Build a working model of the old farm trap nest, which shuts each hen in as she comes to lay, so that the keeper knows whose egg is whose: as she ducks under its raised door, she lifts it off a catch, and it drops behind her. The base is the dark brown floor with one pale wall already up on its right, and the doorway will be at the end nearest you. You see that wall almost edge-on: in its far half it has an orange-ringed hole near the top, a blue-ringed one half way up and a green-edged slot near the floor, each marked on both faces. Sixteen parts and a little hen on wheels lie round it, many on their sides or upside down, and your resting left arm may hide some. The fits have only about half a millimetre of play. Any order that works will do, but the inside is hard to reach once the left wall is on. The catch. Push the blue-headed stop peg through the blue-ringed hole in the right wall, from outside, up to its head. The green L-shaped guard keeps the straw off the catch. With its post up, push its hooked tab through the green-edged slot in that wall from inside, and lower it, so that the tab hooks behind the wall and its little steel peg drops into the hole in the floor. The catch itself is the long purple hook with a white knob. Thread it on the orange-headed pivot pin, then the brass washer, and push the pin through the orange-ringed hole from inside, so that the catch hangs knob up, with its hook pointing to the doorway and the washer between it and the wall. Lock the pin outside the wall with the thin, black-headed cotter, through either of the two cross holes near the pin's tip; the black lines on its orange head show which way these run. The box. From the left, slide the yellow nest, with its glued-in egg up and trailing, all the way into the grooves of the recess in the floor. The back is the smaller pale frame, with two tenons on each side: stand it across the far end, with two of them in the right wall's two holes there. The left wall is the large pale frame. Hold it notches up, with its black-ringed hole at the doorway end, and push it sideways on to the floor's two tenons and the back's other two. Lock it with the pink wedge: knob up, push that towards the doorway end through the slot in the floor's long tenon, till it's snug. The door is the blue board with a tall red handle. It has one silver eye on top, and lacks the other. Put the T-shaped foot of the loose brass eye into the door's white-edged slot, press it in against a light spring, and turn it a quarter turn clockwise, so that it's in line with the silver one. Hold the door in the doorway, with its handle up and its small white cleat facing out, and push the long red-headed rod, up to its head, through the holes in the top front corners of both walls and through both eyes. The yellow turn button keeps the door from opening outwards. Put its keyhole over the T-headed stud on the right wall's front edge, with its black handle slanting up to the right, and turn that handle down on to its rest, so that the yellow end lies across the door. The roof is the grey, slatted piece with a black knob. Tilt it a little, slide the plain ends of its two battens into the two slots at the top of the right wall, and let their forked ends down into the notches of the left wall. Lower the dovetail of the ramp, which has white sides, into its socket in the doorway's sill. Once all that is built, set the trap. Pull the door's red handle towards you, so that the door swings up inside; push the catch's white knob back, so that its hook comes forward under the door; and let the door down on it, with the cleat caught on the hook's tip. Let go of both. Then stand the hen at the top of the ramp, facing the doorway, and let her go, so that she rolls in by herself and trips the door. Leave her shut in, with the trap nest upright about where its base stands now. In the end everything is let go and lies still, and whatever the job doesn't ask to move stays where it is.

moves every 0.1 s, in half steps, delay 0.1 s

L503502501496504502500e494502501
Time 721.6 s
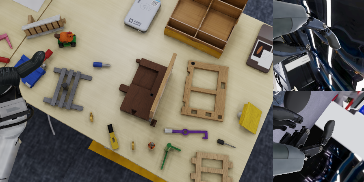C572 R608675235538524589571431488102e529667174 L448613308570468564553583484102e412661228

L514512503488518503500e476504504
L529528502475534507500e449508509
L548548499461548515500e425506513
L563572483450558526500e408504514
L573598462443564538500e396496517
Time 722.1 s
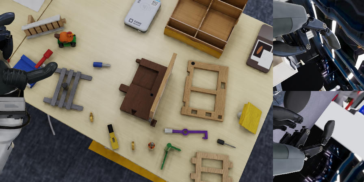C572 R608675235538524589571431488102e529667174 L458623308590492543533577445102e400661231

L570626436438566549500e389488520
L556646410436564559500e390478522
L531656386440558568500e396472522
L503648377448552566500e407466521
L479630383458546560500e422466521
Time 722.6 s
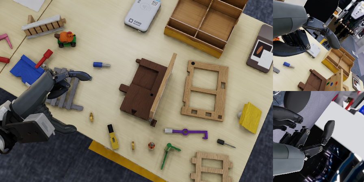C572 R608675235538524589571431488102e529667174 L470659284585548479461531413102e376657235

L467598405471534548500e442472517
L472558440483520531500e465480509
L487522475492508512500e486492504
L498504495
hold
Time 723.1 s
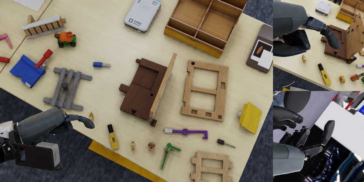C572 R608675235538524589571431488102e529667174 L465673271567561459443508418102e367652238

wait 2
L501506506501498502500e503502501
L503518527506494508500e513508505
L507536556511488515500e527516512
L509550586515482520500e544522520
L510558607517476523500e557526525
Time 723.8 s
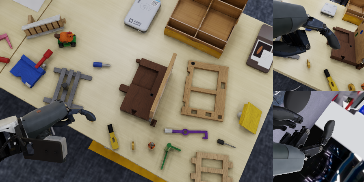C572 R608675235538524589571431488102e529667174 L465680281563571468448507415102e372655241

L508562623517472528500e569526533
L508562632515470530500e580524539
L508558634514470533500e589520544
L511552629510470533500e595514548
L514544621506470534500e600506550
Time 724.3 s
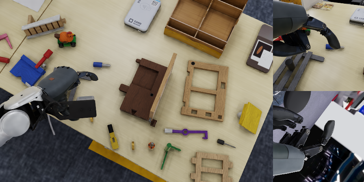C572 R608675235538524589571431488102e529667174 L466698313543590493470507405102e391659250

L518536606504472533500e601496552
L524526585502476530500e600488548
L528520569499480529500e594480544
L533512551497486528500e588474542
L536504537498490525500e581472535
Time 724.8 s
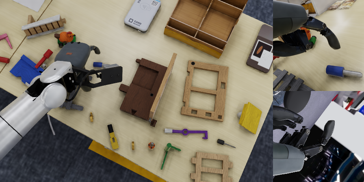C572 R608675235538524589571431488102e529667174 L469706334514599500489502401102e413657261

L536498523498494521500e569472529
L534496513496496517500e556474523
L527494508497498512500e542478516
L519494505499498507500e526486508
L509496500e511494504
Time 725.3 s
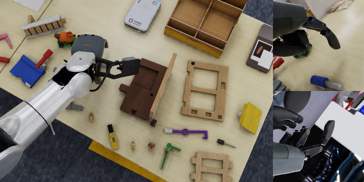C572 R608675235538524589571431488102e529667174 L476706337500600498492498400102e426652266

L504498500
hold
hold
hold
L502502499500502500460
L504504498500502500460
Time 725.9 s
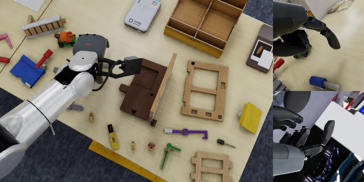C572 R608675235538524589571431488102e529667174 L476706337500600499492498400079e427651266

L504504498502500499460
L504504498502500499466
L503504497502502499479
L504504494504502498500
L502506495
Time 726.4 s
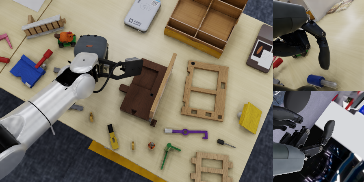C572 R608675235538524589571431488102e529667174 L477707337501600501492501400025e427651266

L503508497
L502508499
L502504499
L502506499
L502508499
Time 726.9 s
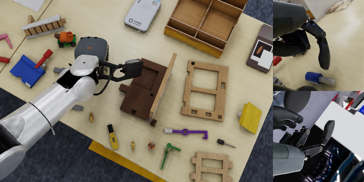C572 R608675235538524589571431488102e529667174 L477708337501600501492501400025e427651266

L502508499
L501506502
L500506500
L500506500
L502504499
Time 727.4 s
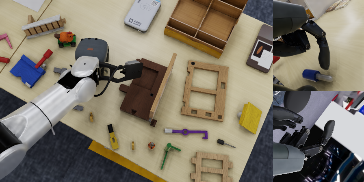C572 R608675235538524589571431488102e529667174 L477710337501600501492501400025e428650267

L503504501
L503504501
L500506500
L500506500
L500506500
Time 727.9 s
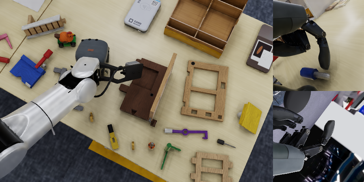C572 R608675235538524589571431488102e529667174 L477712337501600501492501400025e429650267

L502506499
L502506499
L502504499
L500500500
L500500500
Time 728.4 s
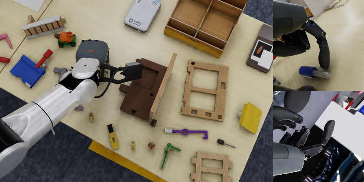C572 R608675235538524589571431488102e529667174 L477712336501600501492501400025e429650268

L497504499
L497506499
hold
L499502503
L499502503502500499500
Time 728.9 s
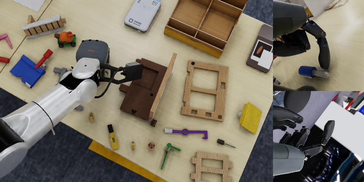C572 R608675235538524589571431488102e529667174 L477712336501600501492501400025e429650267

L500500500500500500500
L500500500500500500500
L498500495
L499494494
L498500496e498504495
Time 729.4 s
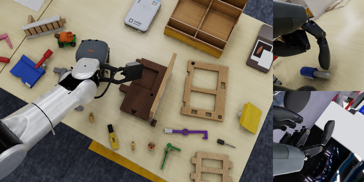C572 R608675235538524589571431488102e529667174 L477711336502600502492502400025e428650267

L497502499
hold
hold
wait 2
L500502500500500500476
L500504500500500500476
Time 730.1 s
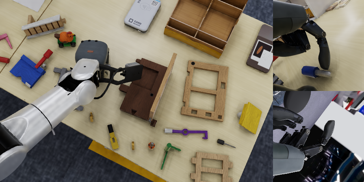C572 R608675235538524589571431488102e529667174 L477711336501600502492502400004e428651266

hold
hold
hold
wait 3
L500490500
L500478500
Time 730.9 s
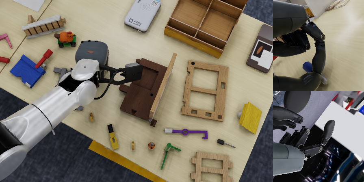C572 R608675235538524589571431488102e529667174 L477711336501600502492502400000e428651266

L498472501
L496474500
L496474500
L496474500
L496474500
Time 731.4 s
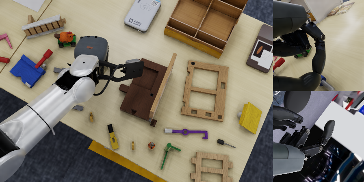C572 R608675235538524589571431488102e529667174 L478703336501600502492502400000e427652264

L496474500
L496480500
L496478502
L496476500
L496472502
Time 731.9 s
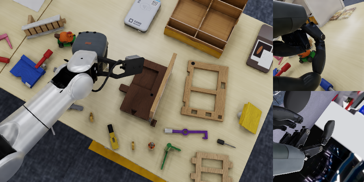C572 R608675235538524589571431488102e529667174 L478697336501600502492502400000e426653263

L496472500
L496478502
L497492499
Le508500492
Le508500492
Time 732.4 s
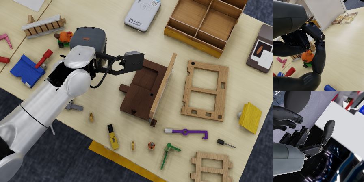C572 R608675235538524589571431488102e529667174 L477693336501600502492502400000e426653262

hold
hold
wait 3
L500512500500504500523
L498524501498508501523
L496526500499508503515
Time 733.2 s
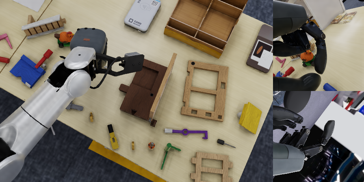C572 R608675235538524589571431488102e529667174 L477695335501600501489501401015e426654262

L497524499499514503500
L499528498499522503500
L495524502499520503500
L495522502499518503500
L496520502499518503500
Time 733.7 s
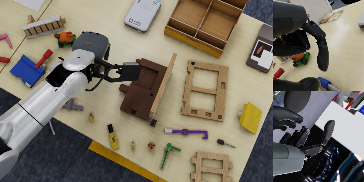C572 R608675235538524589571431488102e529667174 L477701335500600500474500404016e422654265

L498520501499516503500
L497514503498512501500
L497514503498508501500
L497514503501506502500
L498514501
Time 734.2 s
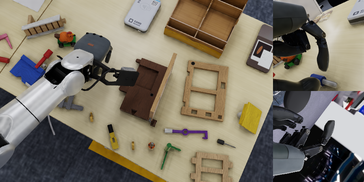C572 R608675235538524589571431488102e529667174 L477706334499600499464498407016e420653268

L498512501500504500500
L499512503e489494516
L499510503500504500500e490494517
L495506504
L497506503
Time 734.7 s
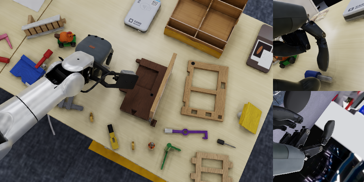C572 R608675235538524589571431488102e529667174 L477708334499600498461498408016e419652270

L499506503
L499508503
L501506502
L500506500
L502504499
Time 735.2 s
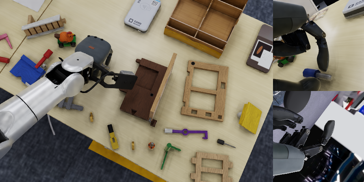C572 R608675235538524589571431488102e529667174 L476710335499600498461498408016e420652270

L502506499
L503506501
L503506501
L503504501
L502504499
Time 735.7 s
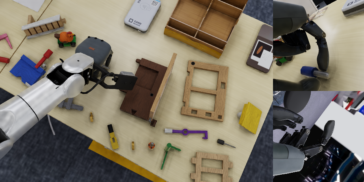C572 R608675235538524589571431488102e529667174 L476712335498600498461498408016e420651270

L503506501
L503506501
L503502501
Le495496509
Le495498509
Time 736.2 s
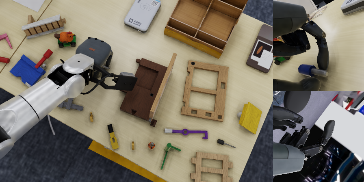C572 R608675235538524589571431488102e529667174 L477713334499600498461498408016e421651271

L495500504
L497500503
hold
hold
hold
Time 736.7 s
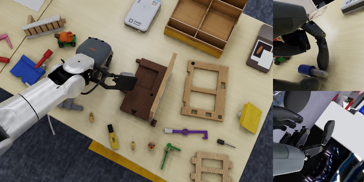C572 R608675235538524589571431488102e529667174 L476713335499600498461498408016e420651272

hold
hold
hold
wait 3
L500502500500500500492
L500504500500500500492
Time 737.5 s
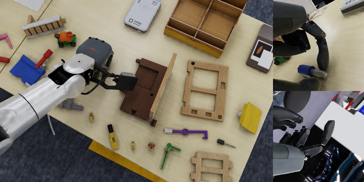C572 R608675235538524589571431488102e529667174 L476713335499600499461498408016e420651272

hold
hold
hold
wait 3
L501500497500500500489
L501500497500500500489
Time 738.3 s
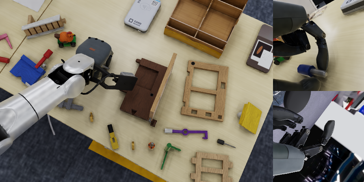C572 R608675235538524589571431488102e529667174 L476713335499600499461498408006e420651272

hold
hold
hold
L500488500
L500476500
L497472503
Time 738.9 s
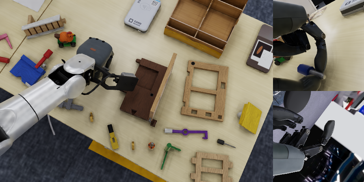C572 R608675235538524589571431488102e529667174 L477711334498600499460498408006e419651271

L495474502
L495474502
L496474502
L496472502
L496470502
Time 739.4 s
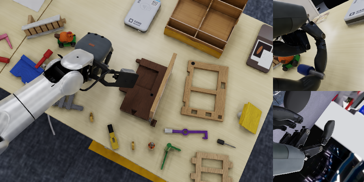C572 R608675235538524589571431488102e529667174 L477704334498600499461498408006e417652270

L495478504
L495478504
L495474502
L497472503
L497472503
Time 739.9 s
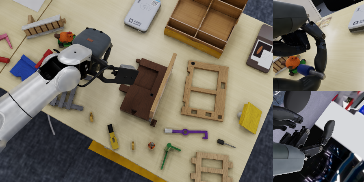C572 R608675235538524589571431488102e529667174 L477697334498600499461498408006e416653270

L496478502
L496490502
L496500502
L496500502
L497500503
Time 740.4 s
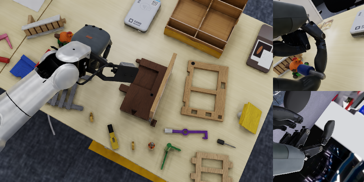C572 R608675235538524589571431488102e529667174 L477694334499600499461498408006e415653270

L497500503
L496500502
L496500502
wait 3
L504500498e501500502
L513498494498502495500e503498501
L527492488494504487500e503498503
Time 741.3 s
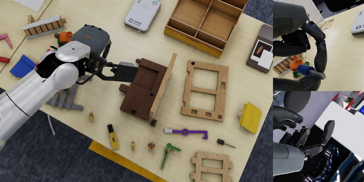C572 R608675235538524589571431488102e529667174 L477694334500600498461498408006e415653270

L542488482491506480500e506496504
L555484476489506474500e509496505
L564478467485508471500e511494506
L571472462484508468500e513494505
L576466460482508464500e513494505
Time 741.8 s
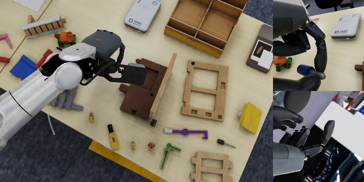C572 R608675235538524589571431488102e529667174 L491689327523596485455497410005e417652271

L577460457479506461500e516492506
L577452455475506458500e516492506
L574448454473506459500e516492506
L568444457472504460500e517490508
L566442460470500461500e517490508
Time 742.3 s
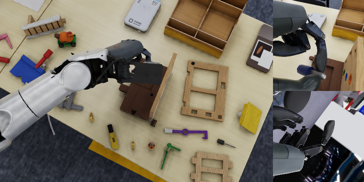C572 R608675235538524589571431488102e529667174 L510677316555575463450493414005e420650273

L561442465468498462500e516490506
L554442468468498462500e518490505
L547444473468498466500e516490506
L542448475467496469500e516490506
L538452481466494471500e516490506
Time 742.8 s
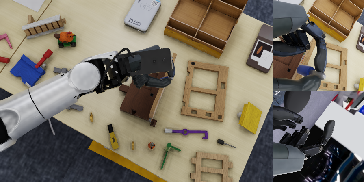C572 R608675235538524589571431488102e529667174 L523662308576538447449483415005e424648275

L531460486467494475500e515490504
L528464490469494479500e515490504
L525468491470494482500e513490505
L522474495474494485500e513492505
L516480497477494488500e511492504
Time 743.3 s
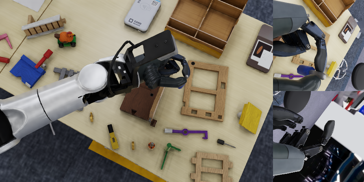C572 R608675235538524589571431488102e529667174 L529654306583507445450468420005e427646276

L514486498479496492500e510494502
L512488497484496494500e510494502
L510492498489498496500e507496501
L505494498494500496500e504498500
L504496498e503498501
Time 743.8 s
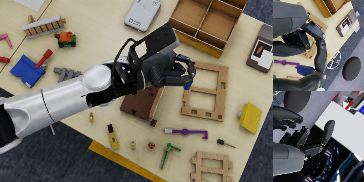C572 R608675235538524589571431488102e529667174 L531652306585495448450460423005e428645276

hold
hold
hold
hold
R498498505503498503500e501500502
R495494519510494509500e503500503
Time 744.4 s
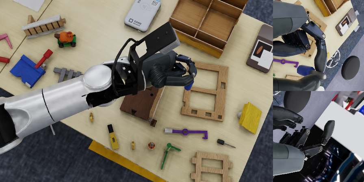C572 R608675235538524589572431488102e529667175 L531651306585495448450460423005e428645276

R488488542519488518500e510502507
R481480565527480527500e513502510
R471476583532472534500e516504512
R455474596534466542500e520504515
R438472608534458548500e522504515
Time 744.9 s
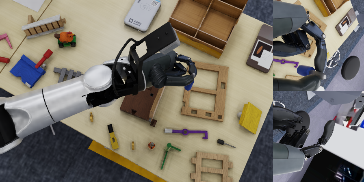C572 R601671252514508599590458491102e532668177 L531651306585495448450460423005e428645276

R418472612533450551500e522502516
R399470612527444552500e525502517
R377470608523436553500e524502516
R364470594518434551500e524502516
R355472577512432547500e522500515
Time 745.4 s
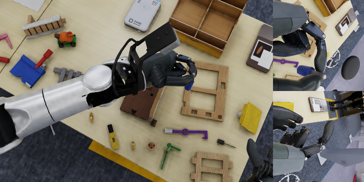C572 R572665281465479591593505537102e537668181 L531651306585495448450460423005e428645276

R348474558508434542500e521500513
R355476537503438538500e520500511
R371480519500444530500e517500510
R392484508499454522500e514500507
R419488500498466516500e511500506
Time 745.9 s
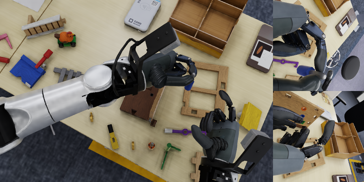C572 R536660290433460563555530578102e541668183 L531651306585495448450460423005e428645276

R454492499500480509500e508500503
R484496498502492504500e505500502
hold
hold
hold
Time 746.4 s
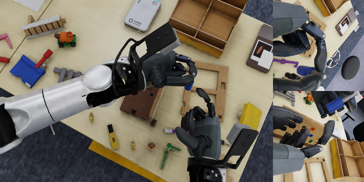C572 R530659289430457556547532583102e542668184 L531651306585495448450460423005e428645276

hold
R503502512500500500460
R508506523498500501460
R506500519500500500460
R510500518500500500471
R511506519498500501483
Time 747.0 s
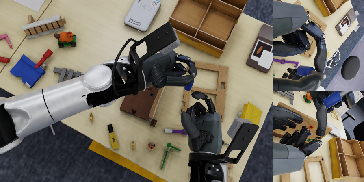C572 R531660293429457556546532583033e543668187 L531651306585495448450460423005e428645276

R510504518
R509502516
R509504516
R511504515
R507502512
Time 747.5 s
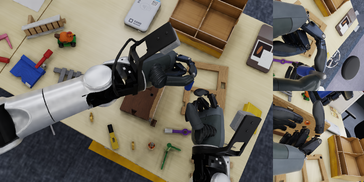C572 R533662297429458557546533582031e544667191 L531651306585495448450460423005e428645276

R503498512
R497496512
R497494512e508496514
R497494512499502503500e510496513
R500496511
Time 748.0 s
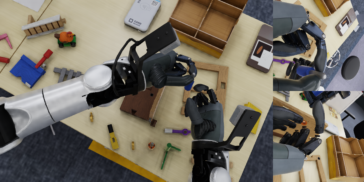C572 R533662299430457557546534582031e545667194 L531651306585495448450460423005e428645276

R497498508
R494498507
R492496506
R492494506
R492494506
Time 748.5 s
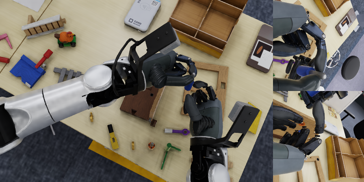C572 R532661301430457558547534582031e545666195 L531651306585495448450460423005e428645276

R495496504
R495496504e510498507
R493496505e510498507
R496496506
R496498506
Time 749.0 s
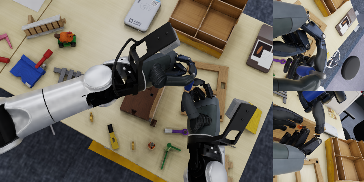C572 R531660302430457558547534582031e546666197 L531651306585495448450460423005e428645276

R493496505
R495496504
R496498502
hold
hold
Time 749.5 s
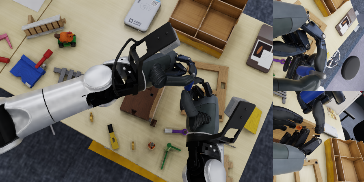C572 R530660303430457558547534582031e545666197 L531651306585495448450460423005e428645276

hold
R498498501500500500472
R500500500500500500472
R500500500500500500492
R500500500500500500492
R500500500500500500492
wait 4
L499500503500500500523
L499500503500500500523
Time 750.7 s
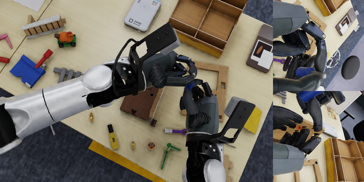C572 R530660303431457558547534582013e545666198 L531651306585495448450460423006e428645276

L501500502500500500512
hold
hold
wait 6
L476502504e480514494
L430506515503498497500e445536478
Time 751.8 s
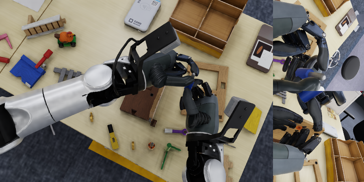C572 R530660303430457558547534582013e545666198 L530651306585495447449460423016e427646276

L414512523503496497500e434540474
L447514514e462524484
L484506503
L498502501
hold
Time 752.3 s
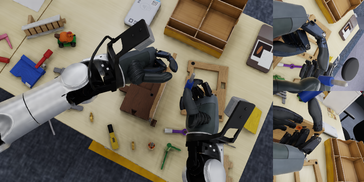C572 R530660303430457558547534582013e545666198 L520652308585494448450462422016e418651272

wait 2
L483510505502498499500e486506497
L440536513508496499500e452518490
L383570516515496500500e407528477
L336592509519498503500e372528467
L310594490522502506500e350518457
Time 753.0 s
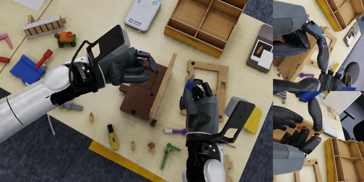C572 R530660303430457558547534582013e545666198 L499663310586498449450472418016e404653269

L305582470521508508500e348502453
L322564453517512508500e362486454
L358544451512514508500e390478463
L412524464508510508500e431480478
L463510486503504503500e472490491
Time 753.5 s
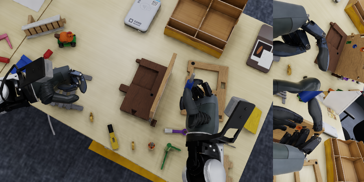C572 R530660303430457558547534582013e545666198 L461676301580510441444481420016e376653260

L491502495
hold
hold
hold
R490502507499492487492e513496510
R472514521498474455492e543486534
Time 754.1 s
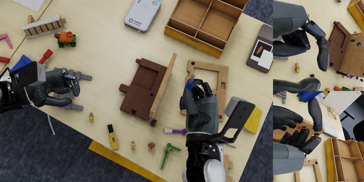C572 R529660303428460557546533582013e549664200 L460676301580510441443481420016e373652259

R472536536492458418492e581466561
R511564545485456391492e607446575
R574578544481466382492e611432574
R616568536480480395492e597430558
R605538526487492431492e565448535
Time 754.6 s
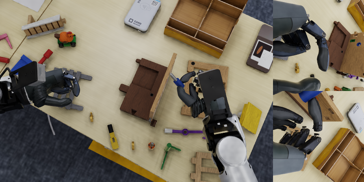C572 R534678311413542527535513593013e565655212 L460676301580510441443481420016e373652259

R557508514496498471492e529474516
R515498504500500491492
hold
hold
hold
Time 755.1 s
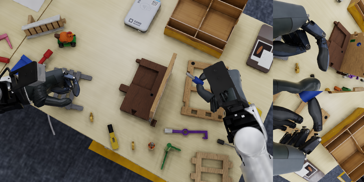C572 R541679313419553526536509593013e571650216 L460676301580510441443481420016e373652259

hold
R495514502497500493492e494498507
R478546505492498473492e481494521
R463574510491494449492e464490538
R461572515494492437492e455484546
R469550518500492441492e456482543
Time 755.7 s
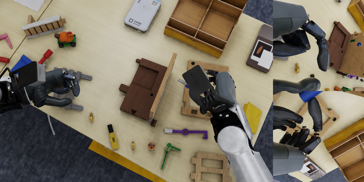C572 R537693313441578519535503594013e567649220 L460676301580510441443481420016e373652259

R481522517505494461492e467486530
R490504511502498484492e485492515
R495498504
R499496503
hold
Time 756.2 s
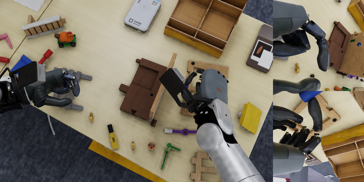C572 R535696315455587519533496594013e562647225 L460676301580510441443481420016e373652259

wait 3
R495500502
R493500503
R491500504
R493500505
R491500504
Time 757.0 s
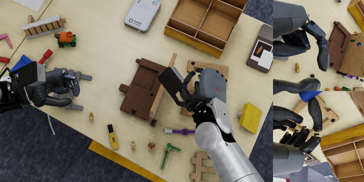C572 R534696316455587519533497594013e561647225 L460676301580510441443481420016e373652259

R491500504e484508498
R493500503e483508496
R488506499
R489504500
R490502502
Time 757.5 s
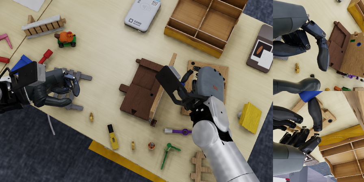C572 R532695317455587519533496594013e558647225 L460676301580510441443481420016e373652259

R492500501
R494500501
R496502500
R496502500
R497502499
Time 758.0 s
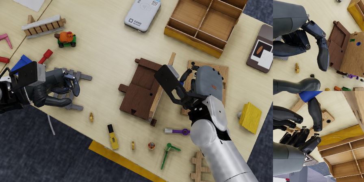C572 R531695317455587519533496594013e557647226 L460676301580510441443481420016e373652259

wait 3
R492502501
R488502503
R486500504
R488500503
R488500503
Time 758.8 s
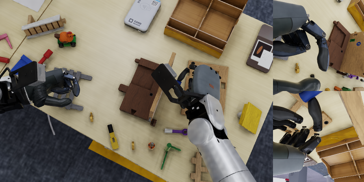C572 R529695318455587519533496594013e556647227 L460676301580510441443481420017e373652259

R488500503
R489500505
R493500503
R493500503
R493500503
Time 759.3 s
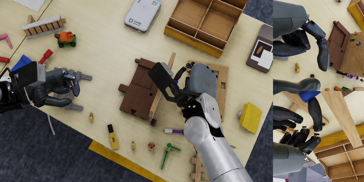C572 R527695319454587519533497594013e553646228 L460676301580510441443481420017e373652259

R491500504499498498493
R491500504
R493500503
R492500501
R490500502
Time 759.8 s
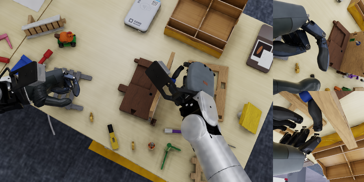C572 R526695320455587519532497595013e551645229 L460676301580510441443481420017e373652259

R490500502
R490500502
R494500501
R496500500
hold
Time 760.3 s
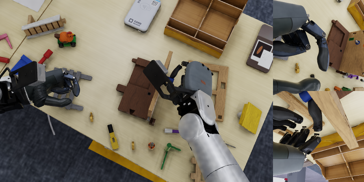C572 R525695320455587519532497595013e550645230 L460676301580510441443481420017e373652259

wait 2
R498500501498500501522
R498500501498500501522
R498500501501500502513
R503498501501502502505
R504500500
R504500500
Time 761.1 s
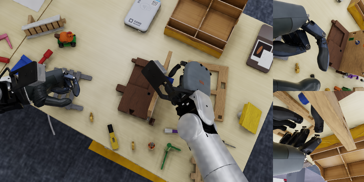C572 R524696320454587518532497595022e550645230 L460676301580510441443481420017e373652259

hold
hold
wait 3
R505492498498494505500e515498500
R516472491492482521500e547494497
R529446485490472533500e573488492
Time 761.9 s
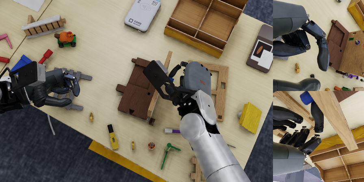C572 R524694319446584512526503596023e553645229 L460676301580510441443481420017e373652259

R532446488496476526500e564488492
R524472496500490509500e533494494
R509492500
hold
hold
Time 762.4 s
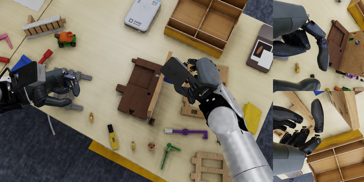C572 R528687317436577504515508598023e563643228 L460676301580510441443481420017e373652259

hold
R503500492499496503500e507502497
R512504473496488511500e526504484
R525508443493478518500e550508469
R538508413490470526500e571508453
R550498391487466534500e584506442
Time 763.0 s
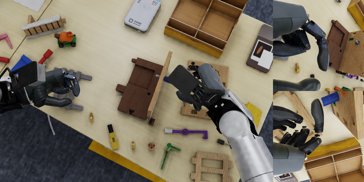C572 R530687307427567490498513599023e570644223 L460676301580510441443481420017e373652259

R557486377486466539500e586500432
R556474375486470539500e581494430
R552466383486474537500e570490435
R543466405489480531500e553488446
R530478439494488520500e532492464
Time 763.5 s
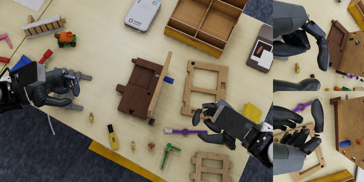C572 R541679279415536462466517592023e586643209 L460676301580510441443481420017e373652259

R515494474497496508500e514496483
R504500494
hold
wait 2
L511506491502502505500e505504496
L541518464510504518500e517512484
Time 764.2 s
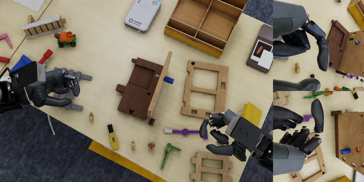C572 R543678275415533460463517592023e590642206 L461677300579512441443481420017e375653258

L574520439517502530500e532524468
L589510430523498533500e542528456
L583490444526490526500e545528454
L565474463522486516500e541522458
L541474478513488510500e527514471
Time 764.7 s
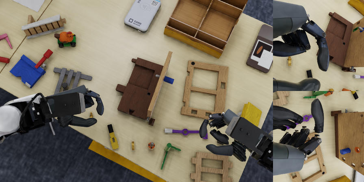C572 R543678275415533460463517592023e590642206 L478679288575545451453484413017e381657251

L518484490505494502500e512506488
L505494496
hold
L502498499
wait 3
L512508497499498503500e511502500
L535534491500494511500e534508498
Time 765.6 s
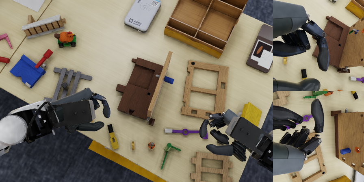C572 R543678275415533460463517592023e590642206 L481677286576547455456485411017e387659248

L566562482503492521500e566514497
L595570467508492527500e592514497
L612560455513494529500e608508498
L616540447519498524500e612500497
L606518449523500518500e603492496
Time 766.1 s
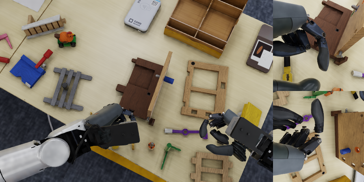C572 R543678275415533460463517592023e590642206 L504693278565568466466486407017e404661247

L586502456523500514500e583490496
L553494472517500508500e553490496
L524496490505502502500e523496498
L504502500
hold
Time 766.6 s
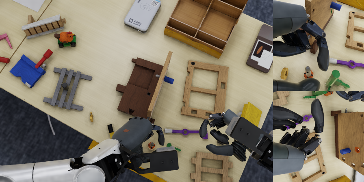C572 R543678275415533460463517592023e590642206 L516693272561575474466495406017e418660247

hold
hold
L503506507499500503509
L509508511499500503509
L512504512500500500506
L508502509
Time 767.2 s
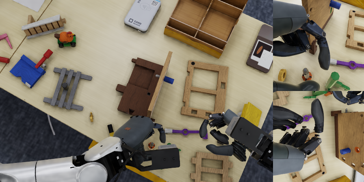C572 R543678275415533460463517592023e590642206 L517695273560576473466494406022e420659247

L506504508
L508506508
L510506507
L509506505
L506504504
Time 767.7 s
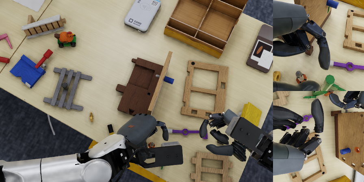C572 R543678275415533460463517592023e590642206 L519696275560576473466494406022e422658248

L505504502
L504504500
L504504498
L504504498
L504504500
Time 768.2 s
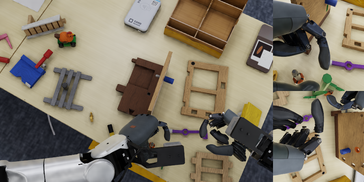C572 R543678275415533460463517592023e590642206 L520697275560576473466494406022e424658248

L504504500
L504504500
L504504498
L504504500
L504504500e506496513
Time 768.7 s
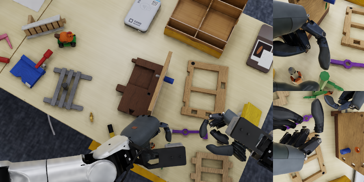C572 R543678275415533460463517592023e590642206 L521698274560576473466494406022e425657248

L504504500e504496514
L503506501
Re500500500 L500506500e502498510
L502502499
L499504503
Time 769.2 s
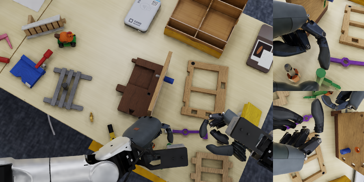C572 R543678275415533460463517592023e590642206 L522699274560575473466494406023e426657250

L499504503
hold
hold
hold
L500500500499500503474
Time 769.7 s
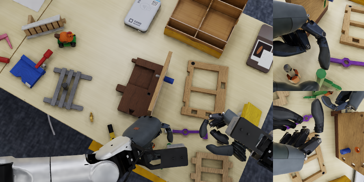C572 R543678275415533460463517592023e590642206 L522699274560576474466494406023e426657250

L500502500499500503474
L500500500500500500493
hold
hold
hold
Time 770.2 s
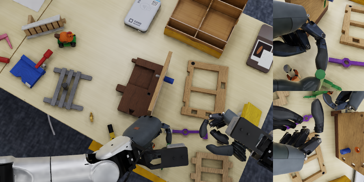C572 R543678275415533460463517592023e590642206 L522699274560576473466494406010e426657251

L499488498
L499476498
L500472500
L498476501
L498486501
L499496503
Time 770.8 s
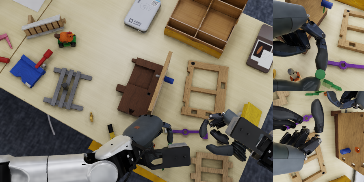C572 R543678275415533460463517592023e590642206 L522694274560576473466494406010e425657251

hold
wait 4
L496496500499502498496e493502499
L486484493499502492496e476508495
L475468487498504486496e457514491
L463456479496506482496e441518484
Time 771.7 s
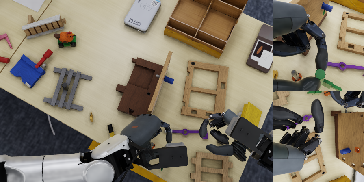C572 R543678275415533460463517592023e590642206 L520690273563572472464495407010e420658250

L454444479497508477495e430518480
L448440477498508477495e428514479
L447442479500506480495e432510480
L454450481500506485495e444506483
L470468487500504491495e464502487
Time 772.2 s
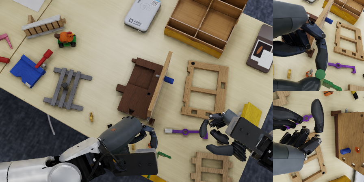C572 R543678275415533460463517592023e590642206 L508675268573560467457501410010e406661247

L487488495e484500494
L497498499
L500498500
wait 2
L496504506501504502495e495498509
L483516527501512508495e484494538
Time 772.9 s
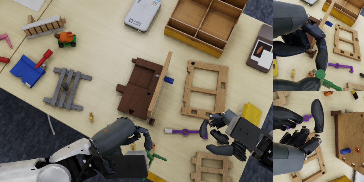C572 R543678275415533460463517592023e590642206 L506674267572559465456502410010e401661249

L468526556504520514495e471486574
L449526588504526520495e462474602
L433512612503528523495e455458616
L423486628504526520495e449442618
L420462627504522518495e450432609
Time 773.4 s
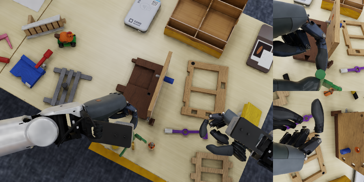C572 R543678275415533460463517592023e590642206 L493678287552569450436492424010e393654268

L425446614501516513495e452430591
L439444590501512506495e462440567
L460460557502506504495e476460539
L483482525e489484516
L496496506
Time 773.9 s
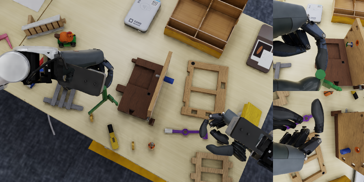C572 R543678275415533460463517592023e590642206 L480668305542572445429488430010e385642284

hold
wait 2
L504502505e504500500
L515510515499494498495e514504503
L530522528498486496495e529508502
L542532536496482495495e545510502
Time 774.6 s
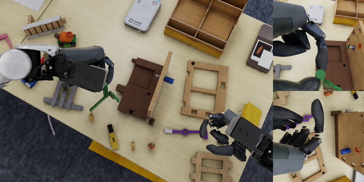C572 R543678275415533460463517592023e590642206 L483670308545572447433488427010e388642285

L552540543498480495495e557510501
L558546547500478496495e568510501
L559550546501476497495e574508500
L561552543504476498495e578504499
L556550539509478500495e579500496
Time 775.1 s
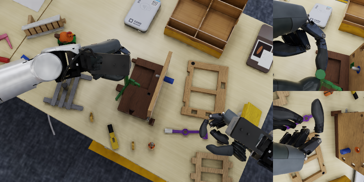C572 R543678275415533460463517592023e590642206 L496683321558570459450491414010e403644284

L551544532512482501495e576496493
L544536526512484503495e571494493
L538528518512488503495e564492492
L530520513512490503495e552492490
L522514510511494504495e540492491
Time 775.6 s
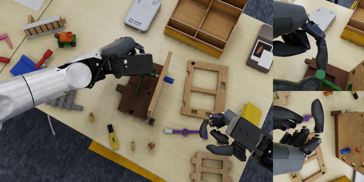C572 R543678275415533460463517592024e590642206 L505692328561576475463499407010e419643283

L515506504507498501495e526494495
L509500500e510498498
hold
hold
hold
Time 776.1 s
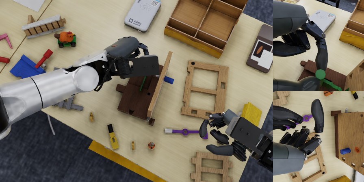C572 R543678275415533460463517592024e590642206 L507693329560577478464502407010e424642282

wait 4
L502502499
L505502498
L507500497
L507500497
L504502498
L504502498
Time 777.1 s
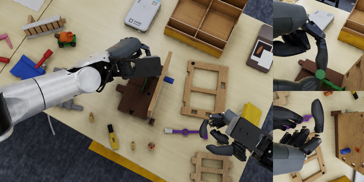C572 R543678275415533460463517592024e590642206 L508693328560577478464502407010e425642282

L506500499
L507500497
L507500497
L505500498
L505500498
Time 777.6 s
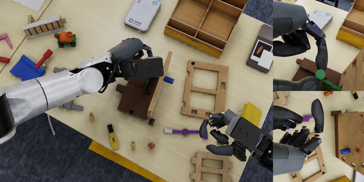C572 R543678275415533460463517592024e590642206 L510693328560577478464502407010e427642281

L505500498
L507500497
L505500498
hold
hold
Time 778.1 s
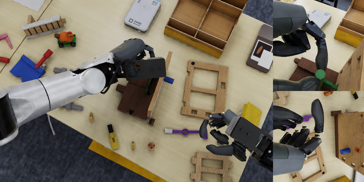C572 R543678275415533460463517592024e590642206 L511693327560577478464502407010e428641281

hold
L502502499
L505502498
L507500497
L507500497
L505500498
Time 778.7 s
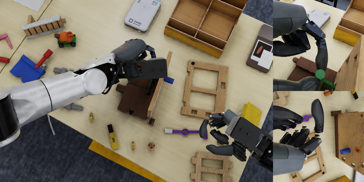C572 R543678275415533460463517592024e590642206 L512693327560577478464502407010e429641281

L505500498
L505500498
L504502498
L502506499
L500506500
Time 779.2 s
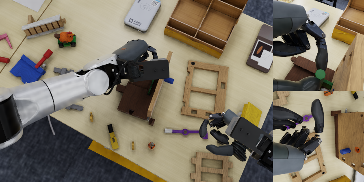C572 R543678275415533460463517592024e590642206 L513693327560577478464502407010e431640280

L500506500
L500506500
L500506500
hold
hold
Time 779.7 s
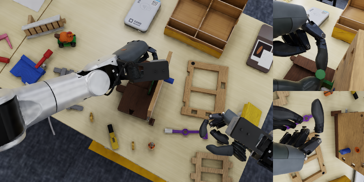C572 R543678275415533460463517592024e590642206 L513694327560577478463503407010e433640279

hold
hold
L499502498500498500522
L499502498500498500522
L499502498498500501513
hold
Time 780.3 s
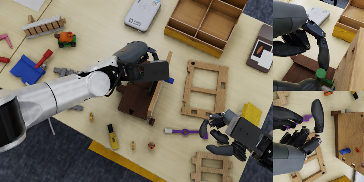C572 R543678275415533460463517592024e590642206 L513695326560577478464502407019e433640279

L500498504
hold
hold
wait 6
L496494500496502495500e486506502
L482478504485504487500e458516510
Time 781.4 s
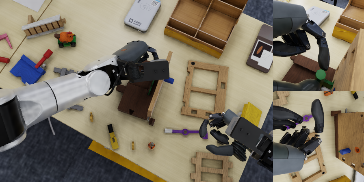C572 R543678275415533460463517592024e590642206 L513694326561575477463501407019e431641280

L464462513482504479500e436522513
L459464520486502484500e443518510
L475484513495500493500e471510504
L491500504
L497504499
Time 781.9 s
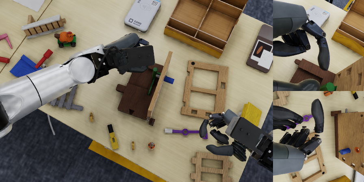C572 R543678275415533460463517592024e590642206 L508687329568566469461497408019e422644281

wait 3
L493504494497500497500e494504496
L481510478485502491500e477518486
L459518457473504483500e453536473
L436518443465504476500e428548455
L409510437463502470500e409552442
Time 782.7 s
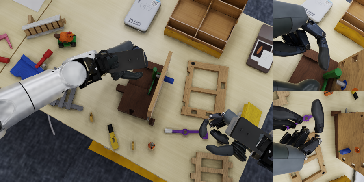C572 R543678275415533460463517592024e590642206 L501689321574551457457487411020e413649275

L388498438466502467500e395548430
L371484441473504468500e389536422
L365470446481504471500e390524419
L370462448488504477500e398510422
L384462450495504483500e411500432
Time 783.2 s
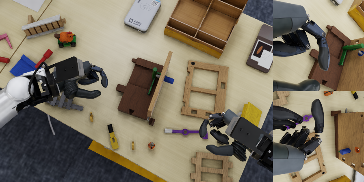C572 R543678275415533460463517592024e590642206 L471682306582519445448481417020e390657259

L410466459497506488500e432494449
L445478474499504492500e459494470
L478492490e484496488
L494500496
L500500500
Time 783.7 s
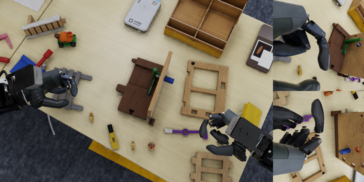C572 R543678275415533460463517592024e589643206 L459677300581513443445484418020e378657251

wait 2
R494504496501498497500e499504498
R479514487501494493500e492512492
R459526476504490483500e484524488
R443534470506486478500e476534480
R438536468510486474500e467542475
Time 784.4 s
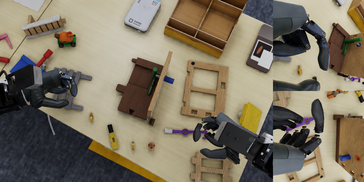C572 R537682272422545456460518590024e587646203 L459677300581513443445484418020e378657251

R441536471514490468500e462546469
R453532477518498466500e460546463
R468526488520506465500e458544459
R485520496520512465500e457540458
R496512502517516469500e461536460
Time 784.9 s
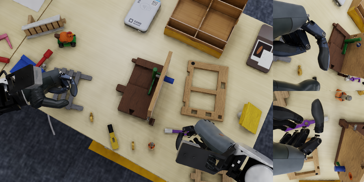C572 R530689269443575467467516593024e579656195 L459677300581513443445484418020e378657251

R505506502515518474500e464528463
R510500502512516482500e474520470
R506500499506512489500e482512479
R502500499503506497500e492506491
hold
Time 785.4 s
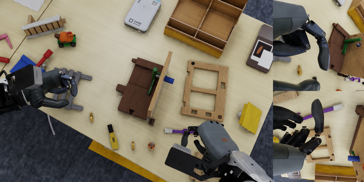C572 R532689270453586480481512597024e573661189 L459677300581513443445484418020e378657251

hold
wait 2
R496504500501500497500e496502500
R487516501502504495500e482508495
R478530501503510492500e465518489
R469542498504514489500e448524481
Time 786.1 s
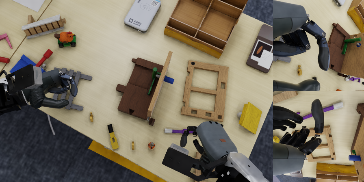C572 R531692271456588484485510598024e568662187 L459677300581513443445484418020e378657251

R463548496506518489500e437526475
R458548494505520487500e428524470
R456544489505522487500e422522467
R457536486508520488500e421516465
R460530483506518489500e426512465
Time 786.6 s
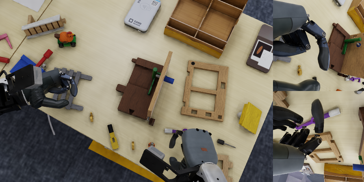C572 R523702270468595499504502600024e553667181 L459677300581513443445484418020e378657251

R464522483504516489500e437506471
R472514486503514492500e451502478
R481510491501508497500e469500485
R489506494e486500493
R497502497
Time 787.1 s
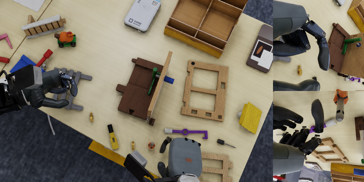C572 R517705267474596504513499599024e542669176 L459677300581513443445484418020e378657251

hold
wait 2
R497492508500500500508
R492486517499500498508
R492484517500500500505
R491480515
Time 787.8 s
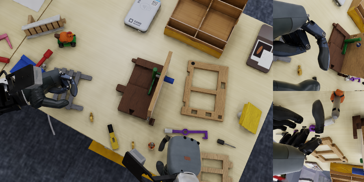C572 R516703269474596504513499599027e541669178 L459677300581513443445484418020e378657251

R493476514
R493478514
R493488518499500498500e479498516
R490496522e477498521
R489498516
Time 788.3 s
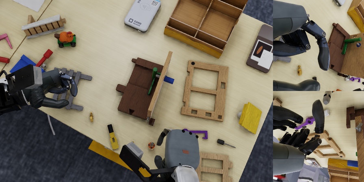C572 R515700273475597503513500599027e539668181 L459677300581513443445484418020e378657251

R493508510
R497516508
R495518509
R494512507
R495512504
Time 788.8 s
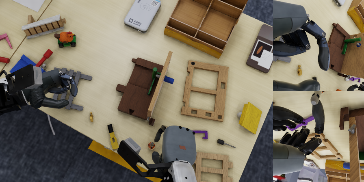C572 R514703275474597503514500599027e537668183 L459677300581513443445484418020e378657251

R495512504
R495514502
R495512502
R497512503
R497508503
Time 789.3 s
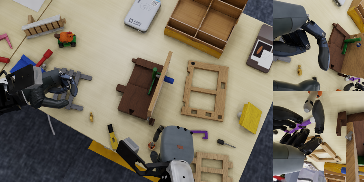C572 R513706275474597503514500599027e537668184 L459677300581513443445484418020e378657251

R496506502
R496506502
R496508502
R496508502
R496508500
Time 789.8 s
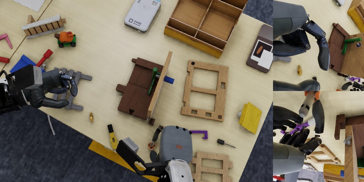C572 R513708276474597503514500599027e537668185 L459677300581513443445484418020e378657251

R496508500e511500506
R496508502e512500508
R503510501
R500510500
R498510501
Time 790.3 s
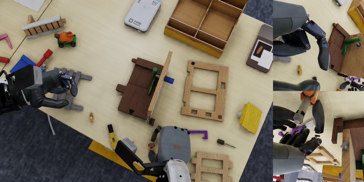C572 R512710276474597504514500599027e538668186 L459677300581513443445484418020e378657251

R498508501
hold
hold
hold
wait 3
R500500500500498500469
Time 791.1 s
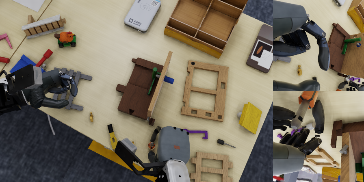C572 R512711276474597503513500599028e538668186 L459677300581513443445484418020e378657251

R500500500500498500469
R502500499500500500490
R502502499498500501490
R502502499498500501490
R502488499
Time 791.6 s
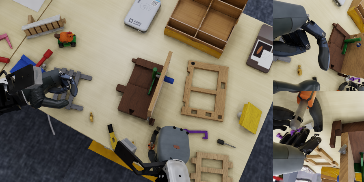C572 R512711276474597503512500599016e538668186 L459677300581513443445484418020e378657251

R502476499
R500470500
R500474500
R500472500
R502472499
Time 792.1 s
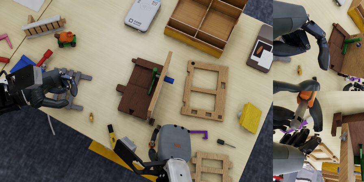C572 R512704276474597503512500599016e538668185 L459677300581513443445484418020e378657251

R502470499
R500472500
R500472500
R499470498
R498470501
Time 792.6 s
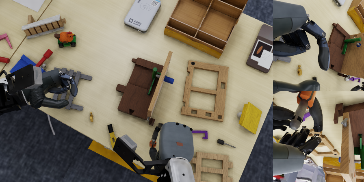C572 R512697276475597503512501599016e537668185 L459677300581513443445484418020e378657251

R498470501e479498498
R498468501e477498497
R493468499
R497468499
R500468500
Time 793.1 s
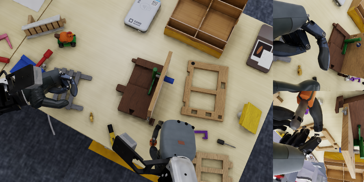C572 R512690276475597503512501599016e534668185 L459677300581513443445484418020e378657251

R498468501
R499470503
R499480503e481498502
R499492503e482498499
R496498500
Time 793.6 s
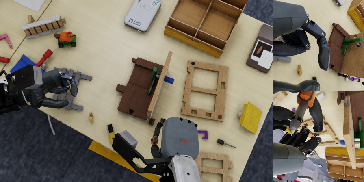C572 R512685276475597503513500599016e532667186 L459677300581513443445484418020e378657251

hold
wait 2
R493496503503498501490e503500501
R475490513510490509490e510500509
R455480526517482519490e521500519
R443472534525476526490e532500528
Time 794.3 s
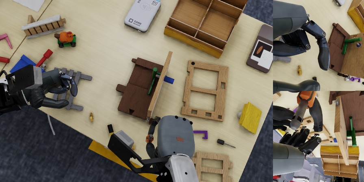C572 R506683278466594507506495600016e534667188 L459677300581513443445484418020e378657251

R435462537531472530490e541498534
R441458535532470534490e548494540
R454456533533472536490e552492545
R472458532532476534490e556488548
R494462531532482532490e558484547
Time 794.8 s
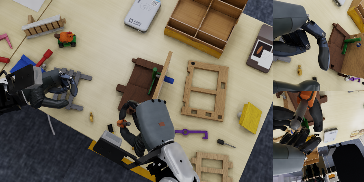C572 R491671286434572519488465593016e544665197 L459677300581513443445484418020e378657251

R517466534530490528490e559480546
R536474537528496525490e556478543
R551478537526502519490e552476538
R559482535523506512490e545476533
R558486532521508508490e538478527
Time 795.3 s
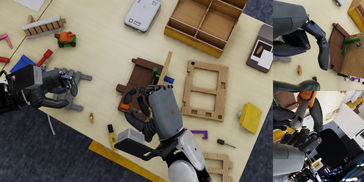C572 R498664294418548532496441581016e556661206 L459677300581513443445484418020e378657251

R548490525517508504490e529482520
R533494516509506500490e518490512
R517498508e509496505
R505502502
hold
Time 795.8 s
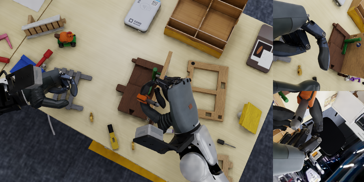C572 R505663298419544539501435576016e560658209 L459677300581513443445484418020e379657252

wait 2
L507496501498502501500e502500505
L529490502496508500500e513500525
L559478505491516500500e530498548
L581468506488524503500e543494568
L594458505490532507500e555484585
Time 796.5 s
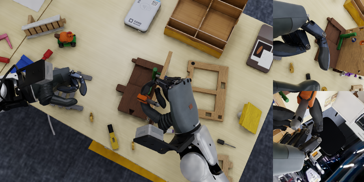C572 R505663298419544539501435576016e560658209 L469673301575509434437478425020e384655260

L597452501493536510500e560474596
L592448501496538515500e563460599
L581450500498538521500e562450597
L566452502504536524500e557442591
L547458503507530525500e550438579
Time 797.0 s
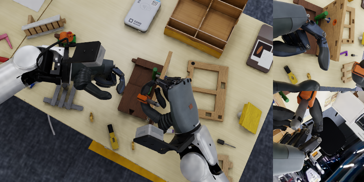C572 R505663298419544539501435576016e560658209 L490662300547514413421463451021e398647281

L534464507509524525500e541442563
L521474508507518521500e531452545
L511484506505510511500e518470527
L503494503502504505500e507488510
hold
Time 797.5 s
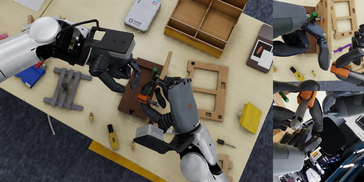C572 R505663298419544539501435576016e560658209 L495657301533524409421453460021e405637292

hold
hold
hold
L510506502500500500511
L517510504502500499511
L517508499502500499506
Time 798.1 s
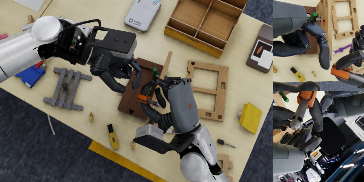C572 R505663298419544539501435576016e560658209 L496658302533524409421453459027e407636293

L514508503
L516508506e516486511
L516508506e516484511
L510504507
L508504499
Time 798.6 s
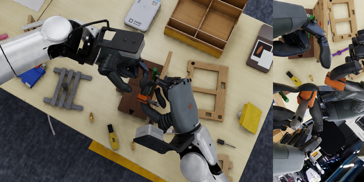C572 R505663298419544539501435576016e560658209 L500660303533525409421453459028e411634294

L508506494
L510508493
L510508493499498498500
L508506494
L503506492
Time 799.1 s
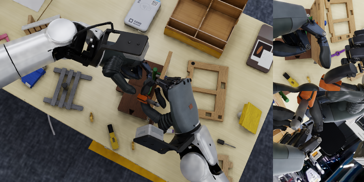C572 R505663298419544539501435576016e560658209 L502661302533524409421454459028e413634293

L503504492
L502504490
L503504492
L501504493e497496503
L501504493e495494504
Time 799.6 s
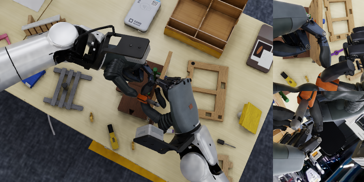C572 R505663298419544539501435576016e560658209 L503661300534524409421454459028e413635293

L500502496
L500502496
L501502493
L501504493
L499504494
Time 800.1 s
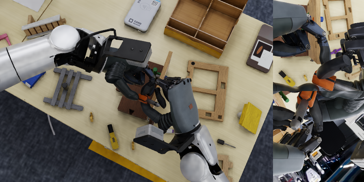C572 R505663298419544539501435576016e560658209 L503661299534524409421454459028e412635293

L499504494
L501504493
L500504496
L498504496
L499504498
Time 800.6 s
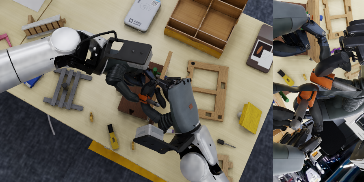C572 R505663298419544539501435576016e560658209 L504662298534524409421454459028e412635292

L499504498
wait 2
L499502498501500502469
L500500500501500502469
L498500501500500500489
L498500501500500500489
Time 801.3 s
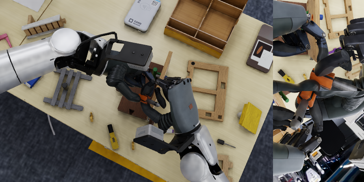C572 R505663298419544539501435576016e560658209 L503662297533524409421454459016e412635292

L498500501500500500489
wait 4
R500500500500500500521
R500500500500500500521
R500500500500500500515
R500500500500500500505
hold
hold
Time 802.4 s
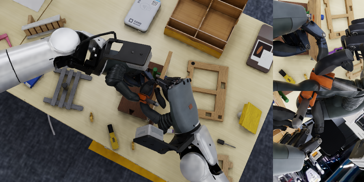C572 R505663298419544539501435576024e564657209 L503662297533524409421454459016e412635292

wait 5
R512500497496498495500e516496497
R543498488487492486500e558484492
R578496473479484472500e599466483
R602498458475484463500e621450473
R598500450475488463500e612446466
R570500461481492471500e576458473
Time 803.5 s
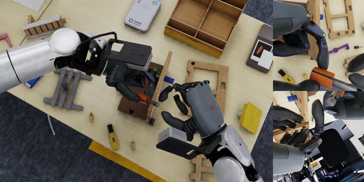C572 R521662290428567519479453585025e578652206 L503662297533524409421454459016e412635292

R533498481492496486500e534480487
R508498494
hold
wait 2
R512534493493496490500e504498498
R547604477478484466500e511490500
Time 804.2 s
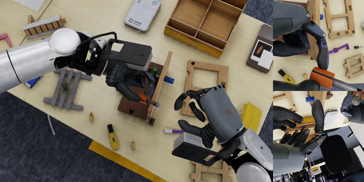C572 R526664287433573513472459587025e586647203 L503662297533524409421454459016e412635292

R583654459463478451500e517484499
R583624461465486461500e515486500
R545554483484496483500e507492501
R512510497
hold
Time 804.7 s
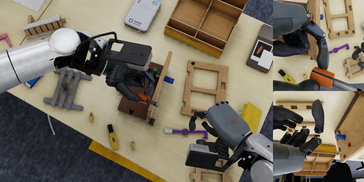C572 R539687280454588490456486589025e588645203 L503662297533524409421454459016e412635292

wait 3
R493504499499498498500e496502502
R478514494499496492500e487512501
R458524490497496484500e472526497
R443532486499498478500e457540492
R436534484501500473500e446548487
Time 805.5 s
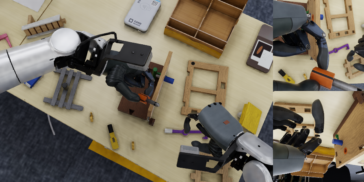C572 R533691279465593490453492588025e583649202 L503662297533524409421454459016e412635292

R439532485502504471500e436552484
R448524490504512470500e429552479
R460516494506518469500e425548474
R476508495507524471500e426542471
R492502497506528473500e431536471
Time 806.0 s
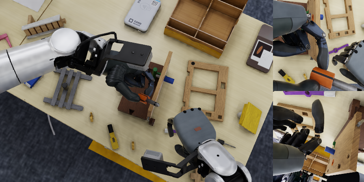C572 R526696278495600497465501593025e569660198 L503662297533524409421454459016e412635292

R502498495504526479500e440528474
R504496494502522484500e454520479
R504498494500514491500e470512487
R498500496501506497500e486506493
hold
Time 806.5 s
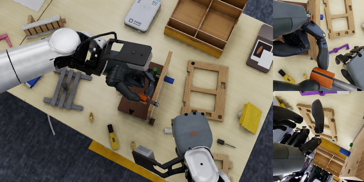C572 R527695277509600499480502598025e558665193 L503662297533524409421454459016e412635292

hold
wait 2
R497508503500506496500e487502501
R492528512501518487500e459508505
R478546514503530477500e424510507
R462548508503532472500e407508506
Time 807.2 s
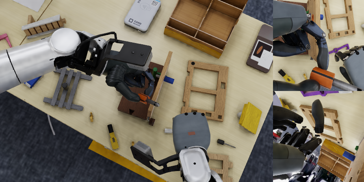C572 R528700280520598500494501600025e552666194 L503662297533524409421454459016e412635292

R452536501503526477500e408502505
R460520498503516486500e434500503
R475508498500506496500e470498500
R491502500
hold
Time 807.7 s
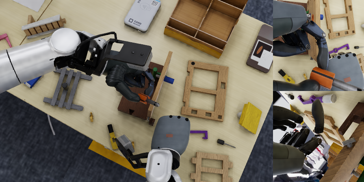C572 R521705280532595498507499600025e538666195 L503662297533524409421454459016e412635292

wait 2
R502504510498500501494
R504504520500500500494
R504500520
R504498518
R502498519e516492526
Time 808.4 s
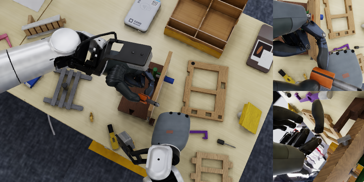C572 R521705283532595498507500600025e539665197 L503662297533524409421454459016e412635292

R503496521e517492528
R510496518
R509504511
R506508508
R504508509
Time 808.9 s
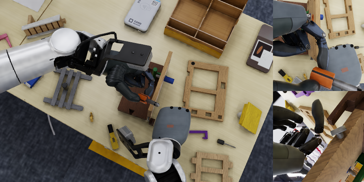C572 R522706286532595498507499600025e540664201 L503662297533524409421454459016e412635292

R504506509
R503504507
R503506503
R503506501
R503508501
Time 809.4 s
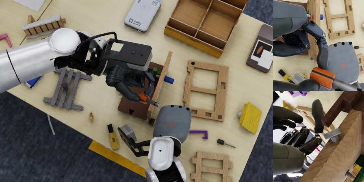C572 R522707287532595498507499600025e540664202 L503662297533524409421454459016e412635292

R504510500
R504508500
R504508500
R505508502
R507508501
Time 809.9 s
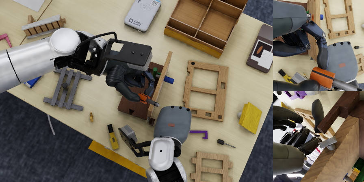C572 R523710287532595498507499600025e540664202 L503662297533524409421454459016e412635292

R504508500
R506510499
R506508499e511498506
R504504500e511498506
R507500501
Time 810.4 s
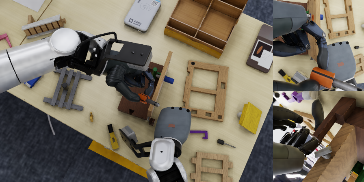C572 R523711287531595498507499600025e541664203 L503662297533524409421454459016e412635292

R504500500
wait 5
R501502502498500501492
R500506500498500501492
R500504500
hold
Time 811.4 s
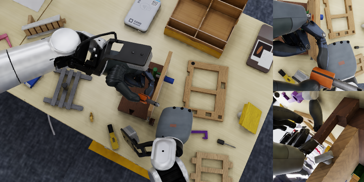C572 R524712287532595498507500600017e542664203 L503662297533524409421454459016e412635292

hold
hold
R498502501500500500486
R498502501500500500486
hold
hold
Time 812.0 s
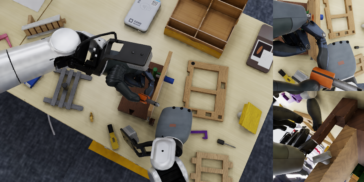C572 R524712287532595498507500600009e542664203 L503662297533524409421454459016e412635292

hold
R500488500
R500476500
R502470499
R503474497
R504486498
hold
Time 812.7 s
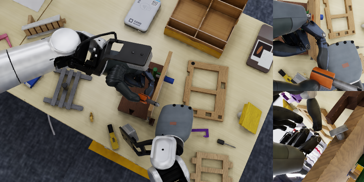C572 R523706287532595498507500600009e542664203 L503662297533524409421454459016e412635292

hold
hold
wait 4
L502502499e502500499
L504504500504498498490e503504497
L511506500507496497490e503508492
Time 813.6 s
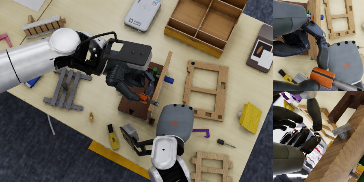C572 R524706287532595498507500600009e543664203 L503663298534526410422454457016e412636292

L516508497509494496490e506512489
L518510496513494494490e507516486
L522512499515492494490e507518482
L524512500518488492490e508522479
L527510501520486491490e508524474
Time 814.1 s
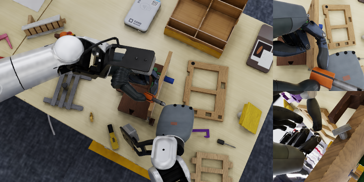C572 R524706287532595498507500600009e543664203 L508666299543537417424465445016e414639288

L527508506523486488490e509526472
L528504509525484487490e510528467
L525500511527480486490e509528466
L523496514528480483490e508528464
L519494518530480485490e509528461
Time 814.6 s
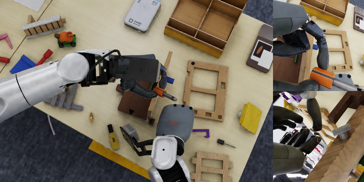C572 R524706287532595498507500600009e543664203 L514667304560550437432489427016e415646281

L514490522532476484490e508528459
L508486523534476483490e507528456
L503484523535476485490e507526456
L497480523535476485490e507524456
L492478521536476487490e506522454
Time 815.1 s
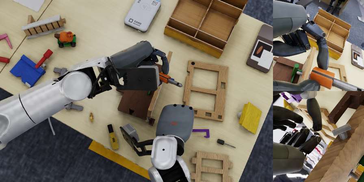C572 R524706287532595498507500600009e543664203 L515663312577557471451524416016e417652271

L485478520536476488490e506520454
L481478517535478489490e506518454
L477482517534478492490e505516456
L475482513533480494490e504514459
L475484509531482495490e505512461
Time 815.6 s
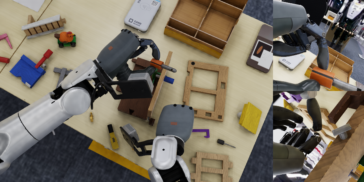C572 R524706287532595498507500600009e543664203 L510658318583555507471555422016e418656260

L474486505530482498490e504510463
L477490502526484500490e503508466
L478492501522488501490e504506470
L482494499518490501490e504506474
L484494498515492500490e502504479
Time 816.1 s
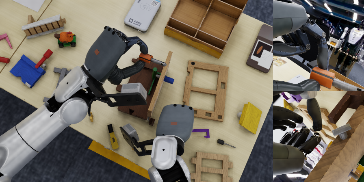C572 R524706287532595498507500600009e543664203 L504655319581550531480573434016e419658253

L490496498512494501490e502502484
L495498498507496501490e502502490
Le502500495
hold
hold
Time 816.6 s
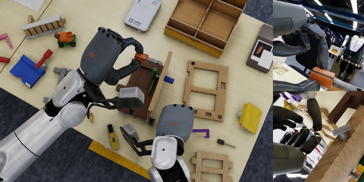C572 R524706287532595498507500600009e544664203 L502655319579549536481576438016e419659251

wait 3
R500498504502498504496e504500500
R500492515507494510496e516498506
R504478533514490518496e534494513
R508460549520486526496e553488521
R517442558527482532496e565482524
R525424563532480534496e576476524
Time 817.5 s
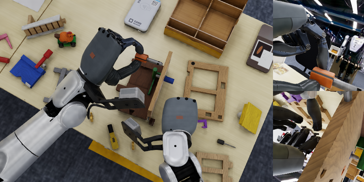C572 R523699295510599513498487599009e552661206 L502655319579549536481576438016e419659250

R535408561534478533496e583468525
R543390558539478533496e587462523
R552376549540482532496e585456520
R559370540541484530496e581454515
R564372531542488525496e575452511
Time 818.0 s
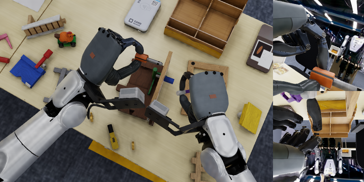C572 R532672308472586543491453588009e571653210 L502655319579549536481576438016e419659250

R562380521537490521496e564454507
R556396513531494515496e552460504
R545418509524496509496e538468503
R528452503515498504496e522480501
R512480501507498501496e509490500
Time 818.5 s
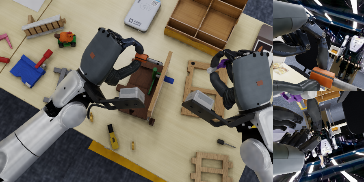C572 R544649311459569560495432573009e583645212 L502655319579549536481576438016e419659250

R500496500
hold
hold
hold
R481496502497500508496e488508503
R438488503489504531496e453532507
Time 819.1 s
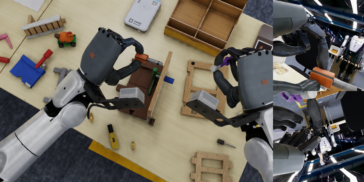C572 R543648311458568560496432573009e579646212 L502655319579549536481576438016e419659250

R389478501478506555496e408556510
R363474492470504572496e373568503
R374470486466504576496e361564496
R402476482468502566496e373548488
R438484483478500545496e412528488
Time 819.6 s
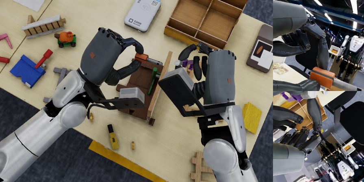C572 R519642310429550549532461586009e560657212 L502655319579549536481576438016e419659250

R470494491492500521496e460512494
R490498498499500507496
hold
hold
hold
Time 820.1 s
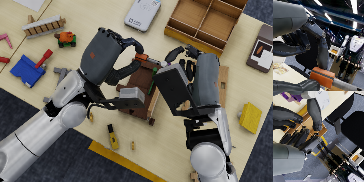C572 R516641309424545547535467588009e551659211 L502655319579549536481576438016e419659250

R495500502
R493500503
R491500504
R493498505
R492498506
R492498506
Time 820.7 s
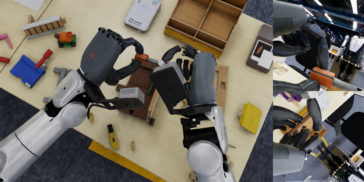C572 R514642310424545547535468588009e550659212 L502655319579549536481576438016e419659250

R491498504
R495498502e510494507
R495498502e512494508
R495500504
R493500503
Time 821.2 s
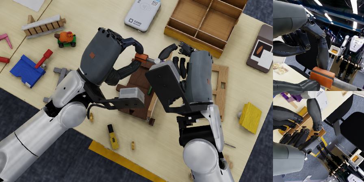C572 R512642311424545547535467588009e551658213 L502655319579549536481576438016e419659250

R493500503
R496500502
hold
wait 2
R495500502
R489502505
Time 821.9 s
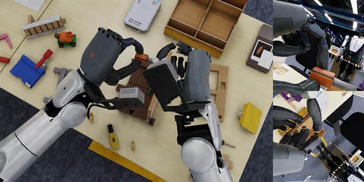C572 R511642311424545547535467588009e550658214 L502655319579549536481576438016e419659250

R489502505
R491500504
R491500504
R491500504
R491500504e508494508
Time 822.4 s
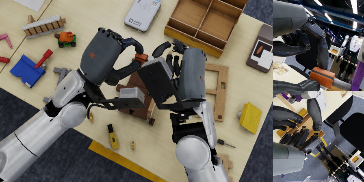C572 R509642312424545547535467588009e549657215 L502655319579549536481576438016e419659250

R493500503e510494509
R495500502500500500496
hold
R495500502
R493500503
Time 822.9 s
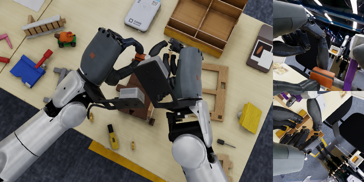C572 R507642313424545547535467588009e549656216 L502655319579549536481576438016e419659250

R491500504
R491502504e508492509
R491500504503502501496e511492510
hold
hold
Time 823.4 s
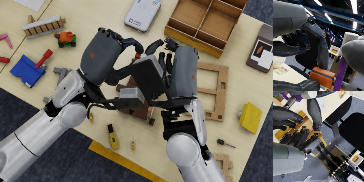C572 R505643314424544548536467587009e549655218 L502655319579549536481576438016e419659250

hold
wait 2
R502500499500500500522
R502500499500500500522
R500500500500500500513
R500500500500500500505
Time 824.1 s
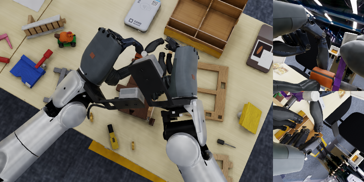C572 R505643314424544548536467587019e550655218 L502655319579549536481576438016e419659250

hold
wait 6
R507502495499498498500e504504494
R522504481497496497500e510512478
R549510463496498495500e518524457
R570518445495498489500e525532437
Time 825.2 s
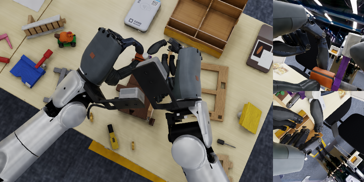C572 R510642310424545546534466588019e552658213 L502655319579549536481576438016e419659250

R583526431492500482500e528534424
R589528424492502477500e527530418
R583528424491502475500e526524421
R566526436492504477500e522516436
R542518457494504485500e514510457
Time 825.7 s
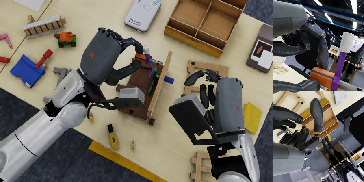C572 R529646293434561544527465590019e557664198 L502655319579549536481576438016e419659250

R518512481496502495500e505504481
R505506496
R502504499
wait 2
R496520500496500495500e500502496
R475570498490502487500e494504487
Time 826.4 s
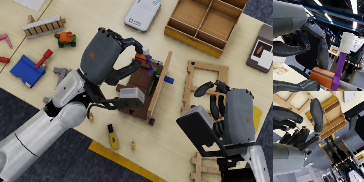C572 R531648291437564543527466590019e558665193 L502655319579549536481576438016e419659250

R446630487481500476500e488508477
R421676465476496465500e481510467
R409692437480488459500e479512461
R402688412483480457500e480510459
R409664398488476457500e481508462
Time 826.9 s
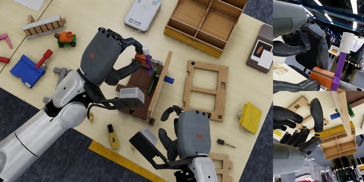C572 R512689280460587529511473596019e555667187 L502655319579549536481576438016e419659250

R426622406494476466500e485506470
R452572436498484481500e491504480
R482528473499494494500e496502491
R498506495
hold
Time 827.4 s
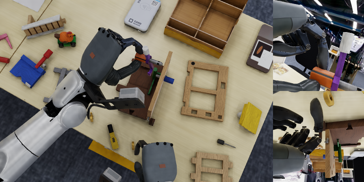C572 R501705267471593523496475597019e552668182 L502655319579549536481576438016e419659250

hold
hold
R498500510500500500516
R497500519500500500516
R496496521502500499509
R498492521
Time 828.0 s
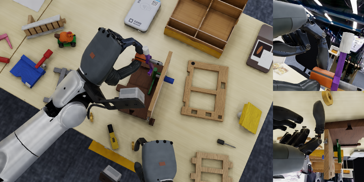C572 R501706269472593522495475597031e551668184 L502655319579549536481576438016e419659250

R498490521500502500500
R499490522
R498494516e485502505
R497498514e481502502
R492504508
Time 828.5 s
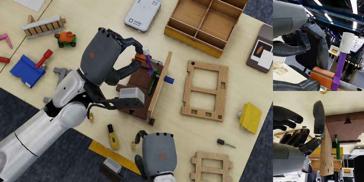C572 R501705273473593523496475597031e549668186 L502655319579549536481576438016e419659250

R493506510501502502500
R496504511
R496500511
R497502508
R496504506
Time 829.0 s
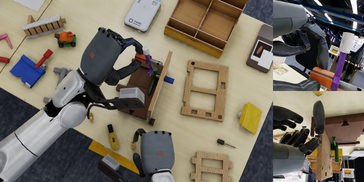C572 R500707274472593523497475597031e547668187 L502655319579549536481576438016e419659250

R496504506
R496504506
R496504506
R495504504
R495504504
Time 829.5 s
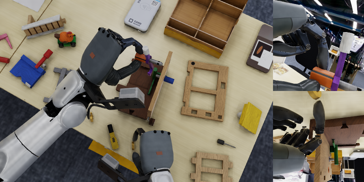C572 R500709275472593523497475597031e546668188 L502655319579549536481576438016e419659250

R495504504
R495504504
R495504504
R495504504
R497500503
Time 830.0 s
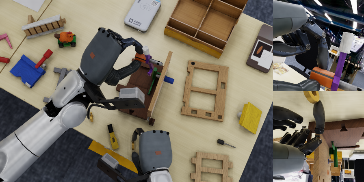C572 R499710275472593523497475597031e545668189 L502655319579549536481576438016e419659250

R497498503
R497496503
R499496503
R499496503
R499496503
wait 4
R498502501500500500465
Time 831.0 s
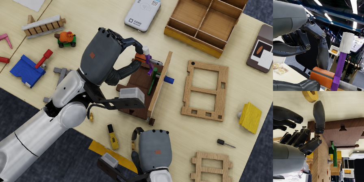C572 R499710276472593523497475597031e545667189 L502655319579549536481576438016e419659250

R498502501500500500465
R499504498500500500483
R499504498500500500483
R500504500499500498483
hold
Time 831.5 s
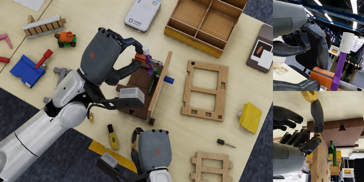C572 R499710276472593524497474597022e545667190 L502655319579549536481576438016e419659250

hold
R501504497
R501492497
R502478499
R502470499
R502472499
R502484499
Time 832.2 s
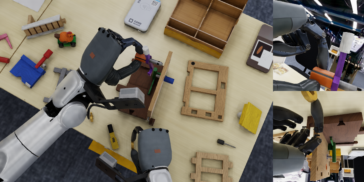C572 R499705276473593523497475597022e546667189 L502655319579549536481576438016e419659250

R502494499
hold
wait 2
L500498500497500499490e500500500
L501496502497502497490e499500503
L503492501495502493490e497500508
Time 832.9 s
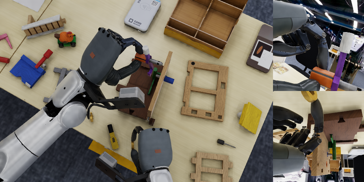C572 R499705276473593523497475597022e546668189 L502655319580549535482575437016e419659251

L503492503490502493490e497498512
L504492505488504492490e496498515
L504486505484506489490e495498518
L506486504482506488490e492496521
L508486503481508487490e491496524
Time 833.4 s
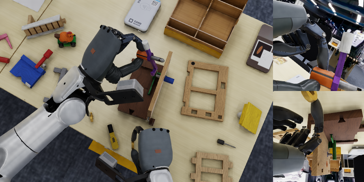C572 R499705276473593523497475597022e546668189 L503652320585545526486568428016e418658254

L510486502477510486490e492496526
L510488502473510488490e491494528
L511488500473512488490e489494529
L512492497471514489490e488492532
L513494494467514490490e488492532
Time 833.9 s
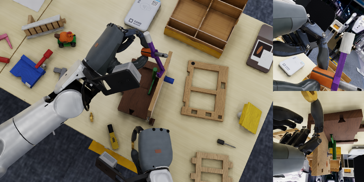C572 R499705276473593523497475597022e546668189 L506650319592538506485549414016e416657261

L514496492466516491490e486490532
L513498490466516491490e487488534
L512500488464518494490e487488534
L511502484463520496490e486486532
L509504481462520499490e484486533
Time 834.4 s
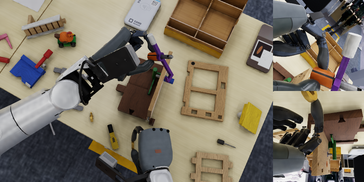C572 R499705276473593523497475597022e546668189 L510650316594528479474518405016e412654269

L508506479462520499490e484484533
L506506478463520501490e486484532
L503508477464520503490e485484531
L502508475464520503490e485484531
L500508474465518504490e484482529
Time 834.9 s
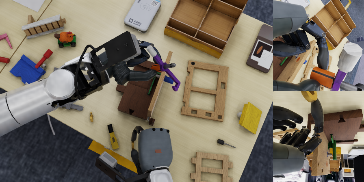C572 R499705276473593523497475597022e546668189 L511652310588516455457483411016e409650276

L496506476466518506490e485484526
L494506476467518506490e484484524
L492504477469516505490e486484523
L490504478471514504490e485484522
L489502481474514505490e487486519
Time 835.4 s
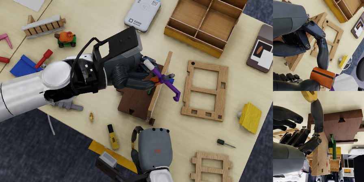C572 R499705276473593523497475597022e546668189 L510654303579503439447456428016e406647282

L490502482478512505490e489486516
L492500486480510504490e491488515
L492500486482510504490e492490512
L492500491486508502490e493492510
L493500494492504501490e494494507
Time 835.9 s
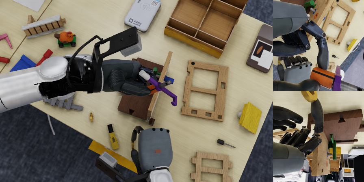C572 R499705276473593523497475597022e546668189 L508654299574494433442442442016e404644285

L497500497496502502490e495496504
Le499498503
hold
hold
hold
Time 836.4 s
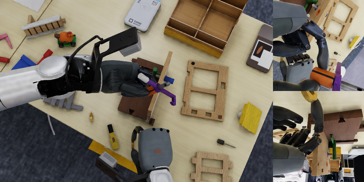C572 R499705276473593523497475597022e548667189 L507654299573493432442441444016e403643286

hold
R509494505e507500501
R536476513507498497490e529498501
R574448524517494488490e562492501
R605422530522488481490e591484504
R624396529527486477490e613472503
R631374519531484471490e624460498
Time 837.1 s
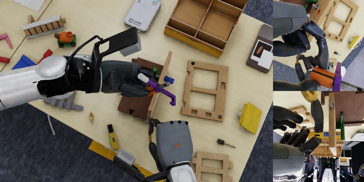C572 R517689281479592534487463592022e562664188 L507654299573493432442441444016e403643286

R624360504531480467490e628446494
R611354489530478463490e623434487
R593358472527478462490e612428481
R572372460525480463490e597426477
R552398455520484465490e576432475
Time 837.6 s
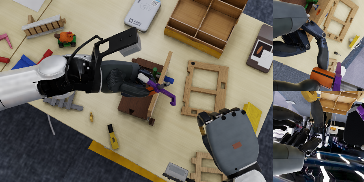C572 R540654276496584554458450575022e588651186 L507654299573493432442441444016e403643286

R535426461512488473490e557444480
R520456476508492483490e534464487
R511480491503496492490e513484494
R504494498
hold
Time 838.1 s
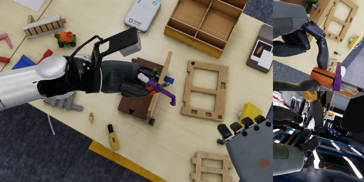C572 R545644271504581559447452570022e597642183 L507654299573493432442441444016e403643286

hold
hold
R495502509502500499490e495504509
R484506533505504498490e482516534
R467508565508508494490e464526566
R445504588511508491490e448528595
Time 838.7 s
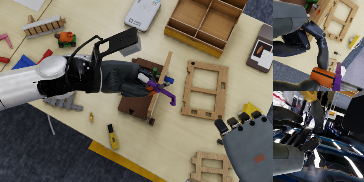C572 R542646277509579561448452570022e593644190 L507654299573493432442441444016e403643286

R423494599515506489490e433522612
R409480597518506486490e426512615
R405470581520504485490e427500606
R414468562518500486490e437492585
R441474539511500491490e458492553
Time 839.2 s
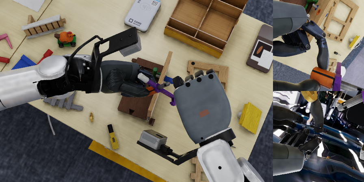C572 R523643298522568570444450567022e580647211 L507654299573493432442441444016e403643286

R472484517505500498490e480494524
R493494503
hold
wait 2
R496502502501500497490
R495504502500498496490
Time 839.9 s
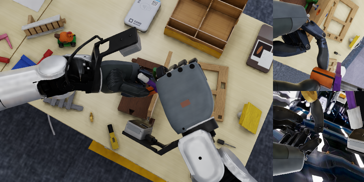C572 R520641300523566571444450565022e576646216 L507654299573493432442441444016e403643286

R494504501
R496504500
R494504501
R494506501e502492505
R493508499e502494505
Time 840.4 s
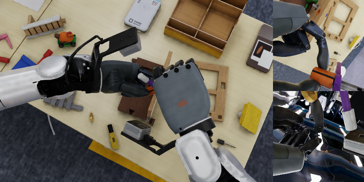C572 R518643299523566571442450565022e576646217 L507654299573493432442441444016e403643286

hold
R498504501
R496506500
R494506501
R494506501
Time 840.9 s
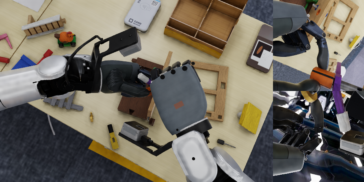C572 R517644299523566571442450565022e576646217 L507654299573493432442441444016e403643286

R496504500
hold
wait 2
R497504499
R496506500
R494506501
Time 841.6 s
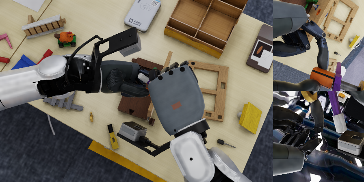C572 R516645299523566571442450565022e575646217 L507654299573493432442441444017e403643286

R493506499498500501490
R493506499
R493508499
R496506500
hold
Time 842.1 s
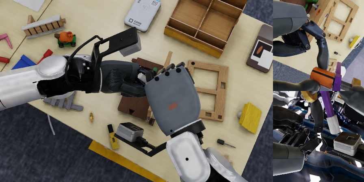C572 R515646299523567571442451565022e574647217 L507654299573493432442441444017e403643286

hold
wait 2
R500500500501502502521
R500500500501502502521
R499500498500500500516
R500500500500500500505
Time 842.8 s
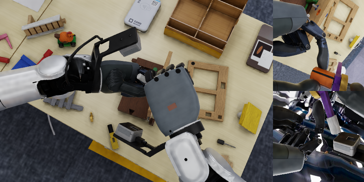C572 R515646299523567571443450566030e574647217 L507654299573493432442441444017e403643286

hold
hold
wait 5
R495488489e500498500
R486466467e503498501
R481450447e504496500
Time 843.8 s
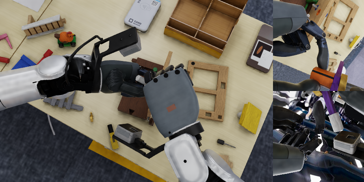C572 R513643296524567570443451566031e574647217 L507654299573493432442441444017e403643286

R485458452e504496500
R494480476e504498500
R499496494
hold
hold
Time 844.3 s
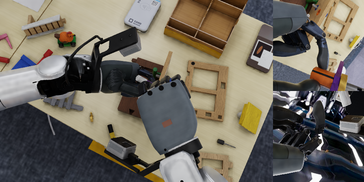C572 R512638290523567571443450565031e575648214 L507654299573493432442441444017e403643286

hold
R511522484495500502500e507512477
R533568446485502511500e521538423
R547604412477502517500e529554378
R540596417477502512500e525540387
R522550455486502504500e511518441
R507514486
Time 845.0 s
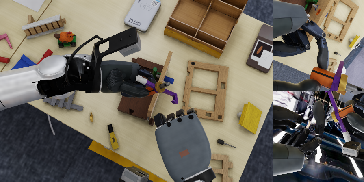C572 R519654276518577561448454572031e579654199 L507654299573493432442441444017e403643286

hold
hold
hold
R501510502496500502500e499500498
R505536507486496502500e502498499
R512570512469490503500e505496502
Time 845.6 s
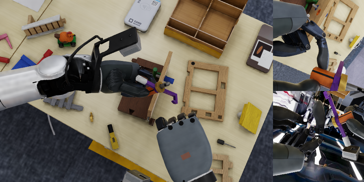C572 R519657276516580558447457574031e579655198 L507654299573493432442441444017e403643286

R522594515455488507500e507494506
R532602512448490516500e508492508
R539598509443492525500e510490509
R546584506445494533500e511488510
R548562505452500541500e512488508
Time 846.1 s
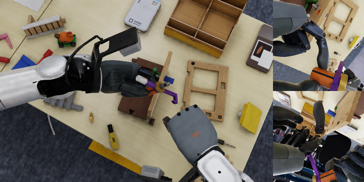C572 R526682278494599515444484581031e581653199 L507654299573493432442441444017e403643286

R552540508458504544500e511488506
R552520510467508545500e510490507
R548504514479510542500e509492505
R538500512486510532500e508492503
R526498510493508518500e503494503
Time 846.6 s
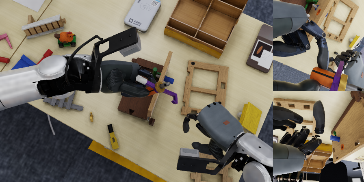C572 R537687280457590490453487588031e583651200 L507654299573493432442441444017e403643286

R514498507499504507500e503498501
R503498503
hold
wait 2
L499502503503500501490e501498502
L499508512516500506490e499494507
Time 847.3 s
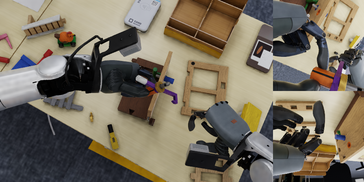C572 R539687280454588490455487588031e584650201 L507654299573493432442441444017e403643287

L495516524531502511490e500486515
L488520538544502516490e496478521
L485522550555502520490e496474526
L481522561562502521490e495470528
L476518570565504524490e495466528
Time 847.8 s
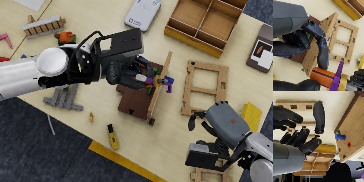C572 R539687280454588490455486588031e584650201 L505660308569532436448461424017e403638291

L474514575566504526490e495464528
L473508577561502525490e494466527
L471504574556502523490e494468522
L472498567548502520490e494472520
L478496554537502514490e496478515
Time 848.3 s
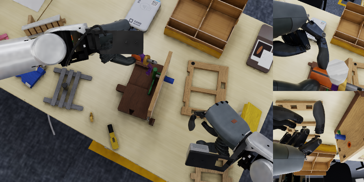C572 R539687280454588490455486588031e584650201 L499662326556574463449495414017e402631297

L487496534521500508490e497486508
L493500514508500503490e497494503
L496500506
L495502504
L497500503
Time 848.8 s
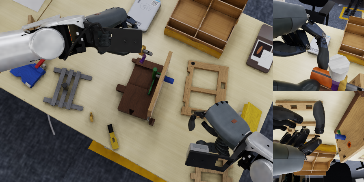C572 R539687280454588490455486588031e584650201 L497662330553579469449501414017e401629298

L497500503
hold
hold
hold
hold
L506536499502492505490e515516489
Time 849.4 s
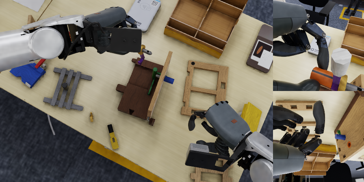C572 R539687280454588490455486588031e584650201 L497662330553579469449501414017e403631296

L521612489508478514490e547552462
L531666456511474519490e571578434
L526642440506482515490e559568435
L515566460501492506490e529532466
L505516487
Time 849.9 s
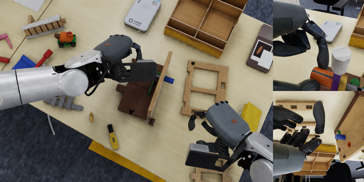C572 R539687280454588490455486588031e584650201 L501688324547587485463504407017e411640288

hold
hold
hold
hold
hold
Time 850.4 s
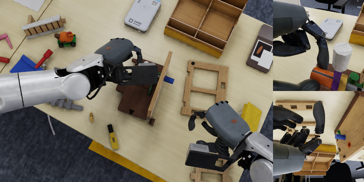C572 R539687280454588490455486588031e584650201 L501688324548587485464504407017e412641287

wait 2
L504500498
L505500498
L508500499
L506500499
L506498499
L506498499e504510489
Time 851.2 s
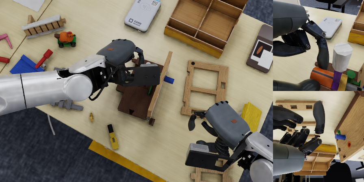C572 R539687280454588490455486588031e584650201 L503689324547587484464503407017e414641287

L506498499e505510487
L507500495
L505500496
L505500498
L506500499
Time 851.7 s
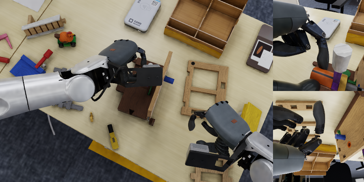C572 R539687280454588490455486588031e584650201 L504688323548587485464503407017e415642285

L508498499
L507498497
L505498498
L505500498
hold
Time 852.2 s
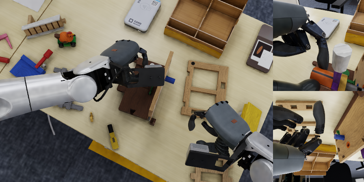C572 R539687280454588490455486588031e584650201 L505688323548587485464503407017e416642285

hold
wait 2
L504500498
L507500497
L507500497
L507500497
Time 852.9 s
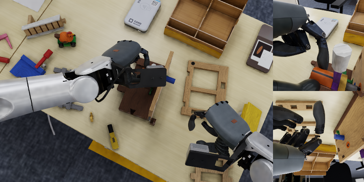C572 R539687280454588490455486588031e584650201 L506688323548587485464503407017e417642285

L507500497
L507500497
L505500498
L505500498
L505500498
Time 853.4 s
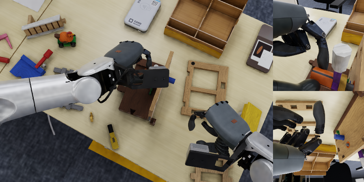C572 R539687280454588490455486588031e584650201 L508688322548587485464503407017e419642284

L505500498
L508500499
L508500499
L505500498
L505500498
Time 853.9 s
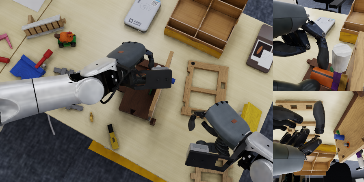C572 R539687280454588490455486588031e584650201 L509688322548587485464503407017e420642284

L505500498
hold
hold
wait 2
L502500499500502500521
L502500499500502500521
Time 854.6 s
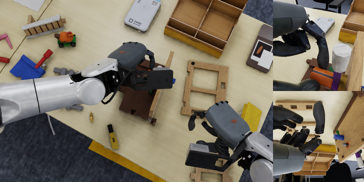C572 R539687280454588490455486588031e584650201 L510688322547587485464504407017e421642284

L500500500500500500515
hold
hold
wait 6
L492486501492502491500e484504503
L477456508478506475500e450508506
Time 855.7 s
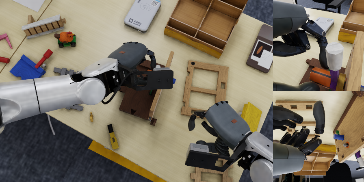C572 R539687280454588490455486588031e584650201 L510687321550585482463502407025e419642284

L469446514478506470500e444508507
L479472511489502485500e469504503
L494496501
hold
hold
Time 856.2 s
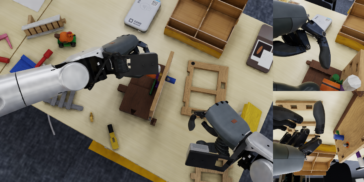C572 R539687280454588490455486588031e584650201 L506680323559576473460498408025e411643285

hold
L492506492497502497500e489506496
L466520478486506489500e460516489
L428534460473510479500e423524479
L393536446466510471500e392528469
L371522439462508464500e372520458
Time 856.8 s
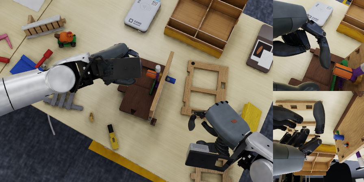C572 R539687280454588490455486588031e584650201 L494684315568560457453490412025e399646281

L358502436460506459500e365508452
L358484440464504457500e372494451
L374470451472502460500e389482455
L399468464481498471500e415478465
L436478478488498483500e446482478
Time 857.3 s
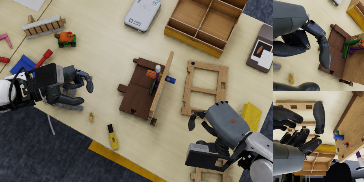C572 R539687280454588490455486588032e584650201 L463677302581517443445485418025e373646272

L474494490495500493500e479492492
L495500498
hold
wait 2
R499502503499500498500e496502502
R498510510498506490500e484510503
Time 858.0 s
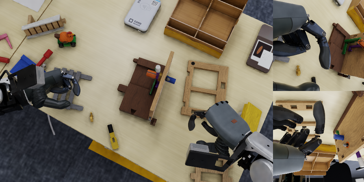C572 R539687280454588490455487588032e582651201 L460677301581513443445484418025e368644269

R494518520496512482500e467522504
R491524524494518476500e451532504
R496528526492528471500e437536501
R508532523490536467500e428540499
R523536512487542466500e420538496
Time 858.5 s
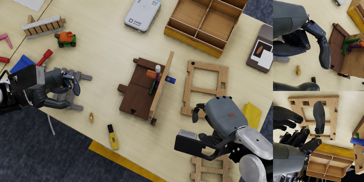C572 R543693287478597493475502597032e572657201 L460677301581513443445484418025e368644269

R536538497481546467500e415536491
R544538481477550468500e417530490
R545536467477548473500e423524488
R540532456477542477500e432518488
R529526457480532485500e448512490
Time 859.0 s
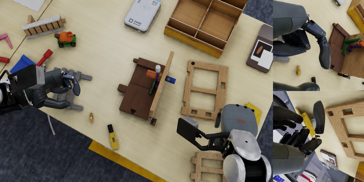C572 R558702282503597478522521595032e555664200 L460677301581513443445484418025e368644269

R513518470486518493500e466506493
R501508487493508499500e484502498
R494502496
R495502498
R497502499
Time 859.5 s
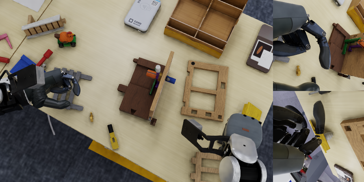C572 R560703278504596472531526592032e549665199 L460677301581513443445484418025e368644269

hold
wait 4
R502504504501500497488
R503508507501500497488
R505508511500500496495
R506506513
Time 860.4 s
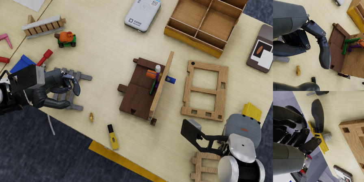C572 R561705279505596471532526591026e549665199 L460677301581513443445484418026e368644269

R503504512
R502502510501500497500
R501502506
R501504502
R502506499e512500497
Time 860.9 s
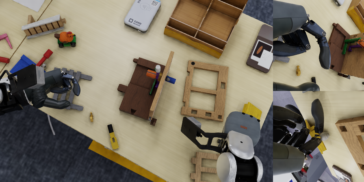C572 R561707280506596472532525591026e550664200 L460677301581513443445484418026e368644269

R502508499e511500495
R508508499
R506506499
R504506498
R504508498
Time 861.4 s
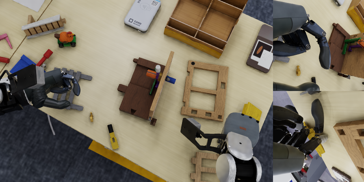C572 R561708280506596472532525591026e551664200 L460677301581513443445484418026e368644269

R503510497
R503508497
R501506497
R502504499
hold
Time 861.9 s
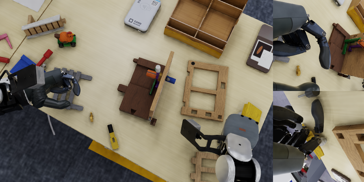C572 R561710279506596472532525591026e551664200 L460677301581513443445484418026e368644269

hold
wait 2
R502504499502498499492
R500506500502498499492
R501508497
hold
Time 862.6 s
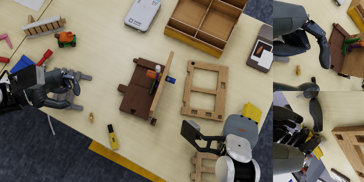C572 R561711279507596473532524592017e551664199 L460677301581513443445484418026e368644269

hold
hold
hold
R500500500500500500485
R500500500500500500485
hold
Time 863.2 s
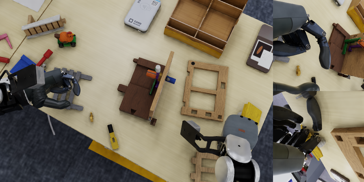C572 R561711279507596473532524592009e551664199 L460677301581513443445484418026e368644269

hold
hold
R500488500
R500476500
R501468502
R501472502
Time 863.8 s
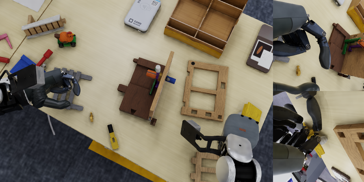C572 R561708279507596472531524592009e551665199 L460677301581513443445484418026e368644269

R501484502
R500492500
R500496500
hold
hold
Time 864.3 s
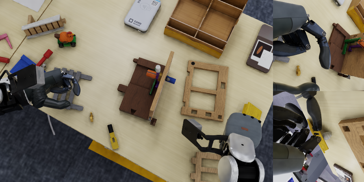C572 R561705279507596473531524592009e551664199 L460677301581513443445484418026e368644269

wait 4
R486484513507498510496e498498505
R462452534518492527496e495498509
R458440538524490529496e495498509
R479462522515494513496e498498505
R496490506
hold
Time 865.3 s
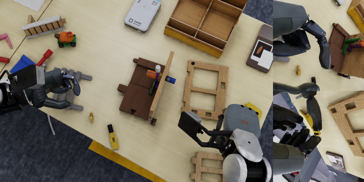C572 R555697284493598484524517596009e551664200 L460677301581513443445484418026e368644269

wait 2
R493498505502498504496e499500503
R479496516507498510496e498498505
R456490528513496520496e497498508
R436484539519494529496e496496511
R422476547525494537496e493496514
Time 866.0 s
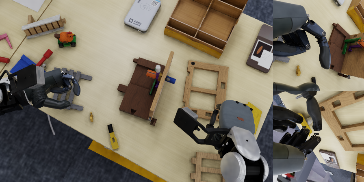C572 R547695290480598492519512597009e550664202 L460677301581513443445484418026e368644269

R416466552527496543496e492494517
R414458553528500549496e491494519
R419450553530504553496e491492519
R428446549528508553496e489492520
R440446548523512553496e490492522
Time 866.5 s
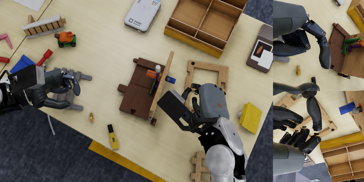C572 R527684303439577517520494598009e548662206 L460677301581513443445484418026e368644269

R455450546519518553496e490490522
R473456543515522550496e490490522
R486466539512524547496e489490520
R497476534509526540496e490492517
R504486529504526535496e491492515
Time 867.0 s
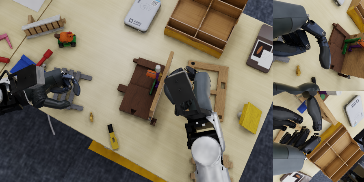C572 R521675313419541542543495590009e546660211 L460677301581513443445484418026e368644269

R508494523500524530496e493492514
R510500518499522522496e494494511
R507502512499516513496e495496509
R503502507499508507496e496498506
Re499498503
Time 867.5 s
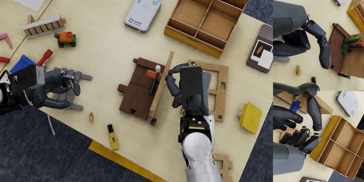C572 R523675317421526555558505581009e544659213 L460677301581513443445484418026e368644269

hold
hold
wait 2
R498502501500502500496
R495504502500504500496
R490504502500506500496
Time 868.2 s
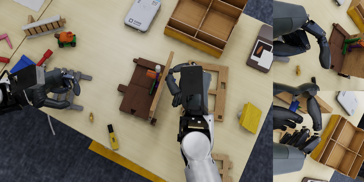C572 R523675318421526556559505580009e544658214 L460677301581513443445484418026e368644269

R492502501
R494506501
R498510501
R500508500
R500506500e511498504
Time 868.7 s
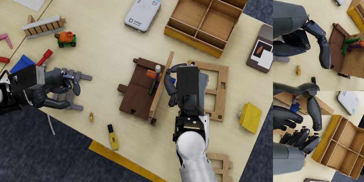C572 R521676318422526558561505579009e542658214 L460677301581513443445484418026e368644269

R500508500e511496506
R504510500
R503506501
hold
hold
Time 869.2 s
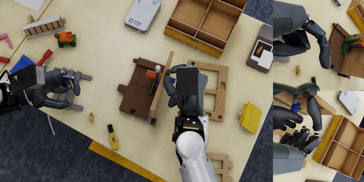C572 R521677318422526558561505579009e543658215 L460677301581513443445484418026e368644269

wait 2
R500504500
R500508500
R500510500501500502496
R500508500
R500504500
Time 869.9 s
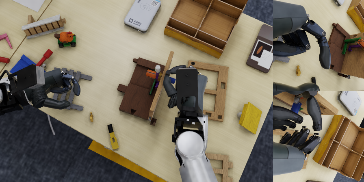C572 R521679318422525558561505579009e543657215 L460677301581513443445484418026e368644269

hold
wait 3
R500500500502500499523
R500500500502500499523
R500500500500500500513
R500500500500500500505
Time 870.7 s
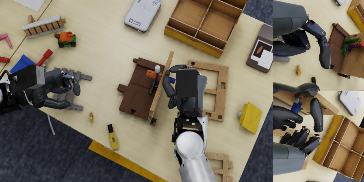C572 R521679318422525558561504579019e543657215 L460677301581513443445484418026e368644269

hold
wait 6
R504502498499498498500e505502498
R514510492497490488500e518504492
R531522480492484473500e534510483
R554536468487480460500e551512471
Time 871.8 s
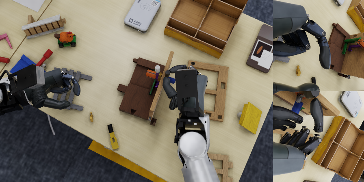C572 R523680316421533552555500584019e547658213 L460677301581513443445484418026e368644269

R572552455480478450500e563514464
R597564442473480438500e570512456
R619568433467484429500e575508452
R639566424465488426500e574502450
R653556420464494424500e572498449
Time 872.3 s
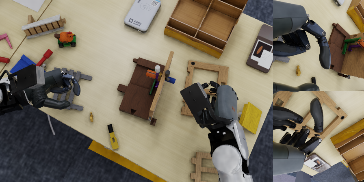C572 R547694302447581524537497593019e561660204 L460677301581513443445484418026e368644269

R655542421465502426500e564494452
R641524429470506437500e554492459
R614510441476506451500e540492467
R573504462486504469500e525494478
R530502485494502487500e511498491
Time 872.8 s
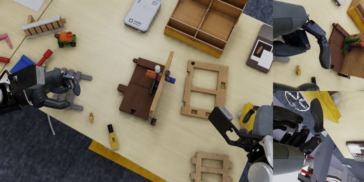C572 R577699287494600503538500592020e573659196 L460677301581513443445484418026e368644269

R508502494
hold
hold
hold
R506504508500500500540
R509506520500500500540
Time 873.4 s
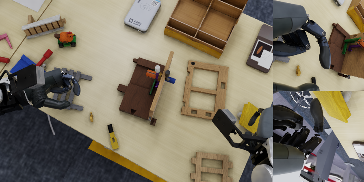C572 R578700287495600502538501592038e574658196 L460677301581513443445484418026e368644269

R506502519502500499540
R505496522502500499533
R506498524500500500521
R505496522502500499509
R504496520e487500519
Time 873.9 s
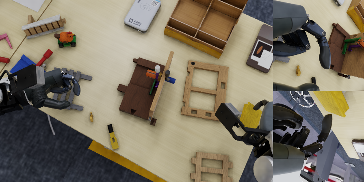C572 R580700292495600502539500592084e573657200 L460677301581513443445484418026e368644269

R504498520e487500519
R500500520
R500498515
R501502513
R500508511
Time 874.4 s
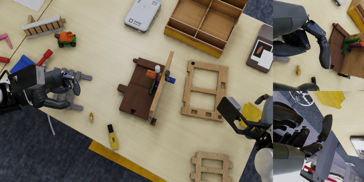C572 R582700295496600502539500592084e572656204 L460677301581513443445484418026e368644269

R500510509
R500508509
R499506507
R498506505
R497508503
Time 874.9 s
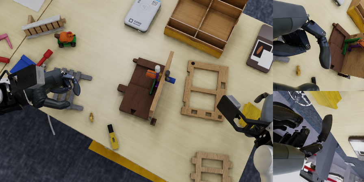C572 R582703296496600502539500592084e571656206 L460677301581513443445484418026e368644269

R497508503
R496508502
R496508502
R496506502
R496506502
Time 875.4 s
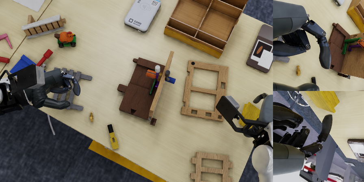C572 R582705296496600502539500592084e571656207 L460677301581513443445484418027e368644269

R497506503
R496508502
R496508502
R496510502
R498506501
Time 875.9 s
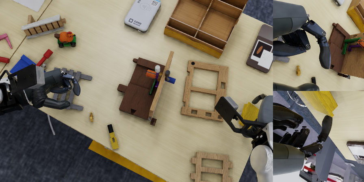C572 R582707296496600502539500592084e570656207 L460677301581513443445484418027e368644269

hold
hold
hold
hold
R499500503500498500460
R499500503500498500460
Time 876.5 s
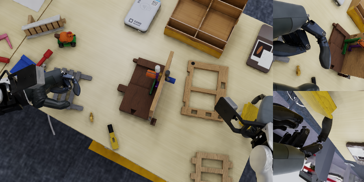C572 R582707297495600502538500592071e570656207 L460677301581513443445484418027e368644269

R498500501500500500460
R498500501500500500460
R500500500500500500460
R500488500
R500476500
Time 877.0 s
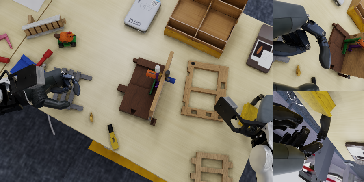C572 R581706297496600502538499593072e570656207 L460677301581513443445484418027e368644269

R504472498
R505474496
R503486497
R504496498
R504502498
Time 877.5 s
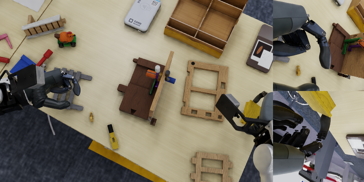C572 R581701297496600503538499593072e571656206 L460677301581513443445484418027e368644269

R504502498
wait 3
R500498500e502500499
R493494503500498504490e503498501
R482488508501496508490e504496505
R469482514501494513490e506492508
R461478515500494515490e509490511
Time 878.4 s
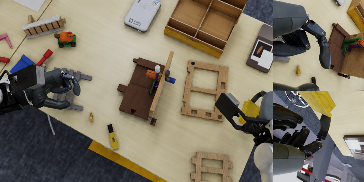C572 R578700298489599502536502593072e572655207 L460677301581513443445484418027e368644269

R455472517502492519490e510488513
R448468516501488522490e513486514
R440464513497486523490e514482516
R437460510495486524490e514480518
R433456506496484526490e517478519
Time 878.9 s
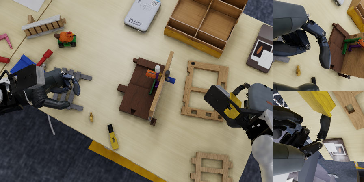C572 R563692301468595498525511596072e575651211 L460677301581513443445484418027e368644269

R428456499494480527490e517478519
R427456493490480526490e517476519
R426454486488478527490e517474519
R428454479486476528490e517472519
R431454471485478526490e518472516
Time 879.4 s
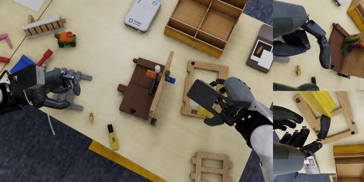C572 R543682298445581480502525597072e579645215 L460677301581513443445484418027e368644269

R435454465483478525490e518472516
R441456460482476523490e515472515
R447456458481476521490e515472515
R452458455481478521490e515472513
R460458454480480520490e516472511
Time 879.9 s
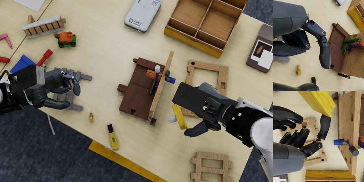C572 R526671287435560454475539588072e583639219 L460677301581513443445484418027e368644269

R467462454479480518490e514474511
R471464458481482517490e511476510
R476468460482484514490e510478509
R482470464483486512490e510480507
R487474471487488510490e509484505
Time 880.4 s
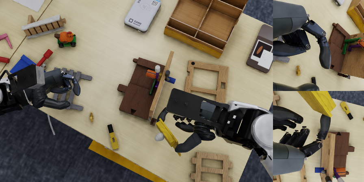C572 R519662276435540435455549575072e585633221 L460677301581513443445484418027e368644269

R490480476490490507490e506486504
R492486482492494506490e505490502
R497492488495496502490e503494501
R500498496e501498502
hold
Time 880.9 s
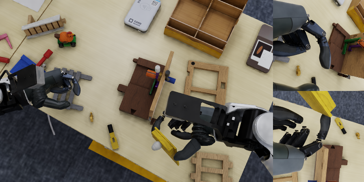C572 R517659272437532430449551569072e587631222 L460677301581513443445484418027e368644270

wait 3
L502500499e500500500
L505498498505502502500e503500501
L513498494512504503500e506502504
L519498494521506502500e511504504
L526496491524508500500e516506506
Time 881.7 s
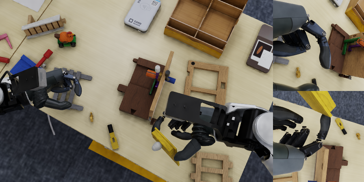C572 R517659272437532430449551569072e587631222 L462677300579520442443490419027e369645270

L533494490529508501500e520508506
L536492488535508500500e523508507
L542488486541510499500e526508508
L546486484545512498500e529508511
L549480483549514496500e532508512
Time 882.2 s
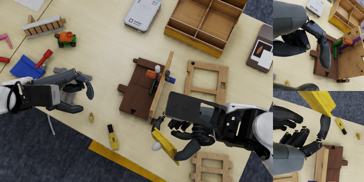C572 R517659272437532430449551569072e587631222 L470676297574541446436517425027e374646272

L550476480552516495500e532508512
L552472479555516491500e534506513
L553470477556516488500e534506513
L553468472558518488500e536506513
L552464469558518488500e536504513
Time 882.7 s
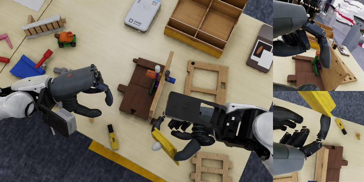C572 R517659272437532430449551569072e587631222 L483670292570560463429553453027e382648275

L549464468557518486500e536502513
L546464467558520483500e536502513
L545464463558520483500e536500513
L542466462556520482500e534498513
L537468460552520484500e533498512
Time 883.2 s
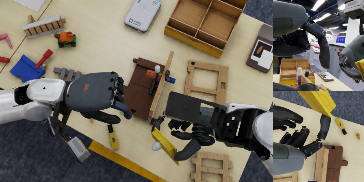C572 R517659272437532430449551569072e587631222 L494662283575565485434576501027e391648278

L533472461550520485500e531498511
L530472463546518484500e528498509
L524476465542516486500e526496508
L521482469537516486500e523496507
L517486473530514489500e522498506
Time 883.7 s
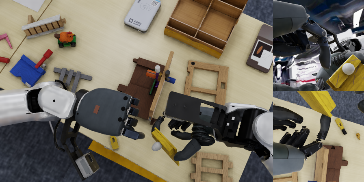C572 R517659272437532430449551569072e587631222 L501657275581558499447574542027e397648281

L513490479525510491500e517498504
L510490483519508494500e512498503
L508494488509506496500e510498502
L504496494e504500500
hold
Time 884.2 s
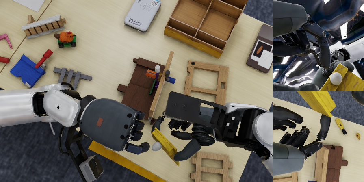C572 R517659272437532430449551569072e587631222 L503655272584555501453570554027e400647281

hold
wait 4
L505498496
L512496493
L514496492
L512498493e511488515
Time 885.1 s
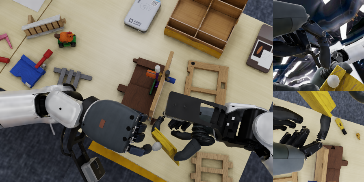C572 R517659272437532430449551569072e587631222 L504654271584554501454570554027e402647281

L511500495e509486516
L510500498
L510500498
L510502498
L507504501
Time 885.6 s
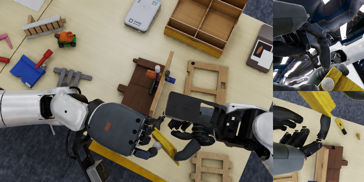C572 R517659272437532430449551569072e587631222 L507655270584555501454570554027e404646283

L506504499
L506504499
L506504499
L506504499
L506504499
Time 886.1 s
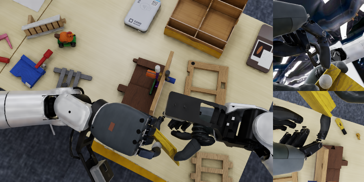C572 R517659272437532430449551569072e587631222 L508655270584555501453570554027e406646282

L506504499
L504504498
L504504498
L506504499
L506504499
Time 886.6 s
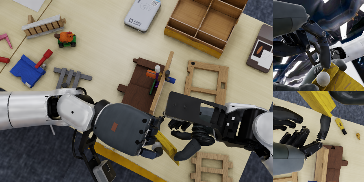C572 R517659272437532430449551569072e587631222 L510656270584555501453570554027e407646282

L506502499
L504502498
hold
hold
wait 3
L500500500502500499470
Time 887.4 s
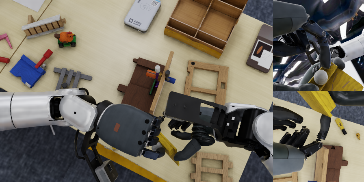C572 R517659272437532430449551569072e587631222 L510657270584555501454570554027e408646282

L500500500502500499470
L500500500500500500489
L500500500500500500489
L500500500500500500489
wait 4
R500500500500500500522
R500500500500500500522
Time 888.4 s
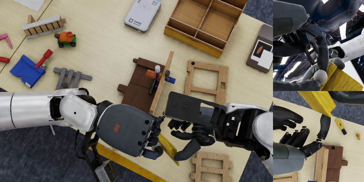C572 R517659272437532430449551569072e587631222 L510657270584554501454570555016e408646282

R500500500500500500517
R500500500500500500505
hold
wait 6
R515500509510506507500e504512485
R545502522523516518500e513532459
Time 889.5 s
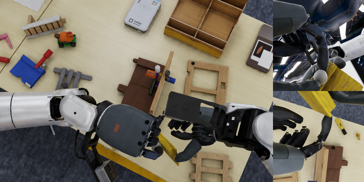C572 R518659273436534431449548571082e587632220 L510657270584554501454570555016e408646282

R558510518523520518500e513538451
R537516504508512509500e508522468
R509510496
hold
hold
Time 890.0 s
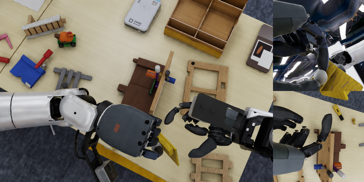C572 R525660275427535441452536580082e588637215 L510657270584554501454570555016e408646282

hold
R505506502501502502500e499504498
R518514512507506506500e496512491
R537526519515512509500e494524481
R549540518516516511500e491534474
R558556507514516511500e487538466
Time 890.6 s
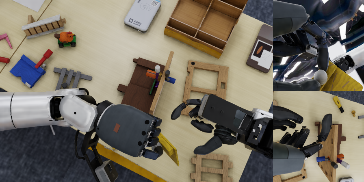C572 R532664279422536450456525586082e587640212 L510657270584554501454570555016e408646282

R560564493509514511500e487538464
R555564480505512511500e488534464
R542554477501510508500e491528469
R527536482500506504500e493518479
R511516491e498508490
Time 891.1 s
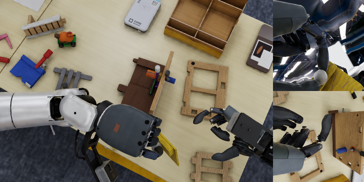C572 R544677276415533459463517591082e585647205 L510657270584554501454570555016e408646282

R501504497
hold
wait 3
L497500519489490500490e492504497
L488502568464466503490e474512485
L467516628438438508490e451522473
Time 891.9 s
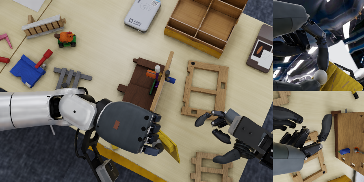C572 R544678276415533459463517591082e585648204 L510656275584555504449576541016e405648280

L437540665422422510490e436524465
L409564666420420511490e433522462
L401572637432432510490e441516465
L423556584458456508490e459508476
L465528530483482505490e483504490
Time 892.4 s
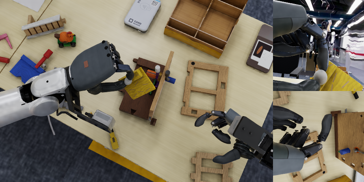C572 R544678276415533459463517591082e585648204 L491668312573567516444571458016e393652274

L493510503
hold
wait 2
L499506513494496501490e506502499
L496524552481480502490e523506497
L488550593462460503490e543508494
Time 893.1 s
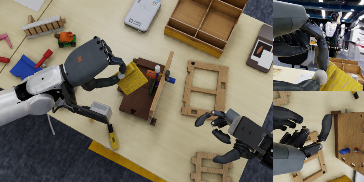C572 R544678276415533459463517591082e585648204 L490671317570569516446567448016e395652272

L480576609443448503490e559510490
L473598597431444502490e569510487
L471612563424446501490e570506485
L478614525425454498490e565504484
L489596496437466497490e553500487
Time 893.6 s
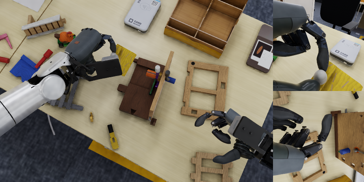C572 R544678276415533459463517591082e585648204 L482697337563577501482517403016e407654270

L499558487462480497490e534500492
L501522493486492497490e514500496
L502504499
hold
L503498501
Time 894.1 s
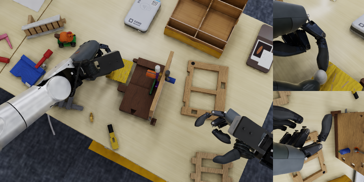C572 R544678276415533459463517591082e585648204 L482704335564576494491500400016e413654268

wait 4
L505502498
L508504499
L510504498503502501490
L506502499
L505500498
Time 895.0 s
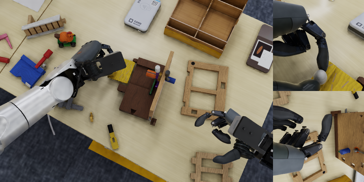C572 R544678276415533459463517591082e585648204 L483705335565576495490501400016e415654269

L505500498
L507500497
L507500497
L505502498
L505502498
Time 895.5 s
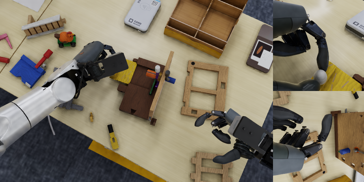C572 R544678276415533459463517591082e585648204 L485705335565576495490502401016e416654269

L505500498
L507502497
L507502497
L507502495
L508502494
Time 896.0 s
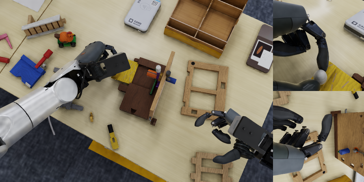C572 R544678276415533459463517591082e585648204 L486704334565576495490502400016e417653269

L508502494
L505502496
hold
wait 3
L511502495
L520502491
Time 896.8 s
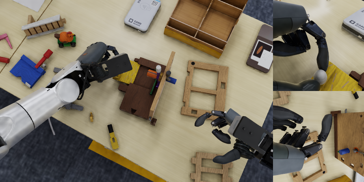C572 R544678276415533459463517591082e585648204 L488704334565576495490502401016e418653269

L516502493
L515500494
L516500493
L516502493
L516502493
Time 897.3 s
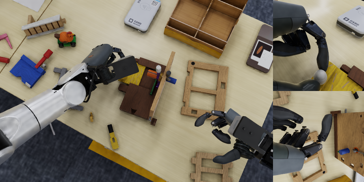C572 R544678276415533459463517591082e585648204 L492704332565576495490502400016e422652268

L515502494
L516502493
L512502493
L512502493501502502490
L512502493
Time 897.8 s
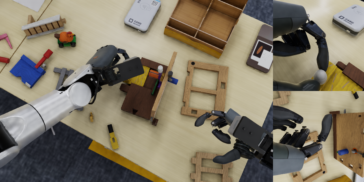C572 R544678276415533459463517591082e585648204 L495704331564576496490502401016e425651269

L512502493
L508502494
L508502494
L507502495e500496509
L507502495e498496510
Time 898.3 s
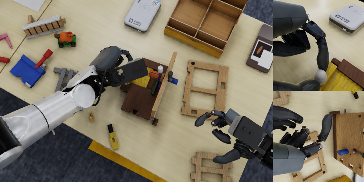C572 R544678276415533459463517591082e585648204 L498704330564576495490502401016e427650269

L504502498
L502502499
L504502498
L505502498
L505502496
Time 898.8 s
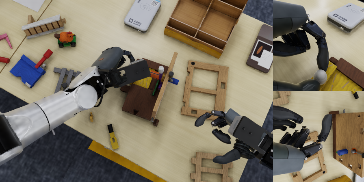C572 R544678276415533459463517591082e585648204 L499704330564577495490503401016e427649270

L507502495
L505502496
L507502495
L505502496
L503502497
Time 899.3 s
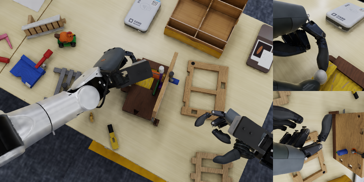C572 R544678276415533459463517591082e585648204 L500704329564577495490503401016e429649270

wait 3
L501500497
L503500497
L503500497
L504500498
L504500500
hold
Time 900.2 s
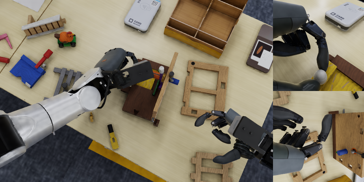C572 R544678276415533459463517591083e585648204 L501704329564577495489502401016e429648270

L502500499
L502502499
L501502497
L501504497
L502504499
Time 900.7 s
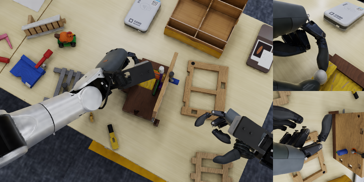C572 R544678276415533459463517591083e585648204 L502704329564577495489503401016e430648270

L502504499
hold
L500504500
L500502500
L499502498
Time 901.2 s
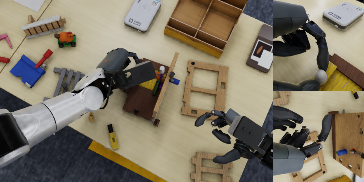C572 R544678276415533459463517591083e585648204 L502704329564577495489503401016e431647270

hold
hold
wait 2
L499502498500500500523
L499502498500500500523
L499502498500500500514
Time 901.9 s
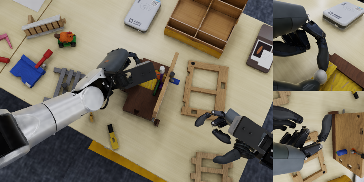C572 R544678276415533459463517591083e585648204 L502705328564577495489502401025e431647270

hold
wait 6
L498496501499502498500e494504501
L494488501492506492500e476512500
L482478504486508484500e457520497
L471470508487508481500e447524495
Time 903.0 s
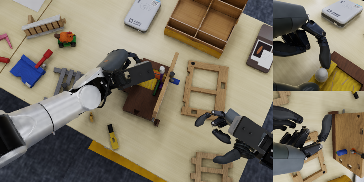C572 R544678276415533459463517591083e585648204 L501702328568572488485498401026e428649270

L468468507493508484500e449522494
L476474504495506489500e464514494
L486488504e483506496
L495496504
hold
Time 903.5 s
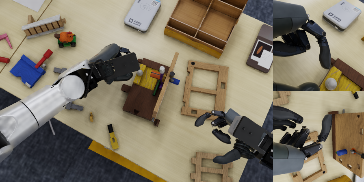C572 R544678276415533459463517591083e585648204 L497698329573566482480495402026e419653268

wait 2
L492500497498500496500e490504498
L470500487489502490500e467514488
L442502468478508479500e434524479
L415490455473512468500e406528469
L399472439473516464500e388524458
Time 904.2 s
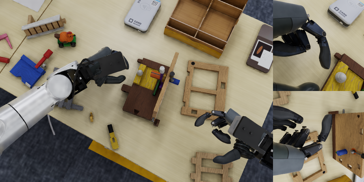C572 R544678276415533459463517591083e585648204 L487696323581551469473485405026e408655265

L395452424474522461500e379514453
L399434415479526461500e381502454
L408428416485526465500e395492459
L428436427488524473500e418488466
L455458452493516484500e452490480
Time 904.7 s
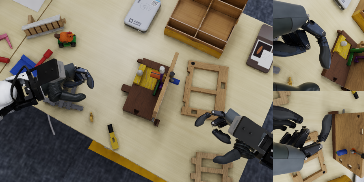C572 R544678276415533459463517591083e585648204 L465679303582515444447482417026e384657256

L481484482497506493500e481496491
L496496495
hold
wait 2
R502502499e502500499
R504508498501500493500e504500498
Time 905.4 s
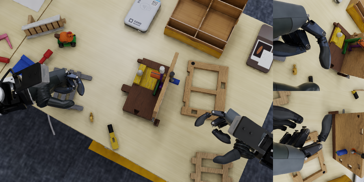C572 R544678276415533459463517591083e585648204 L462676301581512442444482419026e379656254

R506518499504500485500e505498496
R507526497508498479500e507496495
R511532495512496473500e508496494
R515534495515496469500e512494493
R520536496518494466500e514492492
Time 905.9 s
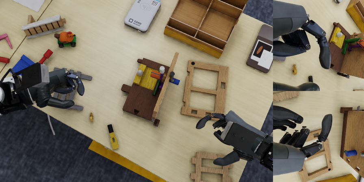C572 R546685275424553462465517592083e586647203 L462676301581512442444482419026e379656254

R525538493522490460500e515492489
R528536494525488458500e515492489
R527534492529484457500e516490486
R529532492531480456500e518490486
R530526489533476455500e518490486
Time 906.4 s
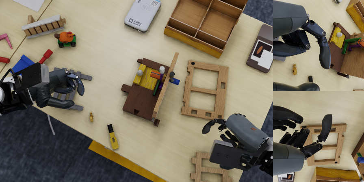C572 R553695273456585471458509591083e590645200 L462676301581512442444482419026e379656254

R527522488534470457500e518488486
R524518485534466459500e518488486
R520514485535464461500e518488486
R516512482534460463500e517488484
R513508479530458465500e515488485
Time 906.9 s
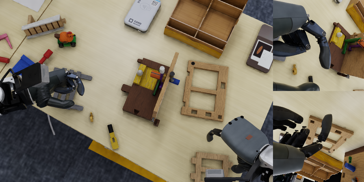C572 R558700270497600495434502575083e594642196 L462676301581512442444482419026e379656254

R507506477527456466500e515488485
R504506474526454469500e513488485
R501506471524456474500e513488485
R500504470520458476500e513488485
R499504472518460477500e511490486
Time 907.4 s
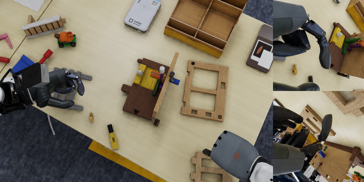C572 R558701263521595522411509544083e597640193 L462676301581512442444482419026e379656254

R500504474516464482500e510492489
R498504475511470486500e509492490
R499504478508476488500e508494492
R500502485507482490500e505496496
R500500491504488494500e503496497
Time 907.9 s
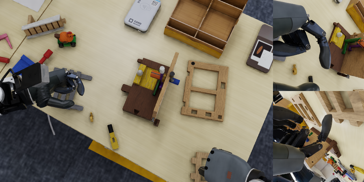C572 R558702257525589538404518522083e599638190 L462676301581512442444482419026e379656254

R500500496e502498499
hold
hold
hold
hold
R488502499499498503460
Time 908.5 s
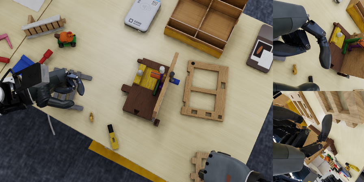C572 R558702257525589539404518520083e599638190 L462676301581512442444482419026e379656254

R477504497500498504460
R473506499500498504478
R472506495501498506500
R470504496501498508500
R472504495501496508500
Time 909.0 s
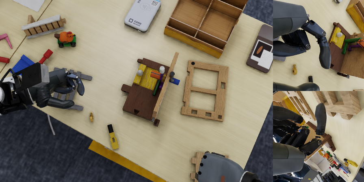C572 R552703256521589540403514518043e598640191 L462676301581512442444482419026e379656254

R472502495500496509500
R471500493500496511500
R475500493500496509500
R476502495500498509500
R474504496501496508500
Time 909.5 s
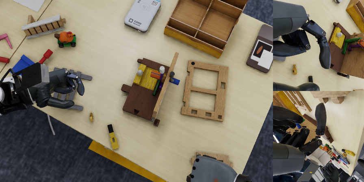C572 R546703255513590541401507515043e597641191 L462676301581512442444482419026e379656254

R477506497501496508500
R483504496501498506500
R487508499500500504500
R488512503500500504500
R491514504500498504500
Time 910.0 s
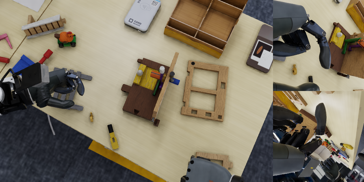C572 R543704255507590542401502513042e595643191 L462676301581512442444482419026e379656254

R491514504
R492512501500498504500
R492508501
R496508502
R496508502
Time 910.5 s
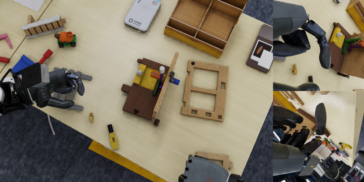C572 R542707256505590543401500511042e593644193 L462676301581512442444482419026e379656254

R496510502
R496510502
R497510503
R496508502
R496508502
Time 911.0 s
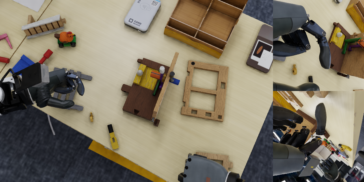C572 R542708257505590543401500512042e592645194 L462676301581512442444482419026e379656254

R498508501
R499510503
R499510503
R496510502
R496508500
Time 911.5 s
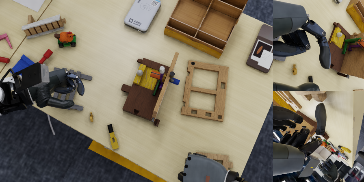C572 R542710257505590543401500512042e591646195 L462676301581512442444482419026e379656254

R497504499
hold
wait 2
R497504499498500501492
R497506499498500501492
R498504501
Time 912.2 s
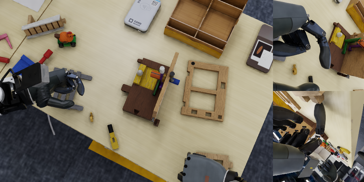C572 R542711257504591542401499511034e591646195 L462676301581512442444482419027e379656254

hold
hold
hold
R498502501500502500469
R498502501500502500469
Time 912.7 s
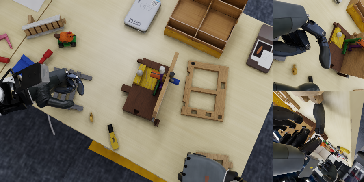C572 R542711257504591542401499512025e591646195 L462676301581512442444482419027e379656254

R500500500500500500481
R499500498500500500481
R500500500500500500481
R500488500
R500476500
R503468501
R506468504
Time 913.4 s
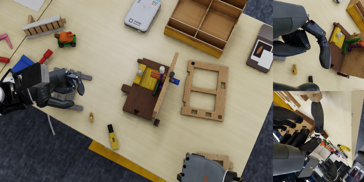C572 R541708257504591542401499511025e592646194 L462676301581512442444482419027e379656254

R505480502
R503492503
R503496503
R503496503
R503496503
R503496503
R502498504
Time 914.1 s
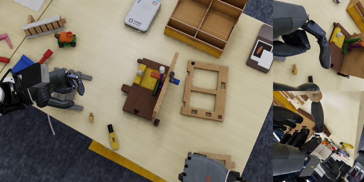C572 R541706257504591542401499512025e593645194 L462676301581512442444482419027e379656254

hold
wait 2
R490492511502504504490e497502503
R466468541502518514490e485512511
R433436577501536532490e468524523
R405408598498546549490e451534532
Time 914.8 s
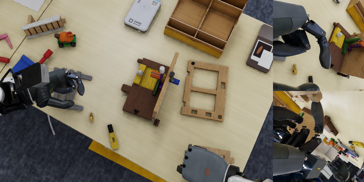C572 R536699266500591542404488526025e589647197 L462676301581512442444482419027e379656254

R395388603491552559490e437538536
R397374598483552566490e425540539
R405372581476546570490e419538535
R417378560471538567490e416534532
R428390540470526561490e420530526
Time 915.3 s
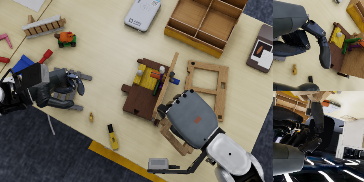C572 R516668290467588533445453569025e574654204 L462676301581512442444482419027e379656254

R442410523471516554490e428522521
R456432510476508541490e443516514
R473460503486504523490e464510507
R487484499496500511490e483504501
R495498498
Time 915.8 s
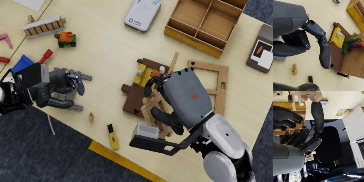C572 R508654293443579523466452581025e562658208 L462676301581512442444482419027e379656254

hold
hold
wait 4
L511494495506504504500e502500505
L538478483523514512500e507496521
L568456470544526520500e513492540
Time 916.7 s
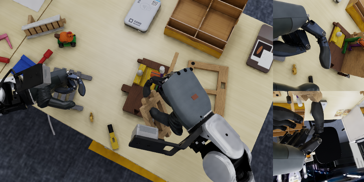C572 R508654293443579522465452581025e562659208 L466675299577519440442485420027e380656256

L584436463563532525500e518488556
L584422459575528522500e521484563
L573412457577522516500e518480562
L557412460569514509500e516478556
L538422468557510501500e514480546
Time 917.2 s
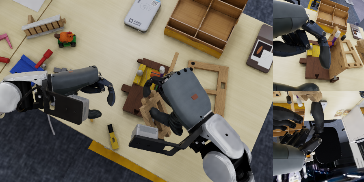C572 R508654293443579522465452581025e562659208 L485657289558567454426518435027e384653267

L521450478537506499500e508486529
L508480492515502500500e503494512
L502496499
hold
hold
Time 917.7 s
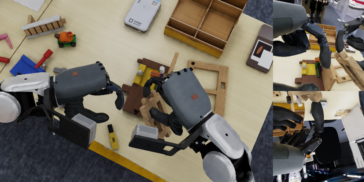C572 R508654293443579522465452581025e562659208 L487651286557574463425529441027e386650274

hold
L503500497505502502500e502498505
L515498489523510507500e514490522
L528496483543520514500e530480544
L535490485561524519500e541468558
L535486491572524521500e547458567
L532484499576522519500e547450567
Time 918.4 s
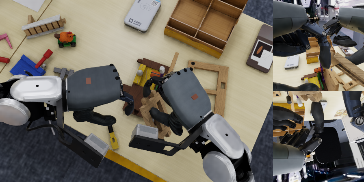C572 R508654293443579522465452581025e562659208 L493651283541591491413536467027e392645282

L526482508570518515500e541450558
L519482513558512512500e533456545
L511486510537506505500e521470528
L505492502514504503500e509486511
L502498499
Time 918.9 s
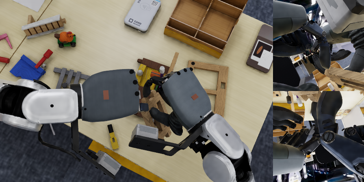C572 R508654293443579522465452581025e562659208 L497648286533590527407537491027e399636293

hold
hold
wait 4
L509498500502502490494
L515498500504504483494
L513504501503504486500
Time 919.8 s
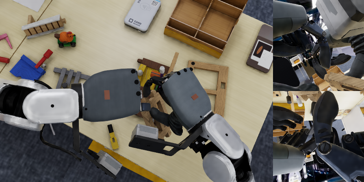C572 R508654293443579522465452581025e562659208 L499647286540588528410543493027e399636292

L505506502500502491500
L505506502500500491500
L508508503501502488500
L507510501503504486500
L505510502501502488500e494520481
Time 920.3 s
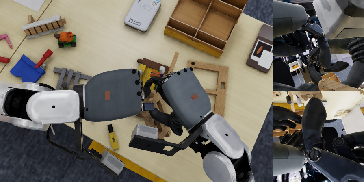C572 R508654293443579522465452581025e562659208 L502647286550582528415553496026e398638291

L503512503e497518484
L504508500
L504506500
L504506500
L503506501
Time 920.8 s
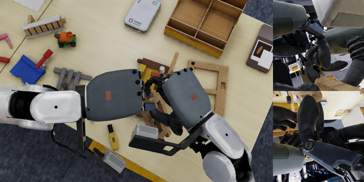C572 R508654293443579522465452581025e562659208 L503649287552581528416555496026e398640289

L502508499
L502508499
L504508498
L504506500
L504506500
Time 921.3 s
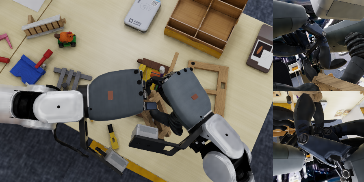C572 R508654293443579522465452581025e562659208 L503651288552581528416555496026e398641288

L502506499e502510490
L502506499e502510490
L503508501
L503506501
hold
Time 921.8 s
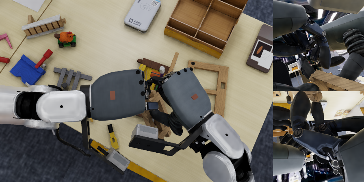C572 R508654293443579522465452581025e562659208 L504652288552581528416555496026e399642287

hold
hold
hold
L501500497500500500476
L499500498500500500476
hold
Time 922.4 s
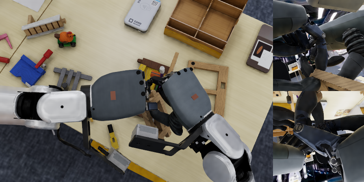C572 R508654293443579522465452581025e562659208 L504652288552581528416555496009e399642287

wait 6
R500500500499500498523
R500500500499500498523
R500500500500500500518
R500498500500500500505
hold
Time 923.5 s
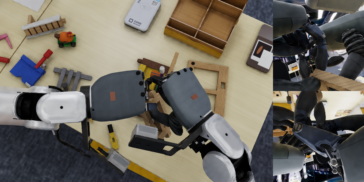C572 R508654293443579522465453581035e563658208 L504652288552581528416555496009e399642287

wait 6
R516480497e515496500
R549436487501502502500e546482501
R573404477e572470501
R563422475502500495500e564470501
R532466488501500493500e530484500
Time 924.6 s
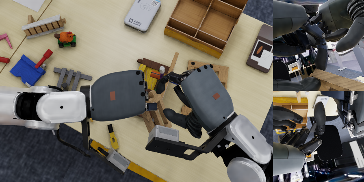C572 R517639289443579522466453581035e570655208 L504652288552581528416555496009e399642287

R510494498
hold
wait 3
R504524500496498500500e509498496
R513580501485492496500e527490488
R538646492471488489500e548480481
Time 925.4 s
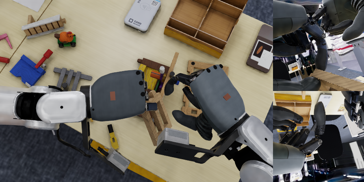C572 R519645288444581517462457582035e576652207 L504652288552581528416555496009e399642287

R576690480464492483500e562472473
R611696464463498481500e564468467
R625666456468504481500e556470469
R598602466481504487500e538478477
R548540485493502494500e518490490
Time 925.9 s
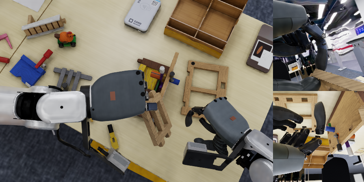C572 R541686280455589491455486588035e587647202 L504652288552581528416555496009e399642287

R513508499
hold
hold
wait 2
L503498512500496500496e504500500
L510492544497486499496e513500501
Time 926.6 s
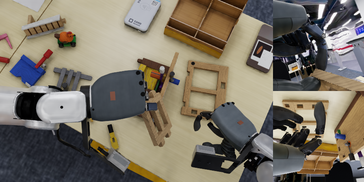C572 R542687280455589491455486588035e589646201 L504652289551581528416555496009e400642287

L516484587496472500496e525500502
L515476624491460500496e536498502
L510470646484452498496e545498502
L497472658476446500496e550496500
L484482658467442499496e556494499
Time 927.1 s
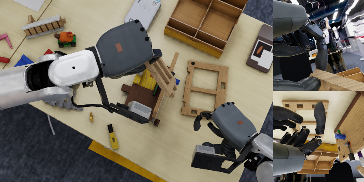C572 R542687280455589491455486588035e589646201 L506647321539585535424551459009e408641287

L471496644459444496496e556492497
L464514618452450495496e555490496
L465532590448456496496e554490494
L471544559446464495496e551488493
L481548530447472495496e545490493
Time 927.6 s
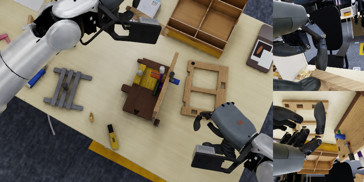C572 R542687280455589491455486588035e589646201 L497653349530595510453523415009e421639286

L490546511455480496496e536490493
L497536499465486496496e528492494
L500520496479492496496e516496497
L501508497491498500496e506498499
L502500499
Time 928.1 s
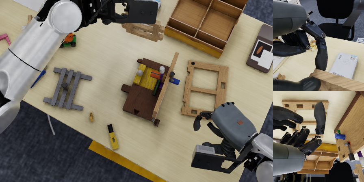C572 R542687280455589491455486588035e589646201 L495661350533594488464501407009e427638285

hold
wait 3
L507510495e499502498
L521540484499502498496e500504496
L530576469e500508491
L526604460e500512489
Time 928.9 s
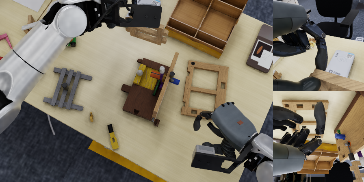C572 R542687280455589491455486588035e589646201 L499668347534593488463501407009e428638285

L514610463e500510489
L499596472500500504496e499508492
L493564484e498506495
L495528493e499502498
L497506499
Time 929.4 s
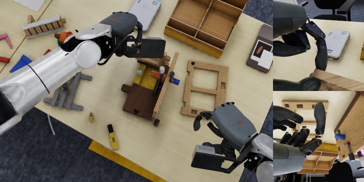C572 R542687280455589491455486588035e589646201 L501686341532594487463500407009e428640283

hold
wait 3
L502504499
L504506498
L507506497
L507502497
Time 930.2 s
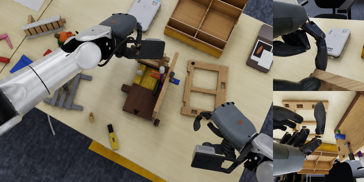C572 R542687280455589491455486588036e589646201 L501687341532594487463500407009e428640283

L507502497
L507502497
L507502497
L507500497
L507500497
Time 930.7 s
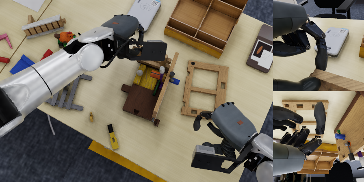C572 R542687280455589491455486588036e589646201 L502688341532594487463500407009e429639282

L507500497
L507500497
L509500496
L509500496
L507500497
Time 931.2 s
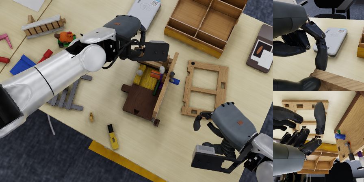C572 R542687280455589491455486588036e589646201 L504688340532594488463500407009e431639282

L505500498
L504500498
hold
hold
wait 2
L503500497
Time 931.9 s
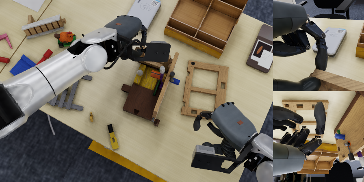C572 R542687280455589491455486588036e589646201 L504688340532594488463500407009e431638282

L505500498
L505500498
L505500498
L505500498
L507500497
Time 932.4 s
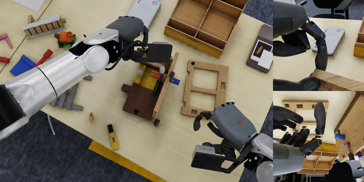C572 R542687280455589491455486588036e589646201 L505688339532594488463500407009e432638282

L505500498
hold
hold
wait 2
L500500500500500500522
L500500500500500500522
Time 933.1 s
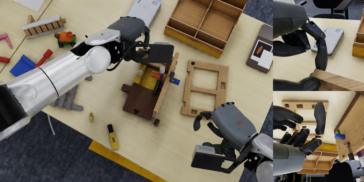C572 R542687280455589491455486588036e589646201 L506688339532594488463500407010e433638282

L500500500500500500513
hold
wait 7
L498486501492500491500e492504501
L492448501475502472500e472516501
L478412510469504459500e457522501
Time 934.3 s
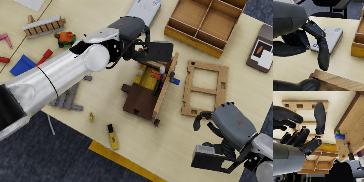C572 R542687280455589491455486588036e589646201 L506683339540589479461495408018e431639282

L469418518480504465500e461520502
L479462511493502484500e480510500
L494492501
hold
hold
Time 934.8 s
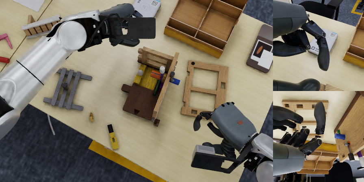C572 R542687280455589491455486588036e589646201 L502673341552580471459493409019e425642281

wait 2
L497506493497500497500e496506495
L486518473486502489500e484522483
L470532447475504478500e467542464
L452542425465506470500e450556446
L433542412460506463500e438562429
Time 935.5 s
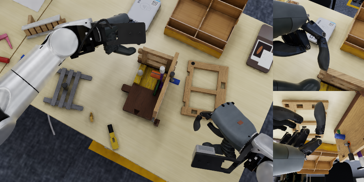C572 R542687280455589491455486588036e589646201 L497677331562565457454485412019e419648275

L414532409463502460500e428560416
L400518406466500458500e421554406
L393506410472500460500e422542403
L392496418478500464500e427528408
L401488430483498470500e435516417
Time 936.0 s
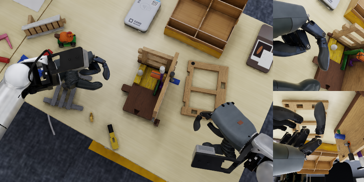C572 R542687280455589491455486588036e589646201 L473678309578523442445481419019e403659255

L421488445489498479500e450508435
L452492464494500487500e469502459
L480498485e486500484
L497498497
hold
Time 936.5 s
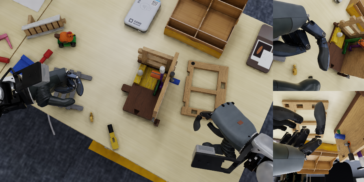C572 R542687280455589491455486588036e588647201 L462677301580511442444482419019e395661245

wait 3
R501502506498504496500e495504502
R500508526498512490500e480514509
R503518547497524484500e457528517
R506528559493534479500e435540522
R512540556486542478500e420544522
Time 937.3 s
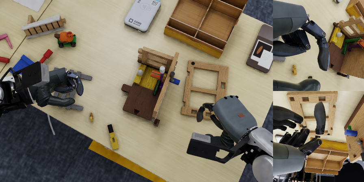C572 R546690289466594496470493595036e581651203 L462676301580511442444483419019e395661245

R514550542478548479500e410544520
R515558520472550482500e409538516
R510560498470544487500e416532508
R504554485474534492500e432522504
R497536484483520496500e457514501
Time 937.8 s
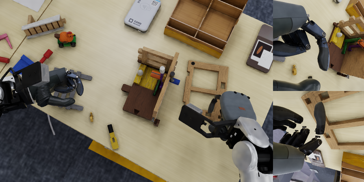C572 R553703293480597486511517598036e564658207 L462676301580511442444483419019e395661245

R493516490491508500500e480506500
R497506497
hold
hold
hold
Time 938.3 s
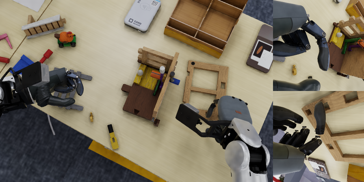C572 R552705292480596483515521597036e559660207 L462676301580511442444483419019e395661245

hold
R504500509506502499495
R504500518512502497495
R502502519512500497500
R499502518511500500500
R500500511506500499500
R498502510508502499500
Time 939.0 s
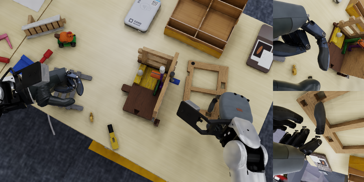C572 R553705296481598492516512598036e559659208 L462676301580511442444483419019e395661245

R499506512512502497500
R497510508510500498500
R497510508510500498500
R497508508511502500500
R495508504506500499500
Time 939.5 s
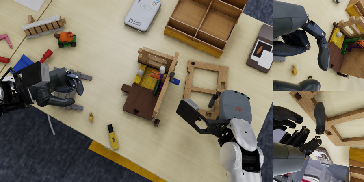C572 R553706299483598503519500598036e558660208 L462676301580511442444483419019e395661245

R496510500
R496510500
R496508500
R496508500
R496508500
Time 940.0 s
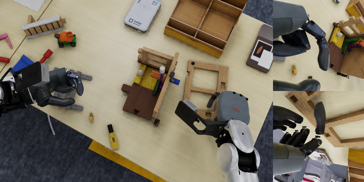C572 R553708299483598503519500598036e557660208 L462676301580511442444483419019e395661245

R497508499
R496508502
R496508502
R496508502
R496508500
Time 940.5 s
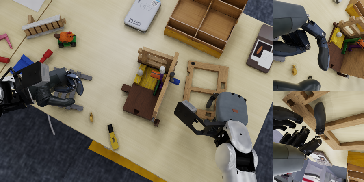C572 R552710299483598503519500598036e557659209 L462676301580511442444483419019e395661245

R496506500
R497502499
hold
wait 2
R498504501500500500493
R500506500500500500493
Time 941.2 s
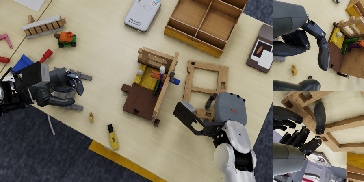C572 R552711299483598503519500598033e556659209 L462676301580511442444483419019e395661245

R500504500
hold
hold
hold
R497502499500500500473
R497502499500500500473
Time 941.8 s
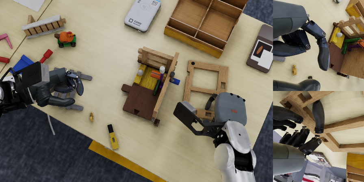C572 R552711299483598504519499598021e556659209 L462676301580511442444483419019e395661245

R499502498500500500484
R499502498500500500484
R499502498500500500484
R500490500
R500476500
R503468501
R504470500
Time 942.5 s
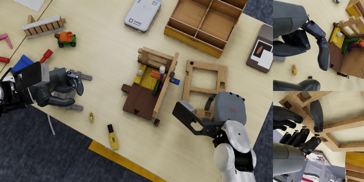C572 R551708299483599503518500598021e556660209 L462676301580511442444483419019e395661245

R504484500
R504494500
R504498500
R505496502
R505496502
R505496502
R503496503
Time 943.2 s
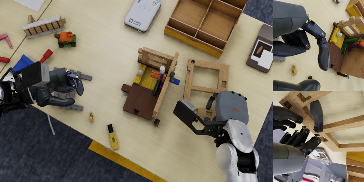C572 R552706299483598503518500598021e557660208 L462676301580511442444483419019e395661245

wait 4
R500492500499500503490e500500500
R497474499497502508490e498502496
R496452495495504513490e495504493
R497434488495502518490e493506490
R498424481495500518490e493508488
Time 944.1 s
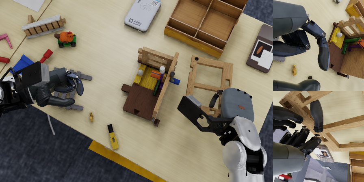C572 R552697298475597500520505598021e557661207 L462676301580511442444483419019e395661245

R503422472496500515490e490508487
R508428468497498512490e490508487
R508446468499498507490e493506488
R504468479e494504492
R498490490e497502497
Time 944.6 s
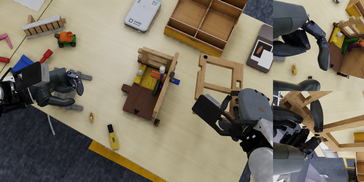C572 R555681292467594498519509598021e556662204 L462676301580511442444483419019e395661245

R497500497
R496502500
R496502500
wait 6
R496496502498498501490e502498504
R482484510502492504490e507494512
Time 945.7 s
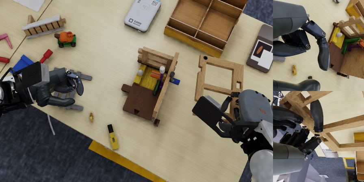C572 R554681291466594497519510598021e556661205 L462676301580511442444483419019e395661245

R466466522506484504490e514488522
R453450527509478505490e520480531
R442438528509470505490e528474540
R436432524507464506490e533466546
R432428519504462505490e538458551
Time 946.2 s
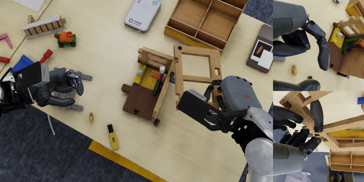C572 R539669296461592493494505600021e560656212 L462676301580511442444483419019e395661245

R432428508503460501490e539450553
R436432498500458500490e540444552
R445440489497458497490e542438551
R457448482493462494490e541432548
R469454474488464492490e539430544
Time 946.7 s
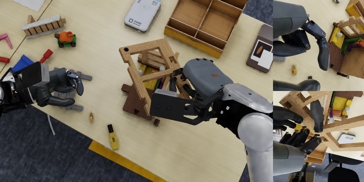C572 R520655294465590474457509590021e569643224 L462676301580511442444483419019e395661245

R483460470485468491490e537426540
R496464471484474489490e536426532
R508470473484478488490e532428528
R514472477484482489490e528432523
R517474479484488489490e525438517
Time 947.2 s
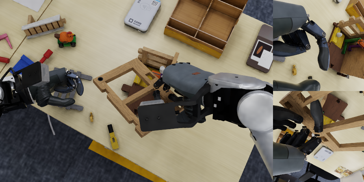C572 R516648285480585452437526573021e577627232 L462676301580511442444483419019e395661245

R521476482485492491490e521444513
R521480489490494491490e517454508
R518484492493498494490e513466505
R512490497497500497490e508478503
R507494501e504490500
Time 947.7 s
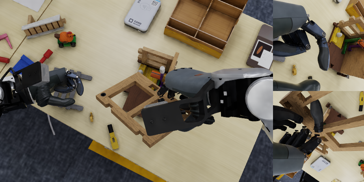C572 R520645281487581443435537567021e580618234 L462676301580511442444483419019e395661245

R503496501
hold
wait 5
L505498502503500501500e501500502
L517492508511502504500e501498513
L534482518523504507500e502496530
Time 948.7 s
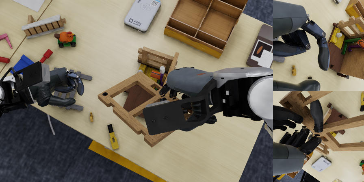C572 R520644281487581443435537567021e581617234 L464676302580514442444484419020e395661247

L549472527534508509500e506494548
L562460532546510510500e508488562
L570450535557512510500e508484573
L575440531568514510500e507476580
L575434526578516509500e505468585
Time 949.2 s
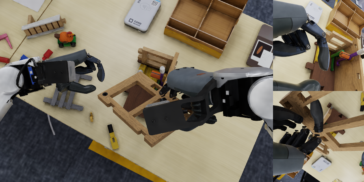C572 R520644281487581443435537567021e581617234 L480666309573546449437514423020e397657261

L571428517586520506500e506460589
L567426508591524504500e504454590
L559430496594528500500e503446586
L547438484594534500500e500440581
L533450477594536500500e496436576
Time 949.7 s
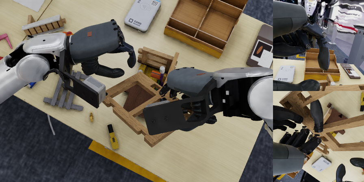C572 R520644281487581443435537567021e581617234 L496650309564576487424559471020e397646282

L520462471590540500500e495434568
L507478466582542503500e493434560
L497490469574540505500e491438550
L486502473565540504500e490442542
L480510480555536506500e488448533
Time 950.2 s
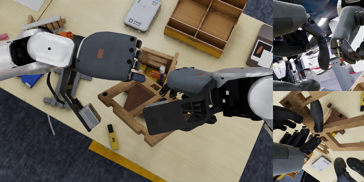C572 R520644281487581443435537567021e581617234 L498645301565574518427553543020e396632296

L479512487544528507500e489458525
L482510493531522506500e492468517
L488506497517512504500e493480510
L494502501507504501500e497492503
hold
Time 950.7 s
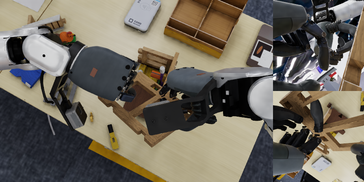C572 R520644281487581443435537567021e581617234 L495647299566571525434538565020e395624300

hold
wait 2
L507500490
L513500481
L513502479
L512500477
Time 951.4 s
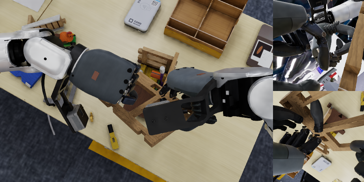C572 R520644281487581443435537567021e581617234 L496647297566571526434537565020e395624300

L513498475
L512498477
L509498481
L509498481
L510498478e509516492
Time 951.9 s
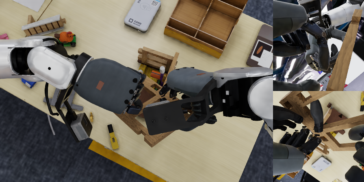C572 R520644281487581443435537567021e581617234 L498646292566571526434537565020e397625300

L508500483e507516490
L510504487
L510506493
L511508495
L511510495
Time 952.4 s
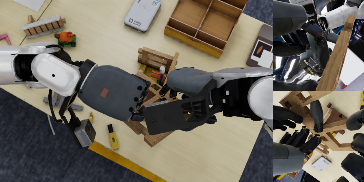C572 R520644281487581443435537567021e581617234 L501647290566571526434537566020e399627299

L511508495
L507506497
L506506499
L507508501
L507508501
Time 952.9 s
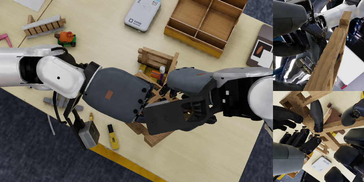C572 R520644281487581443435537567021e581617234 L502648289566571526434537565020e401628298

L506506499
L506506499
L504506500
L504508500
L504508500
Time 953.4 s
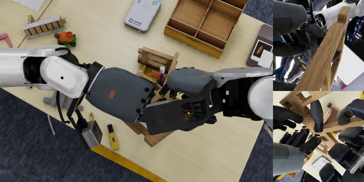C572 R520644281487581443435537567021e581617234 L503649290566571526434537565020e402629298

L506506499
L506506499
L504506500
L504508500
L504508500
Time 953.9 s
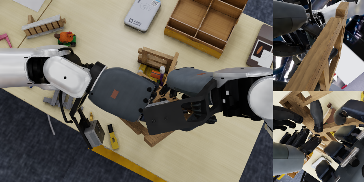C572 R520644281487581443435537567021e581617234 L504650290566571526434537565020e403629298

L504506498
L504504498
L502504499
hold
hold
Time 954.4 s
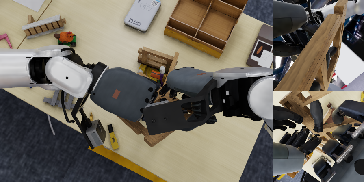C572 R520644281487581443435537567021e581617234 L505651290566571526434537565020e404629298

hold
hold
L501500497500502500477
L499500498500502500477
L500498500500500500495
L500500500500500500495
L500500500500500500495
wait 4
R500500500500500500522
R500500500500500500522
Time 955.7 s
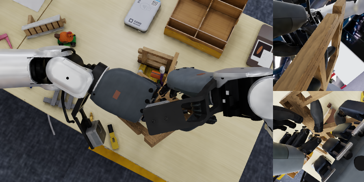C572 R520644281487581443435537567021e581617234 L505651290566571525435537566011e404629298

R500500500500500500517
R500500500500500500505
hold
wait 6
R513484501501506513500e518506486
R545446502511524539500e554520450
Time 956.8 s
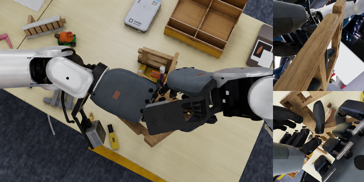C572 R520642281483581444435534568031e583618231 L505651290566571525435537566011e404629298

R581420500517536554500e583528416
R585438495514532542500e570524421
R548478494505516517500e534512457
R514502496
R501504497
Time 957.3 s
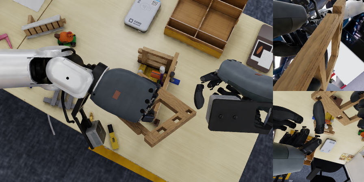C572 R533630281451577458443509582031e594621220 L505651290566571525435537566011e404629298

hold
hold
R503508501499502503500e497508499
R511528510496506511500e490530493
R522556521490512522500e480558485
R530592519485516531500e471582473
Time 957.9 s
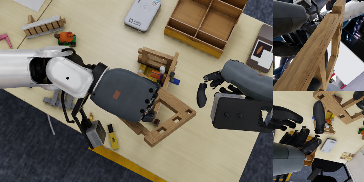C572 R536634284444572459447506584031e592628217 L505651290566571525435537566011e404629298

R536624506479520536500e463596460
R537648486472522536500e456598449
R532658464468522536500e453592442
R522652446466520532500e455578441
R513626444472516525500e462560449
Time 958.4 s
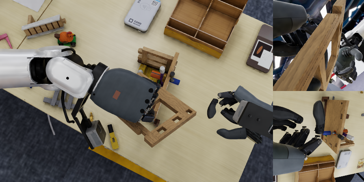C572 R546668280419544461462511592031e584646208 L505651290566571525435537566011e404629298

R501580458480510515500e474536466
R496534480492504506500e489516485
R498508495
hold
hold
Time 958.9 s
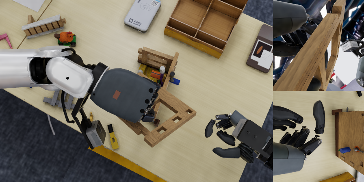C572 R547678275415535462465516592031e580653202 L505651290566571525435537566011e403631296

hold
L500498511490492498495e496508495
L499496538466468493495e484530479
L485508574441440489495e468556457
L459534605425424489495e455570441
L432562613423420494495e449566433
L420574596434430498495e453554438
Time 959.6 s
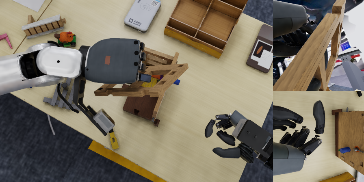C572 R547678275415535462465516592031e580653202 L499654310561577521422562500011e397640289

L436560559459456501495e467534455
L470530522483482501495e485514480
L493510503496496500495
hold
L499504498
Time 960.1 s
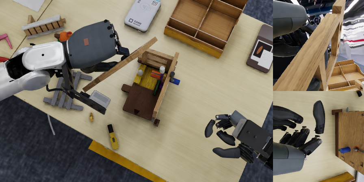C572 R547678275415535462465516592031e580653202 L491662318557580518425560473011e393646281

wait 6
L502508514492490501495e509506496
L504532553470466500495e535520480
L502568580444440501495e566534462
L494614566419428505495e585540445
L490648522407432508495e589536435
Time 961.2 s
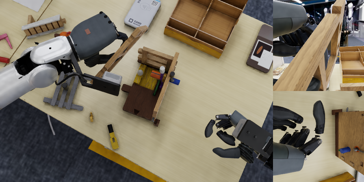C572 R547678275415535462465516592031e580653202 L489676331549587507442539429011e401650276

L491648475413446510495e578526439
L499600459441468504495e551514458
L505538476476488500495e522506480
L504506494494498501495
hold
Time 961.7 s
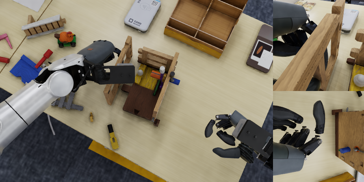C572 R547678275415535462465516592031e580653202 L488697327546587481462500407011e413655267

hold
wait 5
L502502499
L505506498
L505506498
L507504495
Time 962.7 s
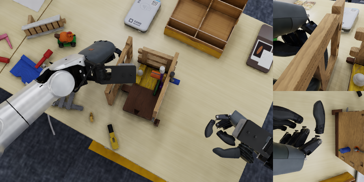C572 R547678275415535462465516592031e580653202 L489698327546587481463500407011e414655267

L505504498
L505504498
L504502498
L505500498
L507500497
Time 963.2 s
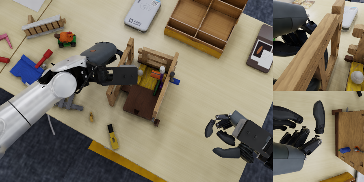C572 R547678275415535462465516592031e580653202 L489698326546587481463500407011e415655267

L509500496
L507500497
L505500498
L505500498
L507500497
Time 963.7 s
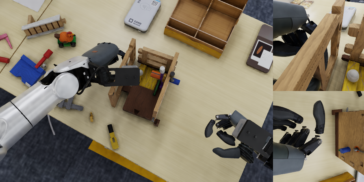C572 R547678275415535462465516592031e580653202 L491698326546587481463500407011e416654267

L507500497
L505500496
hold
Le493498505
Le493498505
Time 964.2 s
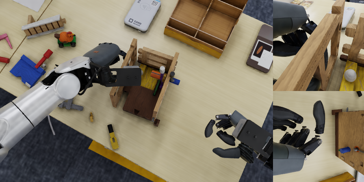C572 R547678275415535462465516592031e580653202 L492698325547586481463500407011e416654267

hold
hold
hold
hold
L502500499
L504500498
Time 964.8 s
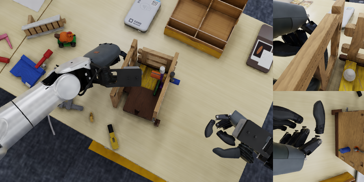C572 R547678275415535462465516592031e580653202 L492698325546587481462500407011e416654267

L507500497
L507500497
L509500496
L507500497
L507500497
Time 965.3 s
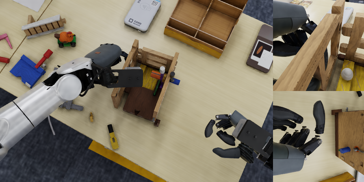C572 R547678275415535461465516592031e580653202 L493698325546587481462500407011e417654267

L507500497
L509500496
L509500496
L509500496
L505500498
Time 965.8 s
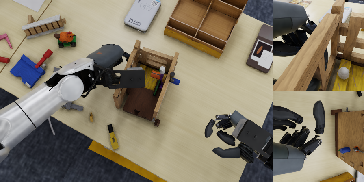C572 R547678275415535461465516592031e580653202 L494698324546587482463500407011e418654267

L504500498
L504500498
L504500498
L504500498
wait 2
L503500497
L505500496
L507500497
L508500499
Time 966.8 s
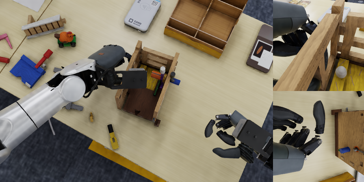C572 R547678275415535461465516592032e580653202 L496698324546587481462500407011e418654267

L506500499
L504500500
L504500500
L504500500
L504500500
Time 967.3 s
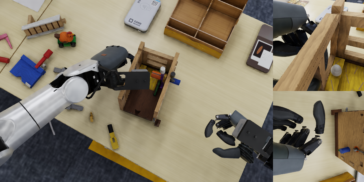C572 R547678275415535461465516592032e580653202 L497698323546587481462500407011e420653267

Le495498509
Le492498508
hold
L496500502
L496500502
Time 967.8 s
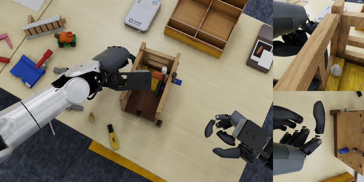C572 R547678275415535461465516592032e580653202 L498698323546587481462500407011e419653268

L496500502
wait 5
L500500500500500500521
L500500500500500500521
L500500500500500500513
hold
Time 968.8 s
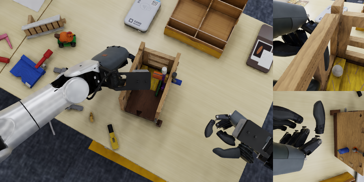C572 R547678275415535461465516592032e580653202 L497698323546587481462500407019e419653268

hold
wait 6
L493486505e492502501
L479458511e472506501
L465434515e459508501
L465444511e463508501
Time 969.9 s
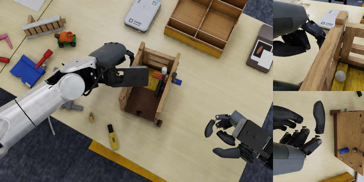C572 R547678275415535461465516592032e580653202 L494690325546587481462500407019e416654268

L482476504e482504499
L494496501
hold
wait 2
L496504491493502494500e496504495
L483512466475506483500e484512479
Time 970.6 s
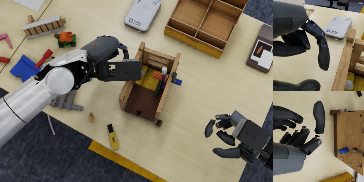C572 R547678275415535461465516592032e580653202 L492687325548585479462499408020e411655266

L465516435455508467500e469522455
L444506417444510452500e457528436
L424486416444508442500e447526425
L407464427450504437500e445522419
L400452441462500438500e449514424
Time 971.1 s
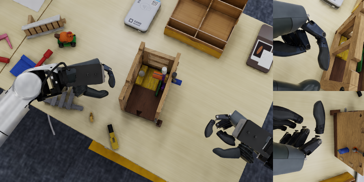C572 R547678275415535461465516592032e580653202 L477683306573539444447480417020e402660254

L408454460474496450500e457508438
L437470475487496471500e473502459
L472488491495498489500e488500483
L495498498
hold
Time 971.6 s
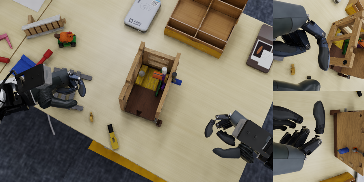C572 R547678275415535461465516592032e580653202 L464676300581513442444483419020e395661244

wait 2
R498502501e500498504
R495506502503496492500e501498506
R489510505507492482500e500494511
R484510509511488475500e502492514
R481512513517484469500e502490519
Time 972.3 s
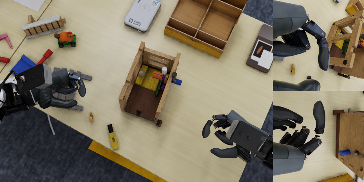C572 R545681275421546459462517591032e580652204 L464677300581513442444483419020e395661244

R480512515523482462500e503488521
R479510518525478456500e503486521
R480510520529476452500e502484523
R483506525536472452500e504484524
R483502525539470450500e504482524
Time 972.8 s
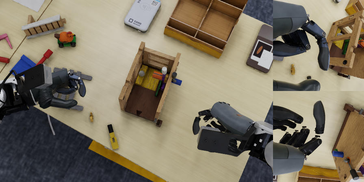C572 R541685279457581461450514586032e581649208 L464677300581513442444483419020e395661244

R484496529542468451500e504480524
R484490529543464453500e502480525
R484484529543462453500e502480525
R482480528543462455500e503480523
R479476527543460459500e505480522
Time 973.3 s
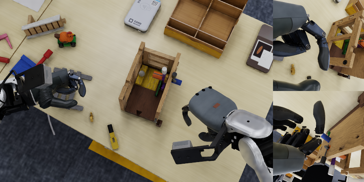C572 R537684285507599491430511571032e582644214 L464677300581513442444483419020e395661244

R477474523542460462500e504480520
R478474520539464465500e504482518
R478474514533468470500e503484516
R481476511527470473500e502484514
R482480508523474479500e501486513
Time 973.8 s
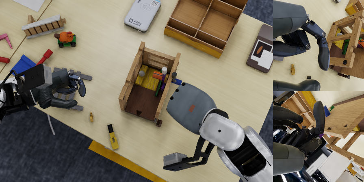C572 R532678289533590529415516550032e582640217 L464677300581513442444483419020e395661244

R485484506516482486500e500490509
R491490504509490492500e501494506
R495494502505494496500e500498504
R496498502
R496498502
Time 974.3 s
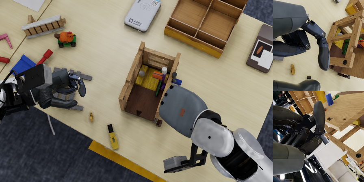C572 R530677290537585538412518544032e583639219 L464677300581513442444483419020e395661244

hold
hold
hold
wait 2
R489500505501500502488
R478502510502498504488
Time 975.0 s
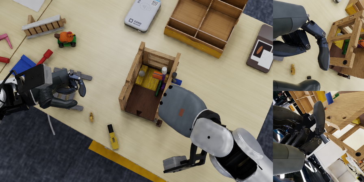C572 R529676291536585539412518544032e582639220 L464677300581513442444483419020e395661244

R478504510502498504495
R477504508501498506500e493492514
R473502508501496508500e493492514
R481496511504496505500
R479498507503496507500
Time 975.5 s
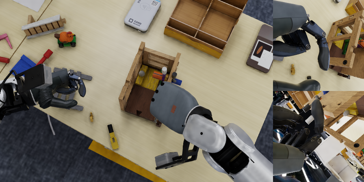C572 R523676293531586542410512541026e579638222 L464677300581513442444483419020e395661244

R476498506503496507500
R477498503501496508500
R478500505501496508500
R479502507501496508500
R478504505501496508500
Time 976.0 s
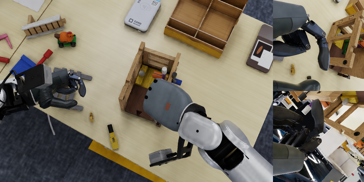C572 R518676295523586545408505538026e577639223 L464677300581513442444483419020e395661244

R484504503501496506500
R491508504
R493510505500498504500
R493512505
R495512504501498502500
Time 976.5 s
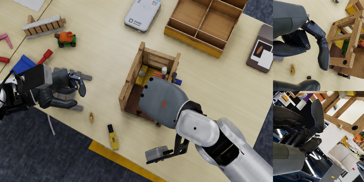C572 R516677297519587546407501536026e575640224 L464677300581513442444483419020e395661244

R495510504
R496510502499498503500
R496510502
R498510501
R498510501
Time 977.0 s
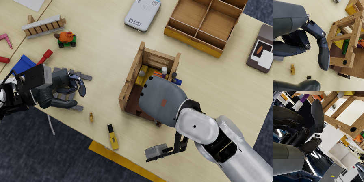C572 R516679298517587547406500535026e574640224 L464677300581513442444483419020e395661244

R500510500
R501512502
R501512502
R498512501
R498510501
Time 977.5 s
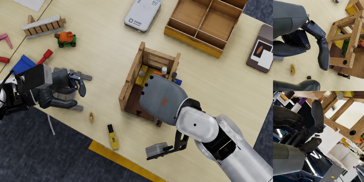C572 R516681299517587547406499535026e573641225 L464677300581513442444483419020e395661244

R500510500
R500510500
R500510500
R499508498
R498504496
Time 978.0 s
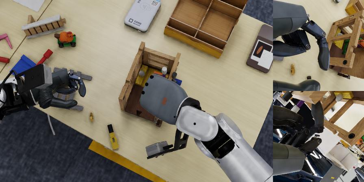C572 R517682300517587547406499535026e572641225 L464677300581513442444483419020e395661244

R498504496
R498504496
hold
hold
R500500500500500500477
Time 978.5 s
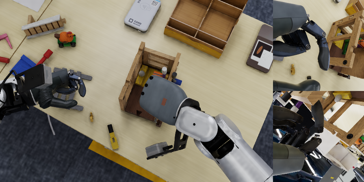C572 R516683299517587547406500535026e572641225 L464677300581513442444483419020e395661244

R500500500500500500477
hold
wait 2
R496500502
R492500501
R490500502
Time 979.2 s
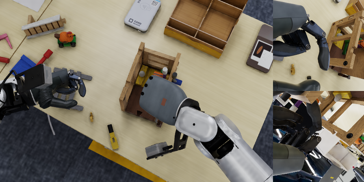C572 R516683300517587547406500535008e572641225 L464677300581513442444483419020e395661244

R487500501
R487500501
R487500501
R487500499
R487500499
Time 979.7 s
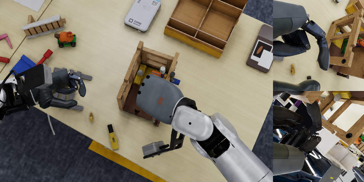C572 R514683300517587547406500535009e570641226 L464677300581513442444483419020e395661244

R487500499
R487500499
R484500498
R484500498
R487500499
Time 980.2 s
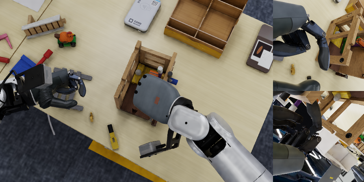C572 R512683300518587547406500535009e569641226 L464677300581513442444483419020e395661244

R490500498
R493500499
R495500498
R495500498
R495500498
R495500498
R495500498
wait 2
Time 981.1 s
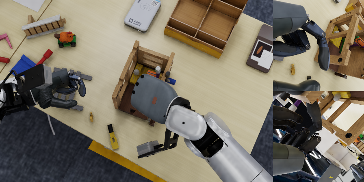C572 R511683300517587547406500535009e568641227 L464677300581513442444483419020e395661244

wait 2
R500500500500498500521
R500500500500498500521
R500500500500500500512
R506500504502502499505
R506500504
R505500502
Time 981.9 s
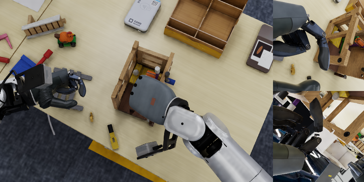C572 R510683300516587547406499534017e568641227 L464677300581513442444483419020e395661244

R505500502
hold
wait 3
R504482498499502503500e509494500
R508444492494506507500e529482501
R515416485491508508500e542470501
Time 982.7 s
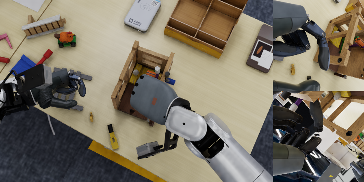C572 R511678299515588545407498536017e570640226 L464677300581513442444483419020e395661244

R515428485494506507500e539472498
R510468493e521486497
R505494498
hold
hold
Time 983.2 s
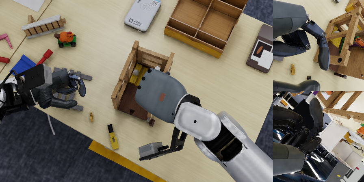C572 R513669297514590542408496539017e576638225 L464677300581513442444483419020e395661244

hold
R511512491493504505500e509506490
R545542469478518520500e528524459
R586576443464534538500e550540419
R619598417454546544500e562544388
R631598405453550542500e564536376
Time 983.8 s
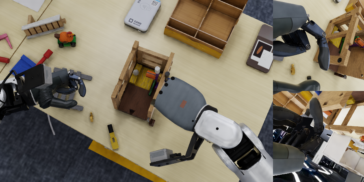C572 R527680288497598521420485558017e582642215 L464677300581513442444483419020e395661244

R618582411461546535500e551520388
R580556434476532519500e533510422
R536526467490514507500e514504463
R509508490
hold
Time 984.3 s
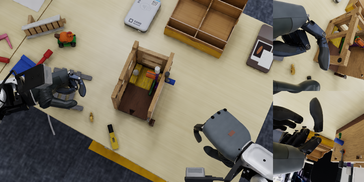C572 R544691275484599505438486577017e591646198 L464677300581513442444483419020e395661244

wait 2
L498504505501498502500e501500502
L493514523502492510500e504500505
L483528551507482521500e508500509
L472540576509472531500e514500516
L458546593511464539500e517500519
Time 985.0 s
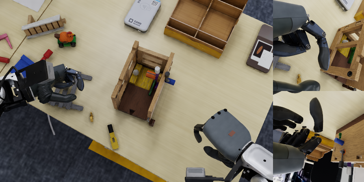C572 R544692275483599505438486577017e591646197 L461682309584527453457479412021e397661246

L439550605509458544500e519498522
L421548613507452547500e522498525
L402544615508448549500e525496528
L387538611506444550500e525496528
L375532598503442547500e526494530
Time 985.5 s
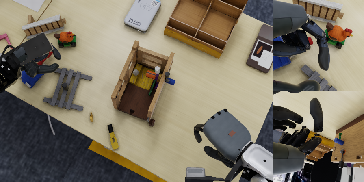C572 R544692275483599505438486577018e591646197 L438696338574567493510479403021e402661252

L371522580502444545500e525494528
L372516563501446541500e525492526
L379510547499448538500e524492524
L389504531497452532500e521492523
L407500517497460528500e520492520
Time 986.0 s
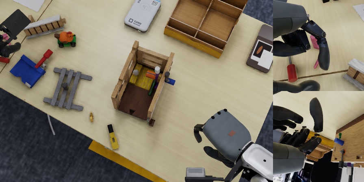C572 R544692275483599505438486577018e591646197 L405700353539590521560492420021e408659258

L425498509499468522500e515494515
L447500504497476514500e511496510
L470500500499486507500e508496508
L489500500499494503500e503498503
hold
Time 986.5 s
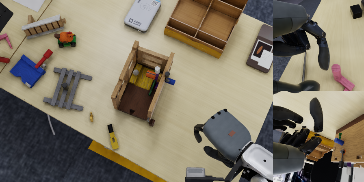C572 R544692275483599505438486577018e591646197 L393700354524594526574500433021e410658261

hold
hold
hold
L492502506
L486502513
L483502516
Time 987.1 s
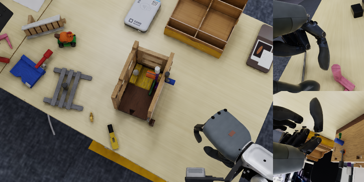C572 R544692275483599505438486577018e591646197 L392700355524594525574499433021e410657262

L485502515
L489504514
L490504513
L491504510
L491504510e506494515
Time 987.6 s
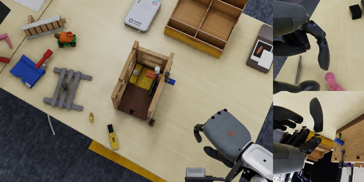C572 R544692275483599505438486577018e591646197 L389702358523594525574500433021e408656266

L493506510e508494514
L501504506
L501506502
L499506503
L499508503
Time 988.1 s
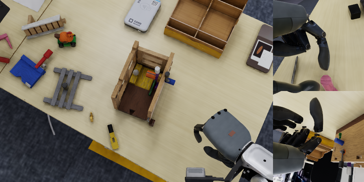C572 R544692275483599505438486577018e591646197 L389703359524594525574499433021e408655268

L499506503
L501504502
L501504502
L499506503
L499506503
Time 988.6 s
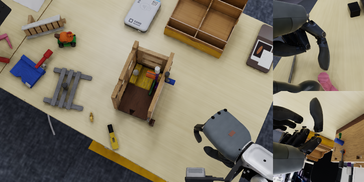C572 R544692275483599505438486577018e591646197 L389705360524594525574499433021e408655269

L499504503
L501504502
L501504502
L502506504
L502504504
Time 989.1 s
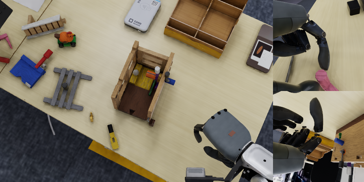C572 R544692275483599505438486577018e591646197 L389706360524594525574499433021e408654270

L501502502
hold
hold
hold
hold
L498500501500500500476
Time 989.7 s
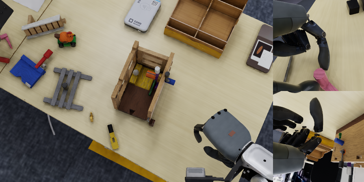C572 R544692275483599505438486577018e591646197 L389707361524594525574499433021e408654270

L498500501500500500476
L500500500500500500493
L500500500500500500493
L500500500500500500493
L500488500
L500476500
L502472499
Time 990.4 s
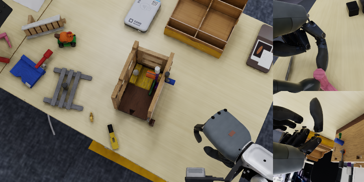C572 R544692275483599505438486577018e591646197 L389704361523594526574500433013e408654270

L503476497
L501476497
L501474497
L502472499
L504472498
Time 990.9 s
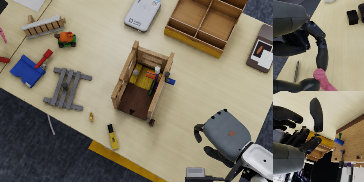C572 R544692275483599505438486577018e591646197 L389697361523594526574500433013e410655268

L504474498
L504474498
L501474497e520498500
L502472499e521496502
L504470500
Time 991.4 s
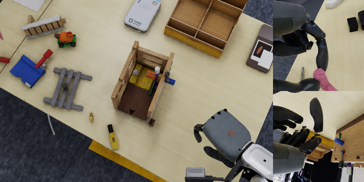C572 R544692275483599505438486577018e591646197 L389690361523594525574500433013e412655268

L502470499
L502472499
L502472499
L502470499
L502470499
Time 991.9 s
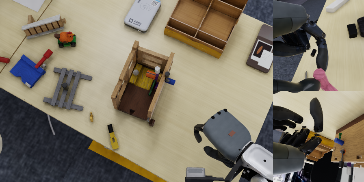C572 R544692275483599505438486577018e591646197 L389682361523594525574500433013e414654269

L503484501
L503496501
hold
hold
L512502501502502499493e502500499
L540502511504508498493e504500500
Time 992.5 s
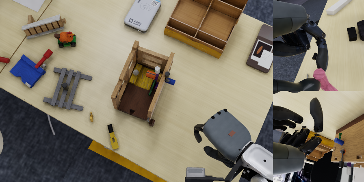C572 R544692275483599505438486577018e591646197 L390680361523594526574500433013e415654269

L577504521503518497493e507498501
L612508527505526496493e511496504
L643508527507532495493e513494505
L668514516504538494493e517494504
L682518501504540494493e519494505
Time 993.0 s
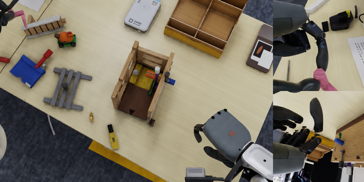C572 R544692275483598505438486577018e591646197 L420682367533591524556501417013e417653269

L687524483502540495493e521494502
L685532465501540497493e521492502
L676538449500540500493e521492502
L659546435498538501493e521492502
L636548427497534503493e520494500
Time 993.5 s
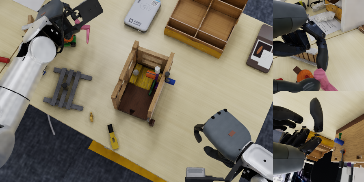C572 R544692275483598505438486577018e591646197 L465690357542590511525500403013e422651270

L611550425497530508493e519494498
L589548428499526507493e517494499
L566544436499522507493e514496498
L547538447500516509493e513496499
L531526462501512506493e508496499
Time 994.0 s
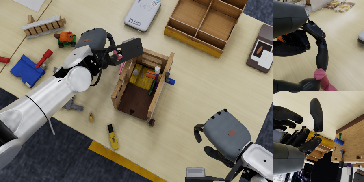C572 R544692275483598505438486577018e591646197 L486702340537593501504500400013e426650270

L517516479502508504493e504498500
L506506493e502500499
hold
hold
hold
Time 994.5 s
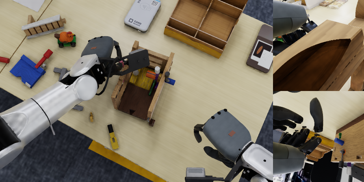C572 R544692275483598505438486577018e591646197 L488704338536593501500500400013e427650269

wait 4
L500500496
L499500494
L497502493
L498502495
L496502495
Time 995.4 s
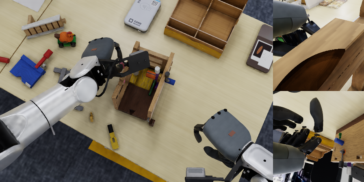C572 R544692275483598505438486577018e591646197 L488704336536593500500500400013e426651268

L496502495
L495502493
L495502493
L496502495
L495504493
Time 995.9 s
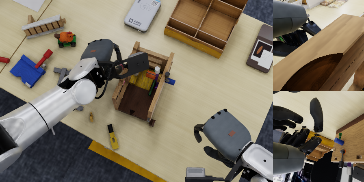C572 R544692275483598505438486577018e591646197 L488704335536593501500501400013e425652267

L497504493
L496504491
L494504492
L495504493
L496504495
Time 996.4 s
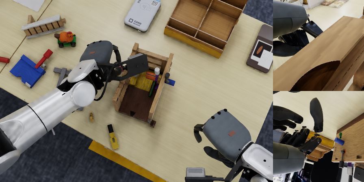C572 R544692275483598505438486577018e591646197 L488703334537593501500501400013e424653266

L497504497
L497506497
L497506499
L497504499
hold
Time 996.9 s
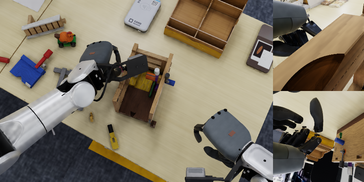C572 R544692275483598505438486577018e591646197 L487704333536593501500501400013e424653266

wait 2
L499502498
L501504497
L498504496
hold
L499500498
L497498499
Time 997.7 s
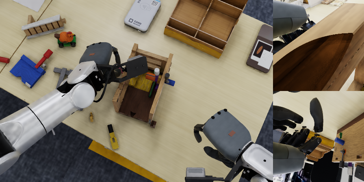C572 R544692275483598505438486577018e591646197 L487704333536593500500500400013e424653265

L498498496
hold
L502496499
L502496499
L500496500
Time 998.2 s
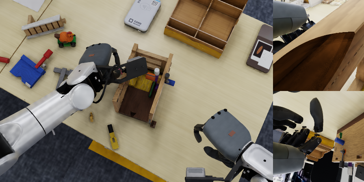C572 R544692275483598505438486577018e591646197 L487704332536593500500500400013e423653265

L500494500
L498496501
hold
L500498500
L502498499
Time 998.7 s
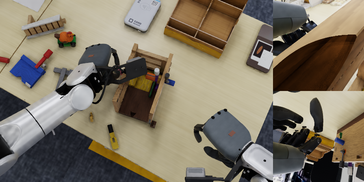C572 R544692275483598505438486577018e590645200 L486704331536593500500500400013e423654264

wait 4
R484488509505492496500e495498513
R446460532515476485500e483494545
R403422558528456470500e468486582
R383394571540450463500e457476602
R391390565541456464500e457468595
R427418543529472476500e468474566
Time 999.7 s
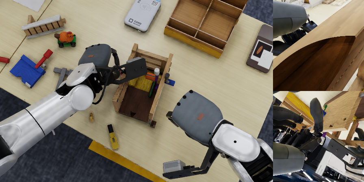C572 R524675287505596526415491551019e585643212 L486704332536593500500500400013e422654264

R465460520513488490500e485486531
R489490505503496497500
hold
hold
hold
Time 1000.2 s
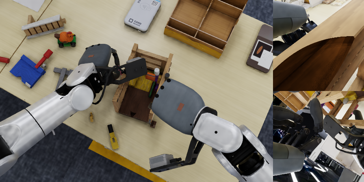C572 R520670289508595531412492546019e580640220 L487704331536593500500500400013e422654264

R489508509507496495500e490502507
R466526526519486483500e465506524
R443538534526476475500e445508535
R443530525520478480500e450506531
R467512510508488492500e472502517
R488500503
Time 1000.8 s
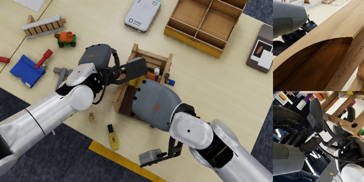C572 R511677295516587547406500533019e573641224 L487704331536593500500500400013e422654264

hold
hold
hold
R500504504
R501508508
R501510508
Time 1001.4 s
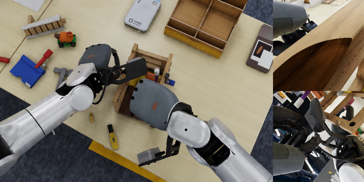C572 R511677296516587547405500533019e572641225 L487704331536593500500500400013e423654264

R501510506
R500510504
R500508504
R501508502
R501510502
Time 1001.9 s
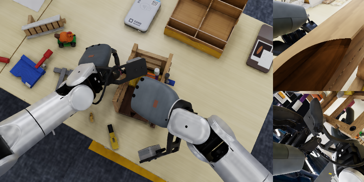C572 R511679298516587547405500533019e571641225 L487704331536593500500500400013e423654264

R501510502
R499510503
R499510503
R498510501
R500510500
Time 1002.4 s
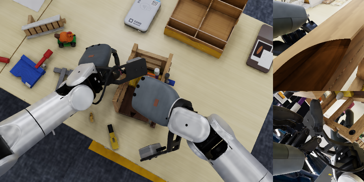C572 R512681299516587547405500533019e570641226 L487704331536593500500500400013e423654264

R501510502
R501510502
R498508501
R497506499
hold
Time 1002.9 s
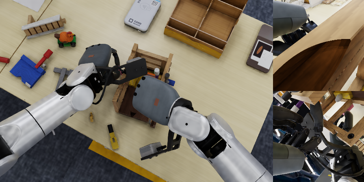C572 R512682299516587547405500533019e569642226 L487704331536593500500500400013e423654264

hold
hold
R499500498500500500478
R500500500500500500478
hold
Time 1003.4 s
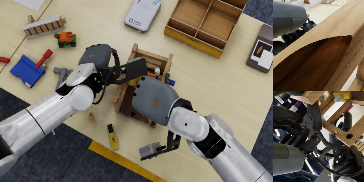C572 R512683299516587547405500532009e569642226 L487704331536593500500500400013e422654264

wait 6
L497500493
L495500489500498500492
L496500486
L498502490
L499502492
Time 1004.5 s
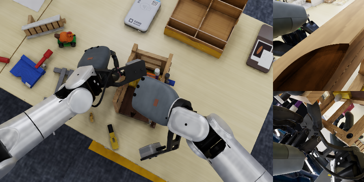C572 R512683299516587547405500532009e569642226 L486704329536593501501500400013e421655262

L496502491501498502492
L495502489
L497502488
L498502490
L497502493
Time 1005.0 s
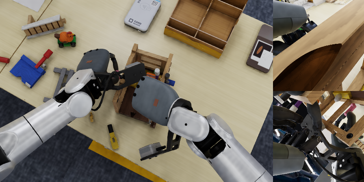C572 R512683299516587547405500532009e569642226 L486704327536593502502501400013e421656260

L497502493e504504485
L497502493e505504482
L496502491
L498502490
L498502495
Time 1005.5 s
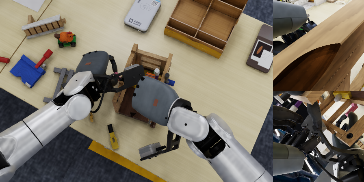C572 R512683299516587547405500532009e569642226 L485704326536593502502501400013e421657258

L498502495
L497502493
L497502493
L499502492
L498502490
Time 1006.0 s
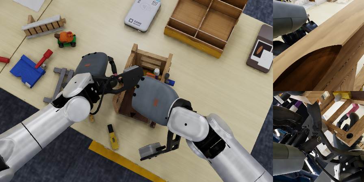C572 R512683299516587547405500532009e569642226 L485704325536593502503501400013e420657256

L499502492
L499502494
L500502496e505500491
L500502496e507500490
L500502496
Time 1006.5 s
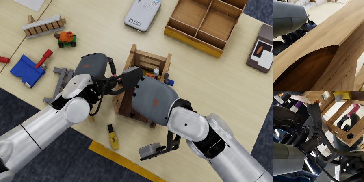C572 R512683299516587547405500532009e569642226 L484704325535593502502501400013e420657255

L500502496
L500502496
L501502497
L501502497
L501502497
L501502497
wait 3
R500500500502502499520 L501502497500500500521
R500500500502502499520 L501502497500500500521
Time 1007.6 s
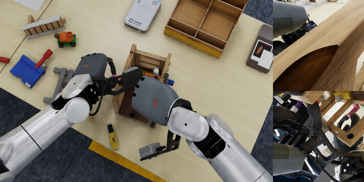C572 R512683299516587547405500533009e569642226 L484704324535594502502501400013e421657255

R500500500500500500510 L501502497500500500512
R497500497498498501505 L495500504
R496498500 L495498504
R496498500 L497498503
L497498503
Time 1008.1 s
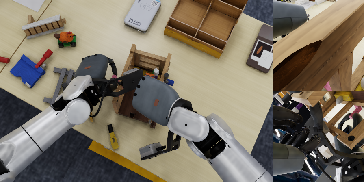C572 R512683299517587547406500533017e570642226 L485704324536593501502501400022e421658254

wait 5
R497486493e507498497
R490456478e520492496
R490434467e532488493
R494444472e527488492
R503476486e515494495
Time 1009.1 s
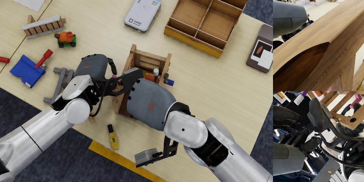C572 R509673293516587547405500532017e572640225 L484704324535594502502501400022e421658255

R505496498
R504500500
hold
hold
R503502501
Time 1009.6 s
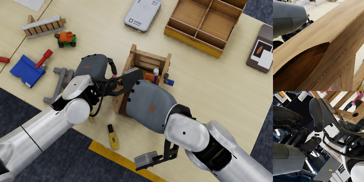C572 R509672293516587547406500533017e576640223 L484704324535594502502501400022e421658255

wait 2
R520508500502504499500e511502491
R565522493506512499500e539508463
R617540479512520497500e569512428
R656550462514528496500e587508401
R662548446513528494500e587498390
R640538441510524493500e571490399
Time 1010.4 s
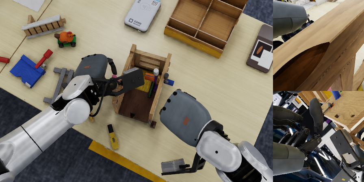C572 R536679287526581553412496548017e587641210 L484704324535594502502501400022e421658255

R592524455505514496500e546490430
R542512477501506497500e519496468
R510502493
hold
hold
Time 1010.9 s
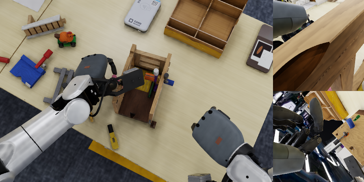C572 R547682281531579553415497553017e595640199 L484704324535594502502501400022e420658254

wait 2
L493488505498498490500e490502498
L476456519493498470500e468510492
L457428527494500457500e451514487
L458434523500500465500e457512486
L477472508502500484500e479506492
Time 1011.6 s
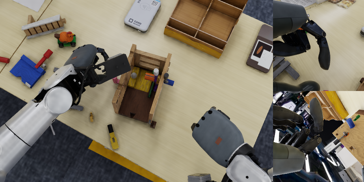C572 R547682281531579553416497553017e595640199 L478692329557582500503498400023e415659253

L495498498
hold
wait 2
L486506504503504503500e488502503
L447520513513510514500e458504508
L394540522523520527500e418502512
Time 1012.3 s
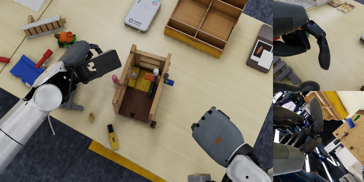C572 R547682281531579553416497553017e595640199 L474693330556583502499502400023e406659253

L350550522529532537500e383496516
L322550517529542546500e363482516
L311542507522548551500e357468517
L313530497516548552500e363454516
L331520489510546548500e382446515
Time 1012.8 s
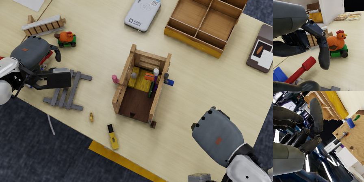C572 R547682281531579553416497553017e595640199 L432703333522597507457516411023e380655257

L367510486502538539500e411450511
L416504489500522524500e447466508
L465500496500508511500e479486503
L493500499
hold
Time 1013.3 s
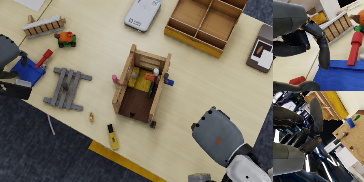C572 R547682281531579553416497553017e595640199 L413704331505600506440507421023e364647259

hold
hold
L504502505500500500540
L508502509500500500540
L511502510499500498526
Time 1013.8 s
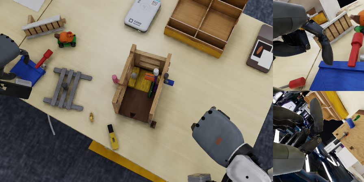C572 R547682281531579553416497553017e595640199 L413704332505600506440507421057e365647259

L511498510500502500509
L510498507500500500505
L508504503
L505510502
L504510505
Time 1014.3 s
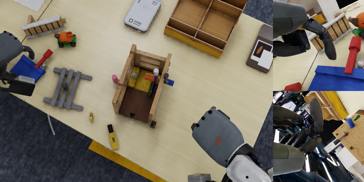C572 R547682281531579553416497553017e595640199 L415705333505600506440507421063e367648261

L503508503
L504508500
L504510498
L504508498
L502508499
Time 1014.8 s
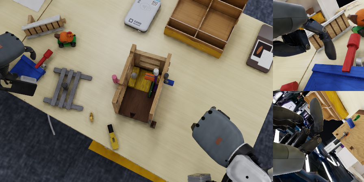C572 R547682281531579553416497553017e595640199 L415707334505600506440507420063e368649262

L502508499
L502506499
L504506498
L504506498
L504508498
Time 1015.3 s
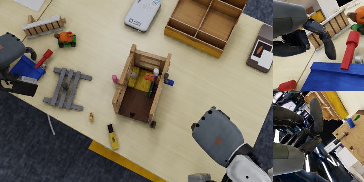C572 R547682281531579553416497553018e595640199 L415708334505600506440508420063e369649262

L502508499
L502508499
L502510499
L501512497
L500512496
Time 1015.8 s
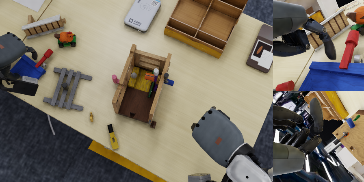C572 R547682281531579553416497553018e595640199 L416708335506600507440509421063e370649262

L499512494
L499512492
L499512492
L499512492
L499512492
L499512492
L499512492
L499512492
L499512492
L499512492
L499512492
L499512492
L499512492
L499514492496502502460
L499514492496502502460
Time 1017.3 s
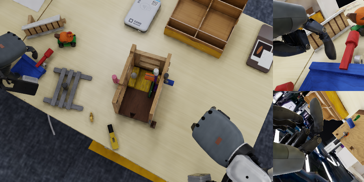C572 R547682281531579553416497553018e595640199 L416708335506600507439509421055e370649263

L498516490497500503460
L498516490497500503460
L498514490497500503460
L498514490
L498514490
L498514490
L498502490
L498490490
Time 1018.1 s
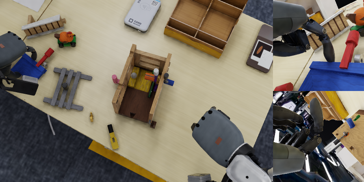C572 R547682281531579553416497553018e595640199 L416708335506600507439509421053e370649263

L496480491498500501460
L497474499500498500488
L497474499
L500472500
L498472501
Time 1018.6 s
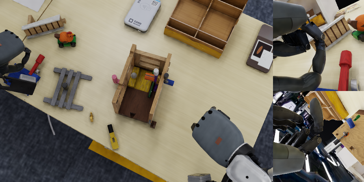C572 R547682281531579553416497553018e595640199 L416702334505600505439507421000e367648262

L498472501
L497472499
L497472499
L497472499
L498472501
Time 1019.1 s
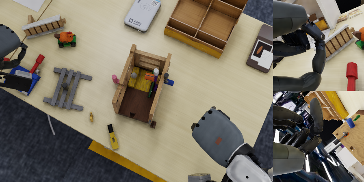C572 R547682281531579553416497553018e595640199 L416695334505600505439507421000e364646261

L498472501
L498472501
L498472501
L500470500
L500470500
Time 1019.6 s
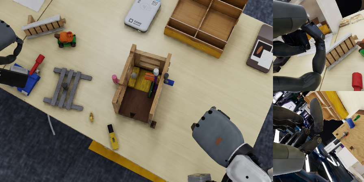C572 R547682281531579553416497553018e595640199 L416687334505600505439507421000e362644262

L498472501
L497484499
L497496499
hold
hold
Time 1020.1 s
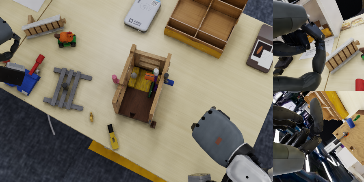C572 R547682281531579553416497553018e595640199 L416684334505600506439508421000e361644259

hold
L494526492500494500500e504510485
L479584468499482498500e515532445
L467630434497474499500e525546413
L471614428494476501500e521536419
L486556458494488501500e510516458
L497514488
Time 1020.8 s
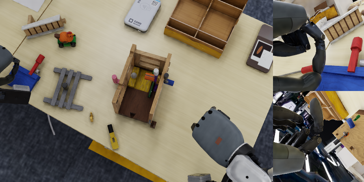C572 R547682281531579553416497553018e595640199 L410704324504600505452507412000e364650249

hold
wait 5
L502502505500500500540
L504502509500500500540
L507500512502500499540
L508500509502502499536
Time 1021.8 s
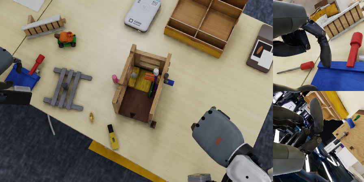C572 R547682281531579553416497553018e595640199 L410704325504600506453507412040e365651249

L508500509500502500526
L507498510500500500512
L506502508
L504508505
L503506503
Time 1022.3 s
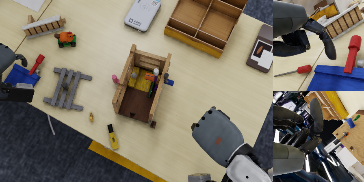C572 R547682281531579553416497553018e595640199 L411705327504600506453507412063e366651250

L503506503
L503506501
L503506501
L503506501
L503506501
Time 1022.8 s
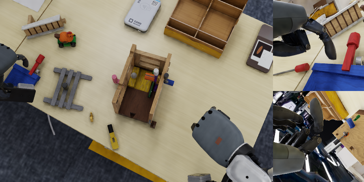C572 R547682281531579553416497553018e595640199 L412707327504600506453507412063e367651251

L503506501
L503504501
L503504501
L503504501
L503506501
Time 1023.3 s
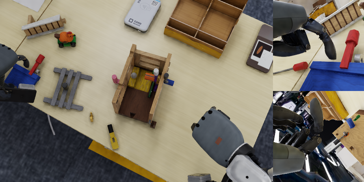C572 R547682281531579553416497553018e595640199 L412708327504600506453507412063e368652251

L503506501
L502508499
L501510497
L500512496
L500512496
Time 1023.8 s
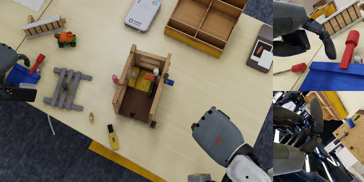C572 R547682281531579553416497553018e595640199 L412708328505600508453509412064e369652252

L499512494
L499512492
L499512492
L499512492
L499512492
L499512492
L499512492
L499512492
L499512492
L499512492
L499512492
L499512492
L499512492
L499514492496500502460
L499514492496500502460
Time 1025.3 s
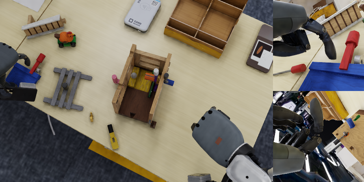C572 R547682281531579553416497553018e595640199 L412708328505600508453509412054e369652252

L498512490496500502460
L498512490497500503460
L497510488497500503460
L497510488
L497512488
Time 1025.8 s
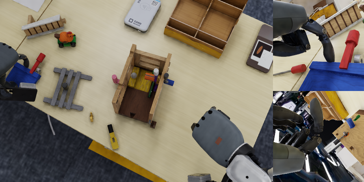C572 R547682281531579553416497553018e595640199 L412708328505600508453510412053e368652251

L498512490
L498500490
L498488490
L497478493498502501460
L498470501500500500494
L498470501
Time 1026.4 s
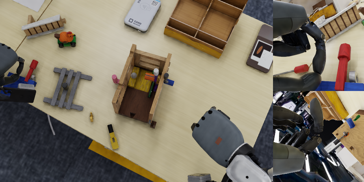C572 R547682281531579553416497553018e595640199 L412705327504600506452507412000e367651250

L498470501
L496470502
L498470501
L498476501
L498476501
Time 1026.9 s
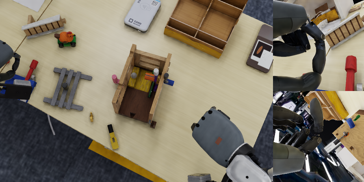C572 R547682281531579553416497553018e595640199 L412698327504600506452507412000e364650250

L498472501
L499468503
L499468503
L498476501
L498488501
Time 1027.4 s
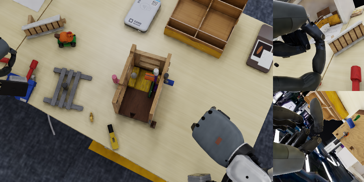C572 R547682281531579553416497553018e595640199 L412691327504600506452507412000e363649250

hold
hold
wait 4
L498510495498500496540
L494522492497498493540
L493528488496496491540
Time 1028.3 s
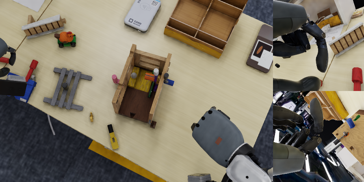C572 R547682281531579553416497553018e595640199 L411692326506600506453508412031e362649249

L492526486494494485536
L489526485491494480525
L487524486490494482511
L490522487490492482500
L493522488492492482500
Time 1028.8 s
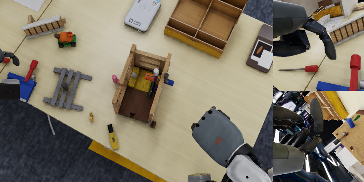C572 R547682281531579553416497553018e595640199 L409698323521598500459508409063e363650246

L493522488493494484500
L493518490494496485500
L498516495496496491500
L502518495497496493500
L505516496498498495500
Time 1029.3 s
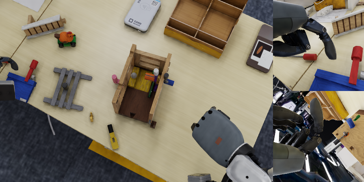C572 R547682281531579553416497553018e595640199 L407702322531595496464508407063e364651244

L505514496498500495500
L505512498498500495500
L505512498
L504508498498498496500
L505508498
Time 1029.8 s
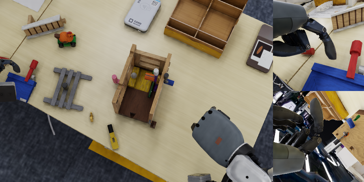C572 R547682281531579553416497553018e595640199 L408705321534594495465508407064e366652244

L506508499
L506508499
L505508498
L505508498
L505508498
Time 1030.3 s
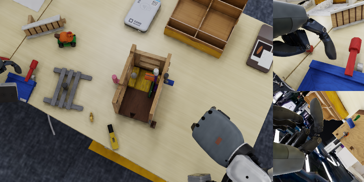C572 R547682281531579553416497553019e595640199 L408707321535594495466508406064e367652244

L504504500
L504504500
L504506498
L505508498
L505508498
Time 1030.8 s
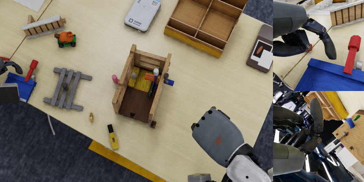C572 R547682281531579553416497553019e595640199 L409708321535594495466508406064e367652245

L506508499
L506508499
L505508498
L505508496
L504508494
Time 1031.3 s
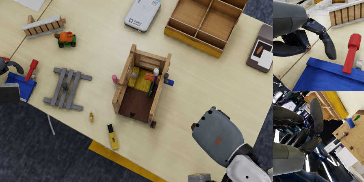C572 R547682281531579553416497553019e595640199 L409708321535593496466509406064e368653245

L504508494
L504508494
L504508494
L504508494
L504508494
L504508494
L504508494
L504508494
L504508494
L504508494
L504508494
L504508494
L504510494498502501460
L504510494498502501460
L504512494498500501460
L501512493498500501460
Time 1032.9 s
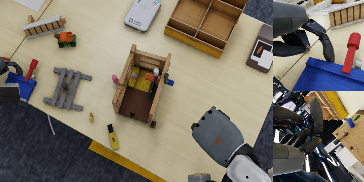C572 R547682281531579553416497553019e595640199 L409708322536593496465509407054e368653245

L501510493498500501460
L501510493
L501510493
L501510493
L501498493
L501486493
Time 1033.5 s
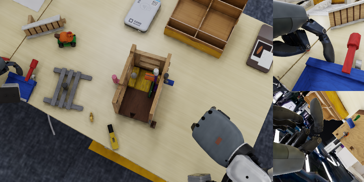C572 R547682281531579553416497553019e595640199 L409708321535593496466509407044e368653245

L501478493498500501461
L500474500
L500474500
L500472500
L497472499
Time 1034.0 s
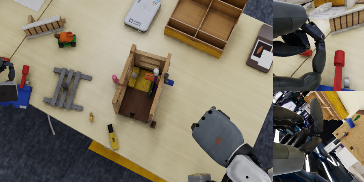C572 R547682281531579553416497553019e595640199 L410701321535593495466508406000e366652243

L497472499
L500472500
L500470500
L500472500
L499472498
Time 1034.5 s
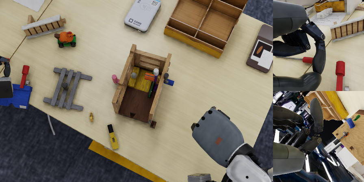C572 R547682281531579553416497553019e595640199 L410694321535594495466508406000e363650242

L499472498
L498472501
L500472500
L500470500
L500470500
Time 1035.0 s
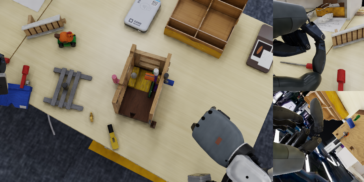C572 R547682281531579553416497553019e595640199 L410686320535593495466508406000e361649241

L500472500
L500486500
hold
hold
hold
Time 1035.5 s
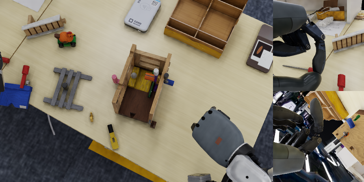C572 R547682281531579553416497553019e595640199 L410683321535594495466508407000e361648242

L503500501500502500500e500498504
L513502505503506501500e499498512
L528504509507512501500e499496522
L541506513512518501500e499496533
L548508516517524504500e499492542
L553510516519528505500e498488549
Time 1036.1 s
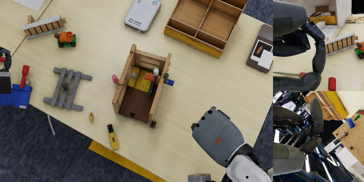C572 R547682281531579553416497553019e595640199 L417684323533594499454515412000e360647248

L553512512523532507500e495484554
L549516507524536509500e496480556
L542520501525540513500e495476559
L530524498526542515500e493470560
L515530494525544517500e493466558
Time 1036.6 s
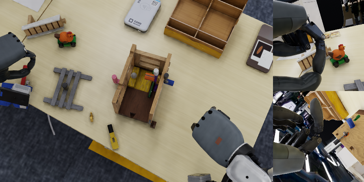C572 R547682281531579553416497553019e595640199 L429690323526596510427526437000e359642261

L496534491524546520500e492462556
L480534489525548522500e491460550
L462534488523546523500e489458544
L446534487519544524500e488458538
L433532486515544524500e488458533
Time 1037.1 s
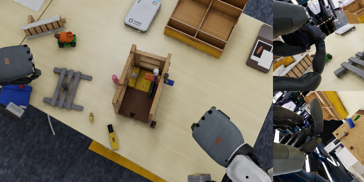C572 R547682281531579553416497553019e595640199 L422699319514597521404519478000e356632273

L426526486512540523500e488460527
L425520489510534522500e487462521
L427516488508530518500e489468516
L437510491505524515500e490474511
L451506493503516512500e492480508
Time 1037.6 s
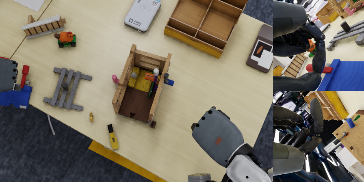C572 R547682281531579553416497553019e595640199 L405704315504597525400502509000e354624278

L471504498503510507500e496488506
L487502501e499496503
hold
hold
hold
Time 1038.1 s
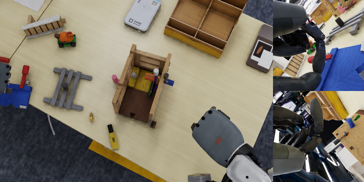C572 R547682281531579553416497553019e595640199 L401705315503596526401499513000e353622279

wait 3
L506500499500500500540
L513502499500500500540
L519502498500500500540
L519500498502500499540
L519498498502500499540
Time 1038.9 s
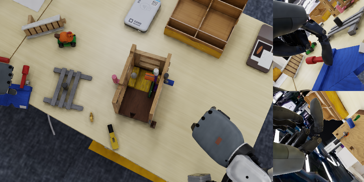C572 R547682281531579553416497553019e595640199 L403705315502596527401498513057e354623279

L518498496502500499539
L520498496502500499525
L518498496502500499512
L518500496
L517502499
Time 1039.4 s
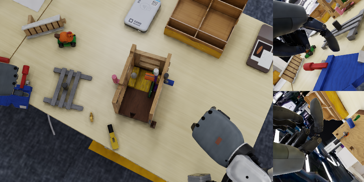C572 R547682281531579553416497553019e595640199 L407705314501596528401498513093e354623279

L513502499
L509504500
L505508502502502499500
L505508502
L504508500
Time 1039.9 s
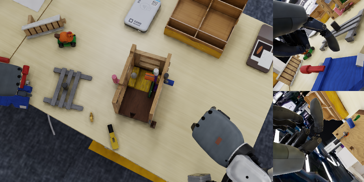C572 R547682281531579553416497553019e595640199 L408706314502596529401498514093e355624279

L503508501
L503508501
L503508501
L503506501
L503506501
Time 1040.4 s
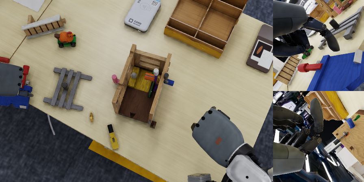C572 R547682281531579553416497553019e595640199 L408708315502596529401498514093e357626279

L503504501
L502504499
L503506501
L503506501
L503506501
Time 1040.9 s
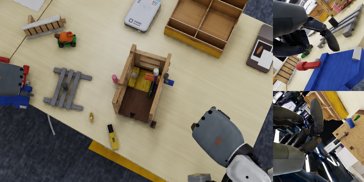C572 R547682281531579553416497553019e595640199 L409709315502596529401498514093e357627280

L503506501
L502506499
L502506499
L502506499
L504502498
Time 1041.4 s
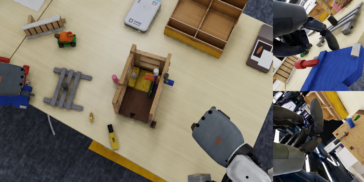C572 R547682281531579553416497553019e595640199 L409711316502596529401498514093e358628280

hold
hold
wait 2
L502502499500500500460
L500502500500500500460
L500502500500500500460
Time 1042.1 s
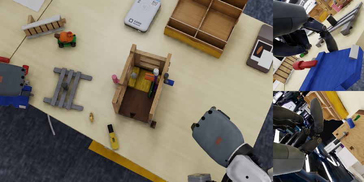C572 R547682281531579553416497553019e595640199 L409711316502596529401498514084e359628280

L500502500500500500460
L500502500500500500460
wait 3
L500490500
L500478500
L499468503
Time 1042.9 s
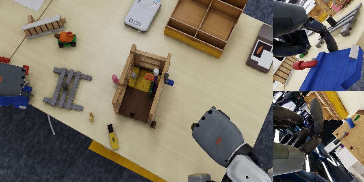C572 R547682281531579553416497553019e595640199 L409709315502596528401498515084e358627280

L497470503
L498482505
L498492505
L499496503
L499496503
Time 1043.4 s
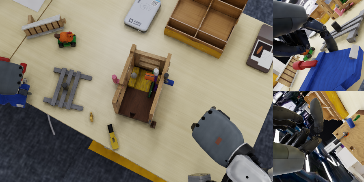C572 R547682281531579553416497553019e595640199 L409705315502596528401498514084e356624280

hold
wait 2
R504502500495500502500e501498502
R513502501482502510500e502494505
R523496503473504518500e506488508
R526488504471504524500e507486510
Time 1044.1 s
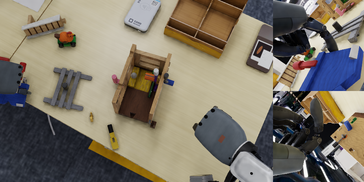C572 R549683281525587543416497555019e596639199 L409705315502596529401498514084e356624280

R523482503474504525500e506486508
R517484504484502518500e505490507
R509492505494500507500e502496504
R503498503
hold
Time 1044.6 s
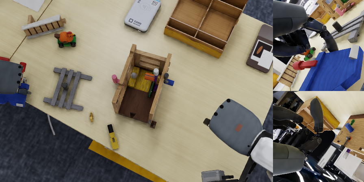C572 R552680281514594531417494556019e596637201 L409705315502596529401498514084e356625280

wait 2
L516498502e506504504
L567488508500506496490e524512516
L634470511502514490490e551522532
L690442510507524486490e578524549
L729410504511530486490e602516562
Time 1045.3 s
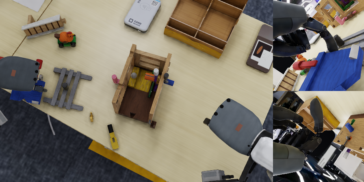C572 R552680282514594531417494556019e596637201 L431700318509595530402502522084e366626286

L746376493517536488490e622502569
L743348472524542490490e636482571
L724334452529542492490e640460565
L691332434533540496490e640442554
L652344424535536500490e627432540
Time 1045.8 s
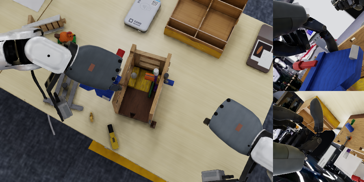C572 R552680282514594531417494556019e596637201 L487664310525587543414499552084e395622300

L613370424533532501490e607432525
L577404436529524501490e580442513
L542442457518514501490e548462505
L516478482507506501490e521484502
L502496495
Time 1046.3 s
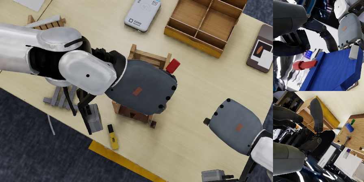C572 R552680282514594531417494556019e596637201 L504643297533577554424487564084e415611305

hold
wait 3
L518528486499496503490e522520490
L554578448500488509490e569558463
L580614408499484512490e604586433
L567592403495488509490e586574432
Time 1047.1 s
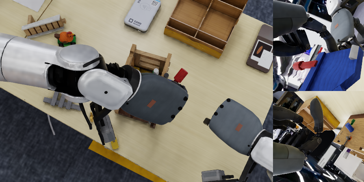C572 R552680282514594531417494556019e596637201 L513655289524578558420482557084e422617301

L531542445495496504490e540536463
L509510485
hold
hold
hold
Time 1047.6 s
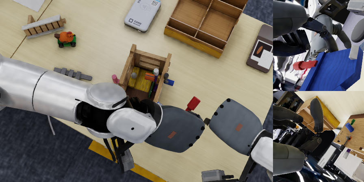C572 R552680282514594531417494556019e597636202 L517661283522579557419482556084e431624294

R502490504498502501500e503496501
R506466513495508504500e507482510
R507432521492512506500e513466520
R510406524487514506500e519450529
R508392518484512507500e520440531
R503388507483508505500e519436529
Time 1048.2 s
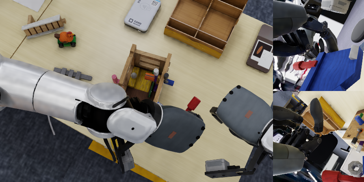C572 R553665284510598517424497564019e599629206 L517661283522579557419482556084e431624294

R501398497486504502500e517438523
R499416492489502500500e514448516
R501448493493502499500e508466509
R501478497e503486503
R502494499
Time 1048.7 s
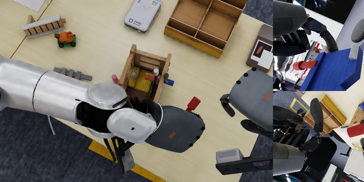C572 R553648283509599507425502566019e602619210 L517661283522579557419482556084e431624294

hold
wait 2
R500498500498502501500e500498500
R499500503495506504500e500498504
R497500508492510506500e495496509
R496502511486514508500e492496517
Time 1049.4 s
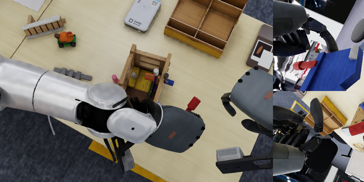C572 R553648284507600504428503569020e602618211 L517661283522579557419482556084e431624294

R493500514481518513500e490494522
R491500515476520515500e487492525
R489500514473522514500e484490529
R487498515471522513500e483488531
R485496511468520512500e481486532
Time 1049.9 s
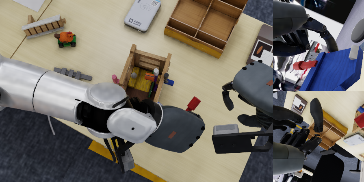C572 R551648287493598481442511580020e599616216 L517661283522579557419482556084e431624294

R482494510465520511500e480484533
R481492506465518511500e480484533
R480486504467516510500e479482531
R481484502467512510500e479482531
R480482500469510509500e478482529
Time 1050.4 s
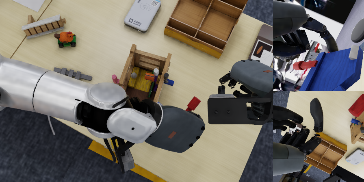C572 R547646287478586454453532582020e594612224 L517661283522579557419482556084e431624294

R479480498470508507500e477482528
R481478497472504506500e479484527
R481478497478502505500e479484522
R483480496483500505500e484486518
R488484497485500505500e487490515
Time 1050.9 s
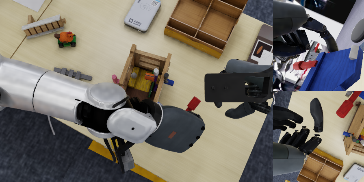C572 R543641286470572437454547575020e590609229 L517661283522579557419482556084e431624294

R491488500488500503500e488492512
R494494501494500501500e492494508
Re497498503
hold
hold
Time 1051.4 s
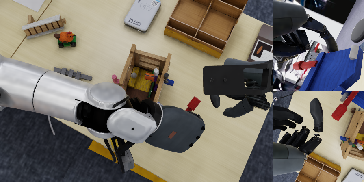C572 R542639286469568433453550573020e588607231 L517661283522579557419482556084e431624294

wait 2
R494508507500500500511
R487514515500500500511
R485514511498498501507
R484512514
R484514518
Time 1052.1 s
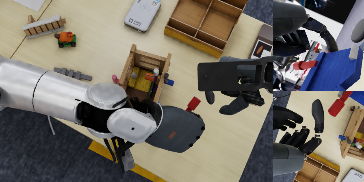C572 R540642289470568433453551573026e584608233 L517661283522579557419482556084e431624294

R485512515
R485510515
R487510519
R486508517
R485510515
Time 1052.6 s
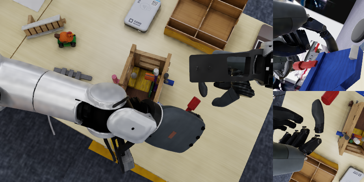C572 R538644294470568433453551572026e579609237 L517661283522579557419482556084e431624294

R486510513
R485510511
R489508509
R490510502e490518502
R492512497e497522497
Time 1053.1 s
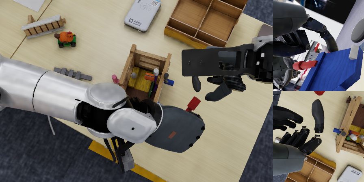C572 R535646296470568433453550573026e574610240 L517661283522579557419482556084e431624294

R490516493
R491514495
R492510497
R497508497
R498506496
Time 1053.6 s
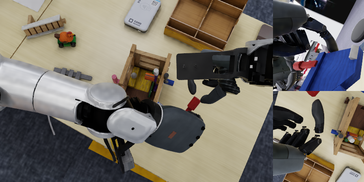C572 R533649295470568433453551572026e574613239 L517661283522579557419482556084e431624294

R498508496
R498508495
R499508494
R499508494
R499508494
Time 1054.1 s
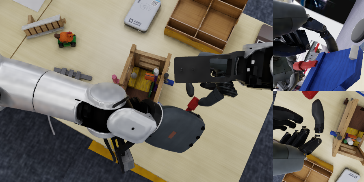C572 R533650294470568433453551572026e574614238 L517661283522579557419482556084e431624294

R499508492
R499508494
R499508494
R499508494
R499508494
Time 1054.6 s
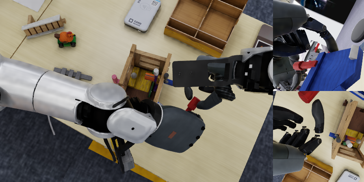C572 R532651293470568433453550572026e576616237 L517661283522579557419482556084e431624294

R500506496
R501504497
hold
hold
R502502499500502500471
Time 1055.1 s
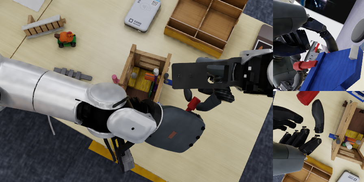C572 R532652292470568433453551572026e576616237 L517661283522579557419482556084e431624294

R502500499500502500471
R502500499500500500490
R502500499500500500490
R502500499500500500490
hold
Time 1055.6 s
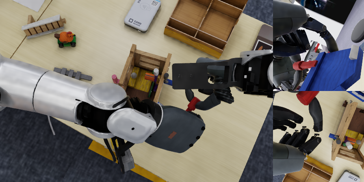C572 R532652292469568433453550573015e576616237 L517661282522579557419482556084e431624294

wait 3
L498500501500500500522
L498500501500500500522
L498500501500500500517
L499500498500500500505
hold
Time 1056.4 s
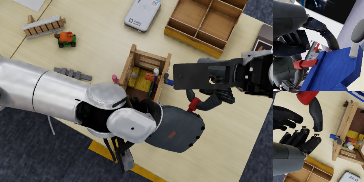C572 R532652292469568433453551573015e577616237 L517661283522579557419482556093e430624294

hold
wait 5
L497494499e496500502
L489480494499502494500e482500510
L475462487498506486500e464498518
L462448482497506479500e447498523
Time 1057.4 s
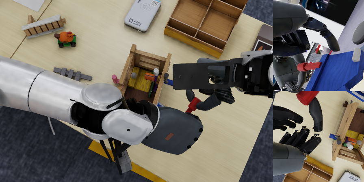C572 R532652292469568433453551572015e577616237 L515657280527579556420487558093e427624296

L451440478499506478500e441496524
L445438474499508478500e439494520
L447442473500508480500e443494519
L454454479500506485500e453494512
L469472485500504491500e470496507
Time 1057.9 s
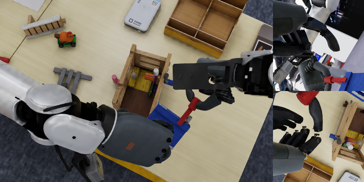C572 R532652292469568433453550572015e577616237 L502642274544572553423501563093e415623300

L488490497e486498504
hold
hold
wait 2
L499504507497498497500e493506499
L499518527489490494500e474524490
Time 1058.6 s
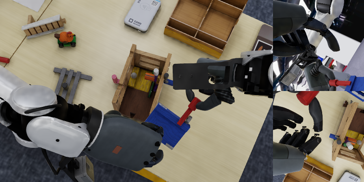C572 R532652292469568433453550572015e577616237 L501641273546572552423504564093e409625300

L490542552476480491500e449546479
L475566578468470488500e426560465
L450594596465462489500e405566452
L421618604466456491500e395562439
L390636603469452494500e386552430
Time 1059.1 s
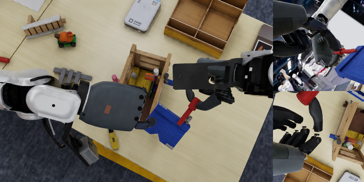C572 R532652292469568433453550572015e577616237 L493658294543578545411527537094e392635291

L365640590475452498500e389536426
L352632571483456501500e397518429
L355614553488464503500e414506439
L378586531492474506500e435498452
L421552515495484504500e461496471
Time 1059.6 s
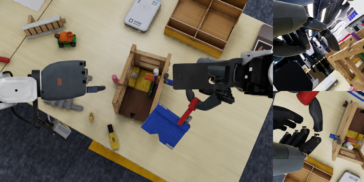C572 R532652292469568433453550573015e577616237 L460686311528584546405531501094e371641277

L467522504497494503500e484498488
L492506501
hold
hold
hold
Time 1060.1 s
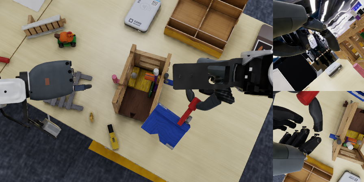C572 R532652292469568433453550573015e577616237 L455689312526585546405530498094e368641275

L505508491496498502500e504504500
L518530477484494509500e519510505
L534552452473492518500e538516512
L541562434467492525500e550520515
L537560425470496531500e553518516
L528548433475500528500e548514514
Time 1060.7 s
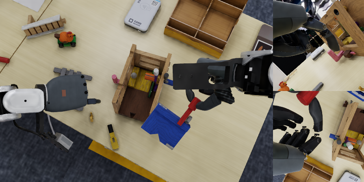C572 R532652292469568433453550573015e577616237 L461702299505596526401509486094e374644276

L517528455487502519500e533508510
L508510483495502509500e515504504
L505500496
hold
hold
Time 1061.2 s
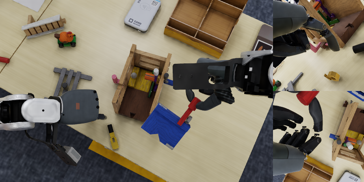C572 R532652292469568433453550573015e577616237 L463705293497598520401500487094e380645278

hold
L505502502502500499460
L508504503502500499460
L510506502500500500460
L510506502500500500467
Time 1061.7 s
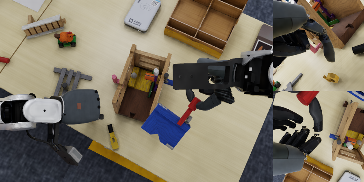C572 R532652292469568433453550573015e577616237 L464706294497598521401500487045e381646278

L510504502500498500480
L512502501
L510504502
L508504503
L506508504
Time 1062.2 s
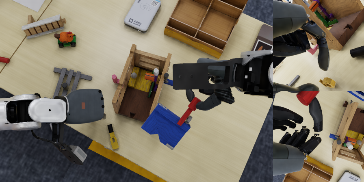C572 R532652292469568433453550573015e577616237 L466707294497598520401500486021e383647278

L505510502
L502506499
L500506500
L500508500
L500510500
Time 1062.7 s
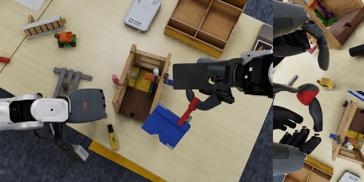C572 R532652292469568433453550573015e577616237 L467708295497598521401500486021e384647278

L502508499
L500508500
L500508500
L499506498
L499504498
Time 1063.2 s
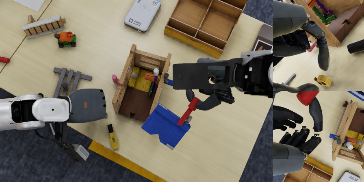C572 R532652292469568433453550573015e577616237 L467710296497598521401500486021e385648277

L499506498
L499508498e502508490
L501508497
L499508498
L500508500
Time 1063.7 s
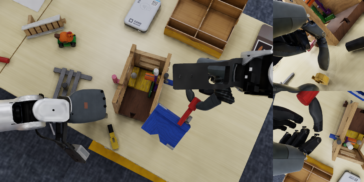C572 R532652292469568433453550573015e577616237 L467711296497598521401500486021e386648276

L500508500
L500506500
hold
hold
hold
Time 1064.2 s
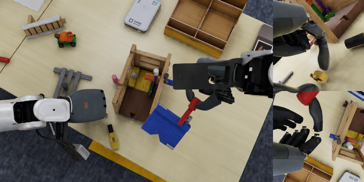C572 R532652292469568433453550573015e577616237 L467712296497598521401500486021e386649276

hold
L499500498500500500480
L499500498500500500480
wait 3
L500488500
L500476500
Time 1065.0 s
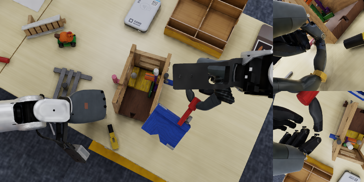C572 R532652292469568433453550573015e577616237 L467712295497598520401500486003e386648276

L499470503
L500470504
L500482504
L501494506
L498500505
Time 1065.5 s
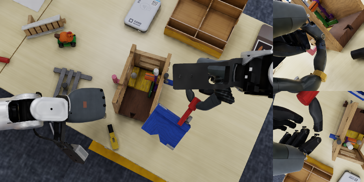C572 R532652292469568433453550573015e576616237 L467707295497598521401500486003e384647277

L500500504
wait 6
R496502500502498499490e496502502
R483506496505492498490e492510501
R466512491509486496490e487522499
R452514484515482494490e480532500
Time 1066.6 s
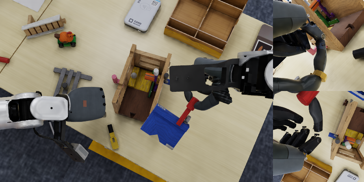C572 R529653292474571435451548572015e575619237 L467707296497598521401500486003e384647277

R443514484522480490490e477540497
R438510488528480490490e470546496
R437500495532482493490e464550494
R441490500537488495490e461552491
R448480505540494496490e461554486
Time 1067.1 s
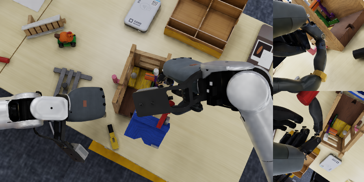C572 R516653291490589455444532577015e568629235 L467707296497598521401500486003e384647277

R458474510540502498490e460552485
R471466513541508499490e462550482
R484462514538512501490e463546481
R497462512532516503490e468538481
R505466511526518504490e473530483
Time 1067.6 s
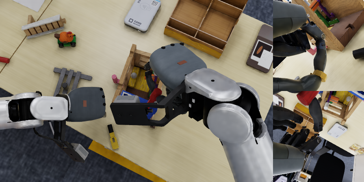C572 R511643296490599490452504588015e560640232 L467707296497598521401500486003e384647277

R508476508519514503490e479522487
R504486505510508502490e486514493
R500496500e492506497
hold
hold
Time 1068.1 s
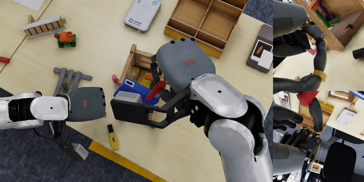C572 R512639297488599500458495591015e556644229 L467707296497598521401500486003e384647277

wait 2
R501502502504502498490e501502497
R505508511511508495490e506506493
R508516518518514492490e513512485
R512520523530516489490e518518477
R510520522540514487490e524522470
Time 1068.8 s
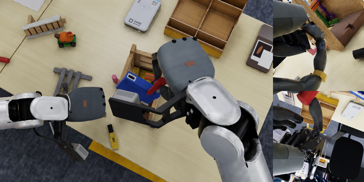C572 R513641300493599515466483592015e558646227 L467707296497598521401500486003e384647277

R506518515546508484490e529524466
R499512503549502483490e530524463
R487506490551494482490e527522462
R477504477547488484490e525520463
R474502470542486486490e523516468
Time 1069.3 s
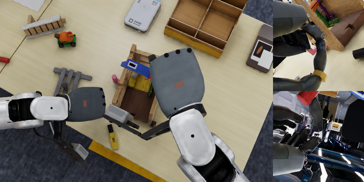C572 R510642300505582557460449576015e564651219 L467707296497598521401500486003e384647277

R476502471532486488490e517512475
R487502480518490492490e511506484
R496502491505496498490e506502493
hold
hold
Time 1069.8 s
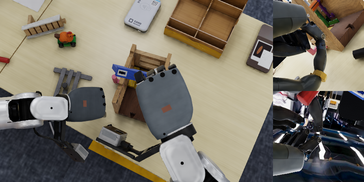C572 R507642297505572569453441565015e566653215 L467707296497598521401500486003e384647278

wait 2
L498490501e495496502
L494464501e483486512
L487436499e469474520
L480424494e462466523
L477430488e463468521
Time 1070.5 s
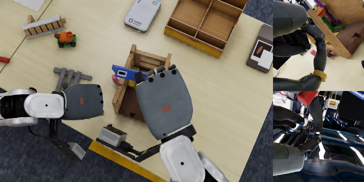C572 R507642296505572569453441565015e567653215 L465696295497598520401500486003e380644280

L481454491e475476513
L490482498e489490505
L496498500
hold
hold
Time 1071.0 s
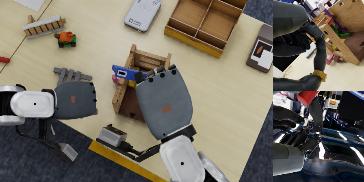C572 R507642296505572569453441565015e567653215 L463690294497598521401500486003e377642280

hold
L513490490497500493500e502506495
L550458469491494474500e512524477
L592414446480484450500e524548455
L606376438470472432500e534564428
L591348454464462422500e536568408
L556340482458452420500e535564391
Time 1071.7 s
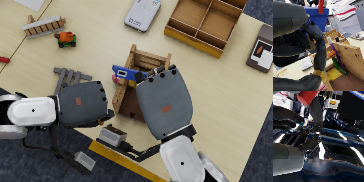C572 R507642296505572569453441565015e567653215 L483665284540592507415539464003e382651269

L513354514455446428500e533552385
L477386532459446442500e528538389
L461420537467454455500e523524409
L469458524477470473500e514512442
L486486508489488490500e507504475
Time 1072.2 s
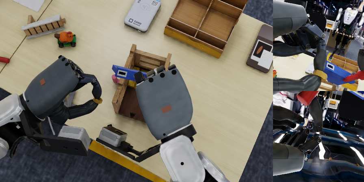C572 R507642296505572569453441565015e567653215 L480639290575565508462552423003e388660247

L498496501
hold
hold
hold
L508502508499498498500e510502502
L529508527498494495500e531504511
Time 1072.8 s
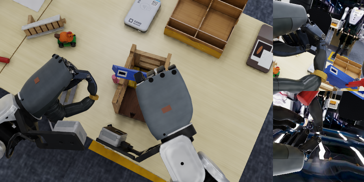C572 R507642296505572569453441565015e567653215 L480639291576564508464551422003e391660246

L553514547494490492500e556506519
L568514551491490489500e570504524
L565510544493492490500e567500523
L547504527497496493500e547498517
L522498510e521498508
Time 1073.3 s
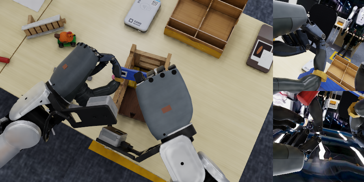C572 R507642296505572569453441565015e567653215 L493642302580559510474549417003e402661249

L507498501
hold
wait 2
L501504502
L499506503498502501500
L499508503
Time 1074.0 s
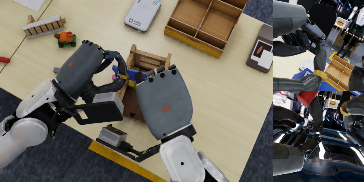C572 R507642296505572569453441565015e567653215 L494642302580559509474549417003e404661250

L498508505498500501500
L498506505
L498506505497500499500
L498506505
L496506506
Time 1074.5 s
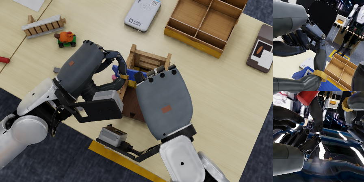C572 R507642296505572569453441565015e567653215 L494643303581559508474547416003e404661250

L497506503e505502491
L497508503e505502491
L499506503
L497506503
L497506503
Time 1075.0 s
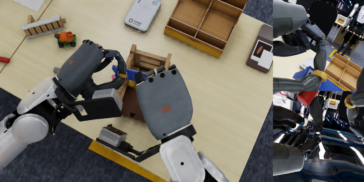C572 R507642296505572569453441565015e567653215 L494644304581559508474547416003e404661250

L497506503
L497506503
L499504503
hold
hold
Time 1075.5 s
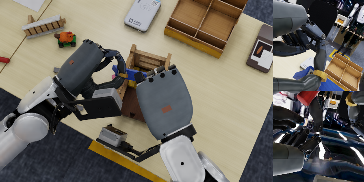C572 R507642296505572569453441565015e567653215 L494645304581559508474547416003e404661250

hold
L498504501
L497506503498502501500
L497506503
L500506504
L500506504
L499504503
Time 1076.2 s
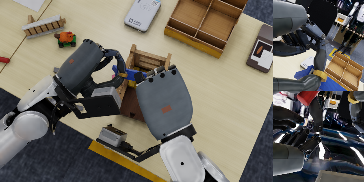C572 R507642296505572569453441565015e567652215 L493646305581559507473547416003e403661251

hold
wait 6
R501500502501496497490 L498502501496514511500
R502498504502490495490 L498502501493528518500
R503492507504488494490 L497496503494532520500
R503494507506488493490 L499496503494530520500
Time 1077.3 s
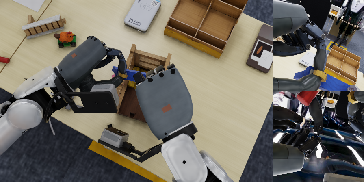C572 R507642297503571570447442562015e568651216 L493647305574566491455539420003e402659258

R505494507505490491490 L499498503495528518500
R505494507505490491490 L499498503495528518500
R505494507503488492490 L499498503495528518500
R505494507503488492490 L500498504495528519500
R505494507506490493490 L500498504495528519500
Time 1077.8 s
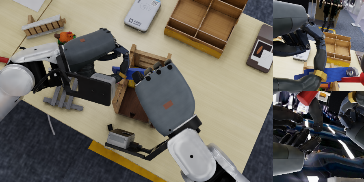C572 R507641298500569572437444554015e572648218 L493647305557576469430525433003e402653272

R505496507506490493490 L500498504493528518500
R506496508503490492490 L500498504493528518500
R506494508503490492490 L500498504495528519500
R505494507503490492490 L501498502495528519500
R505496507503488492490 L501500502495528518500
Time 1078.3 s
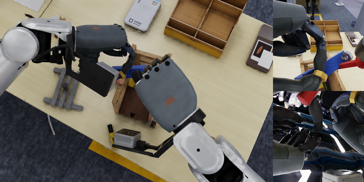C572 R507640299498567574429447546015e574645220 L492646305533581451412507452003e406644284

R503496507503488492490 L500500504495528518500
R503496507503490492490 L500498504494528520500
R503494507504490494490 L502498504494528520500e515432554
R505494507504488494490 L502498504495528519500e515426554
R503496503502494495490 L499498503499518513500
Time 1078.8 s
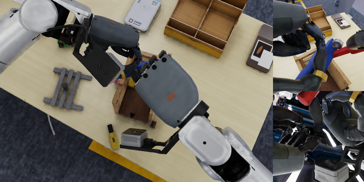C572 R508640301494565575422450537015e576642221 L492646305506580440403490477003e411633294

L499500503502504505500
hold
L498504501
hold
hold
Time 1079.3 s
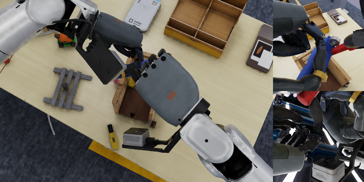C572 R508639301494565576421450537015e577641222 L493646305504580441403489479003e412629297

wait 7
L498504501501500502521
L498504501501500502521
L498502501501500502512
L499502498500502500505
hold
hold
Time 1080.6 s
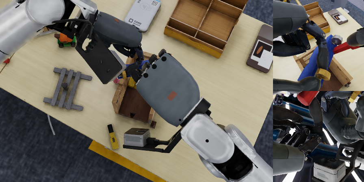C572 R508639301494565575421451537015e577641222 L492646306503581441403488479014e412628298

hold
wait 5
L502490504e501488506
L503470516500504500500e502458523
L502442539e502422540
L497422558e500400544
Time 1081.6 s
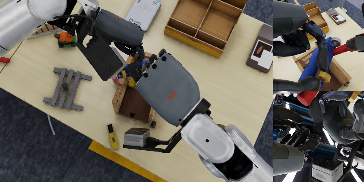C572 R508639301494565576421451537015e577641222 L493642308501580440403487481015e412622301

L491420563502496499500e498402536
L490440548e496432521
L497470523e500468509
L500490504
L500496500
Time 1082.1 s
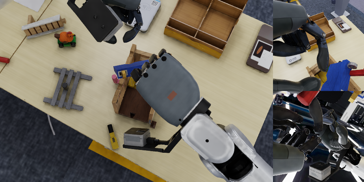C572 R508639301494565576421451537015e577641222 L491631317502580440403487479015e412608306

L500496500
L502496499
L502496499
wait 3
L499504503502498499500e497504499
L497522508505494502500e494516496
L489550516507490506500e488534492
L484574522510484507500e484550488
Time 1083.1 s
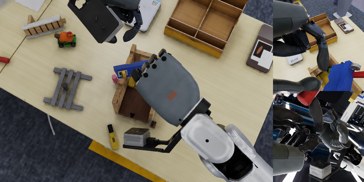C572 R508639301494565576421451537015e577641222 L491634319504582443404487475015e410612305

L475596528512478508500e474564481
L464612533513474510500e468574472
L451624537516468512500e462580464
L436632539520464515500e457584456
L417638539522462521500e453584447
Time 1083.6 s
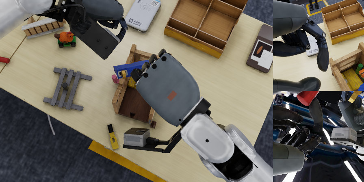C572 R508639301494565576421451537015e577641222 L481662329508591460415486449015e403628297

L398638536522458525500e449580437
L378632531525456526500e443574429
L360624524526458530500e438566424
L344612518525458533500e439556420
L336596509526460534500e440546419
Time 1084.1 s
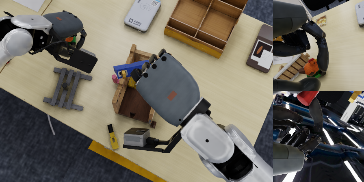C572 R508639301494565576421451537015e577641222 L449692339494599487445486418015e389645281

L332576500527464536500e441536421
L336558494525468537500e445526424
L347542489522472536500e452518431
L366526482521478532500e458510440
L392514482517484528500e463504451
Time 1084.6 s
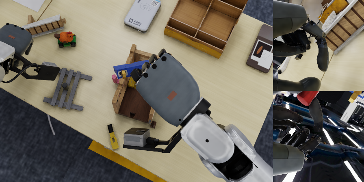C572 R508639301494565576421451537015e577641222 L410705340465593505473495404015e377652265

L419508485511488521500e473502464
L452504490507494512500e484500479
L480502494e493500488
L494500496
hold
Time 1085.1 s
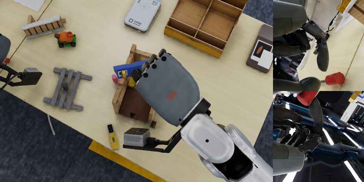C572 R508639301494565576421451537015e577641222 L399705338455589509479499402015e373652258

hold
hold
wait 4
L501504506500500500514
L501506513500500500514
L503506516500502500508
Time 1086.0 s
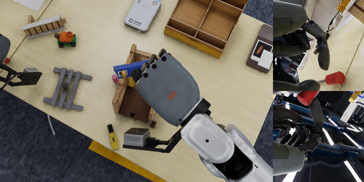C572 R508639301494565576421451537015e577641222 L398706339455589509479499402025e373652259

L502508514
L499508512502500499500
L500508509
L501506506
L500506504
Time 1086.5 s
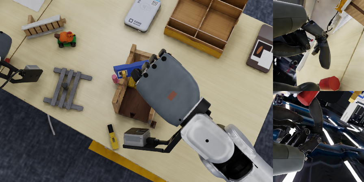C572 R508639301494565576421451537015e577641222 L398708341455589509478499402026e374652261

L499506503
L498508501
L498508501
L498506501
L498506501
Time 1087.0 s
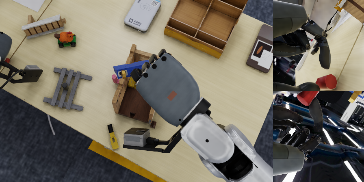C572 R508639301494565576421451537015e577641222 L398709341455589509478499402026e375652261

L498506501
L498506501
L499506503
L499506503
L498506501
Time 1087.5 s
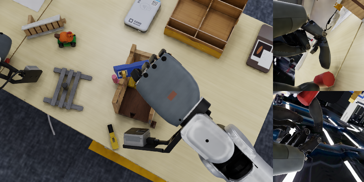C572 R508639301494565576421451537016e577641222 L397711342455589509478499402026e375652261

L498506501
L498506501
L498506501
hold
hold
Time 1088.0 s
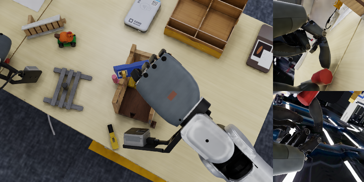C572 R508639301494565576421451537016e577641222 L396712342455589509478499402026e375652262

hold
hold
L503500501500502500471
L500500500500502500471
L498500501500500500491
L498500501500500500491
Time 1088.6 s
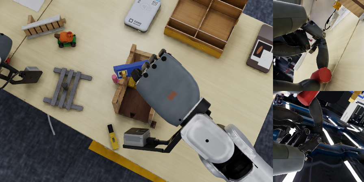C572 R508639301494565576421451537016e577641222 L397712342456589510478499403014e375652262

L498500501500500500491
L498486501
L500474500
L500470500
L498474501
L498484501
L498494501
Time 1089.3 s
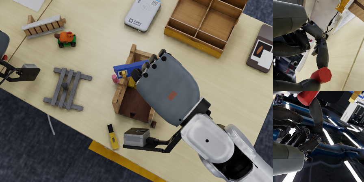C572 R508639301494565576421451537016e577641221 L397706342456589510477500403014e373651261

hold
hold
R489510490495500504490e491512495
R463532460479504518490e472542477
R437550425463510529490e448572455
R424558402454512533490e431584437
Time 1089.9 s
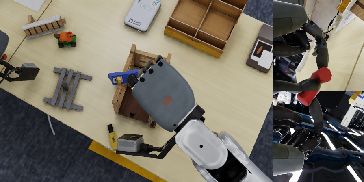C572 R502644294491574567428449547016e572647218 L397706342456589510478499403014e373651261

R433548403456510530490e432576434
R454528431469504520490e450550450
R479510468487502510490e476522476
R494500492
hold
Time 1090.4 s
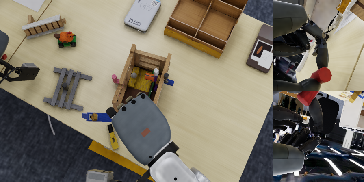C572 R493651280482585550438451562016e562658208 L397706342456589510478499403014e373651261

hold
hold
R501516508494504496490e495500504
R511556526479520483490e478500514
R521598539464536468490e458498525
R526608534460540459490e447496530
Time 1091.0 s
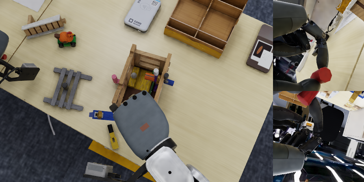C572 R496663285500593538443469576016e558658210 L397706342456589510478499403014e373651261

R525590522464534459490e447494530
R516554511476520471490e463494521
R504518505491508489490e482496510
hold
hold
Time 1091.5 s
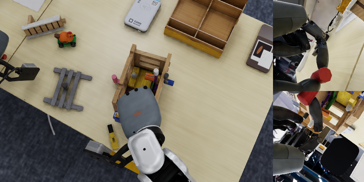C572 R500675287524595519453494588016e551657214 L397706342456589510478499403014e373651261

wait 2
R503500507
R505500511
R504500514
R504500514
R503500512
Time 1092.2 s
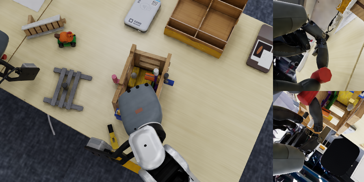C572 R501676290525595518454495588016e551657215 L397706342456589510478499403014e373651261

R503500512
R504500509
R503498507
R503498507
R501500508
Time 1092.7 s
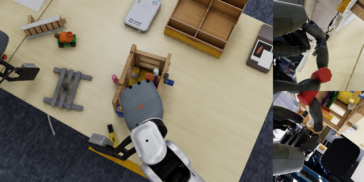C572 R502676291525595518454495588016e551656217 L397706342456589510478499403014e373651261

R502500510
R502498510
R501498508
R501498506
R501498508
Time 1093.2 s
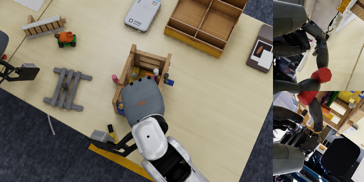C572 R502676293525595518454495588016e551655218 L397706342456589510478499403014e373651261

R502498510
R504498509
R502498505
R502498504
hold
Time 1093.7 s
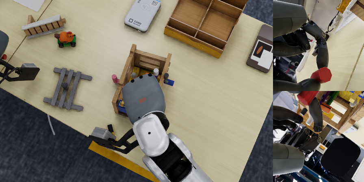C572 R503676295525595518454495588016e551654219 L397706342456589510478499403014e372651261

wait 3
L500498500499500498491e497500499
L498496501497496493491e496498500
L498490501495492485491e492494501
L498482501493490479491e486492504
L497476503491488475491e485490505
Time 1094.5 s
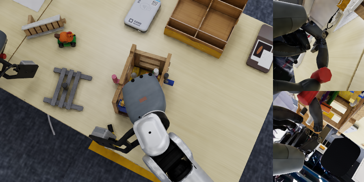C572 R503676295524595519454495588016e551654219 L397704342465593504482498402014e371650262

L500470504489486470491e483488505
L502462505489486465491e481486506
L507452506490488463491e479484507
L511444506489490461491e476484506
L515438504491492460491e479482507
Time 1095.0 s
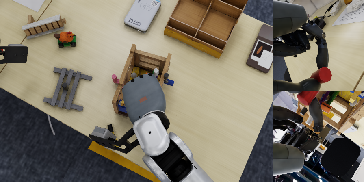C572 R503676295524595519454495588016e551654219 L399694342497600491492491401014e366647263

L518432505491494460491e478482505
L519430503492498462491e479482507
L521428502496500465491e481482506
L519430498494502467491e483484505
L515436495494504472491e486486504
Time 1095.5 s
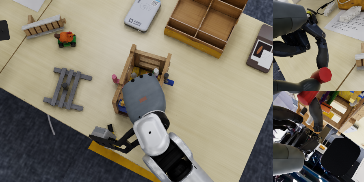C572 R503676295524595519454495588016e551654219 L405676342532593484489486402014e361643265

L513444499498502477491e488488503
L510458498499502483491e490492502
L505476498499502492491e494494501
L502492499e498498501
hold
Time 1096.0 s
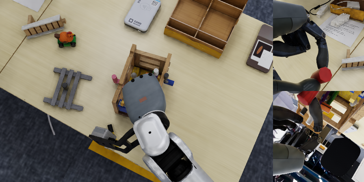C572 R503676295524595519454495588016e551654219 L407667342543588481486486402014e360641265

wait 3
L509500496499500494491e503504497
L529506487496500482491e509512490
L559512474491498465491e518524481
L583516461484496448491e527534473
L596514451478492435491e536542462
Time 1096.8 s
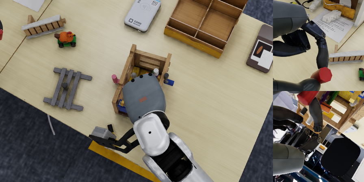C572 R503676295524595519454495588016e551654219 L418668338563575478484485402014e363645261

L599510448472486427491e543546453
L596506449467478420491e549548443
L587506453460470419491e555546437
L571510458454464420491e559542430
L557516462448460422491e562536427
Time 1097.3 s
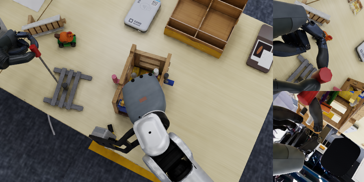C572 R503676295524595519454495588016e551654219 L440668327599507486489466407014e375655248

L544528465444458426491e564528426
L535542465441456434491e565522428
L528552464440458443491e561514430
L528558459442464453491e557508436
L526558460446470462491e550502445
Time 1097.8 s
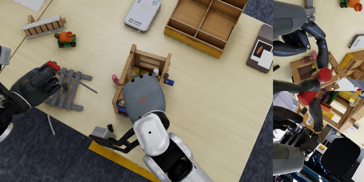C572 R503676295524595519454495588016e551654219 L448677319584458534491428431014e389660232

L524552461454476470491e542500456
L519540468464482479491e531498467
L512526477479490487491e519498479
L506510489491496495491e509498490
L502504495
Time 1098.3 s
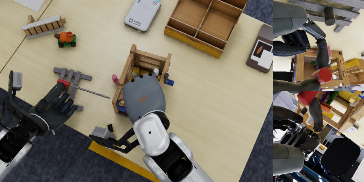C572 R503676295524595519454495588016e551654219 L452686313571456556486414450014e397660224

hold
hold
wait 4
L504500498
L505502498499498503491
L505502498498498505491
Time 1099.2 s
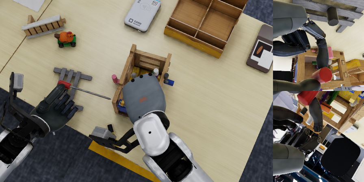C572 R503676295524595519454495588016e551654219 L452686313571457556487414451014e397660223

L505500498
L505500498
L505500498
L505500498
L505502498
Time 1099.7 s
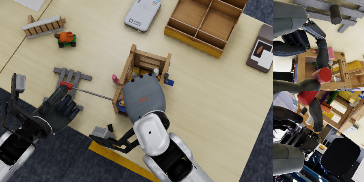C572 R503676295524595519454495588016e551654219 L454686312571459557488413452014e398660223

L505502498e494500507
L506502499e492502508
L504500500
L506500499
L506500499
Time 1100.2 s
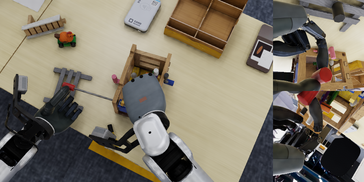C572 R503676295524595519454495588016e551654219 L455686311571459557488413452014e398660223

hold
hold
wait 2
L504500498
L507500497
L510500498
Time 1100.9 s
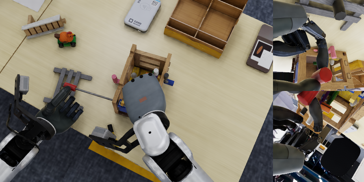C572 R503676295524595519454495588016e551654219 L456686311571459557488413452014e398660223

L510500498
L508500499
L505500498
L505500498
L505500498
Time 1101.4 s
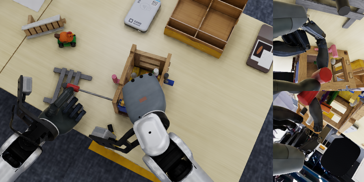C572 R503676295524595519454495588016e551654219 L458686310571459557488413452014e399660223

L506500499e494502507
L506500499e492502508
L504500500
L504500498
L505500498
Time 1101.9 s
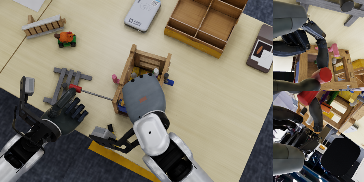C572 R503676295524595519454495588016e551654219 L459686310571459557488413452014e399661224

L505500498
L506500499
L508500499
L505500498
L504500498
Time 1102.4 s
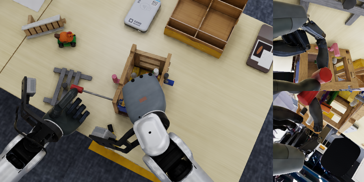C572 R503676295524595519454495588016e551654219 L460686310571459557489413452014e400661224

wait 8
L513500494
L523500492
L528500490
L524500494
L524500494
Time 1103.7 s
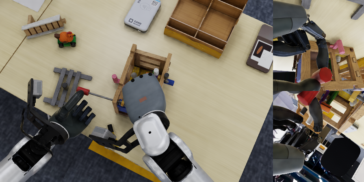C572 R503676295524595519454495588016e551654219 L466686308571459557488413452014e403661224

L522500495e505502511
L512500497e495502513
L510500498
L512500497
L513500499
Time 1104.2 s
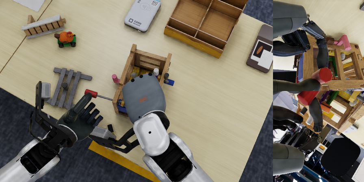C572 R503676295524595519454495588016e551654219 L471686306571459557488413452014e404661226

L513500499
L510500498
L508500499
L508500499e498502510
L508500499e496502511
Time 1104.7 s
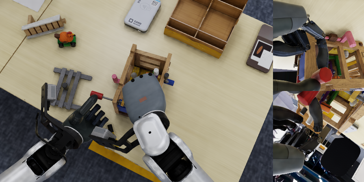C572 R503676295524595519454495588016e551654219 L474686305571459557488413452014e407661226

L506500499
L506500499
L506500499
L508500499
L506500499
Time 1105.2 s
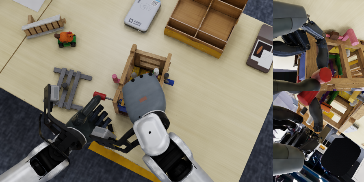C572 R503676295524595519454495588016e551654219 L476686305571459557488413452014e407661227

L504500498
L504500498
L504500498
L504500500
L504500500
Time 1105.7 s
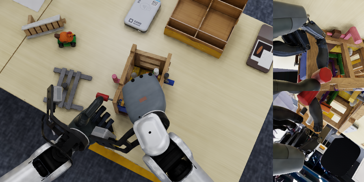C572 R503676295524595519454495588016e551654219 L478686304571459557488413452014e408661227

L503500501
L502500499e495502509
L502500499e495502509
L504500500
L504500500
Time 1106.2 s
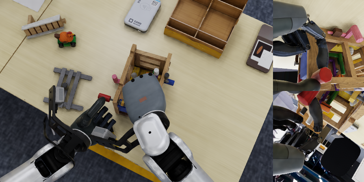C572 R503676295524595519454495588016e551654219 L479686304571459557488413452014e408661228

hold
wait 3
L502500499
L505500498
L507500497
L507500497
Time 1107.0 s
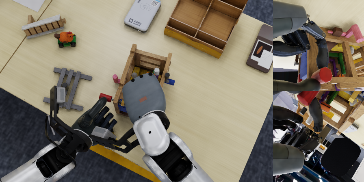C572 R503676295524595519454495588016e551654219 L480686304571459557488413452014e409661228

L505500498
L505500498
L505500498
L505498498
L505498498
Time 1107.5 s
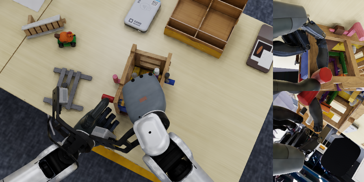C572 R503676295524595519454495588016e551654219 L481686303571459557488413452014e410661228

L505498498499502498491
L505498498
L504498498
L504498498
L504498498
L504498498
L504498498
L504498498
L504498498
L504498498
L504498498
L504498498
L504498498
L504498498
L504498498
L505498498
L505498498
L504498498
L504498498
L504498498
L504498498
L504498498
L504498498
L504498498
L504498498
L504498498
L504498498
L504498498
L504498498
R498500501501500502520 L504498498499500498521
R498500501501500502520 L504498498499500498521
R500500500500498500515 L504498498499502498515
R500500500500500500505 L496502502
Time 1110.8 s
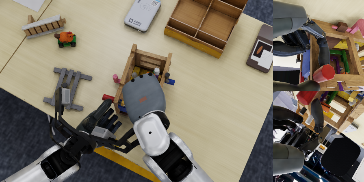C572 R502676295524595519453494588023e551654219 L483686303571458557487413453023e411661228

L495502502
L496500502
hold
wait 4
R512480497498502505500e511498500
R540436487495506518500e531498495
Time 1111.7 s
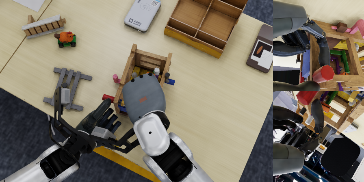C572 R503674295522596518454494589023e553654218 L483686303571458557487413452023e410661228

R564402476493506525500e549496492
R558416479498504516500e542494492
R530462489e523496497
R509494496
hold
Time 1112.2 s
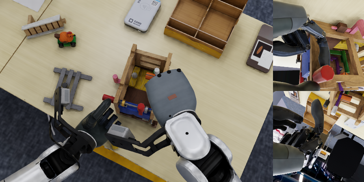C572 R512660291511598515458491590023e559654217 L483686303571458557487413452023e410661228

hold
hold
R500506496495498504500e501502497
R501522488485500520500e499512483
R506544478472502541500e497524464
R511560465465504559500e497536443
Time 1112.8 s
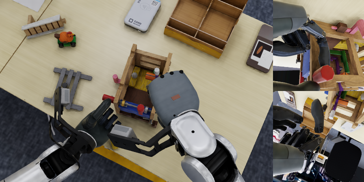C572 R513663289495600505459493591023e559656213 L483686303571458557487413452023e410661228

R519566454461510571500e496540425
R530564450461516580500e494540415
R546558449467524584500e491538410
R561552449474530581500e490532408
R570546450479532572500e492524412
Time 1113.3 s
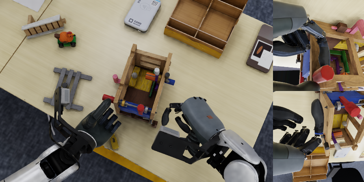C572 R522675279429570488478495597023e557664196 L483686303571458557487413452023e410661228

R572538455484532559500e493516424
R565530463491528543500e493510440
R541522473493518525500e494506461
R516512486496508511500e496502482
R505504496
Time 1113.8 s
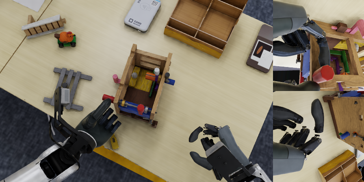C572 R535681271409541500499498600023e556667183 L483686303571458557487413452023e409661228

hold
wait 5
L483510486e476502500
L448530457e429504498
L439538446e419502499
L464524468e454500499
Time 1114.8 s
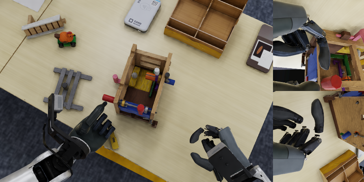C572 R535681271409541500499498600023e556667182 L475690297571458557487413453023e403661228

L492504491
hold
hold
hold
L504498498e500500500
L505494498504504500500e499500503
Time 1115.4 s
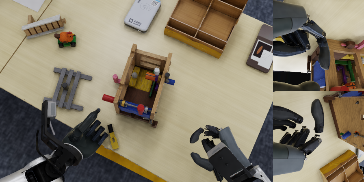C572 R535681271409541500499498600024e556667182 L473691295571459557487413453023e399661228

L510486498509508500500e499500503
L514480496514510503500e498500505
L519472494519514503500e498500505
L523468492521518504500e496500506
L526464489524520505500e497500508
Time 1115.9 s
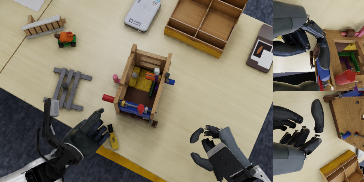C572 R535681271409541500499498600024e556667182 L477685294578454543484420443023e398661229

L530462483527522506500e496500511
L532460477531526506500e494500511
L533460470534528507500e494500511
L533464466535528511500e494500511
L534466459536532513500e492500512
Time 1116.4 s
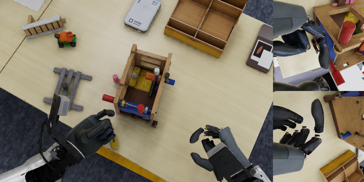C572 R535681271409541500499498600024e556667182 L485676287587452509473437427023e396661231

L534470452539534514500e493500514
L532476449542534516500e493500514
L529484446543534518500e493500514
L523490444544534520500e491500515
L520500441545532524500e491500515
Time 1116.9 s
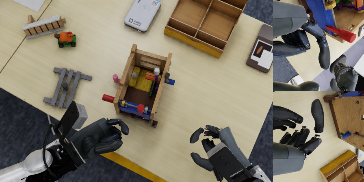C572 R535681271409541500499498600024e556667182 L493671272590472465457462418023e394661234

L516508443546532526500e491500515
L511516445545532528500e491500515
L505524452547530527500e491498515
L499530459548528529500e491498515
L494536467549524531500e489498516
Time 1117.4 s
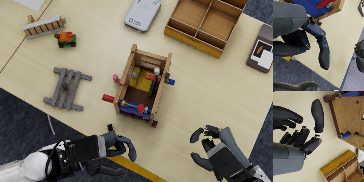C572 R535681271409541500499498600024e556667182 L495676258577516438441484421023e392661238

L489538474549522531500e489498516
L486542482549520531500e491498515
L483542492548518529500e491498515
L481540502546514530500e491498515
L479538511546512530500e493498514
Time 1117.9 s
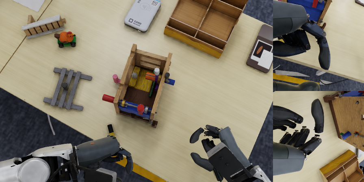C572 R535681271409541500499498600024e556667182 L491687255555563445430499429023e390661241

L477534517546510526500e492498512
L477528523544506525500e492498512
L476524526541504524500e492498512
L479518531540504522500e494498511
L479516531537504521500e494498511
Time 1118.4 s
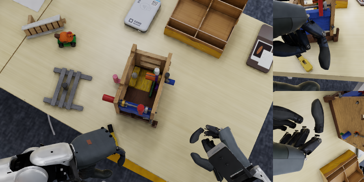C572 R535681271409541500499498600024e556667182 L485695261534590473425509435023e388660244

L481510532533502516500e495498509
L482506530530500513500e495498509
L486502528527498512500e495498509
L488500523522500510500e497498508
L491498519518500507500e498498505
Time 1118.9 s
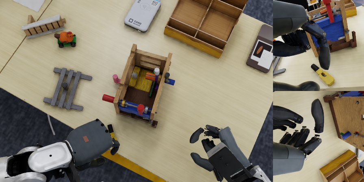C572 R535681271409541500499498600024e556667182 L481697268522597498423516439023e386660246

L494498516513500505500e499500503
L497498508508500503500e501500502
L498498505e501500502
hold
hold
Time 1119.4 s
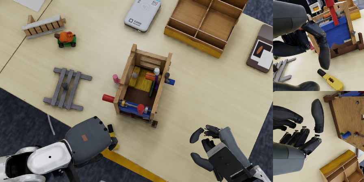C572 R535681271409541500499498600024e556667182 L480696270520598504422518440024e387659249

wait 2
L506506499505506507500e509500511
L514522498516522521500e527498541
L519538505530536539500e545494572
L513540525543542549500e555486590
L504530544546538545500e552480584
L499516542533524531500e536482558
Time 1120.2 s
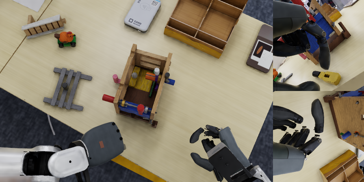C572 R535681271409541500499498600024e556667182 L481705273491595530405501468024e394658260

L503504521515508513500e518492527
L504500505
hold
hold
hold
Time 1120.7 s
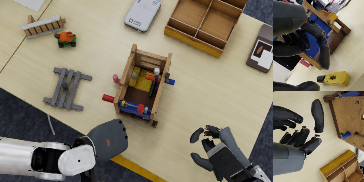C572 R535681271409541500499498600024e556667182 L481706276487592536404497471024e398656266

L507504501
L511506506
L514504507
L511506506501502497500
L509506505e506506489
L506508504e505506487
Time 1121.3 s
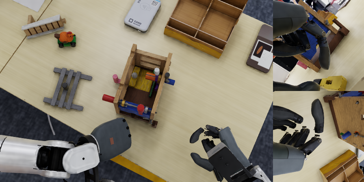C572 R535681271409541500499498600024e556667182 L484707278488592538404499472024e400656266

L505508502
L503506503
L502506504
L500506504
L499506503
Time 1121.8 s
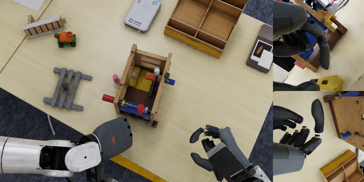C572 R535681271409541500499498600024e556667182 L484709278487592537404498472024e401657265

L499506503
L499506503
L501506502
L501506502
L501504502
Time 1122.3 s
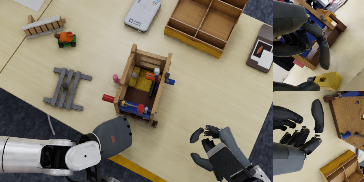C572 R535681271409541500499498600024e556667182 L484711279487592537404498471024e401657265

L501504502
L501506502
L501506502
L501506502
hold
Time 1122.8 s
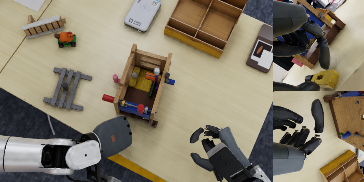C572 R535681271409541500499498600024e556667182 L484712280487592537404498471024e401657265

hold
hold
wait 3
L500502500500500500494
L500504500500500500494
L500504500
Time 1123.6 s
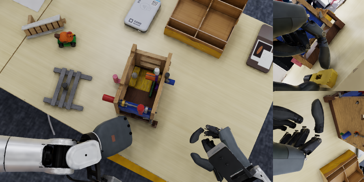C572 R535681271409541500499498600024e556667182 L484712280487592537404498472024e401657265

hold
hold
hold
hold
L500502500500500500479
L498502501500500500479
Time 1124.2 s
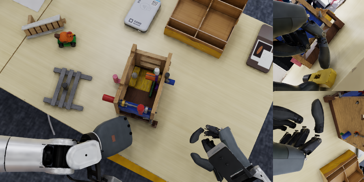C572 R535681271409541500499498600024e556667182 L484713280488592537404498472017e401657265

L498500501500500500489
L499500498500500500489
L500500500500500500489
L498488501
L498476501
L501470502
L502472504
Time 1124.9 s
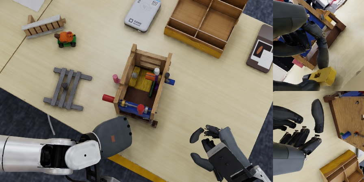C572 R535681271409541500499498600024e556667182 L484709279487592537404498472017e401656265

L500482504
L500494504
L500498504
hold
hold
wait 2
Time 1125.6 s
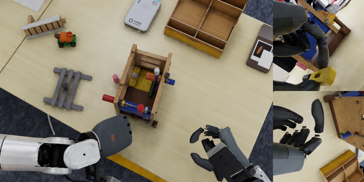C572 R535681271409541500499498600024e556667182 L484707280488592537404498472017e400656266

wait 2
L501500497497498499490e499500498
L504498489490496498490e500502496
L508494479480494494490e502504490
L514486468470492491490e502506484
L519480459460490489490e505508481
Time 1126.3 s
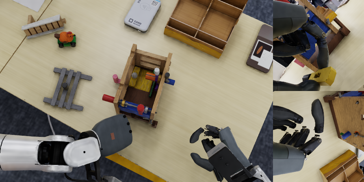C572 R535681271409541500499498600024e556667182 L485706277489596524406497467017e400657264

L525472452452490484490e506508478
L529460448445490480490e504510474
L531448447442488477490e505510472
L533436451440488474490e504510470
L531424456439490470490e503510468
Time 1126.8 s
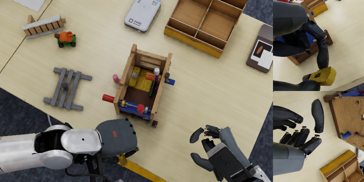C572 R535681271409541500499498600024e556667182 L492695264507596474409496459017e401659258

L527412462440492467490e503508468
L522404471441492465490e503508466
L516398482445492463490e503508466
L510396493448492462490e501506467
L501398502453492462490e502506469
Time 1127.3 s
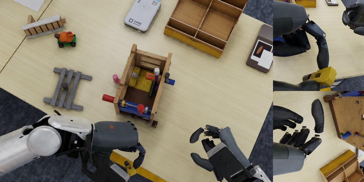C572 R535681271409541500499498600024e556667182 L497669258537564432411502454017e401661251

L492406508458492464490e500504470
L488414512465494465490e500504474
L484426514471496469490e501502478
L484440514476496476490e500502480
L486456513483496481490e500502485
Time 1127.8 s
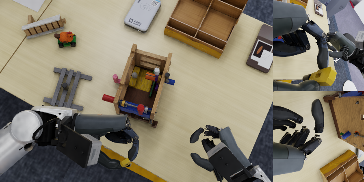C572 R535681271409541500499498600024e556667182 L494649261553527420416512448017e402662245

L492474506491498489490e500500489
L496488502496500495490e500500496
L499496498
hold
hold
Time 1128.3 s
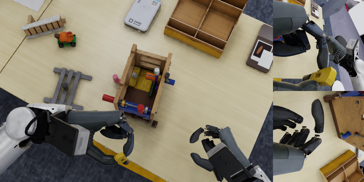C572 R535681271409541500499498600024e556667182 L493645262555522419417513447017e402662244

hold
R493498499501498502500e500500500
R478494494500494511500e498500501
R458488490499488522500e494500501
R443484484497484532500e492502501
R429476479495480539500e490502502
R424470472494478546500e488502503
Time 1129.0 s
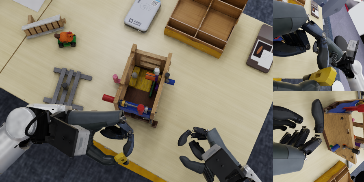C572 R524678268403520489489499599025e555667183 L493645262555521419417513446017e402662244

R425464469493476553500e486502504
R431462467490476557500e485502505
R438460468488476558500e485502505
R448460471486478558500e485502505
R458462475484480557500e485502505
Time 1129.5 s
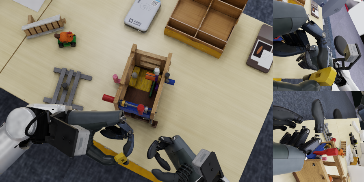C572 R507668260410467470469497595025e551668183 L493645262555521419417513446017e402662244

R469468479485484555500e485502505
R477476482485486550500e486502504
R484482488483488545500e488500503
R490486491484492538500e490500502
R493490494487494530500e490500502
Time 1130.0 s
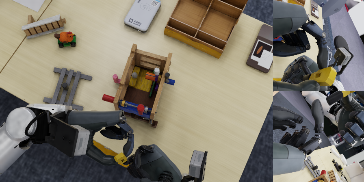C572 R502662255437428469460495592025e549668184 L493645262555521419417513447017e402662244

R494496496490496522500e492500501
R495498498495498513500e495500502
R497498499498498505500e496500502
hold
hold
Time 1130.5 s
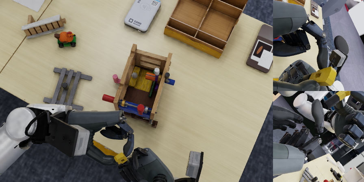C572 R501661255446421472459496591025e547668184 L493645262555521419417513447017e402662244

hold
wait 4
R496500511496504500500
R493500518492508497500
R491498519491508495500
R492498517492508497500
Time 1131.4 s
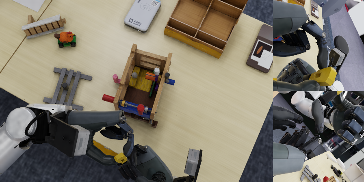C572 R500661258443421478463500593025e546668184 L493645262555521419417513447017e402662244

R495500509495504498500
R494498507493504499500
R493496510492508497500
R492496508491508495500
R492496508491506495500
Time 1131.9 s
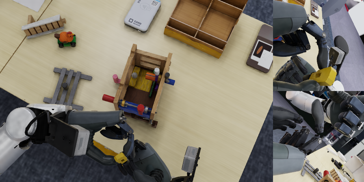C572 R499660260440421486468508595025e545668182 L493645262555521419417513447017e402662244

R494498507492506497500
R495500504495506498500
R489490500
R484480498
R481476495
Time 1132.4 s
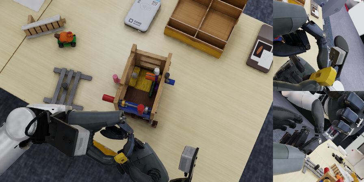C572 R497658261439422492472512595025e543669179 L493645262555521419417513447017e402662244

R486488497
R495498498
hold
hold
R497502499500500500472
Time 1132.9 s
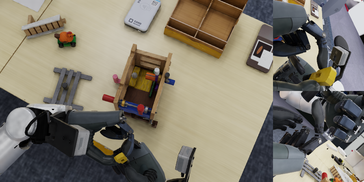C572 R495656261439421491472511595025e542669179 L493645262555521419417513447017e402662244

R497502499500500500472
R497500499500500500493
R497500499500498500493
R498500501500498500493
R500500500
R499500498
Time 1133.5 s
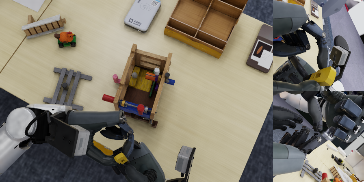C572 R495656261439421491472511595012e542669179 L493645262555521419417513447017e402662244

hold
hold
L500500500500500500522
L500500500500500500522
L501500502500500500514
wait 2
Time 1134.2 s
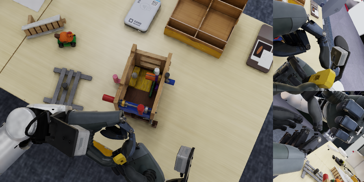C572 R495656261439421491471512595012e542669179 L493645262555521419417513447026e401662244

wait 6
L491498510e494500507
L476490535e484496524
L470490541e481496532
L483496525e488498518
L494502507
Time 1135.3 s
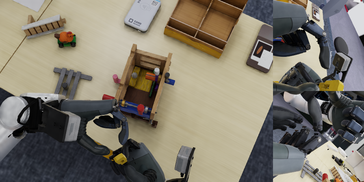C572 R495656261439421491471511595012e542669179 L489643268555521419417514446026e399661248

hold
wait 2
L492518517495494502500e486498504
L471562559479480507500e458496508
L436612609467460514500e426490511
L399642638468446521500e409482512
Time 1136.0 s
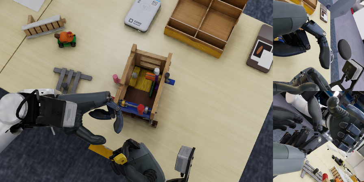C572 R495656261439421491471511595012e542669179 L483654280566513426425503434026e393660249

L382634630477446521500e413478512
L406592589488462516500e440482509
L456540535495484509500e473490503
L490508507
L499502498
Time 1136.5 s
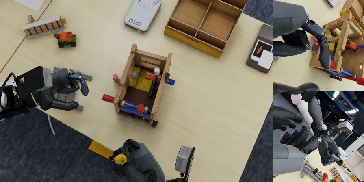C572 R495656261439421491471511595012e542669179 L466673299583513445447487416026e380657251

hold
hold
R498500501499500498493e500500500
R495500498504500494493e500500500
R489498494508498488493e501500502
R485496491512496482493e501500502
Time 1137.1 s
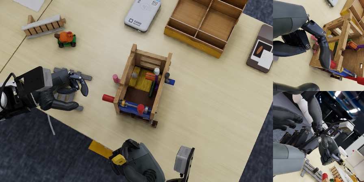C572 R494656260436424489471510595012e542669179 L466673299583513445447487416026e379657251

R481496491516494476493e503500503
R480498489518494470493e505500507
R477502488520494465493e505500507
R477508488523494462493e505500507
R478512490523494457493e506500508
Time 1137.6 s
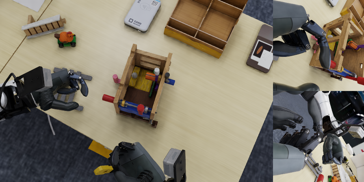C572 R488657257418449474468503595012e543668180 L466673299583513445447487416026e379657251

R482518493523494453493e506500508
R487524495524496450493e508500508
R491530500523498448493e508500508
R498536505523500448493e508500508
R507540510522502446493e506500508
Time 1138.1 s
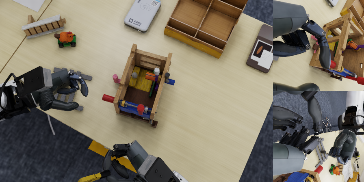C572 R485665256406497466466499594012e545668181 L466673299583513445447487416026e379657251

R516540517522504445493e508500508
R525540522522506445493e508500508
R533538525520508445493e508498508
R539536529518510446493e508500508
R544532531517512449493e508498508
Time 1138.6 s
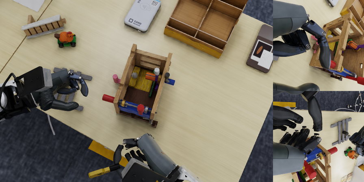C572 R492676262416549476471498596012e546668183 L466673299583513445447487416026e379657251

R549526531515512454493e506498508
R550522530514512457493e505500507
R550516530513512459493e505498507
R549510527511512465493e505500507
R545506522509512472493e504500505
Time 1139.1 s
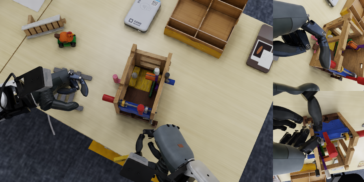C572 R505681269440579491480496598012e547668184 L466673299583513445447487416026e379657251

R537504519507510477493e503500503
R526502515504508483493e502500504
R517498508502504490493e502500504
R506498504e501500502
hold
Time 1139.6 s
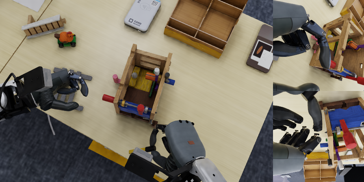C572 R511682271450587497485495599012e548668185 L466673299583513445447487416026e379657251

hold
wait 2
R502506510500504496493e495500504
R507526525500514480493e486500513
R510544544502522464493e476498524
R511544554507526456493e468496532
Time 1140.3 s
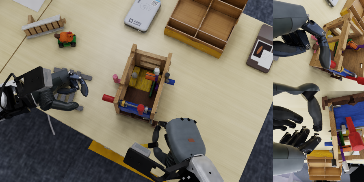C572 R513687276464593502494496600012e546668187 L466673299583513445447487416027e379657251

R509532555510526454493e466494532
R504516544512520462493e469494529
R499504529509512476493e478496519
R497498512503506492493e489498509
R497498503
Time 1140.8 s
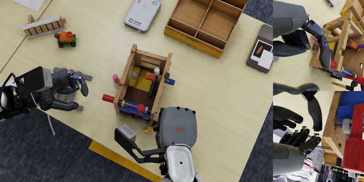C572 R515692285492599512507488599012e540667193 L466673299583513445447487416027e379657251

hold
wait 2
R497498503500502500493
R499498507502504499493
R498498510502504499493
R499498507
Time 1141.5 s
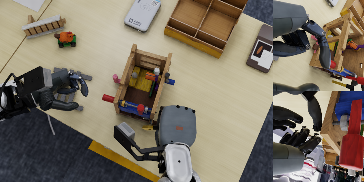C572 R515692286493599513509488599012e539667193 L466673299583513445447487416027e379657251

R501498506
R503498507
R503500507
R503498507
R501498508
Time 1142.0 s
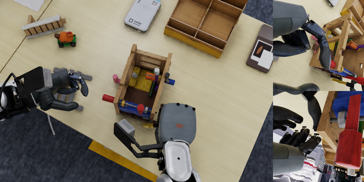C572 R515692288493599513509488599012e539666195 L466673299583513445447487416027e379657251

R503498507
R504500505
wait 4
R503498501
hold
R501498502
hold
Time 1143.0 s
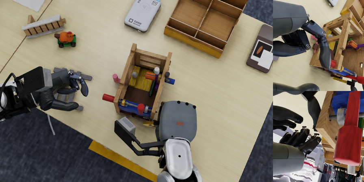C572 R516691289493599513509488599012e539666196 L466673299583513445447487416027e379657251

R499500503
hold
R501502502
hold
R502502499
R500502500
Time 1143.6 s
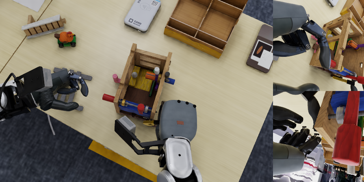C572 R516691289493599513509487599012e539666196 L466673299583513445447487416027e379657251

R500504500
R498502501
hold
R500500500
hold
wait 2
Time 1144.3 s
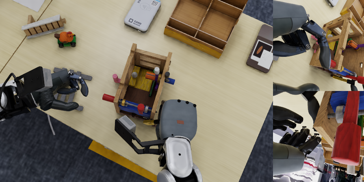C572 R516691290493599513509487599012e539666197 L466673299583513445447487416027e379657251

hold
hold
R502500504
R501500506502500499494
R501500508504500500494
R501500508
R502500505
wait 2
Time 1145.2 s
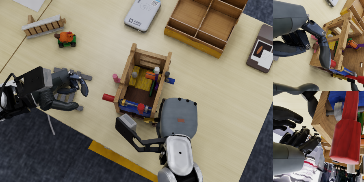C572 R516691291493599515509486599012e540666197 L466673299583513445447487416027e379657251

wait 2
R503500501504498509494
R504502500505498517494
R505504498507498521494
R505504496507498521494
R505504496506498519494
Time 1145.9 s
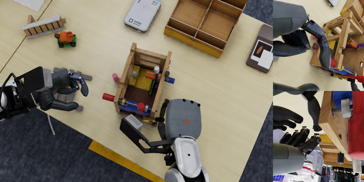C572 R518692291479596519510483598012e541666195 L466673299583513445447487416027e379657251

R503504497506498519494
R503504497507500521494
R503504497507500521494
R501502497505498511494e515502495
Re515500500
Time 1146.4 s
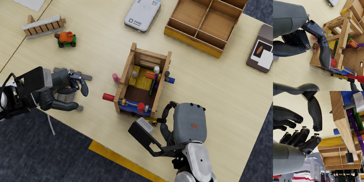C572 R519694290464590524513480597012e542667193 L466673299583513445447487416027e379657251

hold
hold
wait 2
R499502498503500516494
R502506499507502530494
R502506499504502520494
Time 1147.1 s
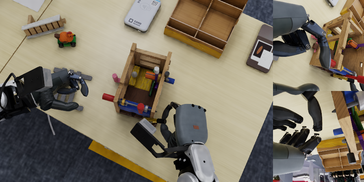C572 R519694290455586526515479597012e544667192 L466673299583513445447487416027e379657251

R502506499505500517493
R502506499506500524493
R502506499505502522493
R500506500505502522493
R500508500506502524493
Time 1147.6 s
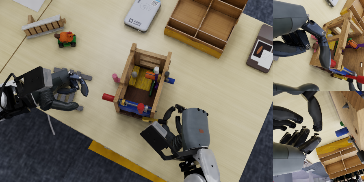C572 R520696290441575530519477596012e543667191 L466673299583513445447487416027e379657251

R502508499506502524493e505500502
R502506499506502524493e506498504
R502506499505500522493
R503506501505500522493
R501506502506500524493
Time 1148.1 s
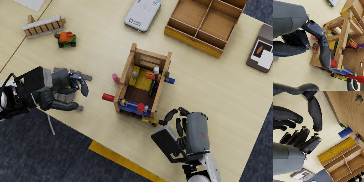C572 R521698290427560534525478594012e543667192 L466673299583513445447487416027e379657251

R503506501506500524493
R503506501506502524493
R501502502504502514493
hold
hold
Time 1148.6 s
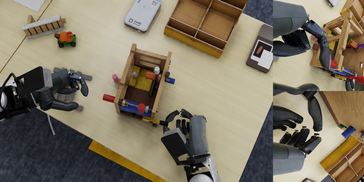C572 R521700290420548536529478593012e543666194 L466673299583513445447487416027e379657251

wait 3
R498498501500500500521
R498498501500500500521
R498498501500500500514
R500502500500500500505
hold
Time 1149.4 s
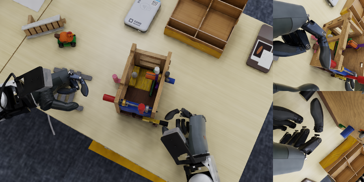C572 R521700290420547536529478593020e543666194 L466673299583513445447487416027e379657251

hold
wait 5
R505498498499498503500e505500498
R521490493494496507500e518502490
R542478486491492508500e533504481
R554468474487486510500e546504471
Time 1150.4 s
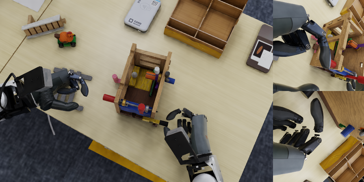C572 R524697289416544531526483595020e546666193 L466673299583513445447487416027e379657251

R555458461485480511500e555502467
R552450449486474508500e560498463
R542448442488472503500e558496464
R533452440490472498500e553494466
R522462446494474496500e543494473
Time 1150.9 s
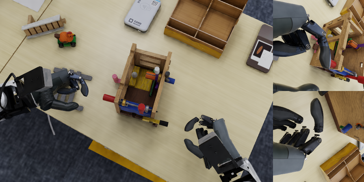C572 R534684277409540506504495600020e557666186 L466673299583513445447487416027e379657251

R514478463496484495500e528494483
R508494483497494497500e511498491
R504500494
hold
hold
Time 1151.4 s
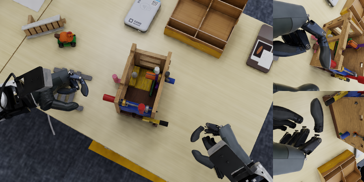C572 R536681272409542499497497600020e562666183 L466673299583513445447487416027e379656252

hold
L499510498506502508500e493496505
L489538496517506530500e477486521
L471570499535512555500e457472541
L443590510550516574500e439456555
L415592524561514580500e432442560
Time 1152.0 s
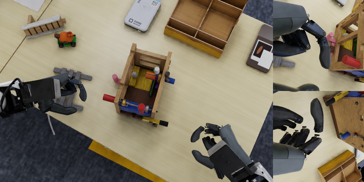C572 R536681272409542498497497600020e562666183 L460687299566553448445487417027e372651258

L393576536563514575500e431434557
L387554541559514566500e438432547
L403528538550512548500e452442534
L439512525530508528500e469460520
L476502510511502510500e489482509
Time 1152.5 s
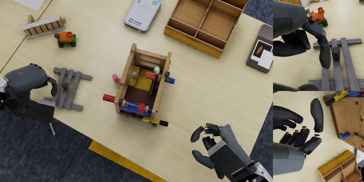C572 R536681272409542498497497600020e562666183 L436700307524595479441497419027e359639268

L495498504
hold
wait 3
L508502509
L516504517
L518504516
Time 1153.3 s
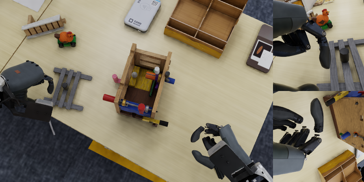C572 R536681272409542498497497600020e562666183 L437700309523595480442497419027e359638270

L516502517
L518500521
L517498519
L517496519
L517498519
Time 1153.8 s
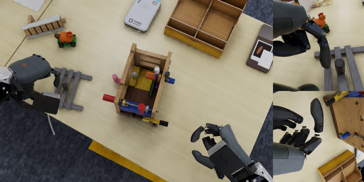C572 R536681272409542498497497600020e562666183 L440700314523595481442497419027e363639272

L514496518
L515498515
L515500515
L515502515
L511502510
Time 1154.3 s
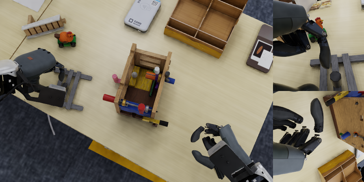C572 R536681272409542498497497600020e562666183 L443699318523595481442498419027e367641274

L510506507
L510510502
L510512502
L510512502
L507510501
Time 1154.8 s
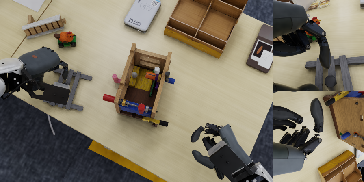C572 R536681272409542498497497600021e562666183 L445702320523595480442497419027e369642275

L506506499
L504506500
L504508498
L504508498
L505508498
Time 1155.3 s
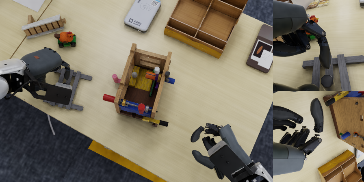C572 R536681272409542498497497600021e562666183 L446703320523595481442498419027e371643275

L505508496
L503506497
L503508497
L503508497
L503508497
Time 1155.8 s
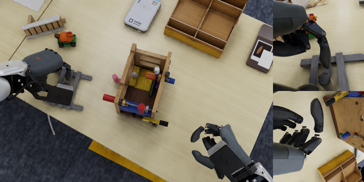C572 R536681272409542498497497600021e562666183 L446705319523595481442498419028e372643275

L503508497
L503508497
L503508497
L503508497
L503506497
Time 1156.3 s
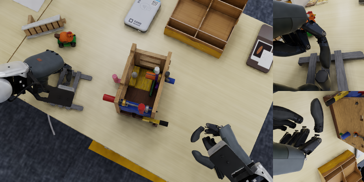C572 R536681272409542498497497600021e562666183 L447706319523595481442498419028e373644275

L503504497
L501504497
L501502497
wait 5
L500500500501500502469
L500500500501500502469
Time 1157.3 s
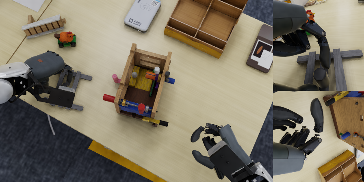C572 R536681272409542498497497600021e562666183 L447707319523595481442498419015e373644275

L500500500500500500490
L500500500500500500490
L500500500500500500490
L500488500
L500476500
L497470503
L497472503
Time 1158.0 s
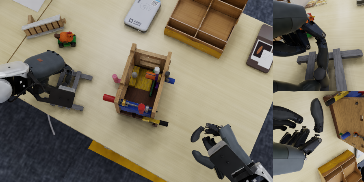C572 R536681272409542498497497600021e562666183 L447703318523595480441497419015e372643275

L497484503
L497494503
L497498503
L497498503
L497498503
L497498503
hold
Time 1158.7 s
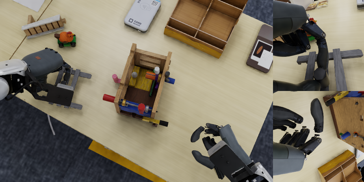C572 R536681272409542498497497600021e562666183 L447701319523595480441497419015e371643276

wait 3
L511494504e508502503
L535474515e524508509
L569446529e547512519
L594420535503502497490e568514525
L603402536505504496490e580512528
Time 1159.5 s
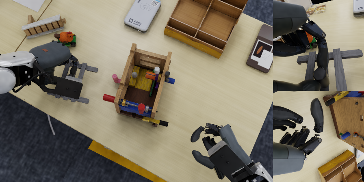C572 R536681272409542498497497600021e562666183 L457692324521596480442496419015e378644278

L598394534505506496490e582506527
L584398527505506498490e579502526
L565414519505504498490e565498519
L542444510e542498512
L519476503e518498505
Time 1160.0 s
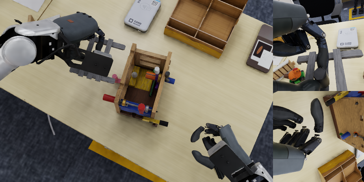C572 R536681272409542498497497600021e562666183 L475671330522596483439500421015e394645283

L506496499
L504500498
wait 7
L510502498e512504497
L536506493e543514488
L565512484501500502490e579520476
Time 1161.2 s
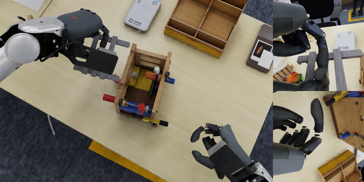C572 R536681272409542498497497600021e562666183 L478670330521596484439500421015e401646282

L587514470497502503490e603522466
L593514457493502505490e609516459
L583510455493502503490e593508459
L556506464494502501490e561502471
L525502482e525500487
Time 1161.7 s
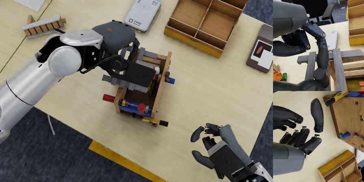C572 R536681272409542498497497600021e562666183 L497674322517597481438496421015e419649275

L505502496
hold
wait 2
L502506499
L505510498
L507508497
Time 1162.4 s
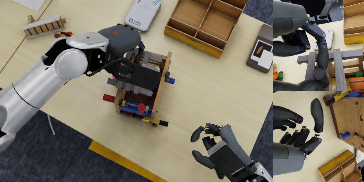C572 R536681272409542498497497600021e562666183 L498675321517597480438495421015e422649274

L507506497
L508506499
L508506499
L508502499
L510500498
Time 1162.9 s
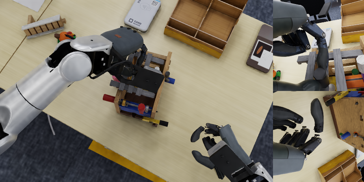C572 R536681272409542498497497600021e562666183 L500677321517597480438495422015e423649274

L510498498
L505498498
L506498499
L506500499
L508500499
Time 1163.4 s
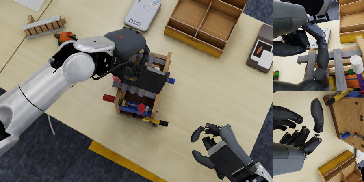C572 R536681272409542498497497600021e562666183 L502676320517596480438495422015e424648274

L508500499
L505500498
L504500498
L505500498
L505500498
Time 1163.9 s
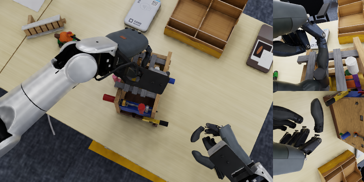C572 R536681272409542498497497600021e562666183 L503676320517596480438495422015e425648274

L506500499e497496508
L506500499
L500502500501500497490
L498504501499500492490
L496504502499500494490
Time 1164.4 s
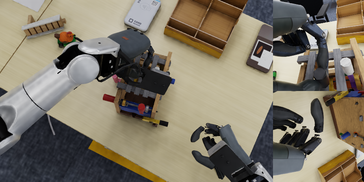C572 R536681272409542498497497600021e562666183 L504677320520596480438497422015e425648274

L496502502
hold
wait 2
L498502501498500496490
L498506501497500493490
L496508502497500493490
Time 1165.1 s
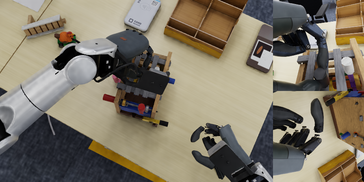C572 R536681272409542498497497600021e562666183 L504677320523595479438498422015e423648274

L496508502497500493490
L496508502499500492490
L496506502497500493490
L496506500
L497506499
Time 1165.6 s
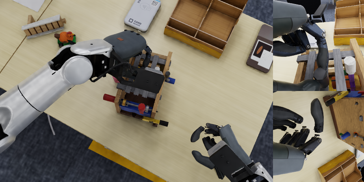C572 R536681272409542498497497600021e562666183 L503678320529593477438500422015e422649274

L498504501
L498504501
hold
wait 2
L499502498501500502521
L499502498501500502521
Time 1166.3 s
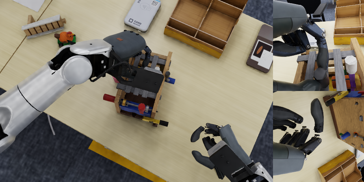C572 R536681272409542498497497600021e562666183 L503678320529593477438500422015e422649274

L500502500500500500513
hold
L503496501
L502496499
L502496499
hold
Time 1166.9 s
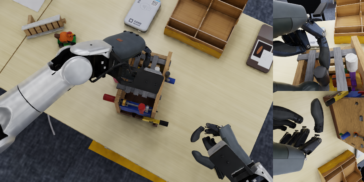C572 R536681272409542498497497600021e562666183 L503679320528593477438500422023e421650273

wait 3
L485492511497494499500e491502500
L455478533495484498500e477506502
L443476540495482498500e470508502
L466488522497490499500e481504502
L491500504
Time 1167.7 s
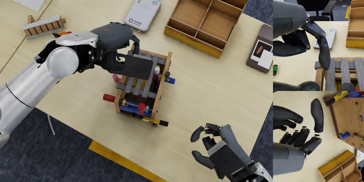C572 R536681272409542498497497600021e562666183 L496674325533592477445499416023e417650274

hold
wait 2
L475514522497490499500e488504499
L408542575489462496500e460510498
L316574629481426491500e426514495
L233590652479404492500e403514492
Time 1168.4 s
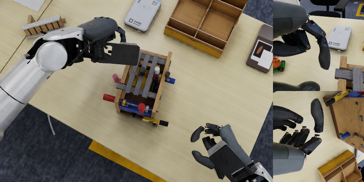C572 R536681272409542498497497600022e562666183 L478681340543588481470495405023e411651273

L319560586486440497500e438508494
L311548568490440498500e440504492
L279542569493430494500e432502490
L293538551494440501500e440498492
L417516515498476501500e476500495
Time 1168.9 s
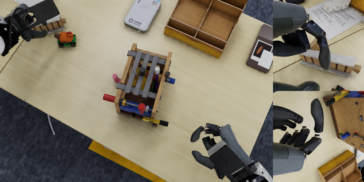C572 R536681272409542498497497600022e562666183 L425694360552586503529486405023e395653272

L486504502
hold
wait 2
L499504507
L496506517
L494504522
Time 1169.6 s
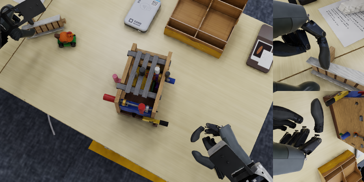C572 R536681272409542498497497600022e562666183 L422696362552586504531486406024e393652273

L496502521502502499500
L499500512
L499500512
L499504513
L499506513
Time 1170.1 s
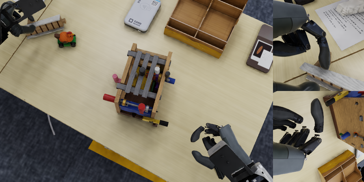C572 R536681272409542498497497600022e562666183 L422697365552585504530486406024e394650277

L501506513
L500504511503502501500
L500502509
L501504506
L502504504
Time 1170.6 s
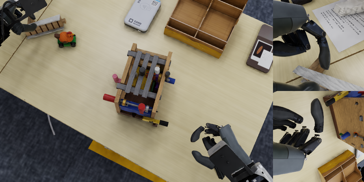C572 R536681272409542498497497600022e562666183 L422698367552586504529487405024e395648279

L505504502
L506504499
L506504499
L504506500
L507506501
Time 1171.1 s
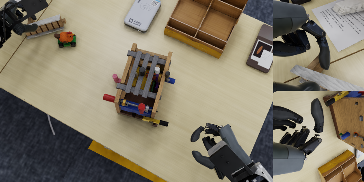C572 R536681272409542498497497600022e562666183 L422700368551586504530487405024e396648280

L507504501
L507504501
L506504499
L506504499
L507504501
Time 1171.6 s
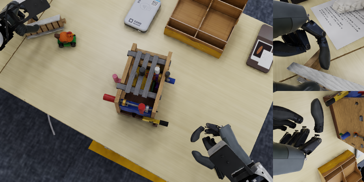C572 R536681272409542498497497600022e562666183 L423701368551586504530487405024e397647281

L507504501
L507504501
L504502500
hold
hold
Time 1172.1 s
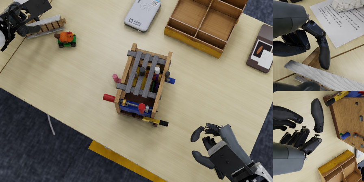C572 R536681272409542498497497600022e562666183 L424702368551586504530487405024e398647281

hold
L502498499500500500473
L502498499500500500473
L500502500500500500491
L500500500500500500491
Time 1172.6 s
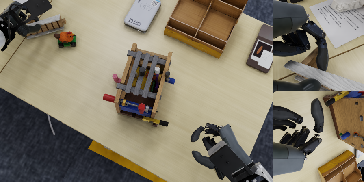C572 R536681272409542498497497600022e562666183 L424702368552586505529487405014e398647281

L500500500500500500492
L500488500
L500476500
L498470501
L496472500
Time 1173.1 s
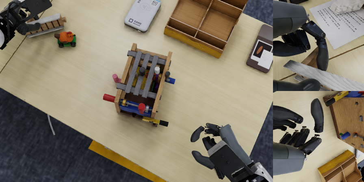C572 R536681272409542498497497600022e562666183 L425698368552586504529487405014e397648280

L496484502
L496496502
L496500502
L496498502
L496498502
L496498502
hold
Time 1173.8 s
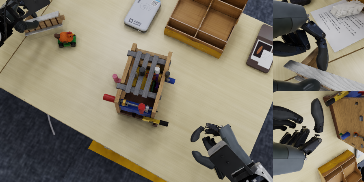C572 R536681272409542498497497600022e562666183 L424696368551586504529487405014e396648279

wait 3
L510494502503504501492e503498501
L538478503509516505492e507498506
L580454504515532509492e516494511
L622432499523546514492e525492513
L653414485531558517492e531490517
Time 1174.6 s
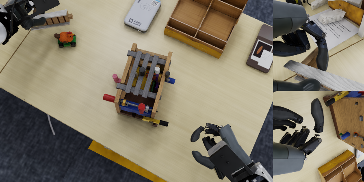C572 R536681272409542498497497600022e562666183 L438688368546589503510499401014e399647281

L675402465537568519492e536488517
L686396442542576521492e539484520
L690394416545580524492e542480521
L682398392549580527492e542478521
L667406372551578526492e543478518
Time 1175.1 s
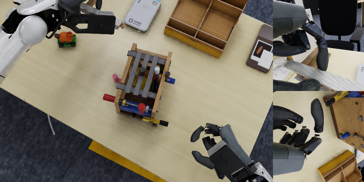C572 R536681272409542498497497600022e562666183 L483663351530594512443528423014e408643285

L645420358551576526492e542476516
L622434350551570526492e540476515
L594448352547564523492e537476514
L570462360544558520492e532478512
L550472380538548518492e529480511
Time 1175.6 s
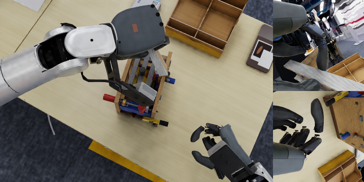C572 R536681272409542498497497600022e562666183 L511649314524590537406531485014e416638289

L533482400532538514492e526482508
L521488428524528509492e518486505
L512494458514516507492e512492503
L505494482505506502492e507496501
L504496494
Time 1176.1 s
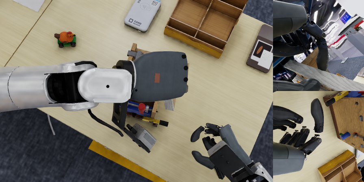C572 R536681272409542498497497600022e562666183 L515646299525585547403524510014e420635290

hold
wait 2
R500496504502502499500e501500502
R499482513504504500500e504498505
R499464527508508503500e511496510
R500444539511512506500e518492516
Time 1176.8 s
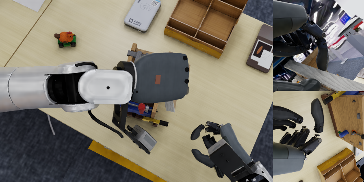C572 R536678275409541503501495600022e563665184 L516646298526585547403524510014e421635290

R498430545512516508500e524490520
R497418547509518511500e528488523
R495414544506516515500e531484526
R493414538501516517500e534482527
R491420530494516520500e534480527
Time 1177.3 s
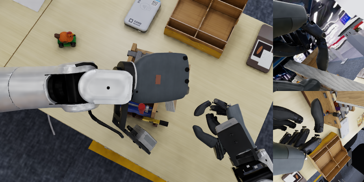C572 R534658286406528519517491598022e569662189 L516646298526585547403524510014e421635290

R488428523489514525500e535478526
R484442514481510526500e535476526
R481458506474508525500e535476524
R478472499468506523500e532476523
R476486491465502520500e530476519
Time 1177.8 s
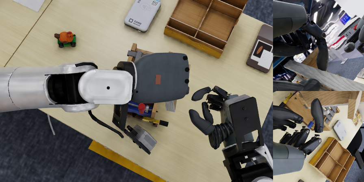C572 R529646288404509525527518595022e577657195 L516646298526585547403524510014e421635290

R478496485466500517500e527478517
R481504482469500514500e523480514
R483508481472498510500e520482511
R486508484477498508500e515486509
R494504492488500503500e509492505
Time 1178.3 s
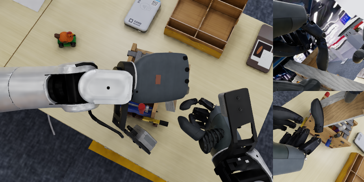C572 R523648284403504523522547586022e582653198 L516646298526585547403524510014e421635290

Re503496503
hold
hold
hold
hold
R500504511500500500540
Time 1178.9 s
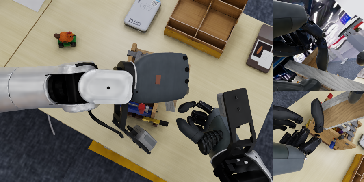C572 R523648283403504523522548585022e583652199 L516646298526585547403524510014e421635290

R503510521500498500540
R502512525500498500526
R505512526500500500510
R507512525503500501506e506486519
R509510525e509484520
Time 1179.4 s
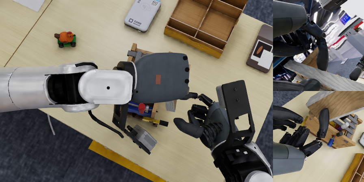C572 R524652289402503522521549585062e582651201 L516646298526585547403524510014e421635290

R510504518
R507506516
R505510517502498499500
R506510519
R504506518
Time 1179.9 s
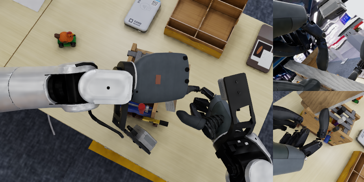C572 R526654293402505521521548585062e583649204 L516646298526585547403524510014e421635290

R496504517e503488516
R490504513e502488519
R493502514
R492502512
R491502510502498499500
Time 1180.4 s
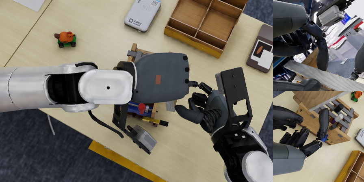C572 R525655296402504522521548585062e583648207 L516646298526585547403524510014e421635290

R491502508
R494500507
R493498503
R490498502
R490500502
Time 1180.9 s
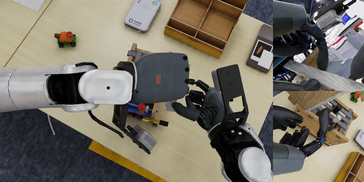C572 R524656297402505521520547586062e581648209 L516646298526585547403524510014e421635290

R490500502
R491500504
R493500503
R493500503
R493500503
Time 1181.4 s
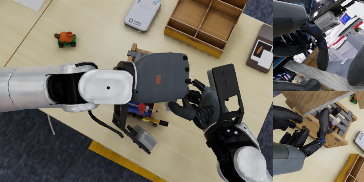C572 R522656298402505521520547586062e580648210 L516646298526585547403524510014e421635290

R490500502
R490500502
R491500504e500494509
R493500503e501494508
R497496503
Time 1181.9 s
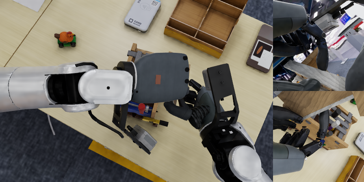C572 R520656298402505520520547586062e580648211 L516646298526585547403524510014e421635290

hold
hold
hold
R498498501501500502460
R500498500501500502460
R500500500500500500460
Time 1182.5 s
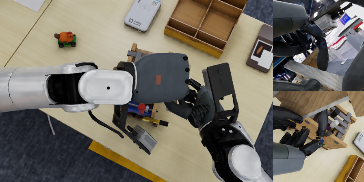C572 R520656298402505521521547586051e580648211 L516646298526585547403524510014e421635290

R500500500500500500460
R500500500500500500460
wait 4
L498500501500500500520
L498500501500500500520
L498500501500500500514
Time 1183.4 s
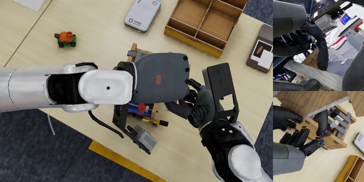C572 R520656298402504521520547586051e580648211 L516646299526585547403524510020e421635291

hold
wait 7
L499494498503504501500e499492507
L496476491504518500500e490470526
L486452482505536502500e478440549
L470436482510546507500e468414562
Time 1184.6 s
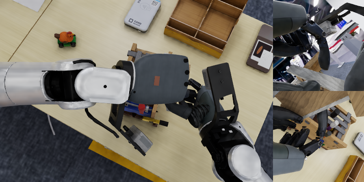C572 R520656298402505521520547586051e580648211 L514642295532584543406523524021e418628295

L453428483510550509500e459398562
L441430484509548511500e452392554
L436438489507540512500e452398541
L444450492507530510500e459416527
L463466496505518507500e473446514
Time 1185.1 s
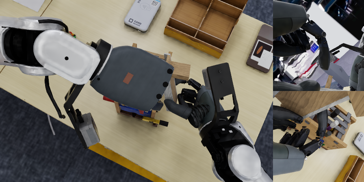C572 R520656298402505521520547586051e580648211 L501626290539586533421514560021e409608307

L485486500503506503500e489476505
L496498502
hold
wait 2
L499504503497498499500e497504499
L498518510490494498500e489520496
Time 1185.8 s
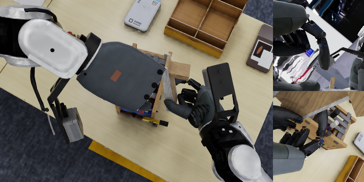C572 R520656298402505521520547586051e580648211 L499625290539586532422512562022e405605307

L494538522481490495500e479544492
L488558533471484493500e468564486
L478580540464478492500e456578475
L466600543462472493500e446584467
L452618545460468494500e439586457
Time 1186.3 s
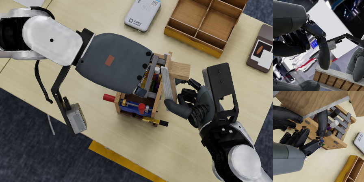C572 R520656298402505521520547586051e580648211 L495640298542589517416532544022e397618303

L438630543461464495500e434582448
L424640536462462499500e432574440
L413642525466464502500e433564438
L403636514472466506500e435552437
L404622505477468508500e441538441
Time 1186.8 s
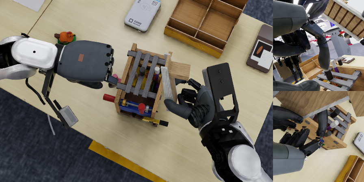C572 R520656298402505521520547586051e580648211 L476672306542591503409542505022e382634290

L414602498482474508500e452526449
L430578496485480506500e463518461
L456546495491488504500e476510476
L481520497496494502500e489504490
L496506500
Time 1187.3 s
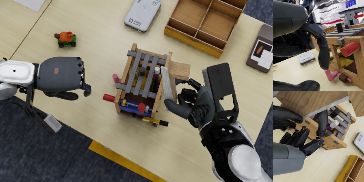C572 R520656298402505521520547586051e580648211 L462688306538592500408538488022e373639281

L498502501
L498502501
L498502501
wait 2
R497498503504500500490e495504498
R491494508514504503490e479518496
R484490514528510503490e458534490
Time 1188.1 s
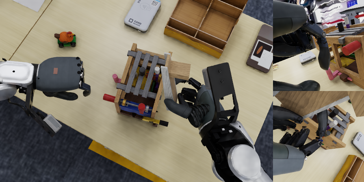C572 R520655299403503523522542588051e577650210 L462688306538592500408538487022e373639281

R477490512537516504490e440546483
R475494507538518503490e426552476
R474500500537520504490e419550470
R477506493532520503490e418544466
R479510487527518501490e424536466
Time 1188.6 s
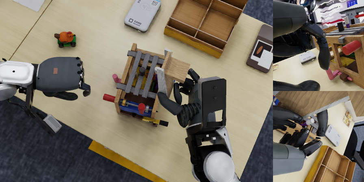C572 R516652302408493539538509592051e563659205 L462688306538592500408538487022e373639281

R483510486520514500490e437526471
R484510489512508501490e459514481
R491506495e482506493
R497502499
hold
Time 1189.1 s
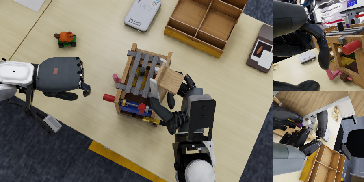C572 R514654300411489544545501590051e553664201 L462688306538592500408538487022e373640281

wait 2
L506494499499498498500e502502499
L527478501493492490500e508506499
L554452503486482478500e517510499
L573428503477474468500e525516498
L584410502469468463500e531518497
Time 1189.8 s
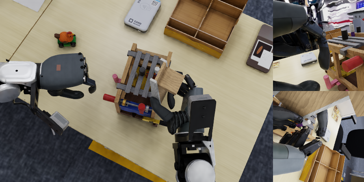C572 R514654300411489544544500590051e553664201 L471680307550587496416547471022e376641280

L586400502461466460500e537522495
L581396500452466460500e542524492
L574398498444468461500e544524491
L566404491439474466500e546522491
L558414483435480472500e548522490
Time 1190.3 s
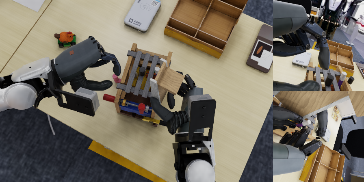C572 R514654300411489544544500590051e553664201 L490656307577560481448543426022e386646279

L550424476436486478500e545520489
L544434470440494483500e543516488
L536442467445500485500e537514490
L528452468456502489500e531510491
L518464472468502492500e523508492
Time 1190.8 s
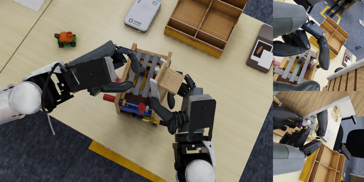C572 R514654300411489544544500590051e553664201 L500641300585534461457505410022e395650277

L512476482482502495500e515504494
L505488491492502497500e507502497
L501494497
L502496499
L502496499
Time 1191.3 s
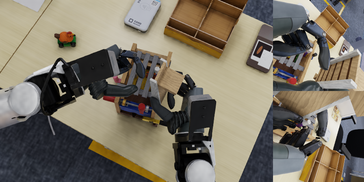C572 R514654300411489544544500590051e553664201 L501638298586529457456498410022e397651276

L502496499
L502496499
L500496500
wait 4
L508500508500500500540
L514502516500500500540
L513502514502500499525
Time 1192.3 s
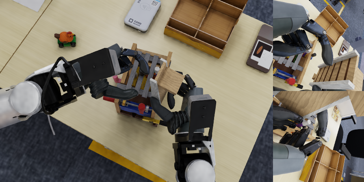C572 R514654300411489544544500590051e553664201 L502639299585529457455498411056e398651276

L509502516502500499509
L509502516500500500505
L508500518
L506500513e501488517
L508502508e502490514
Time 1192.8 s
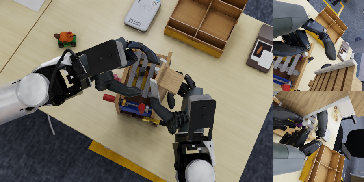C572 R514654300411489544544500590051e553664201 L504638303586528457455498411062e401650278

L509506505
L511504504
L512502503
L510502502
L508504499
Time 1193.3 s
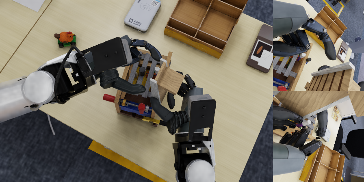C572 R514654300411489544544500590051e553664201 L506639304586529457455498410062e402648280

L507504497
L507504497
L507504497
L507502497e502494510
L505502498e500492511
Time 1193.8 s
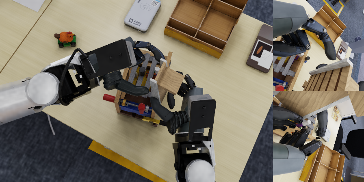C572 R514654300411489544544500590051e553664201 L508640303586528457455498411062e403648280

hold
L503504501
L504504500
L505504498
L505504498
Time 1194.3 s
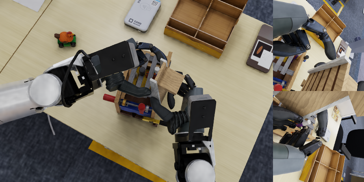C572 R514654300411489544544500590051e553664201 L509640302585529457455498411062e404648281

L505504498
L505504498
L507502497
L506502499
hold
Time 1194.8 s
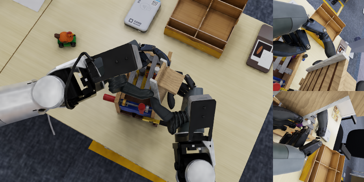C572 R514654300411489544544500590051e553664201 L511641302585529457455498411062e405648280

Le497494508
Le497494508
hold
hold
L498502501500500500460
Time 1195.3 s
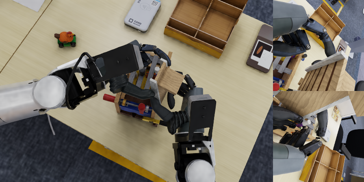C572 R514654300411489544544500590051e553664201 L511641302585529457455498411062e405647281

L498502501500500500460
L499502498500500500460
L500502500501500502460
L500500500501500502460
hold
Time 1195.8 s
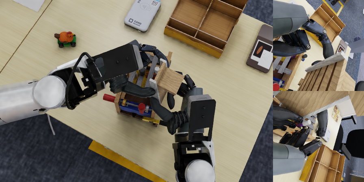C572 R514654300411489544544501590052e552664201 L511641302585529457455498411050e405647281

hold
hold
hold
R500500500500500500521
R500500500500500500521
R500500500500500500517
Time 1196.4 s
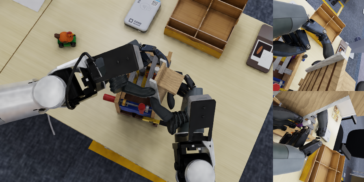C572 R514654300411489544544501590057e553664201 L511641302585530457455498410050e405647281

R500500500500500500506
hold
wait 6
R512498493495492498500e523498497
R536492473486470493500e572488486
R557488451480454485500e610476478
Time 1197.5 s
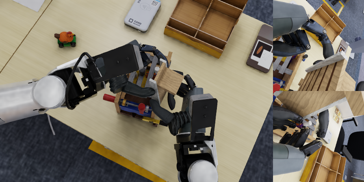C572 R515653298407491535535505594061e557663200 L511641301585529456455498411050e405647281

R554488450485464480500e600474478 L499502503
R531496471493484488500e551484486 L497502508
R509504490498494495500 L496500511
R498508496 L498500510
R497508497 L497500508
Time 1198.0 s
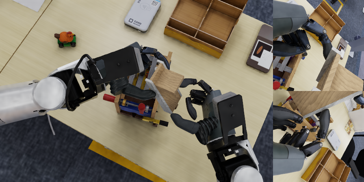C572 R523650292402500520520508598064e572659198 L511641301585529456454498411051e405647281

R497508497 L499500507
R496506495 L498498505
R496506495 L498498505
R496506495 L498498505
R496508495 L498498505
R496508495 L498498505
R496506495 L498498505
R496506495 L498498505
R496508495 L498498505
R497508497 L498498505
R495514489494490496500e513494499 L498498505
R502534469484472489500e548474501 L498498505
R519558439471450478500e590446500 L498498505
R550570415459442472500e612422492 L499492512
R585568404455448472500e613412479 L498484521502494495490
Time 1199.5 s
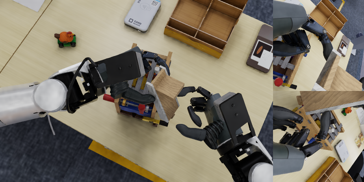C572 R527653289400507505506515599068e581653198 L511643299584531455454496411052e405647281

R500500500500500500500 L499482518502496495490
R500500500500500500500 L501488506
R441496465494474511500 L501500493
R486514478491488500500 L501502493
R504502500 L503502492
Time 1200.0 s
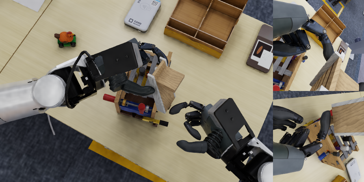C572 R524658279402508483486527595068e587649199 L510641303586529458456499410052e405647281

Re489512494 L503502492
Re489512494 L501502493
R494506496 L502500495
hold
hold
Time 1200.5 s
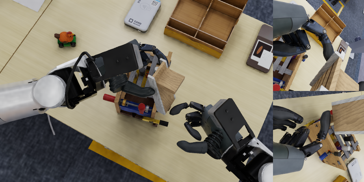C572 R524658279402508483486527595068e586650198 L511641302585529457455498410052e405647281

hold
hold
hold
hold
hold
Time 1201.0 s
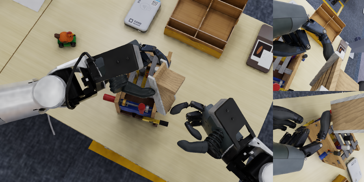C572 R524658279402508483486527595068e586650198 L511641302585529457455498411052e405647281

R508500499
R515500495
R520500496
R517500495
R515500495
R515500495
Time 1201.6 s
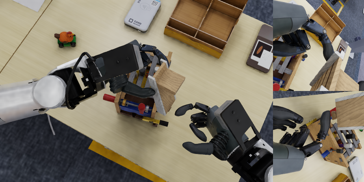C572 R527658278402508483486528595068e587649197 L511641302585529457455498411052e405647281

R512498497
R512500497
R512500497
R512500497
R510498498
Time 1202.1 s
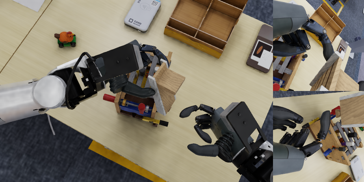C572 R530658277402508483486527595068e588648195 L511641302585529457455498411052e405647281

R510498498
R509498496
R509500496
R509498496
R510498498
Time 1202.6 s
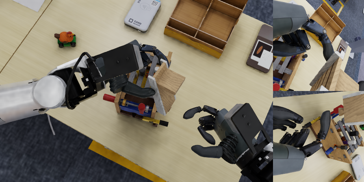C572 R532658277402508483486528595068e589648194 L511641302585529457455498411052e405647281

R512498497
R512498497
R510500498
R506500499
hold
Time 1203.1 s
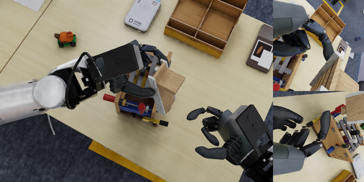C572 R533658276402508483486527595068e590647194 L511641302585529457455498411051e405647281

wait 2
R503502503504500500500e499500503
R508516509511496495500e499498512
R515534515517490488500e496494526
R522544516519484483500e495490537
R528552514516478482500e493488544
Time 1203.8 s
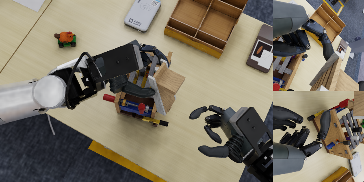C572 R537665278404517478481518596068e590646198 L511641302585529457455498411051e405647281

R531554506511474484500e490486548
R531550497505474487500e490484546
R532540493500476489500e492484541
R527528492497480493500e493486534
R516514497498488496500e494490522
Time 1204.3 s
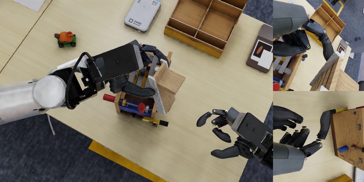C572 R545677276414528458462519591068e588643206 L511641302585529457455498411051e405647281

R504504500e498496510
hold
hold
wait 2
L499500498504500500490e498500501
L499496494516504497490e497498503
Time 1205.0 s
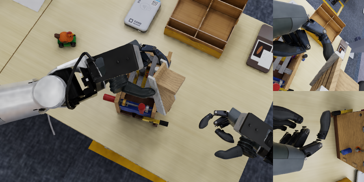C572 R546678276415528456460519590068e588643208 L511641301585530457455499411051e405647282

L499492487533510494490e493494510
L499492478550516494490e490490513
L497498469559524496490e488486516
L493508455566532495490e485484520
L487522445569538498490e483482521
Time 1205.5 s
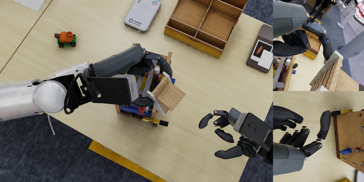C572 R546678276415528456460519590068e588643209 L510639293579544458441540430051e403645284

L479538437569544503490e483480521
L468552438566548506490e483480521
L459566442560550508490e482480519
L452572449553548512490e484482518
L448572462546544515490e485482515
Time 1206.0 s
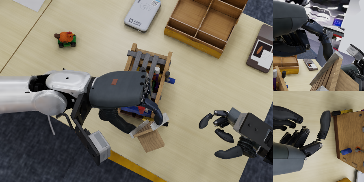C572 R546678276415528456460519590068e588643209 L502653276558571460421560492051e399640289

L449564474538536516490e486486513
L459552485528528514490e489488509
L473530494517516508490e493492505
L489512500506506504490e497496503
L496504502
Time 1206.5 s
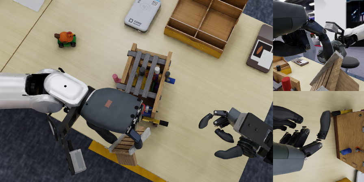C572 R546678276415528456460519590068e588643209 L494664272543583465417551521051e397638291

hold
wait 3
L498506501503500501490e499502498
L497520499508500503490e500504496
L498536495516500506490e501508493
L496552491524500509490e503512488
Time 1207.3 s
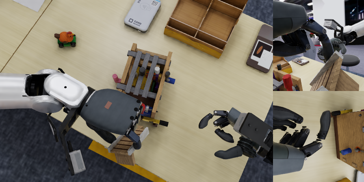C572 R546678276415528456460519590068e588643209 L493668272540587470416548525051e397639290

L495562489529500511490e504516485
L493566490532500512490e504518483
L493566490535500511490e505520481
L495566493539500509490e504522479
L496560495539500509490e506520478
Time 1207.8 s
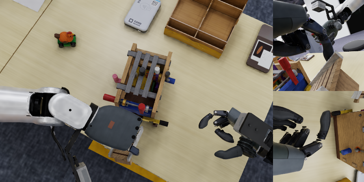C572 R546678276415528456460519590068e588643209 L491685271531595501412528537051e398643286

L495554498538500507490e504520479
L497544499535500504490e502518479
L499534498531500502490e503516481
L500524500526500500490e502512484
L500516500520500500490e501510488
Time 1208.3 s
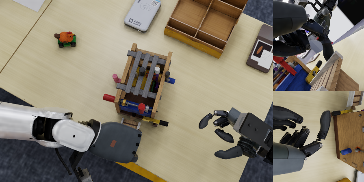C572 R546678276415528456460519590068e588643209 L491695273527591531411512543051e399646282

L502508499511500500490e501506493
L503502497e500504496
hold
hold
hold
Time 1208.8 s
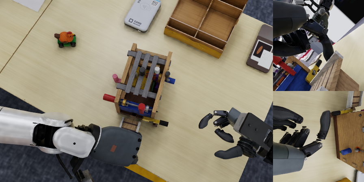C572 R546678276415528456460519590068e588643209 L491696272527590535411510544051e399648281

hold
L501502502
L502504505
L501506508
L501504506
L502504505
L502502505
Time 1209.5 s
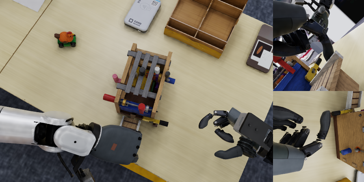C572 R546678276415528456460519590068e588643209 L491698274527590535411510544051e399648281

L502502505
L502502505
L502502505
L503500507
L503500507
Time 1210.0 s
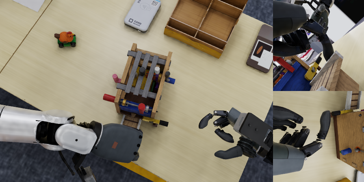C572 R546678276415528456460519590068e588643209 L491698275527590535411510544051e400647281

L502498505
L500498504
L501498506
L501500508
L501500506
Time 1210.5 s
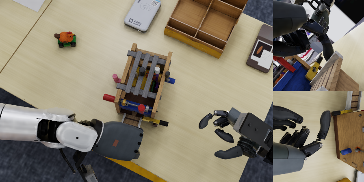C572 R546678276415528456460519590068e588643209 L492698276527590535411510544051e400647281

hold
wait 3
L501502502
L501504502499500498490
L500508500
L499508498
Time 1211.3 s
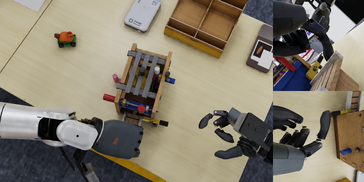C572 R546678276415528456460519590068e588643209 L492699277528590535411511544051e401647281

L499508498
L500508500
L499510498
L497508499
L497510499
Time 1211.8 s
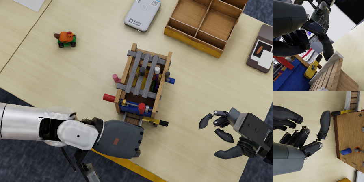C572 R546678276415528456460519590068e588643209 L492700277528589535411511544051e401648281

L497510499
L497510499
L497510499
L497512499
L497510499
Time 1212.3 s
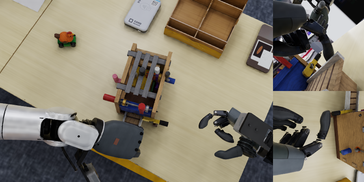C572 R546678276415528456460519590068e588643209 L493701277529589535411512544051e401648280

L497510497
L495510498
L495510498
L495510498
L495510498
L495510498
L495510498
L495510498
L495510498
L495510498
L495510498
L495510498
L495510498
L494510496
L496510495
L496510495
L497510497
L495508498
L495508498
L493510499
L492510497
L492508497
L489508496
L490510498
L491510500
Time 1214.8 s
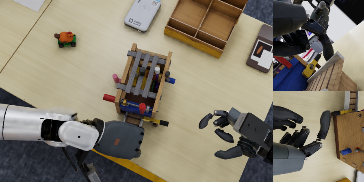C572 R546678276415528456460519590068e588643209 L493701277529589535411512544051e402648280

L494508501
L494508501
L493510499
L495510498
L495508498
L493508499
L493510499
L495510498
L495508498
L493508499
L493510499
L495510498
L495508498
L493508499
L493510499
L495510498
L495508498
L497498497501500506490
L498488496502500510490
L498486496502500505490
L502488499
L500494500
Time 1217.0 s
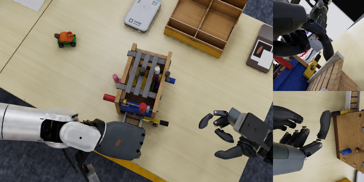C572 R546678276415528456460519590068e588643209 L492699276525590536410508544051e402647281

hold
hold
hold
L499498503496500495490
L497500503490498493490
L497504503494498496490
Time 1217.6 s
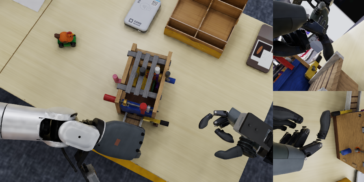C572 R546678276415528456460519590068e588643209 L493698276528590533411512543051e401647281

L496510502
L496510500
L497510499
L497510499
L497510499
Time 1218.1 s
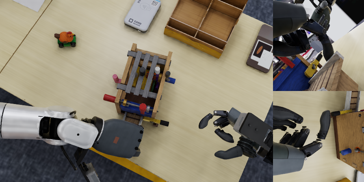C572 R546678276415528456460519590068e588643209 L492699277528590533411513543051e401648281

L497510497
L497512497
L497514497
L497514497
L497512499
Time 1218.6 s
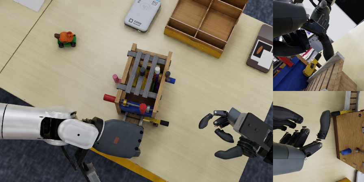C572 R546678276415528456460519590068e588643209 L492701277528590532411513543051e401648280

L497510499
L497510499
L495510498
L495510498
L495510498
L495510498
L495510498
L495510498
L495510498
L495510498
L495510498
L495510498
L495510498
L495510498
L495510498
L497510497
L497510497
L497510497
L496510500
L496510500
L493510499
L493510499
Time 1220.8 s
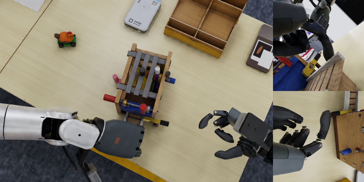C572 R546678276415528456460519590068e588643209 L493701277529590533411513543051e402648280

L490510498
L490510498
L490510498
L491510500
L491510500
L494510501
L493510499
L495508498
L495508498
L495510498
L495510498
L495508498
L495508498
L495508498
L495510498
L495510498
L495508498
L495508498
L495508498
L495508498
L495508498
L495498498497500503490
L497486497496500506490
L499484498
L505484502
L505490502
L505490502
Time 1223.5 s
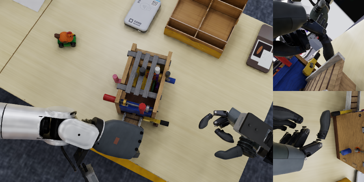C572 R546678276415528456460519590067e588643209 L492700276525592531410511543051e401648281

L505492502
L505492502
L505492502
L505492502
L505494502
L504496500
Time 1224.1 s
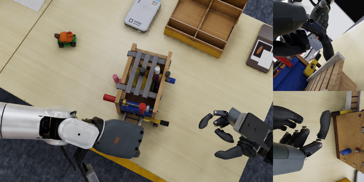C572 R546678276415528456460519590067e588643209 L492699276526591531410511543051e401648281

hold
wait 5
L500502500498496495490
L503504501496494491490
L498508501498496495490
L496510502
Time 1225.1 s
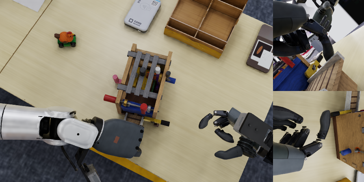C572 R546678276415528456460519590067e588643209 L493699276530591530410516541051e401648280

L496512502
L496512500
L497512499
L496512500
L495512498
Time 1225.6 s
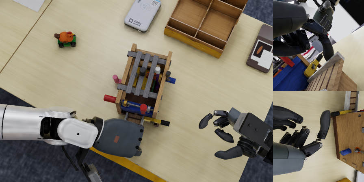C572 R546678276415528456460519590067e588643209 L493700277531590530410517540051e401648280

L495514498
L495516498
L493516499
L493514499
L493514499
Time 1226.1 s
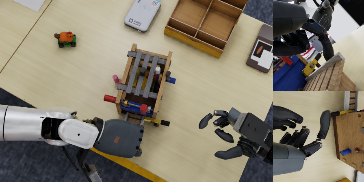C572 R546678276415528456460519590067e588643209 L493701276531590530410517541051e401649279

L493514499
L493514499
L493514499
L491514500
L491514500
L491514500
L491514500
L491514500
L491514500
L491514500
L491514500
L491514500
L491514500
L492514497
L492514497
L493514499
L493514499
L493514499
L491514500
L491514500
L488514499
L488514499
L488514499
L487514499
L487514499
L487514501
L489514500501498506490
L489514500
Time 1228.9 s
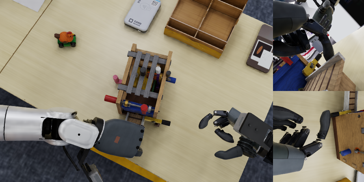C572 R546678276415528456460519590067e588643209 L494701276531590530410518540051e402649279

L491512500
L491512500
L491512500
L491512500
L491512500
L491512500
L491512500
L491512500
L491512500
L491512500
L491512500
L491512500
L491512500
L491512500
L493506499497498503490
L495500498495498504490
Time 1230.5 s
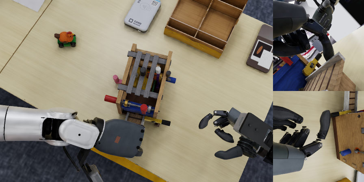C572 R546678276415528456460519590067e588643209 L494701276530590530410517540051e402649279

L497494497495496504490
L499488498495496502490
L500488500
L501492502
L501496502
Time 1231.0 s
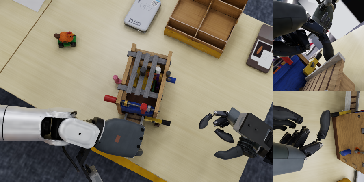C572 R546678276415528456460519590067e588643209 L493699276528592528409516537051e401649279

L501496502
L501496502
L501496502
L502496504
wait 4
L500502500
L498504501
L498506501
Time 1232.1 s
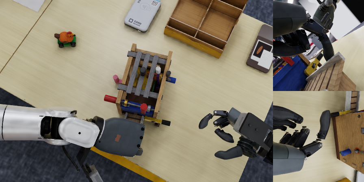C572 R546678276415528456460519590067e588643209 L494699276528592528409517537051e401649279

L497508499
L499510498
L499512498
L498510496
L498510496
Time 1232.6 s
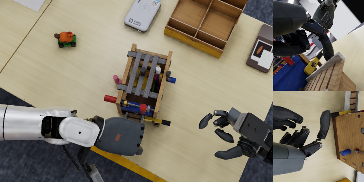C572 R546678276415528456460519590067e588643209 L494700277529592528409517537051e401649279

L498512496
L498512495
L496514495
L497514497
L497514497
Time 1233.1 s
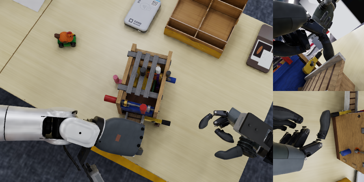C572 R546678276415528456460519590067e588643209 L494701277529592528409518537051e402649279

L497514497
L495514498
L494514496
L492514497501498506490
L492514497501498506490
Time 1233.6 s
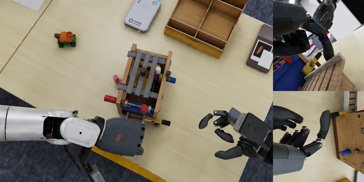C572 R546678276415528456460519590067e588643209 L494701277529591528409518537051e402649279

L492514497
L492514497
L492514497
L492514497
L492514497
L492514497
L492514497
L492514497
L492514497
L494514496
L493514494
L494514496
L494514496
L495514498
L493514499
L492514497
L490514498
L489512496
L488512497
L488514497
L490514498
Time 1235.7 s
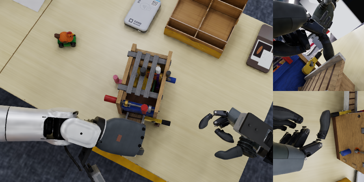C572 R546678276415528456460519590067e588643209 L494701277529592528409517537051e402649279

L491512500
L491514500
L493514499
L492512497
L492514497
L492514497
L492514497
L492514497
L492512497
L492514497
L492514497
L492514497
L492512497
L492512497
L492514497
L492514497
L492512497
L492506497497502503490
L492500497495502504490
L494494496495502502490
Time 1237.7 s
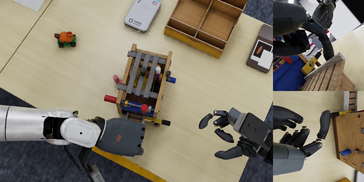C572 R546678276415528456460519590067e588643209 L494701276528592526409517537051e402649279

L497490499
L498490501
L498494501
hold
hold
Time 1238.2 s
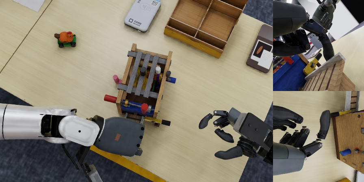C572 R546678276415528456460519590067e588643209 L493699276528593525409517537051e401648280

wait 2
L500502500499502503490
L497504499
L500506500
L499508498
L501508497
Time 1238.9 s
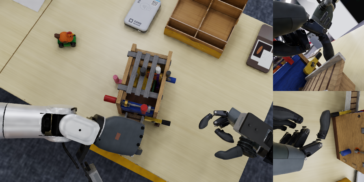C572 R546678276415528456460519590067e588643209 L493699276527593525409517538051e402648280

L498510496
L498510496
L498510496
L498512496
L498512495
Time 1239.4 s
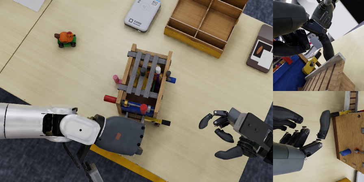C572 R546678276415528456460519590067e588643209 L494700277528593525409517538051e402649280

L496512495
L496514495
L497514497
L497514497
L494514496
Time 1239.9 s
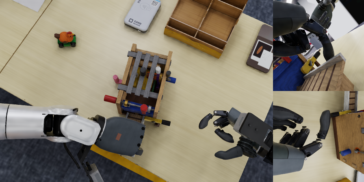C572 R546678276415528456460519590067e588643209 L494701276529593525409518538051e402649279

L494512496
L494512496
L494514496
L494514496
L494512496
L494512496
L494514496
L494514496
L494512496
L494512496
L494512496
L494512496
L494514496
L495514493
L496512495
L494512496
L494512496
L495512498
L492512497
L492512497
L491512495
L489512496
L489512496
L489512496
L490512498
L491512500
L492512497
L494512496
L492512497
L492512497
L492512497
L492512497
L492512497
L492512497
L492512497
L492512497
L492512497
L492512497
L492512497
L492512497
L492512497
L490506498496500502490
L490498498495500498490
L488492499494498496490
L492488501495498493490
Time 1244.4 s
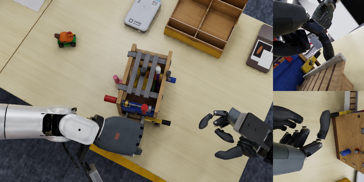C572 R546678276415528456460519590067e588643209 L493701276530593522409520537051e401649279

L496488502
L499490503
L501494502
L503496501
L503496501
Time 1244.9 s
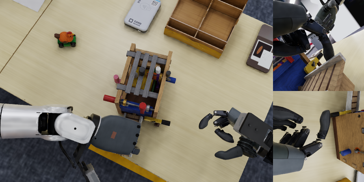C572 R546678276415528456460519590067e588643209 L492699276532592521410522537051e400648280

L503496501
L503496501
L503496501
L501498502
hold
L505496502498500510490
L507494501495502519490
L511492500494502522490
L510494498494502522490
L507496497497502512490
hold
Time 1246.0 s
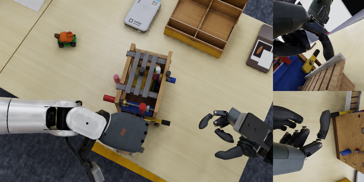C572 R546678276415528456460519590067e588643209 L494697277516597517407509536051e405647282

L499504498
L498504496
hold
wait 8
L500504500502502499490
L502506499
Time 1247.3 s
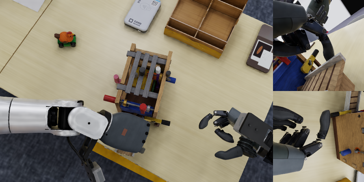C572 R546678276415528456460519590067e588643209 L494698276516597517408509537051e405647282

L500506500
L500506500
L498506501
L501506502
L501506502
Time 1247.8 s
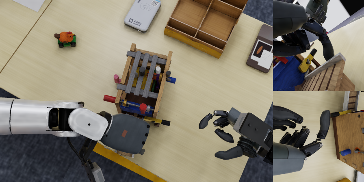C572 R546678276415528456460519590067e588643209 L494699276516597518408508537051e406647281

L500506500e500508491
Le500508491
hold
hold
hold
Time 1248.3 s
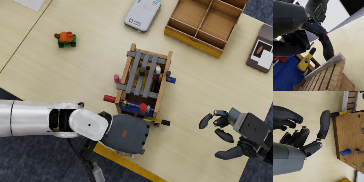C572 R546678276415528456460519590067e588643209 L494700276516597518408508538051e406648280

L501502502
L501504502
L501504502
L498506501
L498506501
L498506501
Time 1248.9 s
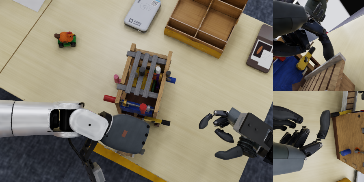C572 R546678276415528456460519590067e588643209 L494701276516597518408509537051e406648280

hold
hold
hold
hold
L500500500498500501521
L500500500498500501521
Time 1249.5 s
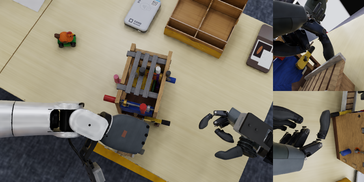C572 R546678276415528456460519590067e588643209 L494702276516597517408509538051e406648280

L500500500500500500518
L501500502500500500506
hold
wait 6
L499496498497496499500e495502498
L495488493485488496500e483506492
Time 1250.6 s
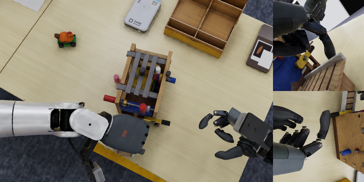C572 R546678276415528456460519590067e588643209 L494701276516597516407509537060e405649279

L489480490471476493500e468512486
L479472492459466492500e454514479
L471464493450460491500e442516473
L462460499446456491500e436514469
L456456504444456492500e433510466
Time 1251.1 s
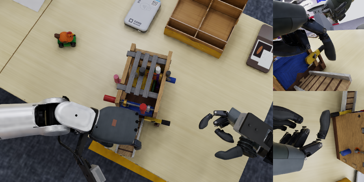C572 R546678276415528456460519590067e588643209 L490692274525596484403525500060e395651274

L449454507447458493500e432506464
L447454508450462496500e435502465
L449460507455470496500e440500467
L453464507463476496500e449496472
L461474506475482498500e460496478
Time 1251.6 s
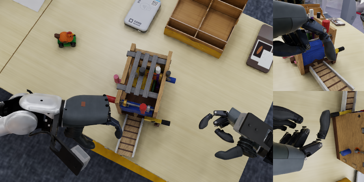C572 R546678276415528456460519590067e588643209 L478679276540580455411522460060e381652267

L475486502487490499500e475496487
L488498499494498501500e489498496
L495502498
hold
hold
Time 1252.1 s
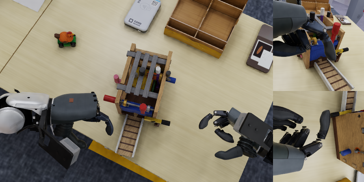C572 R546678276415528456460519590067e588643209 L475678276543576452413520455060e377652264

hold
L498500505494496501500e500502496
L497496519479486498500e505510481
L494494536461474491500e509518461
L485496550447464484500e511524445
L470500557438458479500e513524435
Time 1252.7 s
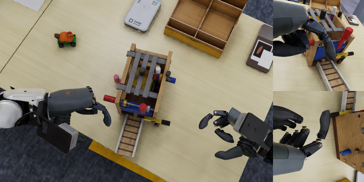C572 R546678276415528456460519590067e588643209 L474676284556560442423512438060e378654258

L456504559438454477500e511522430
L445508553441456476500e510516432
L446512541454464479500e508512444
L462512523472478486500e506506464
L485506506489492494500e503502486
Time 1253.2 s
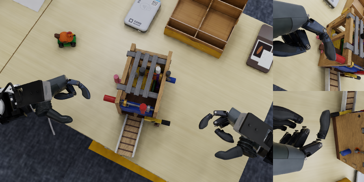C572 R546678276415528456460519590067e588643209 L462677296582521447448491415060e380658246

hold
hold
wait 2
L509514511502496505500e510502507
L530550544507486521500e533506525
L553584581516476537500e563510549
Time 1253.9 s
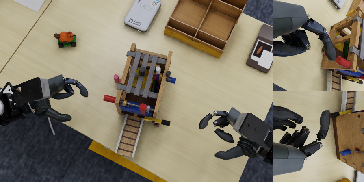C572 R546678276415528456460519590067e588643209 L464682300584527452453488412060e385659247

L569590603526472545500e583506564
L570572605533474545500e589498568
L560544587533482536500e579492559
L542518556523490523500e553490540
L519502524510496509500e523494518
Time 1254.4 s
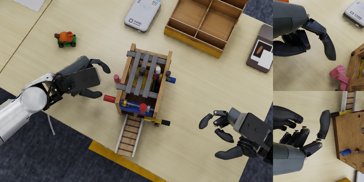C572 R546678276415528456460519590067e588643209 L478700321575563479474499403060e400659259

L506498508
hold
hold
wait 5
R497502499501500497500e500500500
R490506498504496494500e500500500
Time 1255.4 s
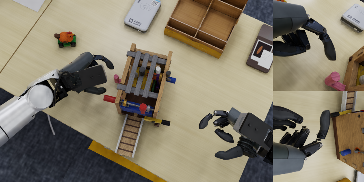C572 R546677276415529456460518590067e587643209 L478699322574564480475500403060e402658261

R482512495510492487500e498502501
R472516497515488480500e495502504
R463518495520484476500e493502505
R456518493526480474500e494502507
R454516494532476473500e492502508
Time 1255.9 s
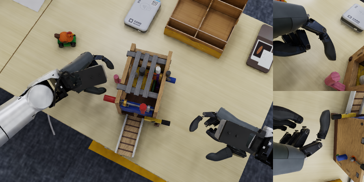C572 R539682275428551453453514587067e587643209 L478699322574564480475500403060e402658261

R450514496538474472500e491502508
R446508495544472472500e491502508
R443502494547468473500e491502508
R441496495550466476500e491502510
R438490494554466479500e491502510
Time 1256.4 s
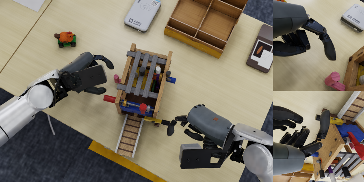C572 R526685274457584466433496574067e585644211 L478699322574564480475500403060e402658261

R438482492556464482500e491502508
R439478490554464485500e491502508
R440474487552466488500e492502508
R443472484549466492500e492500508
R448472481545468493500e494500507
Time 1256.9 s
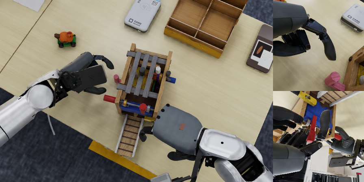C572 R511679272475597501412477543067e583644213 L478699322574564480475500403060e402658261

R454474481539472494500e493500505
R462478484531478497500e495502504
R472482486523484498500e497500503
R483490492513490499500e499500503
R494496496504496500500e498500501
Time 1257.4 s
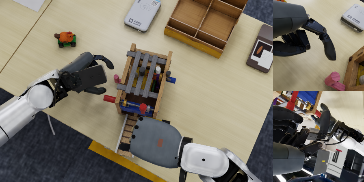C572 R503674268477595521406472521067e582644214 L478699322574564481475500403060e402658261

hold
hold
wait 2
R495510504502500495500e492504501
R486538513506502484500e472518506
R473566523509504476500e447532508
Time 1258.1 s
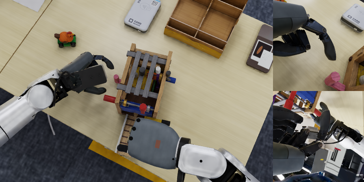C572 R502678269482595525405477520067e578646214 L478699322574564481475500403060e402658261

R461580526511508469500e427540508
R457578526511508469500e420540507
R457562517507506475500e427534504
R468538507504506485500e448522501
R481512502e476510500
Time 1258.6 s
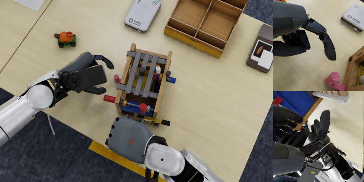C572 R495695275508594533403499525067e565653215 L478699322574564481475500403060e402658261

R495502502
hold
hold
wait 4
R501506502
R500510504
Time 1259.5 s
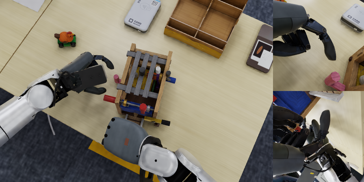C572 R494695275508594533403500525067e563654216 L478699322574564481475500403060e402658261

R500510504
R500510504e505488515
R499508503e506486515
R505504507
R502506504
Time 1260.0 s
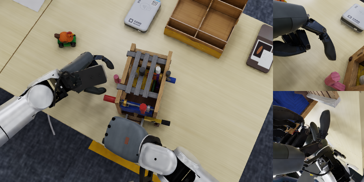C572 R494698276508594533403499526067e563653217 L478699322574564481475500403060e402658261

R501508502
R499508503
R499508503
R498508501
R500508500
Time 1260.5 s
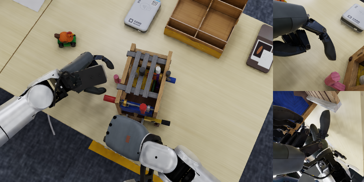C572 R495699277508594533403499526067e562653218 L478699322574564481475500403061e402658261

R500510500
R500510500
R497510499
R497508499
R499504498
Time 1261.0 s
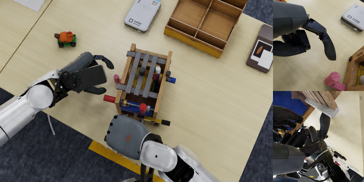C572 R495701278508594533403499526067e561653218 L478699322574564481475500403061e402658261

hold
hold
hold
R499500498499498498460
R499500498499500498460
R500500500500500500460
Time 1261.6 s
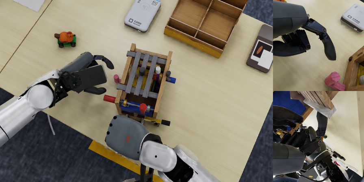C572 R495702278509594533403500526051e561653218 L478699322574564481475500403061e402658261

R500500500500500500460
R500500500500500500460
hold
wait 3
L504504505500500500463
L508506509497500499463
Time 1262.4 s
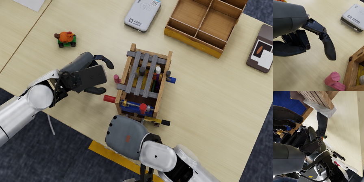C572 R495702278509594533403500526051e561653218 L479700323574564481475500403046e403658261

L508504508499500498484
L506502508499502498500
L503504512497502499500
L505502511
L507502506498500496500
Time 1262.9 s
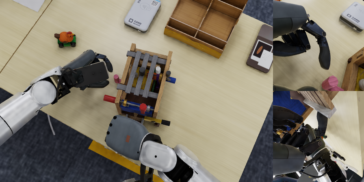C572 R495702278509594533403500526051e561653218 L480701325575563479474499403026e405657264

L508504503
L508506503
L508504503
L506504499
L505504498
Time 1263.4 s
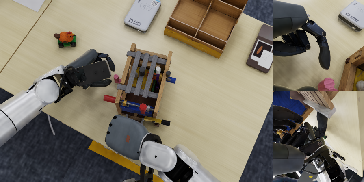C572 R495702278509594533403500526051e561653218 L482702326576562479474499403026e408656265

L507506497
L507504497
L505504498
L505504498
L504504498
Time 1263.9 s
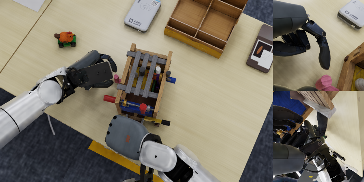C572 R495702278509594533403500526051e561653218 L483703325576562479474499403026e409656265

L505502498
L505504498
L505504498
L505504498
L505504498
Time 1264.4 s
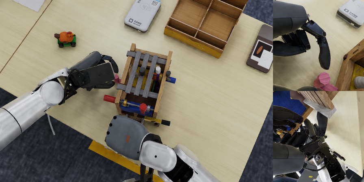C572 R495702278509594533403500526051e561653218 L484704325576562479474499403026e411656266

L505504498
L505504498
L504502498
hold
hold
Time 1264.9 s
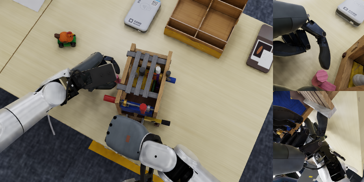C572 R495702278509594533403500526051e561653218 L485705325576562479474499403026e412656266

hold
hold
L502500499498500501473
L500500500498500501473
L500500500500500500494
L500500500500500500494
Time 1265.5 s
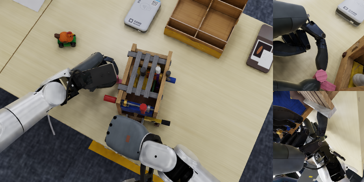C572 R495702278509594533403500526051e561653218 L485705325576562478474498403011e412656266

L500500500500500500494
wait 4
L501500497
L500500496
L500500496
L499500494
L499500492501502502494
L499500492
L499500494
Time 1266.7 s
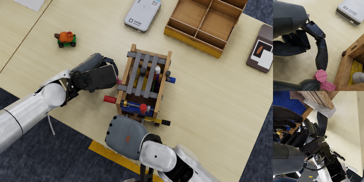C572 R495702278509594533403500526051e561653218 L485705324575562479474498403011e411656265

L500500491
L500500491501502502494
L501502493
L502502495
L500502496
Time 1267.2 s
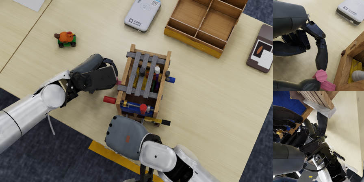C572 R495702277509594533403500525051e561653218 L484704323575563479474499404011e410656264

L500502496
L500502496
L500502496
L500502496
L500502496
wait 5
L501502497500502500523
L501502497500502500523
L501502497498500501514
L498498505
L500498504
hold
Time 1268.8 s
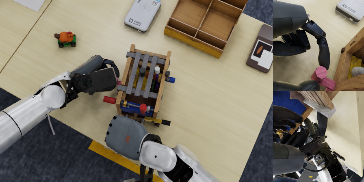C572 R495702277509594533403500525051e561653218 L485705322574563478473498404021e409657264

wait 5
L491494504e491502500
L467478514499498498500e466504497
L440458522e438506494
L426448520e425504489
L432448510501502502500e430502489
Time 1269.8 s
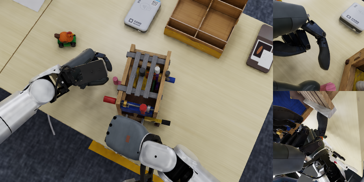C572 R495702277509594533403500525051e561653218 L476696326576562478474498403021e402657263

L452466501e451500493
L478486499e477500497
L493500499
hold
hold
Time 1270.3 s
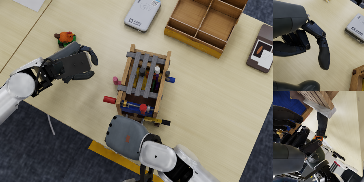C572 R495702277509594533403500525051e561653218 L470692327575562478473498404021e393658260

hold
L501498487498500496500e492502492
L509488455491498484500e481506471
L515478415479494472500e468512446
L516472386467492464500e460512428
L512470377460490463500e455508423
L505474391460492469500e462502434
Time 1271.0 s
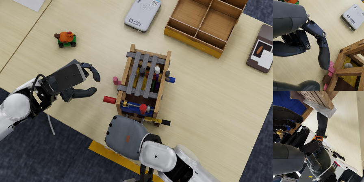C572 R495702277509594533403500525051e561653218 L474684307590535473478484404021e388659251

L500484426472496482500e474500455
L499496468489498494500e487498481
L499500492
hold
hold
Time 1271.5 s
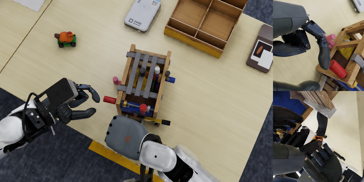C572 R495702277509594533403500525051e561653218 L474682297593524472478474406021e384659244

hold
L505492507
L508484514499502498500
L509480516
L507484521
L504484524501500497500
L502488519
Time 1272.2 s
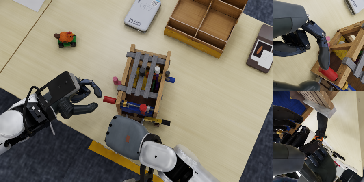C572 R495702277509594533403500525051e561653218 L476679301593523471477474406022e385659247

L503506512
L503518507
L505518507
L505514507502502499500
L508512503
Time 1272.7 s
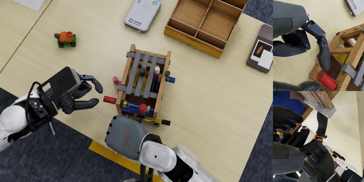C572 R495702277509594533403500525051e561653218 L476682304593523471477474406022e386659249

L509512500
L511510500
L509510500
L509508500
L506508499
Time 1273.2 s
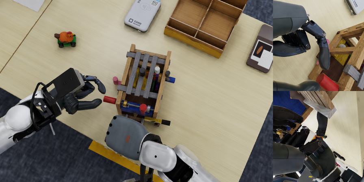C572 R495702277509594533403500525051e561653218 L477685304593523471477475406022e389660250

L508504499
L510502498
L512500497
L510500498
L508500499
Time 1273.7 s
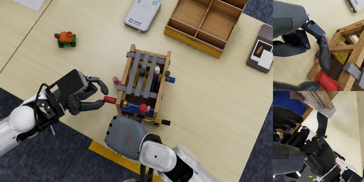C572 R495702277509594533403500525051e561653218 L479685303593523470476475406022e390660250

L508500499
L508500499
L508500499
L508502499
L507502497
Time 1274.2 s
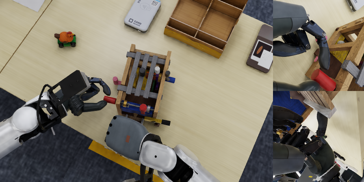C572 R495702277509594533403500525051e561653218 L481686303593523470476475406022e391660250

L507500497
L508500499
L508500499
L506500499
L504500498
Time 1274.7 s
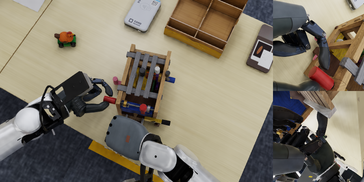C572 R495702277509594533403500525051e561653218 L482686303593523470476475406022e392660250

hold
hold
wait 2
L502500499501500497475
L502500499501500497475
L500500500500500500490
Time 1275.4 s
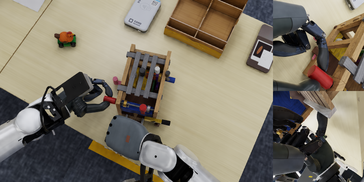C572 R495702278509594533403500525051e561653218 L482686303593522471476476406016e393660249

L500500500500500500490
L500500500500500500490
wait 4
L503500501
L504500500500500504490
L506500499501500506490
L505500498
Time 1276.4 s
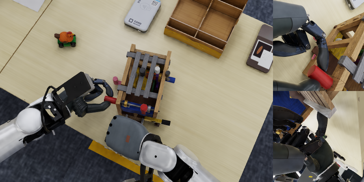C572 R495702278509594533403500525051e561653218 L483686302592524471477475406016e393660250

L504500498
L504500498
hold
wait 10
R497500499500500500522 L502500499501500502520
R497500499500500500522 L504500498501500502520
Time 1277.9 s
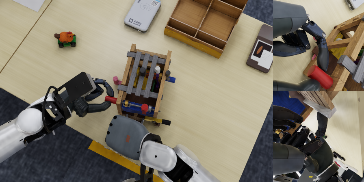C572 R495702278509594533403500526051e561653218 L483686303592525471477475406016e393660250

R499500498500500500517 L501500497500502500514
R500500500500500500505
hold
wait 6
R502488499502500505500e508500494
R509454500507502516500e530502483
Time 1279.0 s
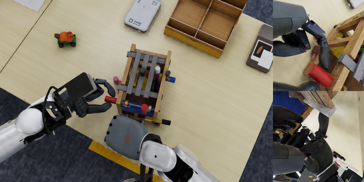C572 R494701278508594534403499525059e563653217 L483686302592525470476475406023e393660250

R522414501514504527500e553500470
R536394497519504529500e564498461
R540400491519504524500e561496460
R533434490514502516500e544496470
R517474495505500507500e520498485
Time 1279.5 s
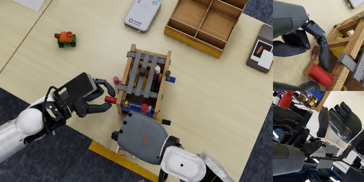C572 R500678277489588547407474526059e572652211 L483686302592525470476475406023e393660250

R507496497
hold
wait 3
R491492504499504507500e492506497
R473474518493518529500e472520491
R457454536484536559500e442538482
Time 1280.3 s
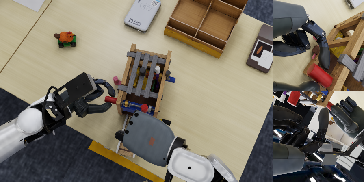C572 R500675279483587546411466531059e570655208 L483686302592525470476475406023e393660250

R459448551474552581500e416550469
R477460558463564595500e396554458
R504486555453572602500e388548449
R530522544445572598500e387538442
R541554524444566586500e397526445
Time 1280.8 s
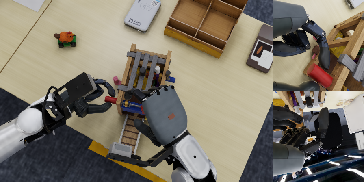C572 R502668294443570543490442581059e551664199 L483686302592525470476475406023e393660250

R535564504451554567500e416514454
R517550495468532542500e446506471
R502522495488512516500e475502489
R497506499
hold
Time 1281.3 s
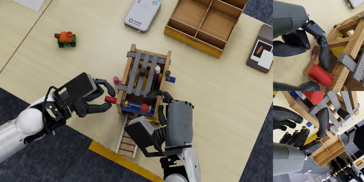C572 R507677294433559544528466590059e538667192 L483686302592525470476475406023e392660250

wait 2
L475496509e482498499
L431484522e445490500
L420478522e435486500
L454490509e461490500
L488500499
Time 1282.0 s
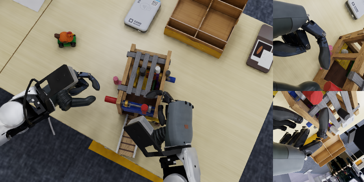C572 R507678294433560544528466590059e537667192 L472683306592525471477476406023e385659250

hold
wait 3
L508496499503504501500e505502502
L528486503508510503500e522504510
L553472512515514509500e546506521
L576460519523518514500e567506529
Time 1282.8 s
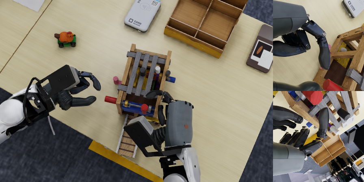C572 R507678294433560544528466590059e537667192 L477681306589531466471480407023e389659253

L587450525528522518500e584502537
L590444530530522524500e595496541
L588440536534518529500e599488542
L580438537533514529500e596480539
L566438536530508528500e590476535
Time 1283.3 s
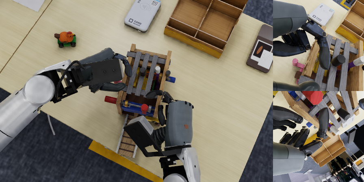C572 R507678294433560544528466590059e537667192 L497670313570562464457496410023e409657261

L552444534525504526500e576474528
L540454526520502520500e560476522
L522470516512500512500e536484513
L510486507504500505500e515494504
L503496503
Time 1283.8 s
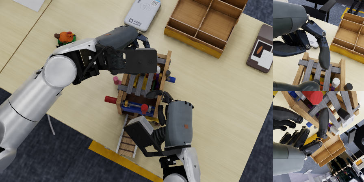C572 R507678294433560544528466590059e537667192 L505661318558577473455502411023e422653266

hold
hold
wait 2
L515512500506498508500e510496502
L541542499523498527500e526486510
L559558496540502541500e538478516
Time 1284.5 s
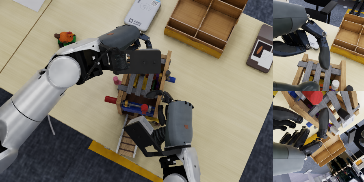C572 R507678294433560544528466590059e537667192 L508666319551584480456505410023e424652267

L548542494537504534500e532480514
L523514497519502513500e514490507
L504502500
hold
hold
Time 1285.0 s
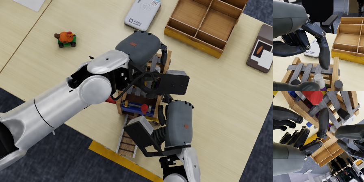C572 R507678294433560544528466590059e537667192 L515671318538592493454513412023e429649269

hold
R498498501501500502479 L500508504500500500515
R497498503501500502479 L500514511500500500515
R495498493500500500490 L500516511500500500509
R495498485 L502514510
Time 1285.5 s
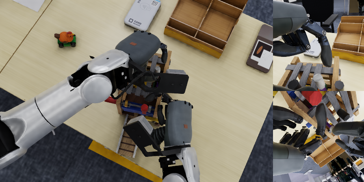C572 R506677294433559544529466589043e538667192 L514673320538592493454513412035e429649270

R495502478e519504483 L504508514
R497504477e521504484 L505502515
R501504478 L504498509
R499504478 L503498503
R498506486 L504498498
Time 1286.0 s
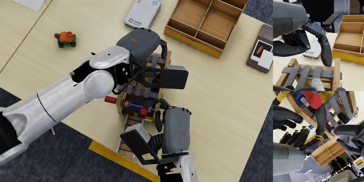C572 R505677289433559544529466589043e539668188 L515674322538592494454513412035e430647271

R499506487 L504496498
R498506486 L504498498e496496511
R498508486 Le494496511
R499508487e514502492 L497502503
R499508487e515502494
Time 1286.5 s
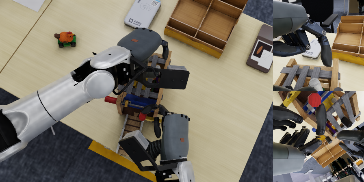C572 R504679286432559544529466590043e540668186 L515674322538592494454513412035e429647272

R502508490
R501506493
R499506492
R499506492
R499506492
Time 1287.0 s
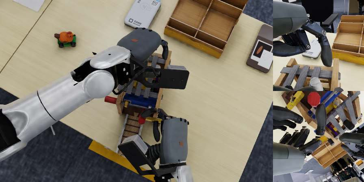C572 R504680284433559544529466589043e541668184 L515674322538592493454513412035e429647272

R499506494
R499506494
R499508494
R499506494
R499506494
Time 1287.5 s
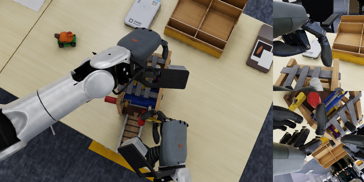C572 R504681283433559544529466589043e541668183 L515674322538592493454513412035e429647273

R500506496
R500508496
R499508494
R499508494
R499508494 Le495496509
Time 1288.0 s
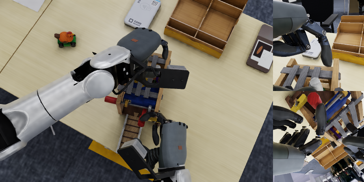C572 R503682282433559544529466589043e541668183 L515674322538592493454513412035e429647273

R500508496 Le495496509
R500506496
R501504497
R501504497
hold
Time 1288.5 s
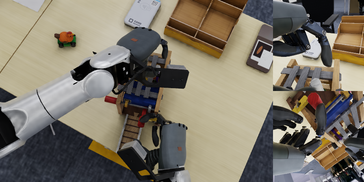C572 R503683282433559544529466589043e541668182 L515674323538592494454513412035e429646274

hold
hold
hold
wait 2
L501498508
L504498514
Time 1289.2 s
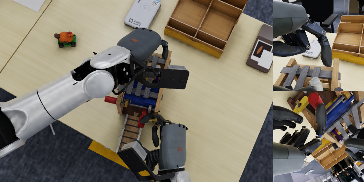C572 R503683282433559544529466590043e541668182 L515674323538592493454513412035e429646274

L505496511
L506496508
L507496510
L507496510
L507496510
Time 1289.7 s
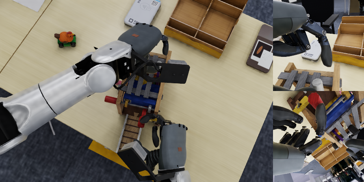C572 R503683282433559544529466590043e541668182 L516674326537592494454513412035e430644276

L506498508
L506498508
L505498507
L505498507
L504498505e501490513
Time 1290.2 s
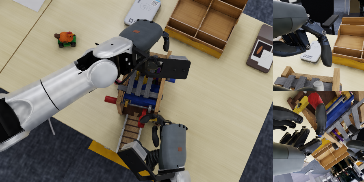C572 R503683282433559544529466590043e541668182 L516675329538592494454513412035e431642277

L506498504e499490513
L501502508
L501502506
L502500505
L504500505
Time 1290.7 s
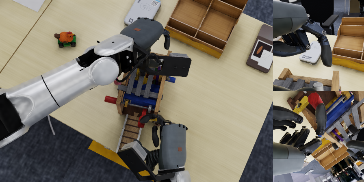C572 R503683282433559544529466590043e541668182 L517675330538592494454513412035e432641279

L505500502
L505500502
L503500503
L504500505
L506500504
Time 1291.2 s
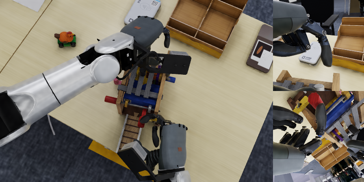C572 R503683282433559544529466590043e541668182 L517676332538592494454513412035e433639280

L505498502
L504496498e498492510
L504498498e497494508
hold
hold
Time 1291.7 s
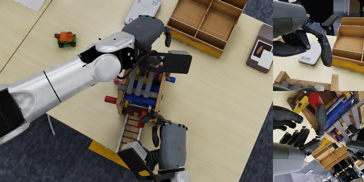C572 R503683282433559544529466590043e541668182 L517675332538592494454513412035e433638281

L502500495
hold
hold
hold
hold
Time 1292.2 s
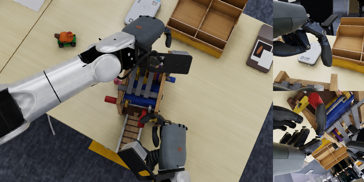C572 R503683282433559544529466590043e541668182 L518675331538592493454513412035e433638281

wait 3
R501494502
R502490505
R501486508
R502486510
R502488510
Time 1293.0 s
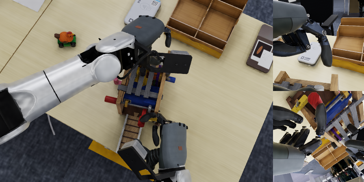C572 R504682282433560544528466590043e541668183 L517675332538592493454513412035e433638281

R502488510
R502486510
R501486508
R501490506
R502494504 Le498494510
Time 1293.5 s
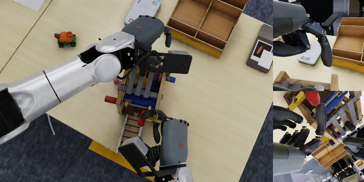C572 R504680284433560544528466590043e541668184 L517675332538592493454513412036e433638281

R502494504 Le498494510
R502496504 L498500501
R502496504 L498498496
R499496503 L499498492
L497500493
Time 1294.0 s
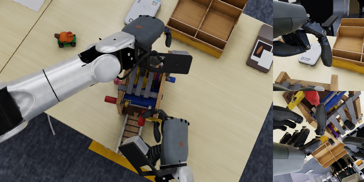C572 R504680284433559544529466590043e541668184 L517675331538592494454513412036e432638282

L497500493
L497500493
Re511500504 L499500494
Re511500504 L499500494
L499498492
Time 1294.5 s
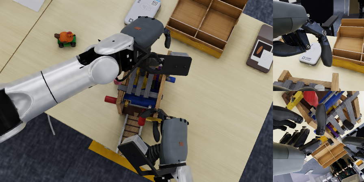C572 R504679284433559544529466590043e542668185 L517674330538592494454513412036e430639282

L499500492
L499500492
L499500492
L498502496
L499504498
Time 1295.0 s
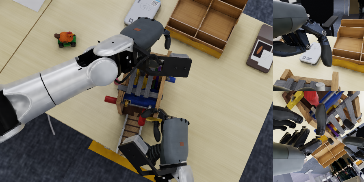C572 R504680284433559544529466590043e542668185 L517673329538592494454513412036e430640281

hold
hold
hold
hold
hold
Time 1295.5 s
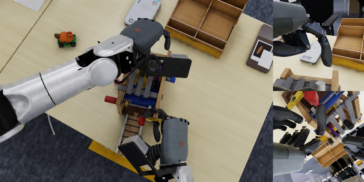C572 R504680284433559544529466590043e543668185 L517674329538592493454513412036e430640281

hold
R504498500500496500500e513500505
R514494503497484499500e547496517
R528486503495472493500e584488531
R545480502495468489500e609478540
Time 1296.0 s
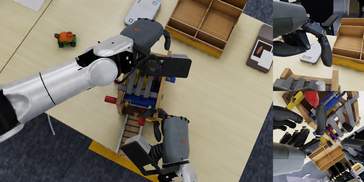C572 R505679284428560534518469593043e551667188 L517674329538592493454513412036e430640281

R556482497492468486500e615466537
R557486495489474485500e601462530
R545488498493484490500e567472519
R524492500499494494500e529486507
R506498499
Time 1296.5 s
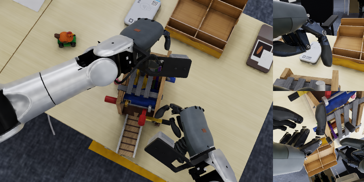C572 R515676283428567517499475597043e570661194 L517674329538592493454513412036e430640281

hold
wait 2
R501506497497494499500e506496504
R514524492491484495500e521486513
R538542488483472492500e542472521
R567546484476466491500e557458530
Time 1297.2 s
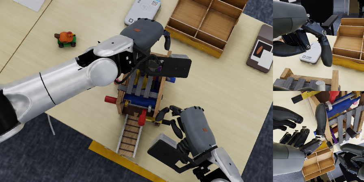C572 R517681281428570503486482597043e575657196 L517674329538592493454513412036e430640281

R595534482471466493500e566448530
R610514482471472499500e565442528
R612494486474480505500e560444522
R598482490481488506500e546452515
R565482498489496505500e530468509
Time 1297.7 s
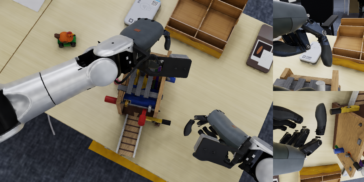C572 R540684275430564469462504592043e587647201 L517674329538592493454513412036e430640281

R529490501e512486503
R507496501
hold
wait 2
L505484487498502501500e501506493
L511452469497504499500e506520473
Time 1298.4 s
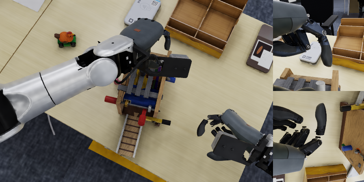C572 R544683275430563467462506592043e590644202 L516673328537593493453512412036e430641280

L503426466500502496500e509530457
L489440481501498497500e506526460
L490476493e503512481
L500494496
L502498495
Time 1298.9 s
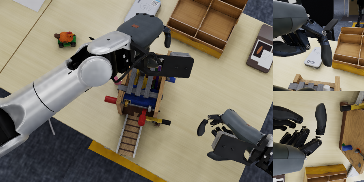C572 R544683275430563467462506592043e590644202 L516662325538592494453513412036e431644275

L503498497
L503500497
L503500497
hold
L489506509497496499500e495504498
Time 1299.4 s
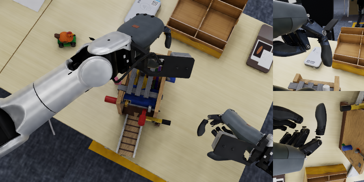C572 R544683275430563467462506592043e590644202 L516662324538592494453513412036e430645274

L454524535496486502500e483514492
L406548570495474504500e468524488
L358574590493464510500e453532481
L319592595493456514500e442534477
L290602583492454517500e438536473
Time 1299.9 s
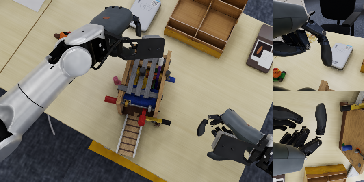C572 R544683275430563467462506592043e590644202 L490675341534594499476508403036e423650271

L277602563490454522500e437532471
L288590540490460522500e444526472
L328566521493470518500e455518476
L390540509496480511500e471512484
L455516502500492504500e488504492
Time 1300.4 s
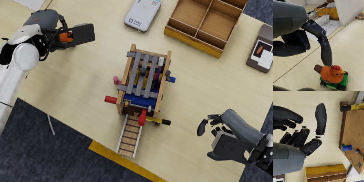C572 R544683275430563467462506592043e590644202 L444694351518598500506499400036e411656266

L489502500
hold
hold
hold
hold
L499506512500500500513
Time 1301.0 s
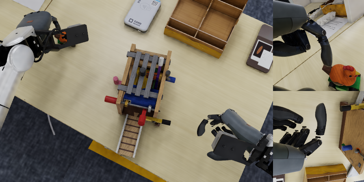C572 R544683275430563467462506592043e590644202 L443695351518598501506500400036e410656266

L500512520500500500513
L502512519500498500508
L502508519
L502506519
L500504520
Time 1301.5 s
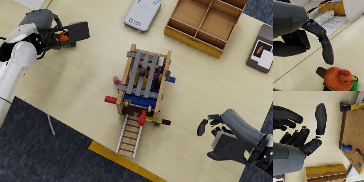C572 R544683275430563467462506592043e590644202 L443698355518598501507499400045e411654269

L502504514
L502506510
L501510508
L501512508
L502510505
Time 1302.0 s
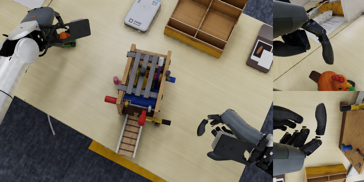C572 R544683275430563467462506592043e590644202 L444700358518598501507499400045e412652272

L502508505
L502506504
L502506504
L501506502
L501506502
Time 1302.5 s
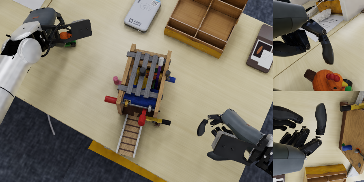C572 R544683275430563467462506592043e590644202 L444702358518598501507499400045e412652273

L501506502
L501506502
L501506502
L501506502
L500504500
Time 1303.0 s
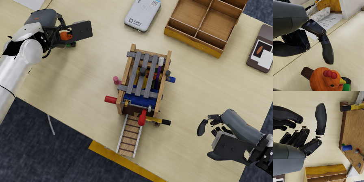C572 R544683275430563467462506592043e590644202 L444704358518598501507499400045e413651274

L502504499
L503506501
L503508501
L503506501
L502506499
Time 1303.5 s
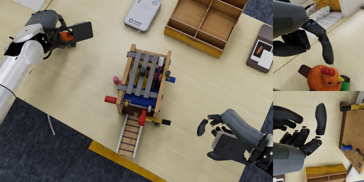C572 R544683275430563467462506592043e590644202 L444705358518598501507500400045e413651275

L502504499
hold
hold
hold
hold
L503500501500500500460
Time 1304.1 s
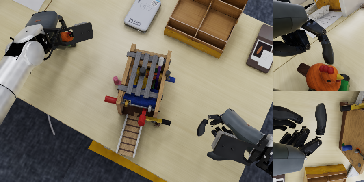C572 R544683275430563467462506592043e590644202 L444706358518598501507500400045e413651275

L503500501500500500460
L502500499500500500472
L500500500500500500472
L500500500500500500472
L500488500
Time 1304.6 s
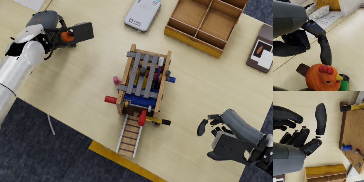C572 R544683275430563467462506592043e590644202 L445706358518598501507500400034e413651275

L500476500
L501468502
L498472501
L498472501
L498472501
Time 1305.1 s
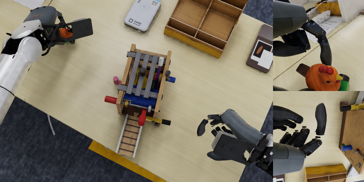C572 R544683275430563467462506592043e590644202 L445699358517598500507499400034e413652273

L500470500
L500470500
L498478501
L498476501
L498474501
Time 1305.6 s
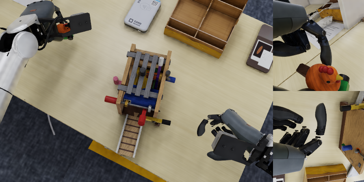C572 R544683275430563467462506592043e590644202 L445693358517598500507499400034e412652272

L499470503
L498470501
L501474502
L501488502
L500496500e512500497
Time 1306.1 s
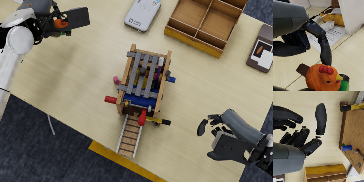C572 R544683275430563467462506592043e590644202 L445687358517598501507499400034e413652272

Le510500498
L503496501
L501496502
hold
hold
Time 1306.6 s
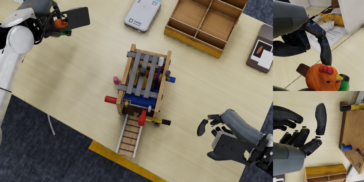C572 R544683275430563467462506592043e590644202 L445687358518598501507499400034e414652272

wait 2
L503496503503502501490e500500500
L521484504511508500490e497500499
L549468502521518497490e495502498
L572456495529526496490e492504497
L595446482534534494490e489504494
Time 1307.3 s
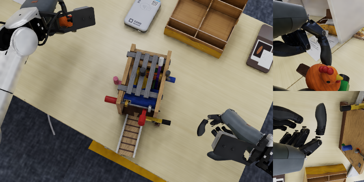C572 R544683275430563467462506592043e590644202 L454680359520597512496513401034e413653271

L617440462537544490490e487506495
L631440436538552488490e486506493
L638444407537558486490e483508492
L639450374537562484490e483508490
L631458344533566481490e482508488
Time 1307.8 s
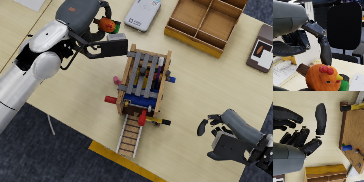C572 R544683275430563467462506592043e590644202 L488664340543585530458548423034e410654270

L616470320526568480490e480508489
L591478309522566480490e480506489
L568484306515564480490e482506488
L543488313509558481490e482506488
L522490331505550481490e483506490
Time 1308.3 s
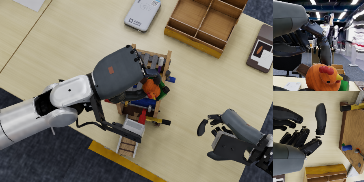C572 R544683275430563467462506592043e590644202 L510657292571569511437570466034e405656267

L508494359502542484490e485504491
L500496395501530488490e489502494
L497498438501518493490e494502496
L498500475499508498490e497502497
L499500494
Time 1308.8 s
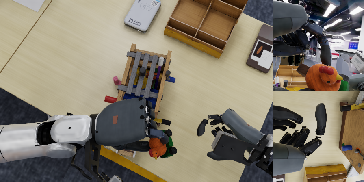C572 R544683275430563467462506592043e590644202 L511656270578563495437576482034e403656266

hold
hold
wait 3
R491496495498502505500e498504495
R470486481495506519500e492520477
R446474462489512540500e484536453
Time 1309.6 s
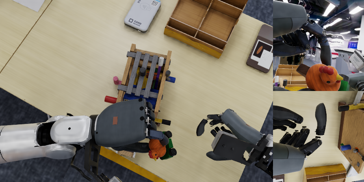C572 R541681274425558468464504593043e589646199 L511656270578563494437576482034e403656266

R437464445482516554500e478546429
R442454434477518558500e472548416
R456450430475516557500e471542408
R470454432477514552500e472532412
R482462444481510541500e477522427
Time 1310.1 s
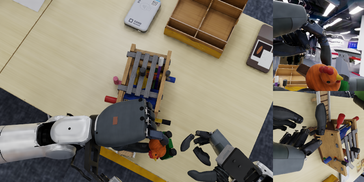C572 R529667261404510476476505597043e584655184 L511656270578563494437576482034e403656266

R492478462487506525500e485512452
R496494482493502510500e494504476
R499502494
hold
hold
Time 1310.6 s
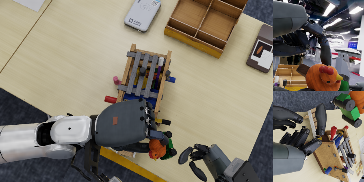C572 R528664256403498478477508597043e581657176 L511656270578563494437576482034e403656266

hold
R498498510500500500531
R494494520500500500531
R491492524500500500517
R492492526500500500505
R492494527
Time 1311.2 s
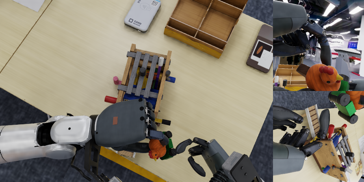C572 R527663260403498478478508597065e580658179 L511656270578563494437576482034e403656266

R493494525
R494492527
R497492528
R498492525
R494494522
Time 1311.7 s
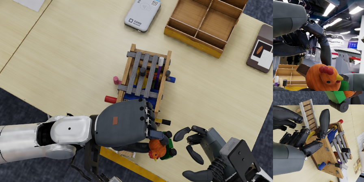C572 R526662266402498478478508597065e578658185 L511656270578563494437576482034e403656266

R492494521
R491494519
R494496516
R490496511
R485498506
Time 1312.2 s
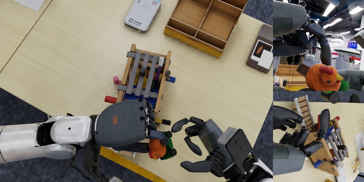C572 R525661270402498478478508597065e577658189 L511656270578563494437576482034e403656266

R485498505
R485498505
R486498504
R488498503
R489498500
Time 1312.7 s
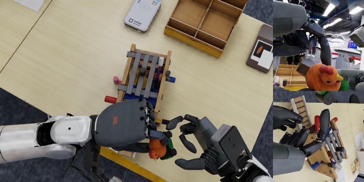C572 R522660271402498478478508597065e576659190 L511656270578563494437576482034e403656266

R488498499
R488500499
R488502497
R488500497
R489500496
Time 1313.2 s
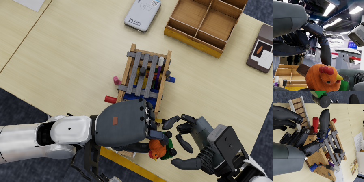C572 R520660271402498478478508597065e575660190 L511656270578563494437576482034e403656266

R489500496
R488502497
R488502497
R488500499
R490500498
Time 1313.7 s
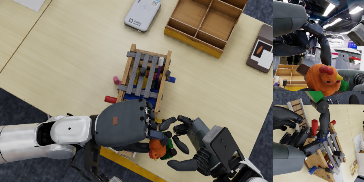C572 R518660270402498478478508597065e574660190 L511656270578563494437576482034e403656266

R493500499
R496502500
hold
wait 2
R499502498500500500460
R500500500500500500460
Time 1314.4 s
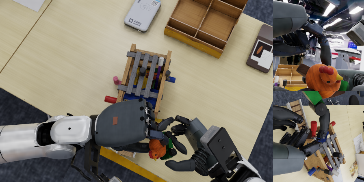C572 R517660270403498478478508597056e573660190 L511656269578563494437576482034e403656266

R500500500500500500460
R500500500500500500460
R500500500500500500460
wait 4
L498500501500500500522
L498500501500500500522
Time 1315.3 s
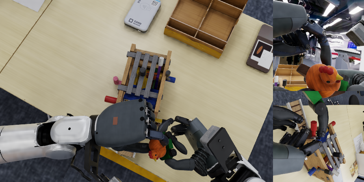C572 R517660270403498478478508597056e573660190 L511656269578563494437576482034e403656266

L498500501500500500517
L500504500500500500505
hold
hold
hold
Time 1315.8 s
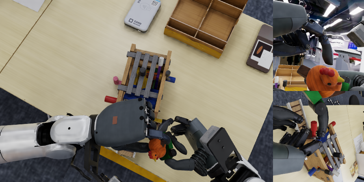C572 R517660270403498478478508597056e573660190 L510656270578562494438576482043e401656266

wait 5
L490492502e490498502
L468474507e468496507
L442456512e443490514
L428446510e430486515
L430450505e434484514
L450466500e453488507
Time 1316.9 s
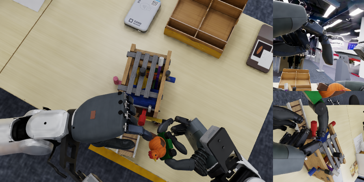C572 R517660270403498478478508597056e573660190 L498645270578562494438576482043e392655268

L478488501e479494503
L495498502
hold
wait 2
L494522516508498508500e491492510
L478580554527494521500e473476534
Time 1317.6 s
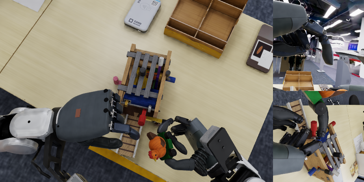C572 R517660270403498478478508597056e573660190 L495645271577564495437575483043e385651271

L446642607552490538500e452452556
L400674651567490554500e437434565
L363662670571492556500e434424559
L351622657560496552500e442430547
L388570608538498536500e462450528
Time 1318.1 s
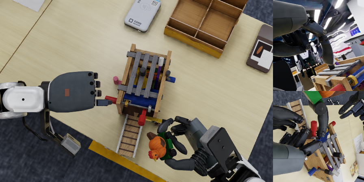C572 R517660270403498478478508597056e573660190 L469682305545580539411544511043e375640281

L449524548515500515500e483478512
L491504508
hold
hold
hold
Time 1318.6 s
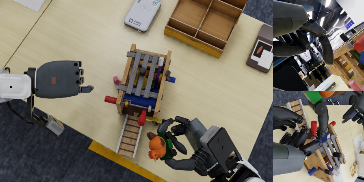C572 R517660270403498478478508597056e573660190 L463686311540580544408538514043e371635284

R497502499501500497490e500500500
R491504495505498491490e500500500
R481508491508496483490e497502499
R473512488509496476490e496502500
R468514488513496470490e494502501
R468516486518496466490e494504501
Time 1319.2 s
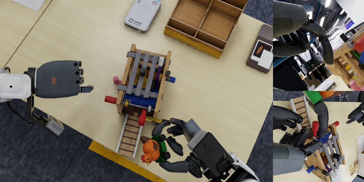C572 R513663268405518476477504597056e573661190 L463685311540580544408538514043e371635284

R469514489523496462490e492504501
R470512491524498461490e492504501
R474506496528502459490e491504500
R479500498531504460490e491504500
R484492503531506462490e489504500
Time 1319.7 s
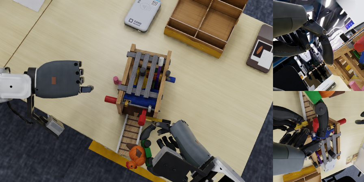C572 R507665267419557486476489597056e571661190 L463685311540580544408538514043e371635284

R488486507532508464490e489504500
R491478508534510468490e491504500
R495472509534510472490e491504500
R497470508532510477490e493504499
R499470507527510482490e494502501
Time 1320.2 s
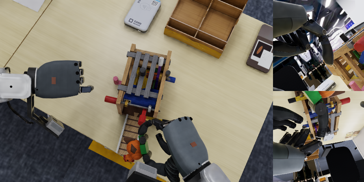C572 R506659270439578514479467592056e569662190 L463685311540580544408538514043e371635284

R500474504522508486490e496502500
R499478503516508491490e496502500
R498488501508504494490e496502500
R497494499e497502499
hold
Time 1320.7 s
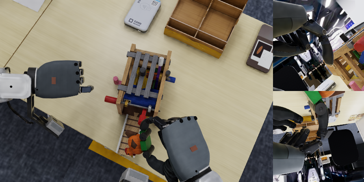C572 R507655271447581527481458589056e568662190 L463685311540580544408538514043e371635284

hold
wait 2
R497502503504502498490e497500499
R497506512513504494490e499500503
R494514520522506490490e500498504
R490516522532506484490e501498508
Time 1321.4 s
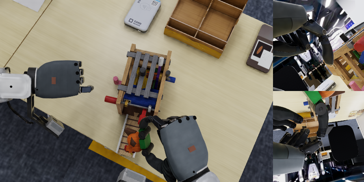C572 R506656273451580536482450585056e568662190 L463685311540580544408538514043e371635284

R484514518541504480490e502496510
R475510509543498479490e503496512
R473508499541494478490e503496512
R473506494534492483490e502498510
R482506493521494489490e501498506
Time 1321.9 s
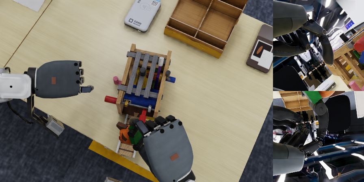C572 R500658274464568563470427561056e568662192 L463685311540580544408538514043e371635284

R492504497508496494490e502498504
hold
hold
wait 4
L502498499499498498500e499502498
L508494494493494494500e502506495
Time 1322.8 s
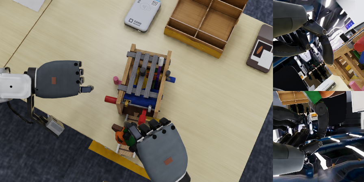C572 R499658274464567565467426558056e569662193 L463685312540580545408538514043e372636283

L518490486482490488500e505512491
L526486475473486483500e507518486
L533482470467482480500e509524481
L535480465457480477500e510528474
L536478462450476476500e511532469
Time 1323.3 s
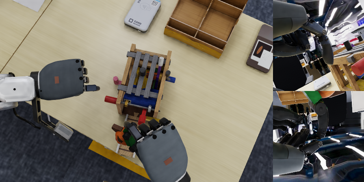C572 R499658274464567565467426558056e569662193 L470681306547583529415552490043e373640280

L535476461445474474500e511534465
L534474459438474473500e511536460
L530476459434474474500e512536453
L525476458430474474500e511536449
L521476458425476474500e511534445
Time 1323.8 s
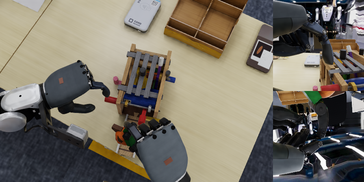C572 R499658274464567565467426558056e569662193 L478674297564577496437550440043e376648270

L518476457424478476500e511532441
L514476457424480476500e510530439
L509476457424484476500e509526437
L506476458427488478500e507522436
L502474460431490478500e508518438
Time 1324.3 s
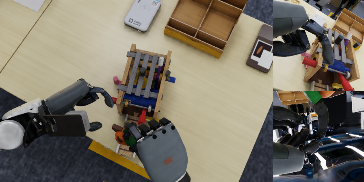C572 R499658274464567565467426558056e569662193 L481667287581546464456508411043e378655255

L497472464436492478500e506514438
L494472467440494478500e505510441
L494472472447496479500e505508447
L493474475454498481500e505506452
L493476479462498482500e504504459
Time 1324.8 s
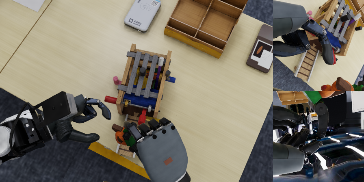C572 R499658274464567565467426558056e569662193 L480659279588508454458470414043e380658242

L493480484470498487500e503502466
L493484488478500490500e502500475
L495490493487500495500e500500485
L498498496e499500494
hold
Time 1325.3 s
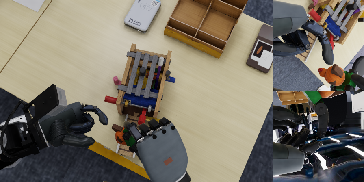C572 R499658274464567565467426558056e569662193 L479656277589494454456459420043e381659237

hold
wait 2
L507504506499500498477
L514508511499500498477
L514506511500500500490
L509504511
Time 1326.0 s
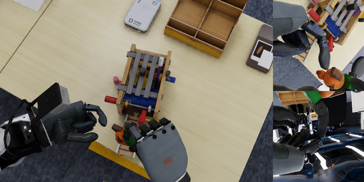C572 R499658274464567565467426558056e569662193 L481657278589493455456459420025e382659237

L508508514
L508508514
L505504511
L508502508
L511502504
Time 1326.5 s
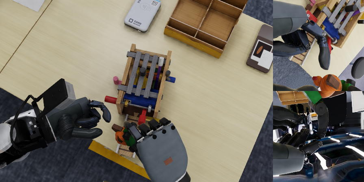C572 R499658274464567565467426558056e569662193 L483659281589493455456459420025e385660239

L512502503
L512504501
L510502502
L509500500
L508500499
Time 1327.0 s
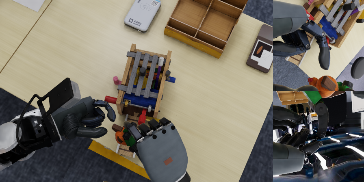C572 R499658274464567565467426558056e569662193 L485659281589493455456459420025e387660240

L507500497
L505500498
L505502498
L507502497
L507500497
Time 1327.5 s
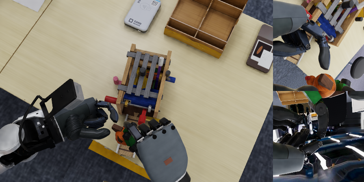C572 R499658274464567565467426558056e569662193 L487659280589493455456459420025e388661240

L505500498
L505502498
L505502498
L506500499
L506500499
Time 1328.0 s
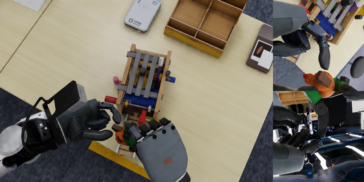C572 R499658274464567565467426558056e569662193 L488659280589493455456459420025e389661239

L505500498
L505502498
Le498500510
Le496498511
hold
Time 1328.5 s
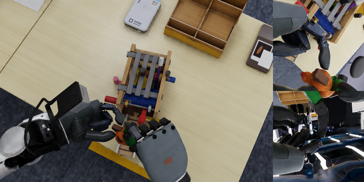C572 R499658274464567565467426558056e569662193 L489659279589493455456459420025e390661240

hold
hold
L498500501502500499475
L498500501502500499475
hold
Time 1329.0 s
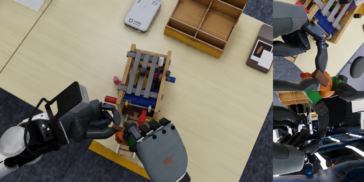C572 R499658274464567565467426558056e569662193 L489659279589493455456459420010e389661240

hold
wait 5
R503500501500502500520
R503500501500502500520
R501500502500502500517
R497500499500498500506
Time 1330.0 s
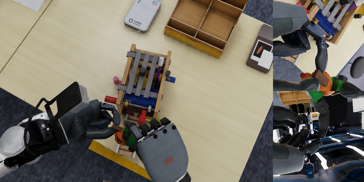C572 R499658274465567565467426558063e569662193 L489659279589493454456460420010e389661241

hold
hold
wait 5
R514496496495500502500e511496495
R542488490487498506500e541484489
R564478483483496505500e563474483
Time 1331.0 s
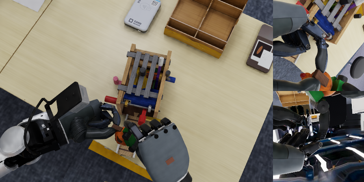C572 R502657273461569561468428562063e571661192 L489659279589493455456460420010e389661241

R558480483486498502500e556474484
R531492491e528486490
R510500498
hold
hold
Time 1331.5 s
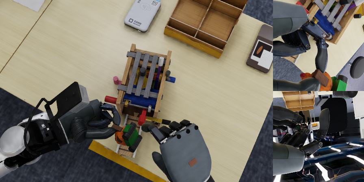C572 R509655271460572556468431566063e579657190 L489659279589493455456460420010e389661241

hold
R507508506497500497500e503498501
R521538519483500492500e502496505
R543572534468500486500e505494511
R563596540452500486500e505492515
R579604535442498493500e507492521
R587598525435498502500e506490524
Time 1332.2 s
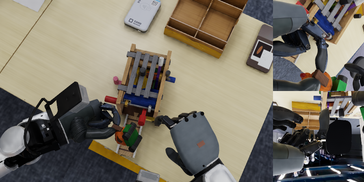C572 R521674278466590527462461584063e580656193 L489659279589493455456460420010e389661241

R588580512432498514500e507488525
R578552499435498526500e507488525
R568522490442498536500e506488524
R554496489452498545500e505488522
R542478492465500544500e505490517
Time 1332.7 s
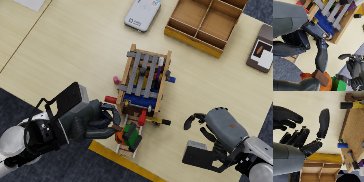C572 R540687276443578475463502593063e581653198 L489659279589493455456460420010e389661241

R531474495477500536500e504492514
R518480496488500523500e501496508
R507490501495500509500e500498504
R501496502
hold
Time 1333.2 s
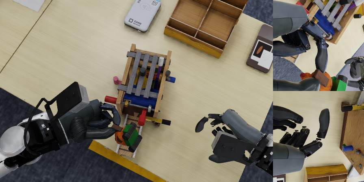C572 R544683275431564467462506592063e582652200 L489659279589493455456460420010e389661241

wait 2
L502500499503500501496e501500502
L504500498515502504496e500500509
L507500495529506507496e497498519
L508500494540510511496e496498530
L510502493550514515496e495496537
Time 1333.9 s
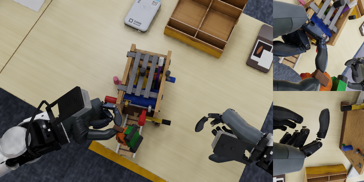C572 R544683275430564467462506592063e582652200 L490659278587506451455472415010e389660244

L511504491559516516496e494494542
L509508492566518517496e494492546
L506514493569518518496e492490547
L503516497571520517496e491488550
L501520497569520518496e491486550
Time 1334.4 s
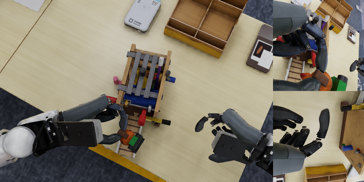C572 R544683275430564467462506592064e582652200 L492661276575547454442516420010e387658254

L498522501567520519496e492484547
L495524504561518519496e492484541
L492522508553516516496e494486536
L492520508545514513496e493486529
L493516510533510512496e495490524
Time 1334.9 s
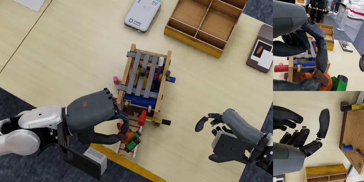C572 R544683275430564467462506592064e582652200 L491666276561576476427542446010e386655263

L494510507520506506496e496492515
L498506505508502503496e499496507
L499504503
L499502503
hold
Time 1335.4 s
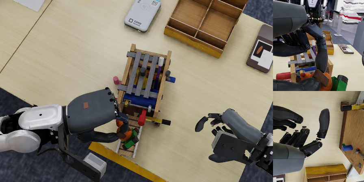C572 R544683275430564467462506592064e582652200 L491668277558579481424544452010e386654266

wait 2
L504506494506506504496e504500505
L514518477521522513496e518498516
L523534457536540523496e537494530
L525548452548550536496e553490540
L518558466556554543496e562484547
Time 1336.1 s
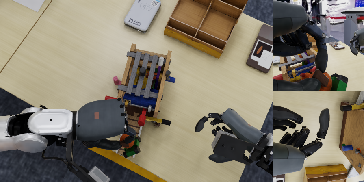C572 R544683275430564467462506592064e582652200 L494675270539592490409537483010e392653271

L508558488559550546496e565478548
L499550512557540545496e559476544
L494534522547528536496e548478534
L498518521529514522496e529484522
L501506508512506508496e513492510
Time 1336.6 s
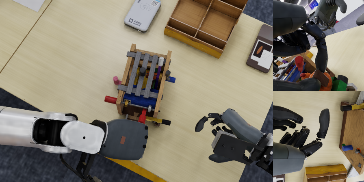C572 R544683275430564467462506592064e582652200 L493687271506597524402501522010e403648280

hold
hold
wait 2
L500504500
L500506500
L500508500497502499496
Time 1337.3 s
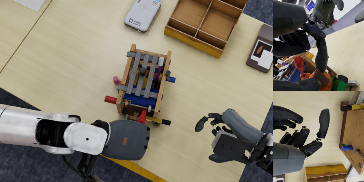C572 R544683275430564467462506592064e582652200 L493687272506596526403500523010e405648281

L500508500
L498508501
L496508500
L497508499
L498508501
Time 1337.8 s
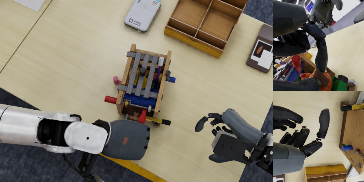C572 R544683275430564467462506592064e582652200 L493689272507597525403501524010e405648280

L498508501
L497508499
L499506498
L499506498
L499506498
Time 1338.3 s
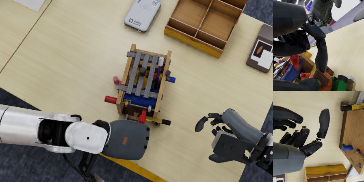C572 R544683275430564467462506592064e582652200 L493690272507597525403501524010e404648280

L499508498
L499506498
L499504498
hold
hold
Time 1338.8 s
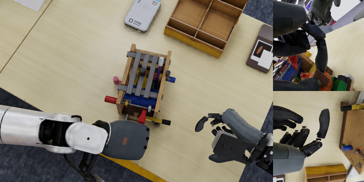C572 R544683275430564467462506592064e582652200 L493691272507597525403501524010e404648280

hold
L499502498498502501521
L499500498498502501521
L500500500500500500513
hold
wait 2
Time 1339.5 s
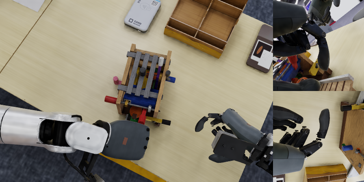C572 R544683275430564467462506592064e582652200 L493691272507597524403501524019e404648280

hold
hold
hold
hold
hold
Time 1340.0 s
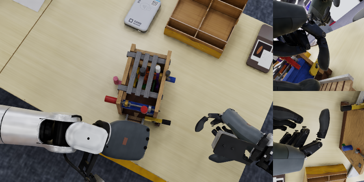C572 R544683275430564467462506592064e582652200 L493691272507597524403501524019e404648280

hold
hold
hold
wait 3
L490494507500498496500e484498503
L466476526503494488500e446494506
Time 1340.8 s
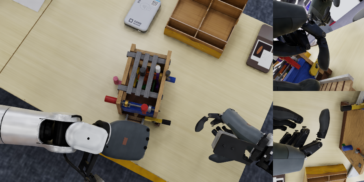C572 R544683275430564467462506592064e582652200 L493690272509597524403503524019e400647280

L435456546506488478500e406486509
L416440552508486474500e383474508
L418440542508488479500e391468504
L442456528507492486500e426474500
L473482512504496494500e467488499
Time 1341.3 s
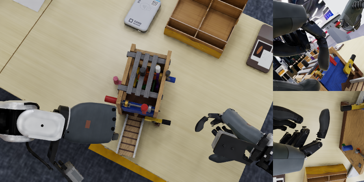C572 R544683275430564467462506592064e582652200 L477677281525592532403520517019e383643282

L491498504
hold
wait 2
L498504505e498498501
L496510517501498497500e495496502
L494518536502496495500e491492504
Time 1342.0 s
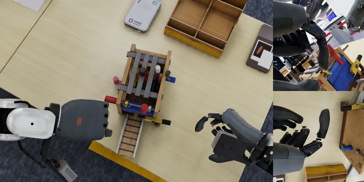C572 R544683275430564467462506592064e582652200 L476677283526591533404522516019e379641282

L488522553503496492500e487488506
L482526564504496489500e484486507
L474528570506494489500e481484506
L465526574509494490500e481484506
L460522574510494489500e481482506
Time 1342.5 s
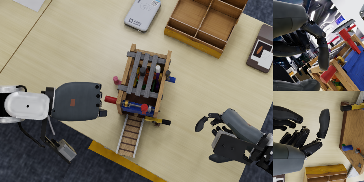C572 R544683275430564467462506592064e582652200 L472683298535586538406532514019e375639283

L458518569510496489500e483484505
L458512560509496492500e485486505
L465508546507498495500e488488503
L478506529e495494502
L490504513e498498501
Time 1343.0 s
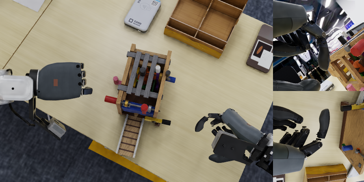C572 R544683275430564467462506592064e582652200 L463685311540580544409538514019e372636284

L498500505
hold
hold
hold
hold
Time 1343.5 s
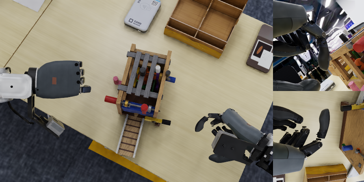C572 R544683275430564467462506592064e582652200 L463686311540580544408538514019e372635284

hold
hold
hold
hold
hold
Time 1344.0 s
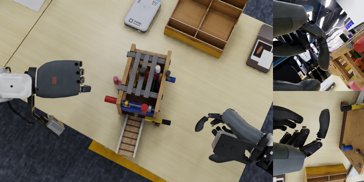C572 R544683275430564467462506592064e582652200 L463685311540580544408538514019e372635284

hold
hold
hold
hold
hold
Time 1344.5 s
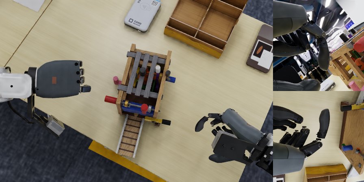C572 R544683275430564467462506592064e582652200 L463685311540580544408538514019e372635284

done
